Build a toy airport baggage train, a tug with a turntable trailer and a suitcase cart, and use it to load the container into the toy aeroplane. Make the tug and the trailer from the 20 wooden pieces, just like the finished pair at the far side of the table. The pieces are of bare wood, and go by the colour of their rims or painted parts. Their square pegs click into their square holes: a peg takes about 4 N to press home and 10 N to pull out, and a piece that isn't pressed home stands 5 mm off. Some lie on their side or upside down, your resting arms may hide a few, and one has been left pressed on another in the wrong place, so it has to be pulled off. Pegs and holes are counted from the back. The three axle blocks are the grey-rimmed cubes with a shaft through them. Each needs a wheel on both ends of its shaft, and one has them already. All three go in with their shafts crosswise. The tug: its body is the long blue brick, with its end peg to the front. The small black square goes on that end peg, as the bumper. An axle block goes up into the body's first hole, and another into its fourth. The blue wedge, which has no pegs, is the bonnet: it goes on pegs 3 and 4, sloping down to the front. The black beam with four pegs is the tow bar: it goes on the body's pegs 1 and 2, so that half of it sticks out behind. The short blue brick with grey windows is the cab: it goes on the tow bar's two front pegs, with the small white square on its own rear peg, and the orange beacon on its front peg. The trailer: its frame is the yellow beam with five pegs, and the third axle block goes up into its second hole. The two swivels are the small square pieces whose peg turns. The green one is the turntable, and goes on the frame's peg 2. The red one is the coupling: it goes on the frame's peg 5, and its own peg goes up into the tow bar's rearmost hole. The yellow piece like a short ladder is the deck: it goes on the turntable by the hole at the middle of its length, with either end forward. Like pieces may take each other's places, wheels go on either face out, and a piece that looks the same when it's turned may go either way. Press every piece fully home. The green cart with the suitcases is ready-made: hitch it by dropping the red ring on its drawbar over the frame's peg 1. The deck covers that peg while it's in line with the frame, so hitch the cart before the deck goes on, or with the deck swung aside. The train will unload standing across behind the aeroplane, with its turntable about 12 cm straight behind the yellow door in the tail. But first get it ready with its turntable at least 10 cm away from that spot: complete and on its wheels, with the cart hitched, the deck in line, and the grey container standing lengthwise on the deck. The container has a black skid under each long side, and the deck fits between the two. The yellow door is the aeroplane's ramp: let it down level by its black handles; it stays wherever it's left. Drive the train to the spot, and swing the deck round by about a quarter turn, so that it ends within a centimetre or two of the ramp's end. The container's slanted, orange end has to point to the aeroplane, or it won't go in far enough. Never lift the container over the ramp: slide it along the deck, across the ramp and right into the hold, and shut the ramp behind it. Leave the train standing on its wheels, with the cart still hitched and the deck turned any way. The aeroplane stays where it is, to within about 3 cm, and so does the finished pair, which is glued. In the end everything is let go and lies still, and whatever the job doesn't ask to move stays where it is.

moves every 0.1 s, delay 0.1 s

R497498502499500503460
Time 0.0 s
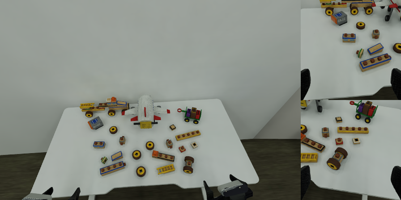C547 R557662301487553584598493519100 L411661293502552586600497499100

R494496505497501507460
R490494510494502513462
R486491514491503519482
R484490518490505521494
R484490519489506522500
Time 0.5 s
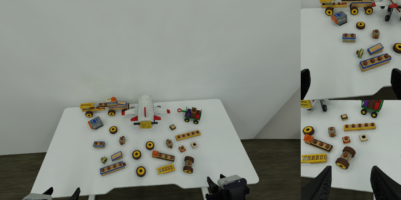C547 R553661304480559578598511517048 L411661293502552586600497499100

R484491520489507521500
R484491520489507521500
R483493521488508521500
R483494522488508520500
R483496523487509520500
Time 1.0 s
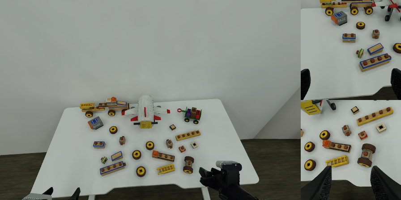C547 R547659310470566569593537505048 L411661293502552586600497499100

R484496523487509519500
R485498524487510518500
R485499524486511518500
R485500524486512517500
R484500523487512517500
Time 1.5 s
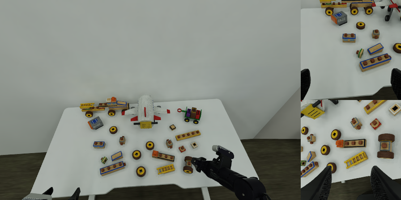C547 R540660318462571559580557483048 L411661293502552586600497499100

R483502523487512516500
R483504524486512516500
R483507524485513515500
R484509524484513515500
R484511524484513514500
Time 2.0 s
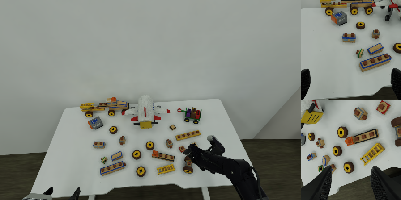C547 R533663327455575548560565454048 L411661293502552586600497499100

R483512523484513513500
R483513523484514512500
R483515522484515512500
R484517522484516511500
R484519521484516511500
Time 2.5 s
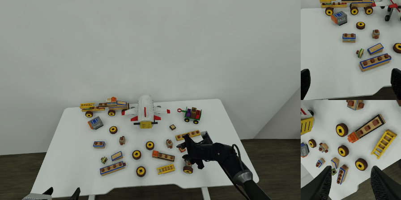C547 R527670334452579538542559431048 L411661293502552586600497499100

R484520521484516510500
R484522520483516509500
R484523519483516509500
R484525518483516508500
R484527517483517508500
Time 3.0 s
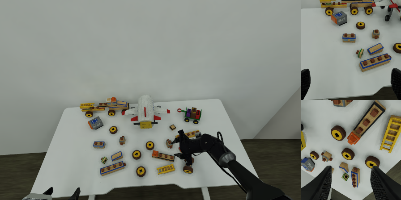C547 R519680342450582528516541410048 L411661293502552586600497499100

R484528516483517507500
R485530515483517506500
R485531514483517506500
R486533513483518505500
R487532511484517504500
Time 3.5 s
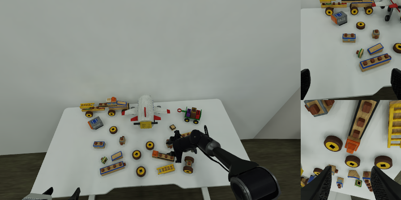C547 R513693347450584520492518402048 L411661293502552586600497499100

R490524508488513503500
R493521506492509502500
R494519505495506501500
R494518504496505501500
R495515503496504501500
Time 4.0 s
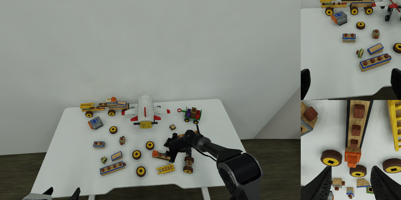C547 R510702349451585516479506402048 L411661293502552586600497499100

R496513502497503501500
R496511502498502500500
R497511502498502500500
R497511502
R497511502498502500500
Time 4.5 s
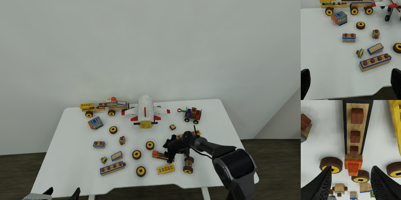C547 R509707349451586515475503403048 L411661293502552586600497499100

R497508501
R498505501
R499503501
R499502501
R499502501
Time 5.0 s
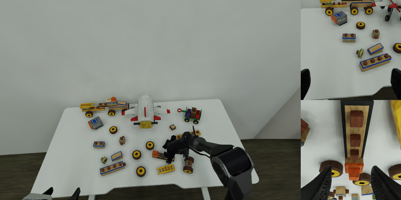C547 R509708349451586515474502404048 L411661293502552586600497499100

R499502501
R499502500
hold
hold
hold
hold
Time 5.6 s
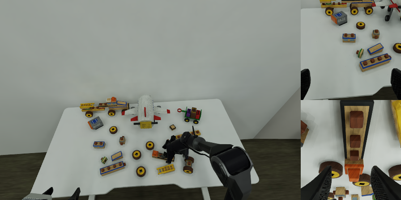C547 R509709349451586515474501403048 L411661293502552586600497499100

R498504500
R497509500499499500500
R496515499
R495518499
R495517498499499499500
R497513498
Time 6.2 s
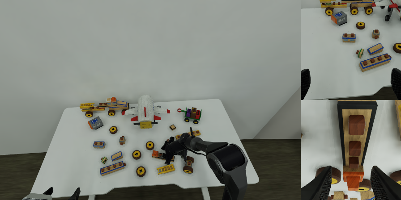C547 R507714350451586514475501403048 L411661293502552586600497499100

R498511498
R498509499
R497509500
R498508500
R498507500
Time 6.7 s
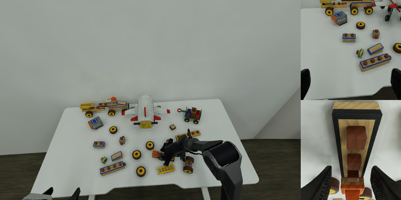C547 R506718349452587513475501403048 L411661293502552586600497499100

R498507500
R498506500
R499504500
hold
hold
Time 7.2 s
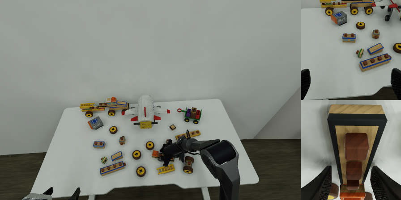C547 R505720349452587513475501403048 L411661293502552586600497499100

hold
R500500499500500500460 L503496502498500497460
R500500499500500500460 L506492505497500493460
R501501499500500500469 L511485510493500487461
R501501499499500500470 L516479515490500482480
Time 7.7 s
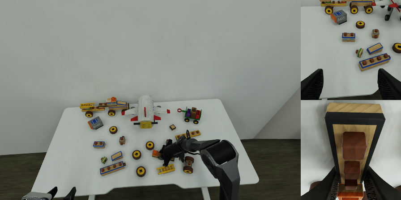C547 R505720349452587513475501403031 L412660295505555584600492499054

R501500499499500500470 L520476520488499479492
R500500499499500500470 L522476523487498479500
L524477526487497479500
L525478528486497479500
L526481530486496480500
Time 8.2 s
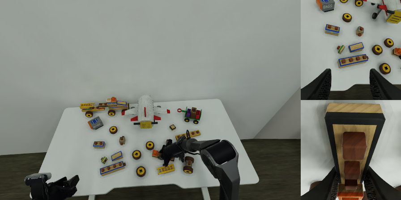C547 R505720349452587513475501403031 L418652302518566573595469505047

L527484532485495481500
L529486533485494482500
L530488534484493482500
L529491535484492484500
L531494535484493485500
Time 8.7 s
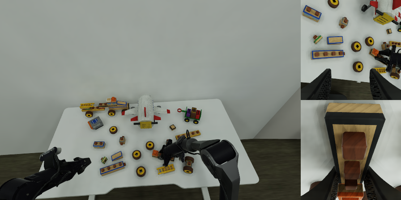C547 R505720349452587513475501403031 L430648316532576557582448524047

L523495525490495489500
L525499524490495490500
L528501526488495490500
L525501523489495491500
L527504524488494491500
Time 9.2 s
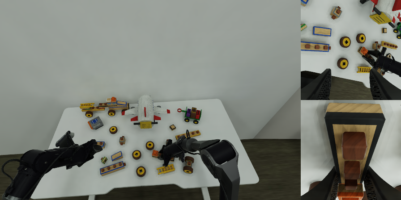C547 R505720349452587513475500403031 L439649327538581545572443541047

L531508526486494491500
L528505523488494491500
L530509523488494492500
L532512523487493492500
L530511521488494493500
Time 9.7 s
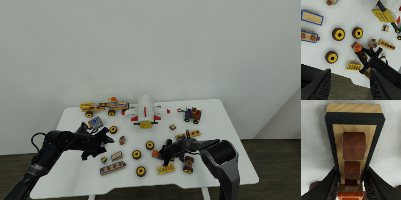C547 R505720349452587513475500403031 L449654336543584532563447556047

L531514521487493493500
L533516520486493493500
L532517519487493494500
L533520517487492495500
L534521516486492495500
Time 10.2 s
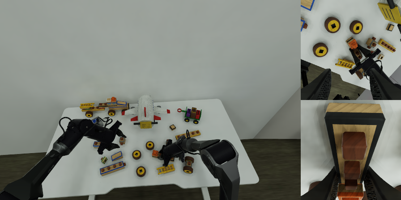C547 R505720349452587513475500403031 L461663344546587520553455572047

L534522516487492495500
L534524514486492496500
L534526512486492496500
L534527511486492497500
L534529509486492497500
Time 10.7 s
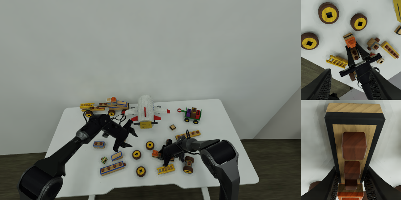C547 R505720349452587512475500403031 L473675350548588507543470585047

L533530508487492498500
L533531506487492498500
L524521504491494498500
L523522503491494499500
L525525502490493499500
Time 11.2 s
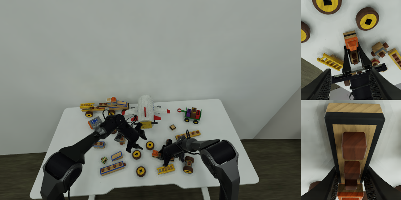C547 R505720349452587512475500403031 L483687352548588497535484592047

L528529501488492499500
L522523500490494499500
L518520500493495499500
L515517500496497499500
L514516500497497499500
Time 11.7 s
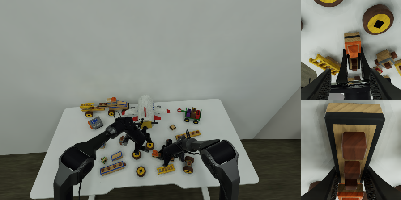C547 R505720349452587512475500403031 L490698352547588490528495596047

L512515500497497499500
L510512500497498499500
L509509500498498499500
L509507500
L509506500498498499500
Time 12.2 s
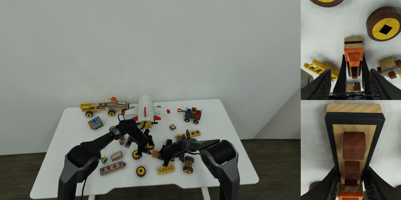C547 R505720349452587512475500403031 L492703352547588488527498596047

L509507500498498499500
L508507499498498499500
L507505499
L506502500
L505500500
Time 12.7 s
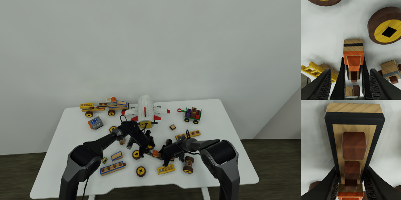C547 R505720349452587512475500403031 L493706352547587488526500597047

L504500500
L504499500
L505499500
L504499500
L503500500
hold
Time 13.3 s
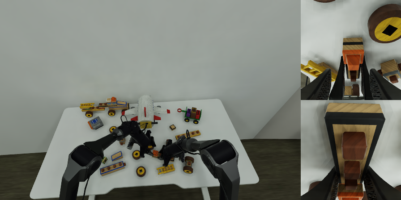C547 R505720349452587512475500403031 L494706351548587488525500597047

hold
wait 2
L501506501
L503512502
L504517502
L504516501
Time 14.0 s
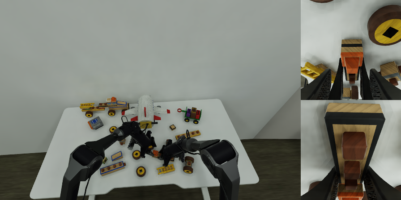C547 R505720349452587512475500403031 L495709352548587488524501597047

L504513500
L503511500
L502510500
L502509499
L502509499
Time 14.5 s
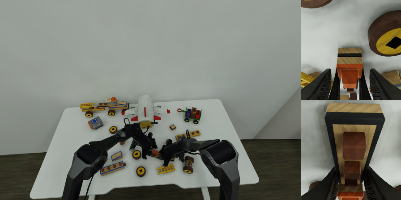C547 R505720349452587512475500403031 L497714352548587488523501597047

L502509498
L501507498
L500504499
L499502498
L499502498
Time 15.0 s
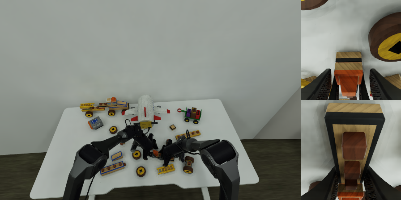C547 R505720349452587512475500403031 L498716352548587488523500597047

L499501498
L499501499
L499501499
L499501499
L499501499
L499501499
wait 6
L499501500500500499460
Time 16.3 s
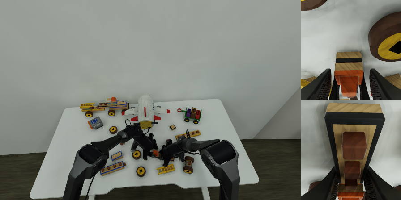C547 R505720349452587512475500403031 L498716352548587488524500597047

L499501499500500499460
L500500500500499499468
L500500501500499500470
L500500501500500500470
L500500501500500500470
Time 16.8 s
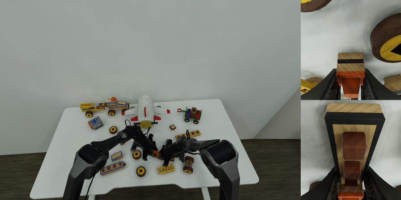C547 R505720349452587513475500403031 L497716352548587488524500597030

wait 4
R502504497499500499490 L503493503501500499490
R505508495498500498490 L505486505503500498490
R506511493497500497490 L507481507504500497490
R508514491497500497490 L509477509504499496490
R509518489496500496490 L510472509505499495490
R510521487496499495490 L512467511506499494490
R512523485495500495490 L513463511507499493490
R513525484494500494490 L513461512507499493490
R512525483494499494490 L514458513507499492490
R512525484494500494490 L514458512507499492490
R513526483494499494490 L515456513508499492490
R514528482494499494490 L515453513508499491490
R515529481493499493490 L516451514508499491490
R516531480493499493490 L517449514509499490490
R515531480493500493490 L517449514509499490490
R515530480493499493490 L516450514508499490490
R515530480493499493490 L516450514508499490490
R516530480493499493490 L516450514509499490490
R515530480493499493490 L517453514509498491490
R515530480493499493490 L512472509505498494490
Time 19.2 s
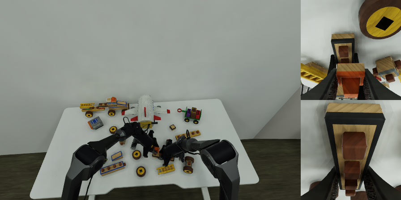C547 R505720349452587513475500403031 L500706355554584492524493597030

R515531480493499493490 L504494501
R515530480493499493490 L499504498
R515530480493499493490 L498505497
R515530480493499493490 L498505497
R515530480493499493490 L499505498
R515530480493499493490 L499504498
R515530480493499493490 L499504498
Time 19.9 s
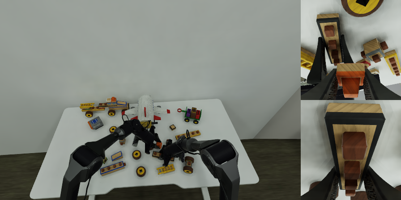C547 R505720349452587513475500403031 L503701357557582496522489597030

R515530480493499493490 L499502499
R515530480493499493490
R515530480493499493490
R515530480493499493490
R515530480493499493490
R515530480493499493490
R515530480493499493515 L494500500502503502490
R515530480493499493515 L489500500504506502490
R511517485495499496512 L484499499507509503490
R507504489496499498500 L481496498509511504490
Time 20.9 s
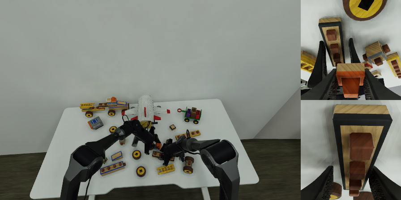C547 R506720351452587514474501403044 L501703356556583495525489596031

R502492494498499501500 L480493499510512504490
R501490495 L483492501508510503490
R508479496502497500500 L480492501509512504490
R515467500505496500500 L475493499510515505490
R515470501505497500500 L478494499509513504490
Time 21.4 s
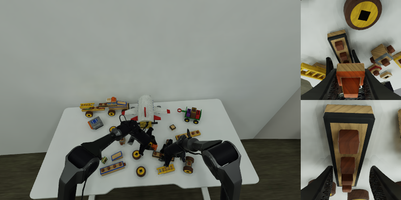C547 R506717348452587511478500403045 L495702354550586496540481590031

R520474502509493497500 L476493498510515505490
R525476502512490495500 L473493497511518506490
R529475504516487493500 L469493497512521507490
R530476506518485492500 L468494498513522508490
R529478505519484492500 L468495499512522508490
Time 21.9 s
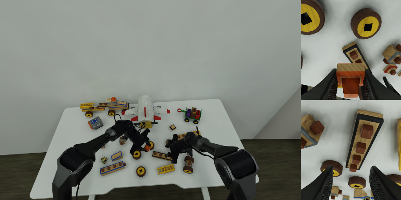C547 R516705350454587520492518402045 L484700352541591496564474572031

R529480503518484491500 L468496500512522508490
R528481502518485490500 L468497500511523508490
R528481502518485490500 L468497501511523508490
R527482502518485489500 L469497502510523508490
R527482502517485489500 L470498503510523508490
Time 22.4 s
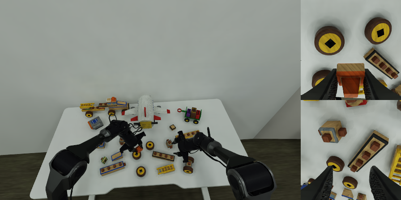C547 R526698351457585530516540410045 L473700351531595498585474545031

R527483501517485488500 L470498503509523509490
R528483500517485487500 L470498504508523509490
R527484499517485486500 L470498504508524509490
R527484499517485486500 L469498504507524509490
R527484499517486485500 L470498504507524509490
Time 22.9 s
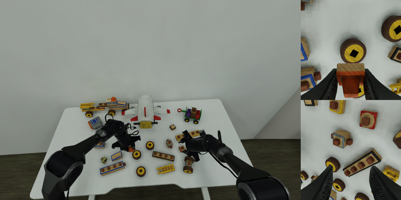C547 R535691350462584539541553426045 L463700352519598499597481513031

R526484498517486484500 L470498505506523510490
R526485498516487484500 L470497505506524510490
R526485497515487483500 L469497505505524510490
R526486496515487483500 L469497506504524510490
R526486496515487482500 L469496506503523510490
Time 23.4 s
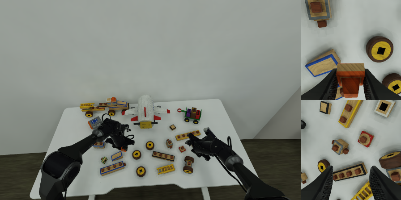C547 R544686348469582549564556447045 L452701353507600501598494480031

R525486495515487481500 L469496505503523510490
R525486495514487481500 L470496505502524510490
R524487494513487480500 L470496505502524511490
R524488494513488480500 L470496506501524511490
R523488493512488480500 L469496506500523511490
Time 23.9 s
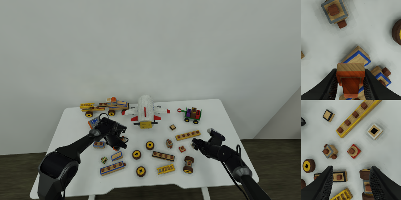C547 R552682345478579558584546470045 L441701355494600502586506449031

R523488493512488479500 L469496506499523511490
R522488493512488478500 L470496507499523511490
R522489492511489478500 L470496508499523512490
R522489492510489478500 L471496508498523512490
R521489491510490478500 L471497508496523512490
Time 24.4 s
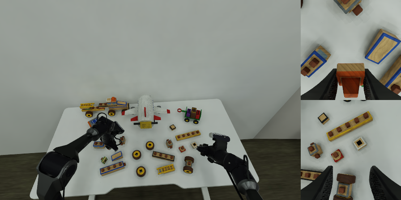C547 R560679342487575565597525491045 L431700357481598505563516424031

R520490491509490477500 L471498509495523512490
R520491490509490477500 L471499511495523512490
R515492495507493483500 L472499514495522512490
R510494498505497490500 L473499516495522512490
R506495501504500496500 L474499517494522512490
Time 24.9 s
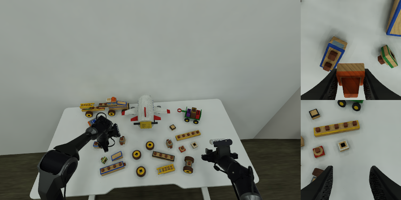C547 R565677338495571570600502506045 L421701360469595505534516407031

R505495502503501498500 L475499517493522512490
R505495502503501498500 L474500517492521512490
R504495502503501498500 L475500516492519512490
R504496502503501498500 L481499512494514509490
R502497501 L486501509496509506490
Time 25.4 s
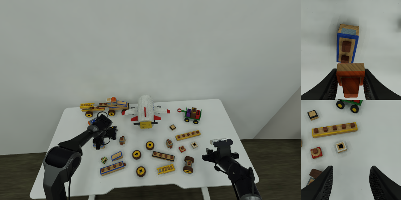C547 R566676339496570572600500505045 L412703365457590505505507400031

L490504508497506504490
L491505508497504504490
L492505508498504504490
L492504507498504503490
L493504507498504503490
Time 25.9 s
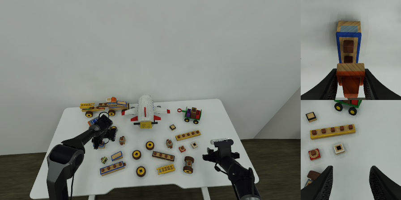C547 R567675339498569572600499504045 L410706366454589503498502400031

L493504507499503503490
L494503507500503502490
L495500507
L496498507
L496497506
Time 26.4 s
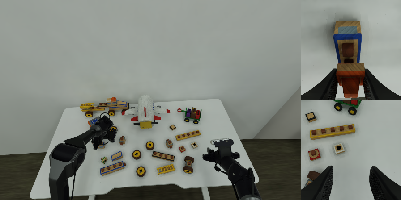C547 R567675339498569572600499504045 L409708366452588502496500400031

L497497506
L497497506
L498498505
L498498503
L499499502
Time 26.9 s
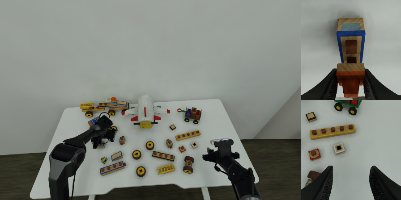C547 R567675339497569572600499504045 L408708368452588503495501400031

hold
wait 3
L500502498499499501490
L500503497
L499503497
L498502497
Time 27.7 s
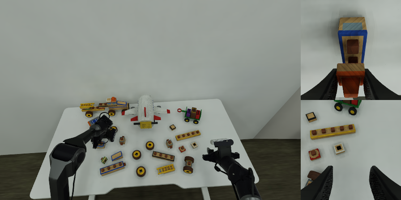C547 R567675339497569572600499504045 L408708368452588503494501400031

L498502497
L498502497
L499502497
L499502497
L499502497
L499502497
L499502498
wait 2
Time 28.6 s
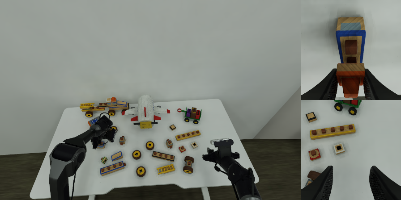C547 R567675339498569572600499504045 L408709367451587503495500400031

hold
hold
L500500499501499499490
hold
L500501499
L500501500
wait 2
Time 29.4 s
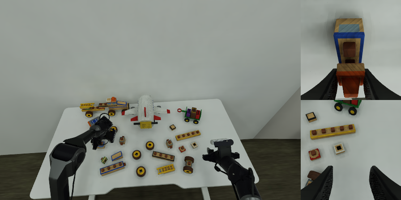C547 R567675339498569572600499504045 L408710367452588503496501400031

L500501500
hold
L500502500
L500503500
L500504500
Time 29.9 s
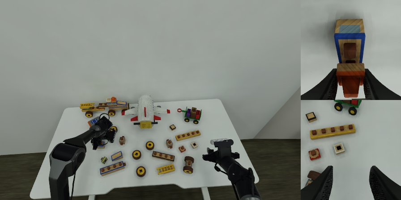C547 R567675339498569572600499504045 L408710367452588503496501400031

L500505500
L500507500
L500508500
L502513497498499500490
L503519494497499499490
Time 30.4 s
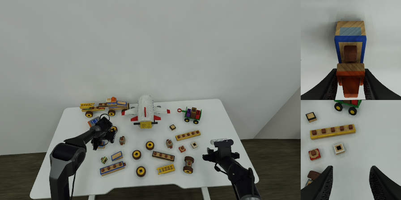C547 R567675339498569572600499504045 L408711367452588503496502400031

L503523493496500498490
L504525491495500498490
L504522491495500498490
L503521491495500498490
L502513494496500499490
L500505497498500501490
L499501498
L499498499499500501490
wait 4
R498501502498497499500 L499500499499500500515
R496501504497494497500 L499500499499500500515
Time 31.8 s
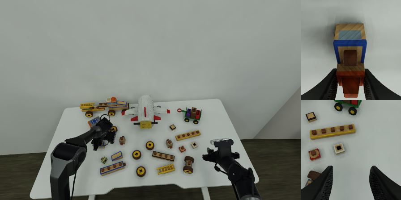C547 R567675339498569572600499504045 L408712367452588503496502400032

R492502508495488493500 L503493499500500500513
R489502511493483491500 L507486499501500499500
R488503513491480489500 L509473497504498496500
R488504513491480489500 L511461494507496492500
R492504508493486492500 L510469496506497493500
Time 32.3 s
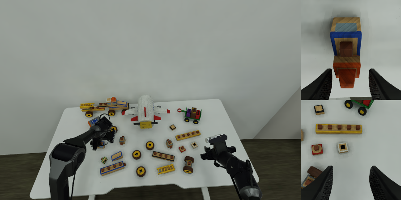C547 R563676342492574567597490522045 L407708366452588503498502400045

R492505508493486492500 L506476491507493490500
R491506509492484491500 L502482486508489487500
R489506511492480490500 L499483484510486484500
R488507511492479489500 L499484485512484483500
R488508511492479489500 L500485486513484483500
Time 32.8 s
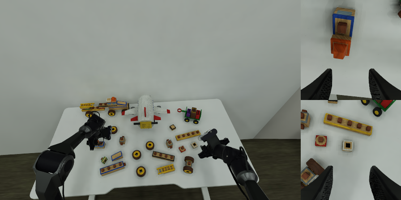C547 R559678346488581557586480547045 L408697360465593507514513402045

R488509511491479490500 L501486486513483483500
R489510511491479490500 L501486486513483484500
R488510510491478490500 L501486487513482484500
R488511509492478490500 L501487487513482484500
R489511509492478490500 L502487488513482484500
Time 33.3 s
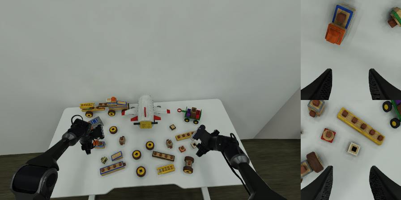C547 R554682350485588546568475569045 L407692354479597514537522410045

R489512508492478491500 L502487488513482484500
R489512508492478491500 L502486489514482485500
R489513508492478491500 L502486489514482485500
R489514507492478491500 L501486490514482485500
R489515507492478491500 L501486491514481485500
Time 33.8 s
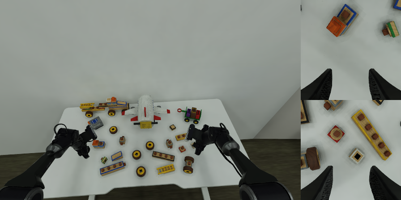C547 R549687354485593532537475589045 L406686347492596527564526428045

R489515506491478491500 L501487491514481485500
R489515506491478492500 L500487491514481486500
R489516505491478492500 L500487491514481486500
R489517504491477492500 L499487492515481486500
R490517504491477492500 L499487492515481486500
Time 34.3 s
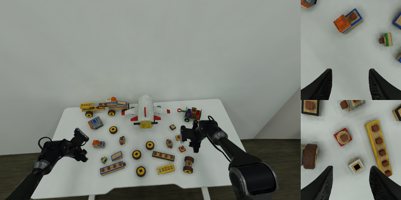C547 R544693357489597520506481598045 L405682341499591541584523450045

R490517503491477492500 L498488492515480486500
R490518503491478492500 L497488492515480487500
R491519502491478493500 L496488493515480487500
R491520502491478493500 L495488493515480487500
R493522501492482494500 L496490495513483489500
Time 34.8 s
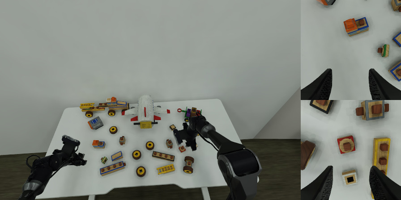C547 R540699359494599509477489597045 L404679336501584554595516474045

R495522501494486496500 L497491497511486491500
R497520500496491497500 L497492499510489493500
R498517501497493498500 L497493500509491494500
R498514502498494498500 L497493501508493495500
R498511502498495499500 L498494501507494496500
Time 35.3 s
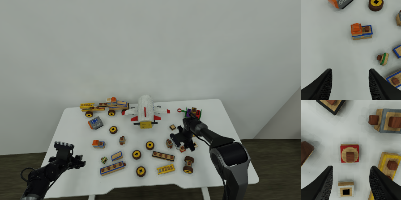C547 R538707359498600502461497592045 L402678333499578563599508491045

R499507502499497499500 L497494500508492495500
R499504502 L496493498509490494500
R499502501 L494493497510488493500
R500502501 L495493498509489494500
L496493500507492496500
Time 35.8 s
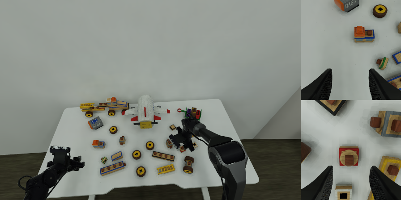C547 R537709359499600502459497591045 L401677331497573568600502502045

L497494502505495497500
L498495503504498499500
L498495503504498500500
L499495503504499500500
L499495503504499500500
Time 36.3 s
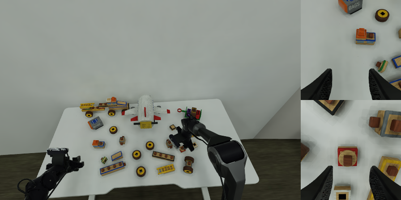C547 R537709360499600502459497591045 L401676330496572569600500506045

L498496503503499500500
L499498502
hold
hold
hold
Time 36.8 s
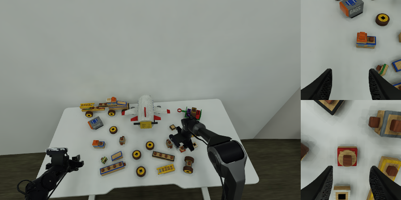C547 R537709360499600502459497591045 L401676331496570571600500506045

hold
R502507498499500500500
R503514497498500500500
R503519497
R503520496498501500500
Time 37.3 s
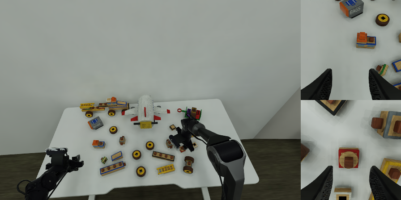C547 R537712360499600500458499591045 L401676331496570571600500506045

R504519496
R504516496
R504513496499502500500
R503510497
R503509497
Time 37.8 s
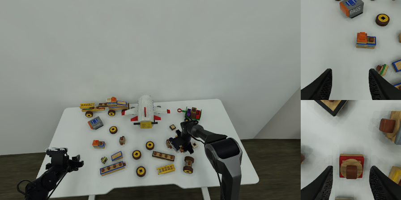C547 R538717359499600500458500591045 L401676331496570571600500506045

R503510497
R503512497
R503510497
R503507497
R503504497
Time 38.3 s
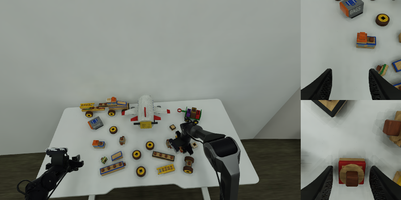C547 R538720359499600500458500591045 L401676331496570571600500506045

R503503497
R503503497
R502502498
R501501499
hold
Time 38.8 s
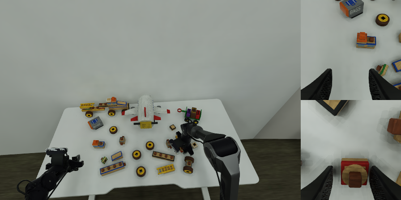C547 R539721358500600499458501591045 L401676331496570571600500506045

hold
hold
R500500500499500500460
R500500499499500500460
R500500500500500500470
R500500501500500500471
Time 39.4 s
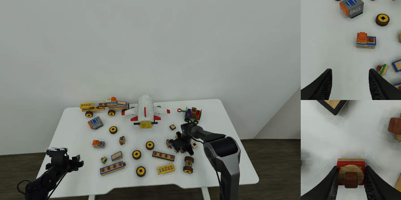C547 R539721358500600499458501591030 L401676331496570571600500506045

R500500501500500500471
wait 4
R500494500
R500488500
R499475504
R498463508500502500490
R496463522501505500490
R495470529501507500490
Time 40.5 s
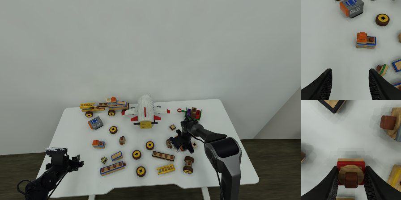C547 R538715360500600498459502591030 L401676331496570571600500506045

R496478530501508500490
R497487523499507500490
R498496517499506500490
R498501514499505500490
R498504512499504500490
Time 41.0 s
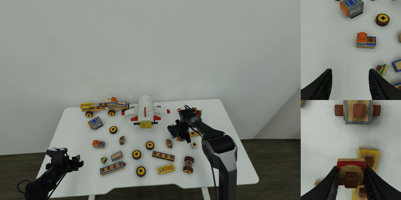C547 R536709372500600499468501595030 L401676331496570571600500506045

R499503510499504500490
R499502508500503500490
R499501507500503500490
R498500507
R498500508500503500490
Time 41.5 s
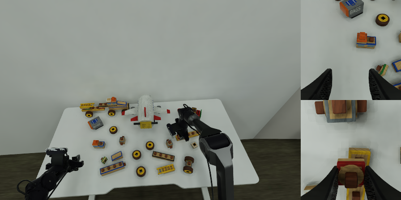C547 R536712376500600498472502596030 L401676331496570571600500506045

R499499506
R499498503
R499497501
R499496500
R499496500
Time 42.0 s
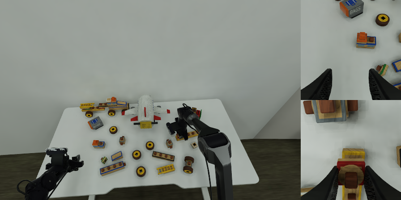C547 R536713377500600498474502596030 L401676331496570571600500506045

R499497500
R499497500
R499497500
R499497500
R499498501
R499498501
R499498501
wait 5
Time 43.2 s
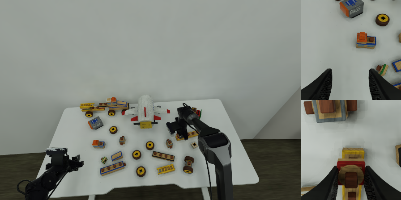C547 R536712377500600498474502597030 L401676331496570571600500506045

hold
R498500501501500500490
R495500503502500500490
R495500504
R497501504
R500503503
R502504502
R502504502
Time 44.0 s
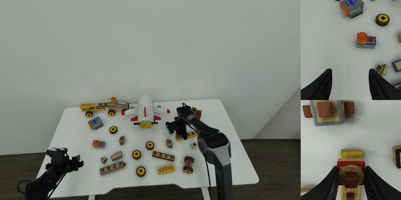C547 R535712378499600499475501597030 L401676331496570571600500506045

R502505501
R501505501
R501505500
R502505500
R502505500
R502505499
R502505499
R502504499
R502503499
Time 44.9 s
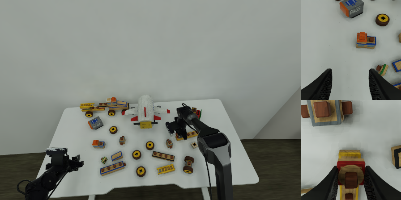C547 R534712378499600500475500597030 L401676331496570571600500506045

R501503499
R501502499
hold
hold
hold
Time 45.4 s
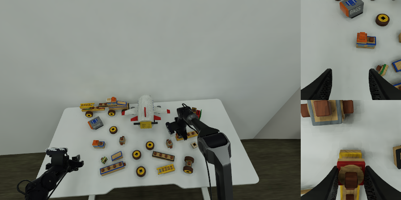C547 R535713378499600499475501597030 L401676331496570571600500506045

R501500500
R501500500
R501501500
hold
R500502500
R500502500
R500502500
R500502500
R500502500
R500502501
R500503501
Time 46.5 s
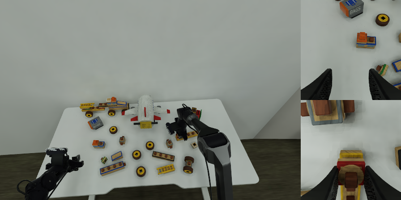C547 R535714378499600499475501597030 L401676331496570571600500506045

R500503500
R500504500
R500505500
R500506501
R500507501
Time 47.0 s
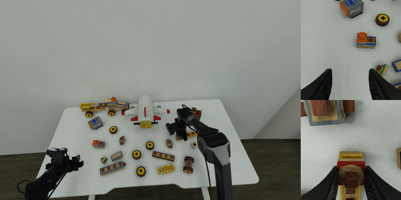C547 R535715378499600499475501597030 L401676331496570571600500506045

R501513496498500499490
R502520492496500498490
R503524488494500498490
R504527485492500498490
R504524485493500498490
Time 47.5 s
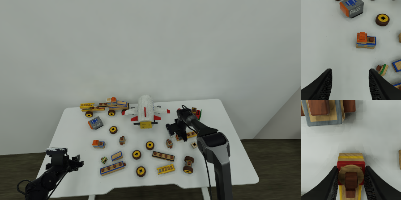C547 R535717378500600499475501597030 L401676331496570571600500507045

R503523486493500498490
R502515491496500499490
R500507497498500500490
R500502500500500500490
R499498502501501500490
R499499502
R499499502
R499499502
R499499502
R499499502
R499499502
R499500502
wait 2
R499500501501500500515 L506498508497502499500
R499499501501500500515 L511496515494504497500
R500495500500500500512 L518493526491505496500
R500491498 L522495532488507496500
R500487497499500500500 L524497535486507495500
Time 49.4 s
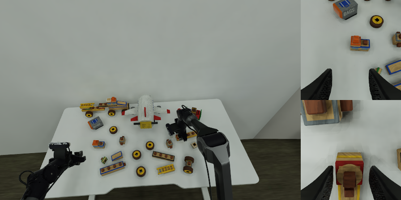C547 R535717379500600500475500597044 L404674337501574568600496503045

R500488497 L516499524490505497500
R501478496500502501500 L519502523490504498500
R502468496501505502500 L523504526489504499500
R503460496502507502500 L527506531487505499500
R503468497502506502500 L519505522490503500500
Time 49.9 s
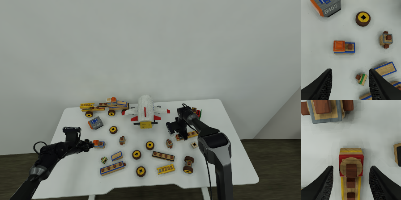C547 R536710378500600500478500598044 L414676351510584553599490496045

R505472496503508504500 L520508520490503501500
R507474495504511505500 L524511522489503502500
R508473493505514506500 L528513526488503503500
R506479494504511505500 L521510519491502502500
R505481494505511505500 L521512517491502503500
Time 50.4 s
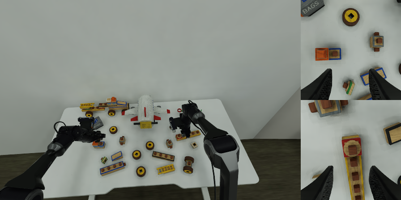C547 R539700377496600506491494599044 L424680360512591540599489494045

R506481492505512506500 L525515517491502504500
R507479491505514507500 L530519520490502505500
R506483493504511506500 L521515514492501504500
R506484492504511505500 L521516512493500505500
R506484491505512506500 L524518512493500506500
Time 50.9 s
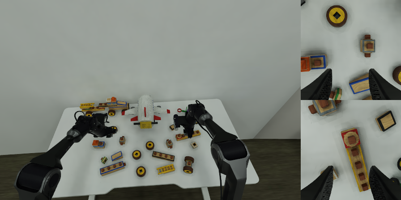C547 R541694375492599512506488599044 L433687367510595528599492494045

R507482489505514507500 L530522514492501507500
R505485492504511506500 L522517510493501505500
R506485492504512506500 L518522508495500505500
R506485490505513506500 L516527508496500505500
R508484488506515507500 L519533509496500506500
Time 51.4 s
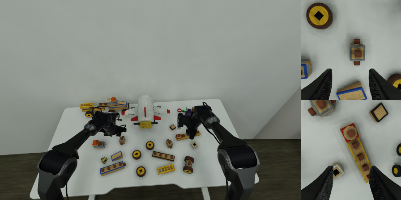C547 R544690372489598518521484596044 L442696372505598520600496494045

R510481486507518508500 L513523506498500504500
R511480484508520509500 L507511504
R512480482508522510500 L502500504
R512480482508522511500 L501497505
R512482481509523511500 L501498505
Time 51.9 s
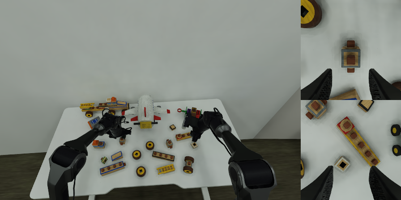C547 R550682365486594531549479585044 L446704372502599516600499494045

R512483480509523511500 L501498505
R512485480509523511500 L501498503
R512486479509522511500 L501499502
R512488479509522511500
R512489479509522512500
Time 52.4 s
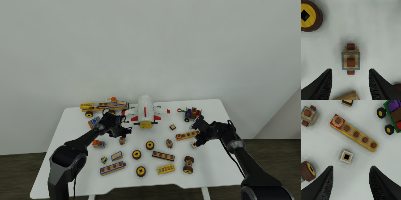C547 R555677357485588546575480563044 L446703373501598518600500494045

R512491479509523512500
R511492478509523512500
R511494478510522512500
R512496478510522511500
R511497480509520511500
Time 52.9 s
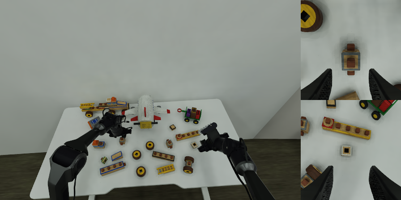C547 R561675348489580559592487536044 L446703373501598517600500494045

R510498483508518510500
R508498485507515508500
R505498491506510506500
R504499492505509505500
R504500493505508504500
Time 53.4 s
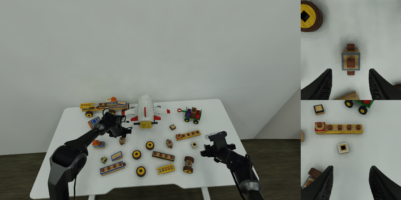C547 R564675343493575566598494518044 L446703374501598518600500494045

R505500492505509505500
R506500491505508504500
R505500491504508504500
R504500492504507504500
R503499495503505503500
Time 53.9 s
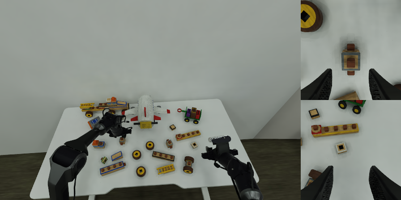C547 R565675340496572569600498508044 L446703374501598518600500494045

R502499497502503502500
R501499499502502501500
hold
hold
hold
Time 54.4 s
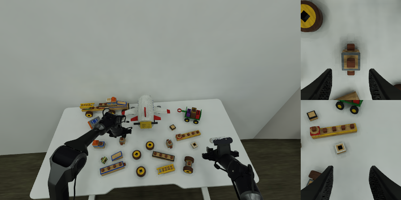C547 R566675340497571571600499505044 L446703374501598518600500494045

hold
hold
hold
hold
hold
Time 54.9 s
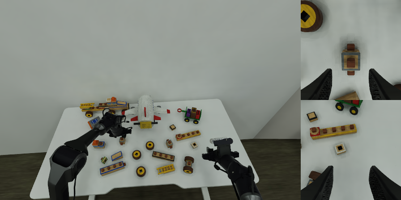C547 R566675339497570571600500505044 L446703374501598518600500494045

L500507500
L500514501
L500520502
L498522501
L497521500
L496517499
L496515499
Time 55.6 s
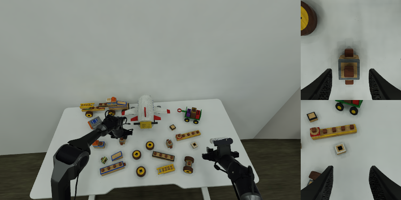C547 R566675339497570571600500505044 L447710375501598518600500493045

L495511499
L495511499
L495512499
L496513499
L496511498
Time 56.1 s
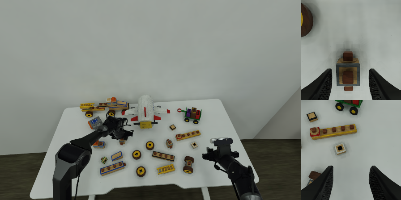C547 R566675339497570571600500505044 L447713375502598518600500493045

L495508498
L495506498
L495505497
L495505497
L495504497
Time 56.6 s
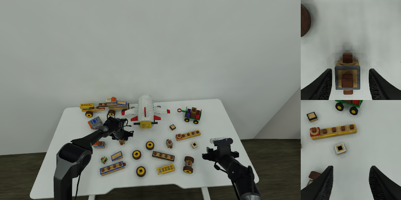C547 R566675339497570571600500505044 L447715375502598518600500493045

L496503498
L498502499
hold
hold
hold
R495500502499496499523 L500500500500500500460
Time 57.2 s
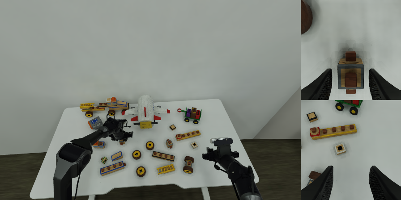C547 R566675339497570571600500505044 L446715375501598518600500493045

R489500505498493498523 L500500500500500500460
R479501510496486496511 L500500500500500500470
R471500514494480495500 L500500500500500500470
R467502515493477493500 L500500500500500500470
R465504515492476493500
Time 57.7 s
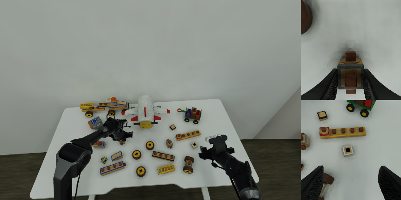C547 R558675343488573568598497521067 L446715375501598518600500493031

R464506513492475493500
R464507512493475493500
R463508510493474493500
R461507509494475493500
R460508507494475494500
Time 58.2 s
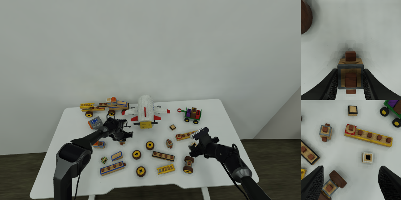C547 R544678347475580554585491552067 L446715375501598518600500493031

R459509505494475494500
R459510503494475494500
R458511502494475494500
R458512500495475495500
R458512498495474495500
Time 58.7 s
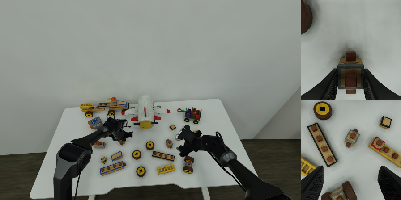C547 R528682349466586539562490577067 L446715375501598518600500493031

R458513496495474495500
R457514494495474495500
R457515491495475495500
R457515489495475495500
R457516486495474495500
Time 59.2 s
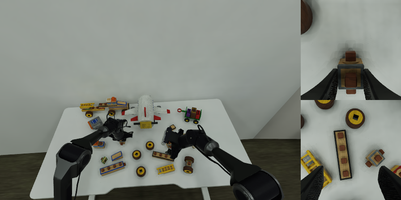C547 R512687346461590522532491594067 L446715375501598518600500493031

R458517485495474495500
R459518482495474496500
R460519480495474496500
R472513485497482497500
R473513483497482497500
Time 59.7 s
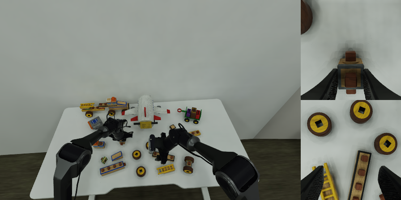C547 R497694340462592505500494600067 L446715375501598518600500493031

R470515481496480497500
R476512485497484498500
R476514481496483498500
R475515480496483498500
R476515481497483498500
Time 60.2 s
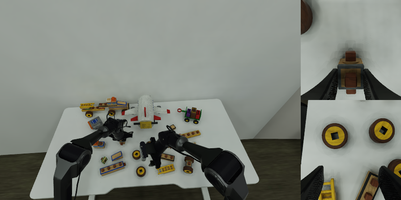C547 R487699335464593496479496598067 L446715375501598518600500493031

R480516483497486498500
R485516487498489498500
R488515489498492499500
R490513491498493499500
R491510493499494500500
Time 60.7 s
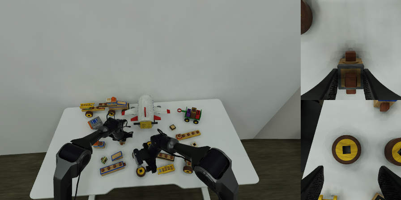C547 R483705330467594489466500594067 L446715375501598518600500493031

R491509494499495500500
R491508495499495500500
R491509495499495500500
R491508495500495500500
R493506495500496500500
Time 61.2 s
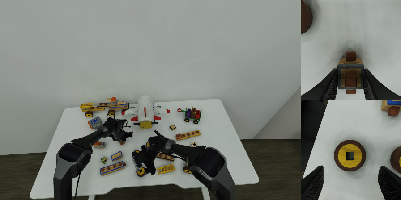C547 R481708328468594487462500593067 L446715375501598518600500493031

R494504496
R495502497
R496502497
R496502497
R496502497
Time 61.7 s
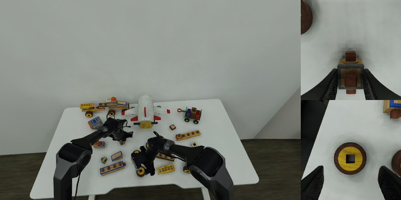C547 R480709328468594487461500592067 L446715375501598518600500493031

R497501497
R498501498
hold
hold
hold
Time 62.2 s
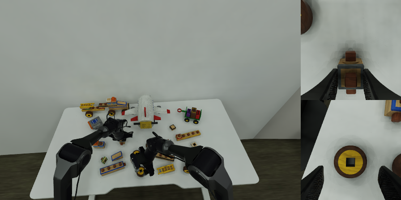C547 R479709328468594486460500592067 L446715375501598518600500493031

hold
R499506499
R498513498
R497518498
R498520497
R500519496
R501516496
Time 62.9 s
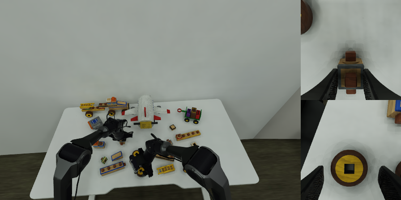C547 R477714327468594486460499591067 L446715375501598518600500493031

R502513496
R502510497
R503510497
R503511496498500499500
R502512496
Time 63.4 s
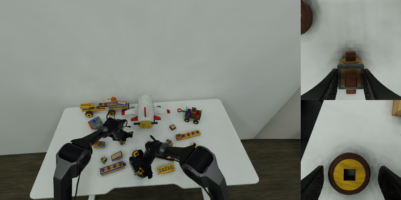C547 R477718327467594486460499591067 L446715375501598518600500493031

R503510496
R503506497
R503504497
R503503497
R503503497
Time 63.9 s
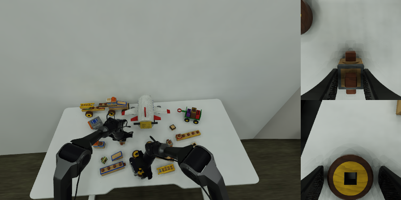C547 R477720327468593485460500591067 L446715375501598518600500493031

R503502498
R502502498
R501501499
hold
hold
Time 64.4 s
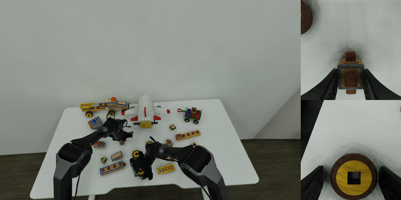C547 R477721326468594485460501591067 L446715375501598518600500493031

hold
R500500500500501500460
R500500500500500500460
R500500500500500500460
R500500500500500500460
R500500500500500500460
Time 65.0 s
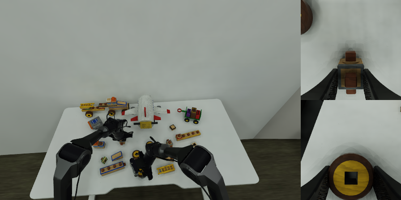C547 R477721326468594485460501591051 L446715375501598518600500493031

R500500500500501500460
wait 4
R500494500
R500488500500499500490
R500476500498502500490
R500465502497505501490
R498464503493511503490
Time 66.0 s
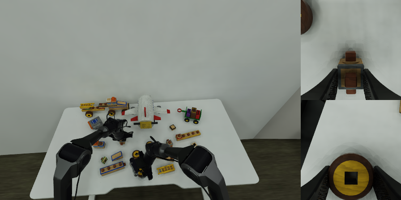C547 R477717325468593484462503592051 L446715375501598518600500493031

R496468504491516505490
R497474505488520505490
R497477505487521505490
R497478505486521506490
R496478506486521506490
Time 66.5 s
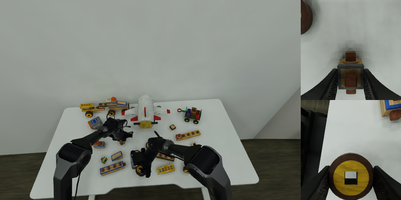C547 R477709326460589479485517597051 L446715375501598518600500493031

R495478507486520506490 L501494500
R496479506486520506490 L502488500
R496478507486520507490 L504476497500502499490
R495478508485520507490 L506463495500504498490
R496478508485520507490 L513461488501510494490
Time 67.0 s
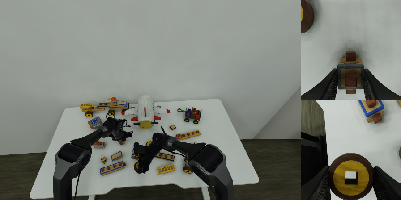C547 R475704328448582475511535593051 L446712374501599517600501492031

R497478508484519507490 L520464481502516491490
R497477509484519508490 L525473476503520489490
R497476510484519508490 L526480472503522488490
R497475511485518508490 L526482473505522488490
R497474512485518508490 L525481473506521488490
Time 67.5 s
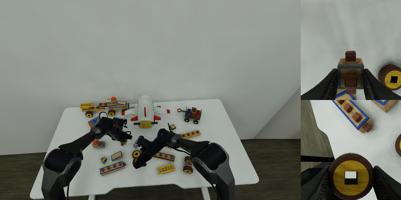C547 R473698332435572475532556577051 L453702365517597517594489468031

R498473512484518509490 L523480473508521488490
R499473513484518509490 L522480473510520488490
R503473517485518510490 L520480473512520489490
R506473522485519510490 L519480473513519489490
R502471518485517511490 L516480473514518490490
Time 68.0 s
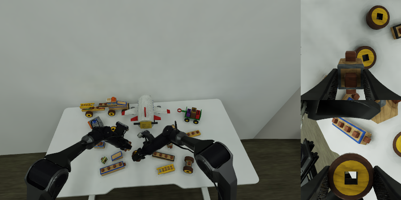C547 R473692337424562479543572555051 L459696354534592520581482444031

R497470513484515511490 L513481473516518491490
R496476505489509509490 L510485483511512493490
R493485502491507508490 L507487485511510495490
R492491502493507507490 L504488485512508495490
R491494502493507507490 L503489483512509496490
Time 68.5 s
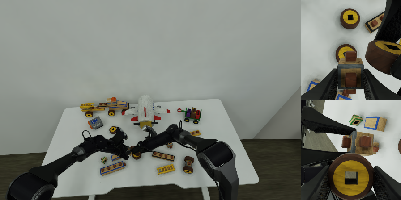C547 R471686341415551484544584533051 L462691345546585526566487426031

R493495502495504505490 L504490490509506496490
R496496501498502503490 L503492492507505497490
R498496500 L502493492507504498490
R498497500 L501493491507504498490
R498496500 L501493492507504498490
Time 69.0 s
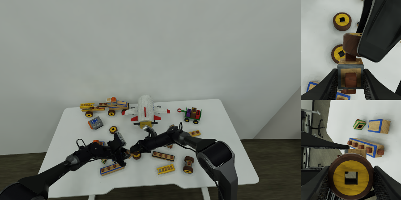C547 R470686342413547487543587525051 L462689340551580532559494420031

R499496500 L501493492507504498490
R499496500 L501494492506503498490
R499496500 L501494493506503498490
R499497500 L502495495504502498490
R499497500 L503495498
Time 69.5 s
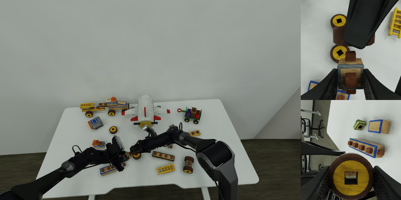C547 R470686342413547487543587525051 L461689337553577535555501416031

R499497500 L504495499
R499498501 L503495500
R500498501 L503495500
L503496499
L503496500
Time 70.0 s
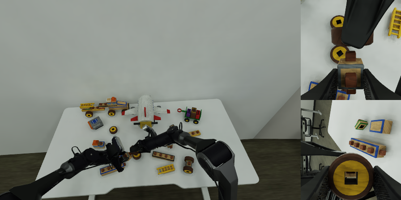C547 R470685342412546486542587526051 L461688337553577536555501416031

L502498500
hold
hold
hold
R500499501500499501490
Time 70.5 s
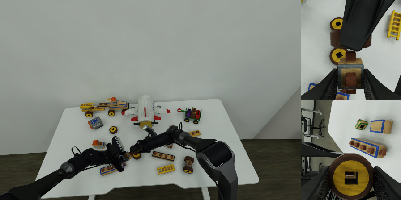C547 R470685342412546486542587526051 L462687337554576536555501416031

R499499503501499502490
R499500501
R499503500
R499504499
R499505499
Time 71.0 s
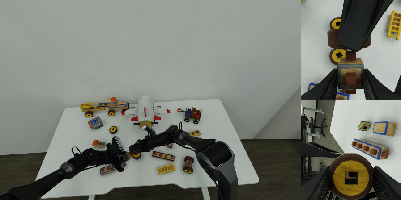C547 R469684342412544486539588528051 L462687337554576536555501416031

R500506499
R500506499
R500506499
R500506499
R501506499
R501505499
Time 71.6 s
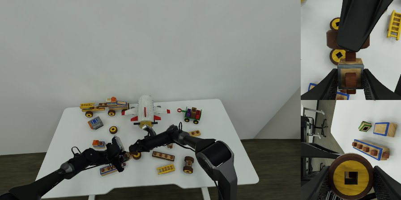C547 R469684342411544486539588528051 L462687337554576536555501416031

R501504499
R501503499
hold
hold
hold
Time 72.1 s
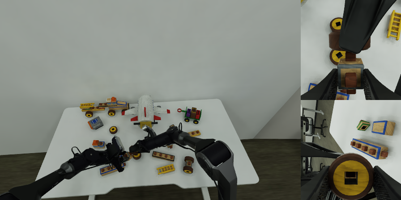C547 R469685342412544486540588527051 L462687337554576536555501416031

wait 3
R500501499500499500490
R499501499
R498501499
R498501498
R498500499
R498500500
R498501500
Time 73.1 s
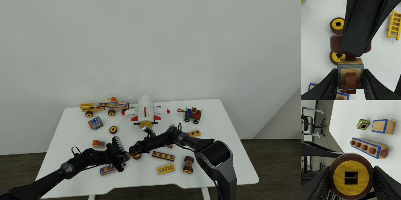C547 R468686341412545485540588527051 L462687337554576536555501416031

R498501500
R497501499
R498501500
hold
hold
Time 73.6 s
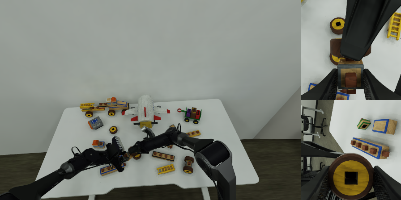C547 R468686341412545485540588527051 L462687337554576536555501416031

hold
R498501500
R497502499
R495503498
R495504497
R493506489499498499490 L503493504502500499490
R492509481497495499490 L506486507504499498490
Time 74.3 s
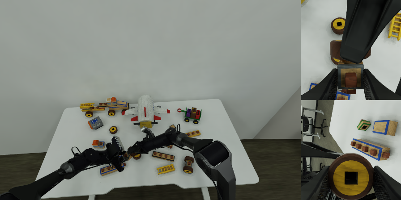C547 R467686341411544486540588527051 L461688337553576537555501417031

R491510476496493499490 L508482510505499497490
R490511472496492499490 L509478512507499496490
R491509474496492499490 L508478513507499496490
R491509475496493499490 L507479512506499496490
R493507481497494499490 L506484509504499497490
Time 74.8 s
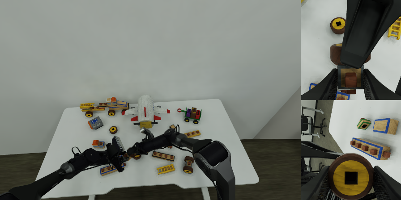C547 R466687340412545485540588528051 L462688337553576536555502416031

R495505486497496500490 L504488507503499497490
R496503489498497500490 L503490506502499498490
R496502492498498500490 L503492504
R497502493 L503493503501499498490
R498501495499499500490 L502495502501500499490
R499500498 L501497501500500499490
R500500500499500500490 L501498500
R500499502 L500500499499500500490
R500499502
R500499502
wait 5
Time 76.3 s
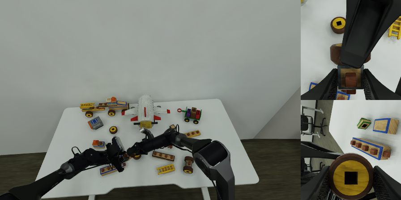C547 R466687340412545485540588527051 L461688337553576536555502417031

hold
hold
hold
R500499500501501500515
R500499500501501500515
R500499500501501500512
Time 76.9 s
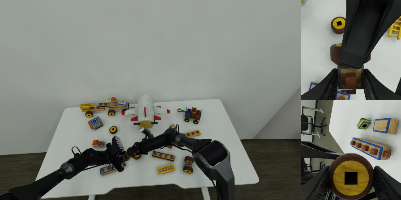C547 R466687340412545485540588527058 L462688337553576536555502417031

hold
hold
hold
R507497500500499500500
R512495502
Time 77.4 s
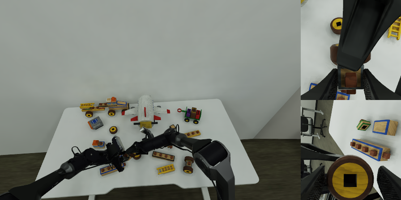C547 R466687341412545486540588527065 L462687337553576536555501416031

R520484504499498499500 L494499501500496500490
R527475506 L488498503499493501490
R525474505499498499500 L486499503499492501490
R517489500503494494500 L473501504497487501490
R510505495507491488500 L462500505497481501490
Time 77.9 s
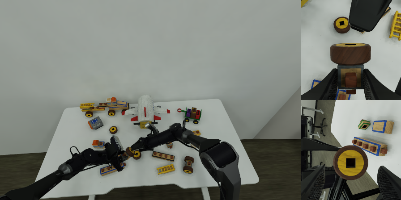C547 R474680343413546484541587528065 L459686338551577539560501420031

R506509494506492488500 L467502503497484501490
R504516495507492487500 L465502502497482502490
R502521496509491485500 L460502503497480502490
R502517498508493488500 L468502502498483501490
R502521500509492487500 L465502501499482501490
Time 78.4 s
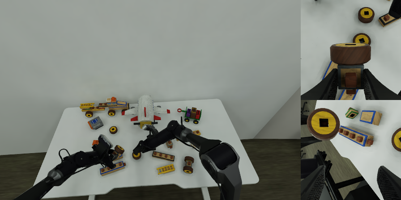C547 R476686340424562480550575544065 L444684339539579548578500437031

R502525501510491486500 L461501500499479500490
R503528504513490484500 L455500500499475500490
R503529505514489483500 L452499500500474501490
R502527508516489484500 L453498499501474500490
R502525510516489484500 L453498497502474500490
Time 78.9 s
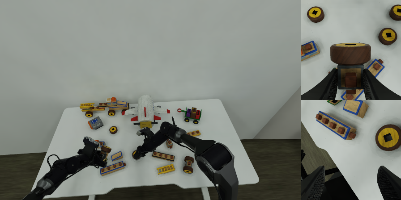C547 R476694340440578483554555564065 L428683337522580556593500463031

R501522513517490485500 L455497496503475499490
R500520515518490486500 L456497495504475499490
R499516517518490487500 L458496494504475499490
R498513517517490489500 L462496494505477499490
R498510514513493492500 L471497495504483500490
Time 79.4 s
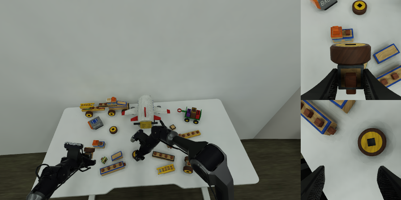C547 R476701343457590494548528583065 L411680334502577564600500497031

R495509516514492492500 L483500497503490500490
R493508518516491492500 L492501500502496500490
R492510516515492493500 L497502500
R494512513511495495500 L498502501
R495513511507498497500 L499502501
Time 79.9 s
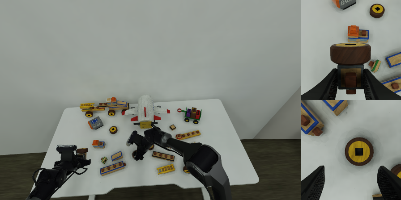C547 R474704347465593506539509592065 L407680333497576565600500505031

R495512510506499498500 L499502501
R495510510505499498500
R495509509505498498500
R495509508505498499500
R496507507504499499500
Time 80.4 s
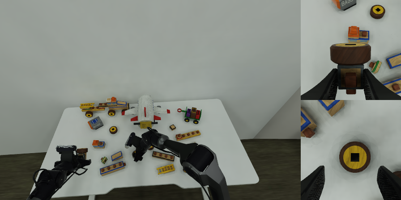C547 R472708349466594509536503593065 L407680334497575566600500505031

R497505507503500499500
R498504505
R498503505
R498502505
R498502505
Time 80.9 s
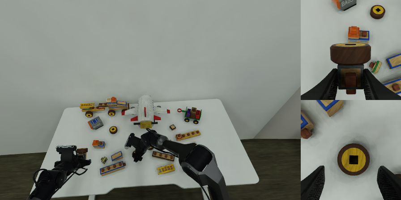C547 R472709349467594511535502594065 L407680333497575566600500505031

R499502504
R499501502
hold
hold
hold
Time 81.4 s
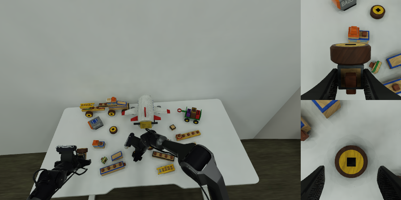C547 R472709350467594512536501593065 L407680333497575566600500505031

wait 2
R499507500
R498514501
R497519501
R498519500
R498517500
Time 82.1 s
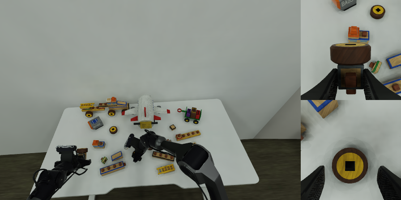C547 R471713351468594513536500593065 L407680333497575566600500505031

R498514499
R498512498
R499509498
R498508498
R498508499
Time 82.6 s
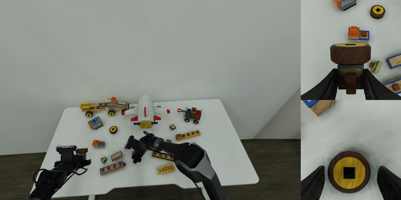C547 R470718352468594513537500593065 L407680333497575566600500505031

R498509499
R498506499
R498502499
R498500499
R498499499
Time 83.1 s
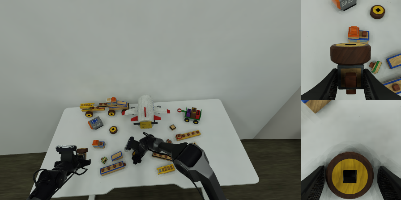C547 R470721351468594512537500593065 L407680333497575566600500505031

hold
hold
hold
hold
R500500500500500500460
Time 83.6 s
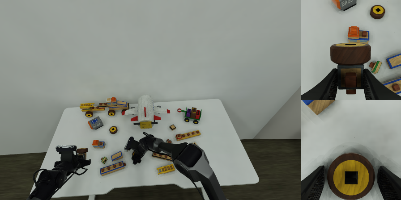C547 R470721351467594512536500593065 L407680333497575566600500505031

R500500500500500500460
R500500500500500500460
R500500500500500500460
R500500500500501500460
hold
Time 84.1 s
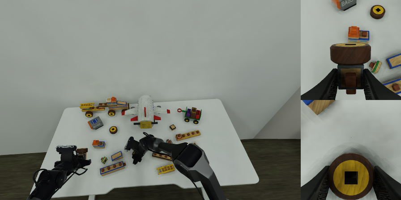C547 R470721351467594512536500593051 L407680333497575566600500505031

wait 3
R500494501
R501489501500500500490
R501477501499502501490
R503466501498504501490
R503466499495511503490
R504473497492517504490
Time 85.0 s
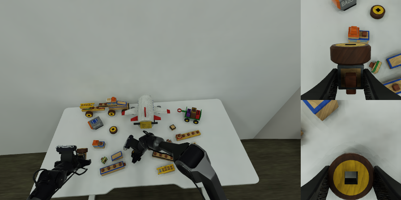C547 R469713351466593511540503591051 L407680333497575566600500505031

R506482497490520505490
R506487497489522505490
R507490497488522506490 L503500502499498497490
R507492495488522505490 L507500503498496494490
R508493494487522505490 L512502505495492488490
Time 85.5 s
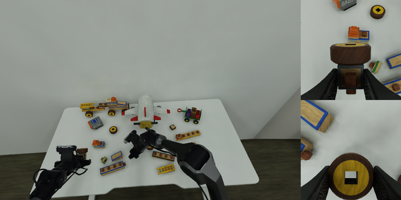C547 R469708350463592510563518575051 L407681334497575566600498507031

R508494494487522505490 L516501508494489484490
R508494494487522505490 L519501509492487482490
R507494494487522505490 L522503509491486481490
R507493494487522505490 L523503508491485481490
R507493494487522504490 L523503508490485481490
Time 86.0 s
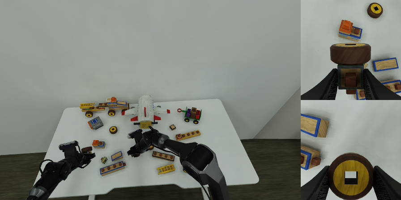C547 R470706349459591507581533549051 L414683337504582558594478525031

R507494495487521504490 L522503506490485483490
R507495495488519504490 L520502505491487485490
R507495495490515503490 L518501504492489487490
R506496496493509502490 L512500503495493492490
R506496496494508501490 L511500502496495494490
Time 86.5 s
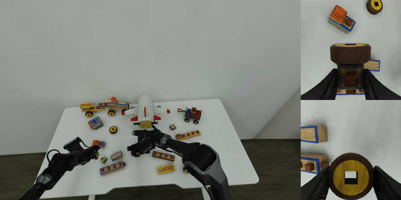C547 R471705348456590505588541524051 L420685339510586550583465544031

R506497496494508501490 L511499502496495494490
R506497496494508501490 L511499502495494494490
R506497496494508502490 L512500502495494493490
R506497496494508502490 L512500502495494493490
R506497497495507501490 L510499502496496494490
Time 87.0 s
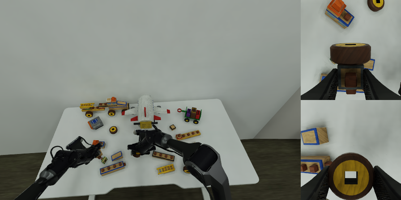C547 R471704347455589504589544513051 L423686340513588546577462552031

R505497498496505501490 L507498501498497496490
R505497498497503500490 L505498501
R505497498 L504497501
R505498498 L504497501
R505498499 L504497501
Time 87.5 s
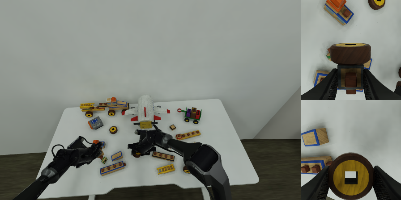C547 R471704347455589503589545508051 L424687340514588545574460554031

R504498499 L503498500
R503499499
R502500499
hold
hold
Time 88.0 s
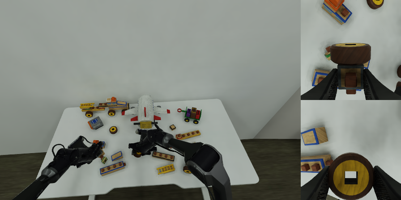C547 R473703346455589503589545507051 L425686340514588545574460554031

R501499498496506502490 L508503501495495496490
R501498497493513503490 L515505503491490491490
R501496496489518504490 L521507502488486488490
R500495496488520504490 L524508501487484487490
R500494497488521505490 L526509500486483488490
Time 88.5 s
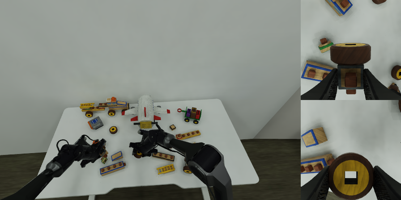C547 R473703345453588501588547488051 L431688341519591537561459568031

R501495496487521505490 L526509500486483488490
R501495496487520504490 L526509499485483489490
R500495497487520504490 L526509498485483490490
R500494496487520504490 L526509497485483490490
R501494496486520505490 L526509496484482491490
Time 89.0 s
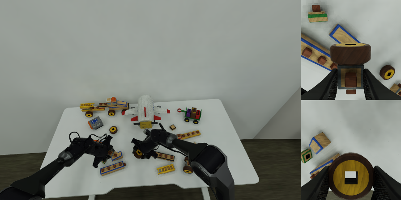C547 R474700344449586500577546456051 L442692342526593525537467587031

R501495496486520505490 L527509495483482492490
R501495496486520504490 L527509494483482493490
R500495496486520504490 L527510492483483493490
R500494496486520504490 L527510491482483494490
R500494496485520504490 L528510491482483495490
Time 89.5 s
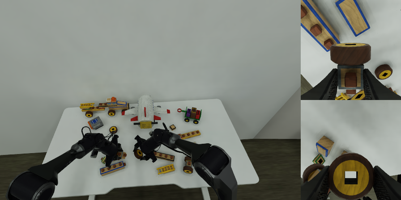C547 R475698342445583499558538428051 L453696341531594511511485598031

R500494496486519504490 L526510490482483496490
R500496497490513503490 L518507492487488497490
R500496497489513503490 L509503494493493499490
R500496497488515504490 L503501496497497499490
R500495496485518504490 L500500497
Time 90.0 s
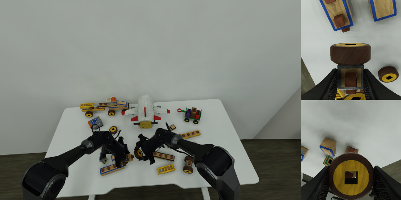C547 R475696341441581498539527412051 L461699339534594502495499600031

R500494495485519504490 L500500498
R499494495484519504490 L499500498
R499494495484519504490 L499500498
R496498497488515503490 L499500498
R494502498491510503490 L499500498
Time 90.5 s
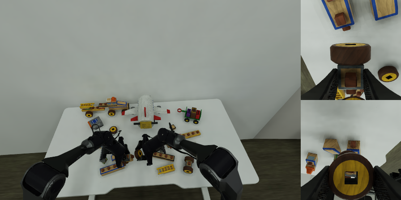C547 R475694340437578498514509401051 L461699339535594502495500600031

R492504499495507502490
R491507499496506501490
R491509499496505501490
R491511499496505500490
R493510498496503500490
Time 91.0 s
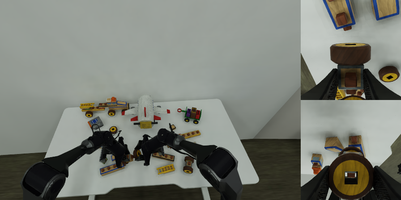C547 R473694340435576499506504400051 L461699339535594502495500600031

R495509498497502500490
R496507499
R496506499
R497506499
R497506499
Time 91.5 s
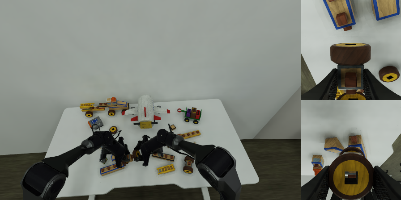C547 R472695339435576498504502400051 L461699339535594501495500600031

R497505499
R498502500
hold
hold
hold
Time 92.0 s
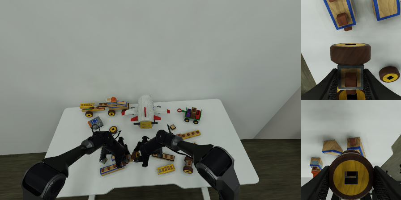C547 R472696339436576498504501400051 L461699339535594501495500600031

R500500500500499498490
R500500499499499497490
R500500500500499497490
R500501501
R499501500
R499501499
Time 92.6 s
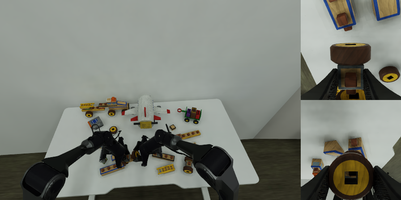C547 R471696340437578498503501400051 L461699339535594501495500600031

hold
R499500499
R500500499
hold
hold
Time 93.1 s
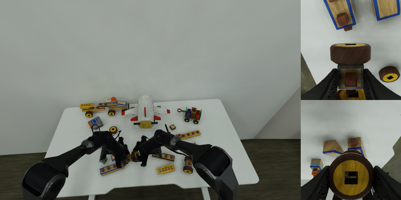C547 R471696339437578498504500400051 L461699339535594501495500600031

hold
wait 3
R501500499
R502500498501499501490
R501500497
R500500496
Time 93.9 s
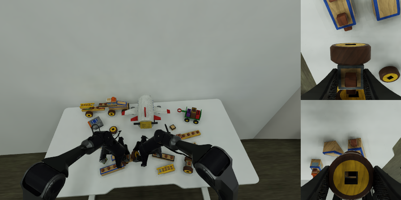C547 R471697339438578498505501400051 L461699339535594501495500600031

R501500497
R501500498
hold
hold
hold
hold
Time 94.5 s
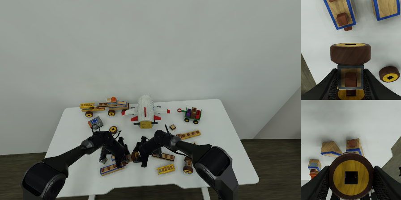C547 R471697338438578497506501400051 L461699339535594501495500600031

R500498500
hold
hold
hold
hold
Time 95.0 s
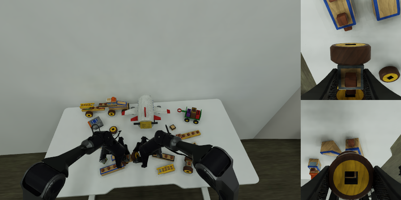C547 R471696338437578497505501400051 L461699339535594501495500600031

hold
R501500501
R501500502
hold
R499500501
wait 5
R499499502500501499490
R498499502
R499500502
R499502501
R499503500
R498504499
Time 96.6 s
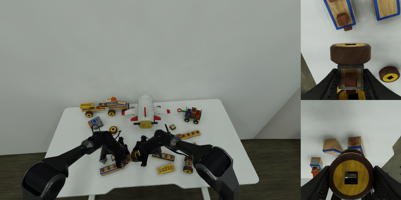C547 R470695339437578499505502400051 L461699339535594501495500600031

R498504499
R498504499
R498504500
R498504500
R498504500
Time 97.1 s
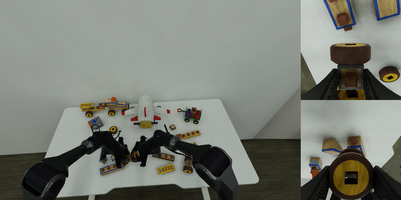C547 R469696339437578498505502400051 L461699339535594501495500600031

R499504499
R499504499
R500504499
R500504499
R500504499
R500504499
R500503499
R500503500
R500502500
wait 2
R503500500
R505498500
R506498500499499499490
R505498499
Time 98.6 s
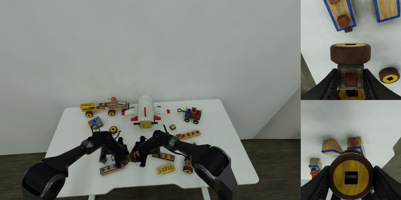C547 R469697339438578498505502400051 L460699339534594501494501600031

R504497499
R505496499
R506495499499500502490
R506495499
R506495499
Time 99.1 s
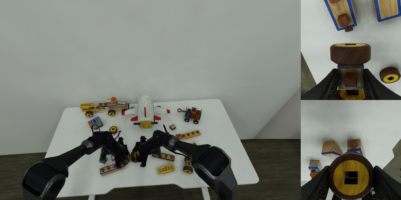C547 R470697339439579498505501400051 L461699338534594501495501600031

R505494498
R504494498
R503494499
R501495499
R501497500
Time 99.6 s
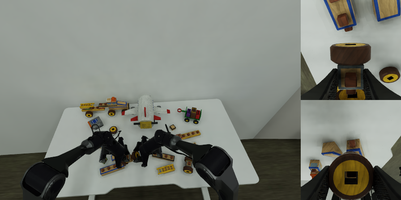C547 R471696339438578497505501400051 L461699339534594501495501600031

R500499499
R500500500
hold
R499500499
R498500498501500499490
R497501499
R497501500
R497502501
R497502501
R497502502
R496502502
R497502502
R497502502
R497502503
R497502503
R497502502
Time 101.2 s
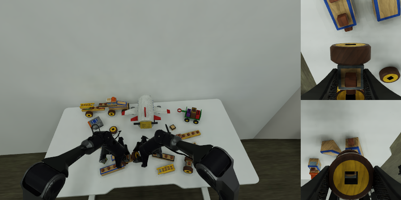C547 R471696338438578497506501400051 L461699339535594501495501600031

R498502501
R499502501
hold
hold
hold
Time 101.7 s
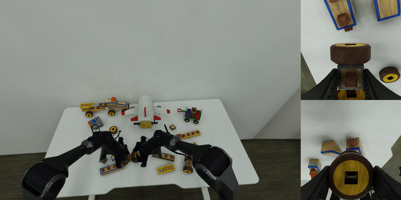C547 R470696339438578497506501400051 L461699339535594501495501600031

hold
R501501500
R502502500501500501490
R502502500
R501502499
R500502497
R500502497
R499502497
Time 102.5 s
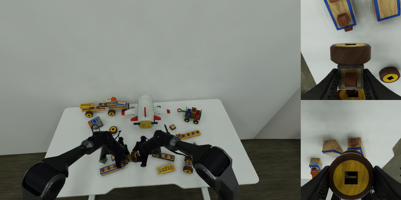C547 R470696339437578499505502400051 L461699339535594501495501600031

R499502498
R499502498
R498502498
R498503498
R497503498
R498502499
R498501499
R498501498
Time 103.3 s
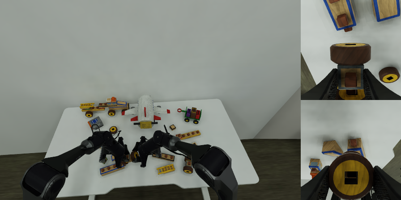C547 R470697339438578499505502400051 L460699339534594501494501600031

R498501498
R498501498
R498501498
R498501498
R499501498
R499501498
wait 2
R502499499
R505498499
R506497499
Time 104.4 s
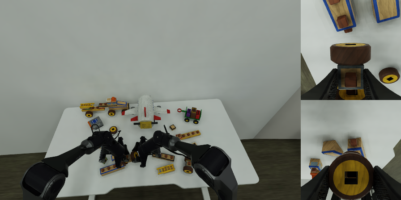C547 R470697339437578499505502400051 L460699339534594501495501600031

R506497500
R506497501
R507495501
R508494500500499500490
R507494501
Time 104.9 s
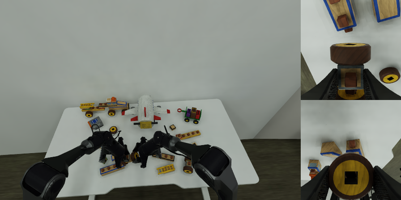C547 R470698338438578498505502400051 L460699338534594501495501600031

R506494500
R506494501
R506494501
R506495501
R506495501
R505496502
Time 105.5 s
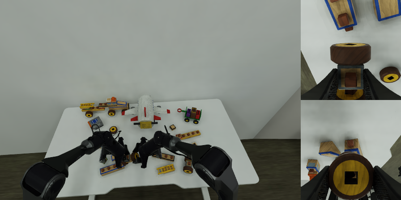C547 R471697338437578497506501400051 L461699338535594501494501600031

R504497503
R503499502
R502499501
hold
hold
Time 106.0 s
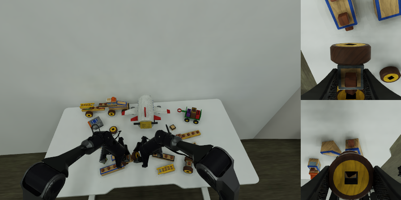C547 R472696338437578497506502400051 L461699338535594501494501600031

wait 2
R499500499
R498499498500501500490
R497500499
R496500500
R496501501
R496501502
R496501502
R495501502
R495501502
R496501502
R496501502
R496501502
R496501502
R497501502
R498501501
hold
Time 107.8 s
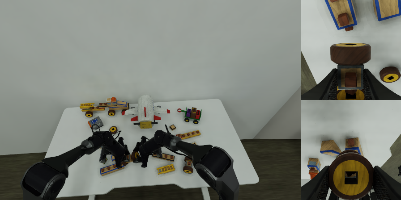C547 R471696338438578497506502400051 L461699338535594501495501600031

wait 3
R501501501
R501501501501500500490
R500501501
hold
R499501500
R498501499
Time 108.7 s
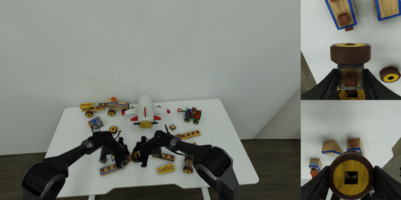C547 R471696339438578498505502400051 L461699338535594501495501600031

R498501499
R498500500
R498500500
R498500500
R497501500
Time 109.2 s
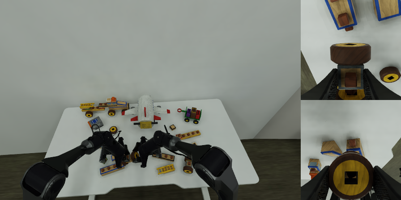C547 R470697339438578498506503400051 L461699338535594501495501600031

R497501500
R497501500
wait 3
R502499499
R505499498
R506498498
R506498498
R505498498
R506497498
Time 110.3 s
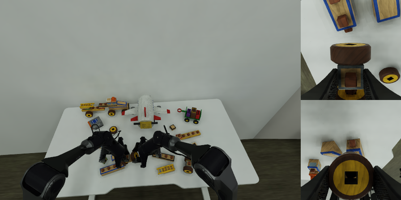C547 R470697339438578498506503400051 L460699339534594501495501600031

R507496498
R507495498
R506495499
R506496500
R506497500
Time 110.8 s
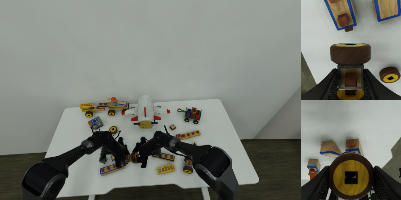C547 R470697338438578498506503400051 L461699338534594501495501600031

R505497500
R504497500
R502498500
hold
hold
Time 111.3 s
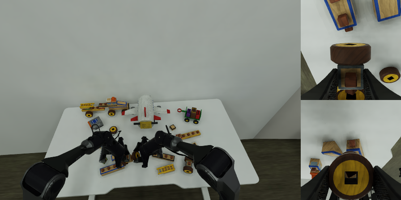C547 R472696339438578499506503400051 L461699338534594501495501600031

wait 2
R498499497499499500490
R496498495
R496499497
R495500499
R496500500
R495500501
R495500502
R495501502500500501490
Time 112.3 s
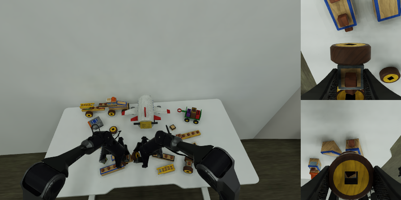C547 R471696338437578499506503400051 L461699338534594501495501600031

R495502501
R496503500
R496503500
R497504500
R497503500
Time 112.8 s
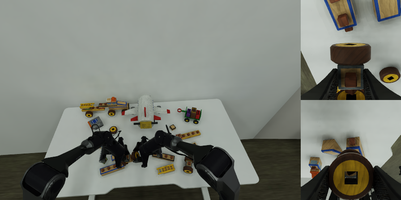C547 R471696338437578498505502400051 L461699338534594501495501600031

R498501501
R498499501
R498499501
hold
hold
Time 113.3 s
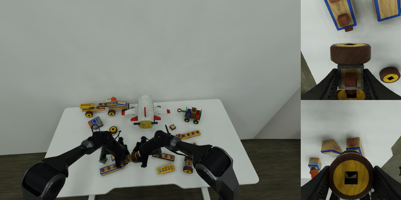C547 R470696339437578498506502400051 L461699338534594501495501600031

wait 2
R501502500
R501503499
R501503499
R501503499
R500503499
R500503499
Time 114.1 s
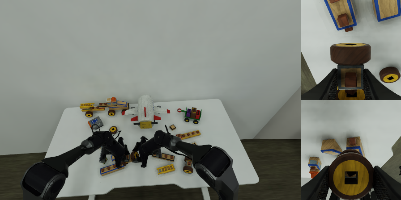C547 R470696339437577498506502400051 L461699338534594501495501600031

R499503499
R499502500
R499502500
R498502500
R498502500
R498501500
R498501500
R498501500
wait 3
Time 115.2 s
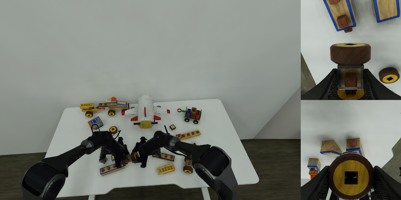C547 R470697339437578498506502400051 L460699339534594501495501600031

R502499498
R504498497500499499490
R505498497
R505498498
R506498499
R507496499
R509495499
R508495499
R507496498
R507496498
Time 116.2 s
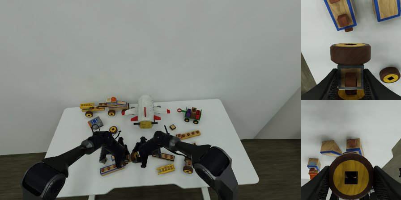C547 R470697339437578498507503400051 L461699338534594501495501600031

R507496498
R507496498
R506496498
R506497499
R504498500 L498501501
R503500500 L498501501
L498501501
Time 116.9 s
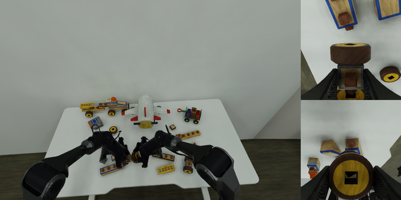C547 R471696338437578498507503400051 L461699338535594501495501600031

L498501501
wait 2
R499498499
R499497497500501500490
R498499498
R497501500
R496502501
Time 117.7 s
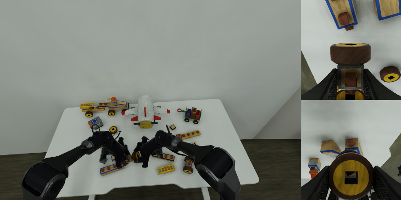C547 R472696338437578498506502400051 L461699338535594501495501600031

R496502502
R495502502
R495502502
R495502502
R495502502
R495502502
R495502502
R497502501
R498502500
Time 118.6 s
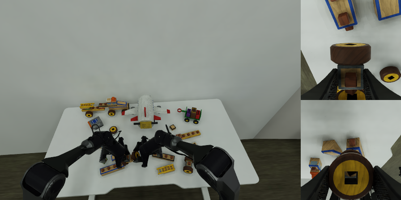C547 R471696339437578498506502400051 L461699338535594501495501600031

hold
hold
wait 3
R499500500501501501490
hold
R498500500
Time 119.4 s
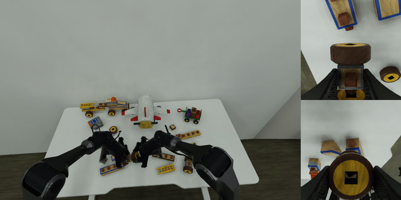C547 R471696338437578499506503400051 L461699338535594501495501600031

R499501498
R499502498
R499502498
R499502499
R499503499
R498503499
R497503499
R498503499
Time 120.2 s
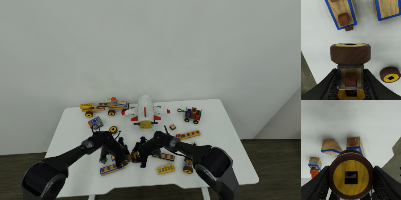C547 R470697338437578499505503400051 L461699338534594501495501600031

R498502499
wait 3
R501499500
R504498500
R506497500
R506498500
R505498500
R507497500
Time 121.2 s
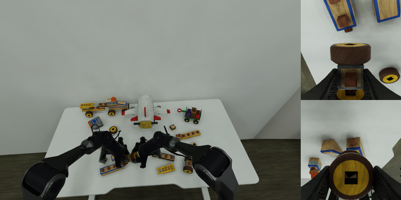C547 R469697338437578499506503400051 L460699339534594501494501600031

R509497499499500501490
R508497500
R507496500
R505495499
R505496499
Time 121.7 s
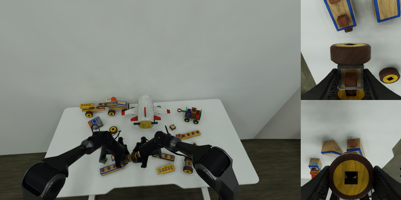C547 R470697339437577499505503400051 L460699339534594501494501600031

R505496499
R505496499
R504496499
R502498499
hold
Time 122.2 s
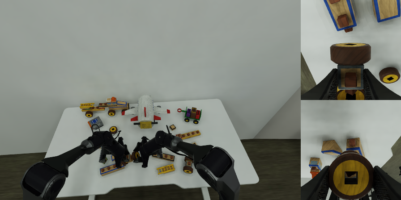C547 R471696338436577499505503400051 L460699339534594501494501600031

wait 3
R498499500501500499490
R496499500502500499490
R496500500
R496501502
R496501502
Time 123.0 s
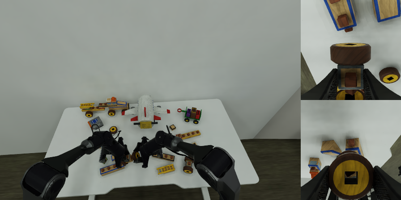C547 R472696338437577498506503400051 L460699339534594501494501600031

R496501502
R495501502
R495501503
R495501503
R496501503
R496501503
R496501503
R497502503
R498502501
R499502501
hold
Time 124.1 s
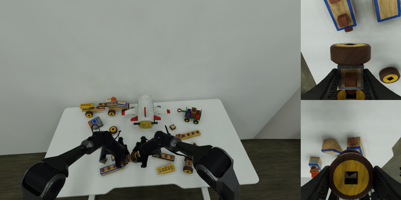C547 R470696339437578499506504400051 L460699339534594501494501600031

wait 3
R502501500500499500490
R504502501500498499490
R503502500
R501501499
hold
hold
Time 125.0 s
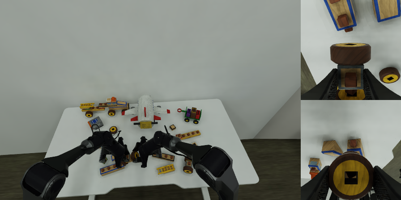C547 R470697339438578499507505400051 L460699339534594501494501600031

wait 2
R500501497499498501490
R500501495
R499501497
hold
R499501499
R498500501
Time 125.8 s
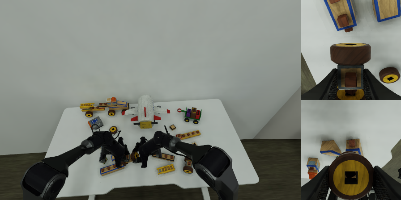C547 R470697338438578498508504400051 L460699339534594501494501600031

R498500501
R498500500
R498501500
R497501500
R497501499
R498501499
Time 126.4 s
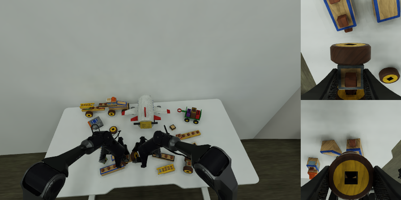C547 R470697339437578498508504400051 L460699339534594501494501600031

R498501500
R498501500
R498501500
hold
hold
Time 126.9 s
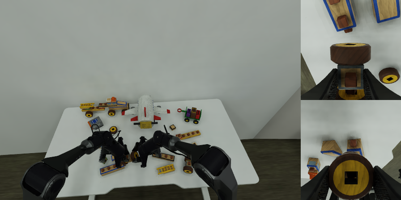C547 R470697339437578498508504400051 L460699339534594501494501600031

R502499498
R505498497499498500490
R505498497
R505499497
R505499499
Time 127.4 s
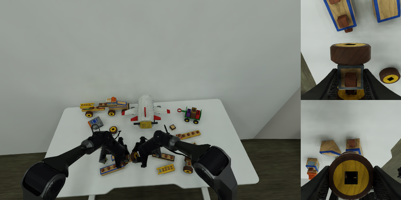C547 R470697339437578497509503400051 L460699338534594501495501600031

R506497501501501500490
R507496503501502500490
R507496502
R506496502
R506496502
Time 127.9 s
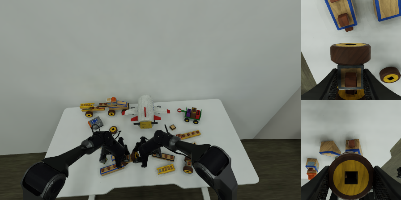C547 R470698339437578496509503400051 L461699338535594501494501600031

R506496502
R506496502
R505496502
R504497502
R503498501
R502499501
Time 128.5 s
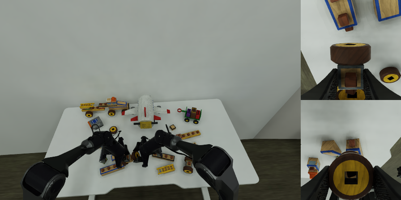C547 R471697339437578497508503400051 L461699338535594501494501600031

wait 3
R499500499503498500490
R498500498506495500490
R498500498512492500490
R497499497516490500490
R496499497519488500490
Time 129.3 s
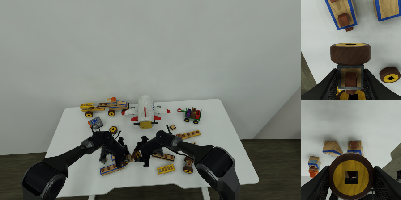C547 R472697339437578502514513402051 L461699338535594501494501600031

R495499497520488501490
R495499498514491501490
R496499499508495501490
R496499499503498500490
R497499498
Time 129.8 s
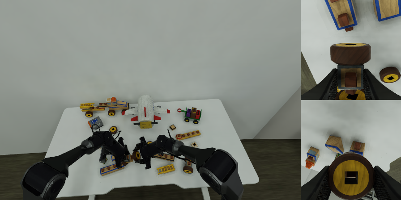C547 R472696339436576509523529407051 L461699338535594501494501600031

R497499497
R497499497
R498500498
hold
hold
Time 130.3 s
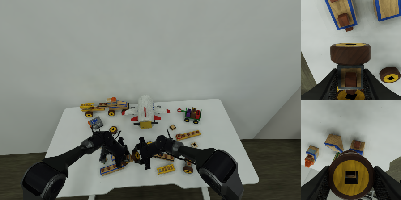C547 R471696339436576509523530408051 L461699338535594501494501600031

hold
R501500501
R502501503499500500490
R500501502
R498501501
R498501502
R497501502
R497501501
R497501501
R498501501
R498501501
R498502501
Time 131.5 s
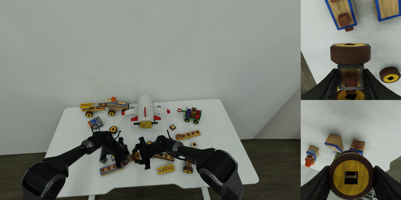C547 R471696339436576509523530407051 L461699338535594501494501600031

R498501501
R498502501
R499502501
hold
hold
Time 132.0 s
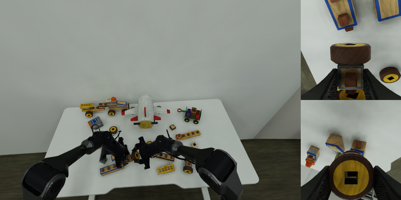C547 R471696339436576509523530407051 L461699338535594501494501600031

hold
hold
R500500499
R501501498
R501501498
R501501498
R501501497
R501501497
R501501497
R501500498
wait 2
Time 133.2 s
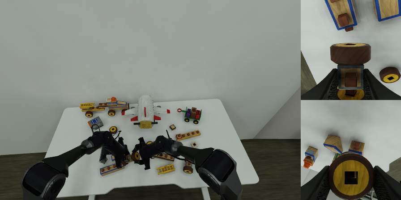C547 R471697339436576508524529407051 L461699338535594501494501600031

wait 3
R500497502501501501490
R501497505502501502490
R500498503
R499499501
hold
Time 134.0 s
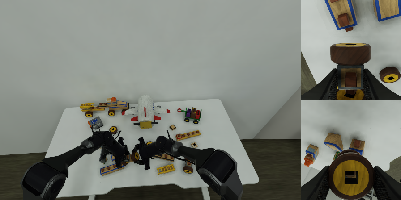C547 R471696338435575509523531408051 L461699338535594501494501600031

hold
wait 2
R499500500499500499490
R499501499
R498501500
R498500502
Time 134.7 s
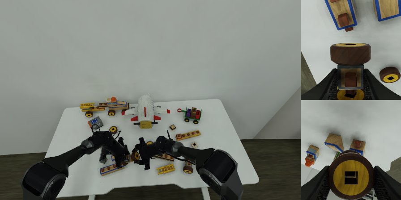C547 R471697338435576509522530407051 L461699338535594501494501600031

R497500503
R497500503
R497501502
R497503502
R496503502
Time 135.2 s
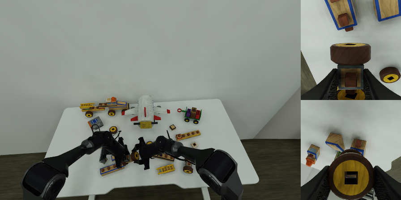C547 R470696339435575509522530407051 L461699338535594501494501600031

R496504502
R496504501
R497504501
R498503502
R498503502
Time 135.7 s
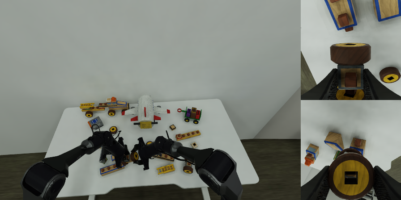C547 R470696338435575509522530407051 L461699338535594501494501600031

R498503502
R499503502
R499503501
R499502501
hold
L502499499
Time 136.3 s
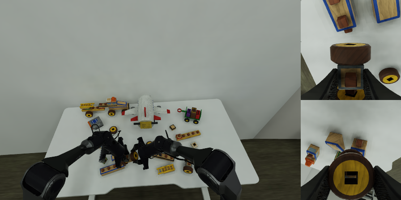C547 R469697339435576509523530407051 L460699339534594501494501600031

L502499499
L502499499
L502499499
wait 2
R503499500
R505497500
R506497500
R505497499
R504497499
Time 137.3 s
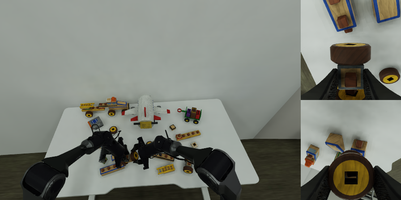C547 R469697339435576509523530408051 L460699339534594501495501600031

R506497499
R508496499
R508496499
R507496499
R506496499
R505496499 L498501501
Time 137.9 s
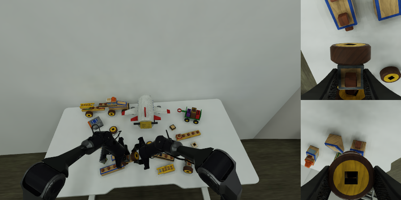C547 R470697339436576509523530407051 L461699338535594501495501600031

R505496499 L498501501
R505496499 L498501501
R504496500 L498501501
R502497500 L498501501
L498501501
hold
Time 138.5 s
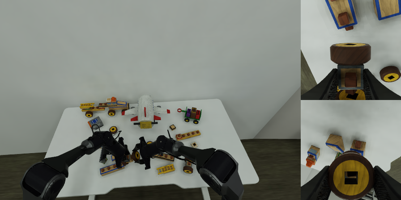C547 R471696339435576509522530407051 L461699338535594501495501600031

hold
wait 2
R501500503505498500490
R502500505511496500490
R501500504510496500490
R498499502507498500490
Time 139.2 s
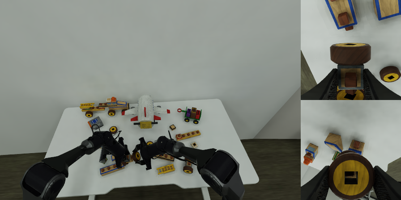C547 R472696339435575511527536411051 L461699338535594501495501600031

R496499500
R496499499
R497500499
R497500499
R497499500
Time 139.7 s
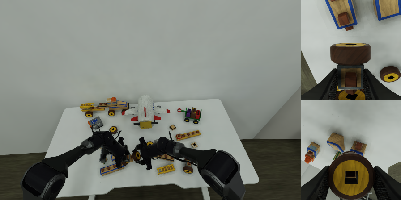C547 R472696339435575512527538412051 L461699338535594501495501600031

R497499500
R498499500
hold
hold
hold
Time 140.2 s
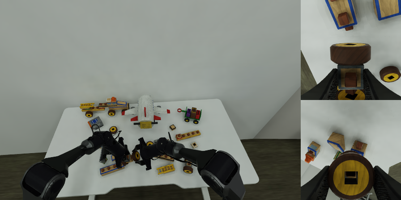C547 R471696339435575513527539412051 L461699338535594501495501600031

hold
R501501502
R503501505
R501501503
R499502500
R498502500
R498502500
R499502500
R498502500
R499502500
R499502501
R499502501
R499502501
R499502501
R499502501
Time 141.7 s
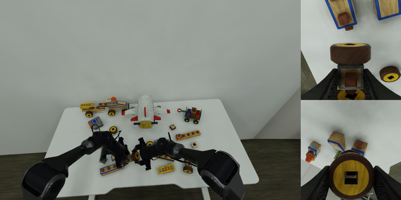C547 R471696339435574513527539412051 L461699338535594501495501600031

hold
hold
hold
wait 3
R500501499501499500490
R499500499
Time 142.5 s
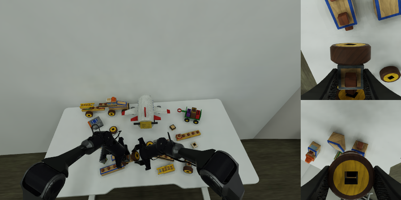C547 R471696339435574513527539412051 L461699338535594501495501600031

R499500500
R499501500
R498501500
R498501500
R498500500
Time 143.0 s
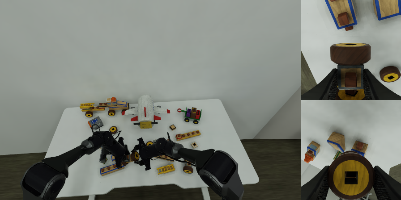C547 R470697339435575513528540413051 L461699338535594501495501600031

R497500500
R496501501
R496501501
R497501501
hold
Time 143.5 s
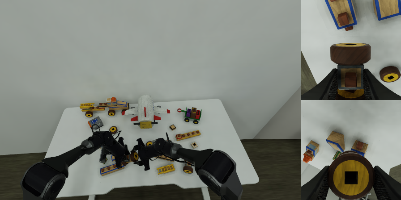C547 R469697339435575513529540413051 L461699338535594501495501600031

hold
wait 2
R499500501
R499501500
R497502500
R495503500
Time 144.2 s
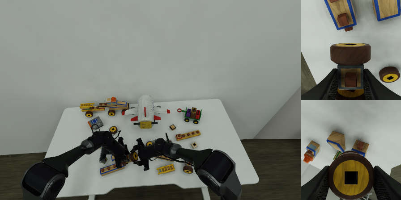C547 R469698339434574513527540412051 L460699339535594501494501600031

R493504494499497500490 L506495503502500499490
R492505488498496500490 L511490506504500496490
R492506484497495500490 L516486506505499495490
R491506482497494500490 L520483507505499494490
R492506483497494499490 L519484507505499494490
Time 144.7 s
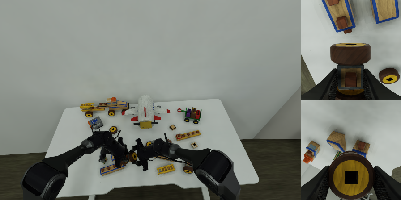C547 R467698339434574513527540412051 L460699339534594501495500600031

R493505484497495500490 L516485507505499494490
R495504488498496500490 L512488505504499495490
R497502491499497500490 L509491504503499496490
R498502493 L508493503502499497490
R499502494499498499490 L506494502501499498490
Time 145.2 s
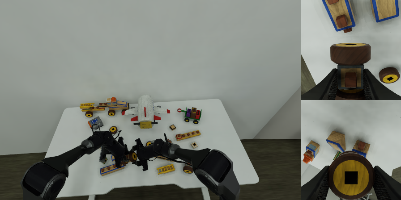C547 R467698339434574513528540413051 L460699339534594501495500600031

R500501496 L504496501
R500501496500499499490 L504496501
R501500499 L503497500500500499490
R502499501501500500490 L501499498499499500490
R503498501 L501500498
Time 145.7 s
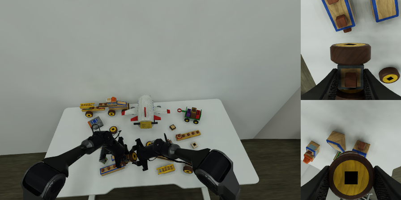C547 R467698339434574513527540412051 L460699339534594501495500600031

R503499501
R502499500
R502499499 L501499498
R502499499 L501500498
R502499499
R502499499
R502499499 L501500498
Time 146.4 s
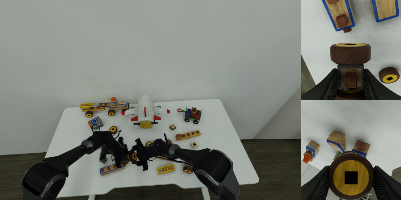C547 R467698339434574513528541413051 L460699339534594501495500600031

R502499500
R502499500
hold
hold
hold
hold
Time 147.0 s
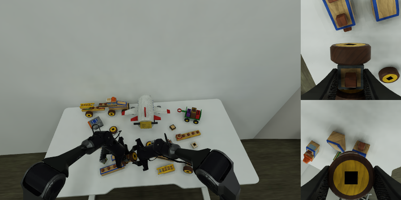C547 R468698339434574514528541413051 L461699339534594502495500600031

hold
R500500500500500500515
R500500500500500500515
R500500500500500500512
hold
hold
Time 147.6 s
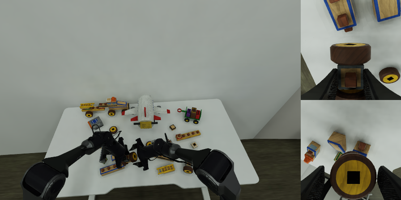C547 R468698339434574514528541413065 L461699338534594502494500600031

hold
R504497498
R508493496499499500500
R516482496 L500499501501503501490
R521473496 L501500502502506502490
R520474496499499500500 L501500502503507502490
R525479501504497498500 L501501502504511504490
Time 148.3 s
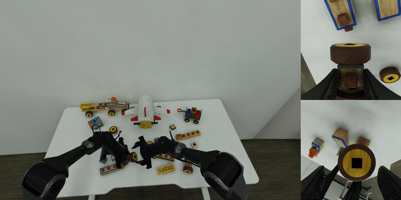C547 R472691339433573514528542413065 L461699338534594502496500600031

R531484507509496495500 L501502503505515505490
R534486510511495494500 L501503503506516505490
R537488513514494493500 L501504502506517506490
R538490513516494492500 L501504502506518506490
R533493512514495493500 L501503503505516505490
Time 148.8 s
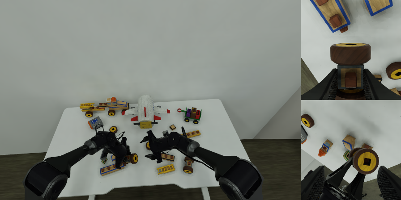C547 R487682345436574523534553423065 L462700338529596502516494599031

R534494510514494492500 L501503504506517506490
R538493511516494491500 L501504504506519506490
R531494509513495492500 L501503503505517506490
R533495508514494491500 L501503503505518506490
R537495508515494489500 L502503503506519506490
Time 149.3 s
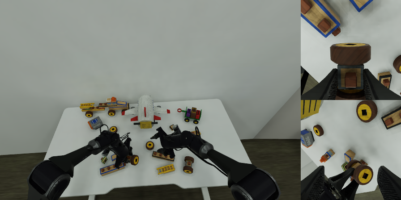C547 R499679348440574532543563436065 L463701339524597502535489593031

R530497506513495491500 L501502504505516505490
R532496506513495489500 L501502505505517506490
R536496506515494488500 L502502505506519507490
R530497505512495490500 L501502504505515506490
R532497504512495488500 L501503505505517506490
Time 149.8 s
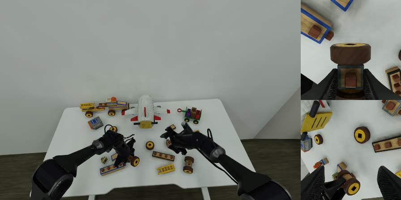C547 R514676351447574543557568453065 L464701339518598504557487581031

R536496503514494486500 L502503506506519506490
R528497502511496489500 L502502505505516505490
R530498501511495487500 L502501505505517506490
R535498499512495485500 L503501506506519507490
R542497497514494482500 L504501507507522508490
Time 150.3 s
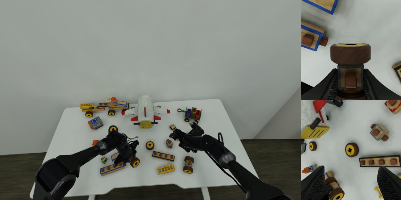C547 R526675351455573551569564468065 L465702340513599506574487566031

R544497496515493480500 L504501507507524508490
R543498495514493479500 L504501508507524509490
R542499494513493478500 L504501508507524509490
R540499492511493478500 L505501508507524509490
R539499490511493478500 L505501508507524509490
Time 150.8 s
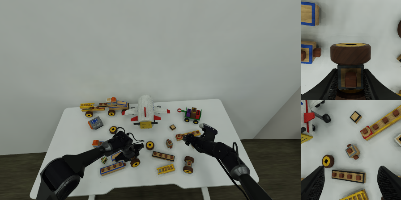C547 R543674349469572562586548486065 L467703341505599511591491539031

R538500488510493477500 L506502510507524509490
R537501488509494476500 L508503511508524508490
R535502487507494477500 L507511510507521507490
R531502488506495479500 L505516508505517506490
R524501491505496483500 L504517508504512505490
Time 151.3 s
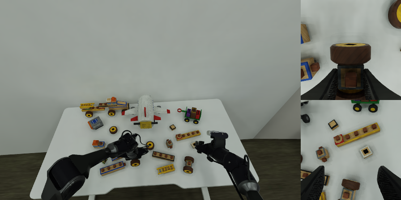C547 R558674344484571569597522499065 L470706343500599516599499512031

R519501493504497486500 L502515506503508503490
R517501494503497487500 L501513505503504502490
R515501494502498489500 L500511504502503501490
R512501495502498490500 L500510504
R511501496501498492500 L500509503
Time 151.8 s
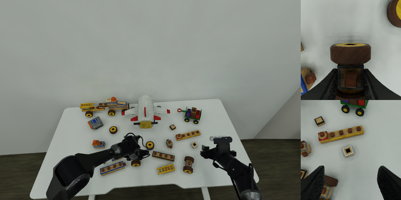C547 R563675341492570571600508504065 L470710344499598518600500506031

R510500497501499492500 L499508503
R508500499501499494500 L499509503
R505500500501500497500 L498510504
R503500501 L499509504
R502499502 L499506504
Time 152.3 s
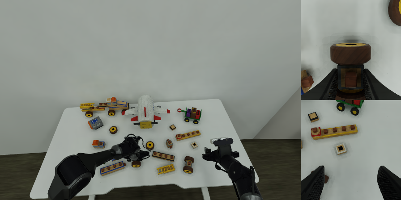C547 R566675339496570572600500506065 L470713344499598518600500505031

R502498502 L498504504
R502498502 L498503504
R501499501 L498503503
L498503503
L498503502
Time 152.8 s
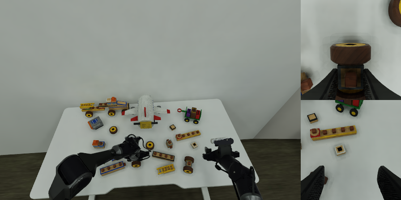C547 R567675340496569572600500505065 L470713344499598519600500505031

L499503501
L499502501
L500502500
L500502500
R494500506497497501482 L500502500500500500522
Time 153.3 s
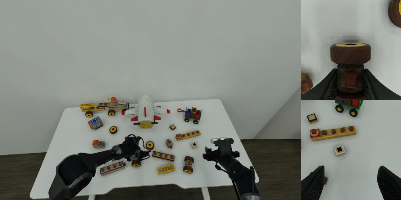C547 R567675340496569572600500505065 L470713344499598519600501504031

R488500512495495502482 L500502500500499500522
R479499522491492503491 L500495498499500500518
R473503528486490504500 L500485496
R476504524487491503500 L500482496
R474508523487492502500 L500469495
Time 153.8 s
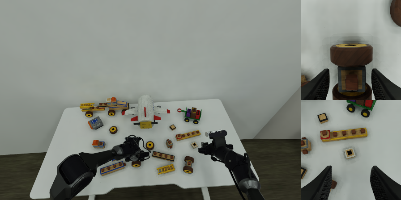C547 R560674346488575565599504513047 L470714344498598519600501504051

R471511523486492501500 L500457495
R472511523486492501500 L501453495
R472514521486493499500 L491457499500500496500
R471517520486493498500 L480463502501501494500
R469519520486493497500 L471466505501502492500
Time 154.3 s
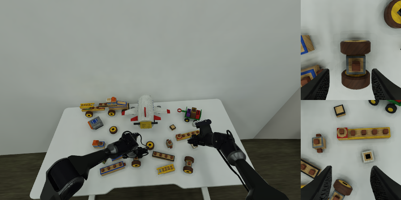C547 R547679356481586547597509524047 L467700345500598520600500503051

R478514513489495498500 L476476503500501494500
R478515511490496497500 L476479502502502494500
R475518512489496495500 L473480501503502493500
R471522515488495494500 L468478502505502491500
R479517510491496495500 L476481503504502492500
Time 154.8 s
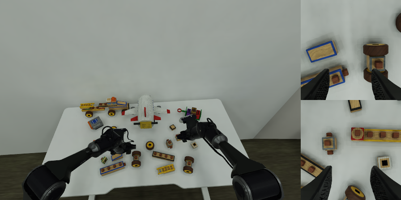C547 R535686362482593533595508529047 L452693346506597523600493502051

R479518508492497495500 L476481501506502493500
R476521508492497494500 L473480499507502493500
R472525509490497493500 L467478499509501493500
R479520506492497494500 L477482500507501494500
R484523504494498495500 L477482498509501495500
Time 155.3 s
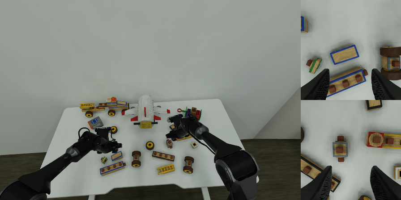C547 R524695365487597522594505533047 L439687346513594531599486500051

R486528504495498495500 L472482496510501496500
R484534506495498494500 L466480495512500496500
R488526505497498496500 L476483497510500497500
R493513504 L476484495511500498500
R497504504 L472483492513499499500
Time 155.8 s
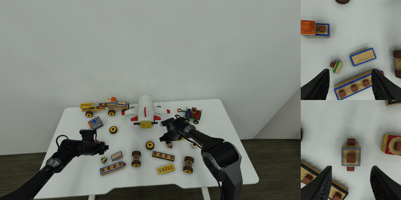C547 R520705366492598516594502535047 L426683344514590542599485498051

R499501504 L465482490515498500500
R499501504 L476485494512499500500
R500501503 L477486492513499502500
R500501503 L475486490514498504500
R500501502 L472486489514497504500
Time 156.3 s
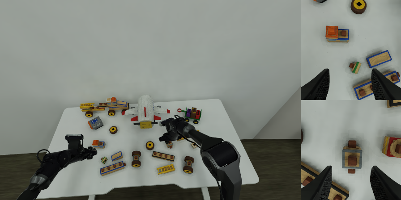C547 R519705366492598517594502535047 L413679339509582556599489499051

L479488492511498503500
L484489493510498503500
L487490493509498503500
L489491494508497503500
L491491495507498502500
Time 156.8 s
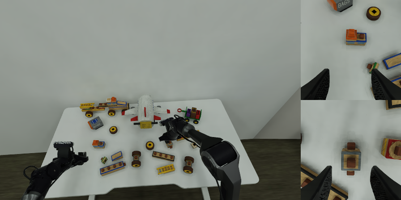C547 R519705367492598517594501535047 L405678335502576565600497502051

L492492496506498502500
L493492497506499502500
L494492497506499501500
L495492497506499501500
L495491497506499501500
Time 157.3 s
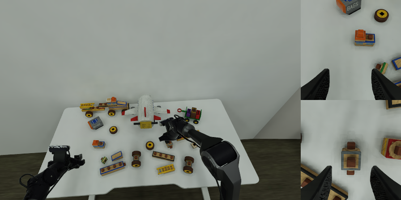C547 R519705367492598517594501535047 L401677333497573569600501504051

L498492499505499500500
L500492501504499500500
L502492502503499499500
L502493501
L502493501
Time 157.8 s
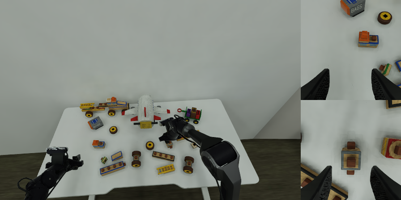C547 R519705367493598517594501535047 L399677332495571570600502506051

L502493501
L502494501
L502496501
L502497501
L501498501
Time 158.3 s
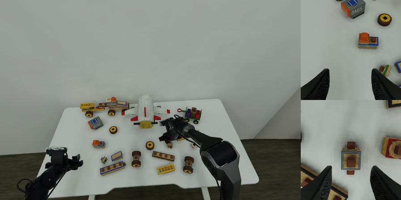C547 R519705367493598517594501535047 L400676332495570571600501506051

L501498501
L501498501
hold
hold
hold
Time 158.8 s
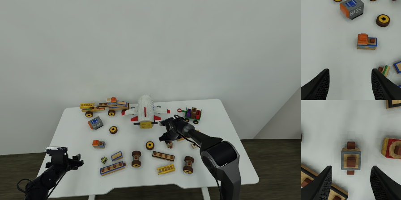C547 R519705367493598517594501535047 L400676332496570572600501506051

hold
hold
hold
R500507500
R500515499
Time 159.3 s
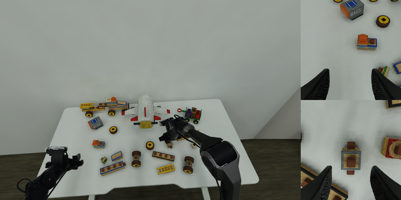C547 R519705367493598517594501535047 L400675332495570572600501506051

R500520500
R501522499
R501520499
R501517499
R501514499500500499500
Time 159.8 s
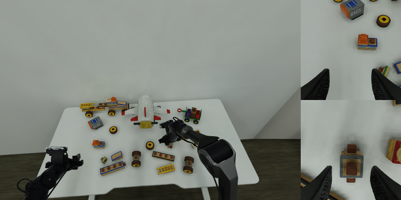C547 R519712367493598517594501535047 L400675332495570572600501506051

R501511499
R501510499
R500510499
R500511499
R500511499
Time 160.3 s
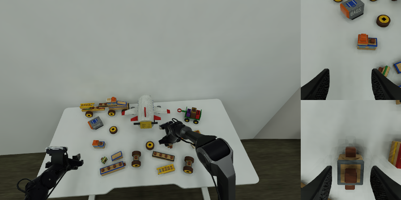C547 R520716368493598517594500535047 L400675332495570572600501506051

R500508498
R500505498
R501503498
R501503497
R501503497
R501503497
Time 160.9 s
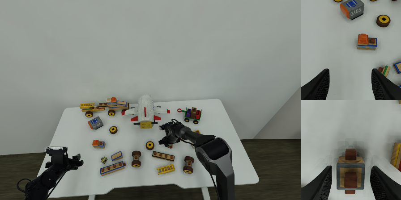C547 R520717367494598517594500535047 L400675332495570572600501506051

R500502498
hold
hold
hold
hold
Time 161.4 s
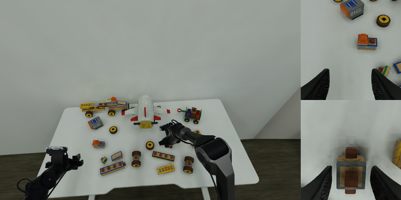C547 R520718367494598517594500535047 L400675332495570572600501506051

R500500500500500500460 L502501506497500498515
R500499501500501500460 L504501512494499496515
R500500500500501500469 L508503524488496493508
R500500500500500500470 L511509532483493492500
R500500500500500500471 L508509525486493494500
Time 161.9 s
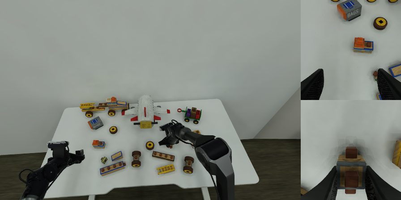C547 R520718367494598517594500535031 L402674338498574567600496507066

R500500500500500500470 L507513525487491496500
L509515529487490497500
L509515530488489497500
R500495501 L509516531489488500500
R500491501 L511518532490487501500
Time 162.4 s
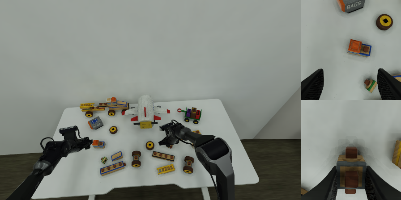C547 R520718367494598517594500535031 L406679351496586551597492521066

R500488501 L512520535491486502500
R499488502 L507515523494490502500
R498481500500498502490 L509515522496490504500
R497475497500497503490 L512517526497489505500
R496470494499497504490 L515520532498487505500
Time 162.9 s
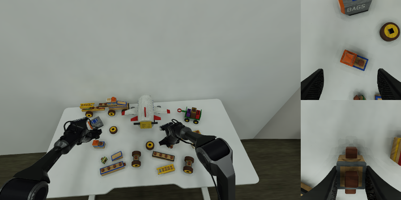C547 R520714366494599515593500536031 L411686365485590542592498538066

R496476495498498504490 L510517523498490505500
R494484487496496507490 L511517522500489505500
R491488481495494509490 L514518524502488506500
R490490474493493511490 L518520528504487507500
R493493479494495508490 L512516520503491506500
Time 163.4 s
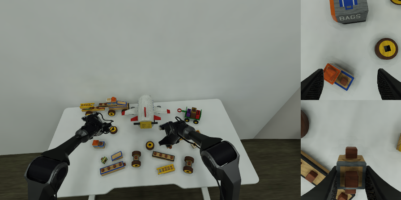C547 R517709361486598510591509541031 L417693376474588540586503551066

R492494479495494510490 L514516519505491505500
R490493479496494511490 L517517521506490505500
R488492476496493513490 L522519525509488506500
R490492483497495511490 L516515517506492505500
R489490484499495512490 L513520515506493504500
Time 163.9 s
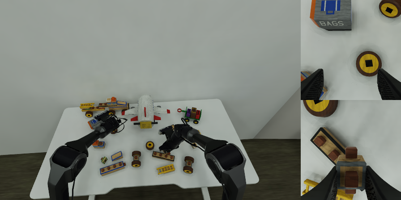C547 R513707351471596500584525548031 L427701387462582544578503563066

R488489483500494514490 L511526516507494503500
R486488481500494515490 L512531519508494503500
R483484481502494518490 L508522512505496503500
R481480481505494521490 L503511506503499502500
R481476483508495523490 L500502502
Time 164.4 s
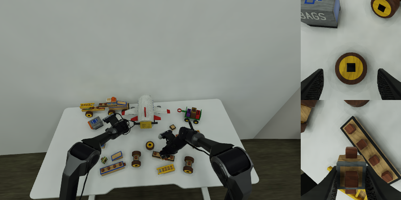C547 R508704342455589496574540554031 L431709392457577547574500567066

R483475488510496523490 L498500501
R488480494508498517490
R492481498509500514490
R493482498509501513490
R494482499510501513490
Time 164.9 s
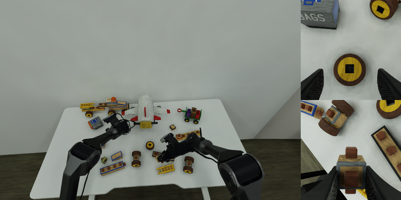C547 R503698337435576501560551561031 L431709392456576548574500567066

R495484501508501511490
R498485503508502509490
R499485503509503508490 L499502499
R500485503510503508490
R500485504510503508490
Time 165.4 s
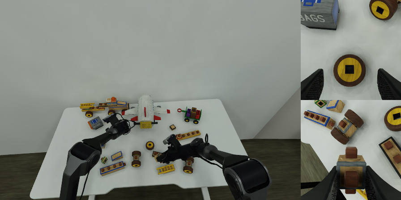C547 R502693336426567509555552566031 L431709393456576548574500567066

R500486505509503507490
R500489504506502505490
R500492504504502504490
R500494503502501503490
R501494503502501502490
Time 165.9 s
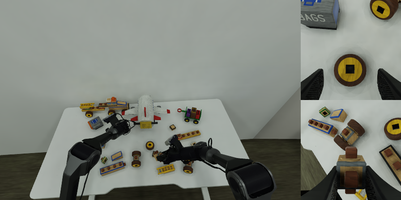C547 R502691337423562516554550568031 L431709392456576548574500567066

R501494503
R500495502
R499497501
R499498500
R499498499
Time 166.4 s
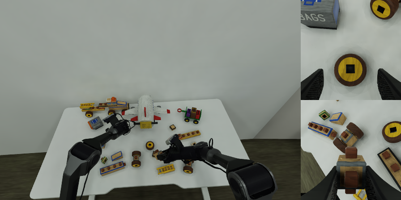C547 R502690338422561518554549568031 L431710392456576548574500567066

hold
hold
hold
hold
L497506502
L494513504
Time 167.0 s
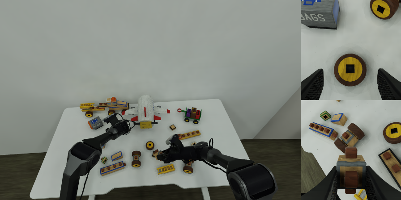C547 R502689337422560518554550568031 L431710392456576548574500567066

L494517505
L494517505
L495514505
L497510505500499500500
L498508504
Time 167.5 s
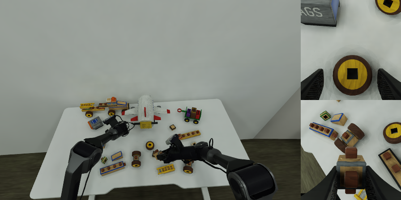C547 R502689337422560518554549568031 L428717394456576547574501567066

L499504504
L500501506
L500501507
L500502508
L500501507
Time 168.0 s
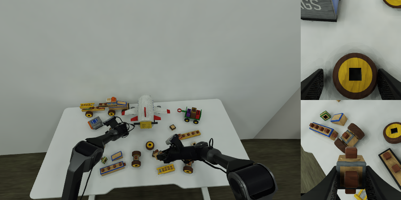C547 R502689337422560518554550568031 L427721394455577546574502567066

L501498506
L501497504
L501497504
L502498504
L502497504
L501498503
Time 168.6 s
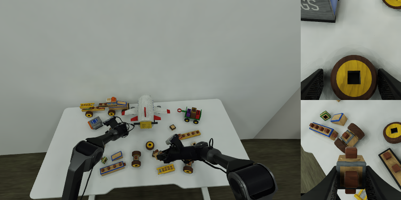C547 R502689337422560518554550568031 L427721395456576547574502567066

L501498502
L501498501
hold
hold
hold
L500499500500500499460
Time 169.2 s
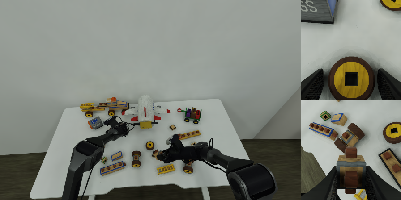C547 R502689337422560518554550568031 L427720395456576547574501567066

L500499500500500500460
L500500500500500500460
L500499500500500500460
L500499500500500500460
L500500500500500500460
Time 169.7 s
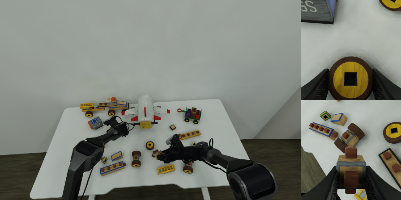C547 R502689337422560518554550568031 L427720395456576547574501567051

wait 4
L499494499
L498489499500499501490
L499476495498500501490
L501466490496500500490
L503466477492502498490
L505472466488503496490
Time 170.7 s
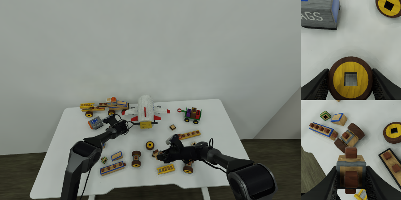C547 R502689337422560518554550568031 L427712394457578546574502567051

L506481460486504495490
L510490454484506494490
L512495452483507493490
L512497457485506494490
L517498458485508492490
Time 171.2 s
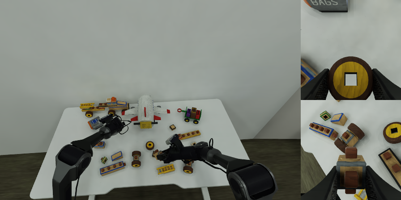C547 R502689337422560518554550568031 L431704379469589534579505561051

L521498457484509491490
L518499465487508492490
L522499466487509491490
L526499465487511489490
L521499471489509492490
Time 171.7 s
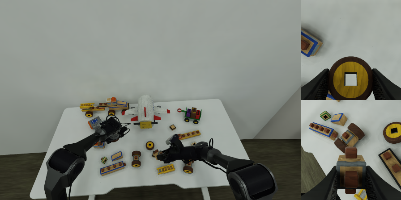C547 R502689337422560518554550568031 L440702368484596522586502551051

L526498471489510490490
L530496470489511488490
L523497476491510490490
L527495474492511488490
L531494473491512487490
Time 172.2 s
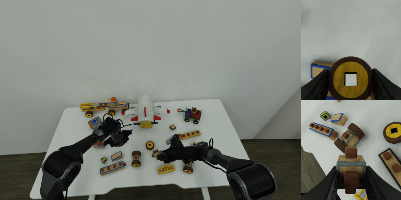C547 R502689337422560518554550568031 L450700360502599513591493540051

L524495477493510490490
L528492477493511488490
L533488478494512485490
L526491481495510488490
L530488481496510487490
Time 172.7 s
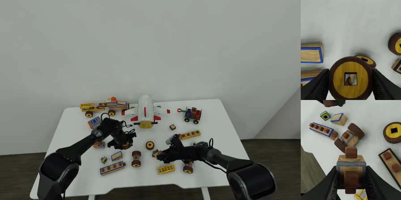C547 R502689337422560518554550568031 L461696354521598504594479528051

L534486480496512485490
L527488484497510488490
L531486485497511486490
L535484486497512483490
L542480488498514480490
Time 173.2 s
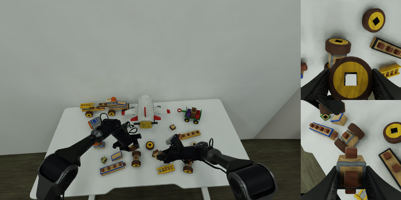C547 R502689337422560518554550568031 L472692349538592498591463516051

L546480489499514479490
L533488492499510485490
L531491494499509486490
L529491496499508487490
L529491497500508487490
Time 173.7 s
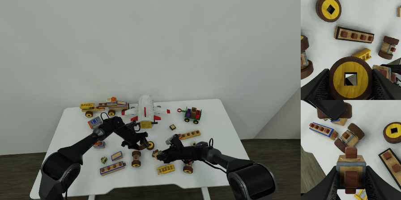C547 R502689337422560518554550568031 L485686349557582493582443504051

L523493496500506490490
L520497494500505492490
L518500493500504493490
L517501493500503494490
L515502493500503494490
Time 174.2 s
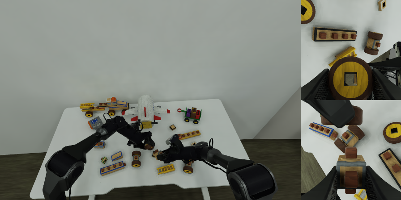C547 R502689337422560518554550568031 L492684348564576490576435499051

L514504494500502495490
L513505494499501495490
L512506494499501496490
L511506494499501496490
L508505495
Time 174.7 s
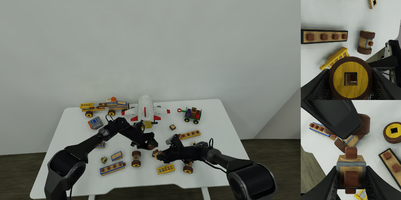C547 R502689337422560518554550568031 L496684347569572490572431496051

L506505495
L504505495
L504505496
L503505496
L503504496
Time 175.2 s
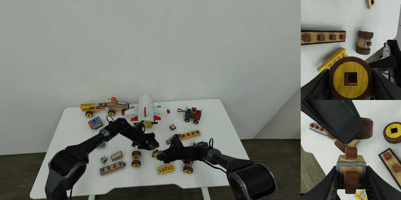C547 R502689337422560518554550568031 L497685347570571490571430496051

L503503496
L502502498
hold
hold
hold
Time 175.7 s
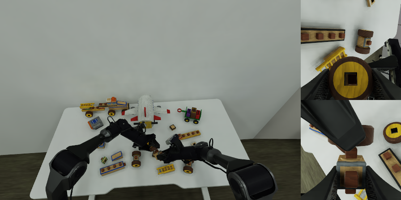C547 R502689337422560518554550568031 L498686346570571489571429496051

hold
L499500501
L498499502500501500490
L500499501
hold
L501498502
L501497501
L501496501
L502496501
L502496501
L502496501
L501496501
L501496501
L501496502
L501497501
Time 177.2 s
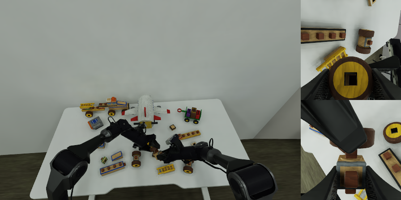C547 R502689337422560518554550568031 L498686346570571488571429496051

L500498500
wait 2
L500499498
L499498497500501501490
L499499498
hold
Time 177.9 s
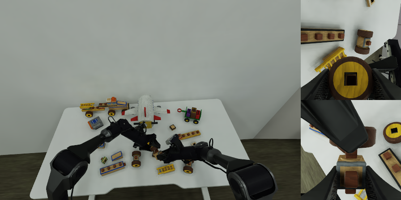C547 R502689337422560518554550568031 L498686346570571488571429497051

L500499499
L501500498
L501500497
L500500498
L500501498
L500501498
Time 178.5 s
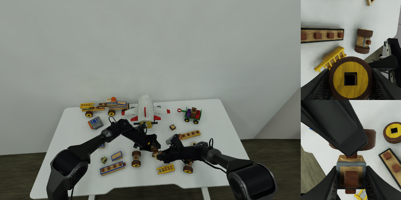C547 R502689337422560517554550568031 L499686346570571488571430496051

L500502497
L500503497
L500503496
L500504496
L500504495
L500503496
L500503496
L500503496
L500503496
L500503497
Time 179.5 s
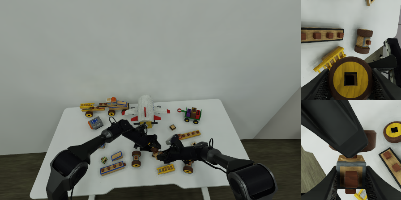C547 R502690337422560517554550568031 L499686345570571489571430496051

L500503497
L500502497
L500502498
L500501498
hold
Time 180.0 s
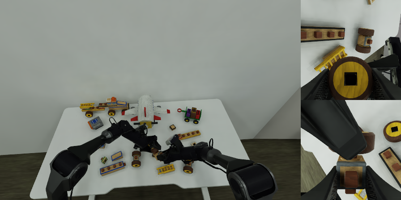C547 R502690337422560517553550568031 L499687344569571488571430495051

hold
L500499502
L499499502
L499499502
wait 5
L501500500
L501500499
L502501498
L503503496
R499494505501501502490 L504507485497503501490
R498488510503502503490 L505511473494506502490
R498484513504503504490 L506513466492508502490
R497480517505503504490 L507515460491510503490
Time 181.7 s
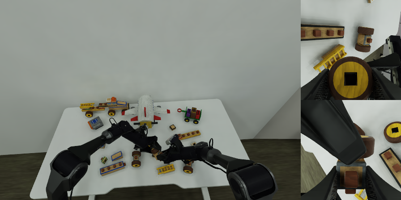C547 R502689337422560517553550568031 L500687343570571487571430496051

R498481516505503504490 L506514463491509503490
R498482516505503504490 L505514464491509503490
R498487512504502502490 L504511473494506502490
R498490509504501502490 L503508480496504502490
R499493507503501501490 L503507485497503502490
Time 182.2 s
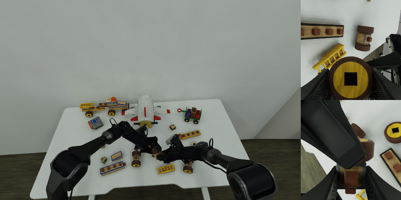C547 R502689337422560517553551568031 L500687343570571487571429495051

R499495505503500501490 L502506488498502501490
R499496504 L502505490
R499497503502500500490 L502504492499501501490
R500498502 L501503495
R500499502 L501503497500500501490
R501501501500500500490 L501501499500499500490
R501502500 L500501502501498500490
R501502500 L500501502
R501502500 L500501502
R501502500
R501502500
R501502500
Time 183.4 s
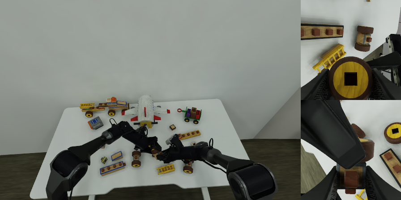C547 R502689337422560517553550568031 L500687343570570488570429495051

R501502500 L500501502
R501502499
R501502499
R501502499
R501502499
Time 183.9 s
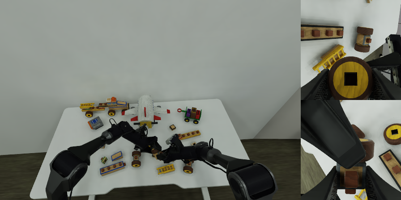C547 R502689338422559518553550569031 L500687344570570489570429495051

hold
hold
hold
L500500500500500500515
L500500500500500500515
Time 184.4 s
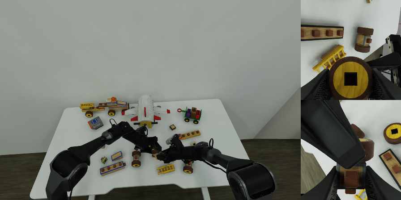C547 R502689337421559518553550568031 L500687343570571489571429495052

L500500500500500500512
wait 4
L496495503
L491490505
R504501497498501498490 L485478508500501501500
R509501496497502496490 L480468511
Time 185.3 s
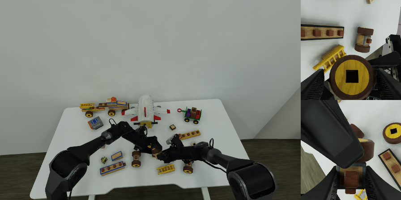C547 R503689337422560518553550568031 L498685345570570489571429496064

R510501496497502495490 L482470509
R523503495497506490490 L485491507502501509500
R534505493496508485490 L487512505504500517500
R544507494496512482490 L488527505505499522500
R548507497497514481490 L489535506506499524500
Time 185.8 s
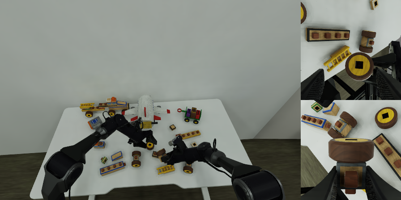C547 R511691334432571518564547561031 L491682348560580491580440495064

R549505500499517482490 L490537510508499524500
R549502503501517482490 L490535514511498523500
R549499506504518483490 L492531518513498521500
R549496508506519484490 L493528520515498520500
R549492510508520486490 L496523523517499518500
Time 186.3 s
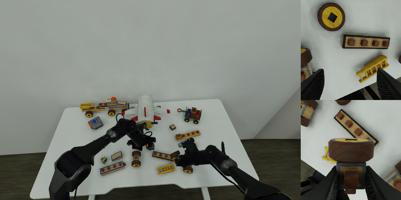C547 R528693333452584527583532546031 L487695350534594500594466491064

R549489512510520487490 L498520524518500517500
R547485512512519488490 L503515526520501515500
R545483513513519488490 L506512526521501514500
R531486511511513492490 L506506520515501509500
R528484511511512494490 L507512517512501506500
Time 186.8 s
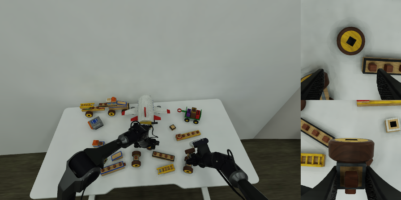C547 R546690336477586546596512525031 L487703358510597524599494485064

R526482510512511495490 L507517516511501504500
R526481511512512495490 L508520515510501504500
R519485510510509496490 L506515511508502503500
R516485509510507497490 L503509506504501502500
R514485509510506497490 L502504503
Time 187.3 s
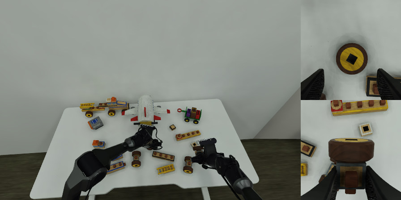C547 R554686337487583555599506514031 L489708363506594533599500483064

R514484509510506497490 L501503502
R513484508509506498490 L501503501
R512485508509505498490 L501503501
R511486508509505498490 L501502501
R511486508509505498490
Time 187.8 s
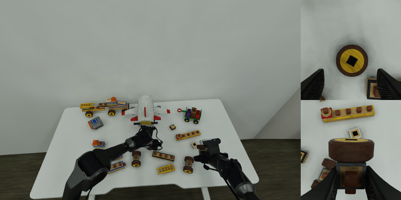C547 R558684338493580560600502509031 L489709363506594534599500483064

R510486508508504498490
R507487507507503499490
R504489507506502499490
R503489507506501499490
R502490507506501499490
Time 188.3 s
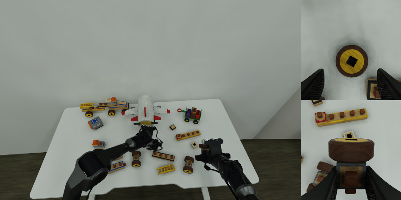C547 R560683338496578562600501505031 L489709363505594534598500483064

R501490507506500499490
R501491506505500500490
R500494503
R500497502
R500498501
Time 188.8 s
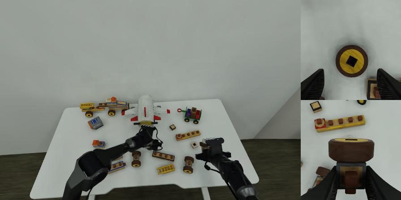C547 R560681340496575566600500505031 L489709363505594534598500483064

hold
hold
hold
L500506503
L500512506
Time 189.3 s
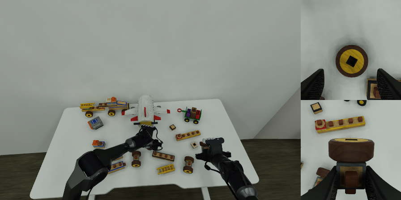C547 R560680340496575566600501505031 L489709363506594534598500483064

L501517507
L500517508
L500513508
L500510508
L500507508
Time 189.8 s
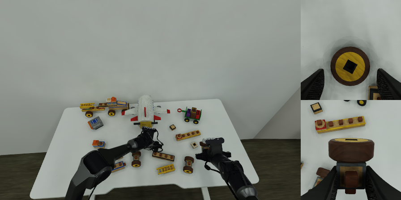C547 R560680340496575566600501505031 L489716364505594533598501482064

L500504507
L499504506
L499505506
L499506506
L499505505
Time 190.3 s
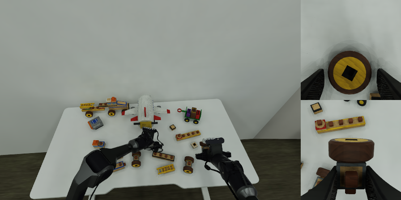C547 R560680340496575566600501505031 L490719365505594533598501482064

L498502505
L498500505
L498499504
L498498504
L498498504
L498499504
L499499503
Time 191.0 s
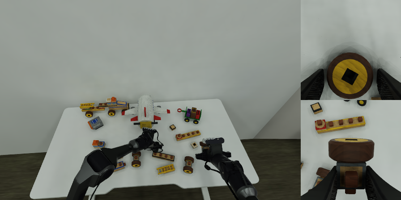C547 R560680340496575566600501505031 L490720366506594534598501482064

L499499502
hold
hold
hold
hold
L500500499501500500460
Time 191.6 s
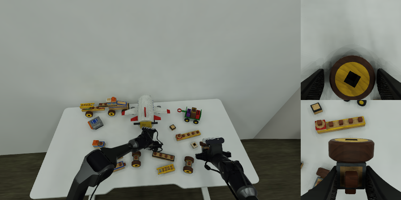C547 R560680340496575566600501505031 L489720366506594534599500483064

L500500499501500500460
L500500499500500500460
L500501498500500500460
L500501498500500500460
L500501498
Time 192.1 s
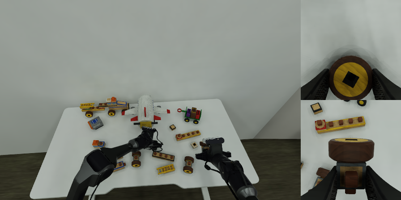C547 R560680340496575566600501505031 L489720367506594535599500483051

L500501498
hold
hold
L500495499
L500490499
L498478498
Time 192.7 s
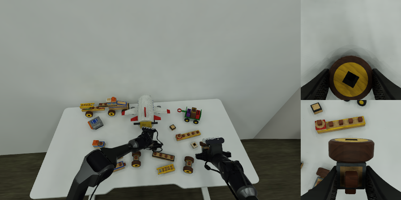C547 R560680340496575566600501505031 L489720367506593535599500483051

L495466498499499501490
L480459492498494501490
L466456486498489500490
L458464484498486500490
L456475485497483500490
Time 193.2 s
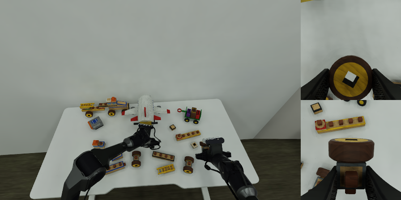C547 R560680340496575566600501505031 L483705362503593535599500490051

L459484489497484500490
L459490493498482501490
L459493496498479501490
L460496500499476501490
L461498502499476501490
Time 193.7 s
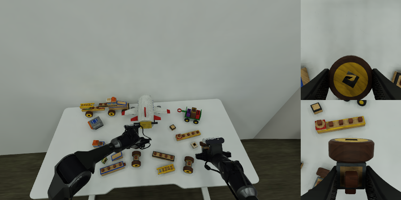C547 R560680340496575566600501505031 L469700359497594533599499512051

L466503507500476501490
L471507512500476501490
L480517519500477501490
L486526524500480502490
L492527524500483502490
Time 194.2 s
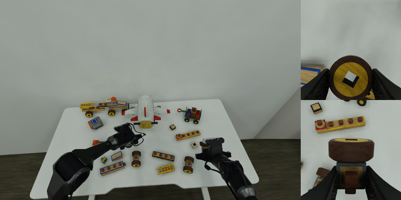C547 R560680340496575566600501505031 L459704362486594531590499543051

L495525518500489501490
L496521512501493501490
L497518508501496500490
L499515508
L499512507
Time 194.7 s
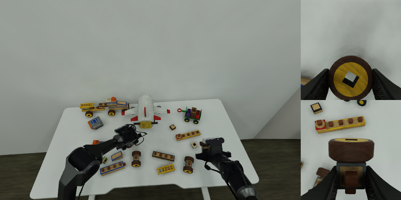C547 R560680340496575566600501505031 L457715367481594529584501554051

L498511505
L497510504
L496510503
L496508503
L495509502
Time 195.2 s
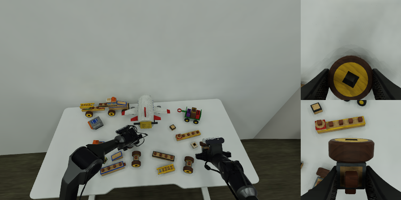C547 R560680340496575566600501505031 L458718368482594529585500553051

L495510502
L495508502
L495505501
L496503501
L496503502
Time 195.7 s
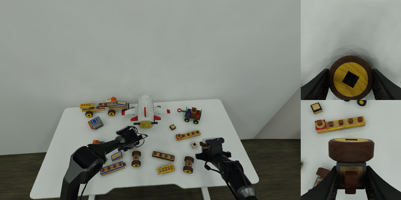C547 R560680340496575566600501505031 L458720368482594529584500553051

L495502502
L495502502
L496501502
L498501501
hold
hold
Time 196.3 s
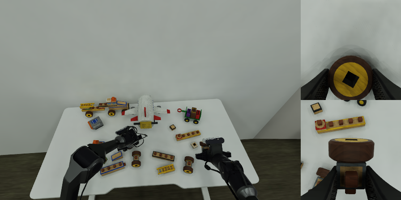C547 R560680340496575566600501505031 L457720368481594529584500554051

L500500501500500500515
L500500501500500500515
L500500501500500500513
hold
L501498501
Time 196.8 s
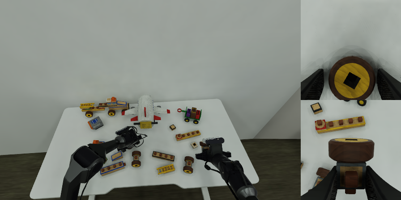C547 R560680340496575566600501505031 L457721368481594529584501554065

L501498501
hold
L502491498
L503483495
L503470494
L505459493500501500500
L506458493
L504457497499507499500
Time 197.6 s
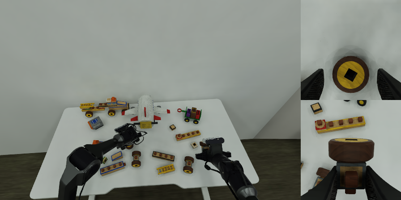C547 R560680340496575566600501505031 L457710368481593530584500554065

L501458502498512499500
L500470502498510500500
L498483499495513501500
L496493496493516502500
L496497495491521502500
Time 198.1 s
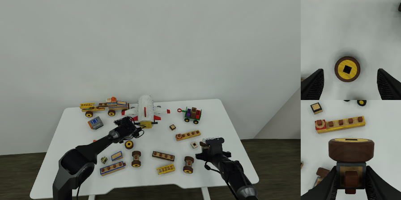C547 R560680340496575566600501505031 L458700370485594530593502538065

L497498495491523502500
L498498495492523501500
L498498495492524501500
R495499504498501503490 L499497495493524500500
R490498508497502507490 L500497495493524500500
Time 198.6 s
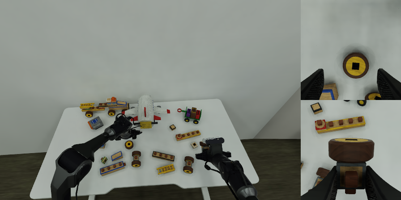C547 R560680340496575566600501505031 L456700369492597523600507505065

R479498516494504513490 L501496496494524499500
R470501521491506518490 L501496496494524498500
R464503523488507520490 L501496496495524498500
R462505522486508521490 L501495496495525497500
R459505521486507520490 L502494497496524497500
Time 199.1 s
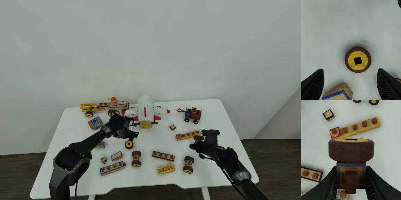C547 R549678349485580559597522495031 L455700369500599517595505471065

R458507519485507520490 L503494497497524496500
R469507512489505514490 L503495497498517497500
R468508510489505513490 L503495497499516497500
R464509511487505514490 L503494497499517496500
R468508509489504512490 L503494498499515496500
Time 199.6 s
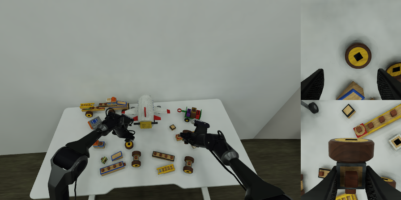C547 R535679356471583547590541482031 L455700369506599513584502446065

R466509508488504512490 L504493498499516496500
R462510509487504513490 L504493498500517496500
R465510507488504511490 L503494498500515496500
R463510506487504511490 L504494497500516496500
R459511505485504512490 L504493497500517495500
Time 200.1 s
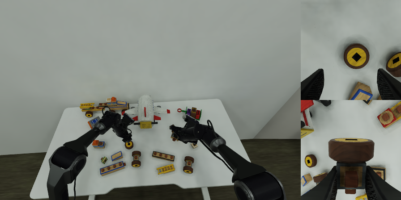C547 R522681360461584537581551470031 L455699369513599511570499428065

R463510503486503511490 L504493498501516495500
R461511501486503511490 L504492498501516495500
R458512500485503511490 L504491499502517495500
R460512500486503510490 L504492498502516495500
R459513497484503510490 L504491498502516495500
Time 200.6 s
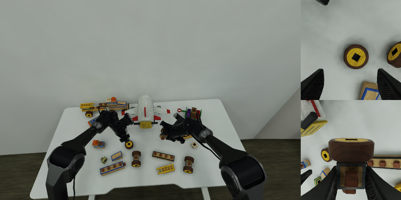C547 R506684362450583525571555456031 L455698370520598510551498414065

R457513496483502510490 L505491499502517495500
R459512495484502509490 L505491499502515495500
R458513493484502509490 L505492499503516494500
R456513492483502509490 L505493498503516494500
R459512492484502509490 L504494498503516494500
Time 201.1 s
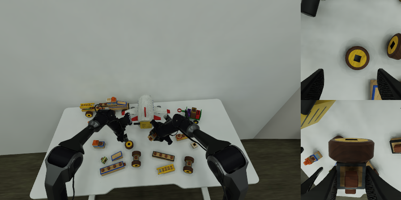C547 R492687362442580513562554444031 L455696371526596509533500406065

R473509492489501506490 L504500497503518494500
R486507492493500503490 L503507496503520494500
R493505493496499501490 L503516494501515496500
R496504495497499500490 L503524492499509497500
R496504495497499500490 L502526492497504498500
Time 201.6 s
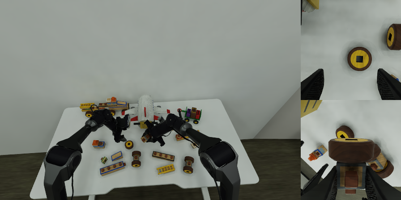C547 R484689361437578507558552438031 L455698370533594506508504400065

R497505495497499500490 L503522493497502498500
R498505495 L503518494498501498500
R498503497 L503514494
R499501497 L503513495498500498500
R499501498 L503512495
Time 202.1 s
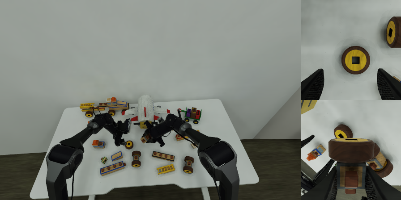C547 R484690360437578504559551437031 L455705369533594505506503400065

L503513495497500499500
L503513494
L503510495
L503507495
L503504496
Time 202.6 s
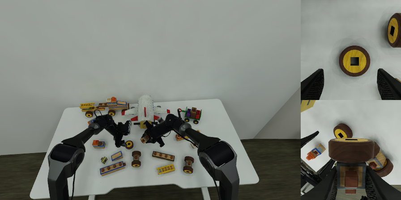C547 R484690360437578504559551437031 L455708369533594503505502400065

L503504496
L502504495
L502504495
L502503496
L502501498
hold
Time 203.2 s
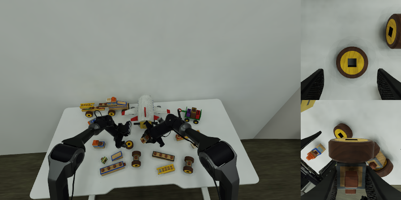C547 R484690360437578504558551437031 L455708368534594502506501400065

hold
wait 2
L502505500500501500500
L504509499
L506516499
L508518499
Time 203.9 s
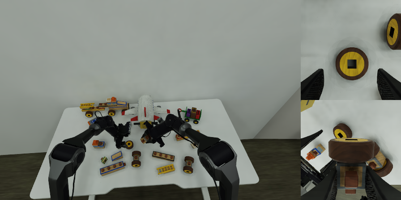C547 R484690360437578504559551437031 L456711368534594502506500400065

L508517499500502499500
L507512498
L506509499
L505508499
L505508499
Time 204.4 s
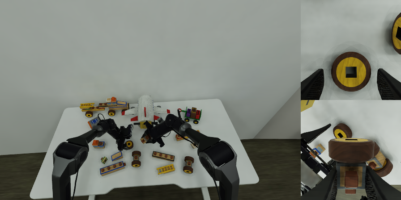C547 R484690360437578504559550437031 L457717368535594502505500400065

L505508499
L505507499
L505508499
L504506499
L504503498
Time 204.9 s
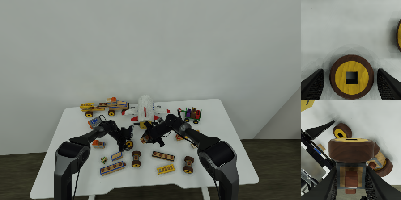C547 R484690360437578504559550437031 L458720368535594502505500400065

L503501498
L503499499
L503499499
L503499499
L503499499
hold
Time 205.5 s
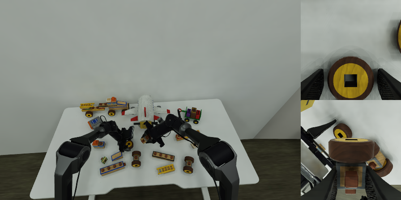C547 R484690360437578504559550437031 L459721367535594501504500400065

hold
hold
hold
L500500500500500500460
L500500501500500500460
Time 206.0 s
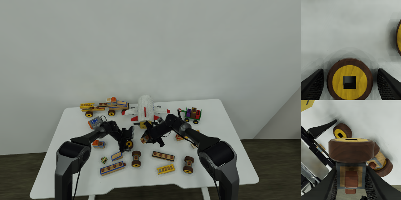C547 R484690360437578504559550437031 L459721367535594501504500400058

L500500501500500500460
L500499501500500500460
L500500501501500500460
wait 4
L500494499
L500488498499500500490
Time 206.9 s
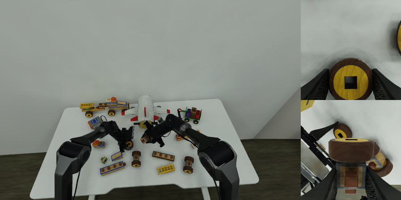C547 R484690360437578504559550437031 L459721368535594502504500400051

L499474496500499501490
L499461494503498501490
L498457491509493501490
L497462488515489502490
L497472487519487501490
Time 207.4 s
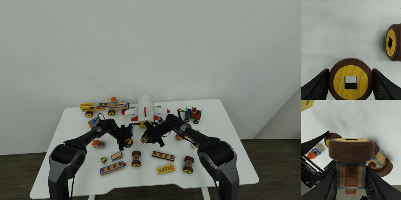C547 R484690360437578504559550437031 L459708365534593511510509401051

L497476490521486499490
L499478494522487496490
L501478497522487494490
L505476499523489491490
L508475499523490490490
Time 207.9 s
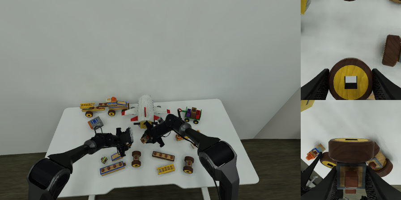C547 R484690360437578504559550437031 L460700361532585541526534409051

L510472498522492487490
L512470497521493485490
L513469494520496483490
L515468491520498481490
L519469487518500480490
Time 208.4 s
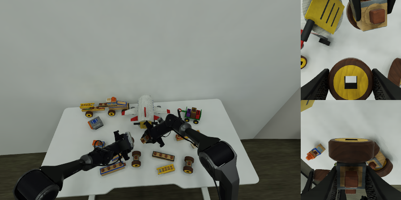C547 R484690360437578504559550437031 L464690359539564567541553426051

L520470486517500479490
L522477486514502479490
L522483487512503480490
L521488489509504483490
L514493492505503489490
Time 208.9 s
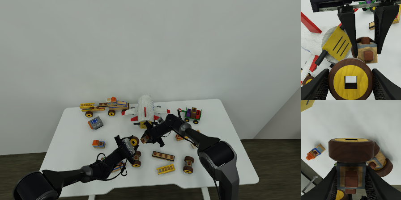C547 R484690360437578504559550437031 L472682354552536577555555437051

L512498496503503492490
L511501498503503494490
L511503498502503494490
L511503498502503494490
L511502498502503494490
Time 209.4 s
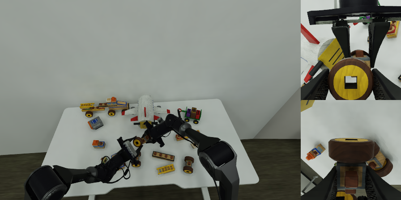C547 R484690360437578504559550437031 L477682354558527577559552438051

L511502498502503494490
L511501498502503494490
L508499499502502495490
L506498499501502497490
L504497499
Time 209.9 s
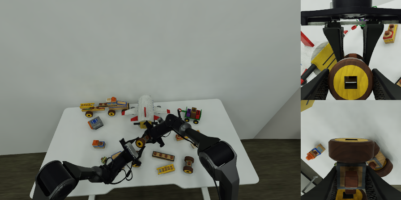C547 R484690360437578504559550437031 L480684354560522577560551438051

L504497499
L504497499
L503497499
L503497500
L502497500
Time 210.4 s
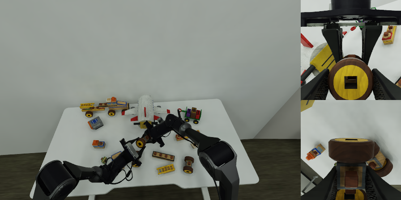C547 R484690360437578504559550437031 L480684353561522576560550438051

L501498501
L500498501
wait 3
L497500502
L495501503499499502490
L497502502
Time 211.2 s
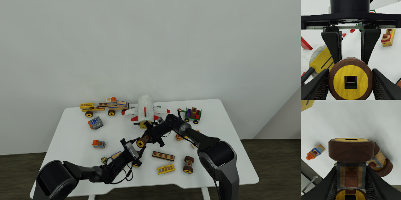C547 R484690360437578504559550437031 L481683353562521576560550437051

L499503501
L500502501
L500502502
L500503501
L499504501
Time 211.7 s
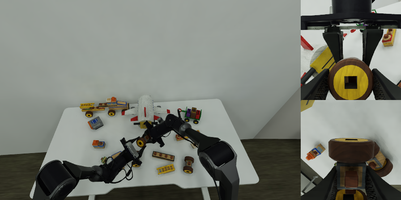C547 R484690360437578504559550437031 L481683354562521576560550438051

L499504500
L499504500
L499505500
L499504500
L499502500
hold
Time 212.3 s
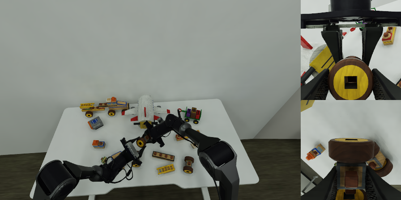C547 R484690360437578504559550437031 L481684354561523576559551437051

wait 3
L500501500
L501501500
hold
hold
L500501501
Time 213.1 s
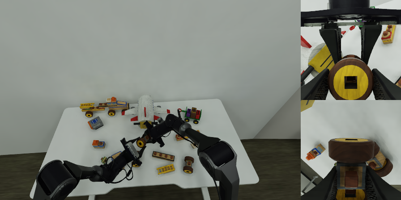C547 R484690360437578504559550437031 L481685354561524576559551437051

L500501502
L500500503
L500499503
L500499503
L500499503
L501499503
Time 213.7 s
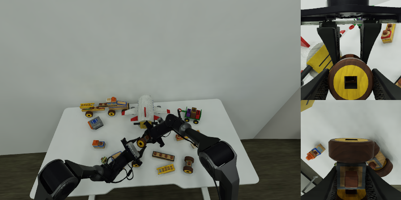C547 R484690360437578504559551437031 L481685354561524576559551437051

L501499504501501499490
L501500505
L501500504
L501500503
R499499498 L500500502
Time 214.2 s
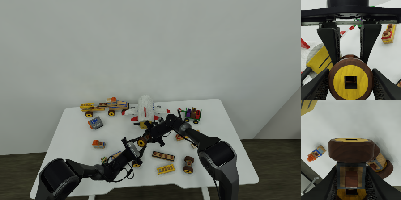C547 R484690361437578505558551436031 L482685355561523576559551437051

R499499497 L500500502
R499499497 L500500502
R499499498 L500500502
R499499498
R499499497
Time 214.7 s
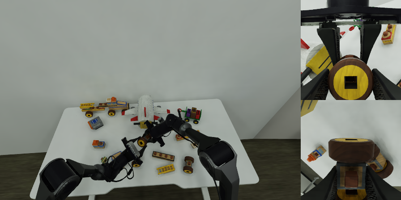C547 R484690361437578505558551436031 L482685355562523575559551437051

R498499497
R498499497
R498499498
R498499498
R498499498 L498499497
R498499498 L497497494
R498499498 L497497493
R499499498 L495497495
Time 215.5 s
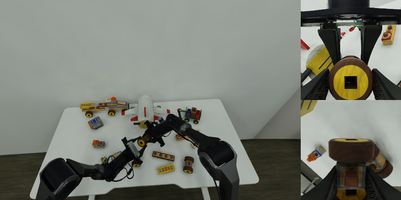C547 R484690361438578505558550436031 L482685355562522575559551437051

L492498499500499501490
L495498497
L498499495
L500500494500501501490
L499500494
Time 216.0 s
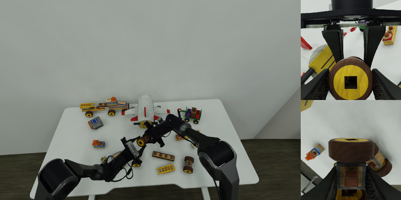C547 R484690360438578504559550436031 L481684355562522576559551437051

L499500495
L499500495
L499500495
L499500495
L499500494
L499500495
R501500503 L499500496
R502500504 L499500498
R502500504
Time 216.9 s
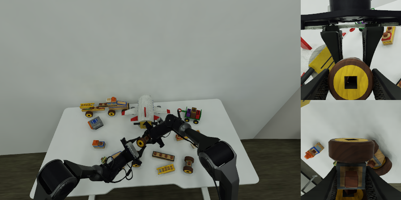C547 R483690359437578503559550436031 L481684354562522575558551437051

R502501504
R503501504
R502501504
R502501503
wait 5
L499499498
L498497496
L498498496
L499498498502502503490
L499499500503504506490
L500500500506507511490
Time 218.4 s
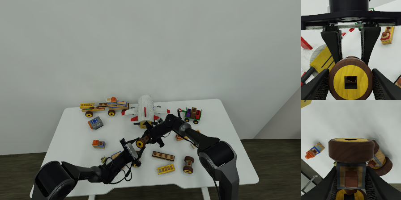C547 R483690359437578503559550437031 L480683353562523575557552437051

L500501500508509515490
L501500500510511518490
L502499501511512519490
L503498501511512519490
L503497501511512519490
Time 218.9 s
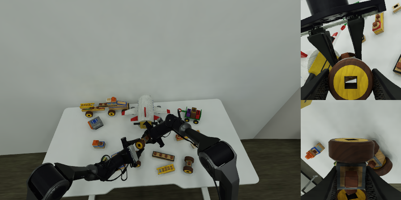C547 R483690360437578503559550437031 L480685351566532568532570436051

L502497502508509513490
L502496503505505506490
L502496504503502502490
L502495504
L502495505
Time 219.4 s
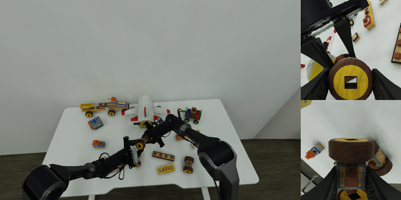C547 R483690360437578503559550437031 L480685350567536565518576438051

L501495505
L501496504
L501498502
hold
hold
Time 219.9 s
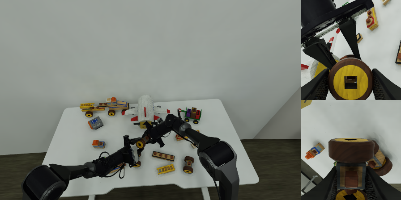C547 R483690360437578503559550437031 L480684352567535565519577439051

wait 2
L501501501499499497490
L501502502498499495490
L502502503498499495490
L502502503498499496490
L502502502
L502501502
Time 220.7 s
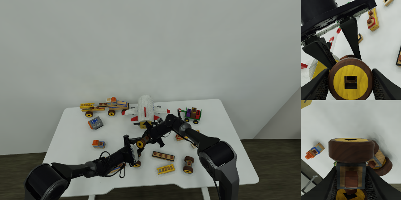C547 R483690360437578503559550437031 L480685353568534565522576438051

L502500501
hold
hold
hold
hold
hold
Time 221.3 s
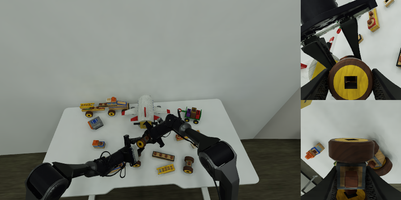C547 R483690360437578503559550437031 L481685353568533565523575438051

hold
hold
L500501501
L500501502501501500490
hold
L500500502
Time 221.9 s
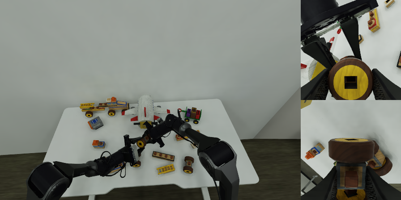C547 R483690360437578503559550437031 L481685353568533565523575438051

L501501501
hold
hold
L501501501
L501501502
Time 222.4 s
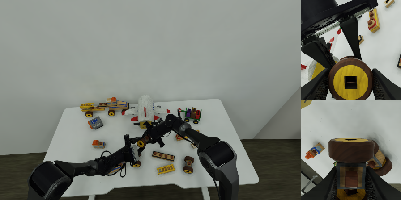C547 R483690360437578503559550437031 L481685354569532565523575438051

L502501502
L502501502
L501501502
L501501502
hold
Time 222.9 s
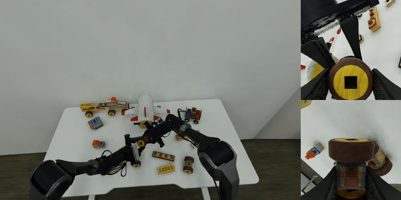C547 R483690360437578503559550437031 L482686355569533565523575438051

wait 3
L501501500
L502501501
L502502503
R499499498 L502502506
R493496490498497501490 L500505506499499501490
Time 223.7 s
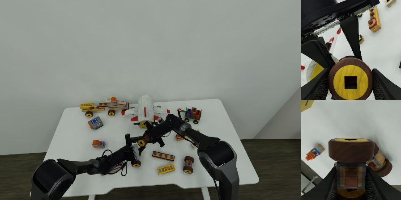C547 R484690361438578505558551436031 L482686356569532565523576439051

R488493482497494502490 L498509505498498502490
R484491474495492503490 L496511504497498503490
R481489468494490503490 L494512504496498503490
R482489470494491503490 L495511504497497503490
R483490472495491503490 L495510504497497502490
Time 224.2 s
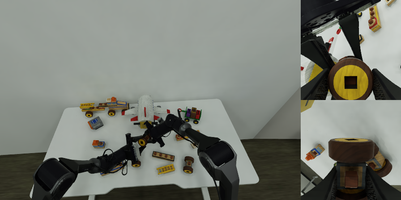C547 R484690360438578504559550437031 L483687356569532565522576438051

R487492478496493503490 L496508502497498502490
R490493483497495502490 L497506501498499502490
R492495486497496502490 L498505501
R493495489498497502490 L498505500498499501490
R494496491498497501490 L499504500
R496497493499498501490 L499503499
R496497493 L499503499
R497498495 L499502499499500501490
R498498498500500500490 L499501499
R500499500 L500499499500500500490
L500500499
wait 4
L499500499500500500515
L499500499500500500515
L500500499500500500512
hold
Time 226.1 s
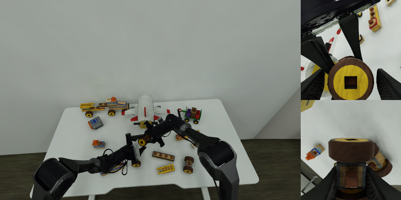C547 R484690360437578504559550437031 L483687356569532565522576439065

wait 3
L495499495
L491498492
R505503500501500498490 L484487486499499501500
R511506500502499495490 L479478482
R513508500502499494490 L480479483
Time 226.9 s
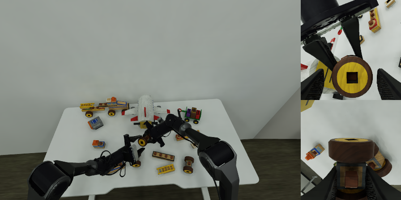C547 R484691360439579504560550438031 L479682352569531565523576440065

R520512498503497491490 L472488495495493501500
R527515496504496488490 L464495506493488501500
R530516496504496487490 L461499511492485501500
R535516498505496485490 L459500513492483501500
R537516500506495484490 L456501513491482500500
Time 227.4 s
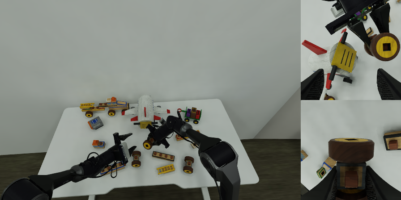C547 R492695358449586503570544444031 L469676353562533571529574440065

R534513501505496486490 L461503511491484500500
R535512501505496486490 L459504509491483499500
R538512500506495485490 L457504508490482498500
R533510500505496487490 L463504506491484498500
R535510501506495486490 L461505504491484497500
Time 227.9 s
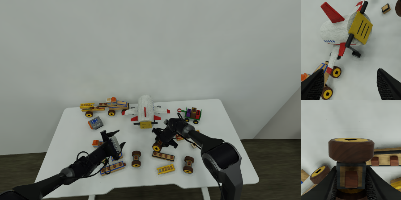C547 R506701358468595506584531455031 L451674357543540581545568442065

R538509502506494485490 L457505502490482496500
R533507502506495487490 L464505500492485497500
R535506503506495486490 L462505498491484496500
R538506503506493485490 L459506497490482495500
R531504502505495488490 L467506497491486496500
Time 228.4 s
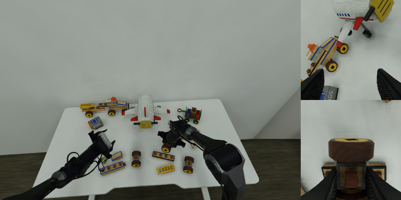C547 R518704359486598511592517465031 L436674358528545585560561448065

R534505503505494487490 L466507494490484495500
R538506503506492485490 L461507491490482493500
R530505503505494488490 L470506492492487495500
R524514502504495491490 L470507489491486493500
R520524502504496493490 L467507486490484492500
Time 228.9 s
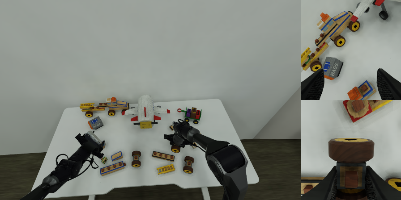C547 R529706360501599516597503475031 L424674356514551585575551457065

R515527501503497495490 L463508482489481491500
R510527500501499497490 L462509479488480489500
R506521500 L466509477488480487500
R504517500 L469509475489480486500
R504512499 L474509473489481484500
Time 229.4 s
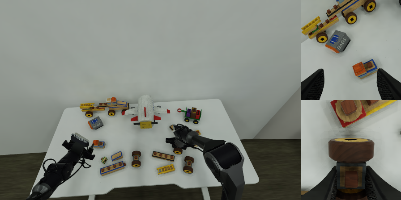C547 R532714360504598518597501478031 L409675348500559581590535474065

R505509499 L478508472490482484500
R505507498 L487507479492488488500
R505506498 L491507481493491489500
R505506498 L493507482494491490500
R505505498 L494506482495491490500
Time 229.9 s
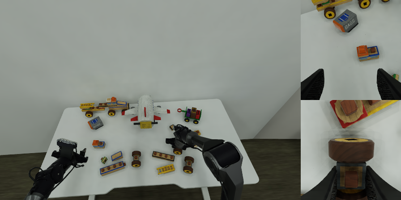C547 R532715360504598519597501477031 L402675340495565576598517491065

R504504498 L496506485495493492500
R503504499 L497505487495495493500
R502503498 L499505487496495492500
R502503499 L500504488496495492500
R502503498 L501504488497495492500
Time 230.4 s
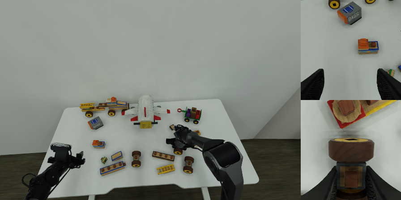C547 R533715360504598519597500477031 L400675336495568573600508500065

R502503498 L501504488496495492500
R502503499 L501504488496495492500
R502503499 L501504491497497494500
R502503498 L502504494498498496500
R502503498 L502504496498500498500
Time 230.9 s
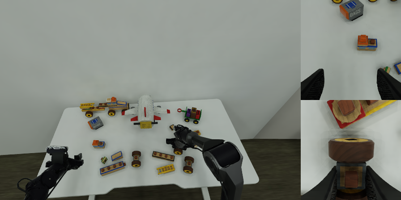C547 R533715360504598519597500477031 L400675333496569572600501505065

R502503499 L502504497
R502503499 L502504497
R502503498 L502504497
R502503499 L502503498
R502503499 L501503498
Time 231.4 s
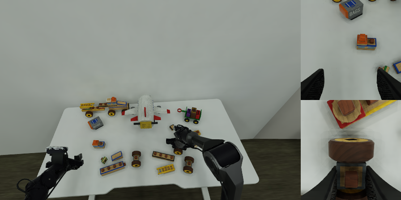C547 R533715360504598519597500477031 L400676332496570571600500505065

R502503499 L501502499
R502503498
R502503498
R502503498
R502503498499500499522 L501503500498498497482
R502503499499500499522 L503506500497497494482
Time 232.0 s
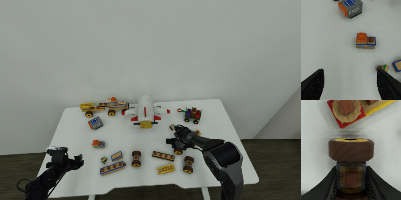C547 R533715360504598519597500477034 L401676332497570571600499505057

R500495498499500500518 L505512499494494488490
R497485499 L508515499492491484500
R496471497 L509516499490489481500
R495457497 L509515499490489482500
R493458499 L508510500493491486500
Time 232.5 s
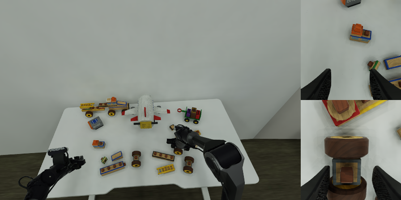C547 R534711359505598518597499476052 L404682331504577563597481516047

R500458497504496504500 L507506501495492487500
R509459494506494506500 L507506502494491487500
R514459493508493508500 L507506502494492487500
R520463489509492508500 L507506502493490487500
R523466487512491507500 L508506501493490486500
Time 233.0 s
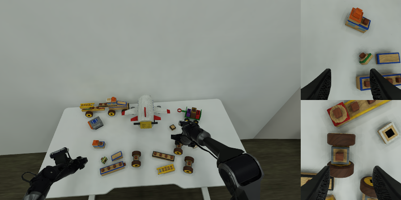C547 R538697357499597523598505481052 L407687330511582556590468529047

R521470488512491506500 L507505502494491487500
R521471488515491505500 L509506501493491487500
R523471487517491503500 L509506502492490486500
R518475489516493502500 L508504502493491488500
R520475487517493499500 L509504501492490487500
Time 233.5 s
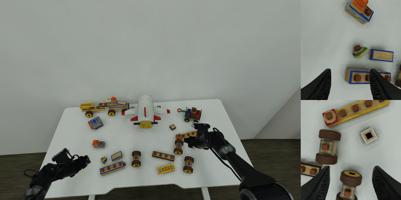C547 R550687351490592539599514493052 L410691329520585549578456544047

R522474485519494498500 L510505501491489485500
R517479489516495498500 L508504501493491488500
R517480488517496495500 L509504502492490487500
R521479485519496492500 L510504501491489486500
R525480481520498489500 L512505501489487484500
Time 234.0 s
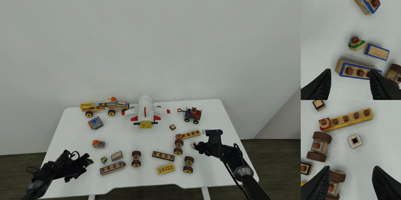C547 R559681345490582556599512501052 L414694328528586543563450559047

R526481480521498487500 L513505501488486483500
R516486488515499491500 L513504501487486483500
R506489496509499495500 L513503502487486483500
R500490502505499499500 L513502502487486483500
R499491503503500500500 L513502502487486483500
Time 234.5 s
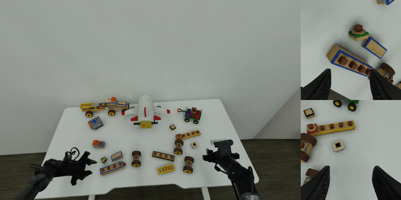C547 R567677338498571571600500504052 L419698327542584534535451579047

R499492502 L513501503487486483500
R498492502 L513501503487486484500
R498493502 L513500504487486484500
R499495502 L513500504486486484500
R499496502 L512499505486486484500
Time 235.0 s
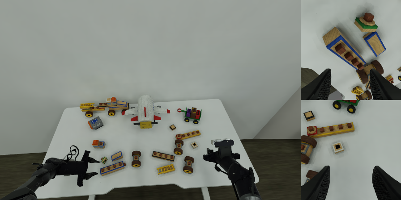C547 R567676339498570572600500503052 L425699327554579528508462592047

R499497502 L512499505486486484500
R499498501 L512499506486486484500
L512498506485486484500
L512498507485486484500
L511499507485486484500
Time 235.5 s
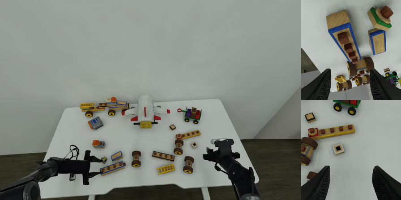C547 R567676339498569572600500503052 L429700328565572525483482597047

L510502507489489487500
L508504506492493491500
L506505505495496494500
L506505503496497495500
L506506503497497496500
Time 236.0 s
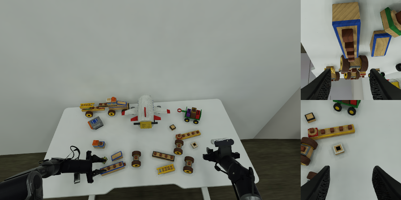C547 R567676339498569572600500503052 L432702329570567525470496595047

L507506503497497496500
L506506501497498496500
L504505499498499498500
L503504498
L503503498
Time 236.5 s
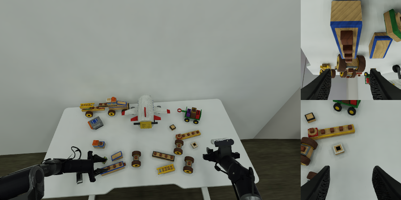C547 R567676339498569572600500503052 L433704331572564526467500594047

L502502498
L502502498
L502502498
L501502499
hold
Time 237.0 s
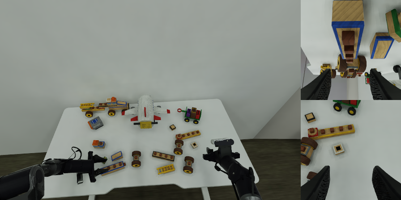C547 R567676339498569572600500503052 L434704330572564525467500594047

hold
hold
hold
L503506501
L506512502
L509516503
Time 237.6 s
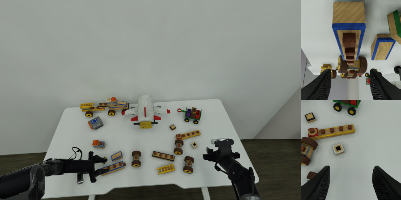C547 R567676339498569572600500503052 L435706330573564525467501594047

L509516503
L508513503
L506511503
L505509502
L503506501
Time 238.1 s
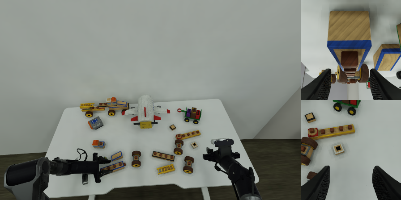C547 R567676339498569572600500503052 L438712332572564525467501594047

L503506501
L504506501
L504507501
L503506501
L502503501
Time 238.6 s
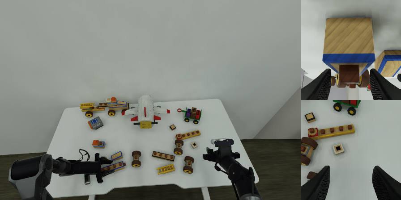C547 R567676339498569572600500503052 L439714332572565525467501594047

hold
hold
hold
hold
R497498510499497499495 L500500500500500500460
R495496519497495499495 L500500500500500500460
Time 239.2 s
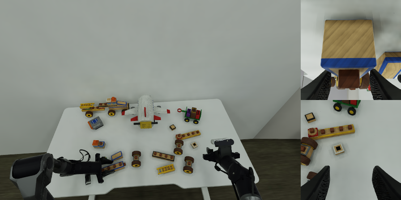C547 R567675340497569573600499504050 L439715332572565525467501594033

R491496531496493499500 L500500500500500500468
R489500537494492500500 L500500500500500500470
R487502540493491500500 L500500500500500500470
R486506540493491499500 L500500500500500500470
R484510539493490499500
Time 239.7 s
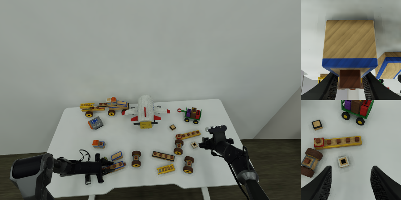C547 R562673355490573568599499515048 L439715332572565525467501594031

R483513538493490499500
R482516536493490499500 L500496500
R480518535494491499500 L501491501
R479520534494491499500 L502487501501501499490
R478522533494492499500 L504478502
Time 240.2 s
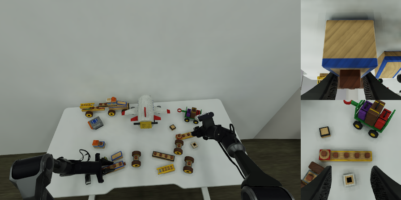C547 R555677369484577562596499526048 L439714332572565525466501594031

R477524531494492499500 L507472503501504499490
R477526530494492499500 L509466505501504499490
R477528527494492498500 L518465508501507498490
R477530525494492498500 L527465511500510498490
R476531523494491498500 L532465512500512498490
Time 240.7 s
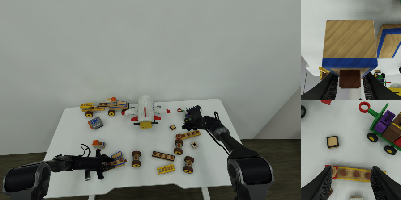C547 R544686384479581554593499537048 L444704335573565521472501596031

R484523515495494499500 L524474509500509499490
R484525513496494499500 L525475506501508499490
R481528514496494498500 L529474505501509499490
R478531516496493498500 L533471506501510499490
R482525512496494499500 L526475505501508499490
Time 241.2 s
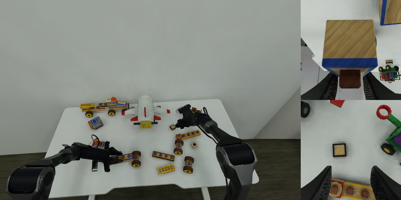C547 R535696391476584548589500545048 L456695338576565511484501599031

R488523508497496499500 L522478502501506499490
R491522506498497499500 L519480500501506500490
R493523505498497499500 L518481500501505500490
R494520505 L515481500501505500490
R494516504 L513483500501504499490
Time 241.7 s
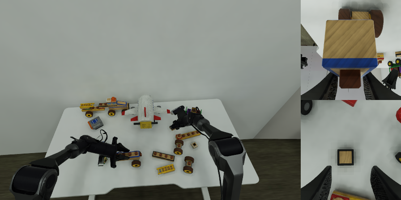C547 R532703394475586545587500549048 L464690339576565506491502600031

R495513504 L511485500501504499490
R495512504 L509486501502503499490
R496512504499499500500 L508486501502503499490
R496512503 L508487501501503499490
R496512503 L508486500501503500490
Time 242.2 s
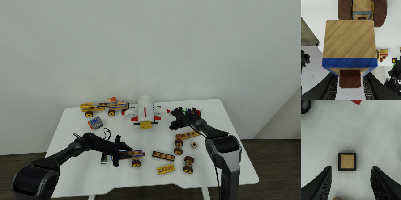C547 R530707396475586545587499550048 L467688339576565503494502600031

R497509501 L506488500
R498507501 L504491500
R499505500 L502492501
R499504500 L501492501
R499504500 L501492502
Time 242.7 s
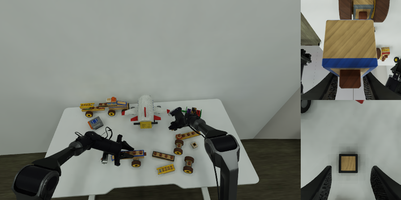C547 R529708396475586544587499550048 L469687339576565502495502600031

R499505500 L501492501
R499504500 L501493501
R499503500 L501495500
L500497500
hold
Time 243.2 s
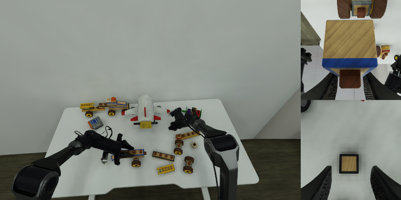C547 R529709396475586544586500550048 L469685339576565502496501600031

hold
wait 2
R499507501
R498513503
R497518504
R497518504
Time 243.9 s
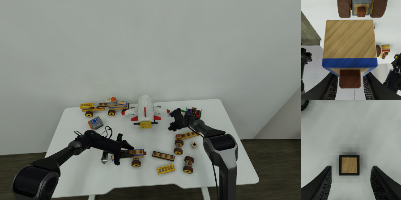C547 R528713397475586544587500550048 L469685339576565502496501600031

R497515504
R498512504500499501500
R498509503
R499506502
R500506502
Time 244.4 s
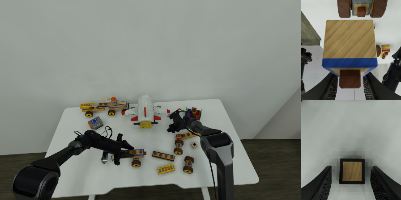C547 R527718397474586543586501551048 L469685339576565502496501600031

R500506503
R500507503
R500506502
R500503501
hold
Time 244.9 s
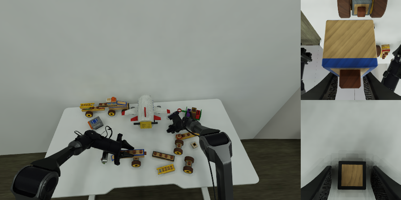C547 R527721398474586543586501551048 L469685339576565502496501600031

hold
hold
R501500501500500500460
R501500500500500500460
R501500500500500500469
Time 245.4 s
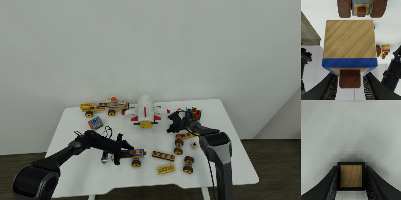C547 R527721398474586543586501551030 L469685339576565502496501600031

R500500500500500500471
R500500500500500500471
R500500500500500500471
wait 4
R500495499
R499489499
R498478496498502502490
R497468494497503504490
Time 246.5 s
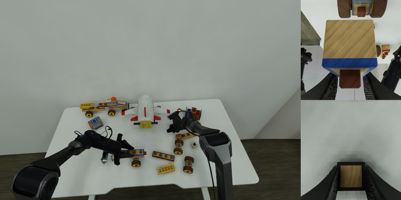C547 R527720398473586543586501551030 L469685339576565502496501600031

R493470487493508508490
R491478482490512511490
R489487477487515513490
R488493473485516514490
R487496471484516514490
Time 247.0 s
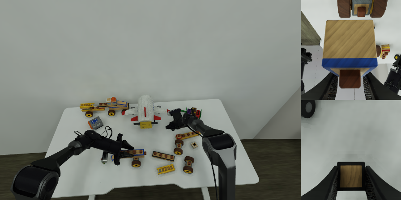C547 R524711393468587537592518535030 L469685339576565502496501600031

R486497471484516514490
R486496471484516514490
R485496470484516514490
R485495470484516514490
R484495470484516513490
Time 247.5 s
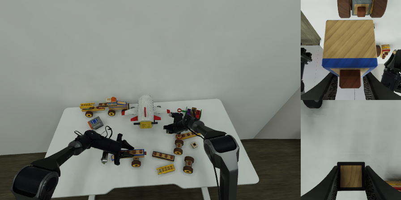C547 R519710383460588527592539508030 L469685339576565502496501600031

R485494471483516513490
R485493472483515513490
R485493472483515513490
R485493471482515513490
R484492471482515513490
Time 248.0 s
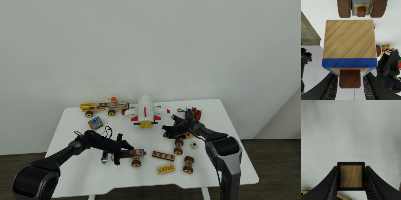C547 R514709374451585519582552478030 L469685339576565502496501600031

R484491471482515513490
R484490472482515512490
R484489472482515512490
R484489472481514512490
R485488472481514512490
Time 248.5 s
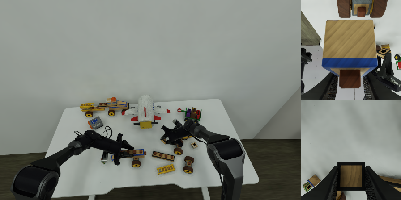C547 R509705365442580512566555449030 L469685339576565502496501600031

R485488472480514512490
R485487472480514512490
R484486473480513512490
R484485473480513512490
R484484473480513512490
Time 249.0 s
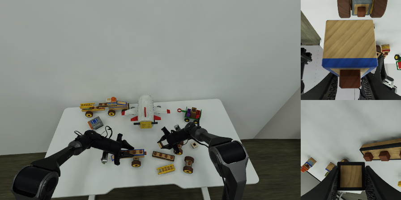C547 R504701357432573505545547424030 L469685339576565502496501600031

R485484473479513512490
R485484473479512512490
R486483474479512512490
R486482475479511512490
R486481475479511512490
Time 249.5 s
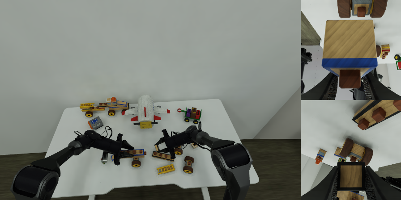C547 R499696350424565501526532409030 L469685339576565502496501600031

R486481475478511512490
R486481476478511512490
R486485480482508510490
R487490484487505507490
R488493487490503505490
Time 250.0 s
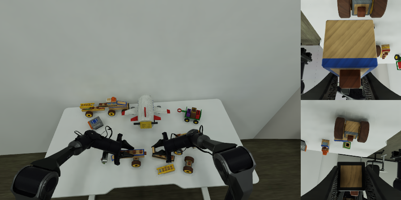C547 R494691343417556499508510401030 L469685339576565502496501600031

R489495488492502505490
R490495489492502504490
R490496489492502504490
R492497490493502504490
R495498491494501503490
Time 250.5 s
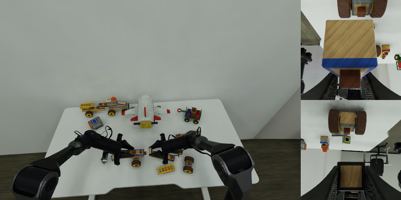C547 R490690341415552499504503400030 L469685339576565502496501600031

R497499492496500502490
R498500492496500501490
R499499492496500501490
R499500493497500501490
R499499494
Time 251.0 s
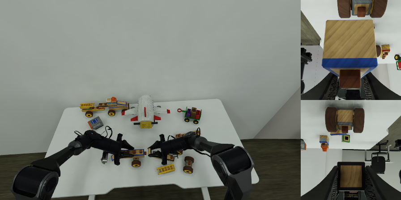C547 R490690341414552498503501400030 L469685339576565502496501600031

R499498496
R499497497
R499497498
hold
hold
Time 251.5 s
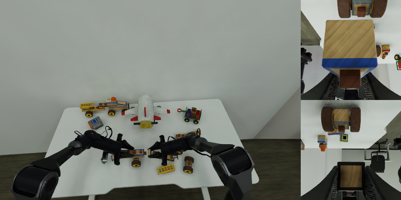C547 R490689339414551497503500400030 L469685339576565502496501600031

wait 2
R498499501499499501490
R496497501500499503490
R496497502
R497499504500500501490
R498502503
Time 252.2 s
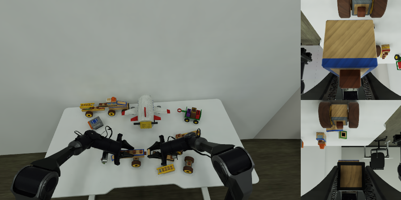C547 R489688339413549497503499400030 L469685339576565502496501600031

R498502504
R498502504
R498502504
R498502503
R499502502
R500501502
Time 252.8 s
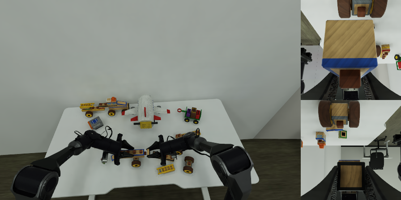C547 R488688339413549496504499400031 L469685339576565502496501600031

R500501502
R500501502
R500501502
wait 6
R500500499501501499490
R499500499
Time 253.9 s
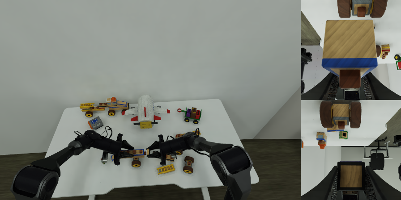C547 R488689340413549497503499400031 L469685339576565502496501600031

R499500499
R499499499
hold
R499499499
R498499499
R497499499
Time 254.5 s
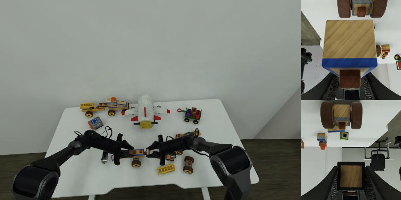C547 R487689340413550497503500400031 L469685339576565502496501600031

R497499500
R496499500
R496499500
R497499500
hold
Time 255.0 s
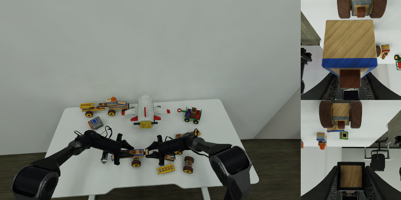C547 R486689339413550497503500400031 L469685339576565502496501600031

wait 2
R498499500
R497499500
R495500501
R494500501
R491497497499498502490 L505497497499501498490
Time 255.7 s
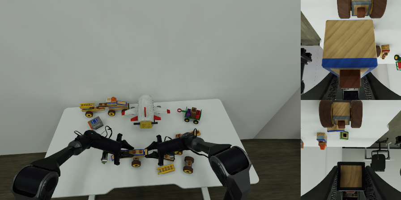C547 R485689340414550498503500400031 L469685339576565502496501600031

R488494493499497503490 L509493494499503497490
R486492490499496504490 L512492491498504496490
R485490488499495505490 L515490489498504496490
R487491489499495505490 L514491490498504496490
R487491490499495505490 L513492490498504496490
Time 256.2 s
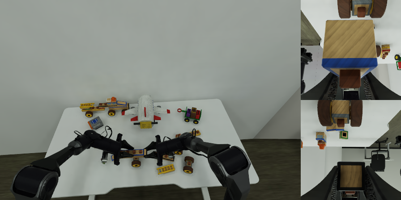C547 R484689339413550498503500400031 L469685339576565502497501600031

R491493492499496503490 L510494493499503497490
R493495494499497503490 L508495495499502498490
R495497496499498502490 L506496496
R497498497 L504498498499501499490
R497498498499499502490 L504498498
R499500499499500501490 L503499499500500499490
R501501501 L501500500
R502502502499501500490 L500501501
R502502501
R501502501
R501502501
R501502500
R501502501
R501502500
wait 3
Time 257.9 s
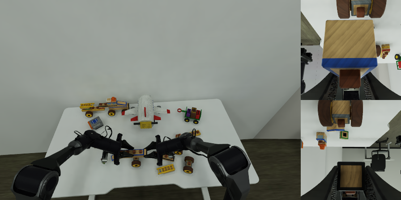C547 R484689339413550498502500400031 L469685339576564502497500600031

hold
R501500500500500500515
R501500500500500500515
R501500500500500500512
hold
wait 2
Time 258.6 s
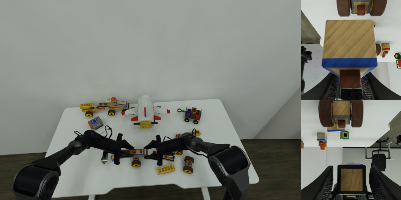C547 R484689340413550498502500400044 L469684340577563502497501600031

R506498499
R512496499
R522486499501500499500 L500500497502503502490
R529477498503499499500 L500499494504506502490
R527475497503498499500 L501498494504508502490
R528483497509497496500 L501498489508513503490
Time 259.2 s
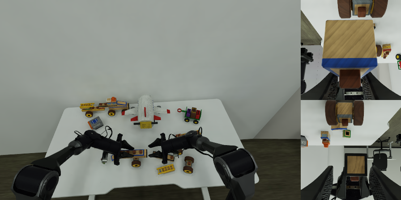C547 R493684341413549500501501400044 L469685339576565500500500600031

R530489497516495492500 L501497485511518505490
R531495499520494489500 L499498482513521506490
R530498500522494487500 L498498482514522506490
R529501501523494486500 L496499483514522506490
R529502502523494486500 L495499484514522506490
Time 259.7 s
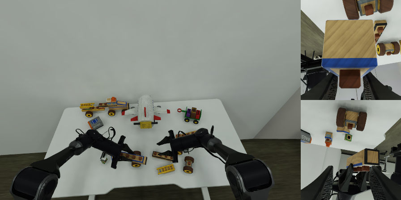C547 R504681341419558506508522403044 L469685332570571491526487596031

R530503504523494486500 L494499485514522507490
R530503504523494485500 L493499486514523507490
R530503504523493485500 L492501487513523507490
R529502503523493484500 L490502487513523507490
R529501503522492484500 L489504487512523508490
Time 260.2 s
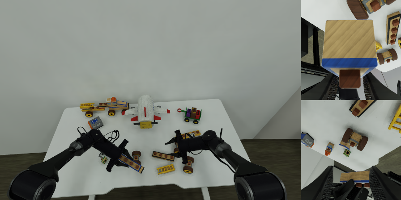C547 R514682342427566517520544413044 L466686327560578484552478583031

R529501503522492483500 L488505488512523508490
R530500503521492483500 L486507489512523508490
R530500503521492482500 L485508489511523508490
R530500503521492482500 L484509490511523509490
R530499502520491481500 L483510490510524509490
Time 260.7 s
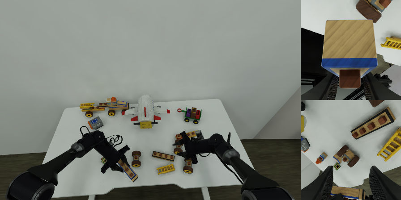C547 R525682342438573528539560430044 L461688322545587479576475559031

R530498502520491481500 L481510490509524509490
R530497502520491481500 L480511490508524509490
R531497502519491480500 L479511490507524510490
R531497502519492479500 L479511492507524510490
R530496502518492479500 L479510493507524510490
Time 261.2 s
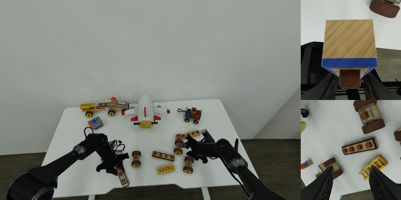C547 R535682342450577539559563450044 L454692318527594477594480530031

R530495502518492479500 L478510494507524510490
R522495503513494484500 L484507496504517507490
R520495503512494485500 L485506497504516506490
R519495502511494485500 L486506497503515506490
R519495502511494485500 L486506497503515506490
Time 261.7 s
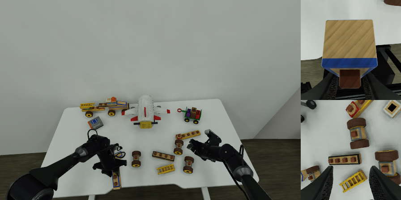C547 R544681342462578549576557468044 L448695316511597478599490502031

R515495503509496489500 L490504498503511505490
R514495503508497490500 L491503498502510504490
R513495502508497490500 L491503498502510504490
R514495502508497489500 L491503499502511504490
R514495502508496489500 L490503499502511504490
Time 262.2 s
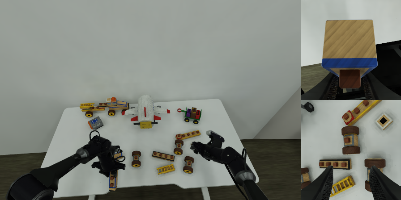C547 R548681341468578553583551476044 L445696316503598479599495489031

R514494502508496489500 L490503499502511505490
R512494502507497491500 L492503498502508504490
R509495503506498493500 L494502498501506503490
R507496504505499495500 L496502498501504502490
R505496504504500495500 L497501499
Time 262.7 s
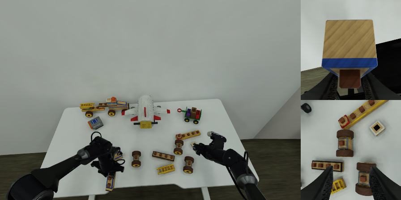C547 R551680341471578555587546481044 L443697316498598481598498480031

R505495504504500496500 L498501499
R504495504504500497500 L498501499
R503495503504500497500
R502496503503500497500
R501498502
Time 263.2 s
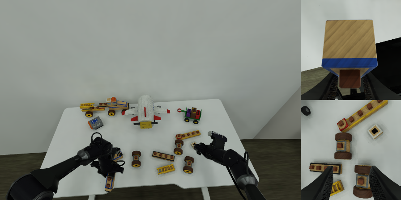C547 R552679342473577558588544482044 L442697315496598481598500478031

hold
hold
R508497499503497494500 L495502503502507502490
R515495497507494487500 L490504505504514504490
R520495496509492482500 L485505505504520507490
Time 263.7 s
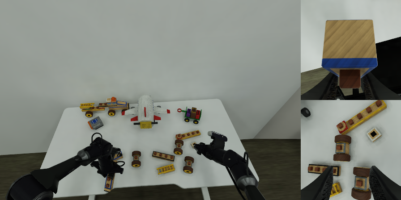C547 R553678342476576560591540486044 L441698316493598482596502472031

R524495495509492479500 L483505505503522509490
R524495495509493478500 L482504505502522510490
R524495495508493478500 L482503505501522510490
R524495494508493478500 L482503505500522511490
R523494494507493477500 L482503505500523511490
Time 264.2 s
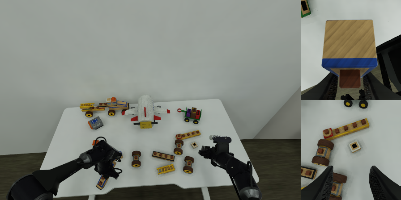C547 R561676340489572568599516499044 L435699317478597490583513446031

R516496496505495484500 L482503505499523512490
R509498498502498491500 L483503505499522512490
R505500500501499497500 L484503506498522513490
R503501500 L484503507498522513490
R502501500 L484503507497522513490
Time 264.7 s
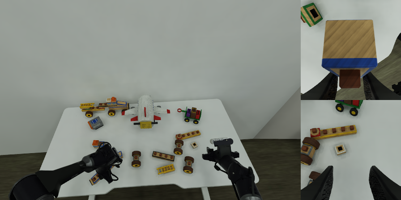C547 R566675339497569572600499505044 L429699320463593500559524423031

L485503507497521513490
L486503507497521513490
L488503508496521514490
L489504508496521514490
L489505508495521514490
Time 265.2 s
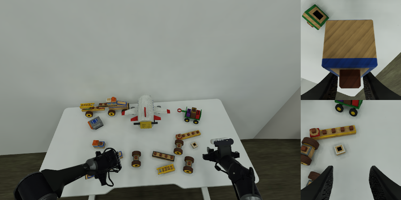C547 R566675339497569572600499505044 L424700322450586510528527408031

L489505506494521514490
L489505506494520514490
L491506506493520514490
L491506507493520515490
L493507507493520515490
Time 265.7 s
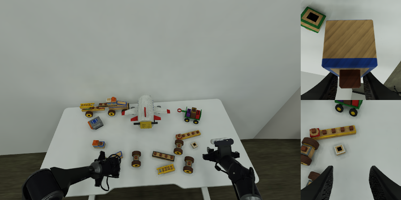C547 R567675339497569572600499505044 L419702325439576521492520402031

L493507507493520515490
L494507507493520514490
L495508508493520514490
L496514507494517513490
L497518505495514511490
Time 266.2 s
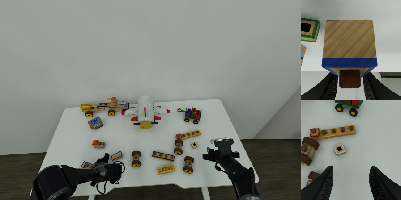C547 R567675339497569572600499505044 L417705328433567532463507408031

L498519503496510508490
L498517502498505505490
L498514501499501503490
L497512500
L496511499
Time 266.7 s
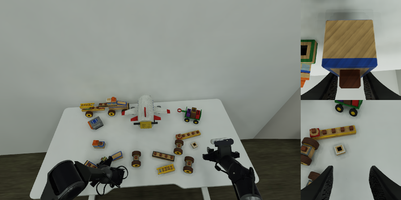C547 R567675339497569572600499505044 L417711329433565535454501411031

L496509499
L496509499
L496509499
L495507499
L495505499
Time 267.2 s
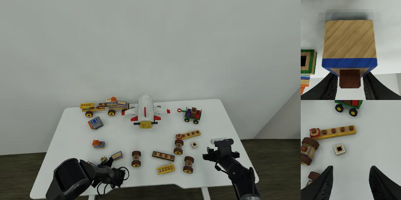C547 R567675339497569572600499505044 L418714329433565536454501411031

L495502499
L495502499
L495501499
L495501499
L496501499
L497501499
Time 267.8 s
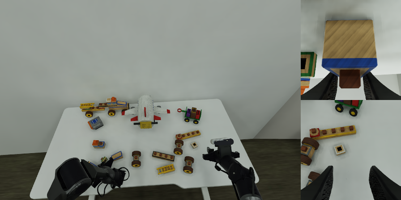C547 R567675339497569572600499505044 L418715329433565536454501411031

L497501498
L497501499
L498501499
hold
hold
hold
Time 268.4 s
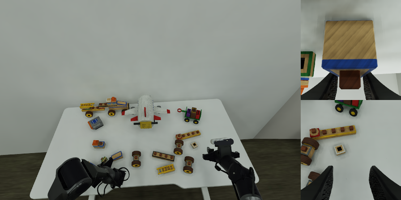C547 R567675339497569572600499505044 L417715329432564536454501411031

L499501499500500500515
L499501499500500500515
L500500500500500500513
L502499501
L503499501
L503498501
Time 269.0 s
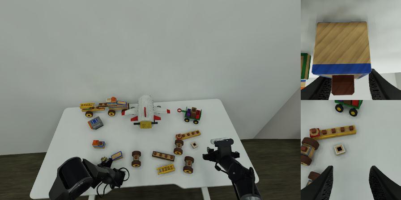C547 R567675339497569572600499505044 L416715328431563535455500411045

L502499501
L506493500
L510487500501501498500
L510478495500497496500
L509472490500492495500
L499478487499486492500
L491487486498482489500
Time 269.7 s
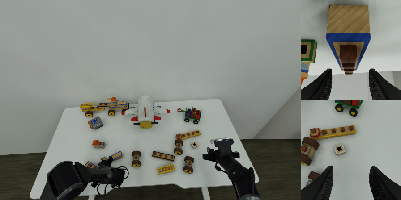C547 R567675339497569572600499505044 L418709327433566533458503409045

L487495487498480487500
L486498488499479487500
L488500489500479486500
L490502490501480485500
R493496508499497501500 L491502491502480485500
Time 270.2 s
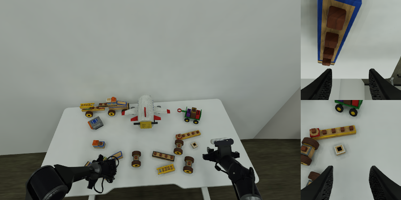C547 R567675339497569572600499505044 L412706322438578513489508401045

R486491515498494501500 L492503491503480485500
R477486524498491501500 L494503492503482487500
R472484529498489501500 L496502493503485489500
R469485530497488501500 L497502495503487490500
R477489521497491501500 L499502496502491492500
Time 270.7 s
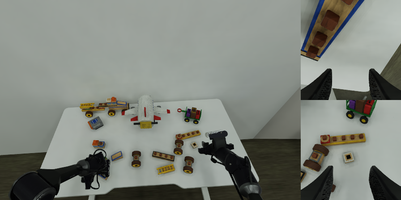C547 R558670348488570570599501516044 L408706319449586503515512402045

R475492520497491501500 L500502497502490492500
R471492521497490500500 L500501498503489491500
R465491525497489500500 L499501498504488490500
R474492519498492500500 L501501498503491492500
R473494517498492500500 L501501498503491493500
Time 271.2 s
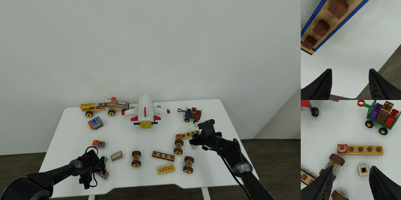C547 R547668356478573565596503529044 L406706318457590499531514406045

R468495518497491500500 L500500499504490492500
R461495521497490499500 L499500499505488491500
R471495515497493499500 L501500500504491493500
R470497513498493499500 L501500501504491493500
R466498513497492499500 L501499501505490492500
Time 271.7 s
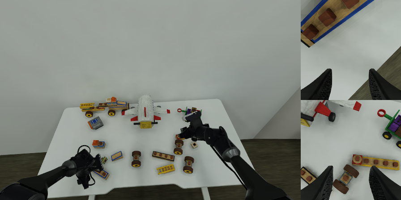C547 R536667363472575560592504538044 L404706317463593498543515411045

R459498515497491499500 L500498501506488491500
R469498511498493500500 L501499501505491493500
R469499509498493499500 L501499502505491493500
R464500509498493499500 L500498502506490493500
R457501510498492499500 L499497503507488492500
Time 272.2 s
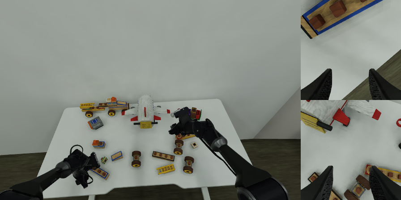C547 R522667367467577555588505547044 L403705317470595499556516419045

R468500507498494499500 L501498503506491493500
R468501505498494499500 L501498504506491493500
R464502504498493499500 L500497504506489493500
R457503504499492499500 L499496505507488493500
R467502502499494499500 L500497504506491494500
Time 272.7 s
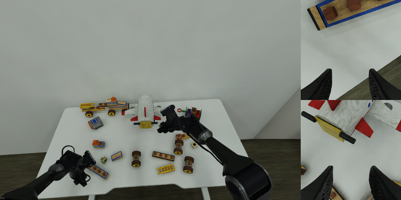C547 R506669370462579549583505556044 L401704317478597502570517431045

R467503501499494498500 L500497505507491494500
R463503500499494498500 L499496505508490494500
R458505500499493498500 L498495506509488493500
R467503498499494499500 L499496506507491494500
R468504497499494498500 L499495506507490494500
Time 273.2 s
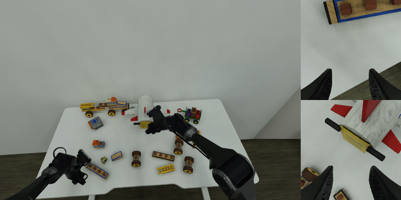C547 R491672370459580544577505563044 L399703317483598507580518443045

R464505495499494498500 L498494506508489495500
R458506494499494498500 L496493507510488494500
R467505494499495499500 L498495507508491495500
R468505493499495499500 L497494507508491495500
R466506492499495498500 L496493507509490495500
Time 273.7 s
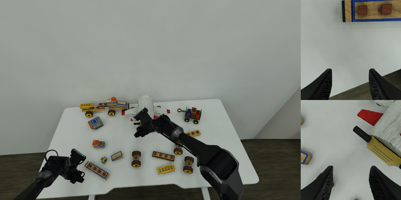C547 R478675368458581539573505568044 L397701318486598512588518455045

R460507490499494498500 L494492508510488495500
R469505490500495498500 L497494507508491496500
R469506489500495498500 L496493508509491496500
R466507488500495498500 L494492507510489496500
R462509486500494498500 L492490508511488496500
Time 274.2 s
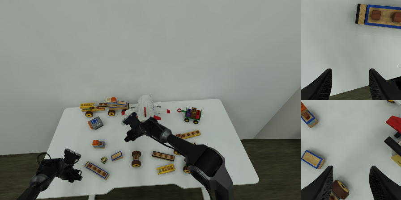C547 R465679364457583535568505573044 L394699319488597519594517469045

R471506487500495499500 L495492508509491497500
R471507485500495499500 L494492508509491497500
R468507484500495498500 L493491507510489497500
R463509482500495498500 L491489508511488497500
R472506484500496498500 L493491507509491498500
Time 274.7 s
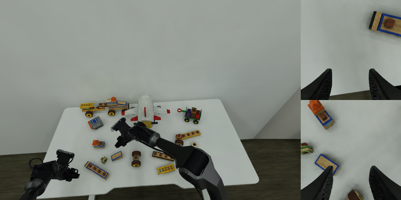C547 R453684358456584532563504578044 L390696319488596527597517484045

R473507482500496498500 L492490507509490498500
R471508480500495499500 L490489507510488497500
R467510478501495499500 L489487507512487497500
R474508482501496499500 L492490507510490498500
R474508480501496498500 L491489506510490499500
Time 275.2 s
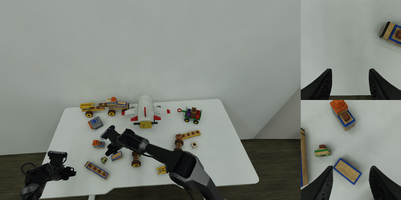C547 R440691349455585528557504582044 L386693320485592535599515502045

R472509478501495498500 L489488506511489499500
R469510475501495498500 L486486506512487498500
R477507479500496499500 L490488506510490498500
R477508477500496499500 L489488505510490499500
R476509475501496499500 L487487504511489500500
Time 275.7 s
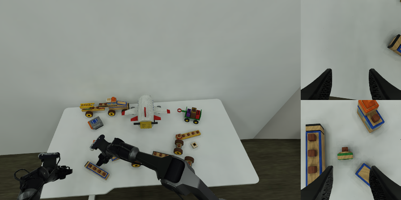C547 R431696341455586525552503585044 L382690320482589541598513516045

R473512472501496499500 L485485504512488500500
R479509477501497498500 L489487505510491500500
R480514479501497499500 L488486504510490501500
R480519481501497499500 L485485502511489501500
R480522484502497500500 L483483501512487501500
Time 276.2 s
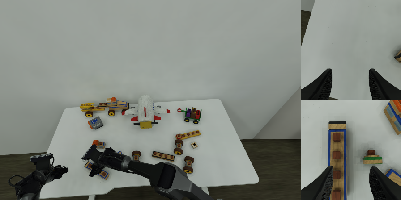C547 R422704331456587522547502588044 L377686319474584547594511532045

R484515488 L487486503510491501500
R489504493 L486485502510490501500
R492494497 L484483500511488502500
R494490499 L483482499512487502500
R495491500 L488486501509491502500
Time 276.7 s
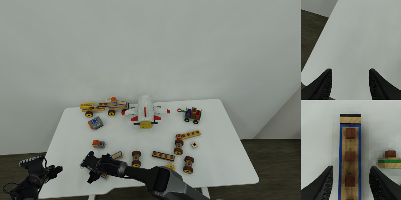C547 R419710328456587521546501589044 L372682317467579551589508545045

R495492500 L489488501508492501500
R496492500 L490488500508492501500
R497493499 L490488500508492501500
R498495499 L490488500508493502500
R498496499 L490488500508493502500
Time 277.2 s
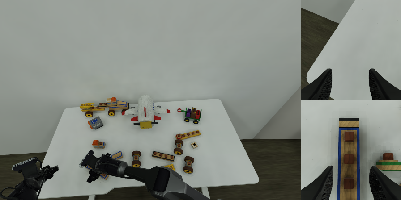C547 R419709328455587523546500589044 L368679316460575553583505555045

R498496499 L490488500508494502500
R499497500 L491488501507494502500
R500497500 L493490502506496502500
L495492502505497502500
L496493503503498502500
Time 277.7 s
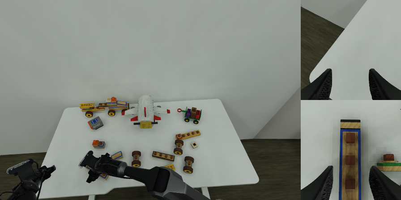C547 R418708328455586523546500589044 L366678315457572554580503560045

L496493503503499502500
L496493503503499502500
L496493503503499502500
L497494503503499502500
L498495503
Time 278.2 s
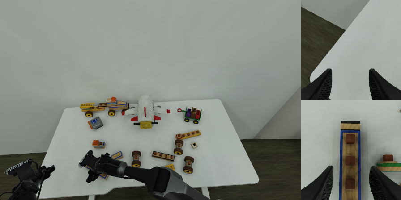C547 R418707328455586523546500589044 L365677315456571555579503561045

L499497502
hold
hold
hold
hold
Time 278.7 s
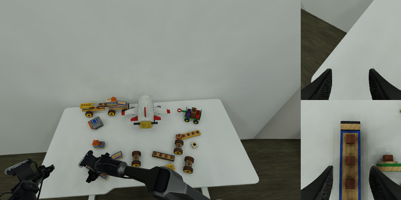C547 R418707328455586523546500589044 L365676315454570555579503561045

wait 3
R498507501
R495512502
R494518504
R494522505
R495521504
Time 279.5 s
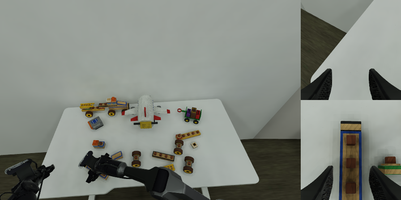C547 R417710329454586523546500589044 L365676315455570555579503561045

R496517503
R496513504
R496509504
R497509504
R498510504
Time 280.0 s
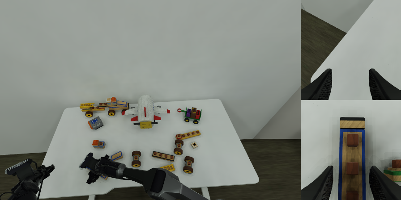C547 R416715329455586523546500589044 L365676315455570555579503561045

R498512504
R498511504
R498508504
R499505504
R500504504
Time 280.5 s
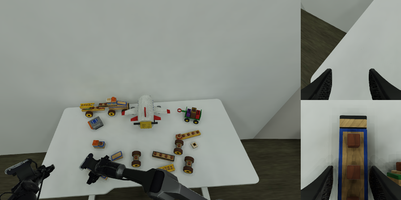C547 R415718329455586523546500589044 L365676315455570555579503561045

R500504504
R500504504
R501504503
R502503502
R501502501
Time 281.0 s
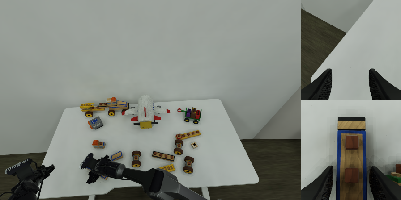C547 R415718330454586523546500589044 L365676315455570555579503561045

hold
hold
hold
hold
hold
R500499500500500500460
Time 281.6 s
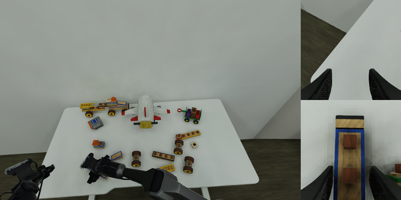C547 R415719330455586523546500589044 L365676315455570555579503561045

R500499500500500500460
R500499500500500500470
R500499500500500500470
R500499500500500500470
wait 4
R499492500
R498484501500500501490
R502473503500499501490
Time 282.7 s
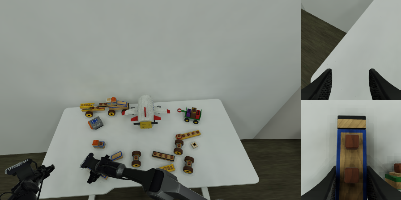C547 R415718330455586523546500589031 L365676315455570555579503561045

R507464506500498500490
R519466512500495498490
R529472518500492497490
R537481521499490496490
R528490515499492497490
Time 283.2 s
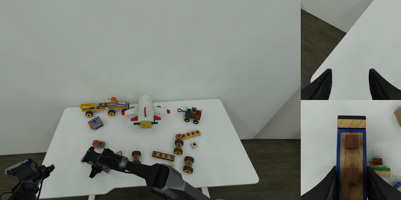C547 R423707335457588519538499592031 L365676315455570555579503561045

R529493512499492498490
R532492510499491498490
R536491511499489498490
R525490511500492500490
R527490510500493501490
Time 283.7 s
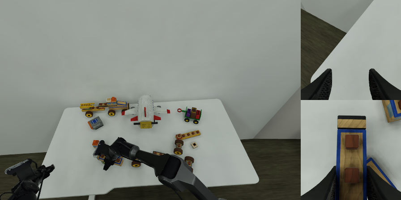C547 R436706342459591511527500596031 L365676315455570555579503561045

R532490507500492501490
R538490506499490501490
R528491507500493502490
R529491505500493503490
R532491502501492503490
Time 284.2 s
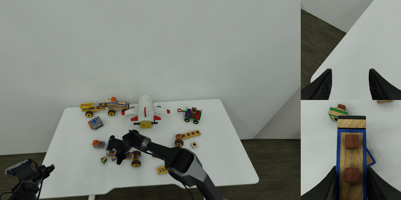C547 R449703345458591505516503599031 L365676315455570555579503561045

R539490501501491503490
R529491502501494503490
R529491501501494504490
R531491497501494504490
R534492496502493504490
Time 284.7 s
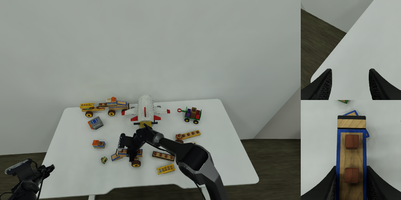C547 R463701345455589499505503600031 L365676315455570555579503561045

R530493497502495504490
R524498497502496504490
R518503496502497503490
R515505496501498503490
R512505497
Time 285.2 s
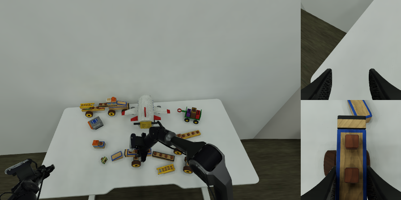C547 R473700344451587498498502600031 L365676315455570555579503561045

R510504498501499502490
R509503498
R508503497
R508503497501500502490
R509503497
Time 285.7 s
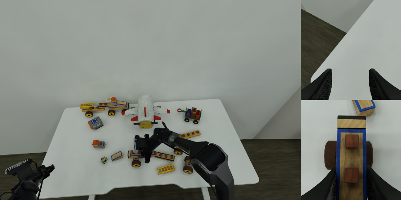C547 R477703344450587497496501600031 L365676315455570555579503561045

R506501498
R504500499
R502499499
R502498498
R502499498
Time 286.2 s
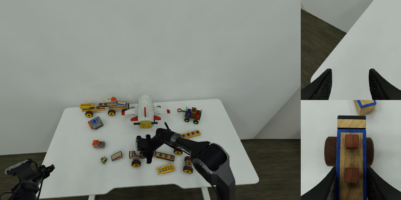C547 R478703344449586498496500600031 L365676315455570555579503561045

R502499498
hold
hold
hold
hold
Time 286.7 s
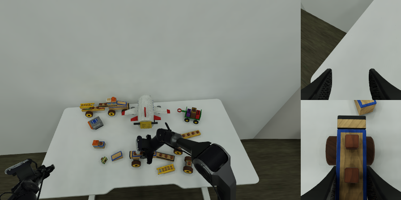C547 R479703344449586498497500600031 L365676315455570555579503561045

hold
R497501499
R494502497500499500490
R494502497
R497504498
R499507499
R499507499
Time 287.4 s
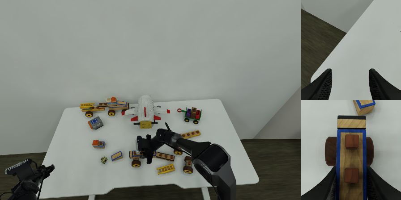C547 R478703344448586499497499600031 L365676315455570555579503561045

R499508498
R499508498
R500508498
R500508498
R500508498
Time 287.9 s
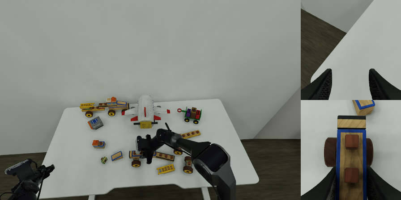C547 R478703344448585499496499600031 L365676315455570555579503561045

R500508498
R500507498
R500505498
R500503499
hold
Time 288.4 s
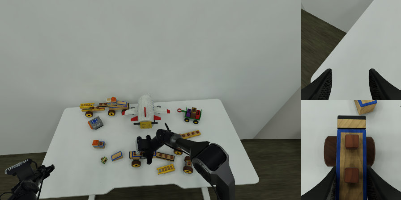C547 R478705344448586498496500600031 L365676315455570555579503561045

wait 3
R500500498499500500490
R501500497498499499490
R501501499
R500503501499500500490
R500502501
R500500502
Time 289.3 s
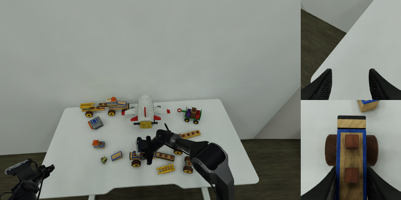C547 R478706343449586497496501600031 L365676315455570555579503561045

R500501502
R500502502
R500503502
R501504502
R501506501
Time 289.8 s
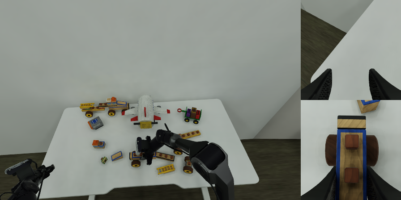C547 R478706343448586497496501600031 L365676315455570555579503561045

R501507501
R502510501
R503512501
R506516496498500497490
R509520493497499496490
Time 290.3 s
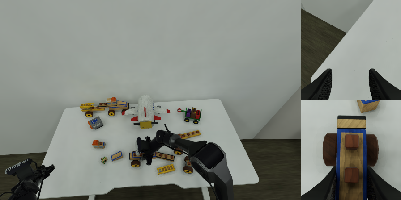C547 R477707344448585497495501600031 L365676315455570555579503561045

R512524490496499495490
R513528488495498494490
R512525489495499494490
R512523490495499494490
R508515494497500496490
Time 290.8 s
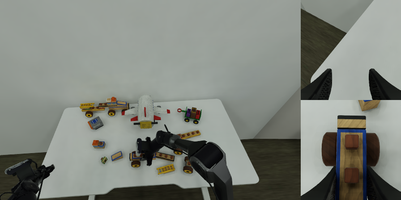C547 R478709343448586497495501600031 L365676315455570555579503561045

R504506498499501498490
R502502501500501499490
R500498502500501500490
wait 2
R501500502
R501500502
R501500502
R501500502
hold
R500494500
R498488498499499500490
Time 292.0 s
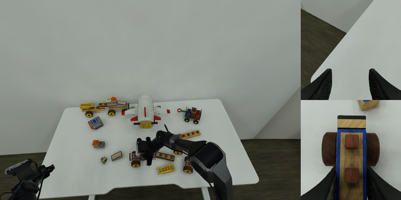C547 R478708343449586497496501600031 L365676315455570555579503561045

R503477502499500501490
R507465506500501501490
R518467514501504502490
R527474520501506502490
R534483523501506501490
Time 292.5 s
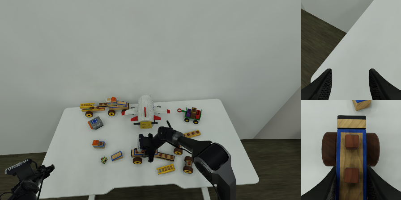C547 R483701348449586498501502600031 L365676315455570555579503561045

R537488522501506501490
R537490520501506501490
R537491518501506501490
R538493515501505501490
R538495512501505501490
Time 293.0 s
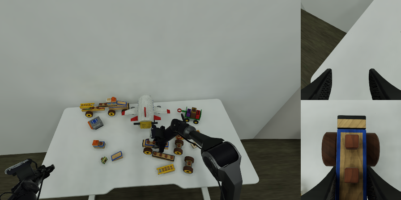C547 R499699358450586505513502599031 L365676315455570555579503561045

R535495510501504501490
R525495506501503501490
R518499504501502502490
R514502502
R512504501501501502490
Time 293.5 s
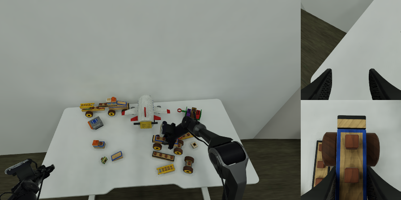C547 R511701363451587508520502598031 L365676315455570555579503561045

R509504502
R507504502501501501490
R505504502501501501490
R505504502
R505505501500501502490
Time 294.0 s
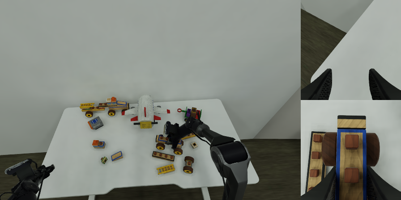C547 R515702364451587510521501598031 L365676315455570555579503561045

R505505501500502502490
R503504500
hold
hold
R498500499
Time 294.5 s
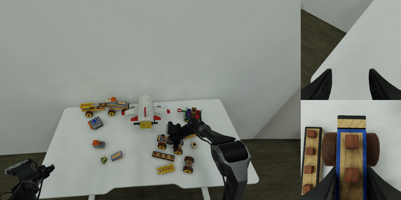C547 R517704365451586511523501597031 L365676315455570555579503561045

R498500499
hold
hold
hold
hold
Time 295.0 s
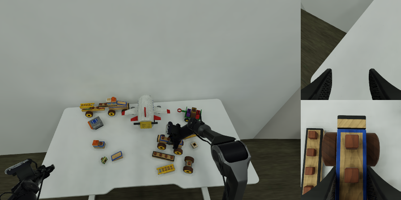C547 R516704365450586511523501597031 L365676315455570555579503561045

hold
R499500498500499499490
R497501497501499498490
R498501497
R500502499
hold
R500500499
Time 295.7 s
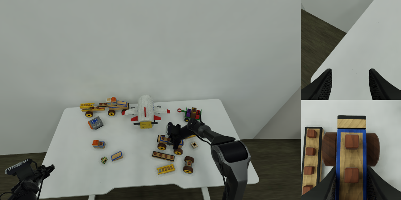C547 R517705364450586512524501597031 L365676315455570555579503561045

hold
R499501499
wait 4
R498501498499498499490
R498501496
R499501498
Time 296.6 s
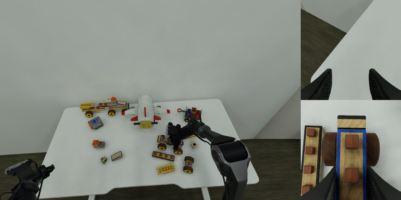C547 R517705364451587511523500597031 L365676315455570555579503561045

R499501499
R499502500
R499502500
hold
R499501500
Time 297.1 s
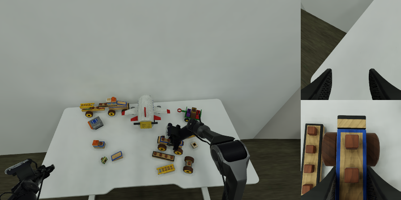C547 R517706364451587510522501597031 L365676315455570555579503561045

R499502500
R499503500
R499504500
R499505500
R498506500
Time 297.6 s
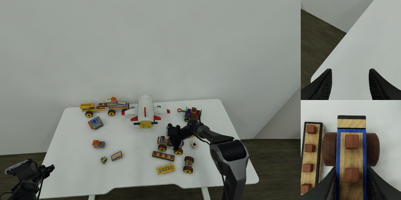C547 R517707364452587510521500598031 L365676315455570555579503561045

R498507500
R500514495498501500490
R502521489495500499490
R504525485493499498490
R504527482491499498490
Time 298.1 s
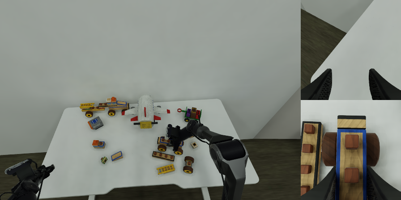C547 R516709364451586511523500597031 L365676315455570555579503561045

R505526483492499497490
R505525483493499497490
R502516488495499498490
R500507493497499500490
R499503495498499500490
R499499499500499500490
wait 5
R499495499
R498490500
R494478499500498500490
R489467499
R475467499501496501490
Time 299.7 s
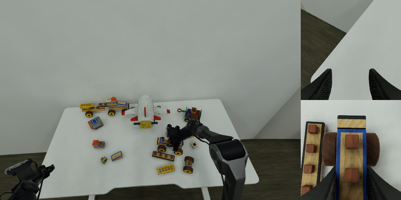C547 R515706363452587508519502598031 L365676315455570555579503561045

R465472499502494502490
R459479498501492502490
R457483495501492501490
R457488493500492501490
R457491492500492501490
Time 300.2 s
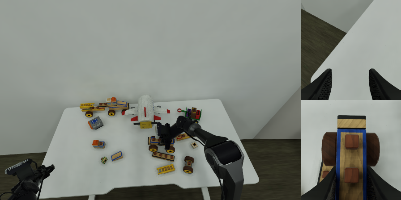C547 R500699360450587503506500600031 L365676315455570555579503561045

R458493490500492501490
R458493489500493501490
R458493488500493501490
R459493486500493501490
R459493484501493502490
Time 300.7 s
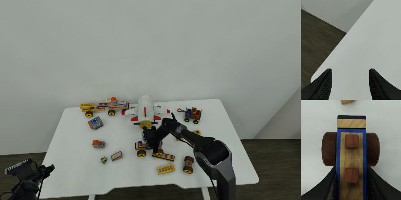C547 R483699353451587495492501600031 L365676315455570555579503561045

R460493483501493502490
R460494482500493502490
R461494481500493502490
R462494480500494501490
R463495478500494501490
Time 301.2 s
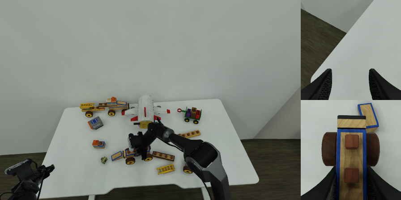C547 R467699343451587489479501598031 L365676315455570555579503561045

R464496477501494502490
R467497479501494502490
R475496487501497502490
R482502493
R487506498501501502490
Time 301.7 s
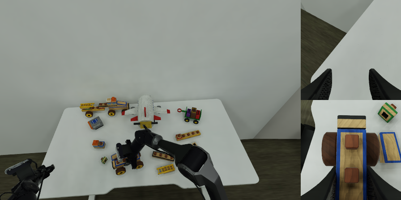C547 R457701332453587483469502595031 L365676315455570555579503561045

R490509501
R490508502501501503490
R492504502501501503490
R493503501
R495503501
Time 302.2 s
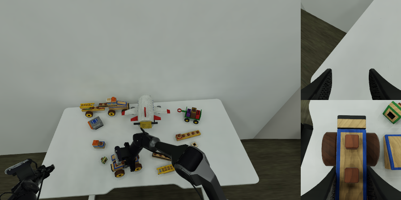C547 R455706332454587483468501595031 L365676315455570555579503561045

R496504502500502502490
R496502503500502502490
R496502503500502502490
R496502503500502502490
R496501503500502502490
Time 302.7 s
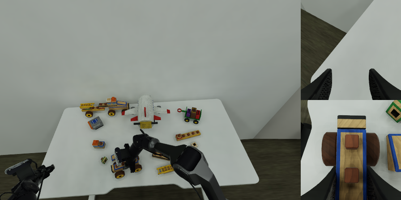C547 R455708331453587483468501595031 L365676315455570555579503561045

R497500503500503502490
R497500503500503502490
R498500503500503502490
R498500503
R498500502
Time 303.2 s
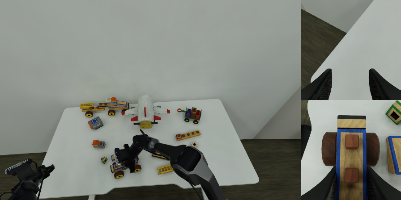C547 R454708331452586483468501595031 L365676315455570555579503561045

R499500502
R499500502
hold
hold
R501500502
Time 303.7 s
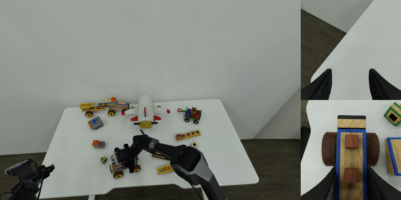C547 R453708331451586483469501595031 L365676315455570555579503561045

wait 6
R506502500
R512503500499500499490
R517503501
R519503501
R516503500
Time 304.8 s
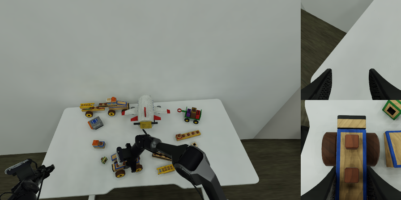C547 R457708333451586485471501596031 L365676315455570555579503561045

R514502499
R511502498
R511502498
R510502497
R510502497498498500490
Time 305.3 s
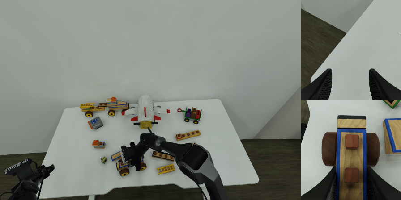C547 R462708334451586485471500596031 L365676315455570555579503561045

R510502496497498500490
R508502496497498499490
R505502495498498499490
R503502495
R503502495
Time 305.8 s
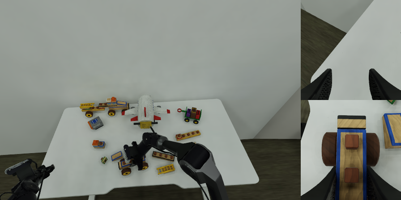C547 R464708335451586485471501596031 L365676315455570555579503561045

R503502495498498499490
R503502495498498499490
R502502496
R502502496
R502502496
R501502496
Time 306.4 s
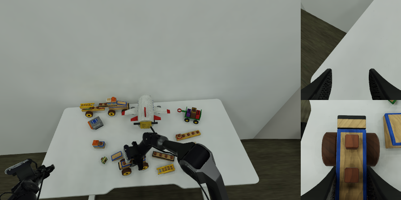C547 R464708335451586484470501595031 L365676315455570555579503561045

R501502497
R501502497
R501502497
R500501497
R500501497
R500501497
R500501497
R500501498
R500501498
R500501498
R500501498
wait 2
R501501499499500500515
R501501499499500500515
R500501499499500500512
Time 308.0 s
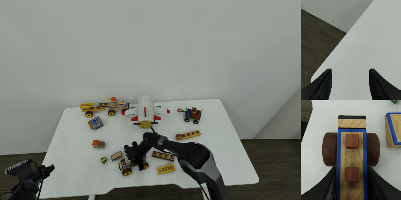C547 R465710333453586481469504595044 L365676315455570555579503561045

R496496505
R496494506503501502500
R496495506503501502500
R498489505
R500483504502500501500
R512473508502503499500
R525464513502507498500
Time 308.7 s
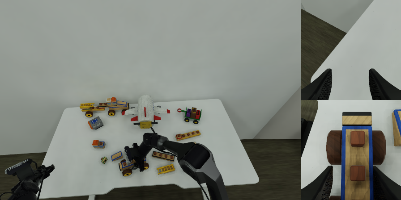C547 R466708333453586481469504595045 L365676315455570555579503561045

R535471520502512497500
R541485524502515495500
R539496522502515494500
R539501520502516494500
R540501519503517495500
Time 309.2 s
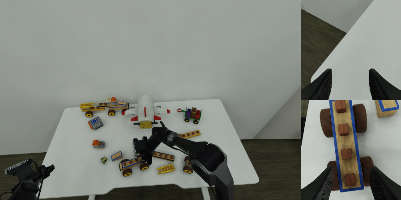C547 R480702339457590489486506599045 L365676315455570555579503561045

R537500518503516496500
R539501518503517496500
R538502516503516496500
R535502515504515496500
R525500512504511497500
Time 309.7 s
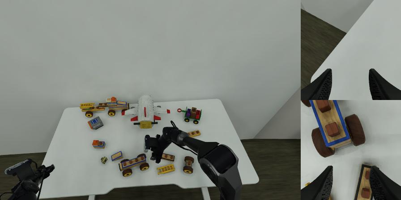C547 R496704344462593498508506600045 L365676315455570555579503561045

R519503510503509498500
R516505508503507499500
R514506508503506499500
R512505508503506499500
R510504508503505499500
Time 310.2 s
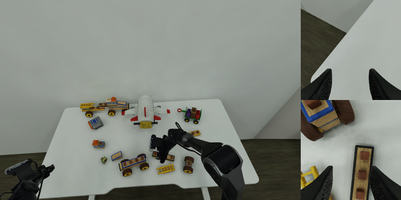C547 R501707346465594502517505598045 L365676315455570555579503561045

R510504507503505499500
R510504506503504499500
R509504506502504499500
R509503507502504499500
R507502506502503500500
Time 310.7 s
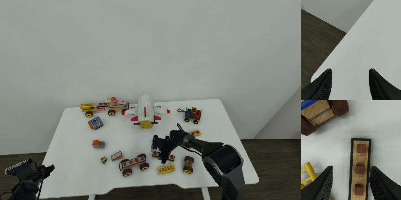C547 R504709346466594504521504598045 L365676315455570555579503561045

R505501505502502500500
R504500505
R503499505
R502499505
R502500505
R502500504
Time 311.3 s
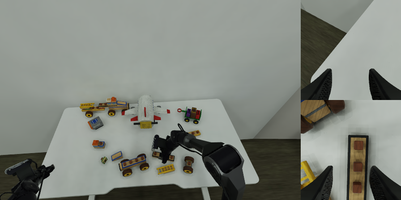C547 R505710347466594505523503597045 L365676315455570555579503561045

R502500502
R501500501
hold
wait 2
R497505501
R495511503502499500500
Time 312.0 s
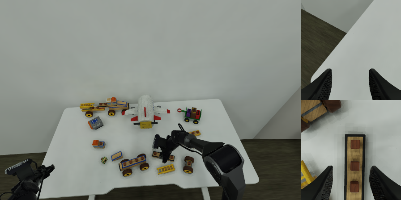C547 R505710348466594506524502597045 L365676315455570555579503561045

R494517503
R493519502
R494518500
R494515499
R494512499
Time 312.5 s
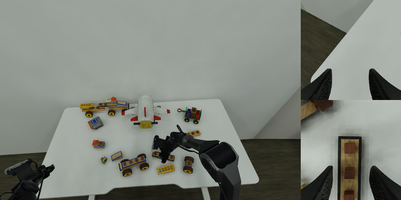C547 R504716350466594508524500597045 L365676315455570555579503561045

R495509498
R495508498
R495509498
R495510498
R496509498
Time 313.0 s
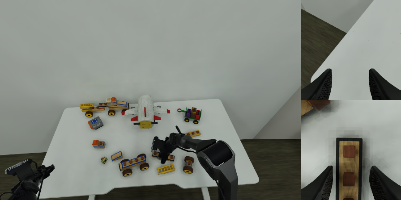C547 R504719350466594508524500597045 L365676315455570555579503561045

R496506497
R496504497
R497503497
R497503497
R497503497
R497502497
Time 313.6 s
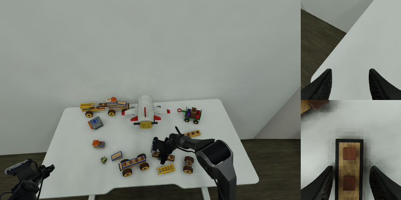C547 R503720350466594508524500597045 L365676315455570555579503561045

R498501499
hold
hold
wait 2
R500499500501500500460
R500499500501500500460
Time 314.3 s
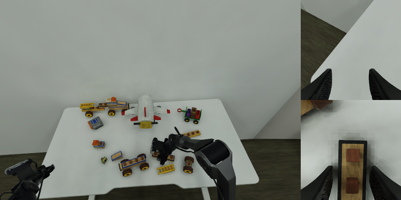C547 R503721350466594507523501597038 L365676315455570555579503561045

R500499500501500500470
R500499500500500500470
R500499500500500500470
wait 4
R499495500
R499490499500499500490
R498479499
R498469501
R484460502501494501490
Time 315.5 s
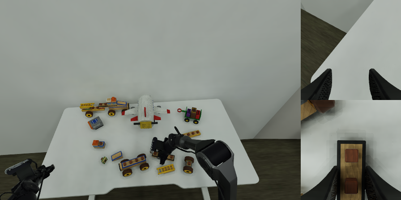C547 R502718349466594508523500597031 L365676315455570555579503561045

R471453503502489502490
R459454499502484502490
R454457496502482502490
R456465491501482501490
R461473488500483500490
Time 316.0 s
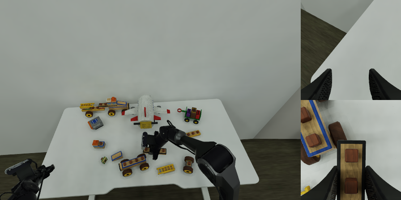C547 R488701349462592504505498600031 L365676315455570555579503561045

R469482488499486499490
R472488485499486497490
R474491485499487497490
R477493485499488497490
R483495489499491497490
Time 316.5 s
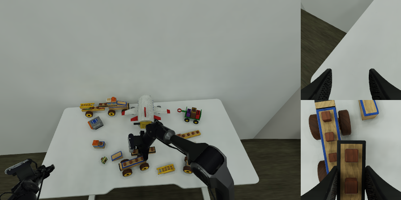C547 R474693342462593496484498599031 L365676315455570555579503561045

R487501492500493498490
R490505494500494498490
R492508496500495498490
R494507498500496498490
R494506498501496499490
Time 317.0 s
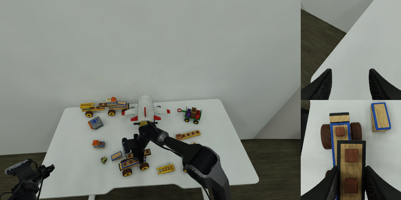C547 R469695338465593491475500597031 L365676315455570555579503561045

R494505498501496499490
R494505498501496499490
R494505499501496499490
R496503501501497499490
R497501502
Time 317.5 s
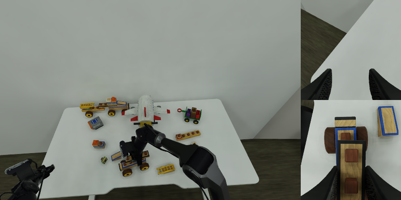C547 R467697336467594490472500596031 L365676315455570555579503561045

R499499503
R500499503
R500500502
R500500503
R500500502
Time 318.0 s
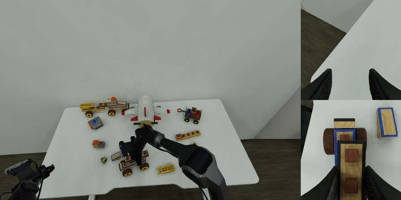C547 R466697336466594490471499596031 L365676315455570555579503561045

hold
hold
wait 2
R510501500500499500490
R518501500
R522502500499498500490
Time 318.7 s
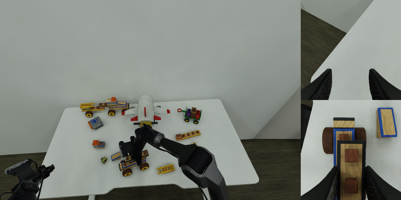C547 R468698336468594490468500595031 L365676315455570555579503561045

R521499501
R517497502
R513496500
R511496500
R509497501500501502490
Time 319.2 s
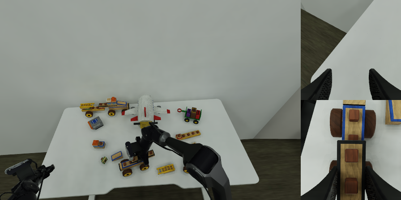C547 R475698336469594488466501594031 L365676315455570555579503561045

R509497502
R507497503
R505497503
R503496503500503501490
R502496503500503501490
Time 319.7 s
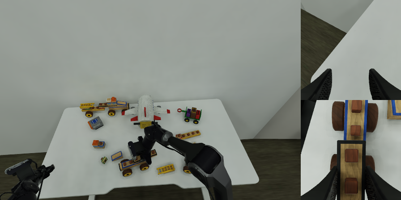C547 R478698337469594488465501594031 L365676315455570555579503561045

R502496503500503502490
R502496503500503502490
R501496502500503502490
R501496501
R500496501
R500497501
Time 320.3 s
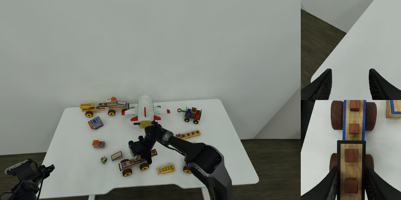C547 R478698337468594488467501594031 L365676315455570555579503561045

hold
hold
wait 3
R498502499
R496503498
R496503497
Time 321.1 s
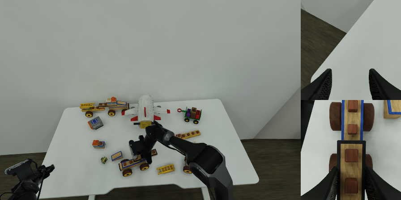C547 R478698338467594489468500595031 L365676315455570555579503561045

R498504498
R500504499
R500504499
R499505499
R500505499
R500505499
R500505499
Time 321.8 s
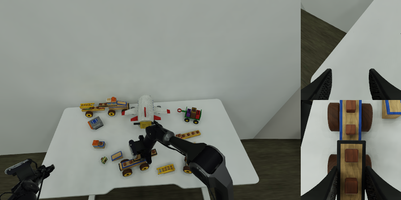C547 R478698338467594489469500595031 L365676315455570555579503561045

R500505499
R500505500
R500505499
R500504499
R500503500
R500502500
hold
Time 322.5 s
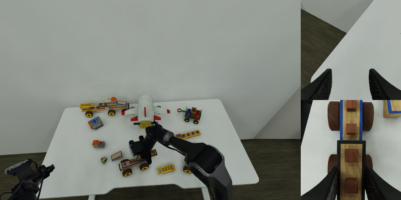C547 R478699338467594489469501595031 L365676315455570555579503561045

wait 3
R500500500500500499490
R501500499
R500500500
R499500501
R499501501
R499501502
R499501501
hold
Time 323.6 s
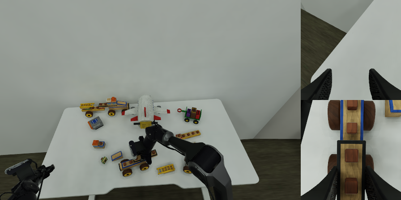C547 R478700338468594488468501595031 L365676315455570555579503561045

R499502501
R499503500
R499505500
R499506500
R499507500
R500508500
R506517494498499497490
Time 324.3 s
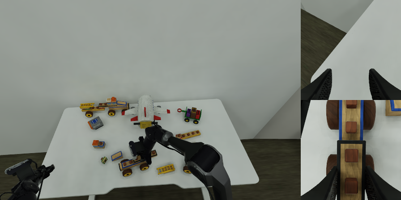C547 R478701338468594488468501595031 L365676315455570555579503561045

R512527489495498494490
R516533486494498491490
R520539483492498489490
R519537483492498490490
R518533484493498490490
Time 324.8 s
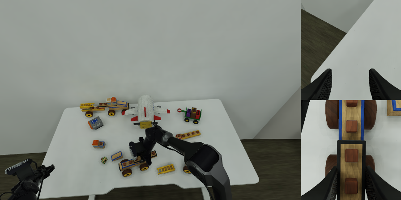C547 R477702338468594488468502595031 L365676315455570555579503561045

R510520492497499494490
R503508499500500498490
R501503501501500499490
R499498502502500501490
R500498501
R500499501
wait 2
R500499501501500500515 L503501505498504500500
R500500501501500500515 L506502509497507500500
R502493500500500499512 L512504517495513500500
R504487498 L516504523493518500500
R511475502499503499500 L519506525492520499500
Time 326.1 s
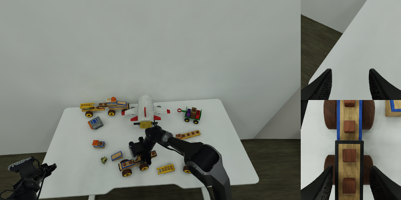C547 R477702338468594489468500595045 L368676320460571558586506551045

R517464507500506500500 L520507524492519498500
R517466509500507501500 L517506519494515498500
R523470513501512502500 L518506518494515499500
R529474516502517502500 L520508519493517499500
R527481513502516502500 L517505516495514499500
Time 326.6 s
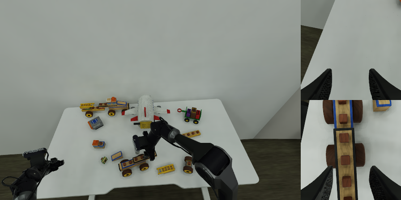C547 R484690342464593494479498598045 L375679328475578558595510528045

R530483512501518502500 L519506517494515499500
R533483513502520503500 L523507519494517499500
R526487510501516502500 L519506515495514499500
R529487510502517503500 L521507514494515499500
R533486510502519503500 L525508516494518499500
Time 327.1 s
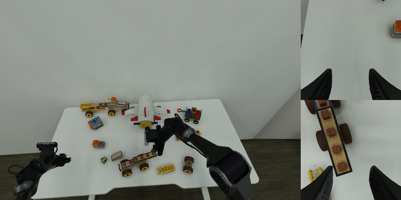C547 R496684347461592505502496600045 L382682335487581556599512507045

R526489508501515502500 L520507513495514499500
R528488508502517503500 L523508513495515499500
R533489507502520504500 L527509515494517499500
R541488506503523505500 L533510516493521499500
R543487506503525505500 L535511515493523499500
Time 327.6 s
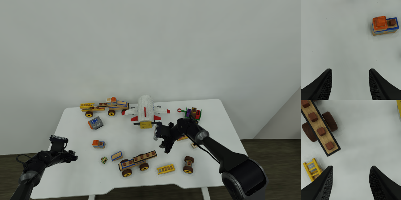C547 R509680351460590518528493596045 L391685342499586552598512481045

R541488504503525505500 L537512514493523499500
R540489502503525506500 L538512513494523500500
R541490499504525506500 L539513511494523500500
R541491498504525506500 L539513509494523500500
R540492496504525506500 L540513507493523499500
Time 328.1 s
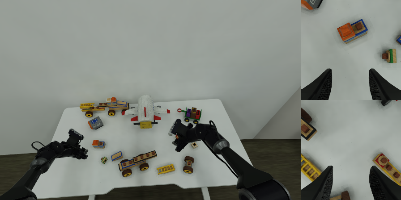C547 R527676352464586536558491581045 L406690348514589543586511450045

R539493495504525506500 L541513505493523499500
R539494493504525507500 L542514503494523499500
R539495492505525507500 L542514502494523500500
R538496490505524506500 L543515499494523500500
R537497489506524506500 L543515497494523499500
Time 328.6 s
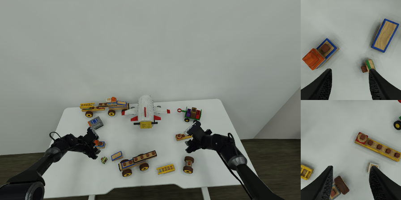C547 R543674349472581552582492556045 L422696351525592530565507424045

R536498487506524507500 L542516495494523499500
R535499486506524507500 L543517494494523499500
R523499491504517505500 L530511494495516499500
R519499492504515504500 L523515495496512499500
R518500492504514504500 L519518496497509499500
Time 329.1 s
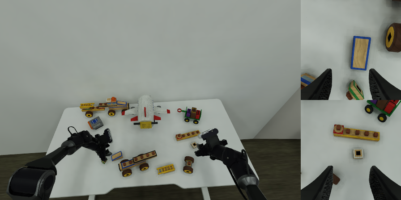C547 R555674344483575564595495531045 L436702350531594517542503409045

R519501491504513503500 L519520497498509499500
R516501493503511502500 L517517499499507499500
R514500494503510502500 L511510500499504499500
R513500494503510503500 L506505500
R512500494503509502500 L503502500
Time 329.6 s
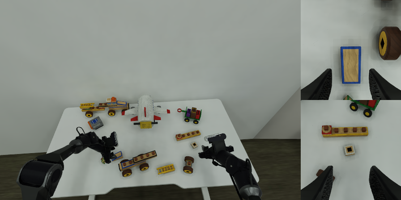C547 R561675342490572568598498518045 L441708349532594512534501406045

R510500494502507502500 L503501501
R510500495502507502500 L503501501
R510500495502507501500 L503501501
R509500496502507502500 L502500500
R507500497502505501500
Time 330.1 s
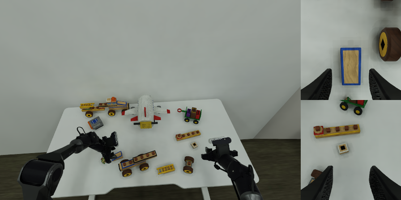C547 R565675339495570571600500507045 L441708349533594512534500406045

R505500498501503501500
R503499499
R501499500
hold
hold
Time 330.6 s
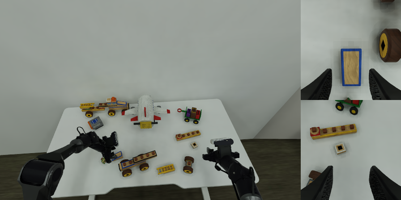C547 R566675339496570572600500505045 L441708349533594512534500406045

L502507500
L503514500
L504519500
L503520500
L502519497
L501516496
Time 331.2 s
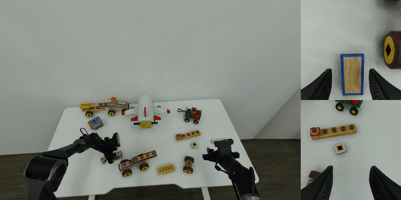C547 R566675339496570572600500505045 L443714350534593512534500406045

L501514496
L500511496
L500510496
L500511496
L500512496
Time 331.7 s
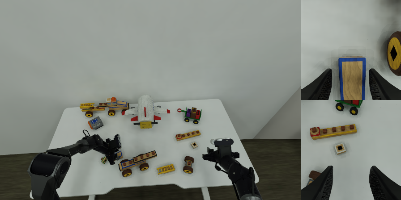C547 R566675339496570572600500505045 L444717351534593513534501406045

L499510496
L499507495
L499505495
L498504495
L498504495
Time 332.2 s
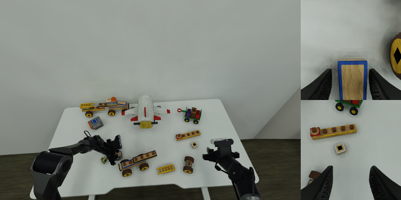C547 R566675339496570572600500505045 L444719351534593513534501406045

L498504495
L498503496
L499501498
hold
hold
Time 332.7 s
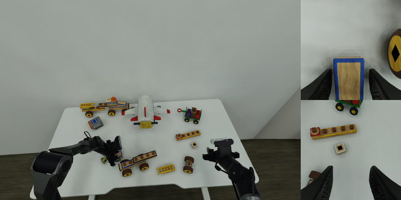C547 R566675339496570572600500505045 L444720350533594512534500406045

hold
L500500500500500500460
L500500500500500500460
L500500500500500500469
L500500500500500500470
L500500500500500500470
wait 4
L501494499
L501488499
L504472498
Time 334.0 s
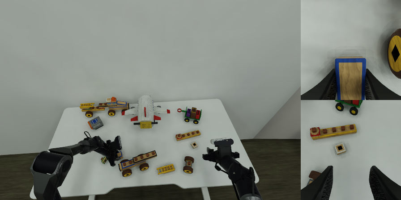C547 R566675339496570572600500505045 L444719350533594512534500406031

L506458498
L518446492501502499490
L527441488503503498490
L535445476502502498490
L536451467
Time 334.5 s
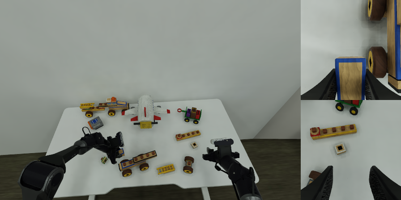C547 R566675339496570572600500505045 L451703346534593513533501405031

L527471471
L515488479
L507500486499499501490
L504503490
L503501494
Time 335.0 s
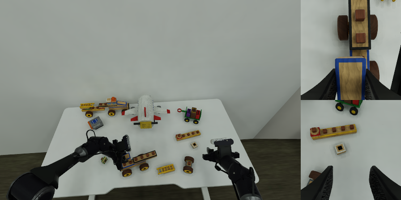C547 R566675339496570572600500505045 L460695335535593510532499405031

L503500495
L503499496502499501490
L503499496
L503499497
L501498500
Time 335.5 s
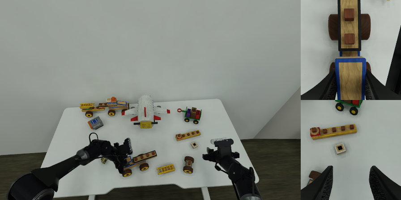C547 R566675339496570572600500505045 L462697332533594510533499405031

L501497502
L500496503
L500496503
L499496503
L500496503
L500497502
L500498502
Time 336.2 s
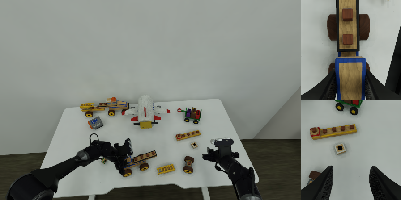C547 R566675339496570572600500505045 L462697333533594512533500406031

L500498501
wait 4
L500502502
L499504504499500499490
L500504503
L502504501
L503504501
L503504501
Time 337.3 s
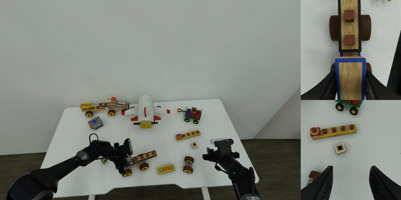C547 R566675339496570572600500505045 L462696333534593512532501405031

L503504501
L503504501
L503504501
L503503501
L502502500
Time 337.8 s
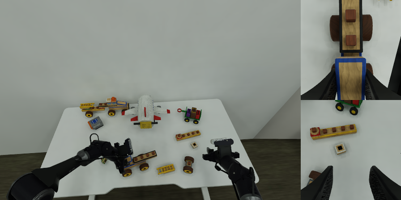C547 R566675339496570572600500505045 L462697334533593512533501405031

L502502500
L503502500
L502502500
hold
hold
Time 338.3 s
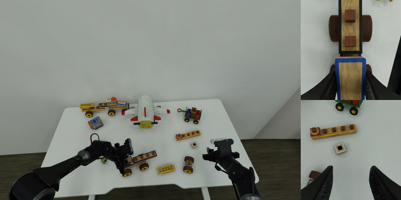C547 R566675339496570572600500505045 L463698333534593512533500406031

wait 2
L501500502
L501500502501500501490
L501500502
L501500502
L500501501
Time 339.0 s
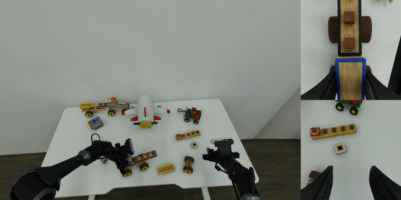C547 R566675339496570572600500505045 L463698333534593512533500406031

L500501501
L500502501
L499502501
L499503501
L499504500
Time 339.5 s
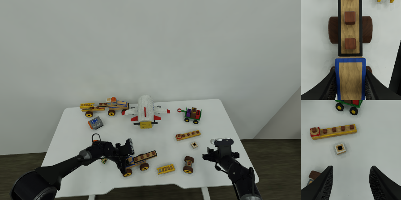C547 R566675339496570572600500505045 L464699334534593512533500406031

L499505500
L498506500
L497508500
L497509500
L493516492496501502490
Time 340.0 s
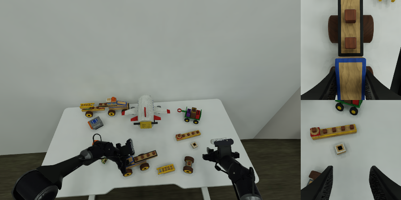C547 R566675339496570572600500505045 L464700334534593512533501405031

L488523485493501505490
L485527480490501507490
L481531474488502509490
L482530475488502508490
L483526477489502507490
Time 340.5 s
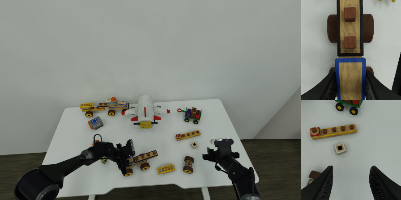C547 R566675339496570572600500505045 L464701334534593512532500405031

L490515487494501504490
L495506496498500502490
L497502499500500501490
L499499501501499500490
L498499500
L497500500
L497500500
L497500500
L497500500
L497500500
L497500500
L497500500
L498500500
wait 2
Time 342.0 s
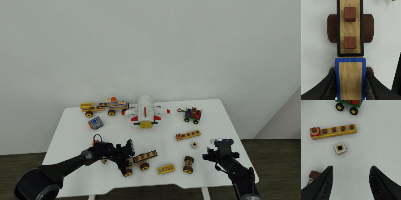C547 R566675339496570572600500505045 L464701334534593512533500406031

hold
L500500500500501500515
L500500500500501500515
L500500500500501500513
hold
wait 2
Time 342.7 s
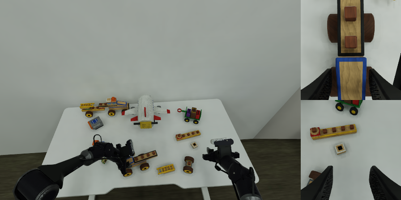C547 R566675339496570572600500505045 L464701334534593512533501405045

hold
L499494500
L498489500499499500500
L492477504499500501500
L487468509500502502500
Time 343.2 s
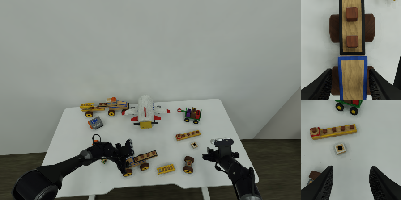C547 R566675339496570572600500505045 L463699335534593513532501405045

L479474519500504504500
L474486526500506506500
L473495528500508507500
L472502528500509507500
L470505528499509506500
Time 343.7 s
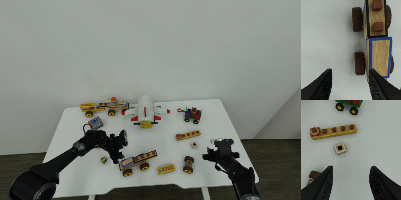C547 R566675339496570572600500505045 L453692345529595512526504404045

L470506527499508506500
L469508525498508505500
L467509524498508505500
L468509523498509505500
L466509521497509505500
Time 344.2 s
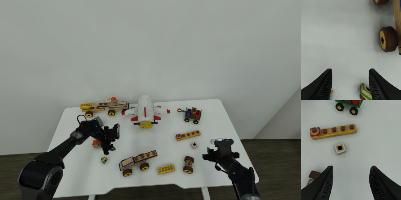C547 R566675339496570572600500505045 L439695356524597509516505401045

L464509520497508505500
L464510518497508504500
L464510516497508503500
L464511513497508503500
L467510511497507503500
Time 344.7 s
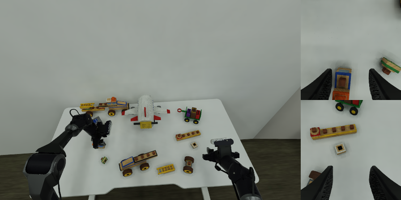C547 R566675339496570572600500505045 L423698364520598505506504400045

L475508507497505502500
L482510505497504501500
L487512504497504501500
L490513503498503501500
L491512502498503501500
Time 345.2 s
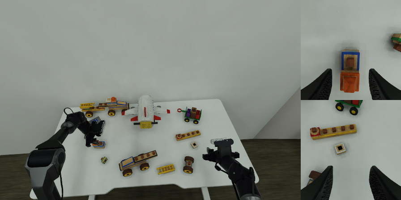C547 R566675339496570572600500505045 L415702366518598503501502400045

L492510502
L493509503
L493508504
L494508505
L494507505500501501500
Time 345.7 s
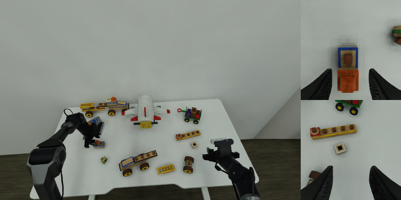C547 R566675339496570572600500505045 L412706366518598500498500400045

L496506505
L498503504
L498502503
L499501503
L499501503
L499501502
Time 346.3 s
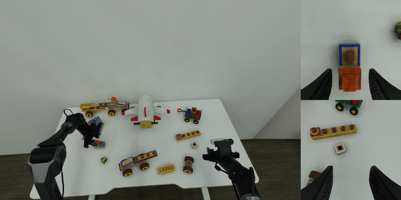C547 R566675339496570572600500505045 L411707367517598500498500400045

L499502501
L500501501
hold
hold
hold
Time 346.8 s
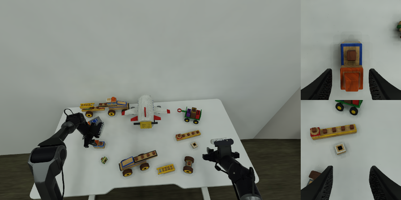C547 R566675339496570572600500505045 L411707367517599500498500400045

hold
L501505499
L502510499
L503517499
L504522496499500499500
L504522495
L505517495
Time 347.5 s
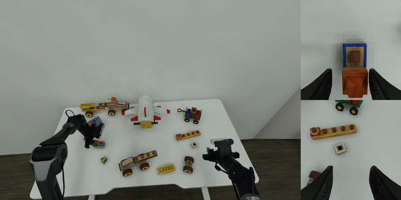C547 R566675339496570572600500505045 L410712368516599501498502400045

L505513496
L506512496
L506512495
L506511495
L507511495
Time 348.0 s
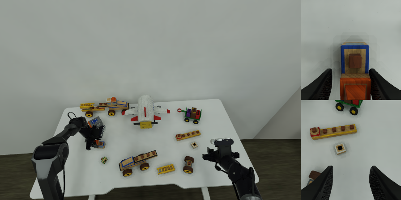C547 R566675339496570572600500505045 L410717368516599501498502400045

L507511495
L507509495
L506507495
L506505495
L506504494
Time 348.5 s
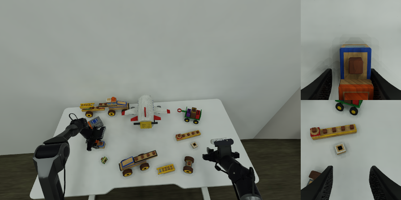C547 R566675339496570572600500505045 L411719368516599501498502400045

L506503494
L506503494
L505502496
L503501498
hold
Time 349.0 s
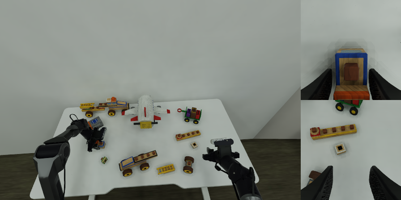C547 R566675339496570572600500505045 L412720367517598500498500400045

hold
hold
L500500500500500500460
L500499500500501500460
L500499500500501500469
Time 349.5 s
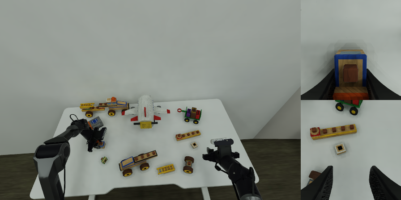C547 R566675339496570572600500505045 L412720367518598500498500400031

L500500500500500500470
L500500501500500500470
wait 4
L500494501
L500488501
L503476500
L507464499500499500490
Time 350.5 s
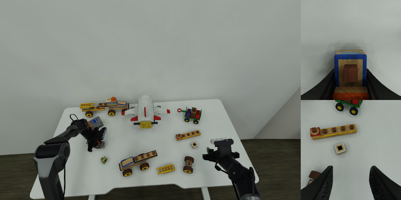C547 R566675339496570572600500505045 L413719367518598500497500400031

L519462498500497501490
L529467496500495502490
L535472494499495502490
L523481495499496502490
L523483494500496502490
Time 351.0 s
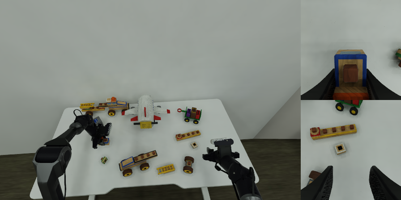C547 R566675339496570572600500505045 L425708366518598500502499400031

L527483492500495502490
L534482490500494502490
L524486491500496501490
L523487489499495501490
L525486486499494502490
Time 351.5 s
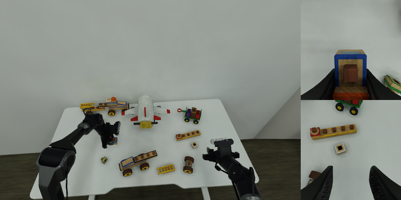C547 R566675339496570572600500505045 L437703364517599501507500400031

L531484483499493502490
L522488486500495502490
L521488485500495501490
L524487483500495501490
L529485481500494501490
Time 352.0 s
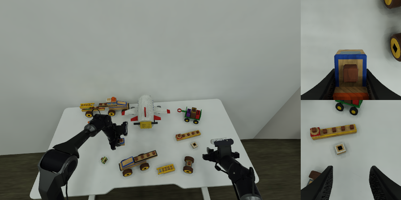C547 R566675339496570572600500505045 L448699360516599502514500401031

L520488485500495501490
L519491482500499501490
L521492478500503501490
L526492473500505501490
L522493477500504501490
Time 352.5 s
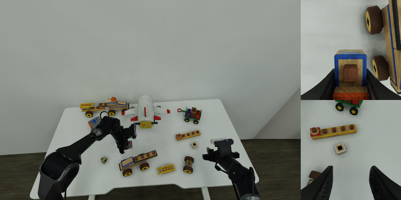C547 R566675339496570572600500505045 L462695352517599502514500401031

L520490479500500501490
L519489481501497501490
L517488481501495501490
L514489483501495501490
L510491487500496501490
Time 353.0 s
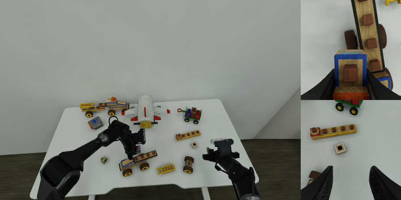C547 R566675339496570572600500505045 L472692344517598503515500401031

L507492490500497501490
L505495492501494500490
L504496494501492500490
L503498495501491500490
L504499497502491499490
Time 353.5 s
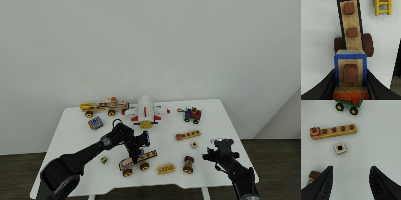C547 R566675339496570572600500505045 L476692340517599502523498403031

L504499498502491499490
L504499499503491499490
L502498500503494499490
L500497502503496500490
L498496503
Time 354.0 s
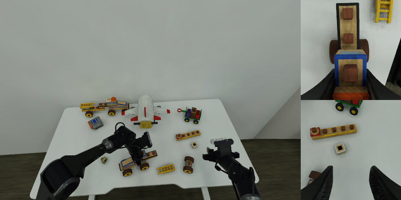C547 R566675339496570572600500505045 L478693338517598504532499405031

L497495503
L498495503
L498496503
L498497502
L499498501
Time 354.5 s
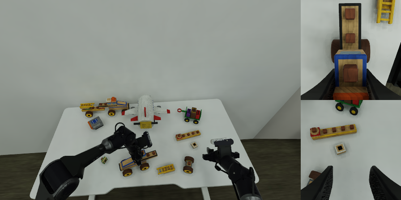C547 R566675339496570572600500505045 L478692339517598506533500405031

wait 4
L502502499499501500490
L504503497
L504503497
L502504499
L500505501
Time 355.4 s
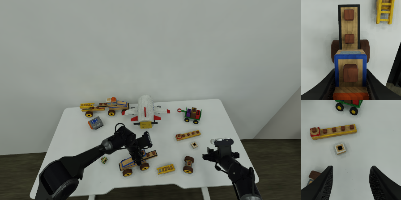C547 R566675339496570572600500505045 L478692338517598506532501405031

L499505501
L498505501
L497505501
L497505501
L498505501
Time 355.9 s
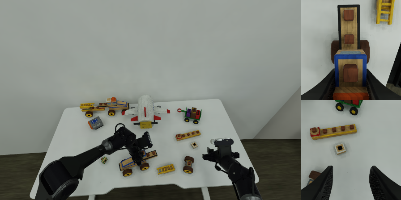C547 R566675339496570572600500505045 L478692338517598507532501405031

L498504501
L499504501
L499504501
L499503500
L499503500
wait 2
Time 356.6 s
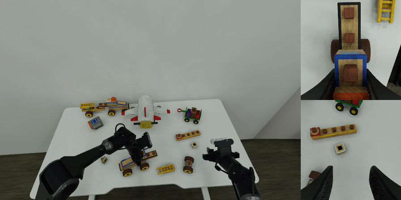C547 R566675339496570572600500505045 L478693339516598506532501405031

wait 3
L499500499499499501490
L497501499
L498502499
L499503500
L499503500
L499503500
L499502500
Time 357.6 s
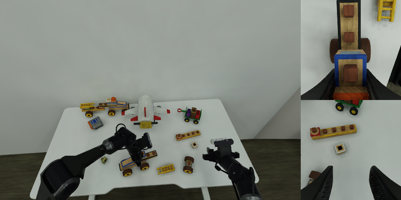C547 R566675339496570572600500505045 L477694338516599505532500405031

L499502500
L499503500
L499504500
L499505500
L500505500
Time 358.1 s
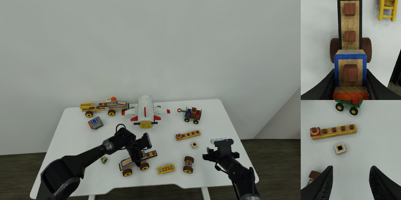C547 R566675339496570572600500505045 L477695338516599505532500405031

L500506500
L500507500
L494516494497500504490
L488524489494500507490
L484530485492500509490
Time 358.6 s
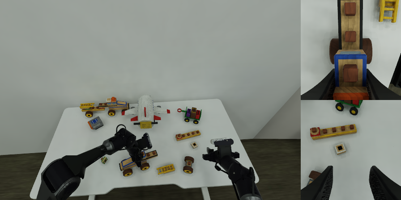C547 R566675339496570572600500505045 L477696339517598506533500405031

L480535482490501511490
L481532483490501511490
L483528484491501510490
L492517490495500506490
L499507496498500502490
L500503499500500501490
L503498501501500499490
L502499500
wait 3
R499502506497498499500 L501500500501500500515
R497505512494495498500 L501500500501500500515
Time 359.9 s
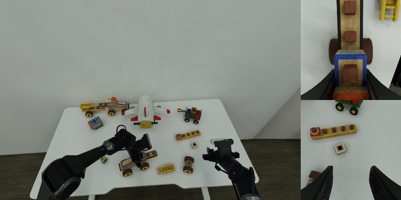C547 R566675339496569572600500505045 L477697338516599506533500406032

R496511524490491497500 L500495499500500500513
R495518531486488496500 L497490498499500501500
R496517526487489497500 L496489498
R495522525487489497500 L494476498
R493526526487488496500 L493463499501499500500
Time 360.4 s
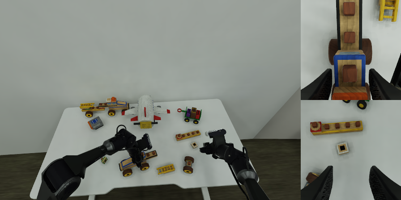C547 R564681349491580559599499516045 L477696338516599505532500405045

R493527525487489496500 L492459500
R493530523487489496500 L489457499503497497500
R492533522487488497500 L485456497504497496500
R492536522487488497500 L484455495505497495500
R492539519489489498500 L480458497505495494500
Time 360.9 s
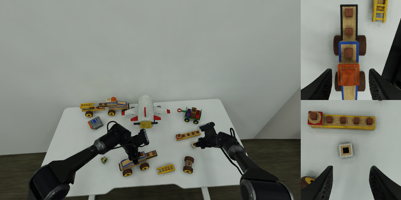C547 R561694359487590542595499530045 L474679337520597510534502406045

R493541516491491498500 L476461497505493494500
R493542514493492498500 L473464497505492493500
R495530511496495499500 L479476497503494496500
R497515508 L475479499503491495500
R499504506 L468480501504488493500
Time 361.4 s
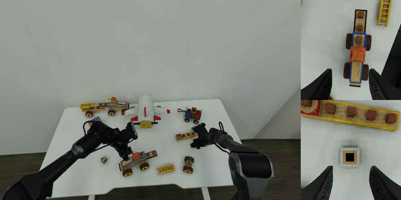C547 R559709363486594532592501539045 L466666337527594520543507410045

R499500505 L470482501504489493500
R499500504 L468481505506486492500
R499501503 L465482507506484491500
R499501503 L474487504505488493500
R499501502 L471487504506486493500
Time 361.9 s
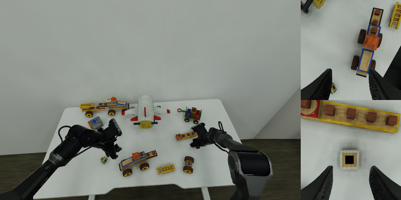C547 R559709364486594532592500539045 L454660338531590531558508419045

L467486504507484492500
L461485503508481491500
L460484502509480491500
L461486500510480491500
L461486499510480491500
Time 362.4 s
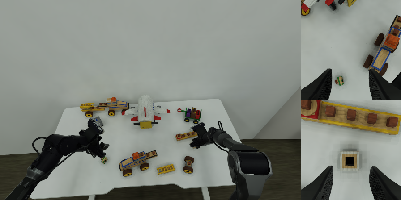C547 R558709364486594532592500540045 L438654338530582549578509438045

L462487498511480491500
L463488497511480492500
L464489495512480493500
L464490494512480493500
L464492493512480494500
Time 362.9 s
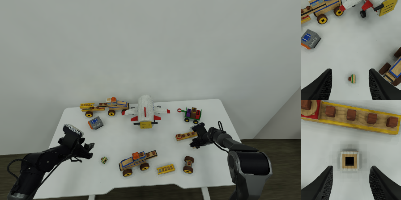C547 R558709364486594532592500540045 L422650336521570569593508464045

L464495493512479494500
L464505494510479495500
L463514495508479495500
L474512497505485496500
L482519499500489497500
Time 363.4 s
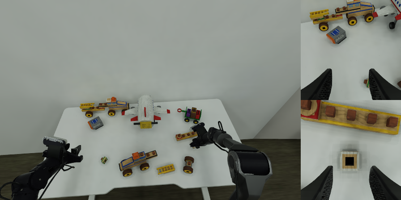C547 R558709364486594532592500540045 L407654333503561579600505492045

L486527501497492498500
L486533501495492498500
L488524500497494500500
L491522500497495499500
L492520500496496500500
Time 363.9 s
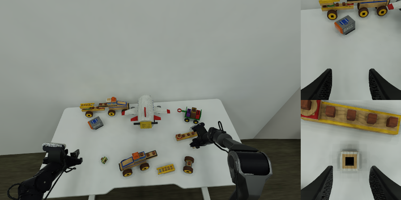C547 R558709364486594532592500540045 L404664332499564577600502500045

L493520499496497500500
L494518499496497500500
L494515499497498500500
L495512500498498500500
L495510500
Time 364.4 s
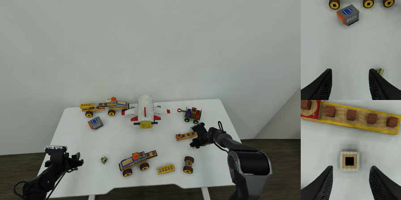C547 R558709364486594532592500540045 L402671332497567574600501503045

L496509500498498501500
L496509500
L496509499498498500500
L497507499
L498504500
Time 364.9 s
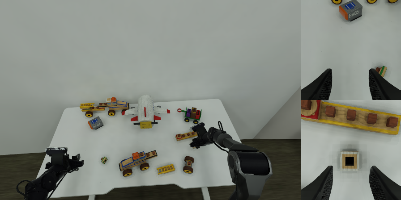C547 R558709364486594532592500540045 L401674331496569572600500506045

L498501500
L498501500
L498501500
hold
hold
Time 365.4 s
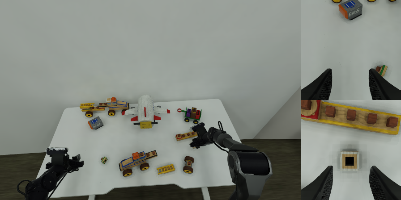C547 R558709364486594532592500540045 L401675331496569572600501505045

hold
hold
hold
R500505500
R499510500
R498517501
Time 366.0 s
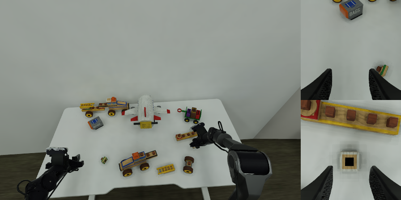C547 R558710365486593533592500540045 L401675331495569572600501506045

R498520500
R498521498
R498516497
R498513497
R499512497
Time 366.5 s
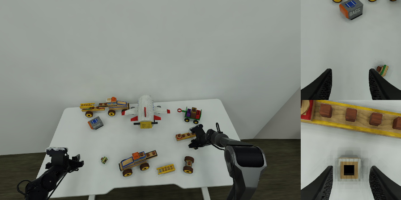C547 R558716366486593533592500540045 L401675331495569572600501506045

R499512497
R499512496
R499511496
R499511496
R499509496
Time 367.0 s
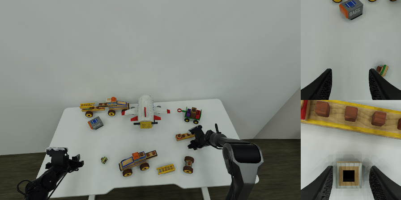C547 R557719367486593533592500540045 L401675331495569572600501506045

R499507495
R499504495
R499503494
R499503494
R499503494
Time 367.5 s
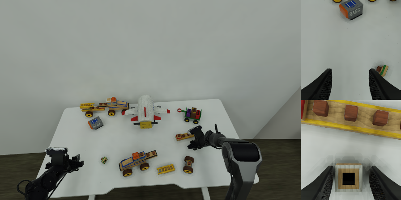C547 R557720367486593533592500540045 L401675331495569572600501506045

R499502496
R500502497
R500501499
hold
hold
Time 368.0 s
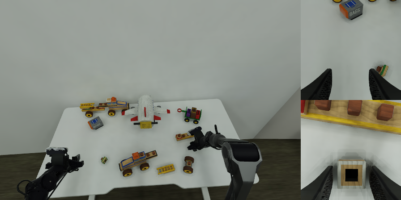C547 R557721366486594532592500540045 L401675331495569572600501506045

hold
R500500500499500500460 L506500502498503500500
R500500500499500500460 L512501504496507499500
R500500500499500500471 L523500508494513498500
R500500500499500500471 L533498511493520497500
R500500500499500500471 L540496512493523496500
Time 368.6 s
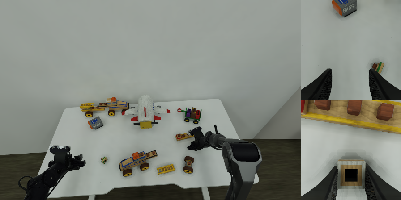C547 R557721366486594532592500540030 L406676334504574568600499495045

L543496511493524495500
R499493501500499500490 L545495510494525495500
R498486502501499500490 L546494508495525494500
R493473502502502503490 L546492507497525494500
R487461503503504505490 L545491506498524494500
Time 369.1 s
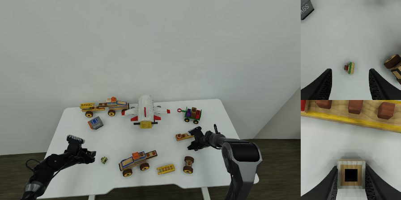C547 R557719365485594530592502540030 L422677339530578555593490464045

R488465503503504505490 L534492503498518495500
R481469501502506508490 L531492501499516495500
R473471497501509512490 L533491500499517494500
R470472497500510513490 L533491500499518494500
R466472495500511515490 L534489500500518494500
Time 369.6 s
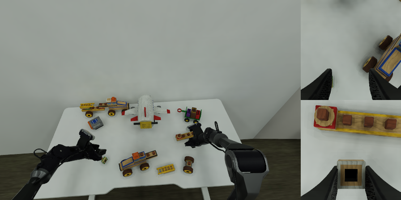C547 R548708364477592532594512532030 L435675341546576545581483444045

R464472493499511516490 L536488499500519493500
R466474493499509515490 L533489499501518493500
R466475490498509516490 L534488498501518493500
R465475488497509517490 L536486498502518492500
R467476489498508516490 L533486497502517492500
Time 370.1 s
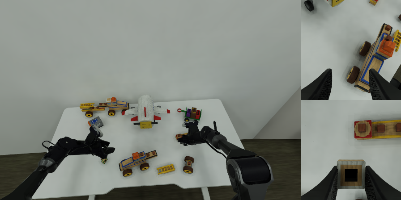C547 R535698361463587533593532520031 L447673343561572534566478428045

R467475488497508517490 L533486497502517491500
R466473488497508517490 L535485496503518491500
R468475488497507516490 L533485496503517491500
R468473486496507517490 L533483495504517491500
R467472485496507518490 L534482494504518490500
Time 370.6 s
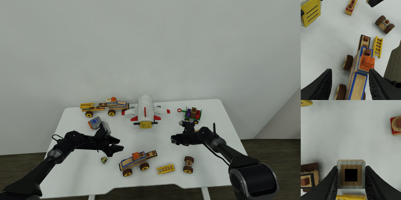C547 R522689357449579533585552508031 L459670343574564523548475416045

R470473486496506517490 L531483494504517490500
R470472485496505517490 L531482493504517489500
R470470484495505518490 L532481492505517489500
R472472484495504516490 L530482492505516489500
R472470483495504517490 L530481492505516488500
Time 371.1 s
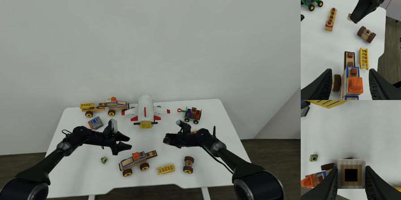C547 R510679351434569531572569498031 L470666343584553511527476407045

R474470482495504517490 L529481491505515488500
R476471483495503516490 L527481491505514489500
R484479488496502512490 L520484492504511491500
R487482489497502510490 L518488492503509493500
R489483489497501509490 L518491492502508493500
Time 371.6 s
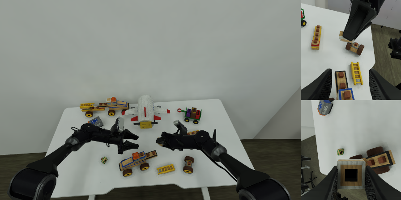C547 R502670346425559529559580490031 L479663343590544502512479403045

R489483489497501509490 L518492492502508494500
R490484490498501508490 L516492493502507494500
R492486491498501507490 L513491493502506495500
R493488492499501506490 L512491493502506495500
R493489493499500506490 L511491493502506495500
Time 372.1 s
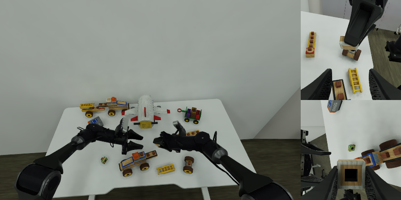C547 R499666343421554528552584487031 L483664342592540499507480402045

R494489493499500506490 L511491493502506495500
R494488493499500505490 L511491493502506495500
R495490494499501504490 L509491493501505496500
R497492495500501503490 L507491493501504496500
R498494497 L505490493501504497500
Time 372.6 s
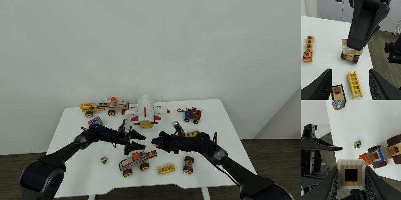C547 R496664341418551527548586485031 L486664342593538497504482402045

R500495498 L504491494501504497500
R500495498 L503491494500504497500
R500495499 L503491494500503497500
R500496499 L503492495500503498500
L502495497
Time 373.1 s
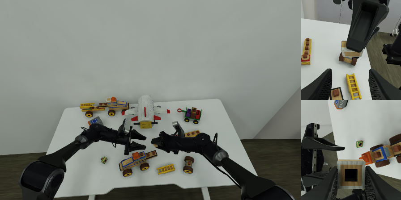C547 R496663341418549528547587485031 L487663341593536495501482402045

L501496498
hold
hold
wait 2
L506502500
L512504501
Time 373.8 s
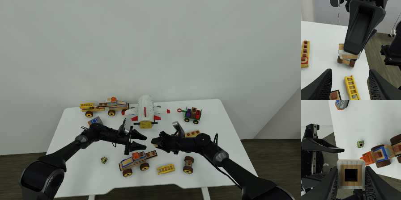C547 R496662341418549528547587485031 L487662340593535493500482402045

L517506501
L517508504
L515508505500497501500
L513507505501497501500
L511506505501497501500
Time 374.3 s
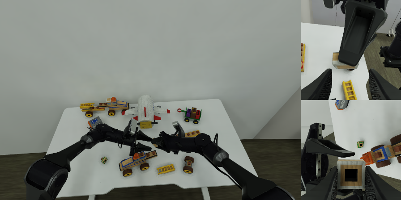C547 R496662341418549528547587485031 L494663339593535492498482402045

L507506505
L506506505
L507506505
L508506504
L506506504
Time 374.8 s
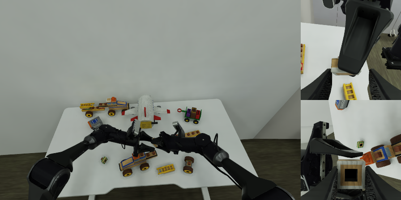C547 R496662341418549528547587485031 L497664339593535493499482402045

L504505505
L502504505
L501504505
L500504505
L500504505
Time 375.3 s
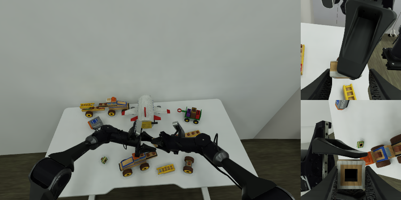C547 R496662341418549528547587485031 L498665340593536493499482402045

L500503504
L500502503
hold
hold
hold
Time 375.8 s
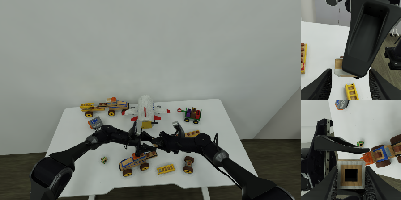C547 R496662341418549528547587485031 L498666341593536494501483402045

L500499500500500500460
L500499500500500500460
L500500500500500500469
L499500500500500500470
L499500500500500500470
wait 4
R500500500499499500515
R500500500499499500515
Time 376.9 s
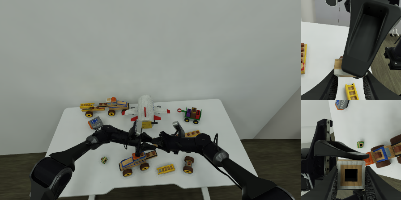C547 R496662341418549528547587485031 L498666340593536494501483401030

R500500500499499500512
hold
hold
hold
R506497501500501500500
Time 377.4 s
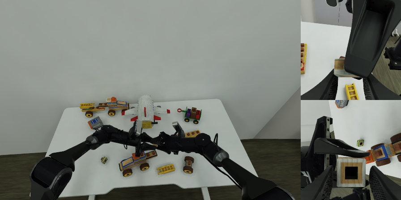C547 R496662340417549527547587485044 L498666340593536494501483401030

R512495500
R522486496501502499500
R529477491
R526478490
R530492496505502494500 L500499500497499501490
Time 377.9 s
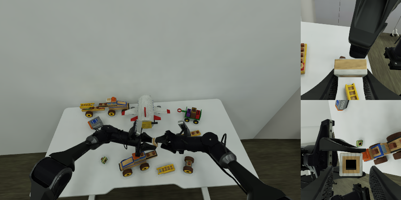C547 R504657339418550528547587485044 L498666340593536494501483401030

R535505502509504488500 L500498500494497502490
R529508504509504488500 L500498500494497501490
R531515504509505486500 L499498501490494503490
R536519505511506483500 L498497501485492504490
R529515504509505487500 L498498500487493503490
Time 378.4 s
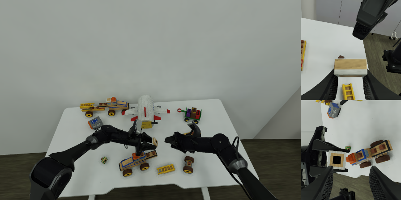C547 R516660340428558537560580492044 L498665341593537496507472404030

R531515504509504485500 L498499499486493504490
R535517504510504483500 L498499499485492504490
R528513504508504487500 L499499499488493504490
R531514503509504485500 L499499499487492504490
R536514503510504483500 L499499498484491504490
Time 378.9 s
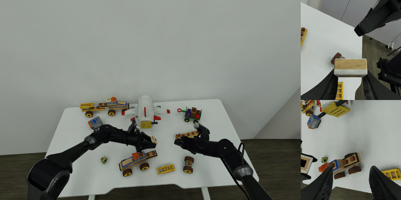C547 R526665341440565546572569496044 L497664342592538498517455412030

R543516502511504479500 L498500498481490504490
R545516501512504477500 L498501498479489504490
R545515499511503477500 L497502498479488505490
R545514498511503476500 L497503498479488505490
R544512497510502476500 L497503498480488505490
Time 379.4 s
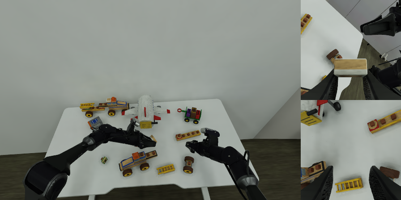C547 R542671342460571558588548502044 L496663342591541502531435431030

R544511496509502476500 L497504498480488504490
R541508496508501477500 L497504498481488504490
R537506496508501479500 L498504498483489503490
R530504496507501482500 L498503498486491503490
R525504496505501485500 L498503497488493503490
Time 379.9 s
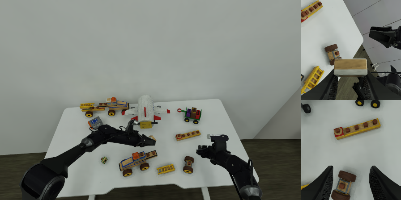C547 R557675340482573566598521504044 L496664343589544505542420457030

R521503496504501487500 L498503497490494502490
R518502497504500489500 L498503497492495502490
R515501497504500490500 L499503498494496502490
R513500498504500491500 L499503498495497502490
R513500498503501492500 L499503498495497502490
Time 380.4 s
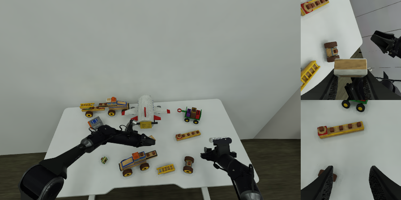C547 R564676339492572569600505505044 L495664343589546507546415472030

R511500499503501494500 L499502497497498502490
R507500499502501496500 L498503498492494502490
R505500500502501497500 L497504498487491503490
R504500500 L497505498482488503490
R503500500 L497505498481487503490
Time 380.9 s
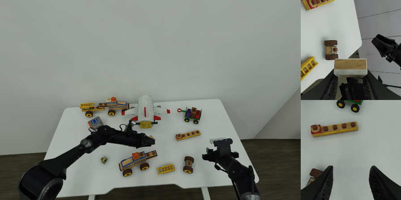C547 R566676339496571570600500506044 L494665343588548508548413490030

R502499500 L497504498487491502490
L498503498494496502490
L499502498
L499502498
L499502498
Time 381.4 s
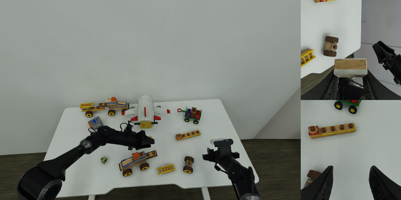C547 R567676339497570571600499504044 L494665342587549509549413504030

L499501498
L499501498
hold
hold
hold
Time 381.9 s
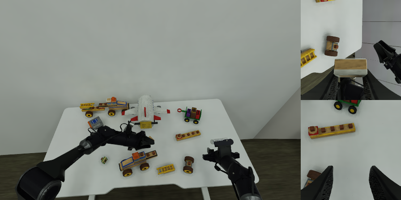C547 R567676339498570571600499504044 L494666342586550509550413503030

L499502500493495500490
R499501500500500501500 L499502500487490500490
L498503501482487500490
L497503501481486500490
L497503501481486500490
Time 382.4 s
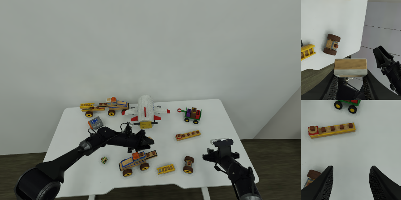C547 R567676339497570571600499504044 L493666342585551511549415520030

L497503501481486500490
L497502501481486500490
L496503501481485500490
L496503501481485500490
L496504501481485499490
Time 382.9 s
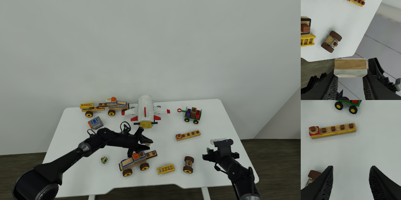C547 R566676339497570571600500504044 L492668342583554514540426554030

L496504501481485499490
L496504501481485499490
L496504501481484499490
L496504501481484499490
L496505501481484499490
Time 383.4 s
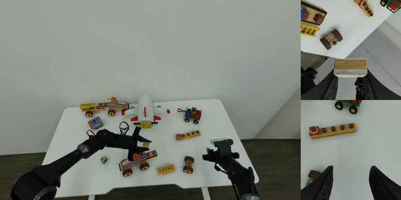C547 R566676339497570571600500504044 L490669342580557518523443579030

L496505501482484499490
L496506501482484499490
L495507501482484498490
L495508500482484498490
L495509500482484498490
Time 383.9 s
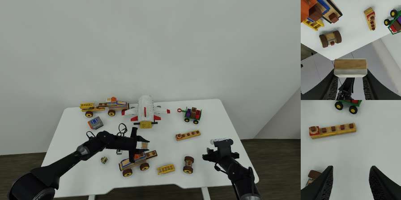C547 R566676339497570571600500504044 L488671342578560520505462592030

L497508498482484498490
L499509496482485499490
L497510499482484498490
L493511503482483498490
L493513504486486499490
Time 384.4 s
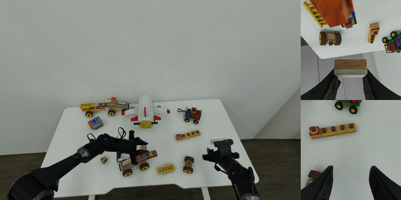C547 R566676339497570571600500504044 L487675340574563522481489597030

L494513504491490499490
L495513503494493499490
L497512504495494499490
L498512504495495499490
L498512504496495500490
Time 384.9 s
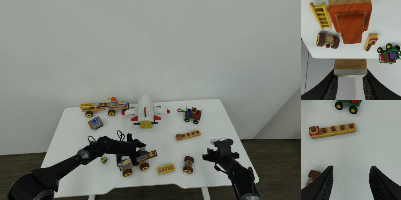C547 R566676339497570571600500504044 L486679340573564524471497596030

L497513504496496500490
L498511504496496500490
L499508503497497499490
L499505503498498499490
L499504502
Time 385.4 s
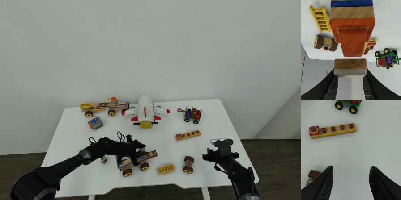C547 R566676339497570571600500504044 L485681340573564524468500595030

L499504502
L499505503
L499504502
L499502501
hold
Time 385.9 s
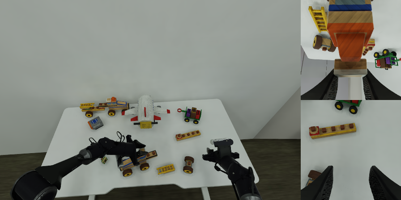C547 R566676339497570571600500504044 L485682341572565525467501594030

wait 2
L502503498
L503505497499501501490
L502504498
L501504499
L500505500
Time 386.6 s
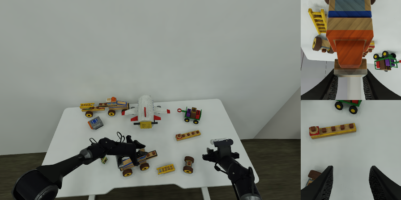C547 R566676339497570571600500504044 L485683341572565524467501594030

L499504499
L499503499
L499502498
L499501498500501499490
hold
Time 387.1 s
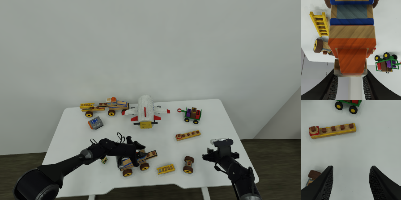C547 R566676339497570571600500504044 L485685340572565524468502595030

hold
hold
L501499498
L501499498
L501499498
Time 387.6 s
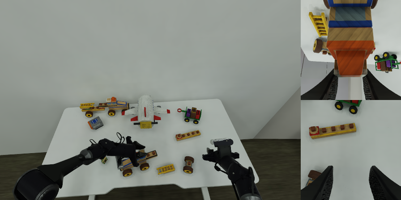C547 R566676339497570571600500504044 L485685341572565524468501595030

hold
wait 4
L500500502
L499501503501499500490
L499501503
L499501502
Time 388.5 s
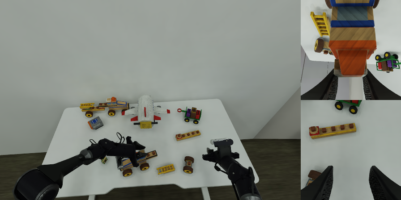C547 R566676339497570571600500504044 L485685340573565523468502595031

L499502502
L499502502
L498503502
L498503502
L498504502
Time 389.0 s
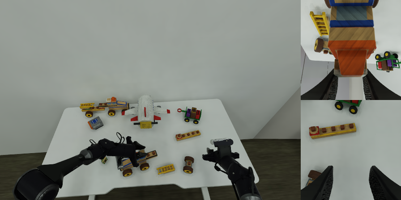C547 R566676339497570571600500504044 L484685340573564523468501595031

L499504503
L499504503
L499505502
L499506502
L499507502
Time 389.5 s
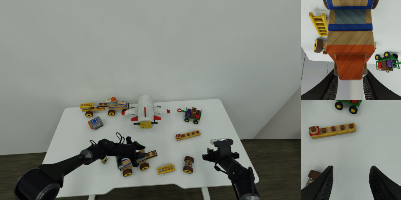C547 R566676339497570571600500504044 L485686341573564524468501595031

L498510502
L498512501
L495519499499499504490
L492526497498499507490
L489531496497499508490
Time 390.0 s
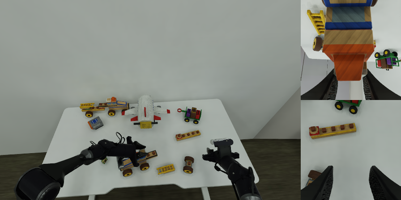C547 R566676339497570571600500504044 L485685341574562524468501595031

L487535495496499509490
L487535495496499509490
L488533496496499509490
L493523497497499506490
L497514498498500503490
L498511498499500503490
L499508498499500502490
L498509499
L497510500
L497510500
L497510499
L497510499
L497510499
L497509500
L498508499
L498508499
L499500499499500501490
L500492499500500500490
L504490496500502501490
L507488494500503501490
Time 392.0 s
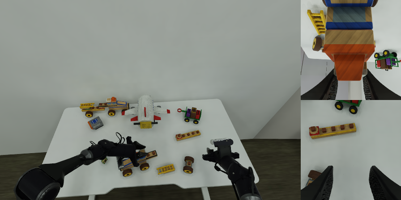C547 R566676339497570571600500504044 L485686341574563524467502595031

L505489496
L503489500502501500490
L501486503502499500490
L500484506
L501484506
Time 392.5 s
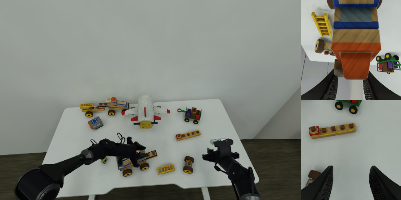C547 R566676339497570571600500504044 L485686340572565523468503595031

L502484505
L503484504502500498490
L502484505502500498490
L503484504503500498490
L503484504503500497490
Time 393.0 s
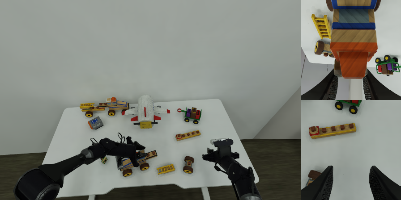C547 R566676339497570571600500504044 L485686340571567522468503595031

L503486503503500497490
L502490502
L502494500
L501497500
hold
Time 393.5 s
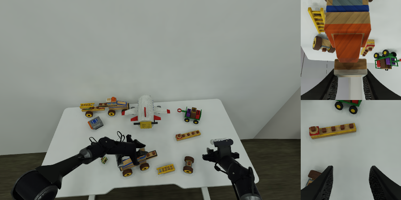C547 R566676339497570571600500504044 L485682341572565524468501595031

hold
hold
hold
hold
L499503499
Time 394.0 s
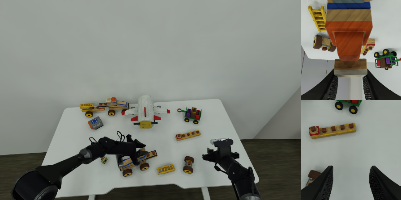C547 R566676339497570571600500504044 L485682341572564524468501595031

L499506499
L498507499
L497510498
L496513498
L495513497
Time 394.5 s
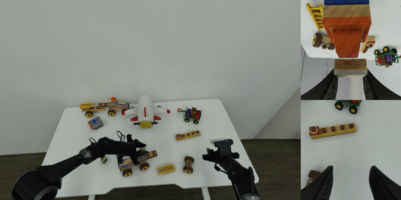C547 R566676339497570571600500504044 L486681342574563525468500595031

L496512497498499502490
L496513497498499502490
L496512498498499502490
L496511498498499502490
L496511498498499502490
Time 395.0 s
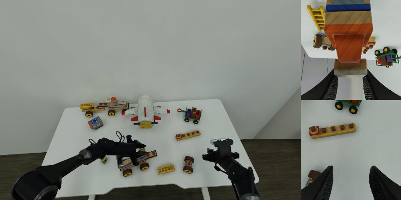C547 R566676339497570571600500504044 L485682341574563525468500595031

L496511498498499502490
L496511498498499502490
L497508499
L498505501
L499503501
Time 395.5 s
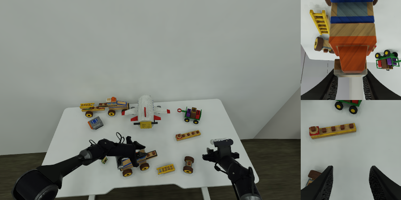C547 R566676339497570571600500504044 L485684340573564524468501595031

hold
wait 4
L499501499
hold
L499501500
L499501501
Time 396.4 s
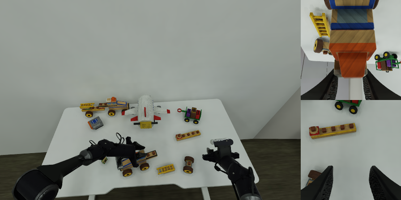C547 R566676339497570571600500504044 L484685340573564524468501595031

hold
L500502500
L500502500
L500503501
L499503502
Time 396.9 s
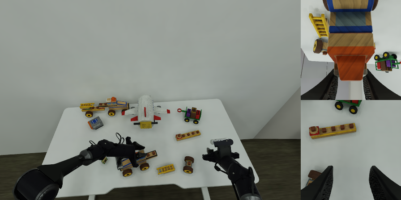C547 R566676339497570571600500504044 L484686341573564524468501595031

L499504501
L500505501
L500506501
L500506500
L496513499499500503490
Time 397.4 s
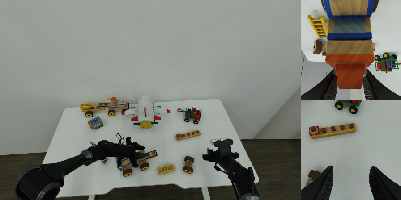C547 R566676339497570571600500504044 L484687341573564525468501595031

L493520497498500505490
L491525496497500506490
L490528495497500507490
L491524495497500506490
L491523495497500506490
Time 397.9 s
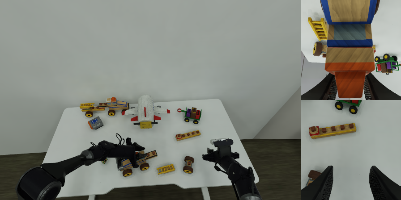C547 R566676339497570571600500504044 L484688341573564524468501595031

L495514496498500504490
L500505497499501501490
L501501498499501500490
L502497499500501499490
L501498500
hold
hold
L501499499
L501499499
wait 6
R499499503499497498500 L501499500500500500515
R498498507497493496500 L501499500500500500515
R497495514495488492500 L497493499500500500512
R496493519493484489500 L493488499
R497493521493482488500 L485477499503502501500
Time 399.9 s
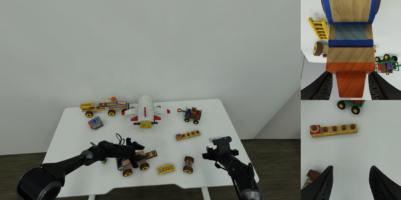C547 R566675342495573568599495514044 L483688340573564524468502595044

R498495520492482487500 L478468499506503502500
R499497515494485489500 L480471499507502502500
R499499515494485489500 L479476502512504505500
R499499518493483488500 L475480506517506507500
R499500522492480487500 L472483509521507509500
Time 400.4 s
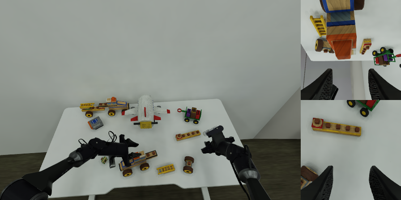C547 R565675350492580560592483535044 L475678340571565527472490596044

R500501522491479486500 L471485511523508511500
R501503522491479486500 L472488510523508512500
R501504522491479487500 L472491508522508513500
R501506522491479487500 L472492507522508514500
R501507521491479487500 L471493507521508514500
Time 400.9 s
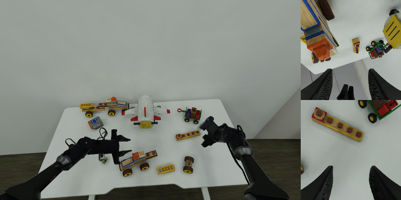C547 R564676360491587548574474562044 L464672343566565538487460591044

R502509521491479487500 L470495507521508515500
R502509520491479487500 L469496507521508516500
R503511520491479488500 L469497505521508517500
R503512520491479488500 L468497505521508518500
R504513520490479488500 L468497505520507518500
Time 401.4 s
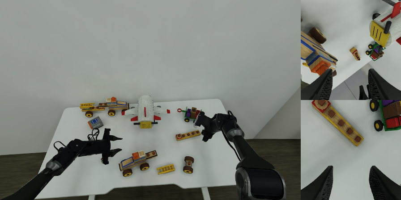C547 R564681368494593537552471581044 L454671344559567545507440580044

R503514519490479488500 L468497505519507519500
R504516518490479488500 L468498504518507519500
R504517517490479488500 L467498503518508520500
R505518516489479489500 L467498502518508521500
R505519515489479489500 L468498502517508521500
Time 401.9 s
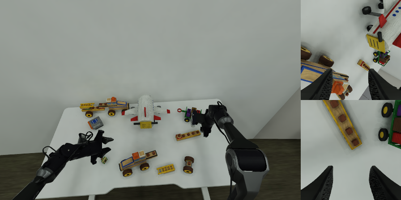C547 R565689377501597523519478596044 L441670344547569555534429561044

R505520515488479489500 L468498501516508521500
R505520515488479489500 L468498501516508522500
R505522513488479489500 L468499500515508522500
R506523512488480489500 L468499499515508523500
R506529511490482491500 L470499499513507522500
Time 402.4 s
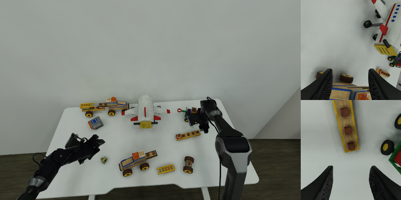C547 R566699384510599510489491599044 L429670343535571562560433543044

R506534510492485492500 L471499498512507522500
R506528507494489494500 L477498499510505517500
R504515505497493496500 L476499498510505518500
R503502504500496498500 L474500497510506520500
R502496504 L471501496510507523500
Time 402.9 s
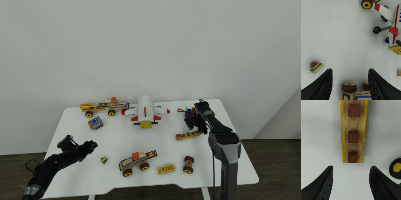C547 R567710386515599503475501597044 L421671341525571566577444531044

R502496504 L470501495510508525500
R502496503 L470503494509508526500
R502496502 L470504493508508526500
R502496502 L478502496506505518500
R501497501 L480501496505505516500
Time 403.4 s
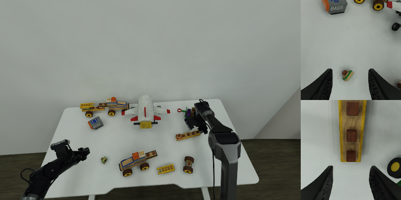C547 R567710387516599504474500597044 L410673336510572569594471516044

R501497501 L482500496505504516500
L482501495504505516500
L486500498504503512500
L488499499504503511500
L489499499504502510500
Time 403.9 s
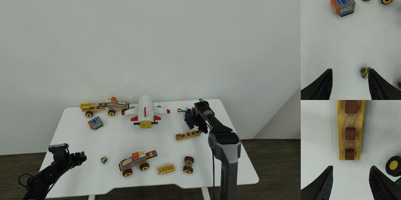C547 R567710387516599504474500596044 L406675334504572569598485510044

L488499498503502510500
L488499498503502510500
L488499498503502510500
L489499498503503510500
L491497500504502508500
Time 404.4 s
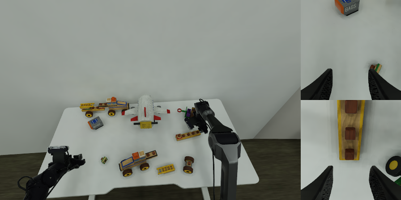C547 R567710387516599504474500596044 L402676332499573569600496506044

L494496502504501505500
L495496503504500503500
L496496503503499502500
L497496503503499502500
L497496503503499501500
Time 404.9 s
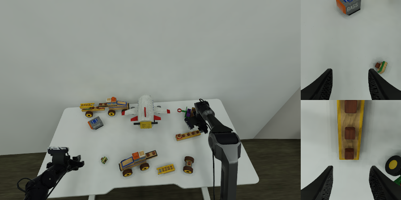C547 R567709387516599504474500596044 L401676331497572569600500504044

L497496502503499501500
L499498501
hold
hold
hold
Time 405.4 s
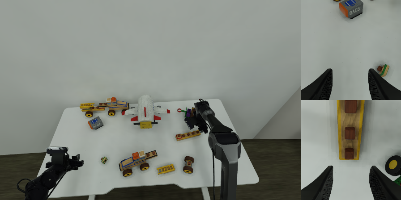C547 R567709387516599504474500596044 L400676332496570571600501505044

hold
R501507499
R502514499499501500500
R503521497
R503525496
R504527494497501500500
R504525494497502500500
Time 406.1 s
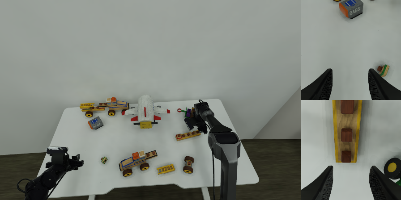C547 R567713388516599506472499596044 L400676332496570571600501505044

R504522493497502500500
R504519493497502500500
R505518493497502500500
R505518494497503500500
R505519494497503500500
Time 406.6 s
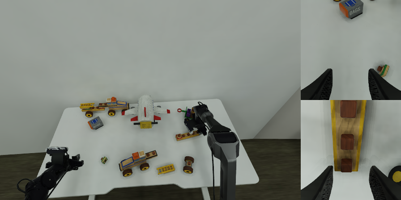C547 R568717388516599506472499596044 L400676332496570571600501505044

R504518493497502500500
R504515493497502500500
R503513493497502500500
R503511493497502500500
R503511493497502500500
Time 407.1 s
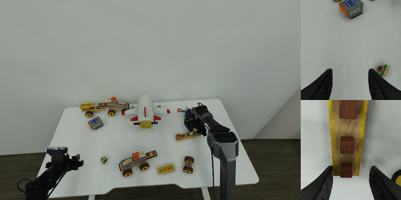C547 R568719388516599506472499596044 L400676332496570571600501505044

R503511493497502500500
R503511493497502500500
R503509494
R502505496
R501502498
hold
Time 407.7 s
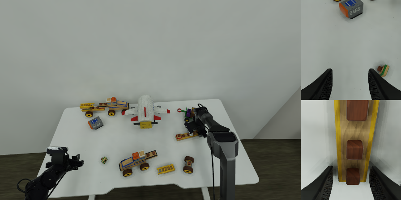C547 R569721387516599503474501597044 L400676332496570571600501505044

hold
R500500500500500500460
R500500500500500500460
R500500499500500500470
R500500500500500500470
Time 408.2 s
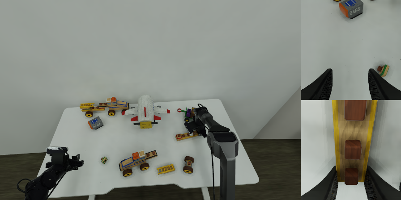C547 R569721387516599504474501597031 L400676332496570571600501505044

R500500499500500500470
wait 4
R500495500
R500489500
R497478499
R495467498
R485458485501506501490
R475456472501510502490
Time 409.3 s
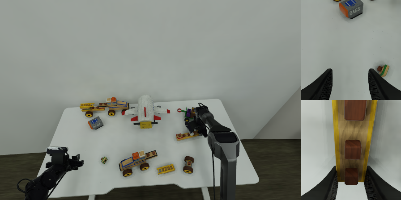C547 R569717385517599502475502597031 L400676332496570571600501505044

R471463464502513502490
R471473463502513502490
R475480468502512502490
R478484469502511502490
R479485468503511502490
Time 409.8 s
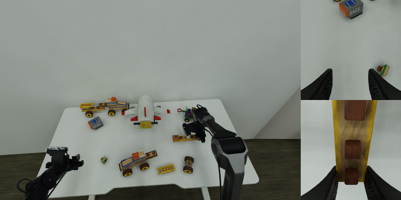C547 R561705368517599499493503600031 L400676332496570571600501505044

R479486467503511502490
R480487466503511502490
R482489465503511502490
R483490466503511502490
R485492465503511502490
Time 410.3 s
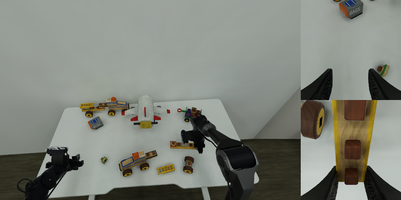C547 R557702352517598496507503600031 L400676332496570571600501505044

R487494466503511502490
R488495469502510502490
R490496478502508502490
R491500484503506502490
R492504489503504502490
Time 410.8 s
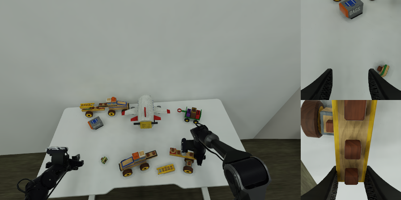C547 R555702337517598494521502598031 L400676332496570571600501505044

R493505491503503501490
R493504494502502501490
R494502497503502501490
R494502498503502501490
R495501498503501501490
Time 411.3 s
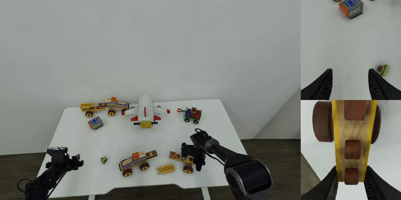C547 R554705332517598494526502597031 L400676332496570571600501505044

R495501498502501501490
R496501499
R496499501
R495498503503500501490
R495497504503500501490
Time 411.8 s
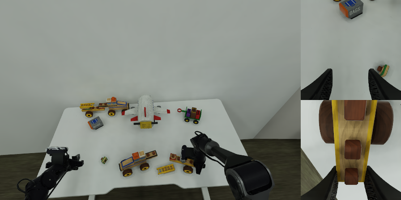C547 R554707330517598493527502596031 L400676332496570571600501505044

R495496505503499501490
R496496505
R496496505
R497497504
R498497503
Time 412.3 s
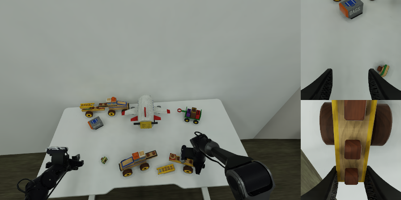C547 R554706330516598494527501596031 L400676332496570571600501505044

R498498503
R499499503
R499499502
R499499502
hold
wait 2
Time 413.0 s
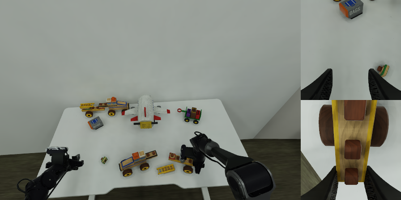C547 R553706331516599495527500596031 L400676332496570571600501505044

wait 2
R502501502
R504502504
R503503502
R501504500
R501505499
R501506498
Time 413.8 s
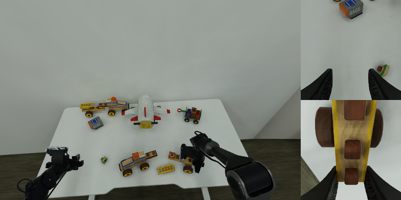C547 R553706332515599497527499596031 L400676332496570571600501505044

R501506497
R501506497
R501506496
R502505496
R502505496
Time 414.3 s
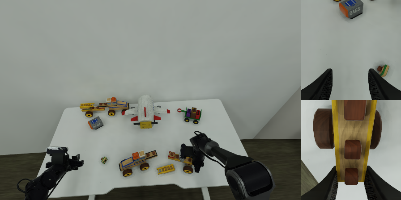C547 R553706333515599497527499596031 L400676332496570571600501505044

R502505495
R502504496
R502503497
R501502498
R501501498
hold
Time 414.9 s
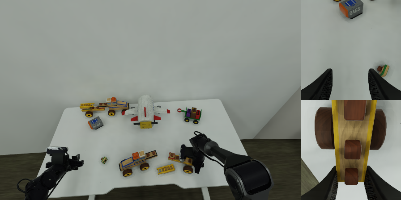C547 R553707332516599496526500596031 L400676332496570571600501505044

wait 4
R500500500499501501490
R500501500
hold
R500501500
R500502500
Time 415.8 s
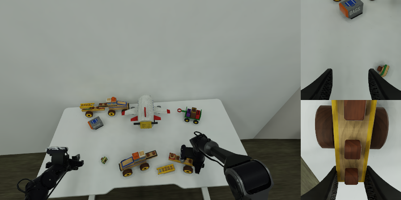C547 R554707332516599495527501596031 L400676332496570571600501505044

R500502500
R500502500
R500503500
R500504500
R500505499
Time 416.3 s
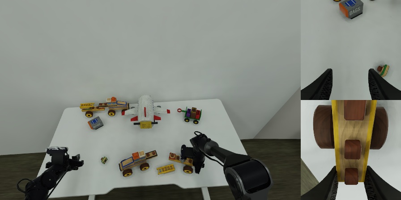C547 R554708332516599495527501596031 L400676332496570571600501505044

R500506499
R500509499
R500511499
R501513496499500500490
R501515492497501499490
R502516489495501499490
R503516486494501499490
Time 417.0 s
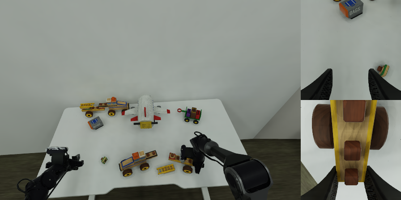C547 R553708332515599496526500597031 L400676332496570571600501505044

R503515486494501498490
R503514487495501498490
R502507494498501499490
R501501500500500500490
R500499503501500500490
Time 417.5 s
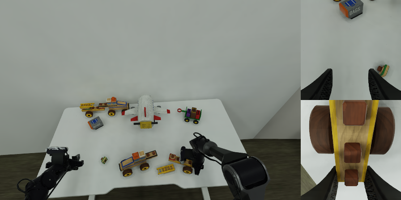C547 R553711331515599494527502596031 L400676332496570571600501505044

R500498504502500500490
R500498504
R500498503
R500498503
R500498503
R500498503
R500498503
R500498503
R500498502
R500498502
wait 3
R500501500
R501503499499500500490
R502506493497500499490
R504509488495500498490
R505511485493500498490
R505513482492500498490
R505513482492500498490
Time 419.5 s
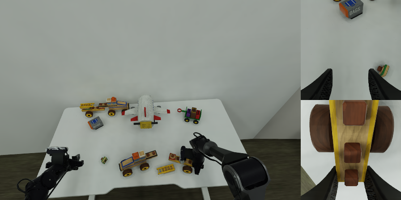C547 R553711332515599495526501596031 L400676332496570571600501505044

R505512483493500498490
R503507490496500499490
R500502497499500500490
R500500500500500501490
R499498503501500501490
R499498502
R499498501
R499499501
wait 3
R500495500 L507499504499504500500
R501490499499500500490 L514498507498508500500
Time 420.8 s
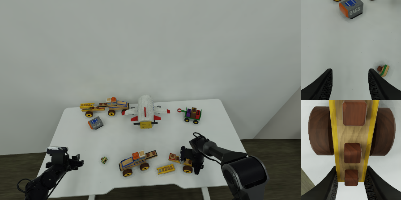C547 R553711332515599495527501596031 L401676332496570571600501504044

R500481500 L525496513496514501500
R499474499498499499490 L534493518495519502500
R499480498 L526495514496515501500
R492489510498494500490 L525497512496515502500
R485496522498489500490 L528499511495516502500
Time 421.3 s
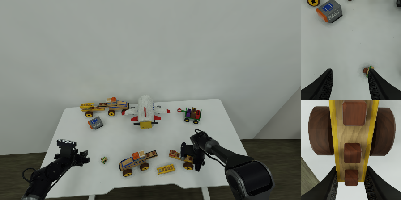C547 R553704334516599496526499597031 L411675337509574567599502485044

R483498525498488500490 L529497511496516501500
R481506526498488500490 L530497510496516501500
R481512527497487500490 L532498509496516501500
R481515527497487500490 L532498509496516501500
R479518528498486500490 L534499508496517502500
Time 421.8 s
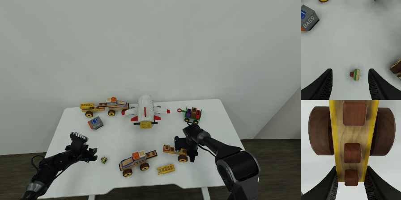C547 R546704346516599499512499599031 L422674341520577560594503465044

R477520528498486500490 L537499507496518502500
R478520525499487500490 L534500505497516501500
R486514515499491499490 L537500503497517502500
R493508506499495499490 L541501502496519502500
R498504500499497499490 L535500502497516501500
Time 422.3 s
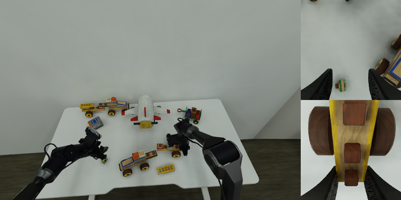C547 R538711356516599501498499600031 L438675344533580550581503442044

R500503498 L535501500497517502500
R500503498 L539502498497518502500
R500503498 L535501497497516501500
R500503498 L537502495497516501500
R500502498 L540503493496518501500
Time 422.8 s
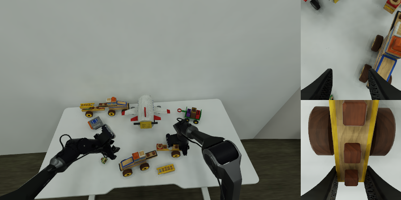C547 R538711356516599501496500600031 L452676344540583539566503425044

L536503493497516501500
L537504491497517502500
L537504490497516502500
L536505490497516501500
L524503492498511501500
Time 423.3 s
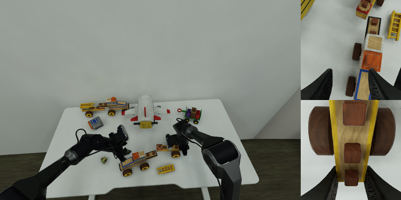C547 R538711356516599501496500600031 L467678341546585526547502412044

L518506494498508501500
L516508495499507500500
L516509496499506500500
L514508497499505500500
L513506499500504499500
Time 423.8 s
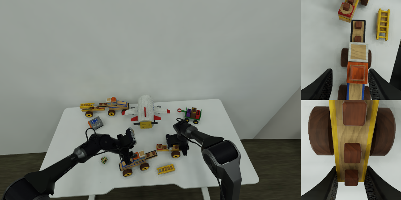C547 R538711356516599501496500600031 L473682339546586520538500408044

L511504500500504499500
L511503501500503499500
L511503501500503499500
L511503501500503499500
L509501501
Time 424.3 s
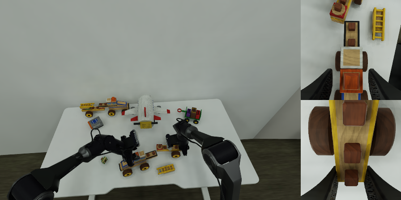C547 R538711356516599501496500600031 L476685338547587517534500406044

L507499502
L505498503
L504498503
L504498503
L504498503
L503498502
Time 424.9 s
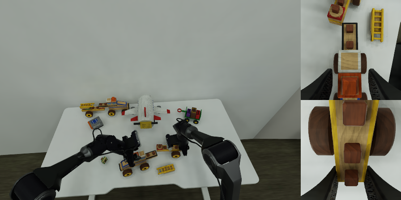C547 R538711356516599501496500600031 L477685338547587516533500406044

L502499501
hold
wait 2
L502506500
L504513501
L505519501
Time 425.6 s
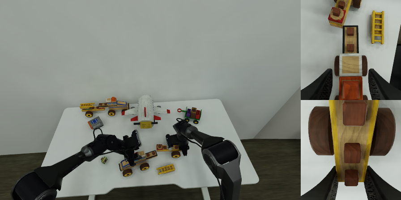C547 R538711356516599501496500600031 L478685339548586517533500406044

L504521500
L502520498
L501517498
L501515497
L500512497
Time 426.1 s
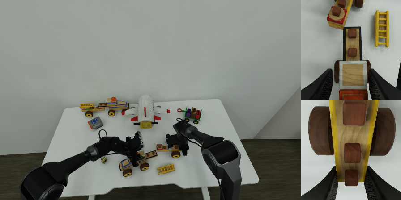C547 R538711356516599501496500600031 L480691340549586518533501406044

L499512496
L499512496
L499513496
L499512496
L498509496
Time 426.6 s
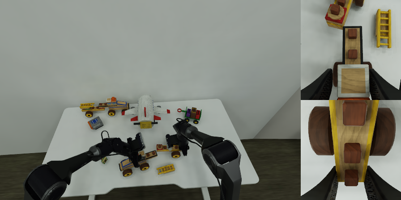C547 R538711356516599501496500600031 L481694341549585518533501406044

L497506496
L497505496
L497505496
L497504496
L498503497
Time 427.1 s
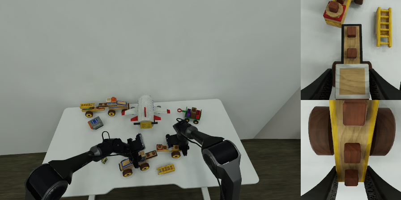C547 R538711356516599501496500600031 L481696340548586517533500406044

L499501499
hold
hold
L500500500500500501460
L500500500500500501460
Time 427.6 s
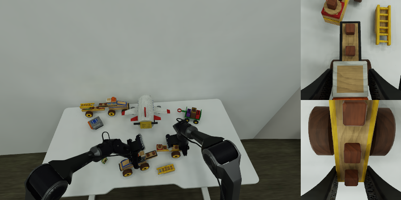C547 R538711356516599501496500600031 L481696340548586517533500406031

L500500500500501500470
L500500500500501500470
L500500500501501501470
hold
hold
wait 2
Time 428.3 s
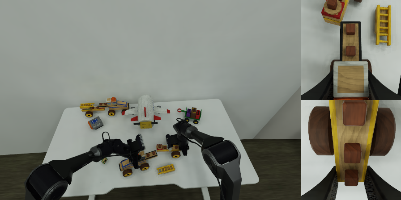C547 R538711356516599501496500600031 L481696340548586517533500406031

L502491502501500499490
L504481504502500497490
L504472504502500497490
L504463505502500497490
L511456516503504498490
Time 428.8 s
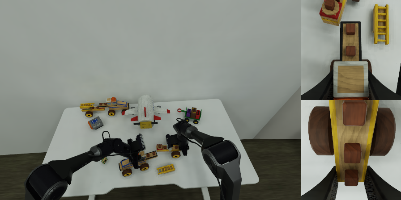C547 R538711356516599501496500600031 L481693339547587515531500405031

L517454527503510500490
L519463531503513502490
L515475528502512503490
L510485523502511503490
L506488516501507501490
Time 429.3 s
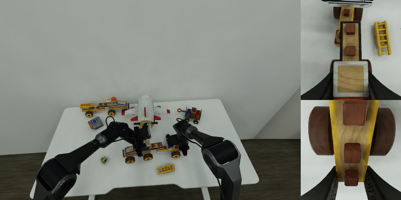C547 R538711356516599501496500600031 L488683349546589508515502401031

L504493512502505500490
L503496511502504499490
L502497511502503499490
L502496510502502499490
L502495510502502498490
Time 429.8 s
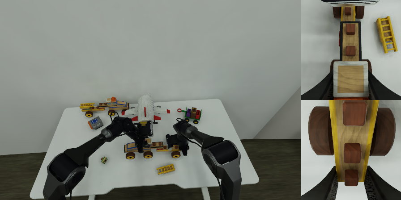C547 R538711356516599501496500600031 L489686352544590505509501400031

L503494510502502498490
L503494510502502498490
L502493508502501498490
L501490507502500498490
L501488506502500497490
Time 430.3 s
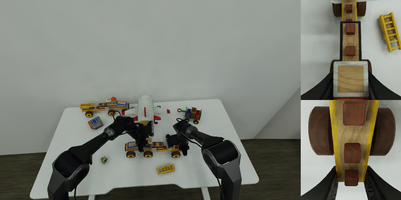C547 R538711356516599501496500600031 L489689354542590503505501400031

L501487505502500497490
L501487505502499497490
L501487505502499497490
L501489504502499497490
L501491502
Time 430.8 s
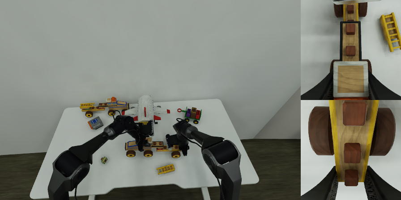C547 R538711356516599501496500600031 L489688355543590504504502400031

L501493501
L501495500
L501497500
hold
hold
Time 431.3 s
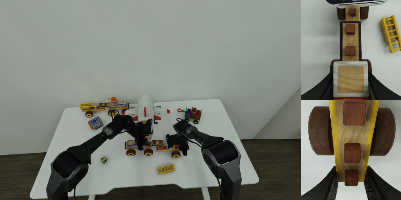C547 R538711356516599501496500600031 L489686355545589505505503400031

hold
L499502500498499501490
L498504500496499503490
L499506499496499502490
L499510498497499502490
L499512498498500502490
L500511497
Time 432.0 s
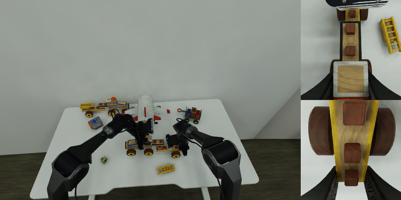C547 R538711356516599501496500600031 L490685355545589504505502400031

L500511497
L500511497
L500511497
L501511497
L501511497
L501511497
L500509497
L500505498
hold
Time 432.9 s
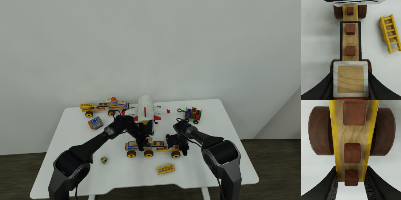C547 R538711356516599501496500600031 L490688354543590502505500400031

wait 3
L497501502
L495501503500499501490
L495501502
L495501502
L496501502
L496500502
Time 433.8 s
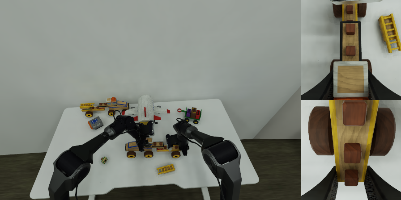C547 R538711356516599501496500600031 L490689354543590502505500400031

L496500503
L496500503
L497499502
hold
hold
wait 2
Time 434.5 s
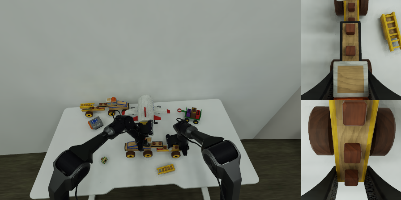C547 R538711356516599501496500600031 L489689355543590503506500400031

hold
hold
L503499498
L505500497
L504500497
L502500499
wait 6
L501500500500501500490
L501500499
hold
L501501500
hold
L501502500
L500502500
L500503500
L500504500
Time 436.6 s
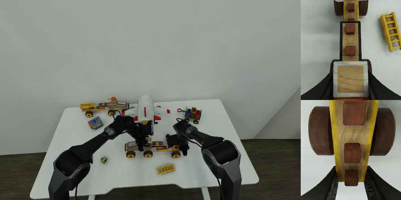C547 R538711356516599501496500600031 L489689355542590503506500400031

L500505500
L500506500
L500507500
L500506500
L500505500
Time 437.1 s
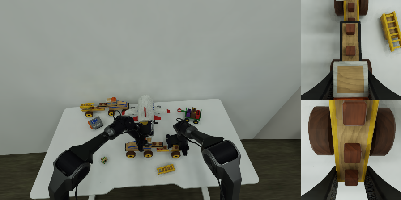C547 R538711356516599501496500600031 L489689355543590503505501400031

L500505499
L500505499
L500505499
L500505499
L500504500
L500503500
L499503500
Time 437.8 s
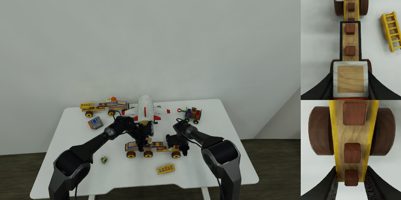C547 R538712356517599500495501600031 L489690355543590503506501400031

L499502500
R499499501 L499502500
L499502500
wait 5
R500499500500500499490 L500498500
R501500498499500498490 L500495500
R501499498499501497490 L499497499500501499490
R500499499499500496490 L499499499501501497490
R500499500500500495490 L498501499501501495490
R500499501500500495490 L497501498501501495490
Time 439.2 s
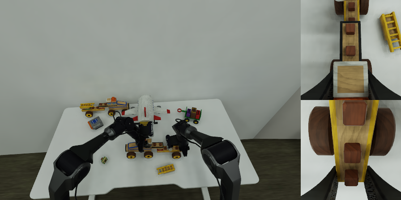C547 R539711355520598500496501600031 L489691354544590502505500400031

R499500500500500496490 L497501498501501495490
R499500501500500497490 L497500499501501496490
L498499499501501497490
L499498499
L499497499
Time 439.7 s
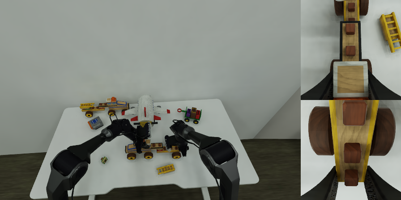C547 R538711355524597500496501600031 L488693354549587503505500400031

L499496499
L499496499
L499496499
L499496499
L500497499
L500497499
L500497499
L500497500
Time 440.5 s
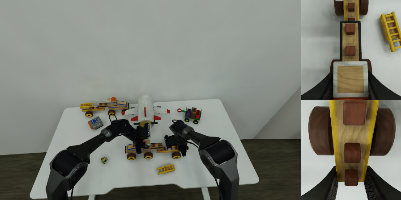C547 R538711355524597500496501600031 L488692354550587503505501400031

L501497500
L501497500
L501497500
L501497501
L501498501
L501498501
L501498501
L501498501
L501498501
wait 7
L500500498
L500500496499501501490
L500500496
L500501497
L501501498
hold
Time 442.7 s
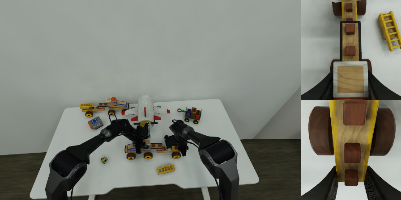C547 R538711355524597500496501600031 L488692354549587503504501400031

hold
hold
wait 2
L500501501500499500490
L499501502500498499490
L499502502
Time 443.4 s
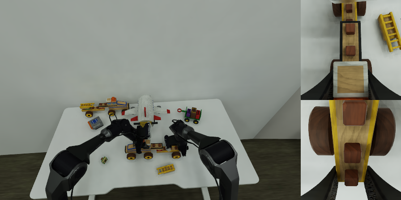C547 R538711355524597500496501600031 L488692353549587503504501400031

L499504501
L499504501
L499504501
L499505501
L499505501
L499505501
L499505501
L499504501
L499503501
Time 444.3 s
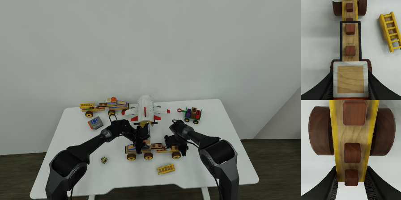C547 R538711355524597500496501600031 L488693353550587503505500400031

L500504500
L500505500
L500504500
L500503500
hold
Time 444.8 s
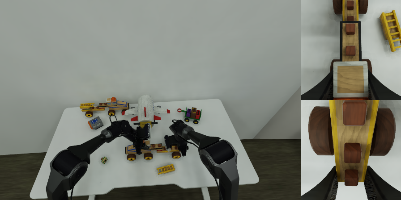C547 R538711355524597500495501600031 L488694354550587503506500400031

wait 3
L500502499499501501490
L500503498
L500505499
L500507500
R500508495498500500490 L496516495497501503490
R499515492496501500490 L492524490495502506490
R500520488494501500490 L489529487493503507490
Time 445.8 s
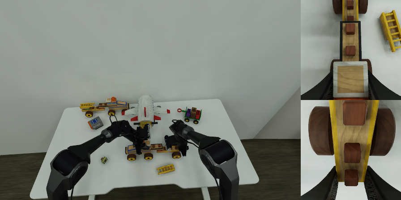C547 R538711355524597500495501600031 L488695354550587503505500400031

R501525485493501500490 L487533484492503508490
R501524485493501500490 L487529484492503508490
R500523487494501500490 L488528485493503507490
R500514492496500500490 L493518492496502504490
R500505497498500500490 L498508498499501502490
R500501499499500500490 L500503499500500501490
R500499500500500499490 L502498501501500500490
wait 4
R500500500500500500515 L501500500501501500515
R500500500500500500515 L501500500501500500515
R500500500500500500512 L501500500501500500513
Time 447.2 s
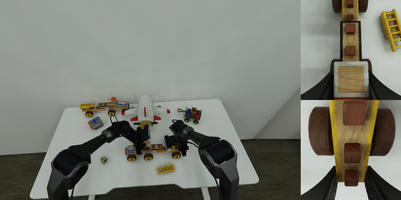C547 R538711355525597500495501600038 L488696354550587503506500400038

hold
R500497501 L499500498
R500498501 L498500498
R500498501 L498500498
R498492500 L494499496497501502500
R497487499500500500500 L489499494495500503500
R499473498501503502500 L485480494497500502500
R500461498502507505500 L483460495
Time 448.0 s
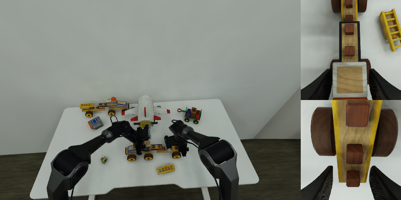C547 R538709355525597499495502600045 L487694352549587501505499400045

R501463498504510508500 L484451494502501499500
R504472497506512509500 L486452492504501499500
R506480497506513509500 L487457490504502499500
R505488497504509507500 L491473493
R504490497504510507500 L489474490503501500500
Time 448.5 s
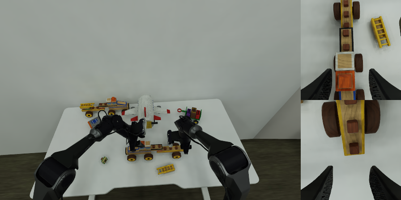C547 R540698353516599502508496600045 L482675350551586505502504400045

R505490497505511508500 L487471487504501500500
R506488496506513509500 L484466484505502500500
R504490498505510507500 L487478486503502501500
R504490497505511507500 L477493484502501507500
R505489496506512508500 L467503482503501513500
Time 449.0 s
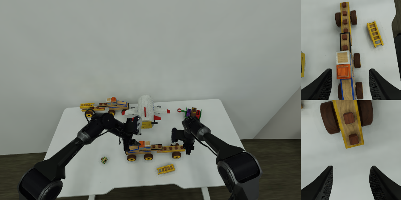C547 R542695352508599507521492597045 L478663345551585511500512401045

R506489496506513509500 L465506483503501514500
R507488497507514510500 L463513486503501517500
R507488497508515510500 L462520489502501519500
R506489498507513509500 L468521492501500517500
R507489497507514509500 L465522493501500518500
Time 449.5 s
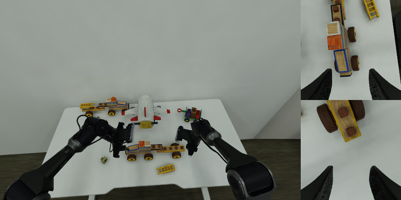C547 R545691350498599514539487591045 L464666340532594515494517402045

R508488497508516510500 L462522493502500519500
R507490498507514508500 L467518494502500516500
R507489498508515509500 L464516494503501517500
R508489497508516509500 L460516494504501519500
R507490498507514508500 L467513495503501516500
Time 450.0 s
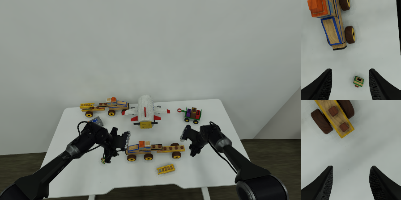C547 R548687348491597524556485581045 L451673337510598519488520403045

R508490498508514508500 L464512497503501518500
R509489497509516510500 L460510497504501519500
R507490498507513508500 L467508497503501516500
R508490498508515508500 L464506498505502517500
R510489497509517509500 L460505499506502519500
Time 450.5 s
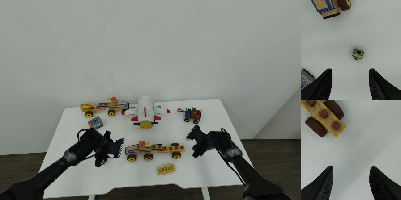C547 R551684346487593534571485569045 L438675336490596525481523405045

R513488496511520510500 L459509503507504522500
R514487496512521511500 L461511507507506523500
R513488496511520510500 L474523510503507521500
R513489496511519510500 L485533513498508519500
R511491497509515508500 L494534512496507514500
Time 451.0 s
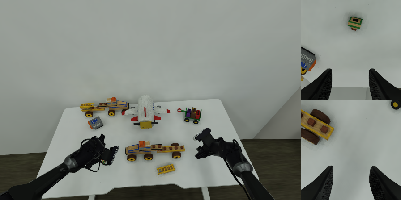C547 R556681343486586549588488546045 L425681338466588532466520408045

R510492498508514507500 L500538509494506511500
R510492498508513507500 L503541506492505509500
R511492497508514507500 L505546505491505508500
R509493498507511505500 L503534503493504506500
R508493499506510504500 L500531501495503505500
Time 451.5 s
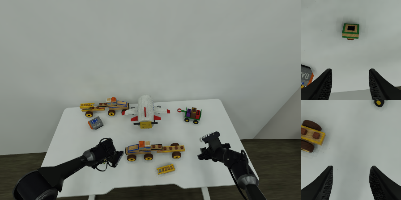C547 R560679341488580558595492530045 L427697341459587526458507410045

R508494499506510504500 L497530500495502504500
R508494499506510504500 L495531499495501504500
R508494499506509504500 L495529499496501504500
R507494499505507504500 L494524499497501504500
R506495500505506503500 L494520499497500503500
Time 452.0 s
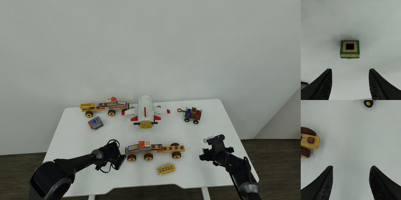C547 R562678340491577563598495520045 L427706341457587523455501411045

R504495501504505502500 L494516499497500503500
R506495500505506502500 L494511498498500502500
R508495498505507503500 L495507498
R509495497506509503500 L495505498
R509495497506509504500 L494505498
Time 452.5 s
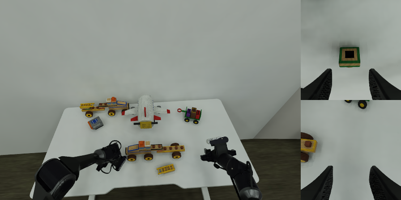C547 R564678339493574567599497513045 L427709341456587522455500411045

R509494498506509504500 L494505498
R507495499505507503500 L495505498
R504495501504504501500 L496504498
R503496502502503501500 L497503499
R503496502 L498501499
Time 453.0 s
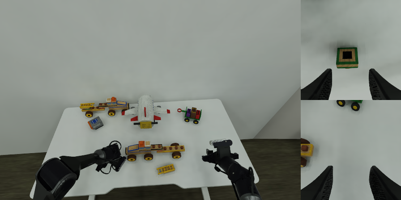C547 R566677338496571570600500506045 L426710341455587521455499411045

R502496502
R502496502
R502496502
R502496502
R502497502
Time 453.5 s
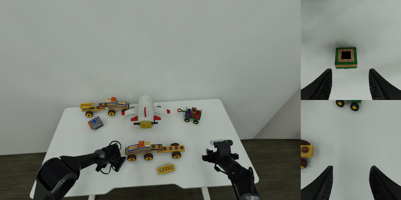C547 R566677338496571570600501504045 L426710341455587521455499411045

R502497501
R501497501
R500498501
hold
hold
hold
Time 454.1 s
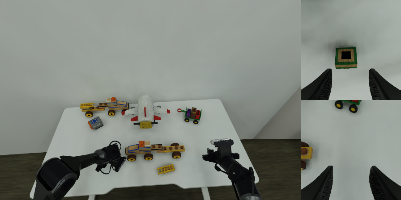C547 R567676338497570571600501504045 L426710341455587521455499411045

hold
L499506502
L497512505
L496516506501500499500
L496517506
L498514505
L499512504
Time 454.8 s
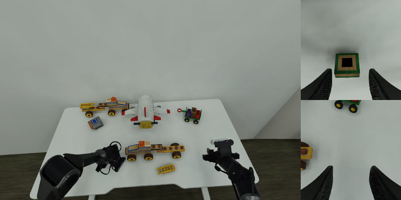C547 R567676338497570571600501504045 L424716342455587522455499411045

L499510504
L499507502
L498506502
L498507502
L498509502
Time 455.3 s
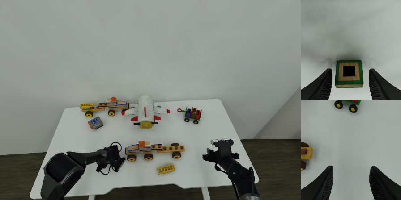C547 R567676338497570571600501504045 L424718343456587522455499411045

L499507501
L499504501
L500501500
hold
hold
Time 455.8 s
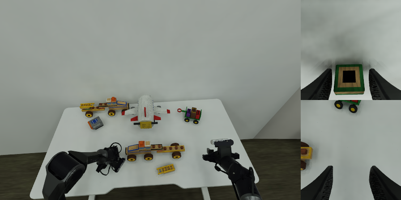C547 R567676338497570571600501504045 L423720343456587522455499411045

R494501501498498502500 L500501500501499500460
R488503503496496505500 L500501500501499500460
R477504506493493510500 L500500500500500500469
R468506507490491515500 L500500500500500500470
R461505507489489518500 L500500500500500500470
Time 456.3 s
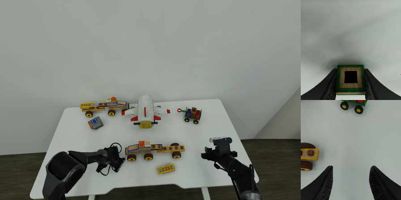C547 R562676340488572568599509509045 L423720343455587522456500410030

R458503507489488519500 L501500500500500500470
R456500507490487520500 L500494500
R455497506490487520500 L500488501
R454494506492487520500 L501477499500498499490
R454491507493486520500 L503466497501495497490
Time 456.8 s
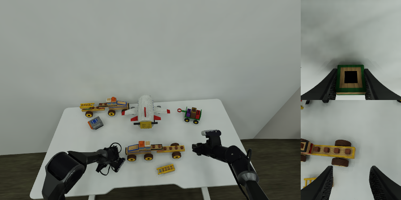C547 R545675344460574553591535520045 L423718343456587522455500411030

R455488508494486521500 L506467494503488493490
R456485508495486521500 L509473491505483489490
R457481508497487521500 L512481489505480487490
R458479508498487522500 L513484488505478486490
R460476509499487522500 L514487489505478486490
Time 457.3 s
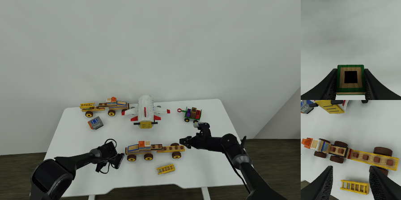C547 R529669348434563541575559531045 L426709340463591519473509404030

R461474509500487522500 L516487490505478485490
R463472509501487523500 L516488490505478485490
R464471509502487523500 L517488490504478485490
R463478511503489521500 L518489490504478485490
R462485512503490519500 L518490491503478485490
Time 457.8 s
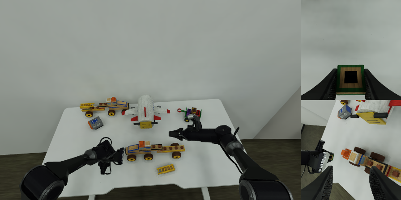C547 R516661353415544530553575539045 L430706337473595516502517402030

R473492508502494513500 L520490492503478485490
R486494503502496508500 L521490493502478484490
R494495499501498505500 L523490495502478484490
R497496499501498504500 L524489496502478484490
R497496498501498503500 L525488498502478484490
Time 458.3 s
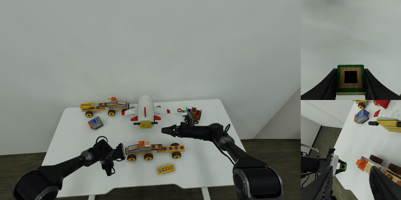C547 R508659355409533526542580543045 L437703333487598512536516408030

R497497498501498503500 L527487500502478484490
R498497498500498503500 L528486502502478483490
R499499499 L529485503502478483490
L528484503502480484490
L526485504501482485490
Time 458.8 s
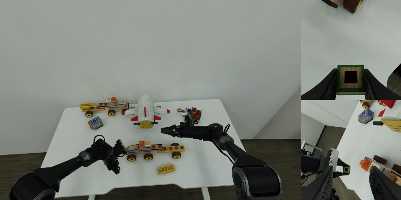C547 R507658355408530524538581544045 L445701332500599510564508423030

L523486504501485487490
L518488505502490490490
L515488505502492492490
L515488506502492492490
L516487506501491491490
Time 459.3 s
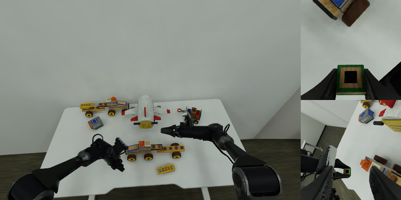C547 R507658355408530524538581544045 L449699332508599510575501433030

L517487505501491491490
L517487505501491491490
L514488506502493493490
L511489506503496494490
L509489506503498495490
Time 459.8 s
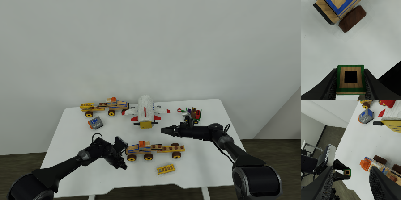C547 R508658355408530524538581544045 L452698332513599510580496441030

L509490505503498496490
L508491504502499496490
L508491504502499496490
L507492504502499497490
L504495503
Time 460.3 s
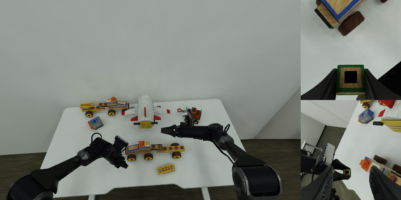C547 R508658355408530524538581544045 L453697333515598512581494442030

L502497502
hold
hold
R500499500501500499500 L507497500499494496490
R501498501 L514493500497487491490
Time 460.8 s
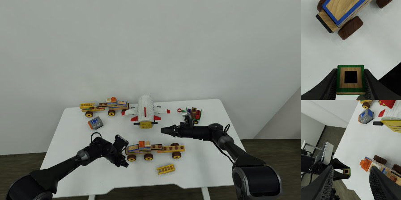C547 R508658355408530524538581544045 L454696333517598513582493443030

L519490501496482488490
L521488502495481487490
L521488503495480486490
L521488503494480486490
L521487503494480486490
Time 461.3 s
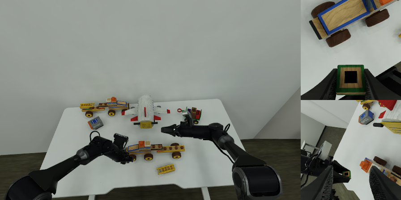C547 R508658355408530525538581544045 L463691334531594514591475467030

L521486504493481487490
L520486505493481487490
L520486505493481487490
L520487505492481486490
L520486505491482486490
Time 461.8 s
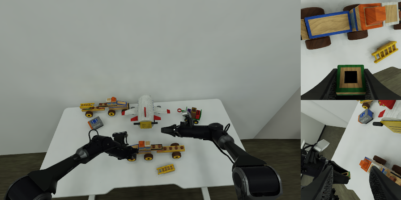C547 R508658355408531524539581544045 L471686337544588516590456496030

L519486506491482486490
L519486507490482487490
L518486508490482487490
L518486509489482487490
L518488509489483487490
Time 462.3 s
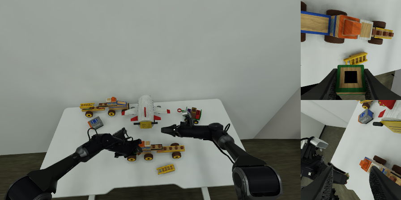C547 R508658355408531524539581544045 L479678340556580519577440524030

L517489509488483487490
L517489510488483487490
L517489511488483487490
L516489512487484487490
L516489512487484487490
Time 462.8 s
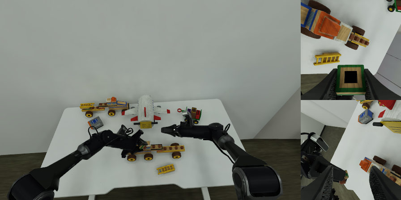C547 R508658355408531524539581544045 L486672344566571523555433550030

L516490513486484487490
L516491514486484487490
L516493515486485487490
L515494516485485488490
L515495516485485488490
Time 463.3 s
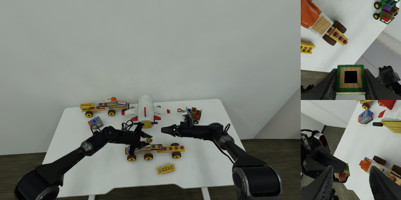C547 R508658355408531524539581544045 L491668349573563527531435569030

L514495516485485488490
L509498511489490492490
L508499510490492492490
L508499510491493493490
L508499511491492493490
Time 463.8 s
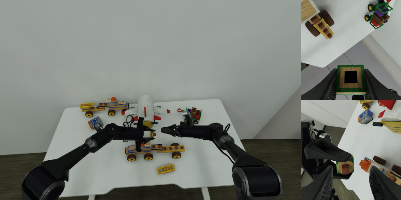C547 R508658355408531524539581544045 L496665354577556530509444582030

L505501508493494495490
L504501507494495496490
L504501507494495496490
L504501508493494495490
L504501508492494495490
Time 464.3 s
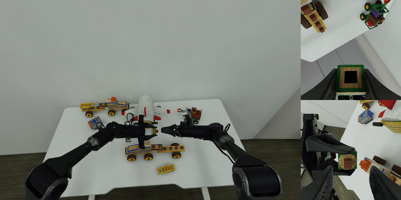C547 R508658355408531524539581544045 L498663357579552532497451587030

L504501508493495495490
L503502506495497497490
L501504504497498499490
L500505503
L499505502
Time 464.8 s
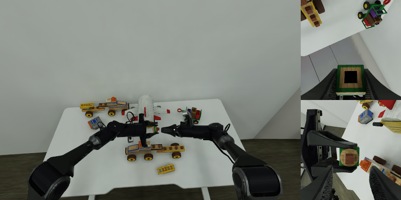C547 R508658355408531524539581544045 L500662359580550533490457590030

L499505502
L500505501
L500504501
L499502501
hold
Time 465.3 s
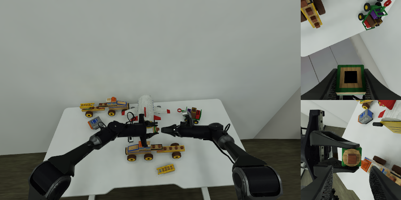C547 R508658355408531524539581544045 L500663359580551533489458590030

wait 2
R494503502
R488506504499500501500
R483508506
R481509507
R483509507
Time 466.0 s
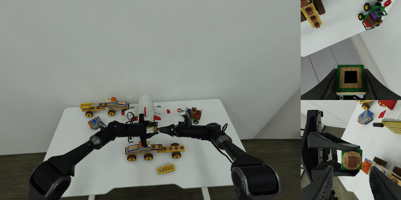C547 R504659356408531525539581544045 L500663359580551533489458590030

R486508506
R488507505499499501500
R491505504
R491505503
R490505503
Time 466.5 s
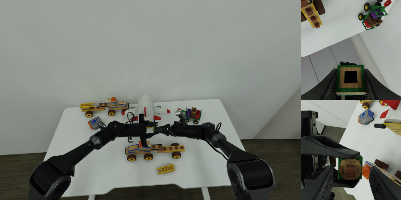C547 R501661358408531524539581543045 L500663359580551533489458590030

R489506503
R491505503
R493505502
R495504501
R496503501
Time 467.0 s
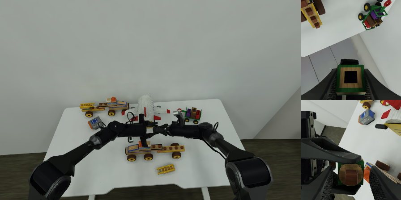C547 R499661358408531524538582543045 L500663359580551533489457590030

R497504501
R497504501
R498503500
R498501500
hold
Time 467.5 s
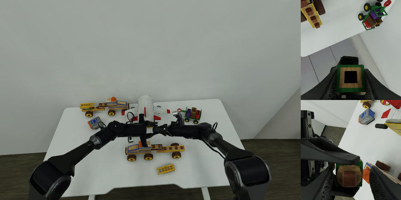C547 R498662358408530524538582543045 L500663359580551533489457590030

R500501500500500501460
R500500500500501501460
R501501500500501500470
R501501499500500500470
R501501499500500500470
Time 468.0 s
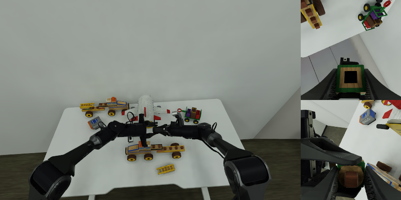C547 R497662359407530524537582544031 L500663359579551533490457590030

hold
hold
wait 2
L500500500500500500515
L500500500500500500515
L500500500500500500513
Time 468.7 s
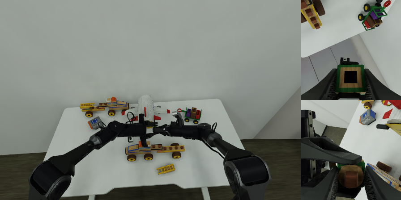C547 R497662358407530524537582543031 L500663359579551533490457590043

hold
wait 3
L495498497
L489496494500501501500
L479487491
L470482487
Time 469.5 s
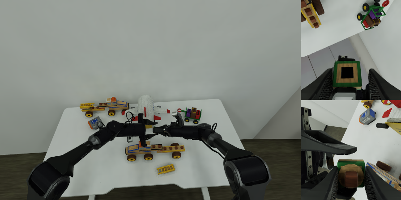C547 R497663358407530524537582543031 L498662359579550534489457589044

L472483486
R499502498501498498490 L467491493507501506500
R498506496502496495490 L462499499513501511500
R498505496502496496490 L471504500511502510500
R498510494505492492490 L469507502513502512500
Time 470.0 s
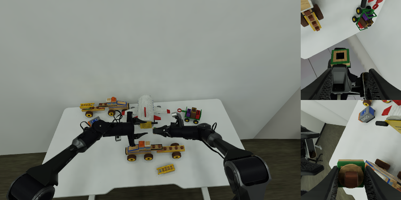C547 R497664357408532522539581545031 L485655357577552538491450586045

R498515491507489488490 L465509502515503514500
R498520488509486485490 L460511501517503517500
R499523487509484484490 L457511503518503518500
R502525488509484484490 L457511502518503519500
R504525489509484484490 L457511501518504519500
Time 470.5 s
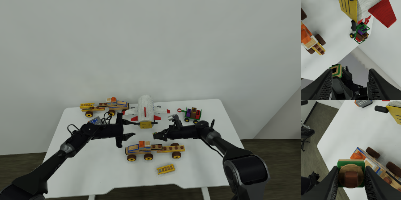C547 R498670353412547510543567561031 L469657358567558547508432573045

R506524490509484484490 L457511499517504519500
R507524491509484483490 L457511498517504520500
R509523493509484483490 L458512497516504521500
R510524494510484483490 L458512496516505521500
R513523496510484484490 L459512495515505522500
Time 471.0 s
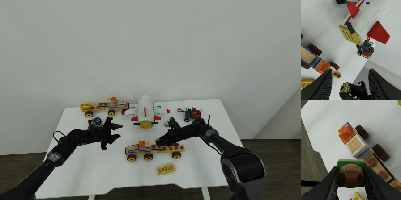C547 R502679349424565500541548578031 L452660356554563556531423556045

R514523498510484484490 L459511494514505522500
R516521500509484484490 L460511492513505522500
R517521501509484483490 L460512491512506523500
R518519502509484483490 L461512490512506523500
R519519503509484483490 L461512489511506524500
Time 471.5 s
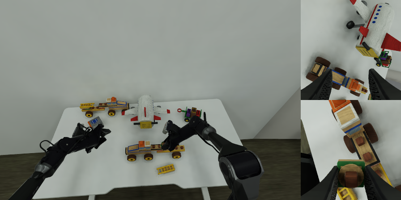C547 R509687348441581494531529591031 L436663352540566563557428540045

R520517505509484484490 L462512488510506524500
R521516506509484484490 L463512487509507524500
R522515508509484483490 L464513486509507524500
R523514510509484483490 L465513486508507524500
R524512512509484483490 L466513485507507525500
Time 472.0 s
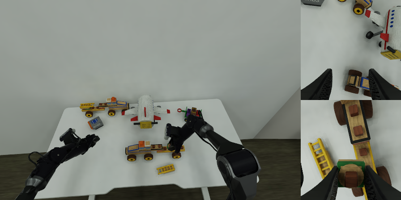C547 R518692350460591494516514598031 L423667347527569568578443527045

R524511514509484483490 L467512484506507525500
R522520513508485485490 L468513483505507525500
R518527512507487487490 L470512483505507524500
R511524509505491491490 L479509488503505518500
R505516505502495495490 L481509489502505517500
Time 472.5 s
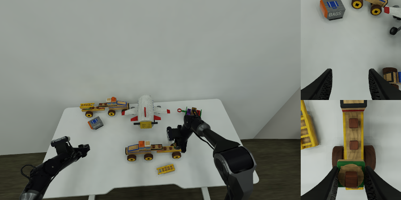C547 R528699354481598499497501600031 L410671339510570570595471515045

R501509501501498498490 L481509489502504516500
R499505500 L481509488502505516500
R499505499 L487507492501503511500
R499504499 L490506493501503510500
R498504499 L490506493501502509500
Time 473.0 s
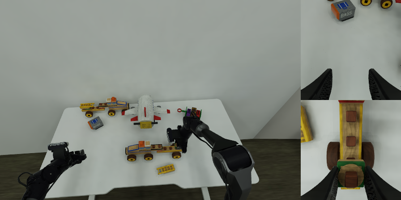C547 R528701355482598499496500600031 L405673335503571571598486510045

R498503500 L490506493501502509500
R499503500 L490505494500502508500
R500502500 L491505494500502508500
L491505494500503508500
L492506494500503508500
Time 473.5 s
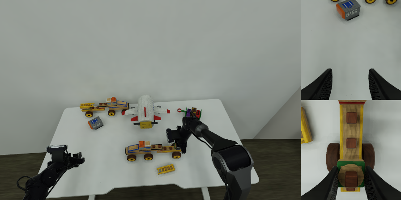C547 R528701355482598499495500600031 L402674333498571571600496507045

L495505496500502506500
L498504497
L498503499
L498503499
L498502499
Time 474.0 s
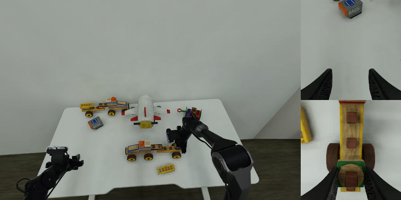C547 R528701355483598499495500600031 L401675332496571571600500505045

L499502499
L499502500
hold
hold
hold
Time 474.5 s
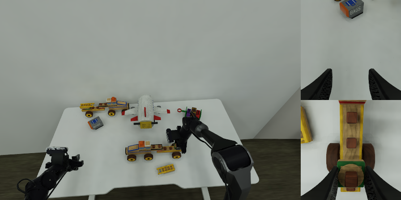C547 R528701355483598499495500600031 L400675332495570571600502505045

hold
R500502501
R500504501500500502490
R499504501
R497503500
R497501500
R497501500
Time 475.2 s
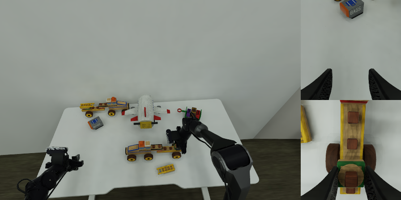C547 R528703355482598499493500600031 L400675332495570571600502505045

R498501500
R498500500
R498500500
R497500500
hold
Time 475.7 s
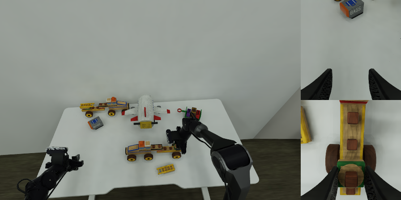C547 R527703355482598499494500600031 L400675332495570571600502505045

hold
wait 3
R503499500
R505499501499500499490
R504499501
R502499501
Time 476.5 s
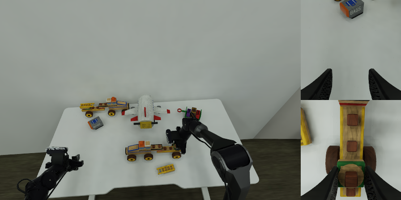C547 R527703355481598499494500600031 L400675332495570571600501505045

R501498502
R501498503
R501498503
R501498503
R501497503
R501497502
R501498502
R502498501
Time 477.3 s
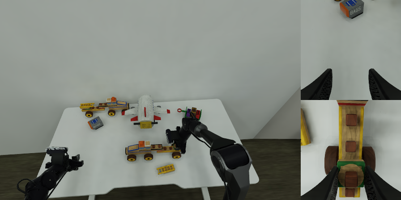C547 R527703355481598499494500600031 L400675332495570571600501505045

hold
hold
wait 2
R501500500502501500490
R501500499
hold
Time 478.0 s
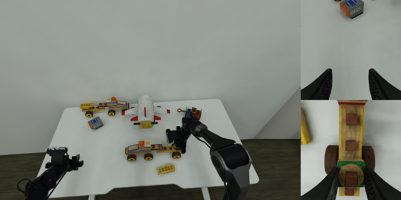C547 R527703355482598498494501600031 L400675332495570571600501505045

hold
hold
R500500499
hold
R500502500
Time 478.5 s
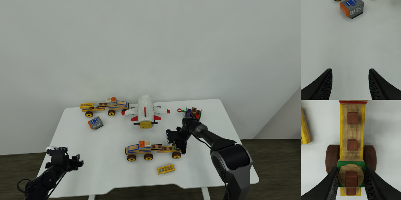C547 R527703354482598499495500600031 L400675332495570571600501505045

R499502500
R499502500
R499503499
R499504499
R499506499
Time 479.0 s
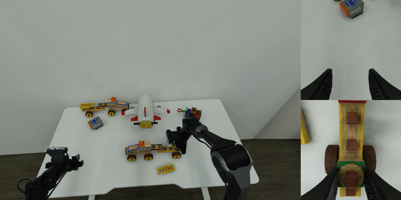C547 R527704355482598500495499600031 L400675332495570571600501505045

R499507499
R499509499
R499511498
R500514495497499499490
R502517492495498499490
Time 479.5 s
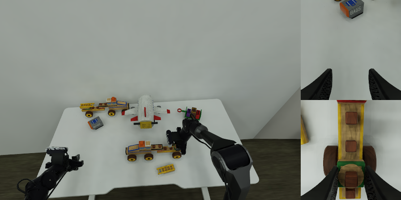C547 R528705355482598501495498600031 L400675332495570571600501505045

R502518489494498498490
R503520487493498498490
R503519487493499498490
R502517488493499498490
R500510493496499500490
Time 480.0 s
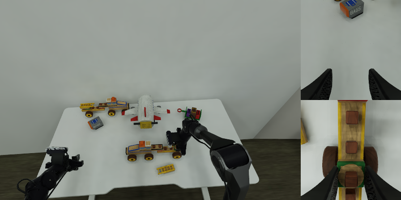C547 R528706355482598501495498600031 L400675332495570571600501505045

R498505498498499501490
R498502500499500501490
R498500502500500501490
R498500501
R498501501
R498501501
R498501501
R498501500
R498501500
R498501500
R498501501
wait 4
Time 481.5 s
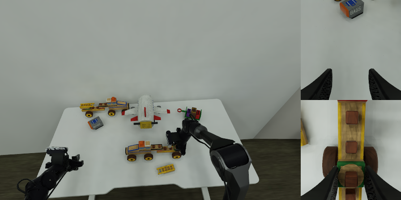C547 R527706355481598500495499600031 L400675332495570571600501505045

R500500500500499500515
R500500500500500500515
R500500500500500500512
hold
hold
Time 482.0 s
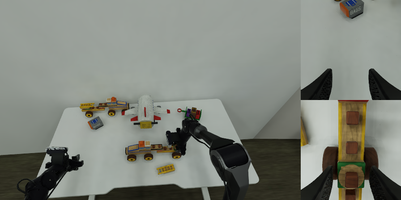C547 R527706355481598500495499600045 L400675332495570571600501505045

hold
R503493499
R505486498500502499500
R508473503500505499500
R510461507501508498500
R513466514501515497500
R515475519501520497500
R516485522501523497500
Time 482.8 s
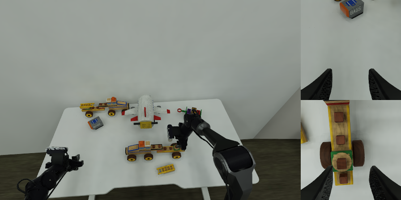C547 R529697359482598503505498600045 L400675332495570571600501505045

R516489523501524497500
R516494524501525497500
R516496524501525498500
R516497525502525498500
R517497525502525498500
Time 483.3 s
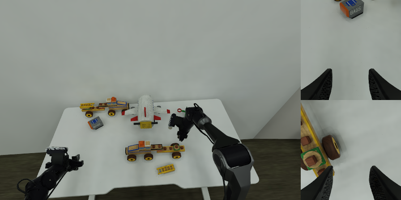C547 R534692371487598512541494591045 L400675332495570571600501505045

R517497525503525499500
R518496524503524499500
R518496523503524500500
R518495524503524500500
R518495523504525500500
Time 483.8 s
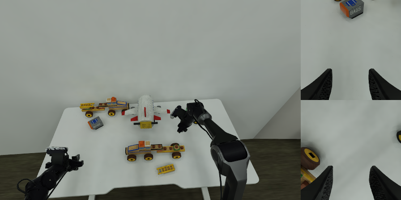C547 R538691380491598519566492575045 L400675332495570571600501505045

R519495523504525500500
R519495522504525500500
R520494523504524501500
R520494522505524501500
R521494521505524502500
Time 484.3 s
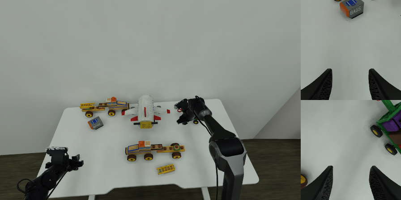C547 R544689390497596526587490548045 L400675332495570571600501505045

R521494520505524502500
R521493521505524502500
R521493520506524502500
R522493519506524502500
R522493518506524502500
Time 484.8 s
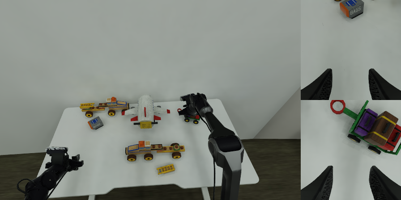C547 R551687400503594534599492513045 L400675332495570571600501505045

R522493519507524503500
R522493518507523503500
R521493516507521503500
R517494512505516502500
R514499510504512501500
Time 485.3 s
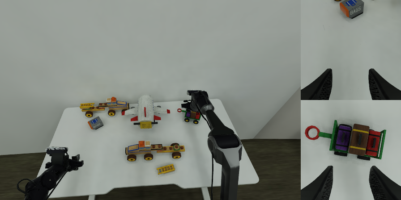C547 R558685407509592539599498483045 L400675332495570571600501505045

R511503508503508500500
R509506506503506500500
R509506507503505499500
R508505506503505499500
R509507505502505499500
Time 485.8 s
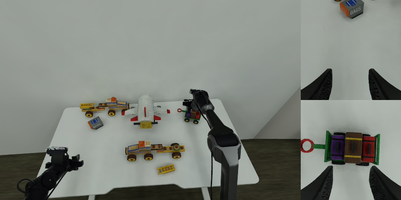C547 R560687409511591541597500475045 L400675332495570571600501505045

R509507505502505500500
R508505503501504499500
R506503502
R505500501
R504498501
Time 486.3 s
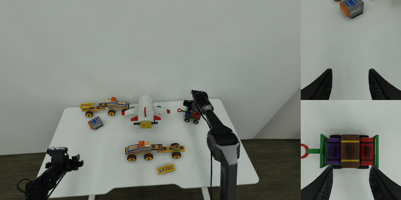C547 R561690410512591540596501471045 L400675332495570571600501505045

R503497501
R503497501
R503498501
R502498501
R501498501
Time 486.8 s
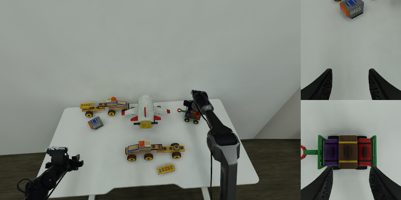C547 R562690410513591541595500470045 L400675332495570571600502505045

hold
hold
R500505502
R499512504
R499518505501499501500
R499522504
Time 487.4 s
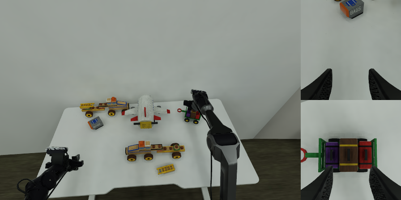C547 R562691412513589543596500471045 L400675332495570571600502505045

R500523503
R500521501
R500518500
R500514499
R500514499
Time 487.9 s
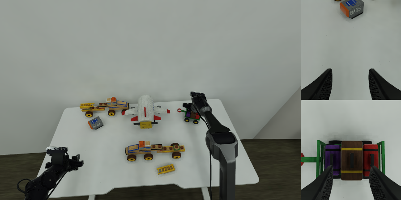C547 R562696414512589543596501471045 L400675332495570571600502505045

R501514500
R502516500
R502514499
R501510499
R501508498
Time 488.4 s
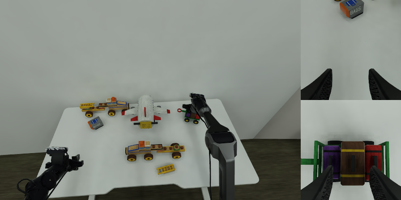C547 R562699414512589543596501471045 L400675332495570571600502505045

R501507498
R501506498
R501506497
R501505497
R501504498
R501503499
hold
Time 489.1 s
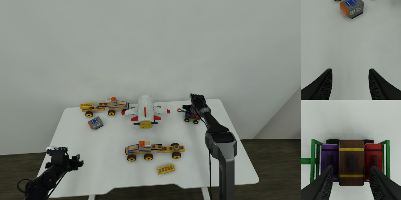C547 R562701414512590542596501471045 L400675332495570571600502505045

hold
hold
hold
R499500500500500500460
R499500500500500500460
R500500500500500500471
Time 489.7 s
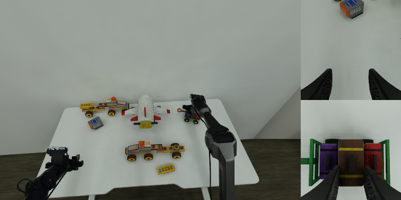C547 R562701414512590542596501471030 L400675332495570571600502505045

R499500500500500500472
R499500500500500500472
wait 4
R499489502502500500490
R500479504503500500490
R499467501503499500490
R499455497503498500490
R496452486504495501490
R493453476505492501490
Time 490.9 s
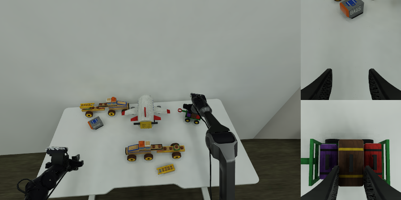C547 R562695411512591541596500472030 L400675332495570571600502505045

R492461470504491501490
R493472467504491501490
R493477465504491501490
R493480465504491501490
R494482465505491500490
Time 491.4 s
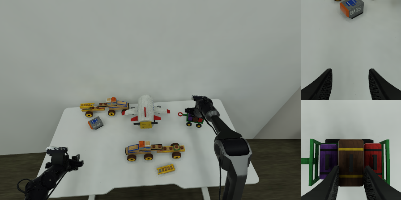C547 R560688394507591541599501483030 L400675332495570571600502505045

R494484464505492500490
R495486464505492501490
R492489465505492501490
R490491465505492501490
R489493465505492501490
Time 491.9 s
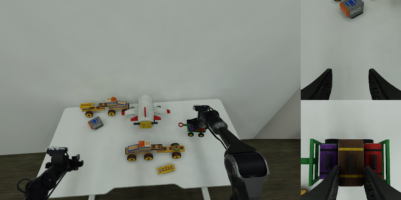C547 R559687376502591541600501493030 L400675332495570571600502505045

R492495465505493500490
R495497466505494500490
R497498470505495500490
R497496480505496501490
R497498487505497501490
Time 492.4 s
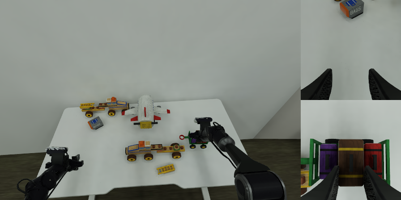C547 R559690360500591542600500500030 L400675332495570571600502505045

R497500492505497501490
R498502494505498501490
R499501496505498501490
R500499499505499501490
R500497500505499500490
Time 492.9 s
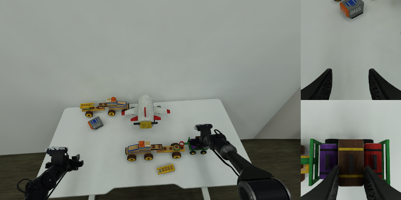C547 R558694355498591542600501503030 L400675332495570571600502505045

R500497501505500500490
R500497501505500500490
R500497501504499500490
R499496502504499500490
R499493504504499500490
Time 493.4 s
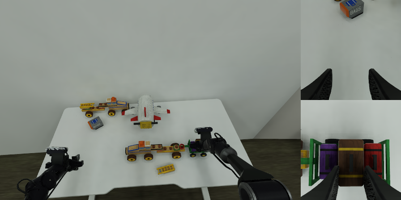C547 R558696353498591542600500503030 L400675332495570571600502505045

R500492505505500501490
R500491506505500501490
R500491506504500500490
R500491506504500500490
R499491506504500501490
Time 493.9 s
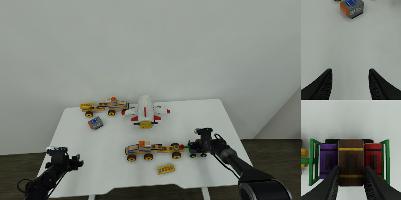C547 R558697353498590543600500504030 L400675332495570571600502505045

R499492505504500500490
R500494505
R500496503
R500498502
R500498501
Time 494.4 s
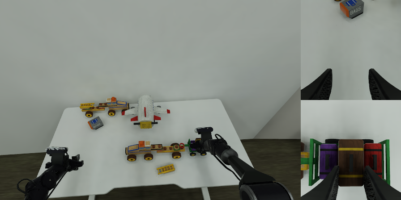C547 R558695354498589546600501503030 L400675332495570571600502505045

hold
hold
hold
hold
R498502500498500500490
R496504499497500500490
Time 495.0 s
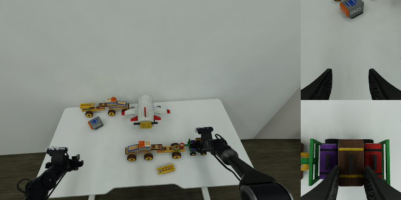C547 R559695354498589546600501503030 L400675332495570571600502505045

R498507498497500500490
R501511496496500500490
R502512496496500500490
R501511496497500500490
R502509497
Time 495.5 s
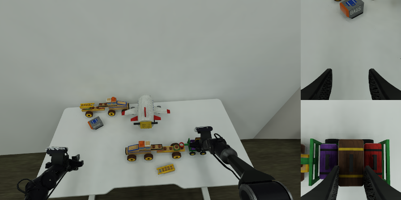C547 R558695354498589546600501503030 L400675332495570571600502505045

R502509496
R502510495497500500490
R502510495497500500490
R502510494497500500490
R501508495
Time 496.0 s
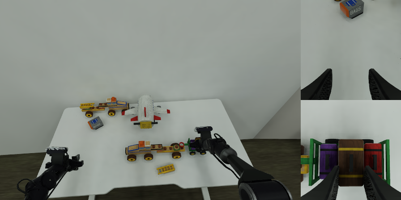C547 R558696355498589546600500503030 L400675332495570571600502505045

R500505497
R500502499
hold
hold
hold
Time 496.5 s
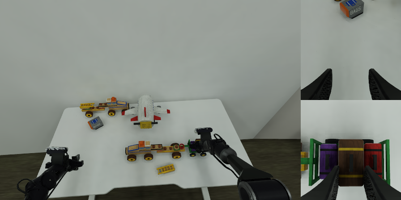C547 R559697353498590544600500503030 L400675332495570571600502505045

R500500498
R500500497499501500490
R500500498
hold
hold
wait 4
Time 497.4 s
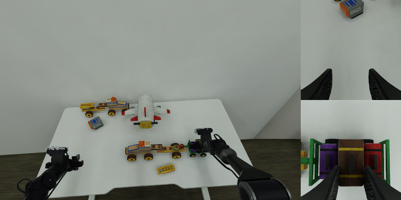C547 R559698353498590544600501502030 L400675332495570571600502505045

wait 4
R501498501
R501498501
R501499501
hold
R500500501
hold
R500501501
R500502501
R501502501
R501503501
R501505501
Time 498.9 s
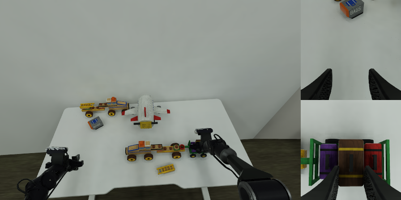C547 R559698353499590543600501502030 L400675332495570571600502505045

R501506500
R501507500
R501509499
R501510499
R501511498
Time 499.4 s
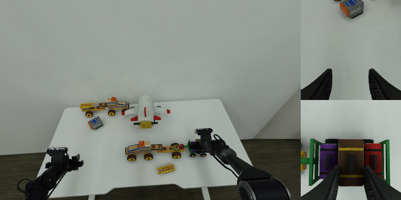C547 R559698353498590544600501502030 L400675332495570571600502505045

R501510498
R501510498
R501510498
R501510497
R501510497
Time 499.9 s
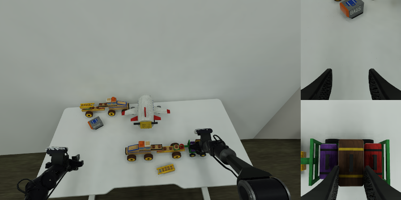C547 R559699354498589545600501502030 L400675332495570571600502505045

R501510497
R501510496
R501510496
R501509495
R501501498
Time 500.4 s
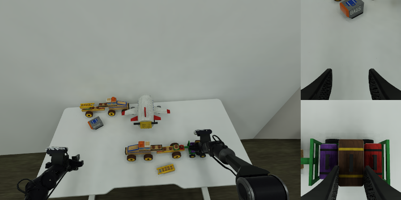C547 R559701353498590544600501503030 L400675332495570571600502505045

R501501498
R501501498
R501501498500500500515 L504489499503502500500
R501501498500500500515 L507479499505503501500
R500498497499500500512 L514468499507506501500
R499492499 L520460500509509501500
R499490497499500500500 L521459500509511502500
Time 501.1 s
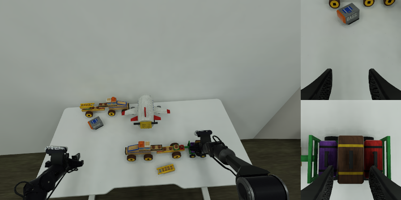C547 R559702352499590544600500502043 L404668332498565576600503500045

R500478495 L529469505505515501500
R500466494 L536479510501518501500
R500466498 L532487509500516500500
R503464492507499502500 L533495511498515500500
R506462486512498504500 L537500513496517501500
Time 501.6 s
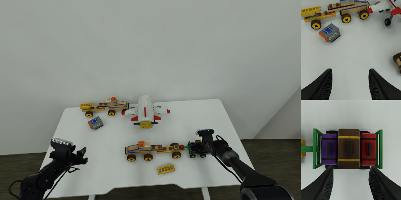C547 R560694349499591542600500502043 L415659335513562578598505479045

R506465484512498504500 L534501513497515501500
R506471484513498502500 L535502512497515501500
R506474484514498501500 L539504511497516501500
R506476486514499501500 L538502511497515501500
R507477489515499499500 L539503509498515501500
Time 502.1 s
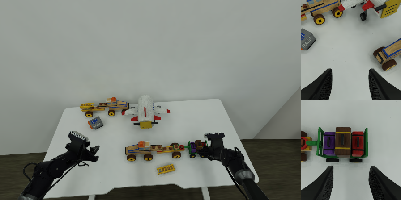C547 R564684341495582556600504504043 L430663340528569567590504457045

R508477490516500498500 L541506508497515501500
R508478491516500497500 L541505507498515501500
R505483495512500498500 L542506505498515501500
R502487500508500498500 L543507502498515501500
R500490502505500499500 L544507501498515501500
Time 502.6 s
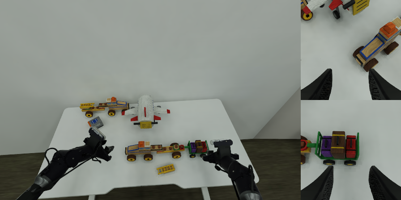C547 R567679337496574568600501505043 L447668342540574555579504438045

R500491503504500499500 L530503501499510500500
R499492502503499500500 L530504499499510500500
R499492502503499500500 L535506497499511501500
R499493502 L542509495499513501500
R499496501 L531505497499510501500
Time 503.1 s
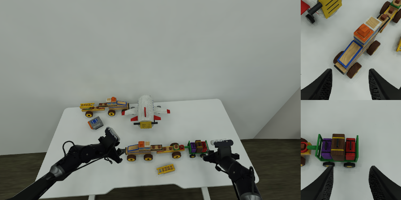C547 R567677338496572569600501505043 L461673340546577544567502426045

R500497501 L530506495500510501500
R500498501 L534508492499511501500
R500498501 L540511489499513501500
L530507493499509501500
L530507492499509501500
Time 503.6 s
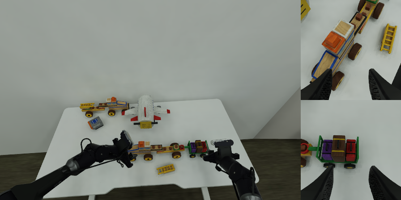C547 R567677338496571570600501505043 L473679337549580535555502417045

L533509489499510501500
L537513486499512502500
L528509490500509501500
L528510490500509501500
L531512489500509501500
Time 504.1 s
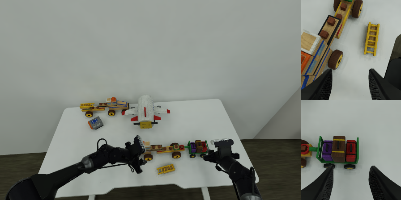C547 R567677338496571570600501505044 L484685332551582526543502410045

L537516486499511501500
L528511490499508500500
L528513495499506500500
L530517498499505501500
L533521499499506501500
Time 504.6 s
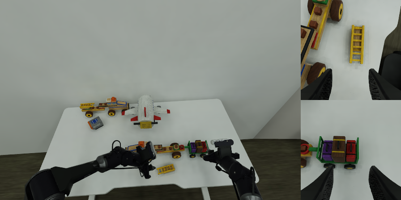C547 R567677338496571570600501505044 L497693328550585517531501405045

L525516499500504501500
L519515501
L516513503500501499500
L514513504
L512511503500501499500
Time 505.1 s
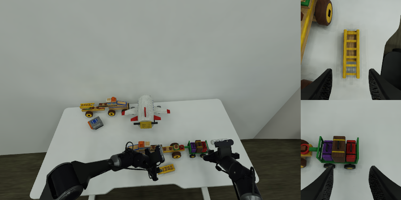C547 R567677338496571570600501505044 L503702328549586514528500404045

L511508503
L510505502
L510504502
L509503502
L509503502501501499500
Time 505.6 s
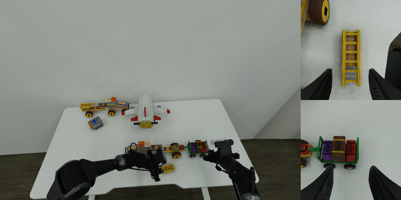C547 R567677338496571570600501505044 L506707329548587513527500404045

L509503502
L508501502
L506499501
L505497501
L505496501
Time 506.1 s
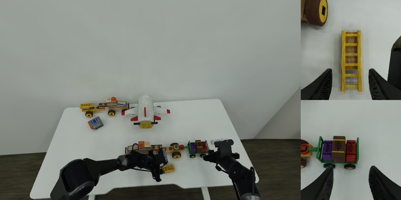C547 R567677338496571570600501505044 L507709329548587513526500404045

L505496501
L505496501
L504497501
L502498500
hold
hold
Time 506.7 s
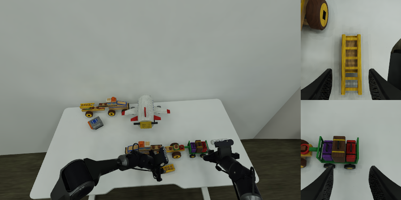C547 R567677338496571570600501505044 L508708329549586514526500404045

hold
L502506501
L504513501
L506517501
L506518501
L505515501
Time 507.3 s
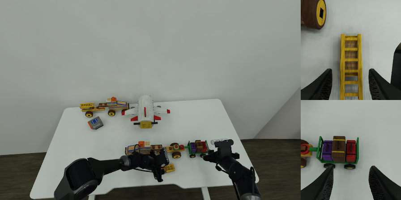C547 R567677338496571570600501505044 L509712330549586514526500404045

L504512501
L504509501
L503506501
L503506501
L502507500
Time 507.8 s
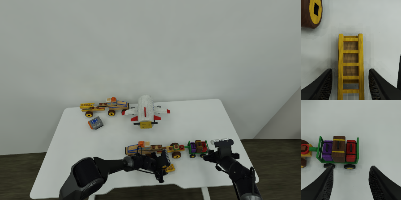C547 R567677338496571570600501505044 L511717330549586514526500404045

L502508500
L502506500
L501503500
hold
hold
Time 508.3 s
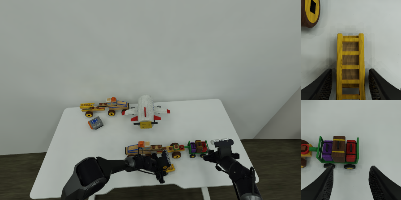C547 R567677338496571570600501505044 L511719330549586514526500404045

hold
L500500500499501500460
L500501500499501500460
L500501500499500501470
L498501499499500501470
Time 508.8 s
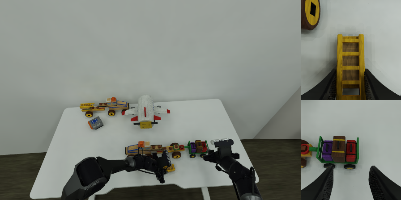C547 R567677338496571570600501505044 L512719330549586514526501403031

L498501499499500501470
L498501499
L498501499
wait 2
L500494500
L501487499500500499490
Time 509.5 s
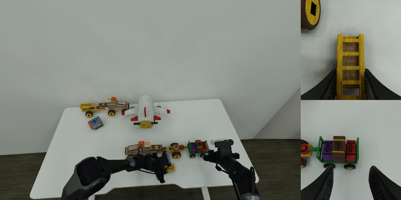C547 R567677338496571570600501505044 L512719330549586514526500403031

L498471498
L496456498
L485445494502500498490
L476441489502501498490
L488444504501504498490
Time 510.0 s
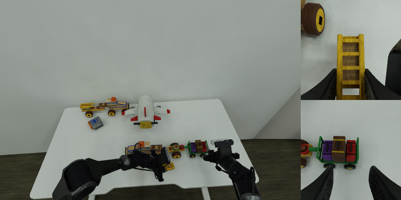C547 R567677338496571570600501505044 L508702328550585513524501403031

L505450521499506499490
L514452538499508501490
L514452546500509502490
L515472543500508503490
L516492538501507502490
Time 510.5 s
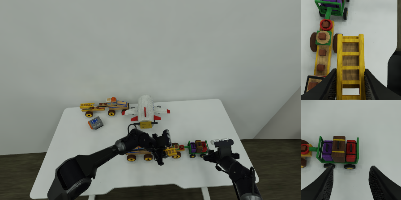C547 R567677338496571570600501505044 L512684341552585508516499401031

L517504533501505502490
L513506520500504501490
L511510512
L509512509
L510513508
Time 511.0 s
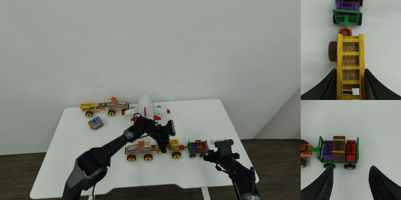C547 R567677338496571570600501505044 L517687352549587504511499401031

L509512507
L509508507502500497490
L509505507502500497490
L509503507503499496490
L509503507502499496490
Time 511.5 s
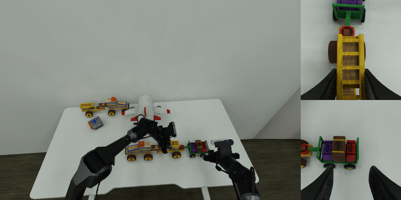C547 R567677338496571570600501505044 L518692354548588504510499401031

L509503507502499496490
L509504505501500497490
L508501504501500497490
L507497504501499496490
L506495503501499496490
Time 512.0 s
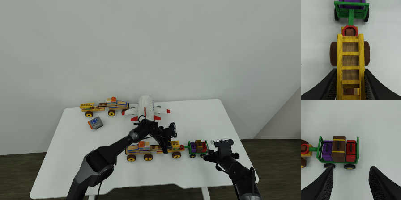C547 R567677338496571570600501505044 L519695355548588504510499401031

L506494503501499496490
L506495502501499497490
L506495502501500497490
L505495502501500497490
L504497501
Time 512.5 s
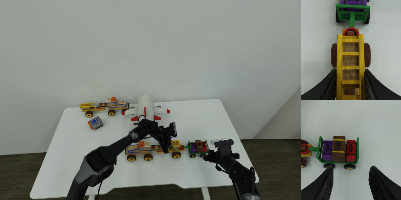C547 R567677338496571570600501505044 L519694355549587505511499401031

L502498501
hold
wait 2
L502501499
L504501499
L509501499
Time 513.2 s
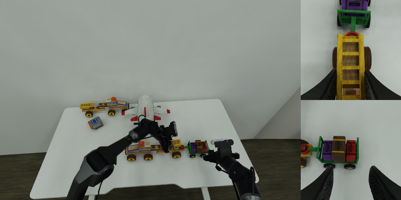C547 R567677338496571570600501505044 L520694356551586506511500401031

L513502498
L510503496
L507504494
L506505495499501503490
L506505496499500503490
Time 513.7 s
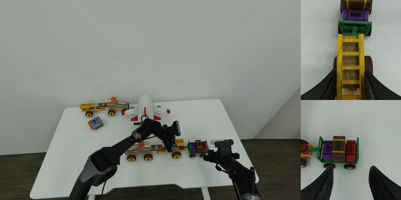C547 R567677338496571570600501505044 L525693357553585506511501401031

L504505496499500503490
L502507496
L501509497
L502510497
L501508497
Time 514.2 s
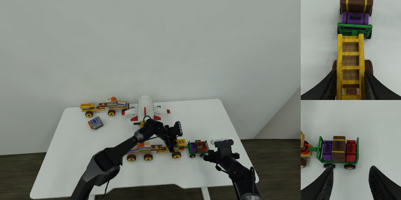C547 R567677338496571570600501505044 L527695357552585506511500401031

L500506497
L500503497
L499502497
L499502498
L499502498
L499502498
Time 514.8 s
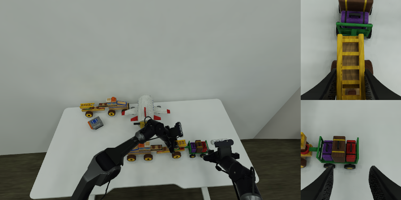C547 R567677338496571570600501505044 L528696356552586506511500401031

L499502498
L499502498
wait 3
L497501500
L495501501
L497501501
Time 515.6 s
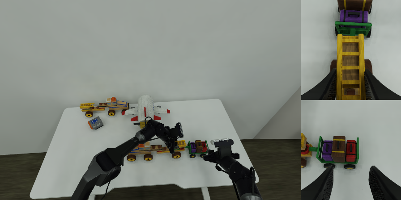C547 R567677338496571570600501505044 L527697356550586505511500401031

L499500501
L499499501
L499499501
L500500501
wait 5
L500499501
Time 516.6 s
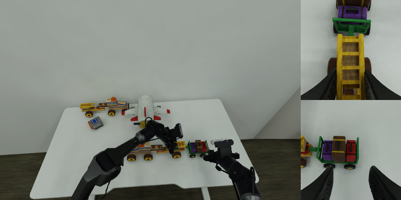C547 R567677338496571570600501505044 L527698355550587505511499401031

L500498502
L500498501
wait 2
L500497503500500499490
L500496505501500498490
L500496503
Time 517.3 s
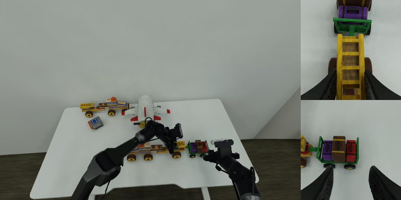C547 R567677338496571570600501505044 L527698356550586505511500401031

L502497501
L502499500
hold
hold
L501500498
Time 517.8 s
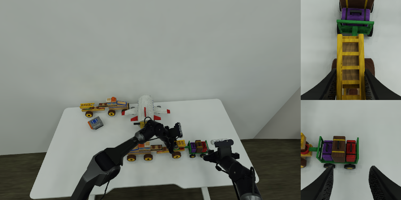C547 R567677338496571570600501505044 L527697357551586507511501401031

L501500498
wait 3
L500500499499500501490
L500501499
hold
L500501498
L500502498
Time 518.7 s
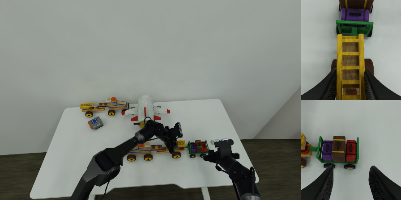C547 R567677338496571570600501505044 L527697356551586506511501401031

L500502499
hold
hold
L499502500
hold
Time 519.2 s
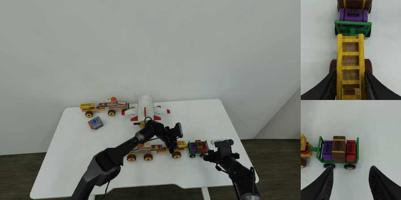C547 R567677338496571570600501505044 L527697356551586505511500401031

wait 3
L499502500
L499503500
L500504500
L500503500
L500503500
L500503500
L501503501
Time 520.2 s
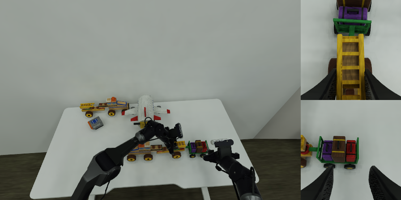C547 R567677338496571570600501505044 L527698355551586505511499401031

L501504501
L501505501
L501506501
L500508500
L500510500
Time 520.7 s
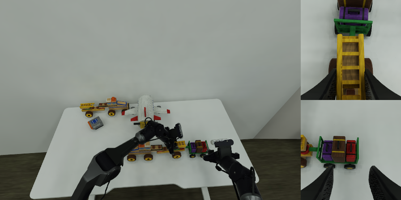C547 R567677338496571570600501505044 L527698356551586506511500401031

L500511500
L495520497498502504490
L490531493495502507490
L487538490494502509490
L483545488492503511490
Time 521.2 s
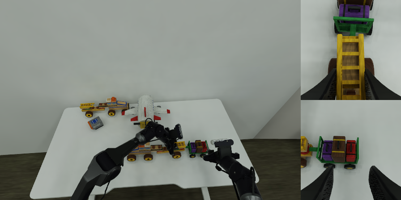C547 R567677338496571570600501505044 L527700356551586506511500401031

L484541489493502510490
L485538489493502509490
L491524494496501505490
L497510498498501502490
L499504500500500500490
L501497501501500499490
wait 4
L500500500500501499515
L500500500500500499515
L500500500500500500512
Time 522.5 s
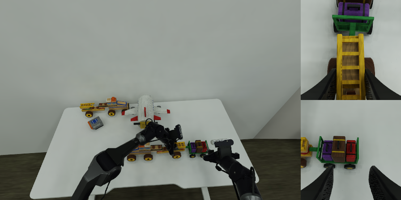C547 R567677338496571570600501505044 L527701356550586506510501401038

L501498501
L501497501
L501497501
L501498501
L497492501
L493487501499500501500
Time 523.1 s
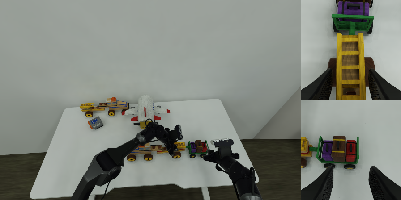C547 R567677338496571570600501505044 L527701356550586506510501401044

L483472502
L474458505
L462452511500498499500
L452453518500497498500
L445459519500496498500
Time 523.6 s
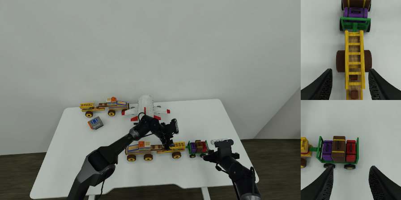C547 R567677338496571570600501505044 L517684359552585507512501401044

L442465516499497498500
L447475512499498498500
L453483510499498498500
L459488508499498498500
L472494504
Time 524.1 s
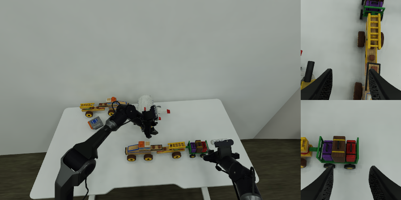C547 R567677338496571570600501505044 L497672366555583512517502402044

L471496506498499499500
L467498508498498499500
L461498511498498498500
L469500509498498499500
L469502509498498498500
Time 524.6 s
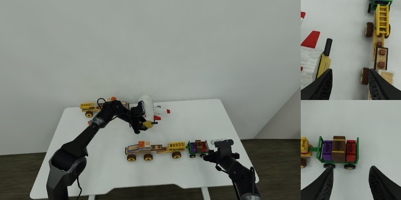C547 R567677338496571570600501505044 L482668372557581515522502402044

L467504509498498498500
L463504511498497497500
L471503509498498498500
L470505509499497498500
L468506509499497498500
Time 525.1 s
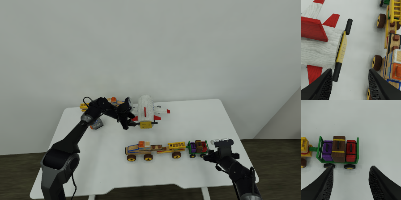C547 R567677338496571570600501505044 L469669377559579518527502404044

L463507511499497497500
L471506508498498497500
L471507507498497497500
L468510508498497497500
L464512509498497497500
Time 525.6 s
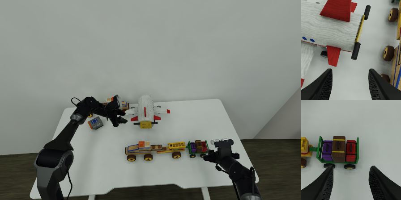C547 R567677338496571570600501505044 L457669382561576523532502405044

L472511506498497498500
L471514507498497497500
L469516508498497497500
L465517511498496496500
L472515508498497497500
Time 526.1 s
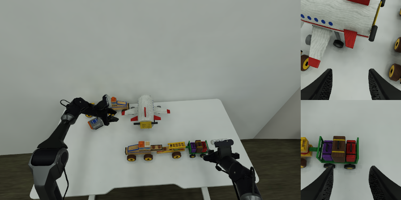C547 R567677338496571570600501505044 L441672387562573529539503408044

L473516508498497497500
L471517509499497497500
L466518512499496496500
L473514509499497497500
L474516510499497497500
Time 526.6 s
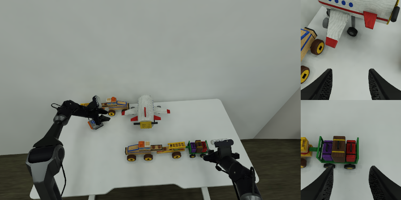C547 R567677338496571570600501505044 L429677391562571533545502411044

L472517511500497497500
L470520513500497496500
L476517509500498497500
L476519509499498497500
L473522510500497497500
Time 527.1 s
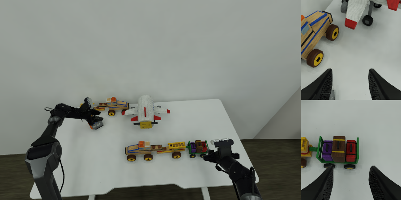C547 R567677338496571570600501505044 L416684397561569538551502414044

L471525512500497496500
L478520508499498497500
L476521508499497497500
L474522507500497497500
L473524507500497497500
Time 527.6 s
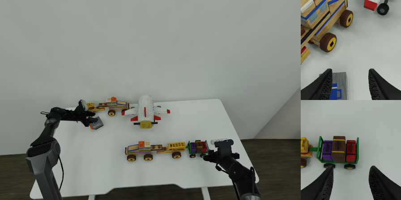C547 R567677338496571570600501505044 L405692401561567542555502417044

L477521505500498497500
L483521504
L489519504500499498500
L492519503
L494517503500499498500
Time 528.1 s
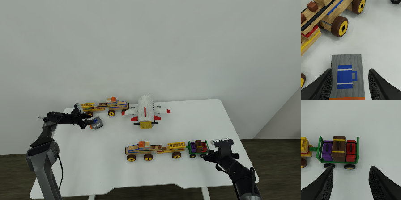C547 R567677338496571570600501505044 L397701402561566544558501418044

L494514503
L494512503
L494510503
L495510503501498499500
L495510502
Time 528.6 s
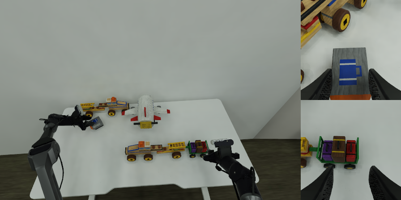C547 R567677338496571570600501505044 L396705404561565545558501419044

L495510502
L497510500
L498509499
L499505499
L499503499
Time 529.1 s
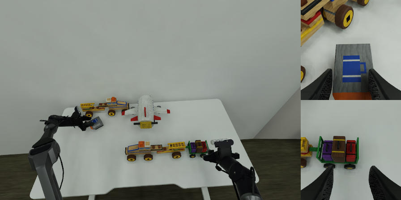C547 R567677338496571570600501505044 L395707404561565546559501419044

L499503500
L499503499
L499503499
L500502499
hold
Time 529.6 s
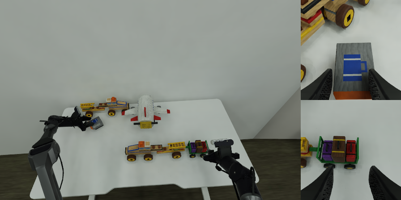C547 R567677338496571570600501505044 L394707404561564546559501420044

hold
hold
L501501499499500500525
L500501499499500500525
L500501500499500500513
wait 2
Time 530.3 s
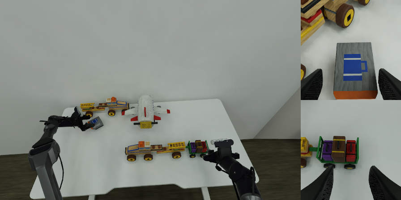C547 R567677338496571570600501505044 L394707404561564546559501420069

hold
hold
L503503500
L506508501
L508515502500500500500
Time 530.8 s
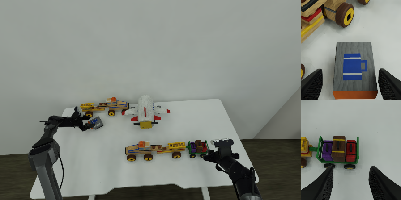C547 R567677338496571570600501505044 L394708404561564546560501420069

L510519502
L511520502499500498500
L510515501
L508511502
L507508503
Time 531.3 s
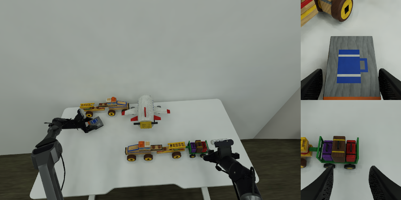C547 R567677338496571570600501505044 L397715404561565545560499420069

L507508504
L507507504
L506506504
L506505505
L505503505
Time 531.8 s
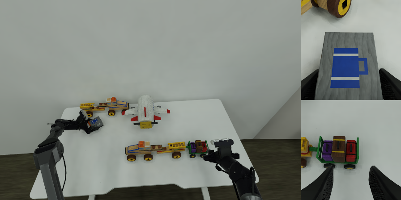C547 R567677338496571570600501505044 L398718405562565544560497420069

L504501505
L503499504
L502497504
L502497504
L502497504
L502498503
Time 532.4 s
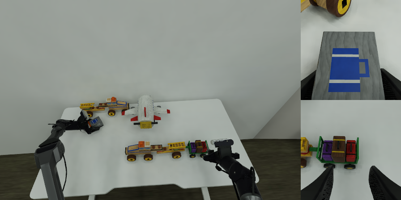C547 R567677338496571570600501505044 L399719405562565545560498420069

L501498502
hold
hold
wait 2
L500500500500500500460
L500500500501500500460
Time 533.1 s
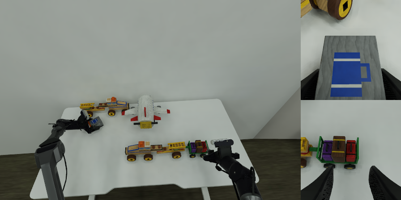C547 R567677338496571570600501505044 L399718406562564546560499420062

L500501500500500500460
L500501500500500500460
L500500499500500500460
L500500499500500500460
hold
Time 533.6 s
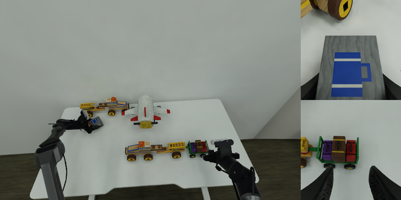C547 R567677338496571570600501505044 L399718406562564546560500420054

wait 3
L501493499
L502485499499501499490
L505470501500502500490
L508456502502502500490
L519442508506505502490
L528434513509507503490
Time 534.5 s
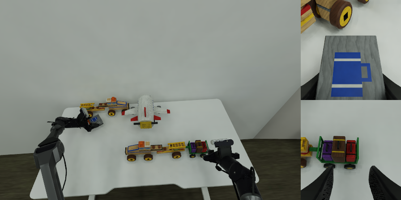C547 R567677338496571570600501505044 L401709408562563547560501420054

L536433513511509503490
L540435511512509503490
L540437508512509503490
L540437507512508503490
L542438503512508502490
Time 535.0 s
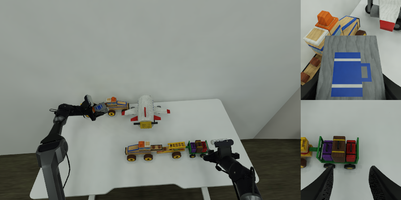C547 R567677338496571570600501505044 L415687414565558549551515415054

L544439501511508502490
L547443498511508501490
L550445496510507501490
L553450491509507500490
L555453489508507499490
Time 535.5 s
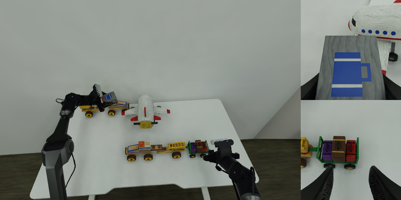C547 R567677338496571570600501505044 L437664415570551550540529413054

L550462488506506499490
L543468489505504499490
L538472490504503499490
L524478494504501500490
L524479493504501500490
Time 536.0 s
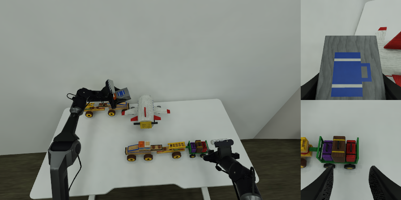C547 R567677338496571570600501505044 L456655411575548545533532411054

L528479491503502499490
L534478489503503499490
L526481491503502499490
L526482490503502499490
L528482488502502498490
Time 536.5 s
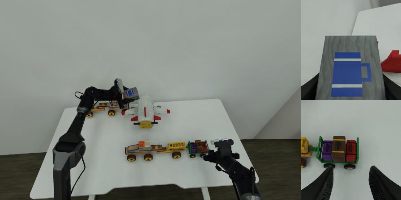C547 R567677338496571570600501505044 L469651407578546541528533410054

L534482486502502498490
L526484489
L526486487501501499490
L527487486501501499490
L532487483500502498490
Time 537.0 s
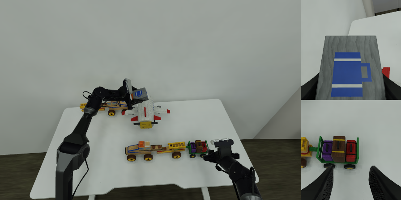C547 R567677338496571570600501505044 L482647401581544538524533409054

L524489487
L525491485500502499490
L527492484500501499490
L532493480499502499490
L524493485
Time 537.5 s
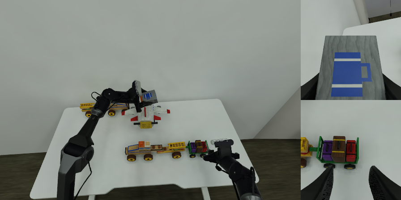C547 R567677338496571570600501505044 L496646394584544532520531407054

L523497484498501499490
L525500483498501499490
L529502479497501499490
L522499484
L521502484497500500490
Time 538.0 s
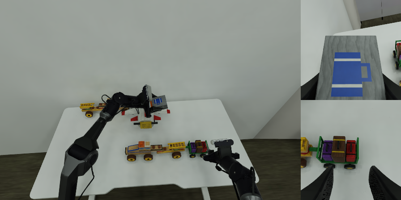C547 R567677338496571570600501505044 L508648386586545526515526405054

L521507483496500501490
L525511479495500501490
L519508484497500501490
L516512485497499502490
L514517486496499503490
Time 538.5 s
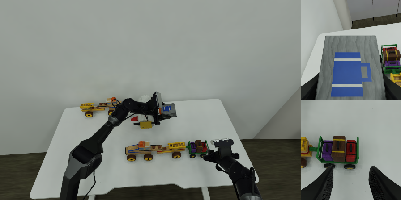C547 R567677338496571570600501505044 L518654378586548520512519403054

L516523483495499503490
L512516487496499502490
L511518486496499503490
L511521485495498503490
L513526482494499504490
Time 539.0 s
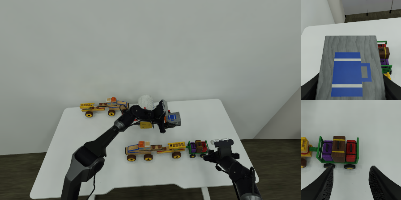C547 R567677338496571570600501505044 L523665371583553516511511401054

L510518486496499503490
L509519485497499504490
L508525483496499505490
L508528481496499505490
L506521485497499504490
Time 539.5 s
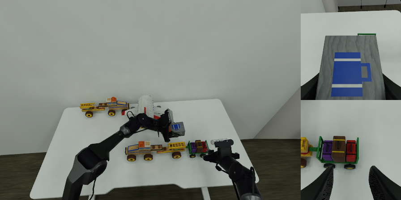C547 R567677338496571570600501505044 L528676362580559511510504401054

L505518490498499503490
L503516494
L502516496499499502490
L502515496
L503511496
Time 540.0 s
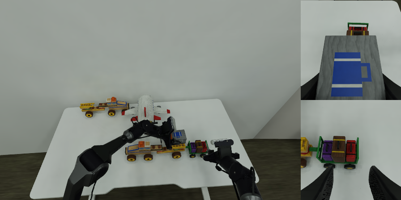C547 R567677338496571570600501505044 L529684358577563509511501401054

L503508497
L503507498500500500490
L502507498
L502507498500500501490
L502507498
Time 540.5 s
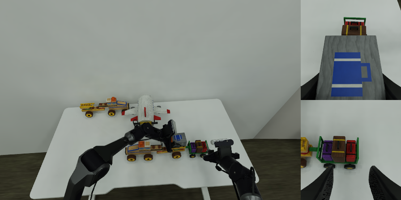C547 R567677338496571570600501505044 L529688356577563508510500401054

L502504499
L501502500
hold
hold
L501499501
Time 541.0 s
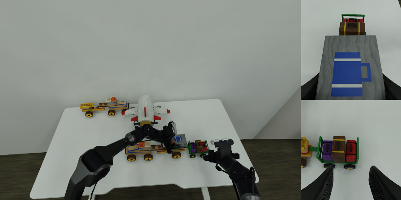C547 R567677338496571570600501505044 L530689355577564508510500401054

L501499501
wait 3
L499501503499499500490
L498502505
L499506504
L500508503
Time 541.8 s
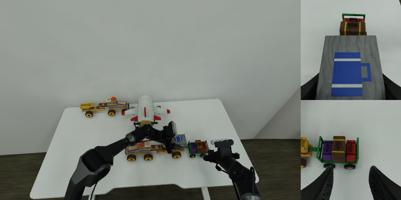C547 R567677338496571570600501505044 L530690355577564508510500401054

L500505503
L499505503
L499506502
L499506501
L499506501
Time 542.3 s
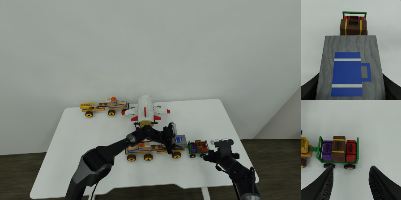C547 R567677338496571570600501505044 L530692356577563508511500401054

L499506501
L499506501
L499506501
L499506501
L499505501
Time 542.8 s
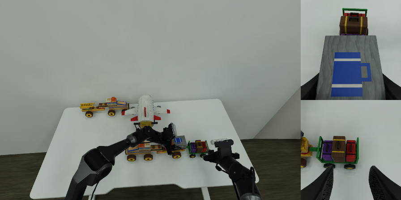C547 R567677338496571570600501505044 L530694356577563508511500401054

L499505501
L499504501
L498503500
L498502500
L498501500
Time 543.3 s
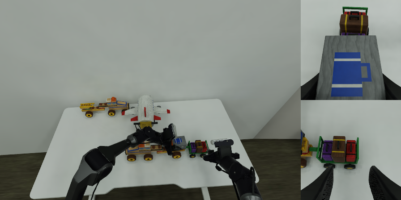C547 R567677338496571570600501505044 L530695356577563509511500401054

L498501501
L498501501
L498501500
L498501500
L498501500
L499501500
R498499504500497497485 L499501500499500501515
R495497508499493495485 L499501500499500501515
R491494517499488491493 L496495499499500501513
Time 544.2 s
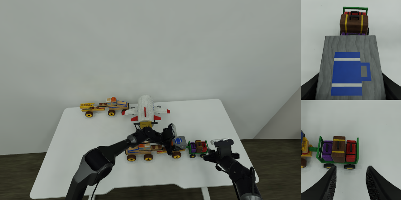C547 R566676339495571570600499508030 L530695356577564509512499401066

R487492524499483488500 L493489498
R485493526499482487500 L487477497
R485493526500482487500 L483465495
R488495521500486489500 L484466495500501499500
R488497520500487490500 L483465494501500498500
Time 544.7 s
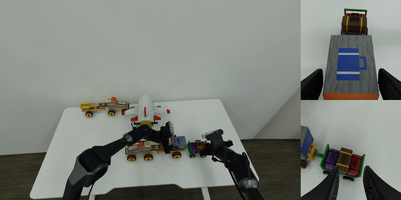C547 R561673347491573568595486527029 L526689355576564509512499401068

R486497520500486490500 L481464493502500498500
R485497521500486490500 L480462492502499498500
R483497521501485490500 L478461492502498498500
R482498521501485490500 L475462493502497498500
R482499520501485490500 L474465494502497498500
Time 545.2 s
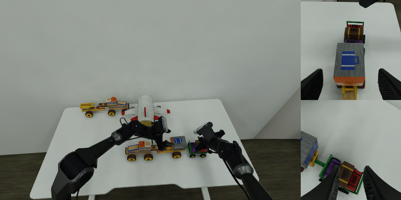C547 R554672355487574566585474546029 L516672353578561513515502401068

R480499520501486490500 L471469498502495498500
R479499520502486490500 L467473503501493499500
R479499520502485490500 L465475505501491499500
R478500520502485490500 L463477507501490500500
R476501519502485490500 L462479508501489500500
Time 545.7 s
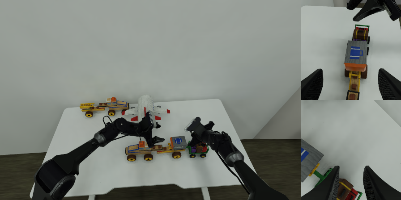C547 R546671363484575564570463561029 L502660354577559523525504403068

R475501519503486490500 L461481509500489500500
R483501513502490493500 L474487506500492500500
R482501513502490493500 L474488506500492500500
R479502514502488493500 L469488506500491500500
R474502516503486491500 L462486507500489500500
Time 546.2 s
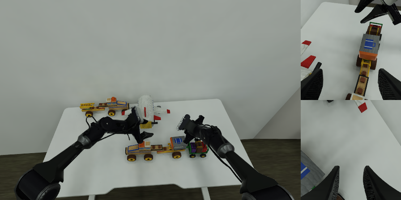C547 R537672368482575563556455570029 L489654356573559533538505408068

R471503516503485491500 L458486507500487500500
R470503516503485491500 L458486505500486500500
R470504516504485491500 L458487503500486500500
R479503511503490494500 L472491503501491500500
R478503509503490494500 L472492502501490500500
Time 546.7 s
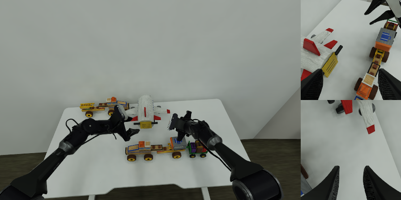C547 R526674373478575562536447577029 L471648358566559546554505416068

R474503510503489493500 L467492501501489500500
R469504512504486492500 L460489501501486500500
R466506511504485491500 L456488500502484499500
R465507511504485491500 L456489498502484499500
R465508510505485491500 L456491497502484499500
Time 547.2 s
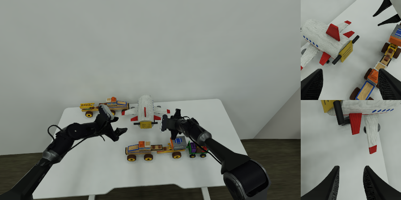C547 R515675377475575561517441579029 L456645356557559557568505427068

R466513512505486492500 L456492495502484500500
R466518513504487493500 L456493493502483500500
R468521513504488494500 L458494492502483499500
R478514508503492496500 L459495490502483499500
R488506504502496498500 L459496489502483499500
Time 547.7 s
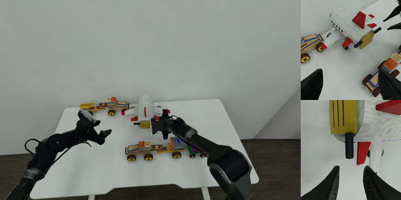C547 R503683381472575560498437578029 L438643351543558569583505444068

R494500502 L462496489502484499500
R496499501 L462498487502483499500
R497500501 L462500484503482499500
R497501501 L466500486503484500500
R497501501 L466504486502483500500
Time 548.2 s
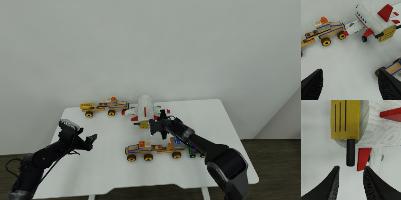C547 R503683381472575560497437577029 L425644344528557577592505462068

R497500500 L465507485502482499500
L469507487502484499500
L471513488500485499500
L471519490499485499500
L472522490499485499500
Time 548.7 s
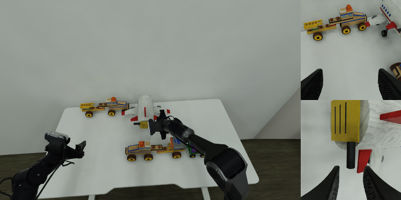C547 R502683381472574560497436577029 L411650336510558581599504486068

L477528494497488500500
L481532498495490500500
L484533501494492499500
L488523502497494500500
L491520502497495500500
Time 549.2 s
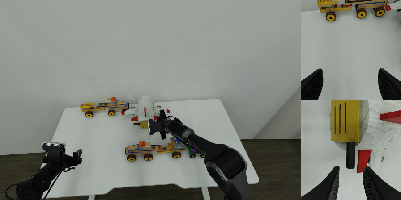C547 R502683382472574560497436577029 L404663332499564577600502499068

L493518502497496500500
L494518502497497500500
L494515502497497500500
L495512502498498500500
L495509502498498500500
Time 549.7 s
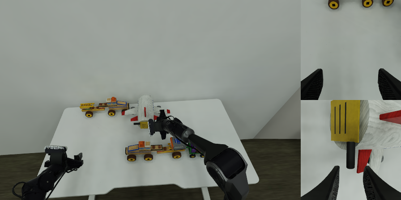C547 R502683382472574560497436577029 L402671331497568573600501503068

L496508503
L497508503499498500500
L497508503
L496507503499498500500
L497504503
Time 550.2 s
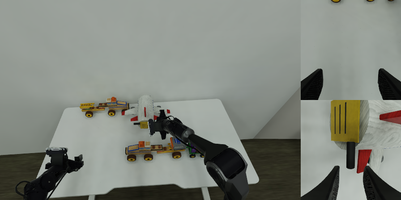C547 R502683381472574560497436577029 L401675330496570571600500505068

L497501504
L498500504
L498500504
L498499504
L498499504
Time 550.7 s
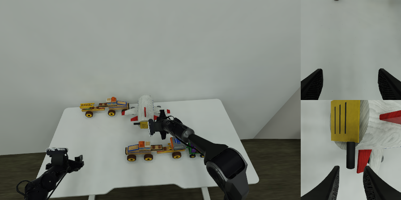C547 R502683381472574560497436577029 L401675331496570571600500506068

L498499503
L499498502
L499498502
L500498501
hold
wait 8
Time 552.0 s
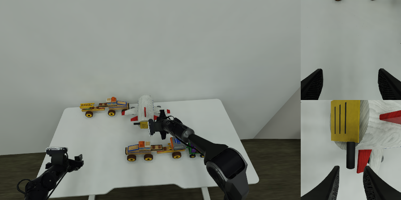C547 R502683382472574560497436577029 L401675331495570571600500506068

hold
R499504503
R497509506
R497508506
R498508507
R498507507
R499507508
R499508507
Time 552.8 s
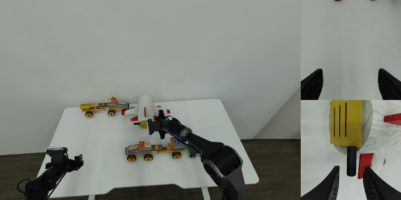C547 R500686384472575560497436577029 L401675331495570571600500506068

R500506506500501501500
R500506506
R500506507
R501505506
R502503505
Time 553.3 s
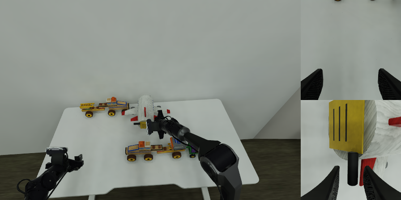C547 R499689386471574560498437577029 L401675331495570571600500506068

R503502503
R503501503
R503501503
R503501502
R503501502
R502500501
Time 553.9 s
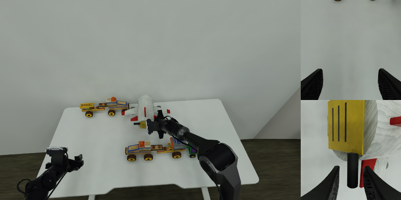C547 R499689386471574560498436577029 L401675331495570571600500506068

R501500501
hold
R500500500500500500485
R500500500500500500485
R500500500500500500493
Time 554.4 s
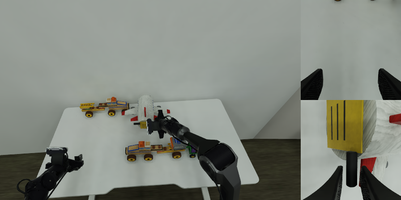C547 R499689386471574561498436577015 L401675331495570571600500506068

hold
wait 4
R500501494496499500500
R500502487492499500500
R500506480488499499500
R500509475485500499500
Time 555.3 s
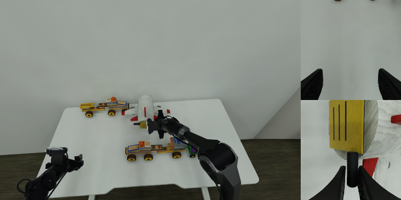C547 R499689385471576558498439579015 L401675331495570571600500506068

R500513473483500499500
R499516473482499499500
R499517476482498500500
R499520478482498500500
R499522480482499500500
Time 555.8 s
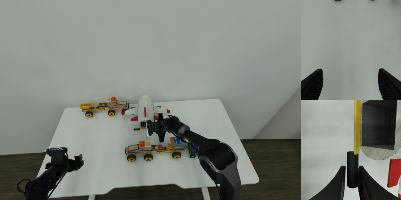C547 R500694377472587541498457590015 L401675331495570571600500506068

R499522483483499500500
R499518486486499500500
R500515488488498500500
R499513490490498500500
R499512491491498499500
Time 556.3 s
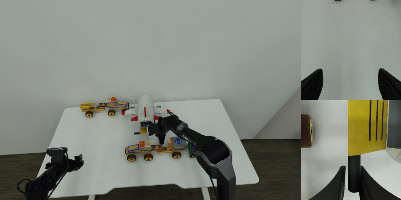C547 R500701374472593525499474597015 L401675331495570571600500506068

R499512491491498499500
R499508492493498500500
R500508492494499500500
R500509493494499500500
R499508493495499500500
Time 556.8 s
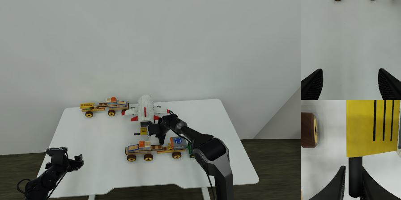C547 R500704373473594519498480598015 L401675331495570571600500506068

R499505493496498500500
R499502494497498500500
R499502494497498500500
R499502494497499500500
R499502494
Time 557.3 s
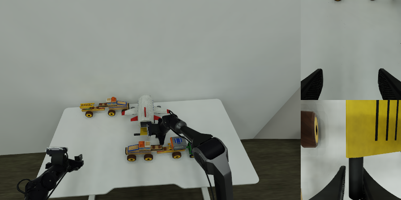C547 R500705373473595517498482598015 L401675331495570571600501506068

R499501495
R499501495
R499501496
R499501496
R499501496
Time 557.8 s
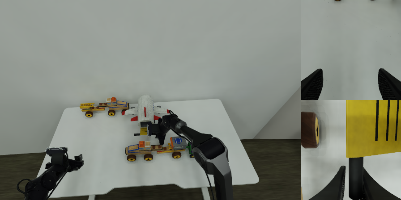C547 R500705373472595517498482598015 L401675331495570571600501506068

R500501497
R500501497
R500501497
R501501498
hold
R501501498
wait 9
R500498500499500501510
R499497500497500502510
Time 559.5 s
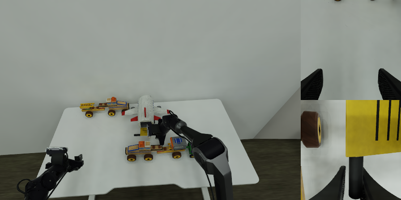C547 R500705371473595514498484599020 L401675331495570571600501506068

R498493501494500504505
R497489503493500507500
R497486503492499508500
R496485504492499508500
R496485504492499508500
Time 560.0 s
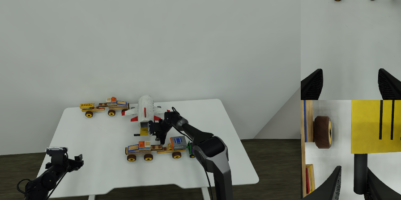C547 R500703369467594502497497600025 L401675331495570571600501506068

R496485505492500508500
R497488506495500506500
R497492506499500504500
R498494507
R498495507
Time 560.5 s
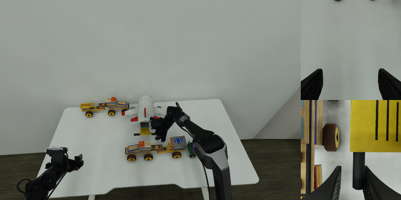C547 R499700369462592493497506600025 L401675331495570571600501506068

R498495507
R498495507
R498496506
R499498506
R500499505
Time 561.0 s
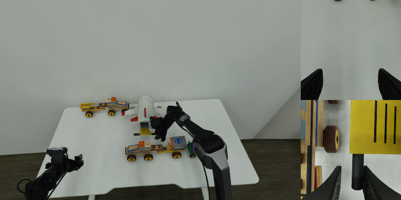C547 R499699369460592493496506600025 L401675331495570571600501506068

R500500505
R501500504
R501501503
R501501502
hold
hold
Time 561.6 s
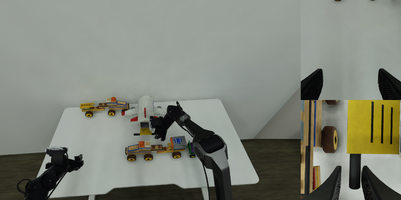C547 R499699370460592494497505600025 L401675331495570571600501506068

hold
R500501502500500500476
R501501503500500500476
R501500502499500500490
R501500502499500500490
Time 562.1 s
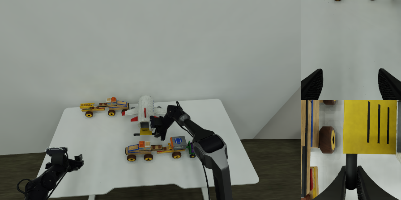C547 R498699371460592494497505600011 L401675331495570571600501506068

R501501501499500499490
hold
R500502501504500500490
R499503501508500500490
R498506501513500500490
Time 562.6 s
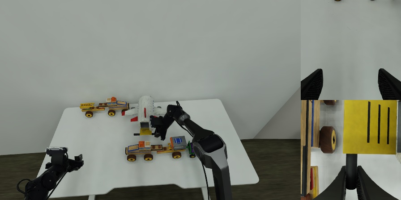C547 R499699371460592496496503600011 L401675331495570571600501506068

R498507502516500500490
R498508502519500500490
R499509502520500499490
R499506502514500500490
R498506502513500500490
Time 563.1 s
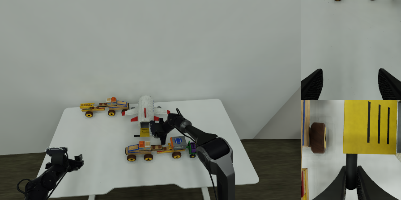C547 R499702371460590516496481598011 L401675331495570571600501506068

R498507502515500500490
R499507502516500500490
R499506502514500499490
R499505502511501500490
R499504501508501500490
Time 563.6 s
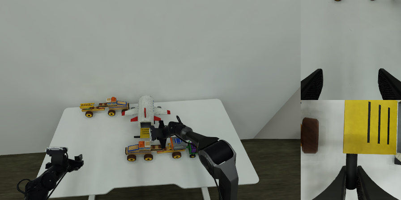C547 R498704372459586531496464593011 L401675331495570571600501506068

R499502501505501500490
hold
hold
hold
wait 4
R499501500502500500516 L504498503498504501479
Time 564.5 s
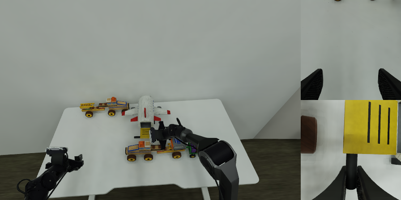C547 R498705372459585534496461592011 L401675331495570571600501506068

R499501500502500500516 L508496507497507502479
R499495497500500500512 L516496512495513503489
R500490490497499499500 L522497516493518505500
R503476489497500500500 L524498516492519505500
R504462491 L523499515493518505500
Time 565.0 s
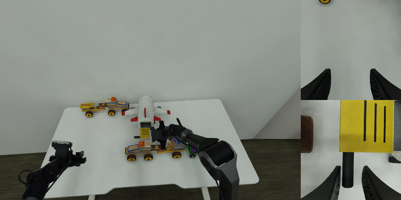C547 R499703372460585535497461592026 L407673337505574567599504489048

R504459493499501501500 L519500512494515504500
R514461495499507502500 L519501510494515504500
R525464496499512504500 L520501511495516504500
R529469497499514505500 L520501510495515503500
R534474495498516505500 L522501510495516503500
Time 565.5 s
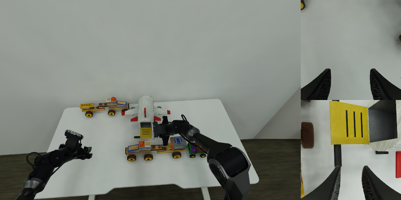C547 R505687371460582540509460591026 L414673343514580558594508467048

R537477492497517506500 L526501510494517503500
R531482492497514505500 L522502508495515502500
R532481491498515506500 L524503507495515502500
R534480489498518507500 L527504508495517503500
R528484490498515506500 L523503506496514502500
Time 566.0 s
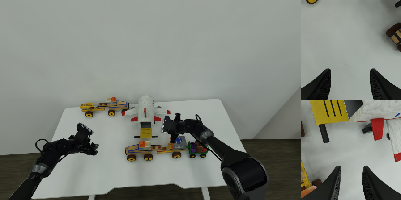C547 R516680370462580547529463588026 L422673347521584550585509449048

R530485489499516507500 L525504506495515502500
R533485486499517507500 L528504506495518502500
R527488489499514506500 L523504504496514502500
R528487488499516507500 L526505503495516502500
R532488485499518508500 L531506504495518502500
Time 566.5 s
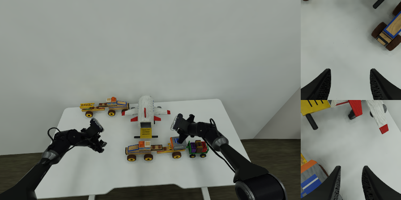C547 R528674367467577554551467579026 L432674351527587540571510431048

R525491487499514506500 L523505502496514501500
R526492485500515506500 L526506501496515501500
R530493482500518508500 L530506501495518502500
R535495477500522509500 L537508500495521502500
R536496476500523510500 L539510499494523503500
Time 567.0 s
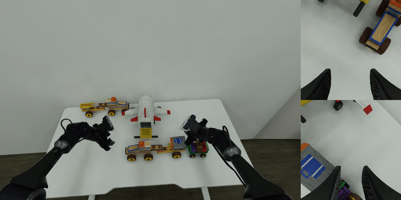C547 R542670361474575561573475563026 L445677354532591527551508414048

R534499474500523510500 L539511496494523502500
R534502474500522510500 L539512495494523502500
R532505473500522510500 L539514492494524502500
R530506472500523510500 L540515490494524502500
R525507474501521510500 L534520490495520501500
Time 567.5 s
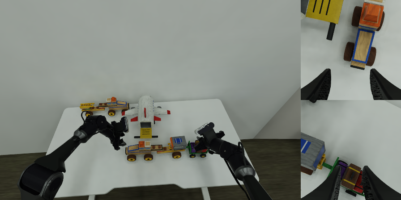C547 R556672351484572567592486536026 L461682355534593511520504402048

R520506478501518508500 L527522491496515501500
R516506482501514506500 L520521493497511500500
R512504486501511505500 L515516495498507499500
R511504488501509504500 L510508497499504499500
R509503489501508503500 L507503499
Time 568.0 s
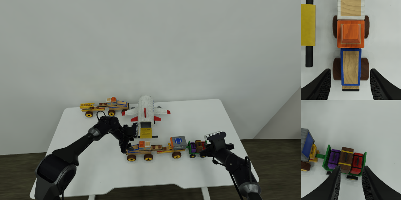C547 R563674344492571570598494518026 L468690352533594501504500400048

R508503489501508503500 L505500500
R507503490501507503500 L503500500
R507503491501506503500 L503500500
R507503492500506502500 L503500500
R506503492500506502500 L502500500
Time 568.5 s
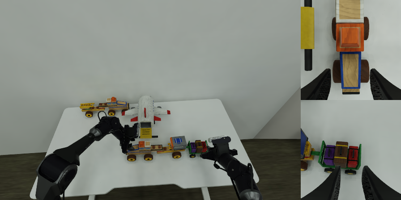C547 R565676340495570571600499509026 L469690352533594501504500400048

R505502493500505502500
R504501495500503501500
R502500497
R501500497
R501501497
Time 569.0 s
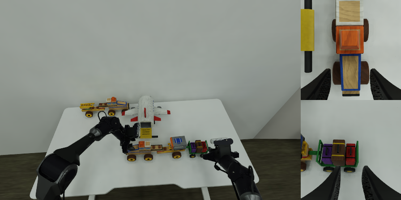C547 R566676339497570571600500504026 L469690352534594501504500400048

R501501497
R500501498
hold
hold
hold
hold
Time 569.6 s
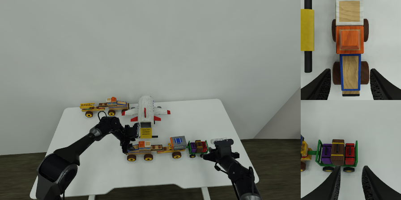C547 R567676339497570572600500504026 L469690352534594501504500400048

L501507499
L503514499
L504519499
L504522497
L503520496
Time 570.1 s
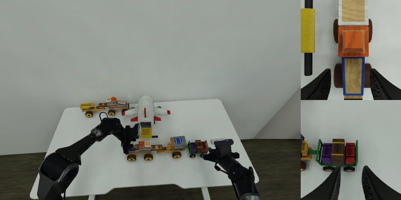C547 R567676339497570571600500504026 L470694353535594502504501400048

L502516496
L502513496
L502510496
L502510496
L501510496
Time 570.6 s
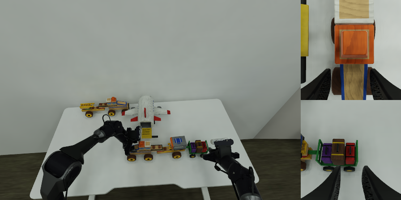C547 R567676339497570571600501504026 L471699353535594503504501400048

L501512495
L501510495
L501507495
L500505495
L500504495
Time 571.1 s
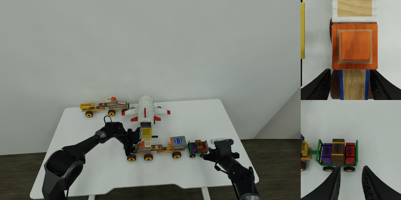C547 R567676339497570571600501504026 L471701353535594503504501400048

L500503495
L500502496
L500501498
hold
hold
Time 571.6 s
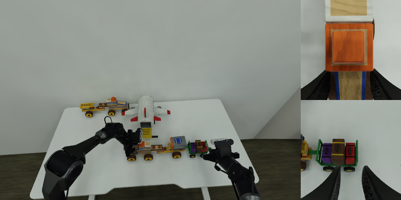C547 R567676339497570571600501504026 L472702352534594502504500400048

hold
L500500499499500500460
L500500500499500500460
L500500500499500500467
L500500500499500500470
L500500500500500500470
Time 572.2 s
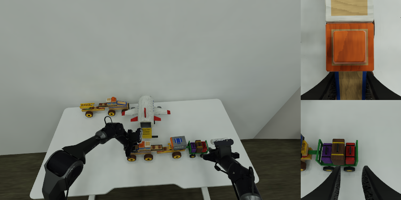C547 R567676339497570571600501504026 L472702352534594502504500400031

L500500501500500500470
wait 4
L492500501
L484500501
L472500500
L461501499499500501490
L456501500
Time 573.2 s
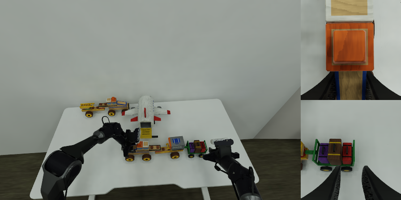C547 R567676339497570571600501504026 L466702352535594501503500400031

L455501500
L455501500
L455501500
L455501499
L456501499
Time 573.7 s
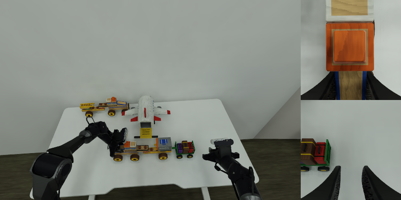C547 R567676339497570571600501504026 L449702352535594500502499400031

L469501498
L473501498
L475501498
L476500498
L479501497
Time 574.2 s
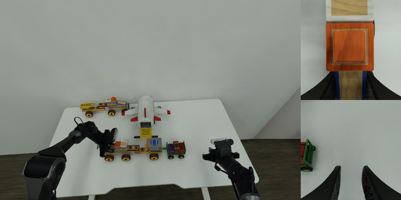C547 R567676339497570571600501504026 L438702352535594500502499400031

L482501497
L485501497
L486501497
L487500497
L489501496
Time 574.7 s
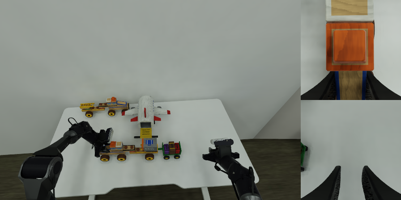C547 R567676339497570571600501504026 L432702353535594501502500400031

L490500496
L489501496
L491501496
L493500496
L495500496
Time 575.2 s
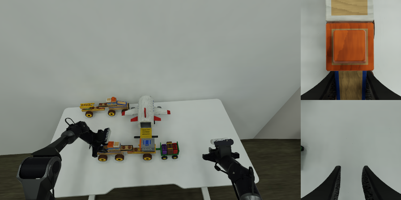C547 R567676339497570571600501504026 L430702353535594501503500400031

L497500496
L497500496
L497500496
L497500496
L498500496
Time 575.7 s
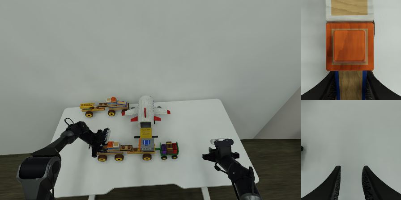C547 R567676339497570571600501504026 L429702352535594501503500400031

L499500497
L500500498
L500500498
hold
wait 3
R495499503499496499540 L500500499500501501515
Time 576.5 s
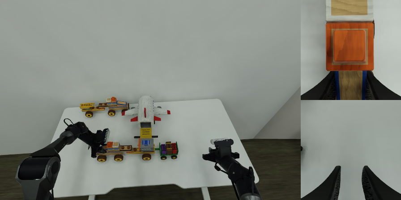C547 R567676339497570571600501504026 L429702352535594501504500400031

R489497507497492498540 L500500499500501501515
R480493515495485497528 L498493500500500500512
R474488522495480496508 L497484504
R470488523494478495500 L493471505502495500500
R467489523494477496500 L489461505503491500500
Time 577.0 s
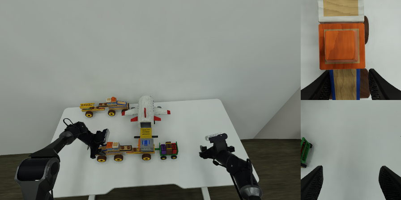C547 R559673344486574566597498523069 L428699350535594499504497400044

R477493516496484497500 L490468506504492500500
R476495514496483497500 L489475505505487501500
R472494516495481497500 L487480505507481501500
R465494518495477496500 L485481503508477501500
R462494518495476496500 L484484502508475501500
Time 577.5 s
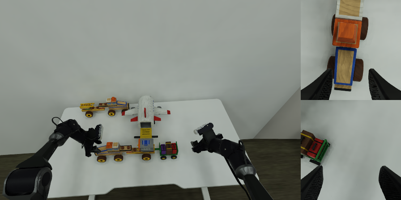C547 R547671350474580555587495548069 L423688348533594508524500403044

R460495516495476496500 L484486503509474500500
R459496514495476497500 L483487502509474499500
R459498512496476497500 L483487502509474499500
R459499510496475497500 L484487502510474498500
R458500509496475497500 L484488502510475498500
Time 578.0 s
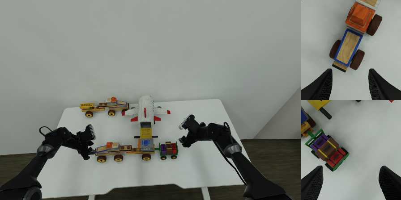C547 R531670355463585538566495575069 L417683344527593525556506417044

R457501507496475497500 L484489501510475498500
R457502505496475497500 L484489501510475497500
R457503502496475498500 L483489500511475496500
R457504500496475498500 L483489499511475496500
R457505498496475498500 L483488499512475496500
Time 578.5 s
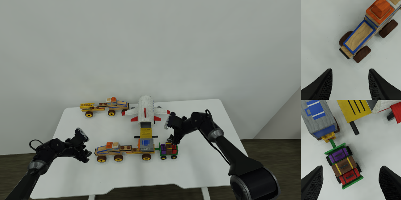C547 R514671356457588520536497593069 L412680340519589541580510441044

R456507495496475498500 L484488499512475495500
R456508493496475498500 L483489499512475495500
R462514493497479499500 L484490500512478495500
R470518495497484500500 L486491501511482496500
R477519497498488500500 L488491502510485497500
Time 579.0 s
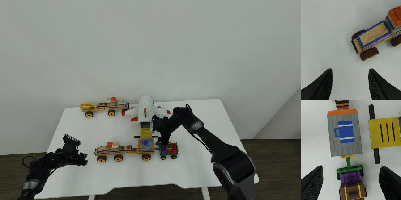C547 R499676353457590503508500600069 L408679336510584554594509467044

R482515499499491501500 L490491504509488497500
R488508500500495501500 L489491503510487496500
R492502502501497502500 L488491501510486496500
R494499503 L489490501510485496500
R495498503 L492490504509489497500
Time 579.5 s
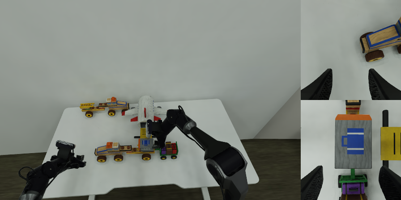C547 R495681352458591498499502600069 L404678333505579561599506485044

R495499503 L491491505509490498500
R495499503 L491492504509490498500
R496499503 L490491502509489497500
R497499502 L489491502510488497500
L491491503508491498500
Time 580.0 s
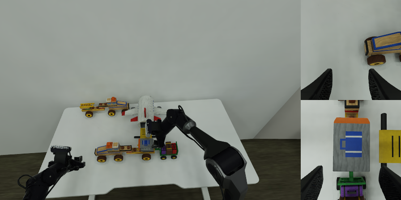C547 R494680353457590498498501600069 L402678330499575566600500500044

L493491506507495500500
L494491507506497501500
L495491508505498502500
L496491508505498501500
L496491508505499501500
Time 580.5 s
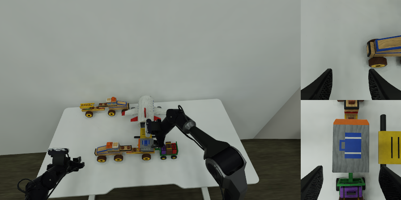C547 R494680353457590498498501600069 L401678330497573568600499505044

L496492507504500502500
L498494505
L499496503
L500497503
L500497502
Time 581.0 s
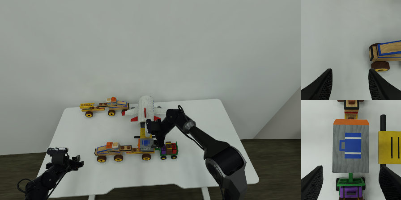C547 R494680353457590498498501600069 L401676331496571570600501505044

L500498501
hold
hold
hold
R499507499
R497514499
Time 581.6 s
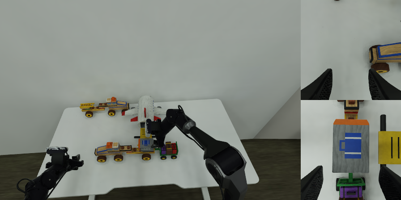C547 R494680353457590498498501600069 L401676332496571571600501505044

R496520499
R497522497
R497520497
R498517497
R499514497
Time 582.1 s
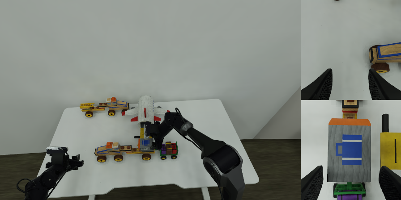C547 R492687353456590499498500600069 L400676332496571571600501505044

R500511497
R500510497
R500511496
R500512496
R500511496
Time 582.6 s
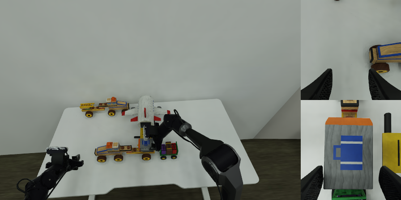C547 R491690353456590499498500600069 L400676332496571571600501505044

R501508496
R501506496
R502504496
R502504496
R502504496
R502504496
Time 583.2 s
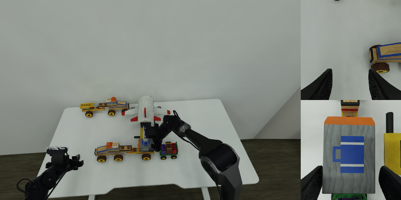C547 R491691353456590499498500600069 L400676332496571571600501505044

R502503497
R501502498
hold
hold
hold
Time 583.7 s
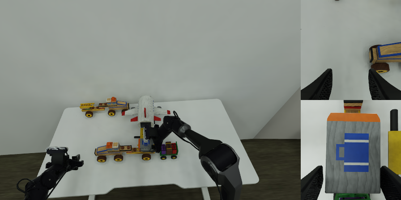C547 R491692352457590498498501600069 L400676332496571571600501505044

R500500501499500500460
R500500501499500500460
R500499500500500499460
R500499500500500500460
R500500501500501500460
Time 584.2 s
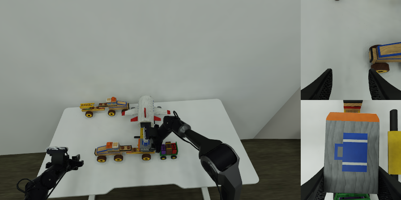C547 R491692352457590498498501600054 L401676332496571571600501505044

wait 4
R500500499500507500490
R500499497500513500490
R500500496500518500490
R500500495501520500490
R500500495501521500490
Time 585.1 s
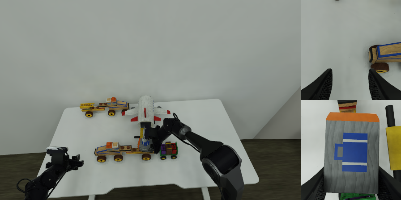C547 R491692351457590504515502599054 L401676332496571571600501505044

R500500495501521500490
R500500495501521499490
R500499496501520499490
R499499496501520500490
R500500496501520500490
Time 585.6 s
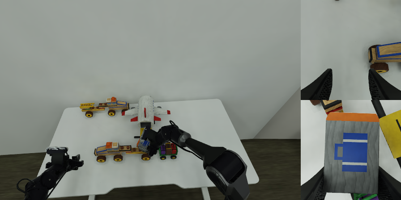C547 R490692350461590517543502590054 L401676332496571571600501505044

R500500496501521500490
R500500496501521500490
R500499496501521500490
R501500496501520500490
R501500497500520500490
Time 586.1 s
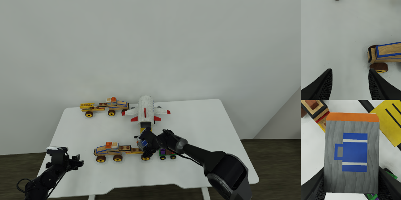C547 R488692348467590528567502574054 L401676332496571571600501505044

R501500497500521500490
R501500497500521499490
R500500497500521499490
R500500498500521499490
R499500499500521499490
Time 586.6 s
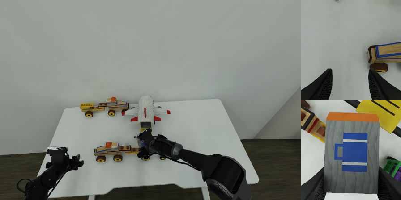C547 R487692347477590536586502551054 L401676332496571571600501505044

R499500500500521499490
R499500500501521499490
R499500500501521499490
R500500501501521499490
R500500501500521499490
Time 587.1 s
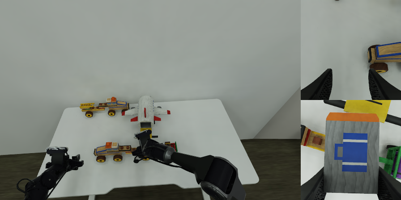C547 R485692346488590541597502524054 L401676332496571571600501505044

R501500501500521499490
R502500509500517498490
R504501516500512498490
R505501525501506498490
R507502531501503498490
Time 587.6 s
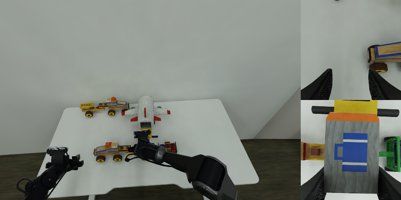C547 R484692348497591542600502503054 L401676332496571571600501505044

R508502535
R508502535
R507502533
R507502530
R507502524
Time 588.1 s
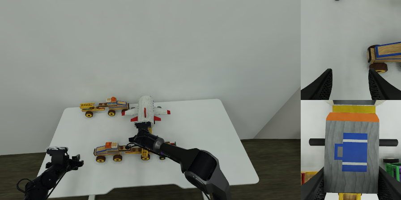C547 R484692362498590543600502501054 L401676332496571571600501505044

R506502520
R506502517
R505502515
R506502514
R506502512
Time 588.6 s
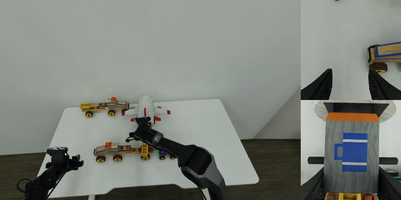C547 R484692368498590543600501502054 L401676332496571571600501505044

R506502511
R506502511
R506502511
R506502508
R506501505
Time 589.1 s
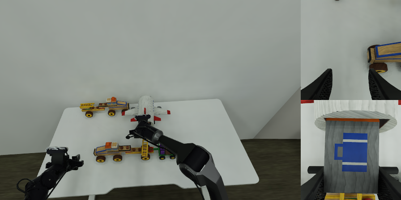C547 R483692371498590543600501502054 L401676332496571571600501505044

R506502504
R506502503
R506502503
R506502503
R506502503
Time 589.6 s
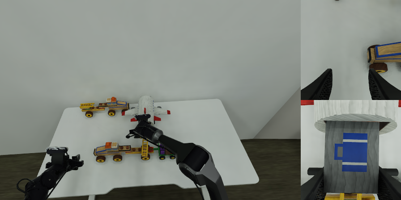C547 R484692372498590543600501502054 L401676332496571571600501505044

R505501502
R503501501
R502502500
hold
hold
R501501500500500500529
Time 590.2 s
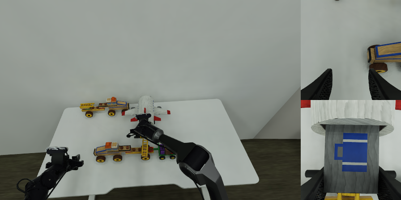C547 R484692372498590543600501502054 L401676332496571571600501505044

R501501500501500500529
R501501500501500500524
R498498499501499500505
R497496500
R496496500
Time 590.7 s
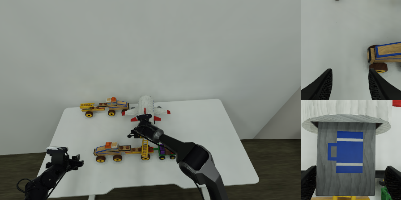C547 R486694372500591542600499501082 L401676332496571571600500505044

R496496500
R497496500
R497496500
R497495493
R496494486
R497490479503501501500
R499486475506503501500
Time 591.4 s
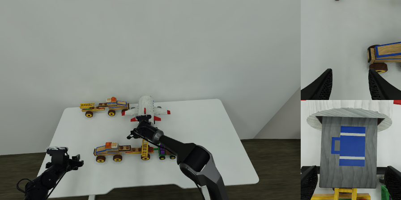C547 R485692369500590543600499502082 L401676332496571571600500505044

R503477488512507501500
R505470503517509501500
R506473511521509502500
R507480512522508501500
R502497506522503501500
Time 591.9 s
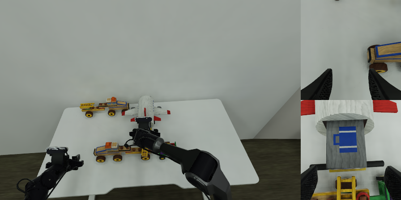C547 R487683368504578563600501493082 L401676332496571571600500505044

R496510500522498501500
R495519495515496500500
R496520494508496500500
R498519494503497499500
R501519495501498498500
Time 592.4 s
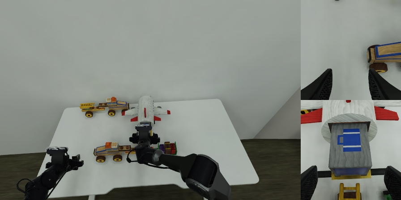C547 R484688367499564577600503499082 L401676332496571571600500505044

R502518495
R502516496500499498500
R502514496
R502514497500499497500
R502514496
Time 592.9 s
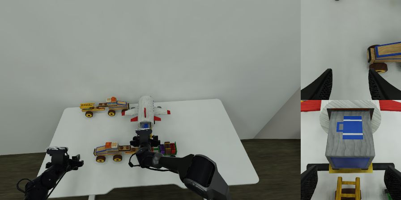C547 R485693366498563577600502501082 L401676332496571571600500505044

R502514496
R503511497
R503508498
R503506499
R503506499
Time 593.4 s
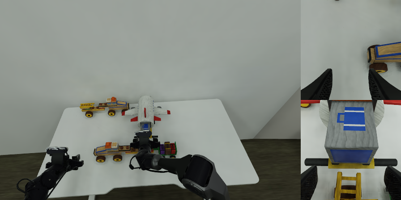C547 R484695365497563577600502502082 L401676332496571571600500505044

R503506499
R503505499
R503504500
R503502500
R503501500
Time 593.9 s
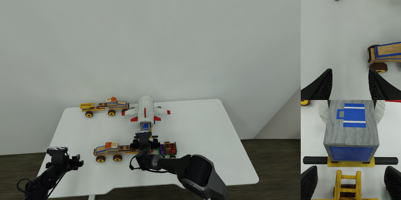C547 R485696364498564577600501502082 L401676332496571571600500505044

R502500500
hold
hold
hold
hold
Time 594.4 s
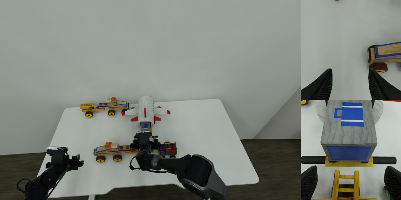C547 R485696364499564577600500501082 L401676332496571571600500505044

hold
R500500500500499500460
R500500500500499500460
R500500500500499500469
R499500500500499500489
hold
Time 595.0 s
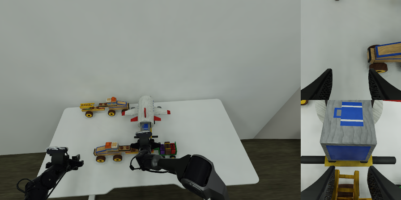C547 R485696364499563577600500502037 L401676332496571571600500505044

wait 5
R500500505
R501499510499501500500
R501499516
R502498522
R502498526
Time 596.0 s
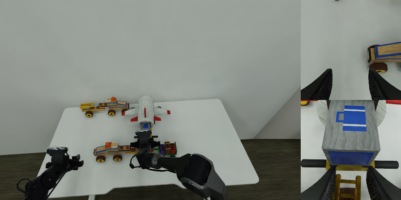C547 R485696368498564577600500502037 L401676332496571571600500505044

R502498528
R502498529
R502498527500501501500
R502498522
R501498518
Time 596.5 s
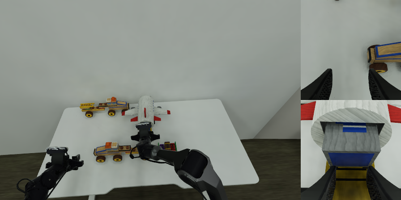C547 R485696377498564577600500502037 L401676332496571571600500505044

R501498516
R501498515
R502498514
R502498513
R502498513
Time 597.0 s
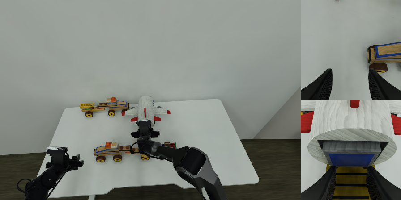C547 R484696382498564577600500503037 L401676332496571571600500505044

R502498512
R502498512
R501498509
R501498507
R501498505
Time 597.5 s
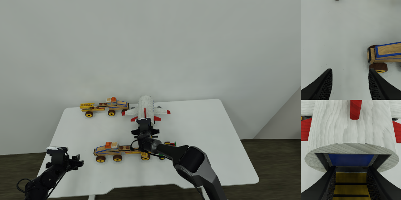C547 R484696384498564577600500503037 L401676332496571571600500505044

R501498504
R502498504
R502498504
R502498504
R501499503
R501499502
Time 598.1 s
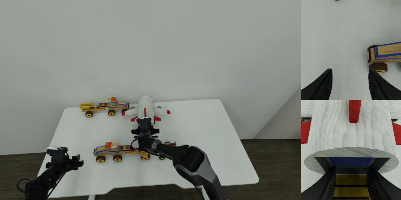C547 R484696385498564576600501502037 L401676332496571571600500505044

R501499502
R501499502
R501499502
R501499502
R501499501
R502499501
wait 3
L503497504499503501484
L507494508498507503484
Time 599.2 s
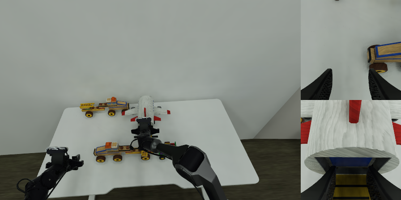C547 R484696385498564576600501502037 L401675332496571571600501505041

R502500493 L513489516497513506491
R502499485 L518488521495518509500
R505491474499501499500 L520489522495519511500
R505481465 L521491521495519511500
R503480466498501499500 L516495516496515508500
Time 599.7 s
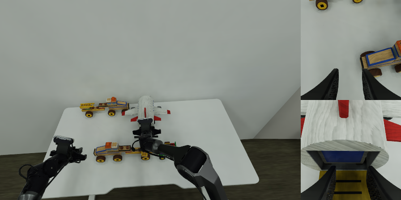C547 R487693381500564577600499501037 L407670341504574567598509484029

R515486474495501499500 L515496513496513508500
R527493482492501498500 L515498513496512508500
R537496486490502497500 L517499514496513508500
R528498490492501498500 L511500510497509506500
R527499488492500499500 L512501509497509506500
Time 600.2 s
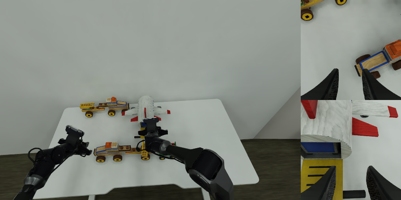C547 R499687377505569572600495498037 L413669347508578562593517467029

R529500486491500499500 L515501510497511507500
R535500485490500499500 L517501513497513508500
R525500487492500500500 L513501509498510507500
R524500485492499501500 L514503509498510507500
R526499482492498502500 L516504510498511508500
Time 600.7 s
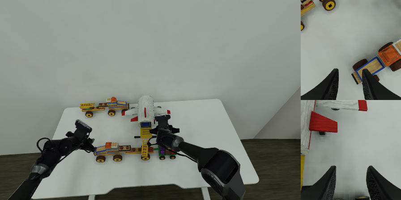C547 R514686375509575565600491496037 L419669351511581558586522454029

R532499480491498502500 L518504512497512509500
R522499484493498502500 L514503508498509507500
R521499482494498503500 L514504508498510507500
R523499478494497504500 L517504509498511508500
R529498475493497504500 L520505511498513509500
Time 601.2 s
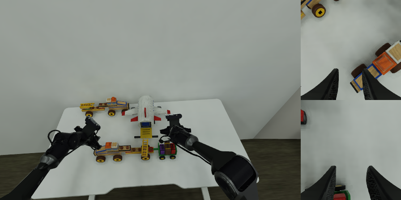C547 R528684371509581558600491498037 L426670356511584554577527442029

R520499480494498504500 L515504508498509507500
R518498479496497505500 L516505507498509507500
R520498476497497506500 L519506508498510508500
R525497472497496506500 L522507509498512509500
R516498478498497505500 L516506506499510508500
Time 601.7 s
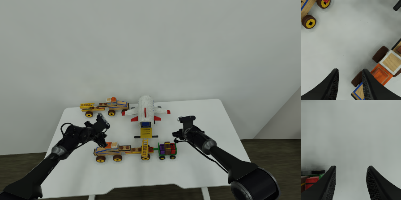C547 R543682363505585553600495500037 L434673360511586549565532431029

R514497477500496505500 L517506506499510508500
R516495474501496506500 L520507506499511509500
R521494470502496507500 L524508507499512509500
R512496478502496506500 L517506505499509507500
R511496477506497505500 L518507505500509508500
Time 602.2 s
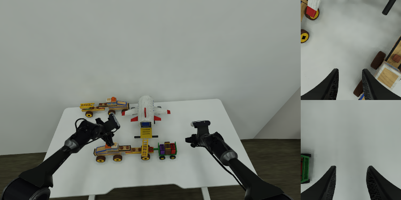C547 R554680354499585553600500503037 L442676364509588546551536422029

R514494475509497504500 L521509505500511509500
R519492470511498504500 L525511505500512510500
R511494479508498504500 L518508503499509507500
R511494479511499501500 L520510503499510508500
R515494477514500499500 L525512503500512510500
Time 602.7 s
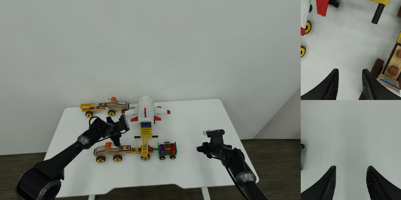C547 R563677344496579562600502505037 L450679366507590544537538415029

R515494477515501498500 L526513502500512510500
R507496486510500499500 L529517501500513511500
R499498495506499500500 L529518500500514511500
R496499500503500502500 L527517500500513511500
R495500501502500502500 L520517500501510508500
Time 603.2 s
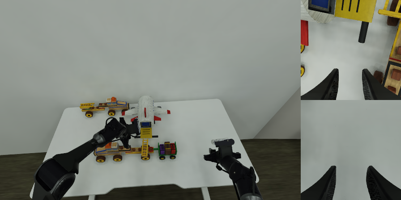C547 R568676338498571570600498504037 L463687367503591542516541410029

R495500501 L514515501501507506500
R495500501 L511513502501505504500
R496500501 L510510503502504503500
R496500500 L510508503502504502500
R497500500 L509506503502503501500
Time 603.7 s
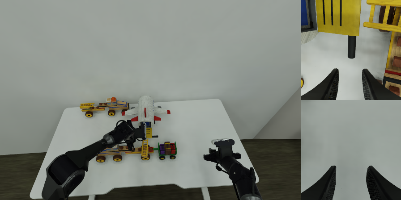C547 R568676338498570571600499503037 L466693367500591540507540409029

L508505504502503501500
L508505503502503501500
L508505503502503501500
L507503503502503501500
L506501502502502500500
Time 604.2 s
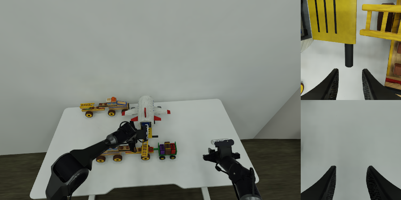C547 R567676338497570571600500504037 L468696367499591540504540409029

L505499502
L504498502
L503498501
L503499501
L503499501
hold
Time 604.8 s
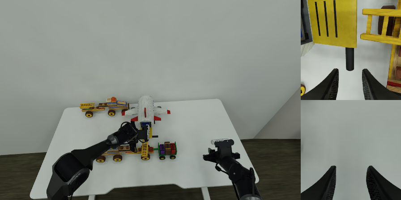C547 R567676338497570571600500504037 L469696368500591542503542409029

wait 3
L500505503
L500510505
L500513507
L499513508
L498510508500498500500
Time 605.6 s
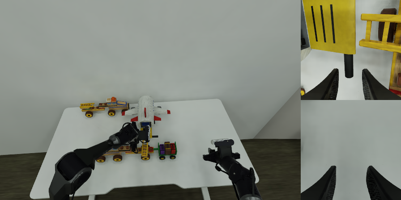C547 R567676338497570571600500504037 L470700369501591542501542409029

L498508507
L497506506
L498505506
L498506507
L498506506
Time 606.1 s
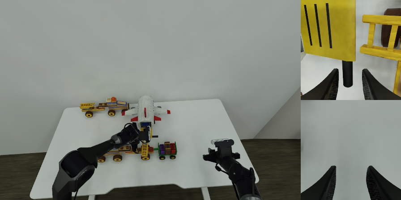C547 R567676338497570571600500504037 L470703370500591542502542409029

L498504505
L497501504
L497499503
L498499503
L498499503
L497499503
L498499502
hold
L499499501500500500485
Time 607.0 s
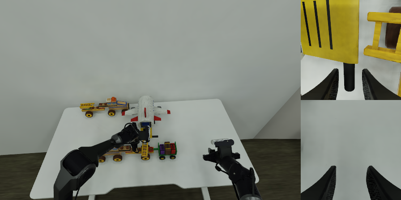C547 R567676338497570571600500504037 L470704371500591542503542409029

L500500500500500501485
L500500500500500501492
hold
hold
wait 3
L500494499502501500500
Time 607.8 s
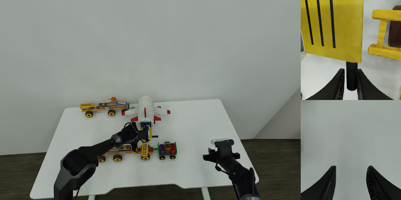C547 R567676338497570571600500504037 L469704372499591542503542409014

L500488499504501500500
L500482501506501500500
L500476503508500499500
L500473508509500499500
L501472512510500499500
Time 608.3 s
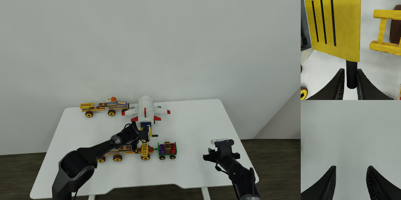C547 R567676338497570571600500504037 L469700372498589546502546411014

L501472517510501498500
L501472521511500497500
L502474524511501497500
L501478523511500497500
L501484519508501498500
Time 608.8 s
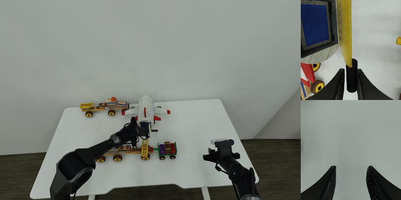C547 R567676338497570571600500504037 L469692378497582557502557418014

L501488515506501498500
L502491513505501498500
L502494512505501498500
L502495512505500498500
L502496510504500498500
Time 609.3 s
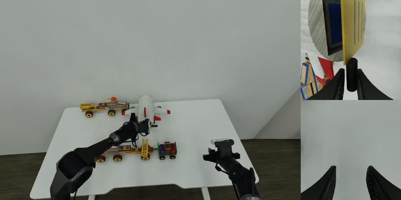C547 R567676338497570571600500504037 L469689383498578562502562422014

L502497509503501499500
L502497510
L502497508
L501497506
L501498503
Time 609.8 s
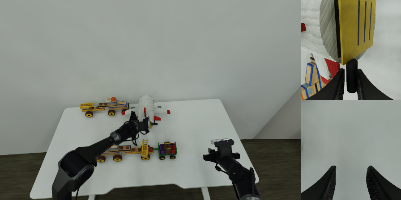C547 R567676338497570571600500504037 L469689385498577563501564423014

L502498502
L502498502
L501498502
L502498502
L502498501
hold
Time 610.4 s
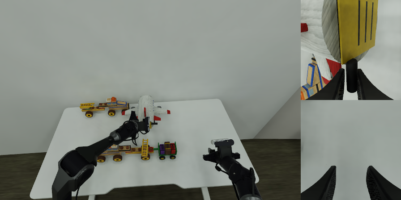C547 R567676338497570571600500504037 L469689386498577564501564423014

hold
hold
L501499500500500499514
L500499500500500499514
L500500500500499500507
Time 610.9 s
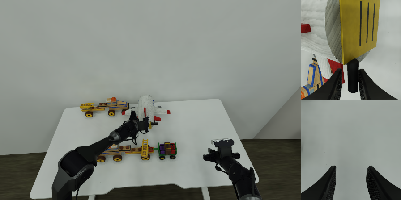C547 R567676338497570571600500504037 L469688386499577564501564423024

hold
L498501499
L497502499
L497498493
L496494488498500502500
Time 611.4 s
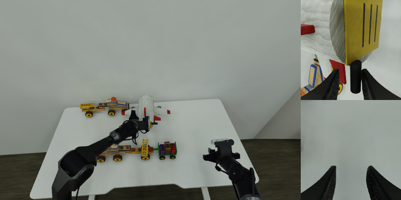C547 R567676338497570571600500504037 L469688387499576565502565424027

L495480480
L495467473498500501500
L483471475496496497500
L470480480495492494500
L465491485494491493500
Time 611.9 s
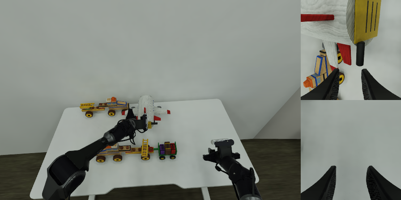C547 R567676338497570571600500504037 L466676380500577564507564423027

L459498486494489492500
L458500485494488491500
L465500487495490491500
L467499486496489489500
L466499485497488488500
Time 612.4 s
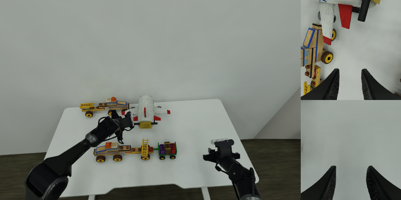C547 R567676338497570571600500504037 L448674375499581558529556422027

L473500487497491490500
L473500485498490489500
L469500482498488488500
L476501485498490491500
L475500484499489490500
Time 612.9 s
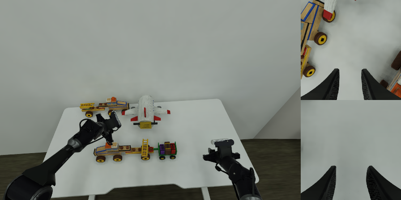C547 R567676338497570571600500504037 L436672368501583556548549427027

L472500481499487488500
L480501484500490490500
L478502483500488489500
L476502480500487487500
L472502475501484485500
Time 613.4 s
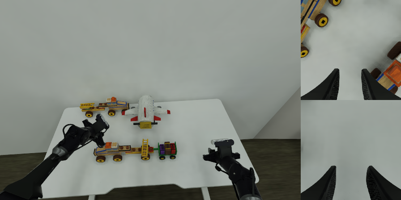C547 R567676338497570571600500504037 L425672360503583556568539438027

L471502474502483485500
L474503474503483486500
L475504474503482486500
L477504474503482486500
L478505475504481486500
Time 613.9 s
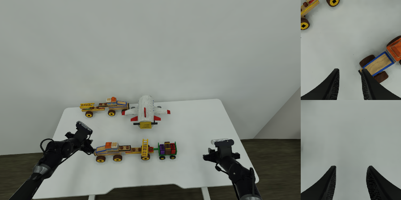C547 R567676338497570571600500504037 L413672349504580560588525460027

L480506475504481486500
L481506476505482487500
L488505484504488491500
L490505486504489492500
L489505486504489493500
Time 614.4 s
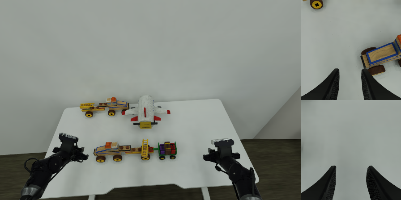C547 R567676338497570571600500504037 L406673340502575566598512483027

L489506486503489493500
L493505490502492495500
L495505492502493496500
L495505493503494496500
L494505492503494496500
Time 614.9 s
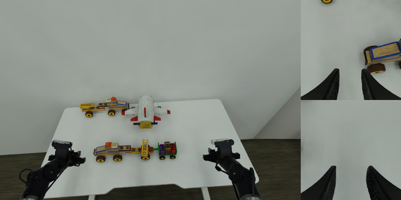C547 R567676338497570571600500504037 L403674335499573568600506495027

L495505493502494497500
L495505493502494497500
L495505493502494497500
L495505494502495498500
L498504496501497499500
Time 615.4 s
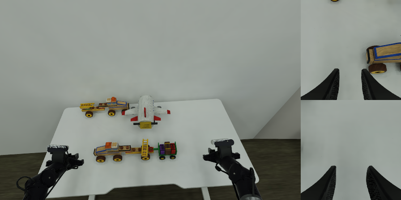C547 R567676338497570571600500504037 L401675332497571571600501504027

L499503498
L499503499
L499503499
L499503499
L499502499
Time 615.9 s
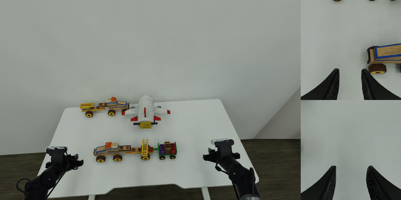C547 R567676338497570571600500504037 L401675332496570571600499506027

hold
hold
hold
hold
hold
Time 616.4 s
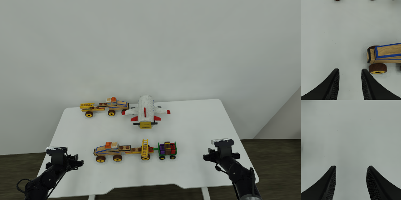C547 R567676338497570571600500504037 L401675332496570571600500506027

hold
hold
hold
hold
hold
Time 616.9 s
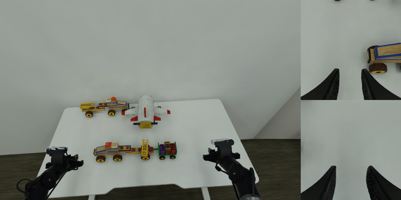C547 R567676338497570571600500504037 L400675332496570571600500506027

hold
hold
hold
hold
hold
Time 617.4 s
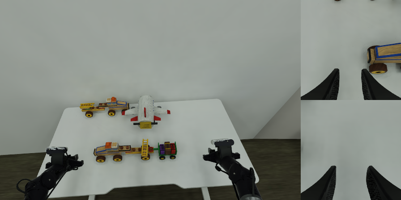C547 R567676338497570571600500504037 L400675332496570571600500506027

done
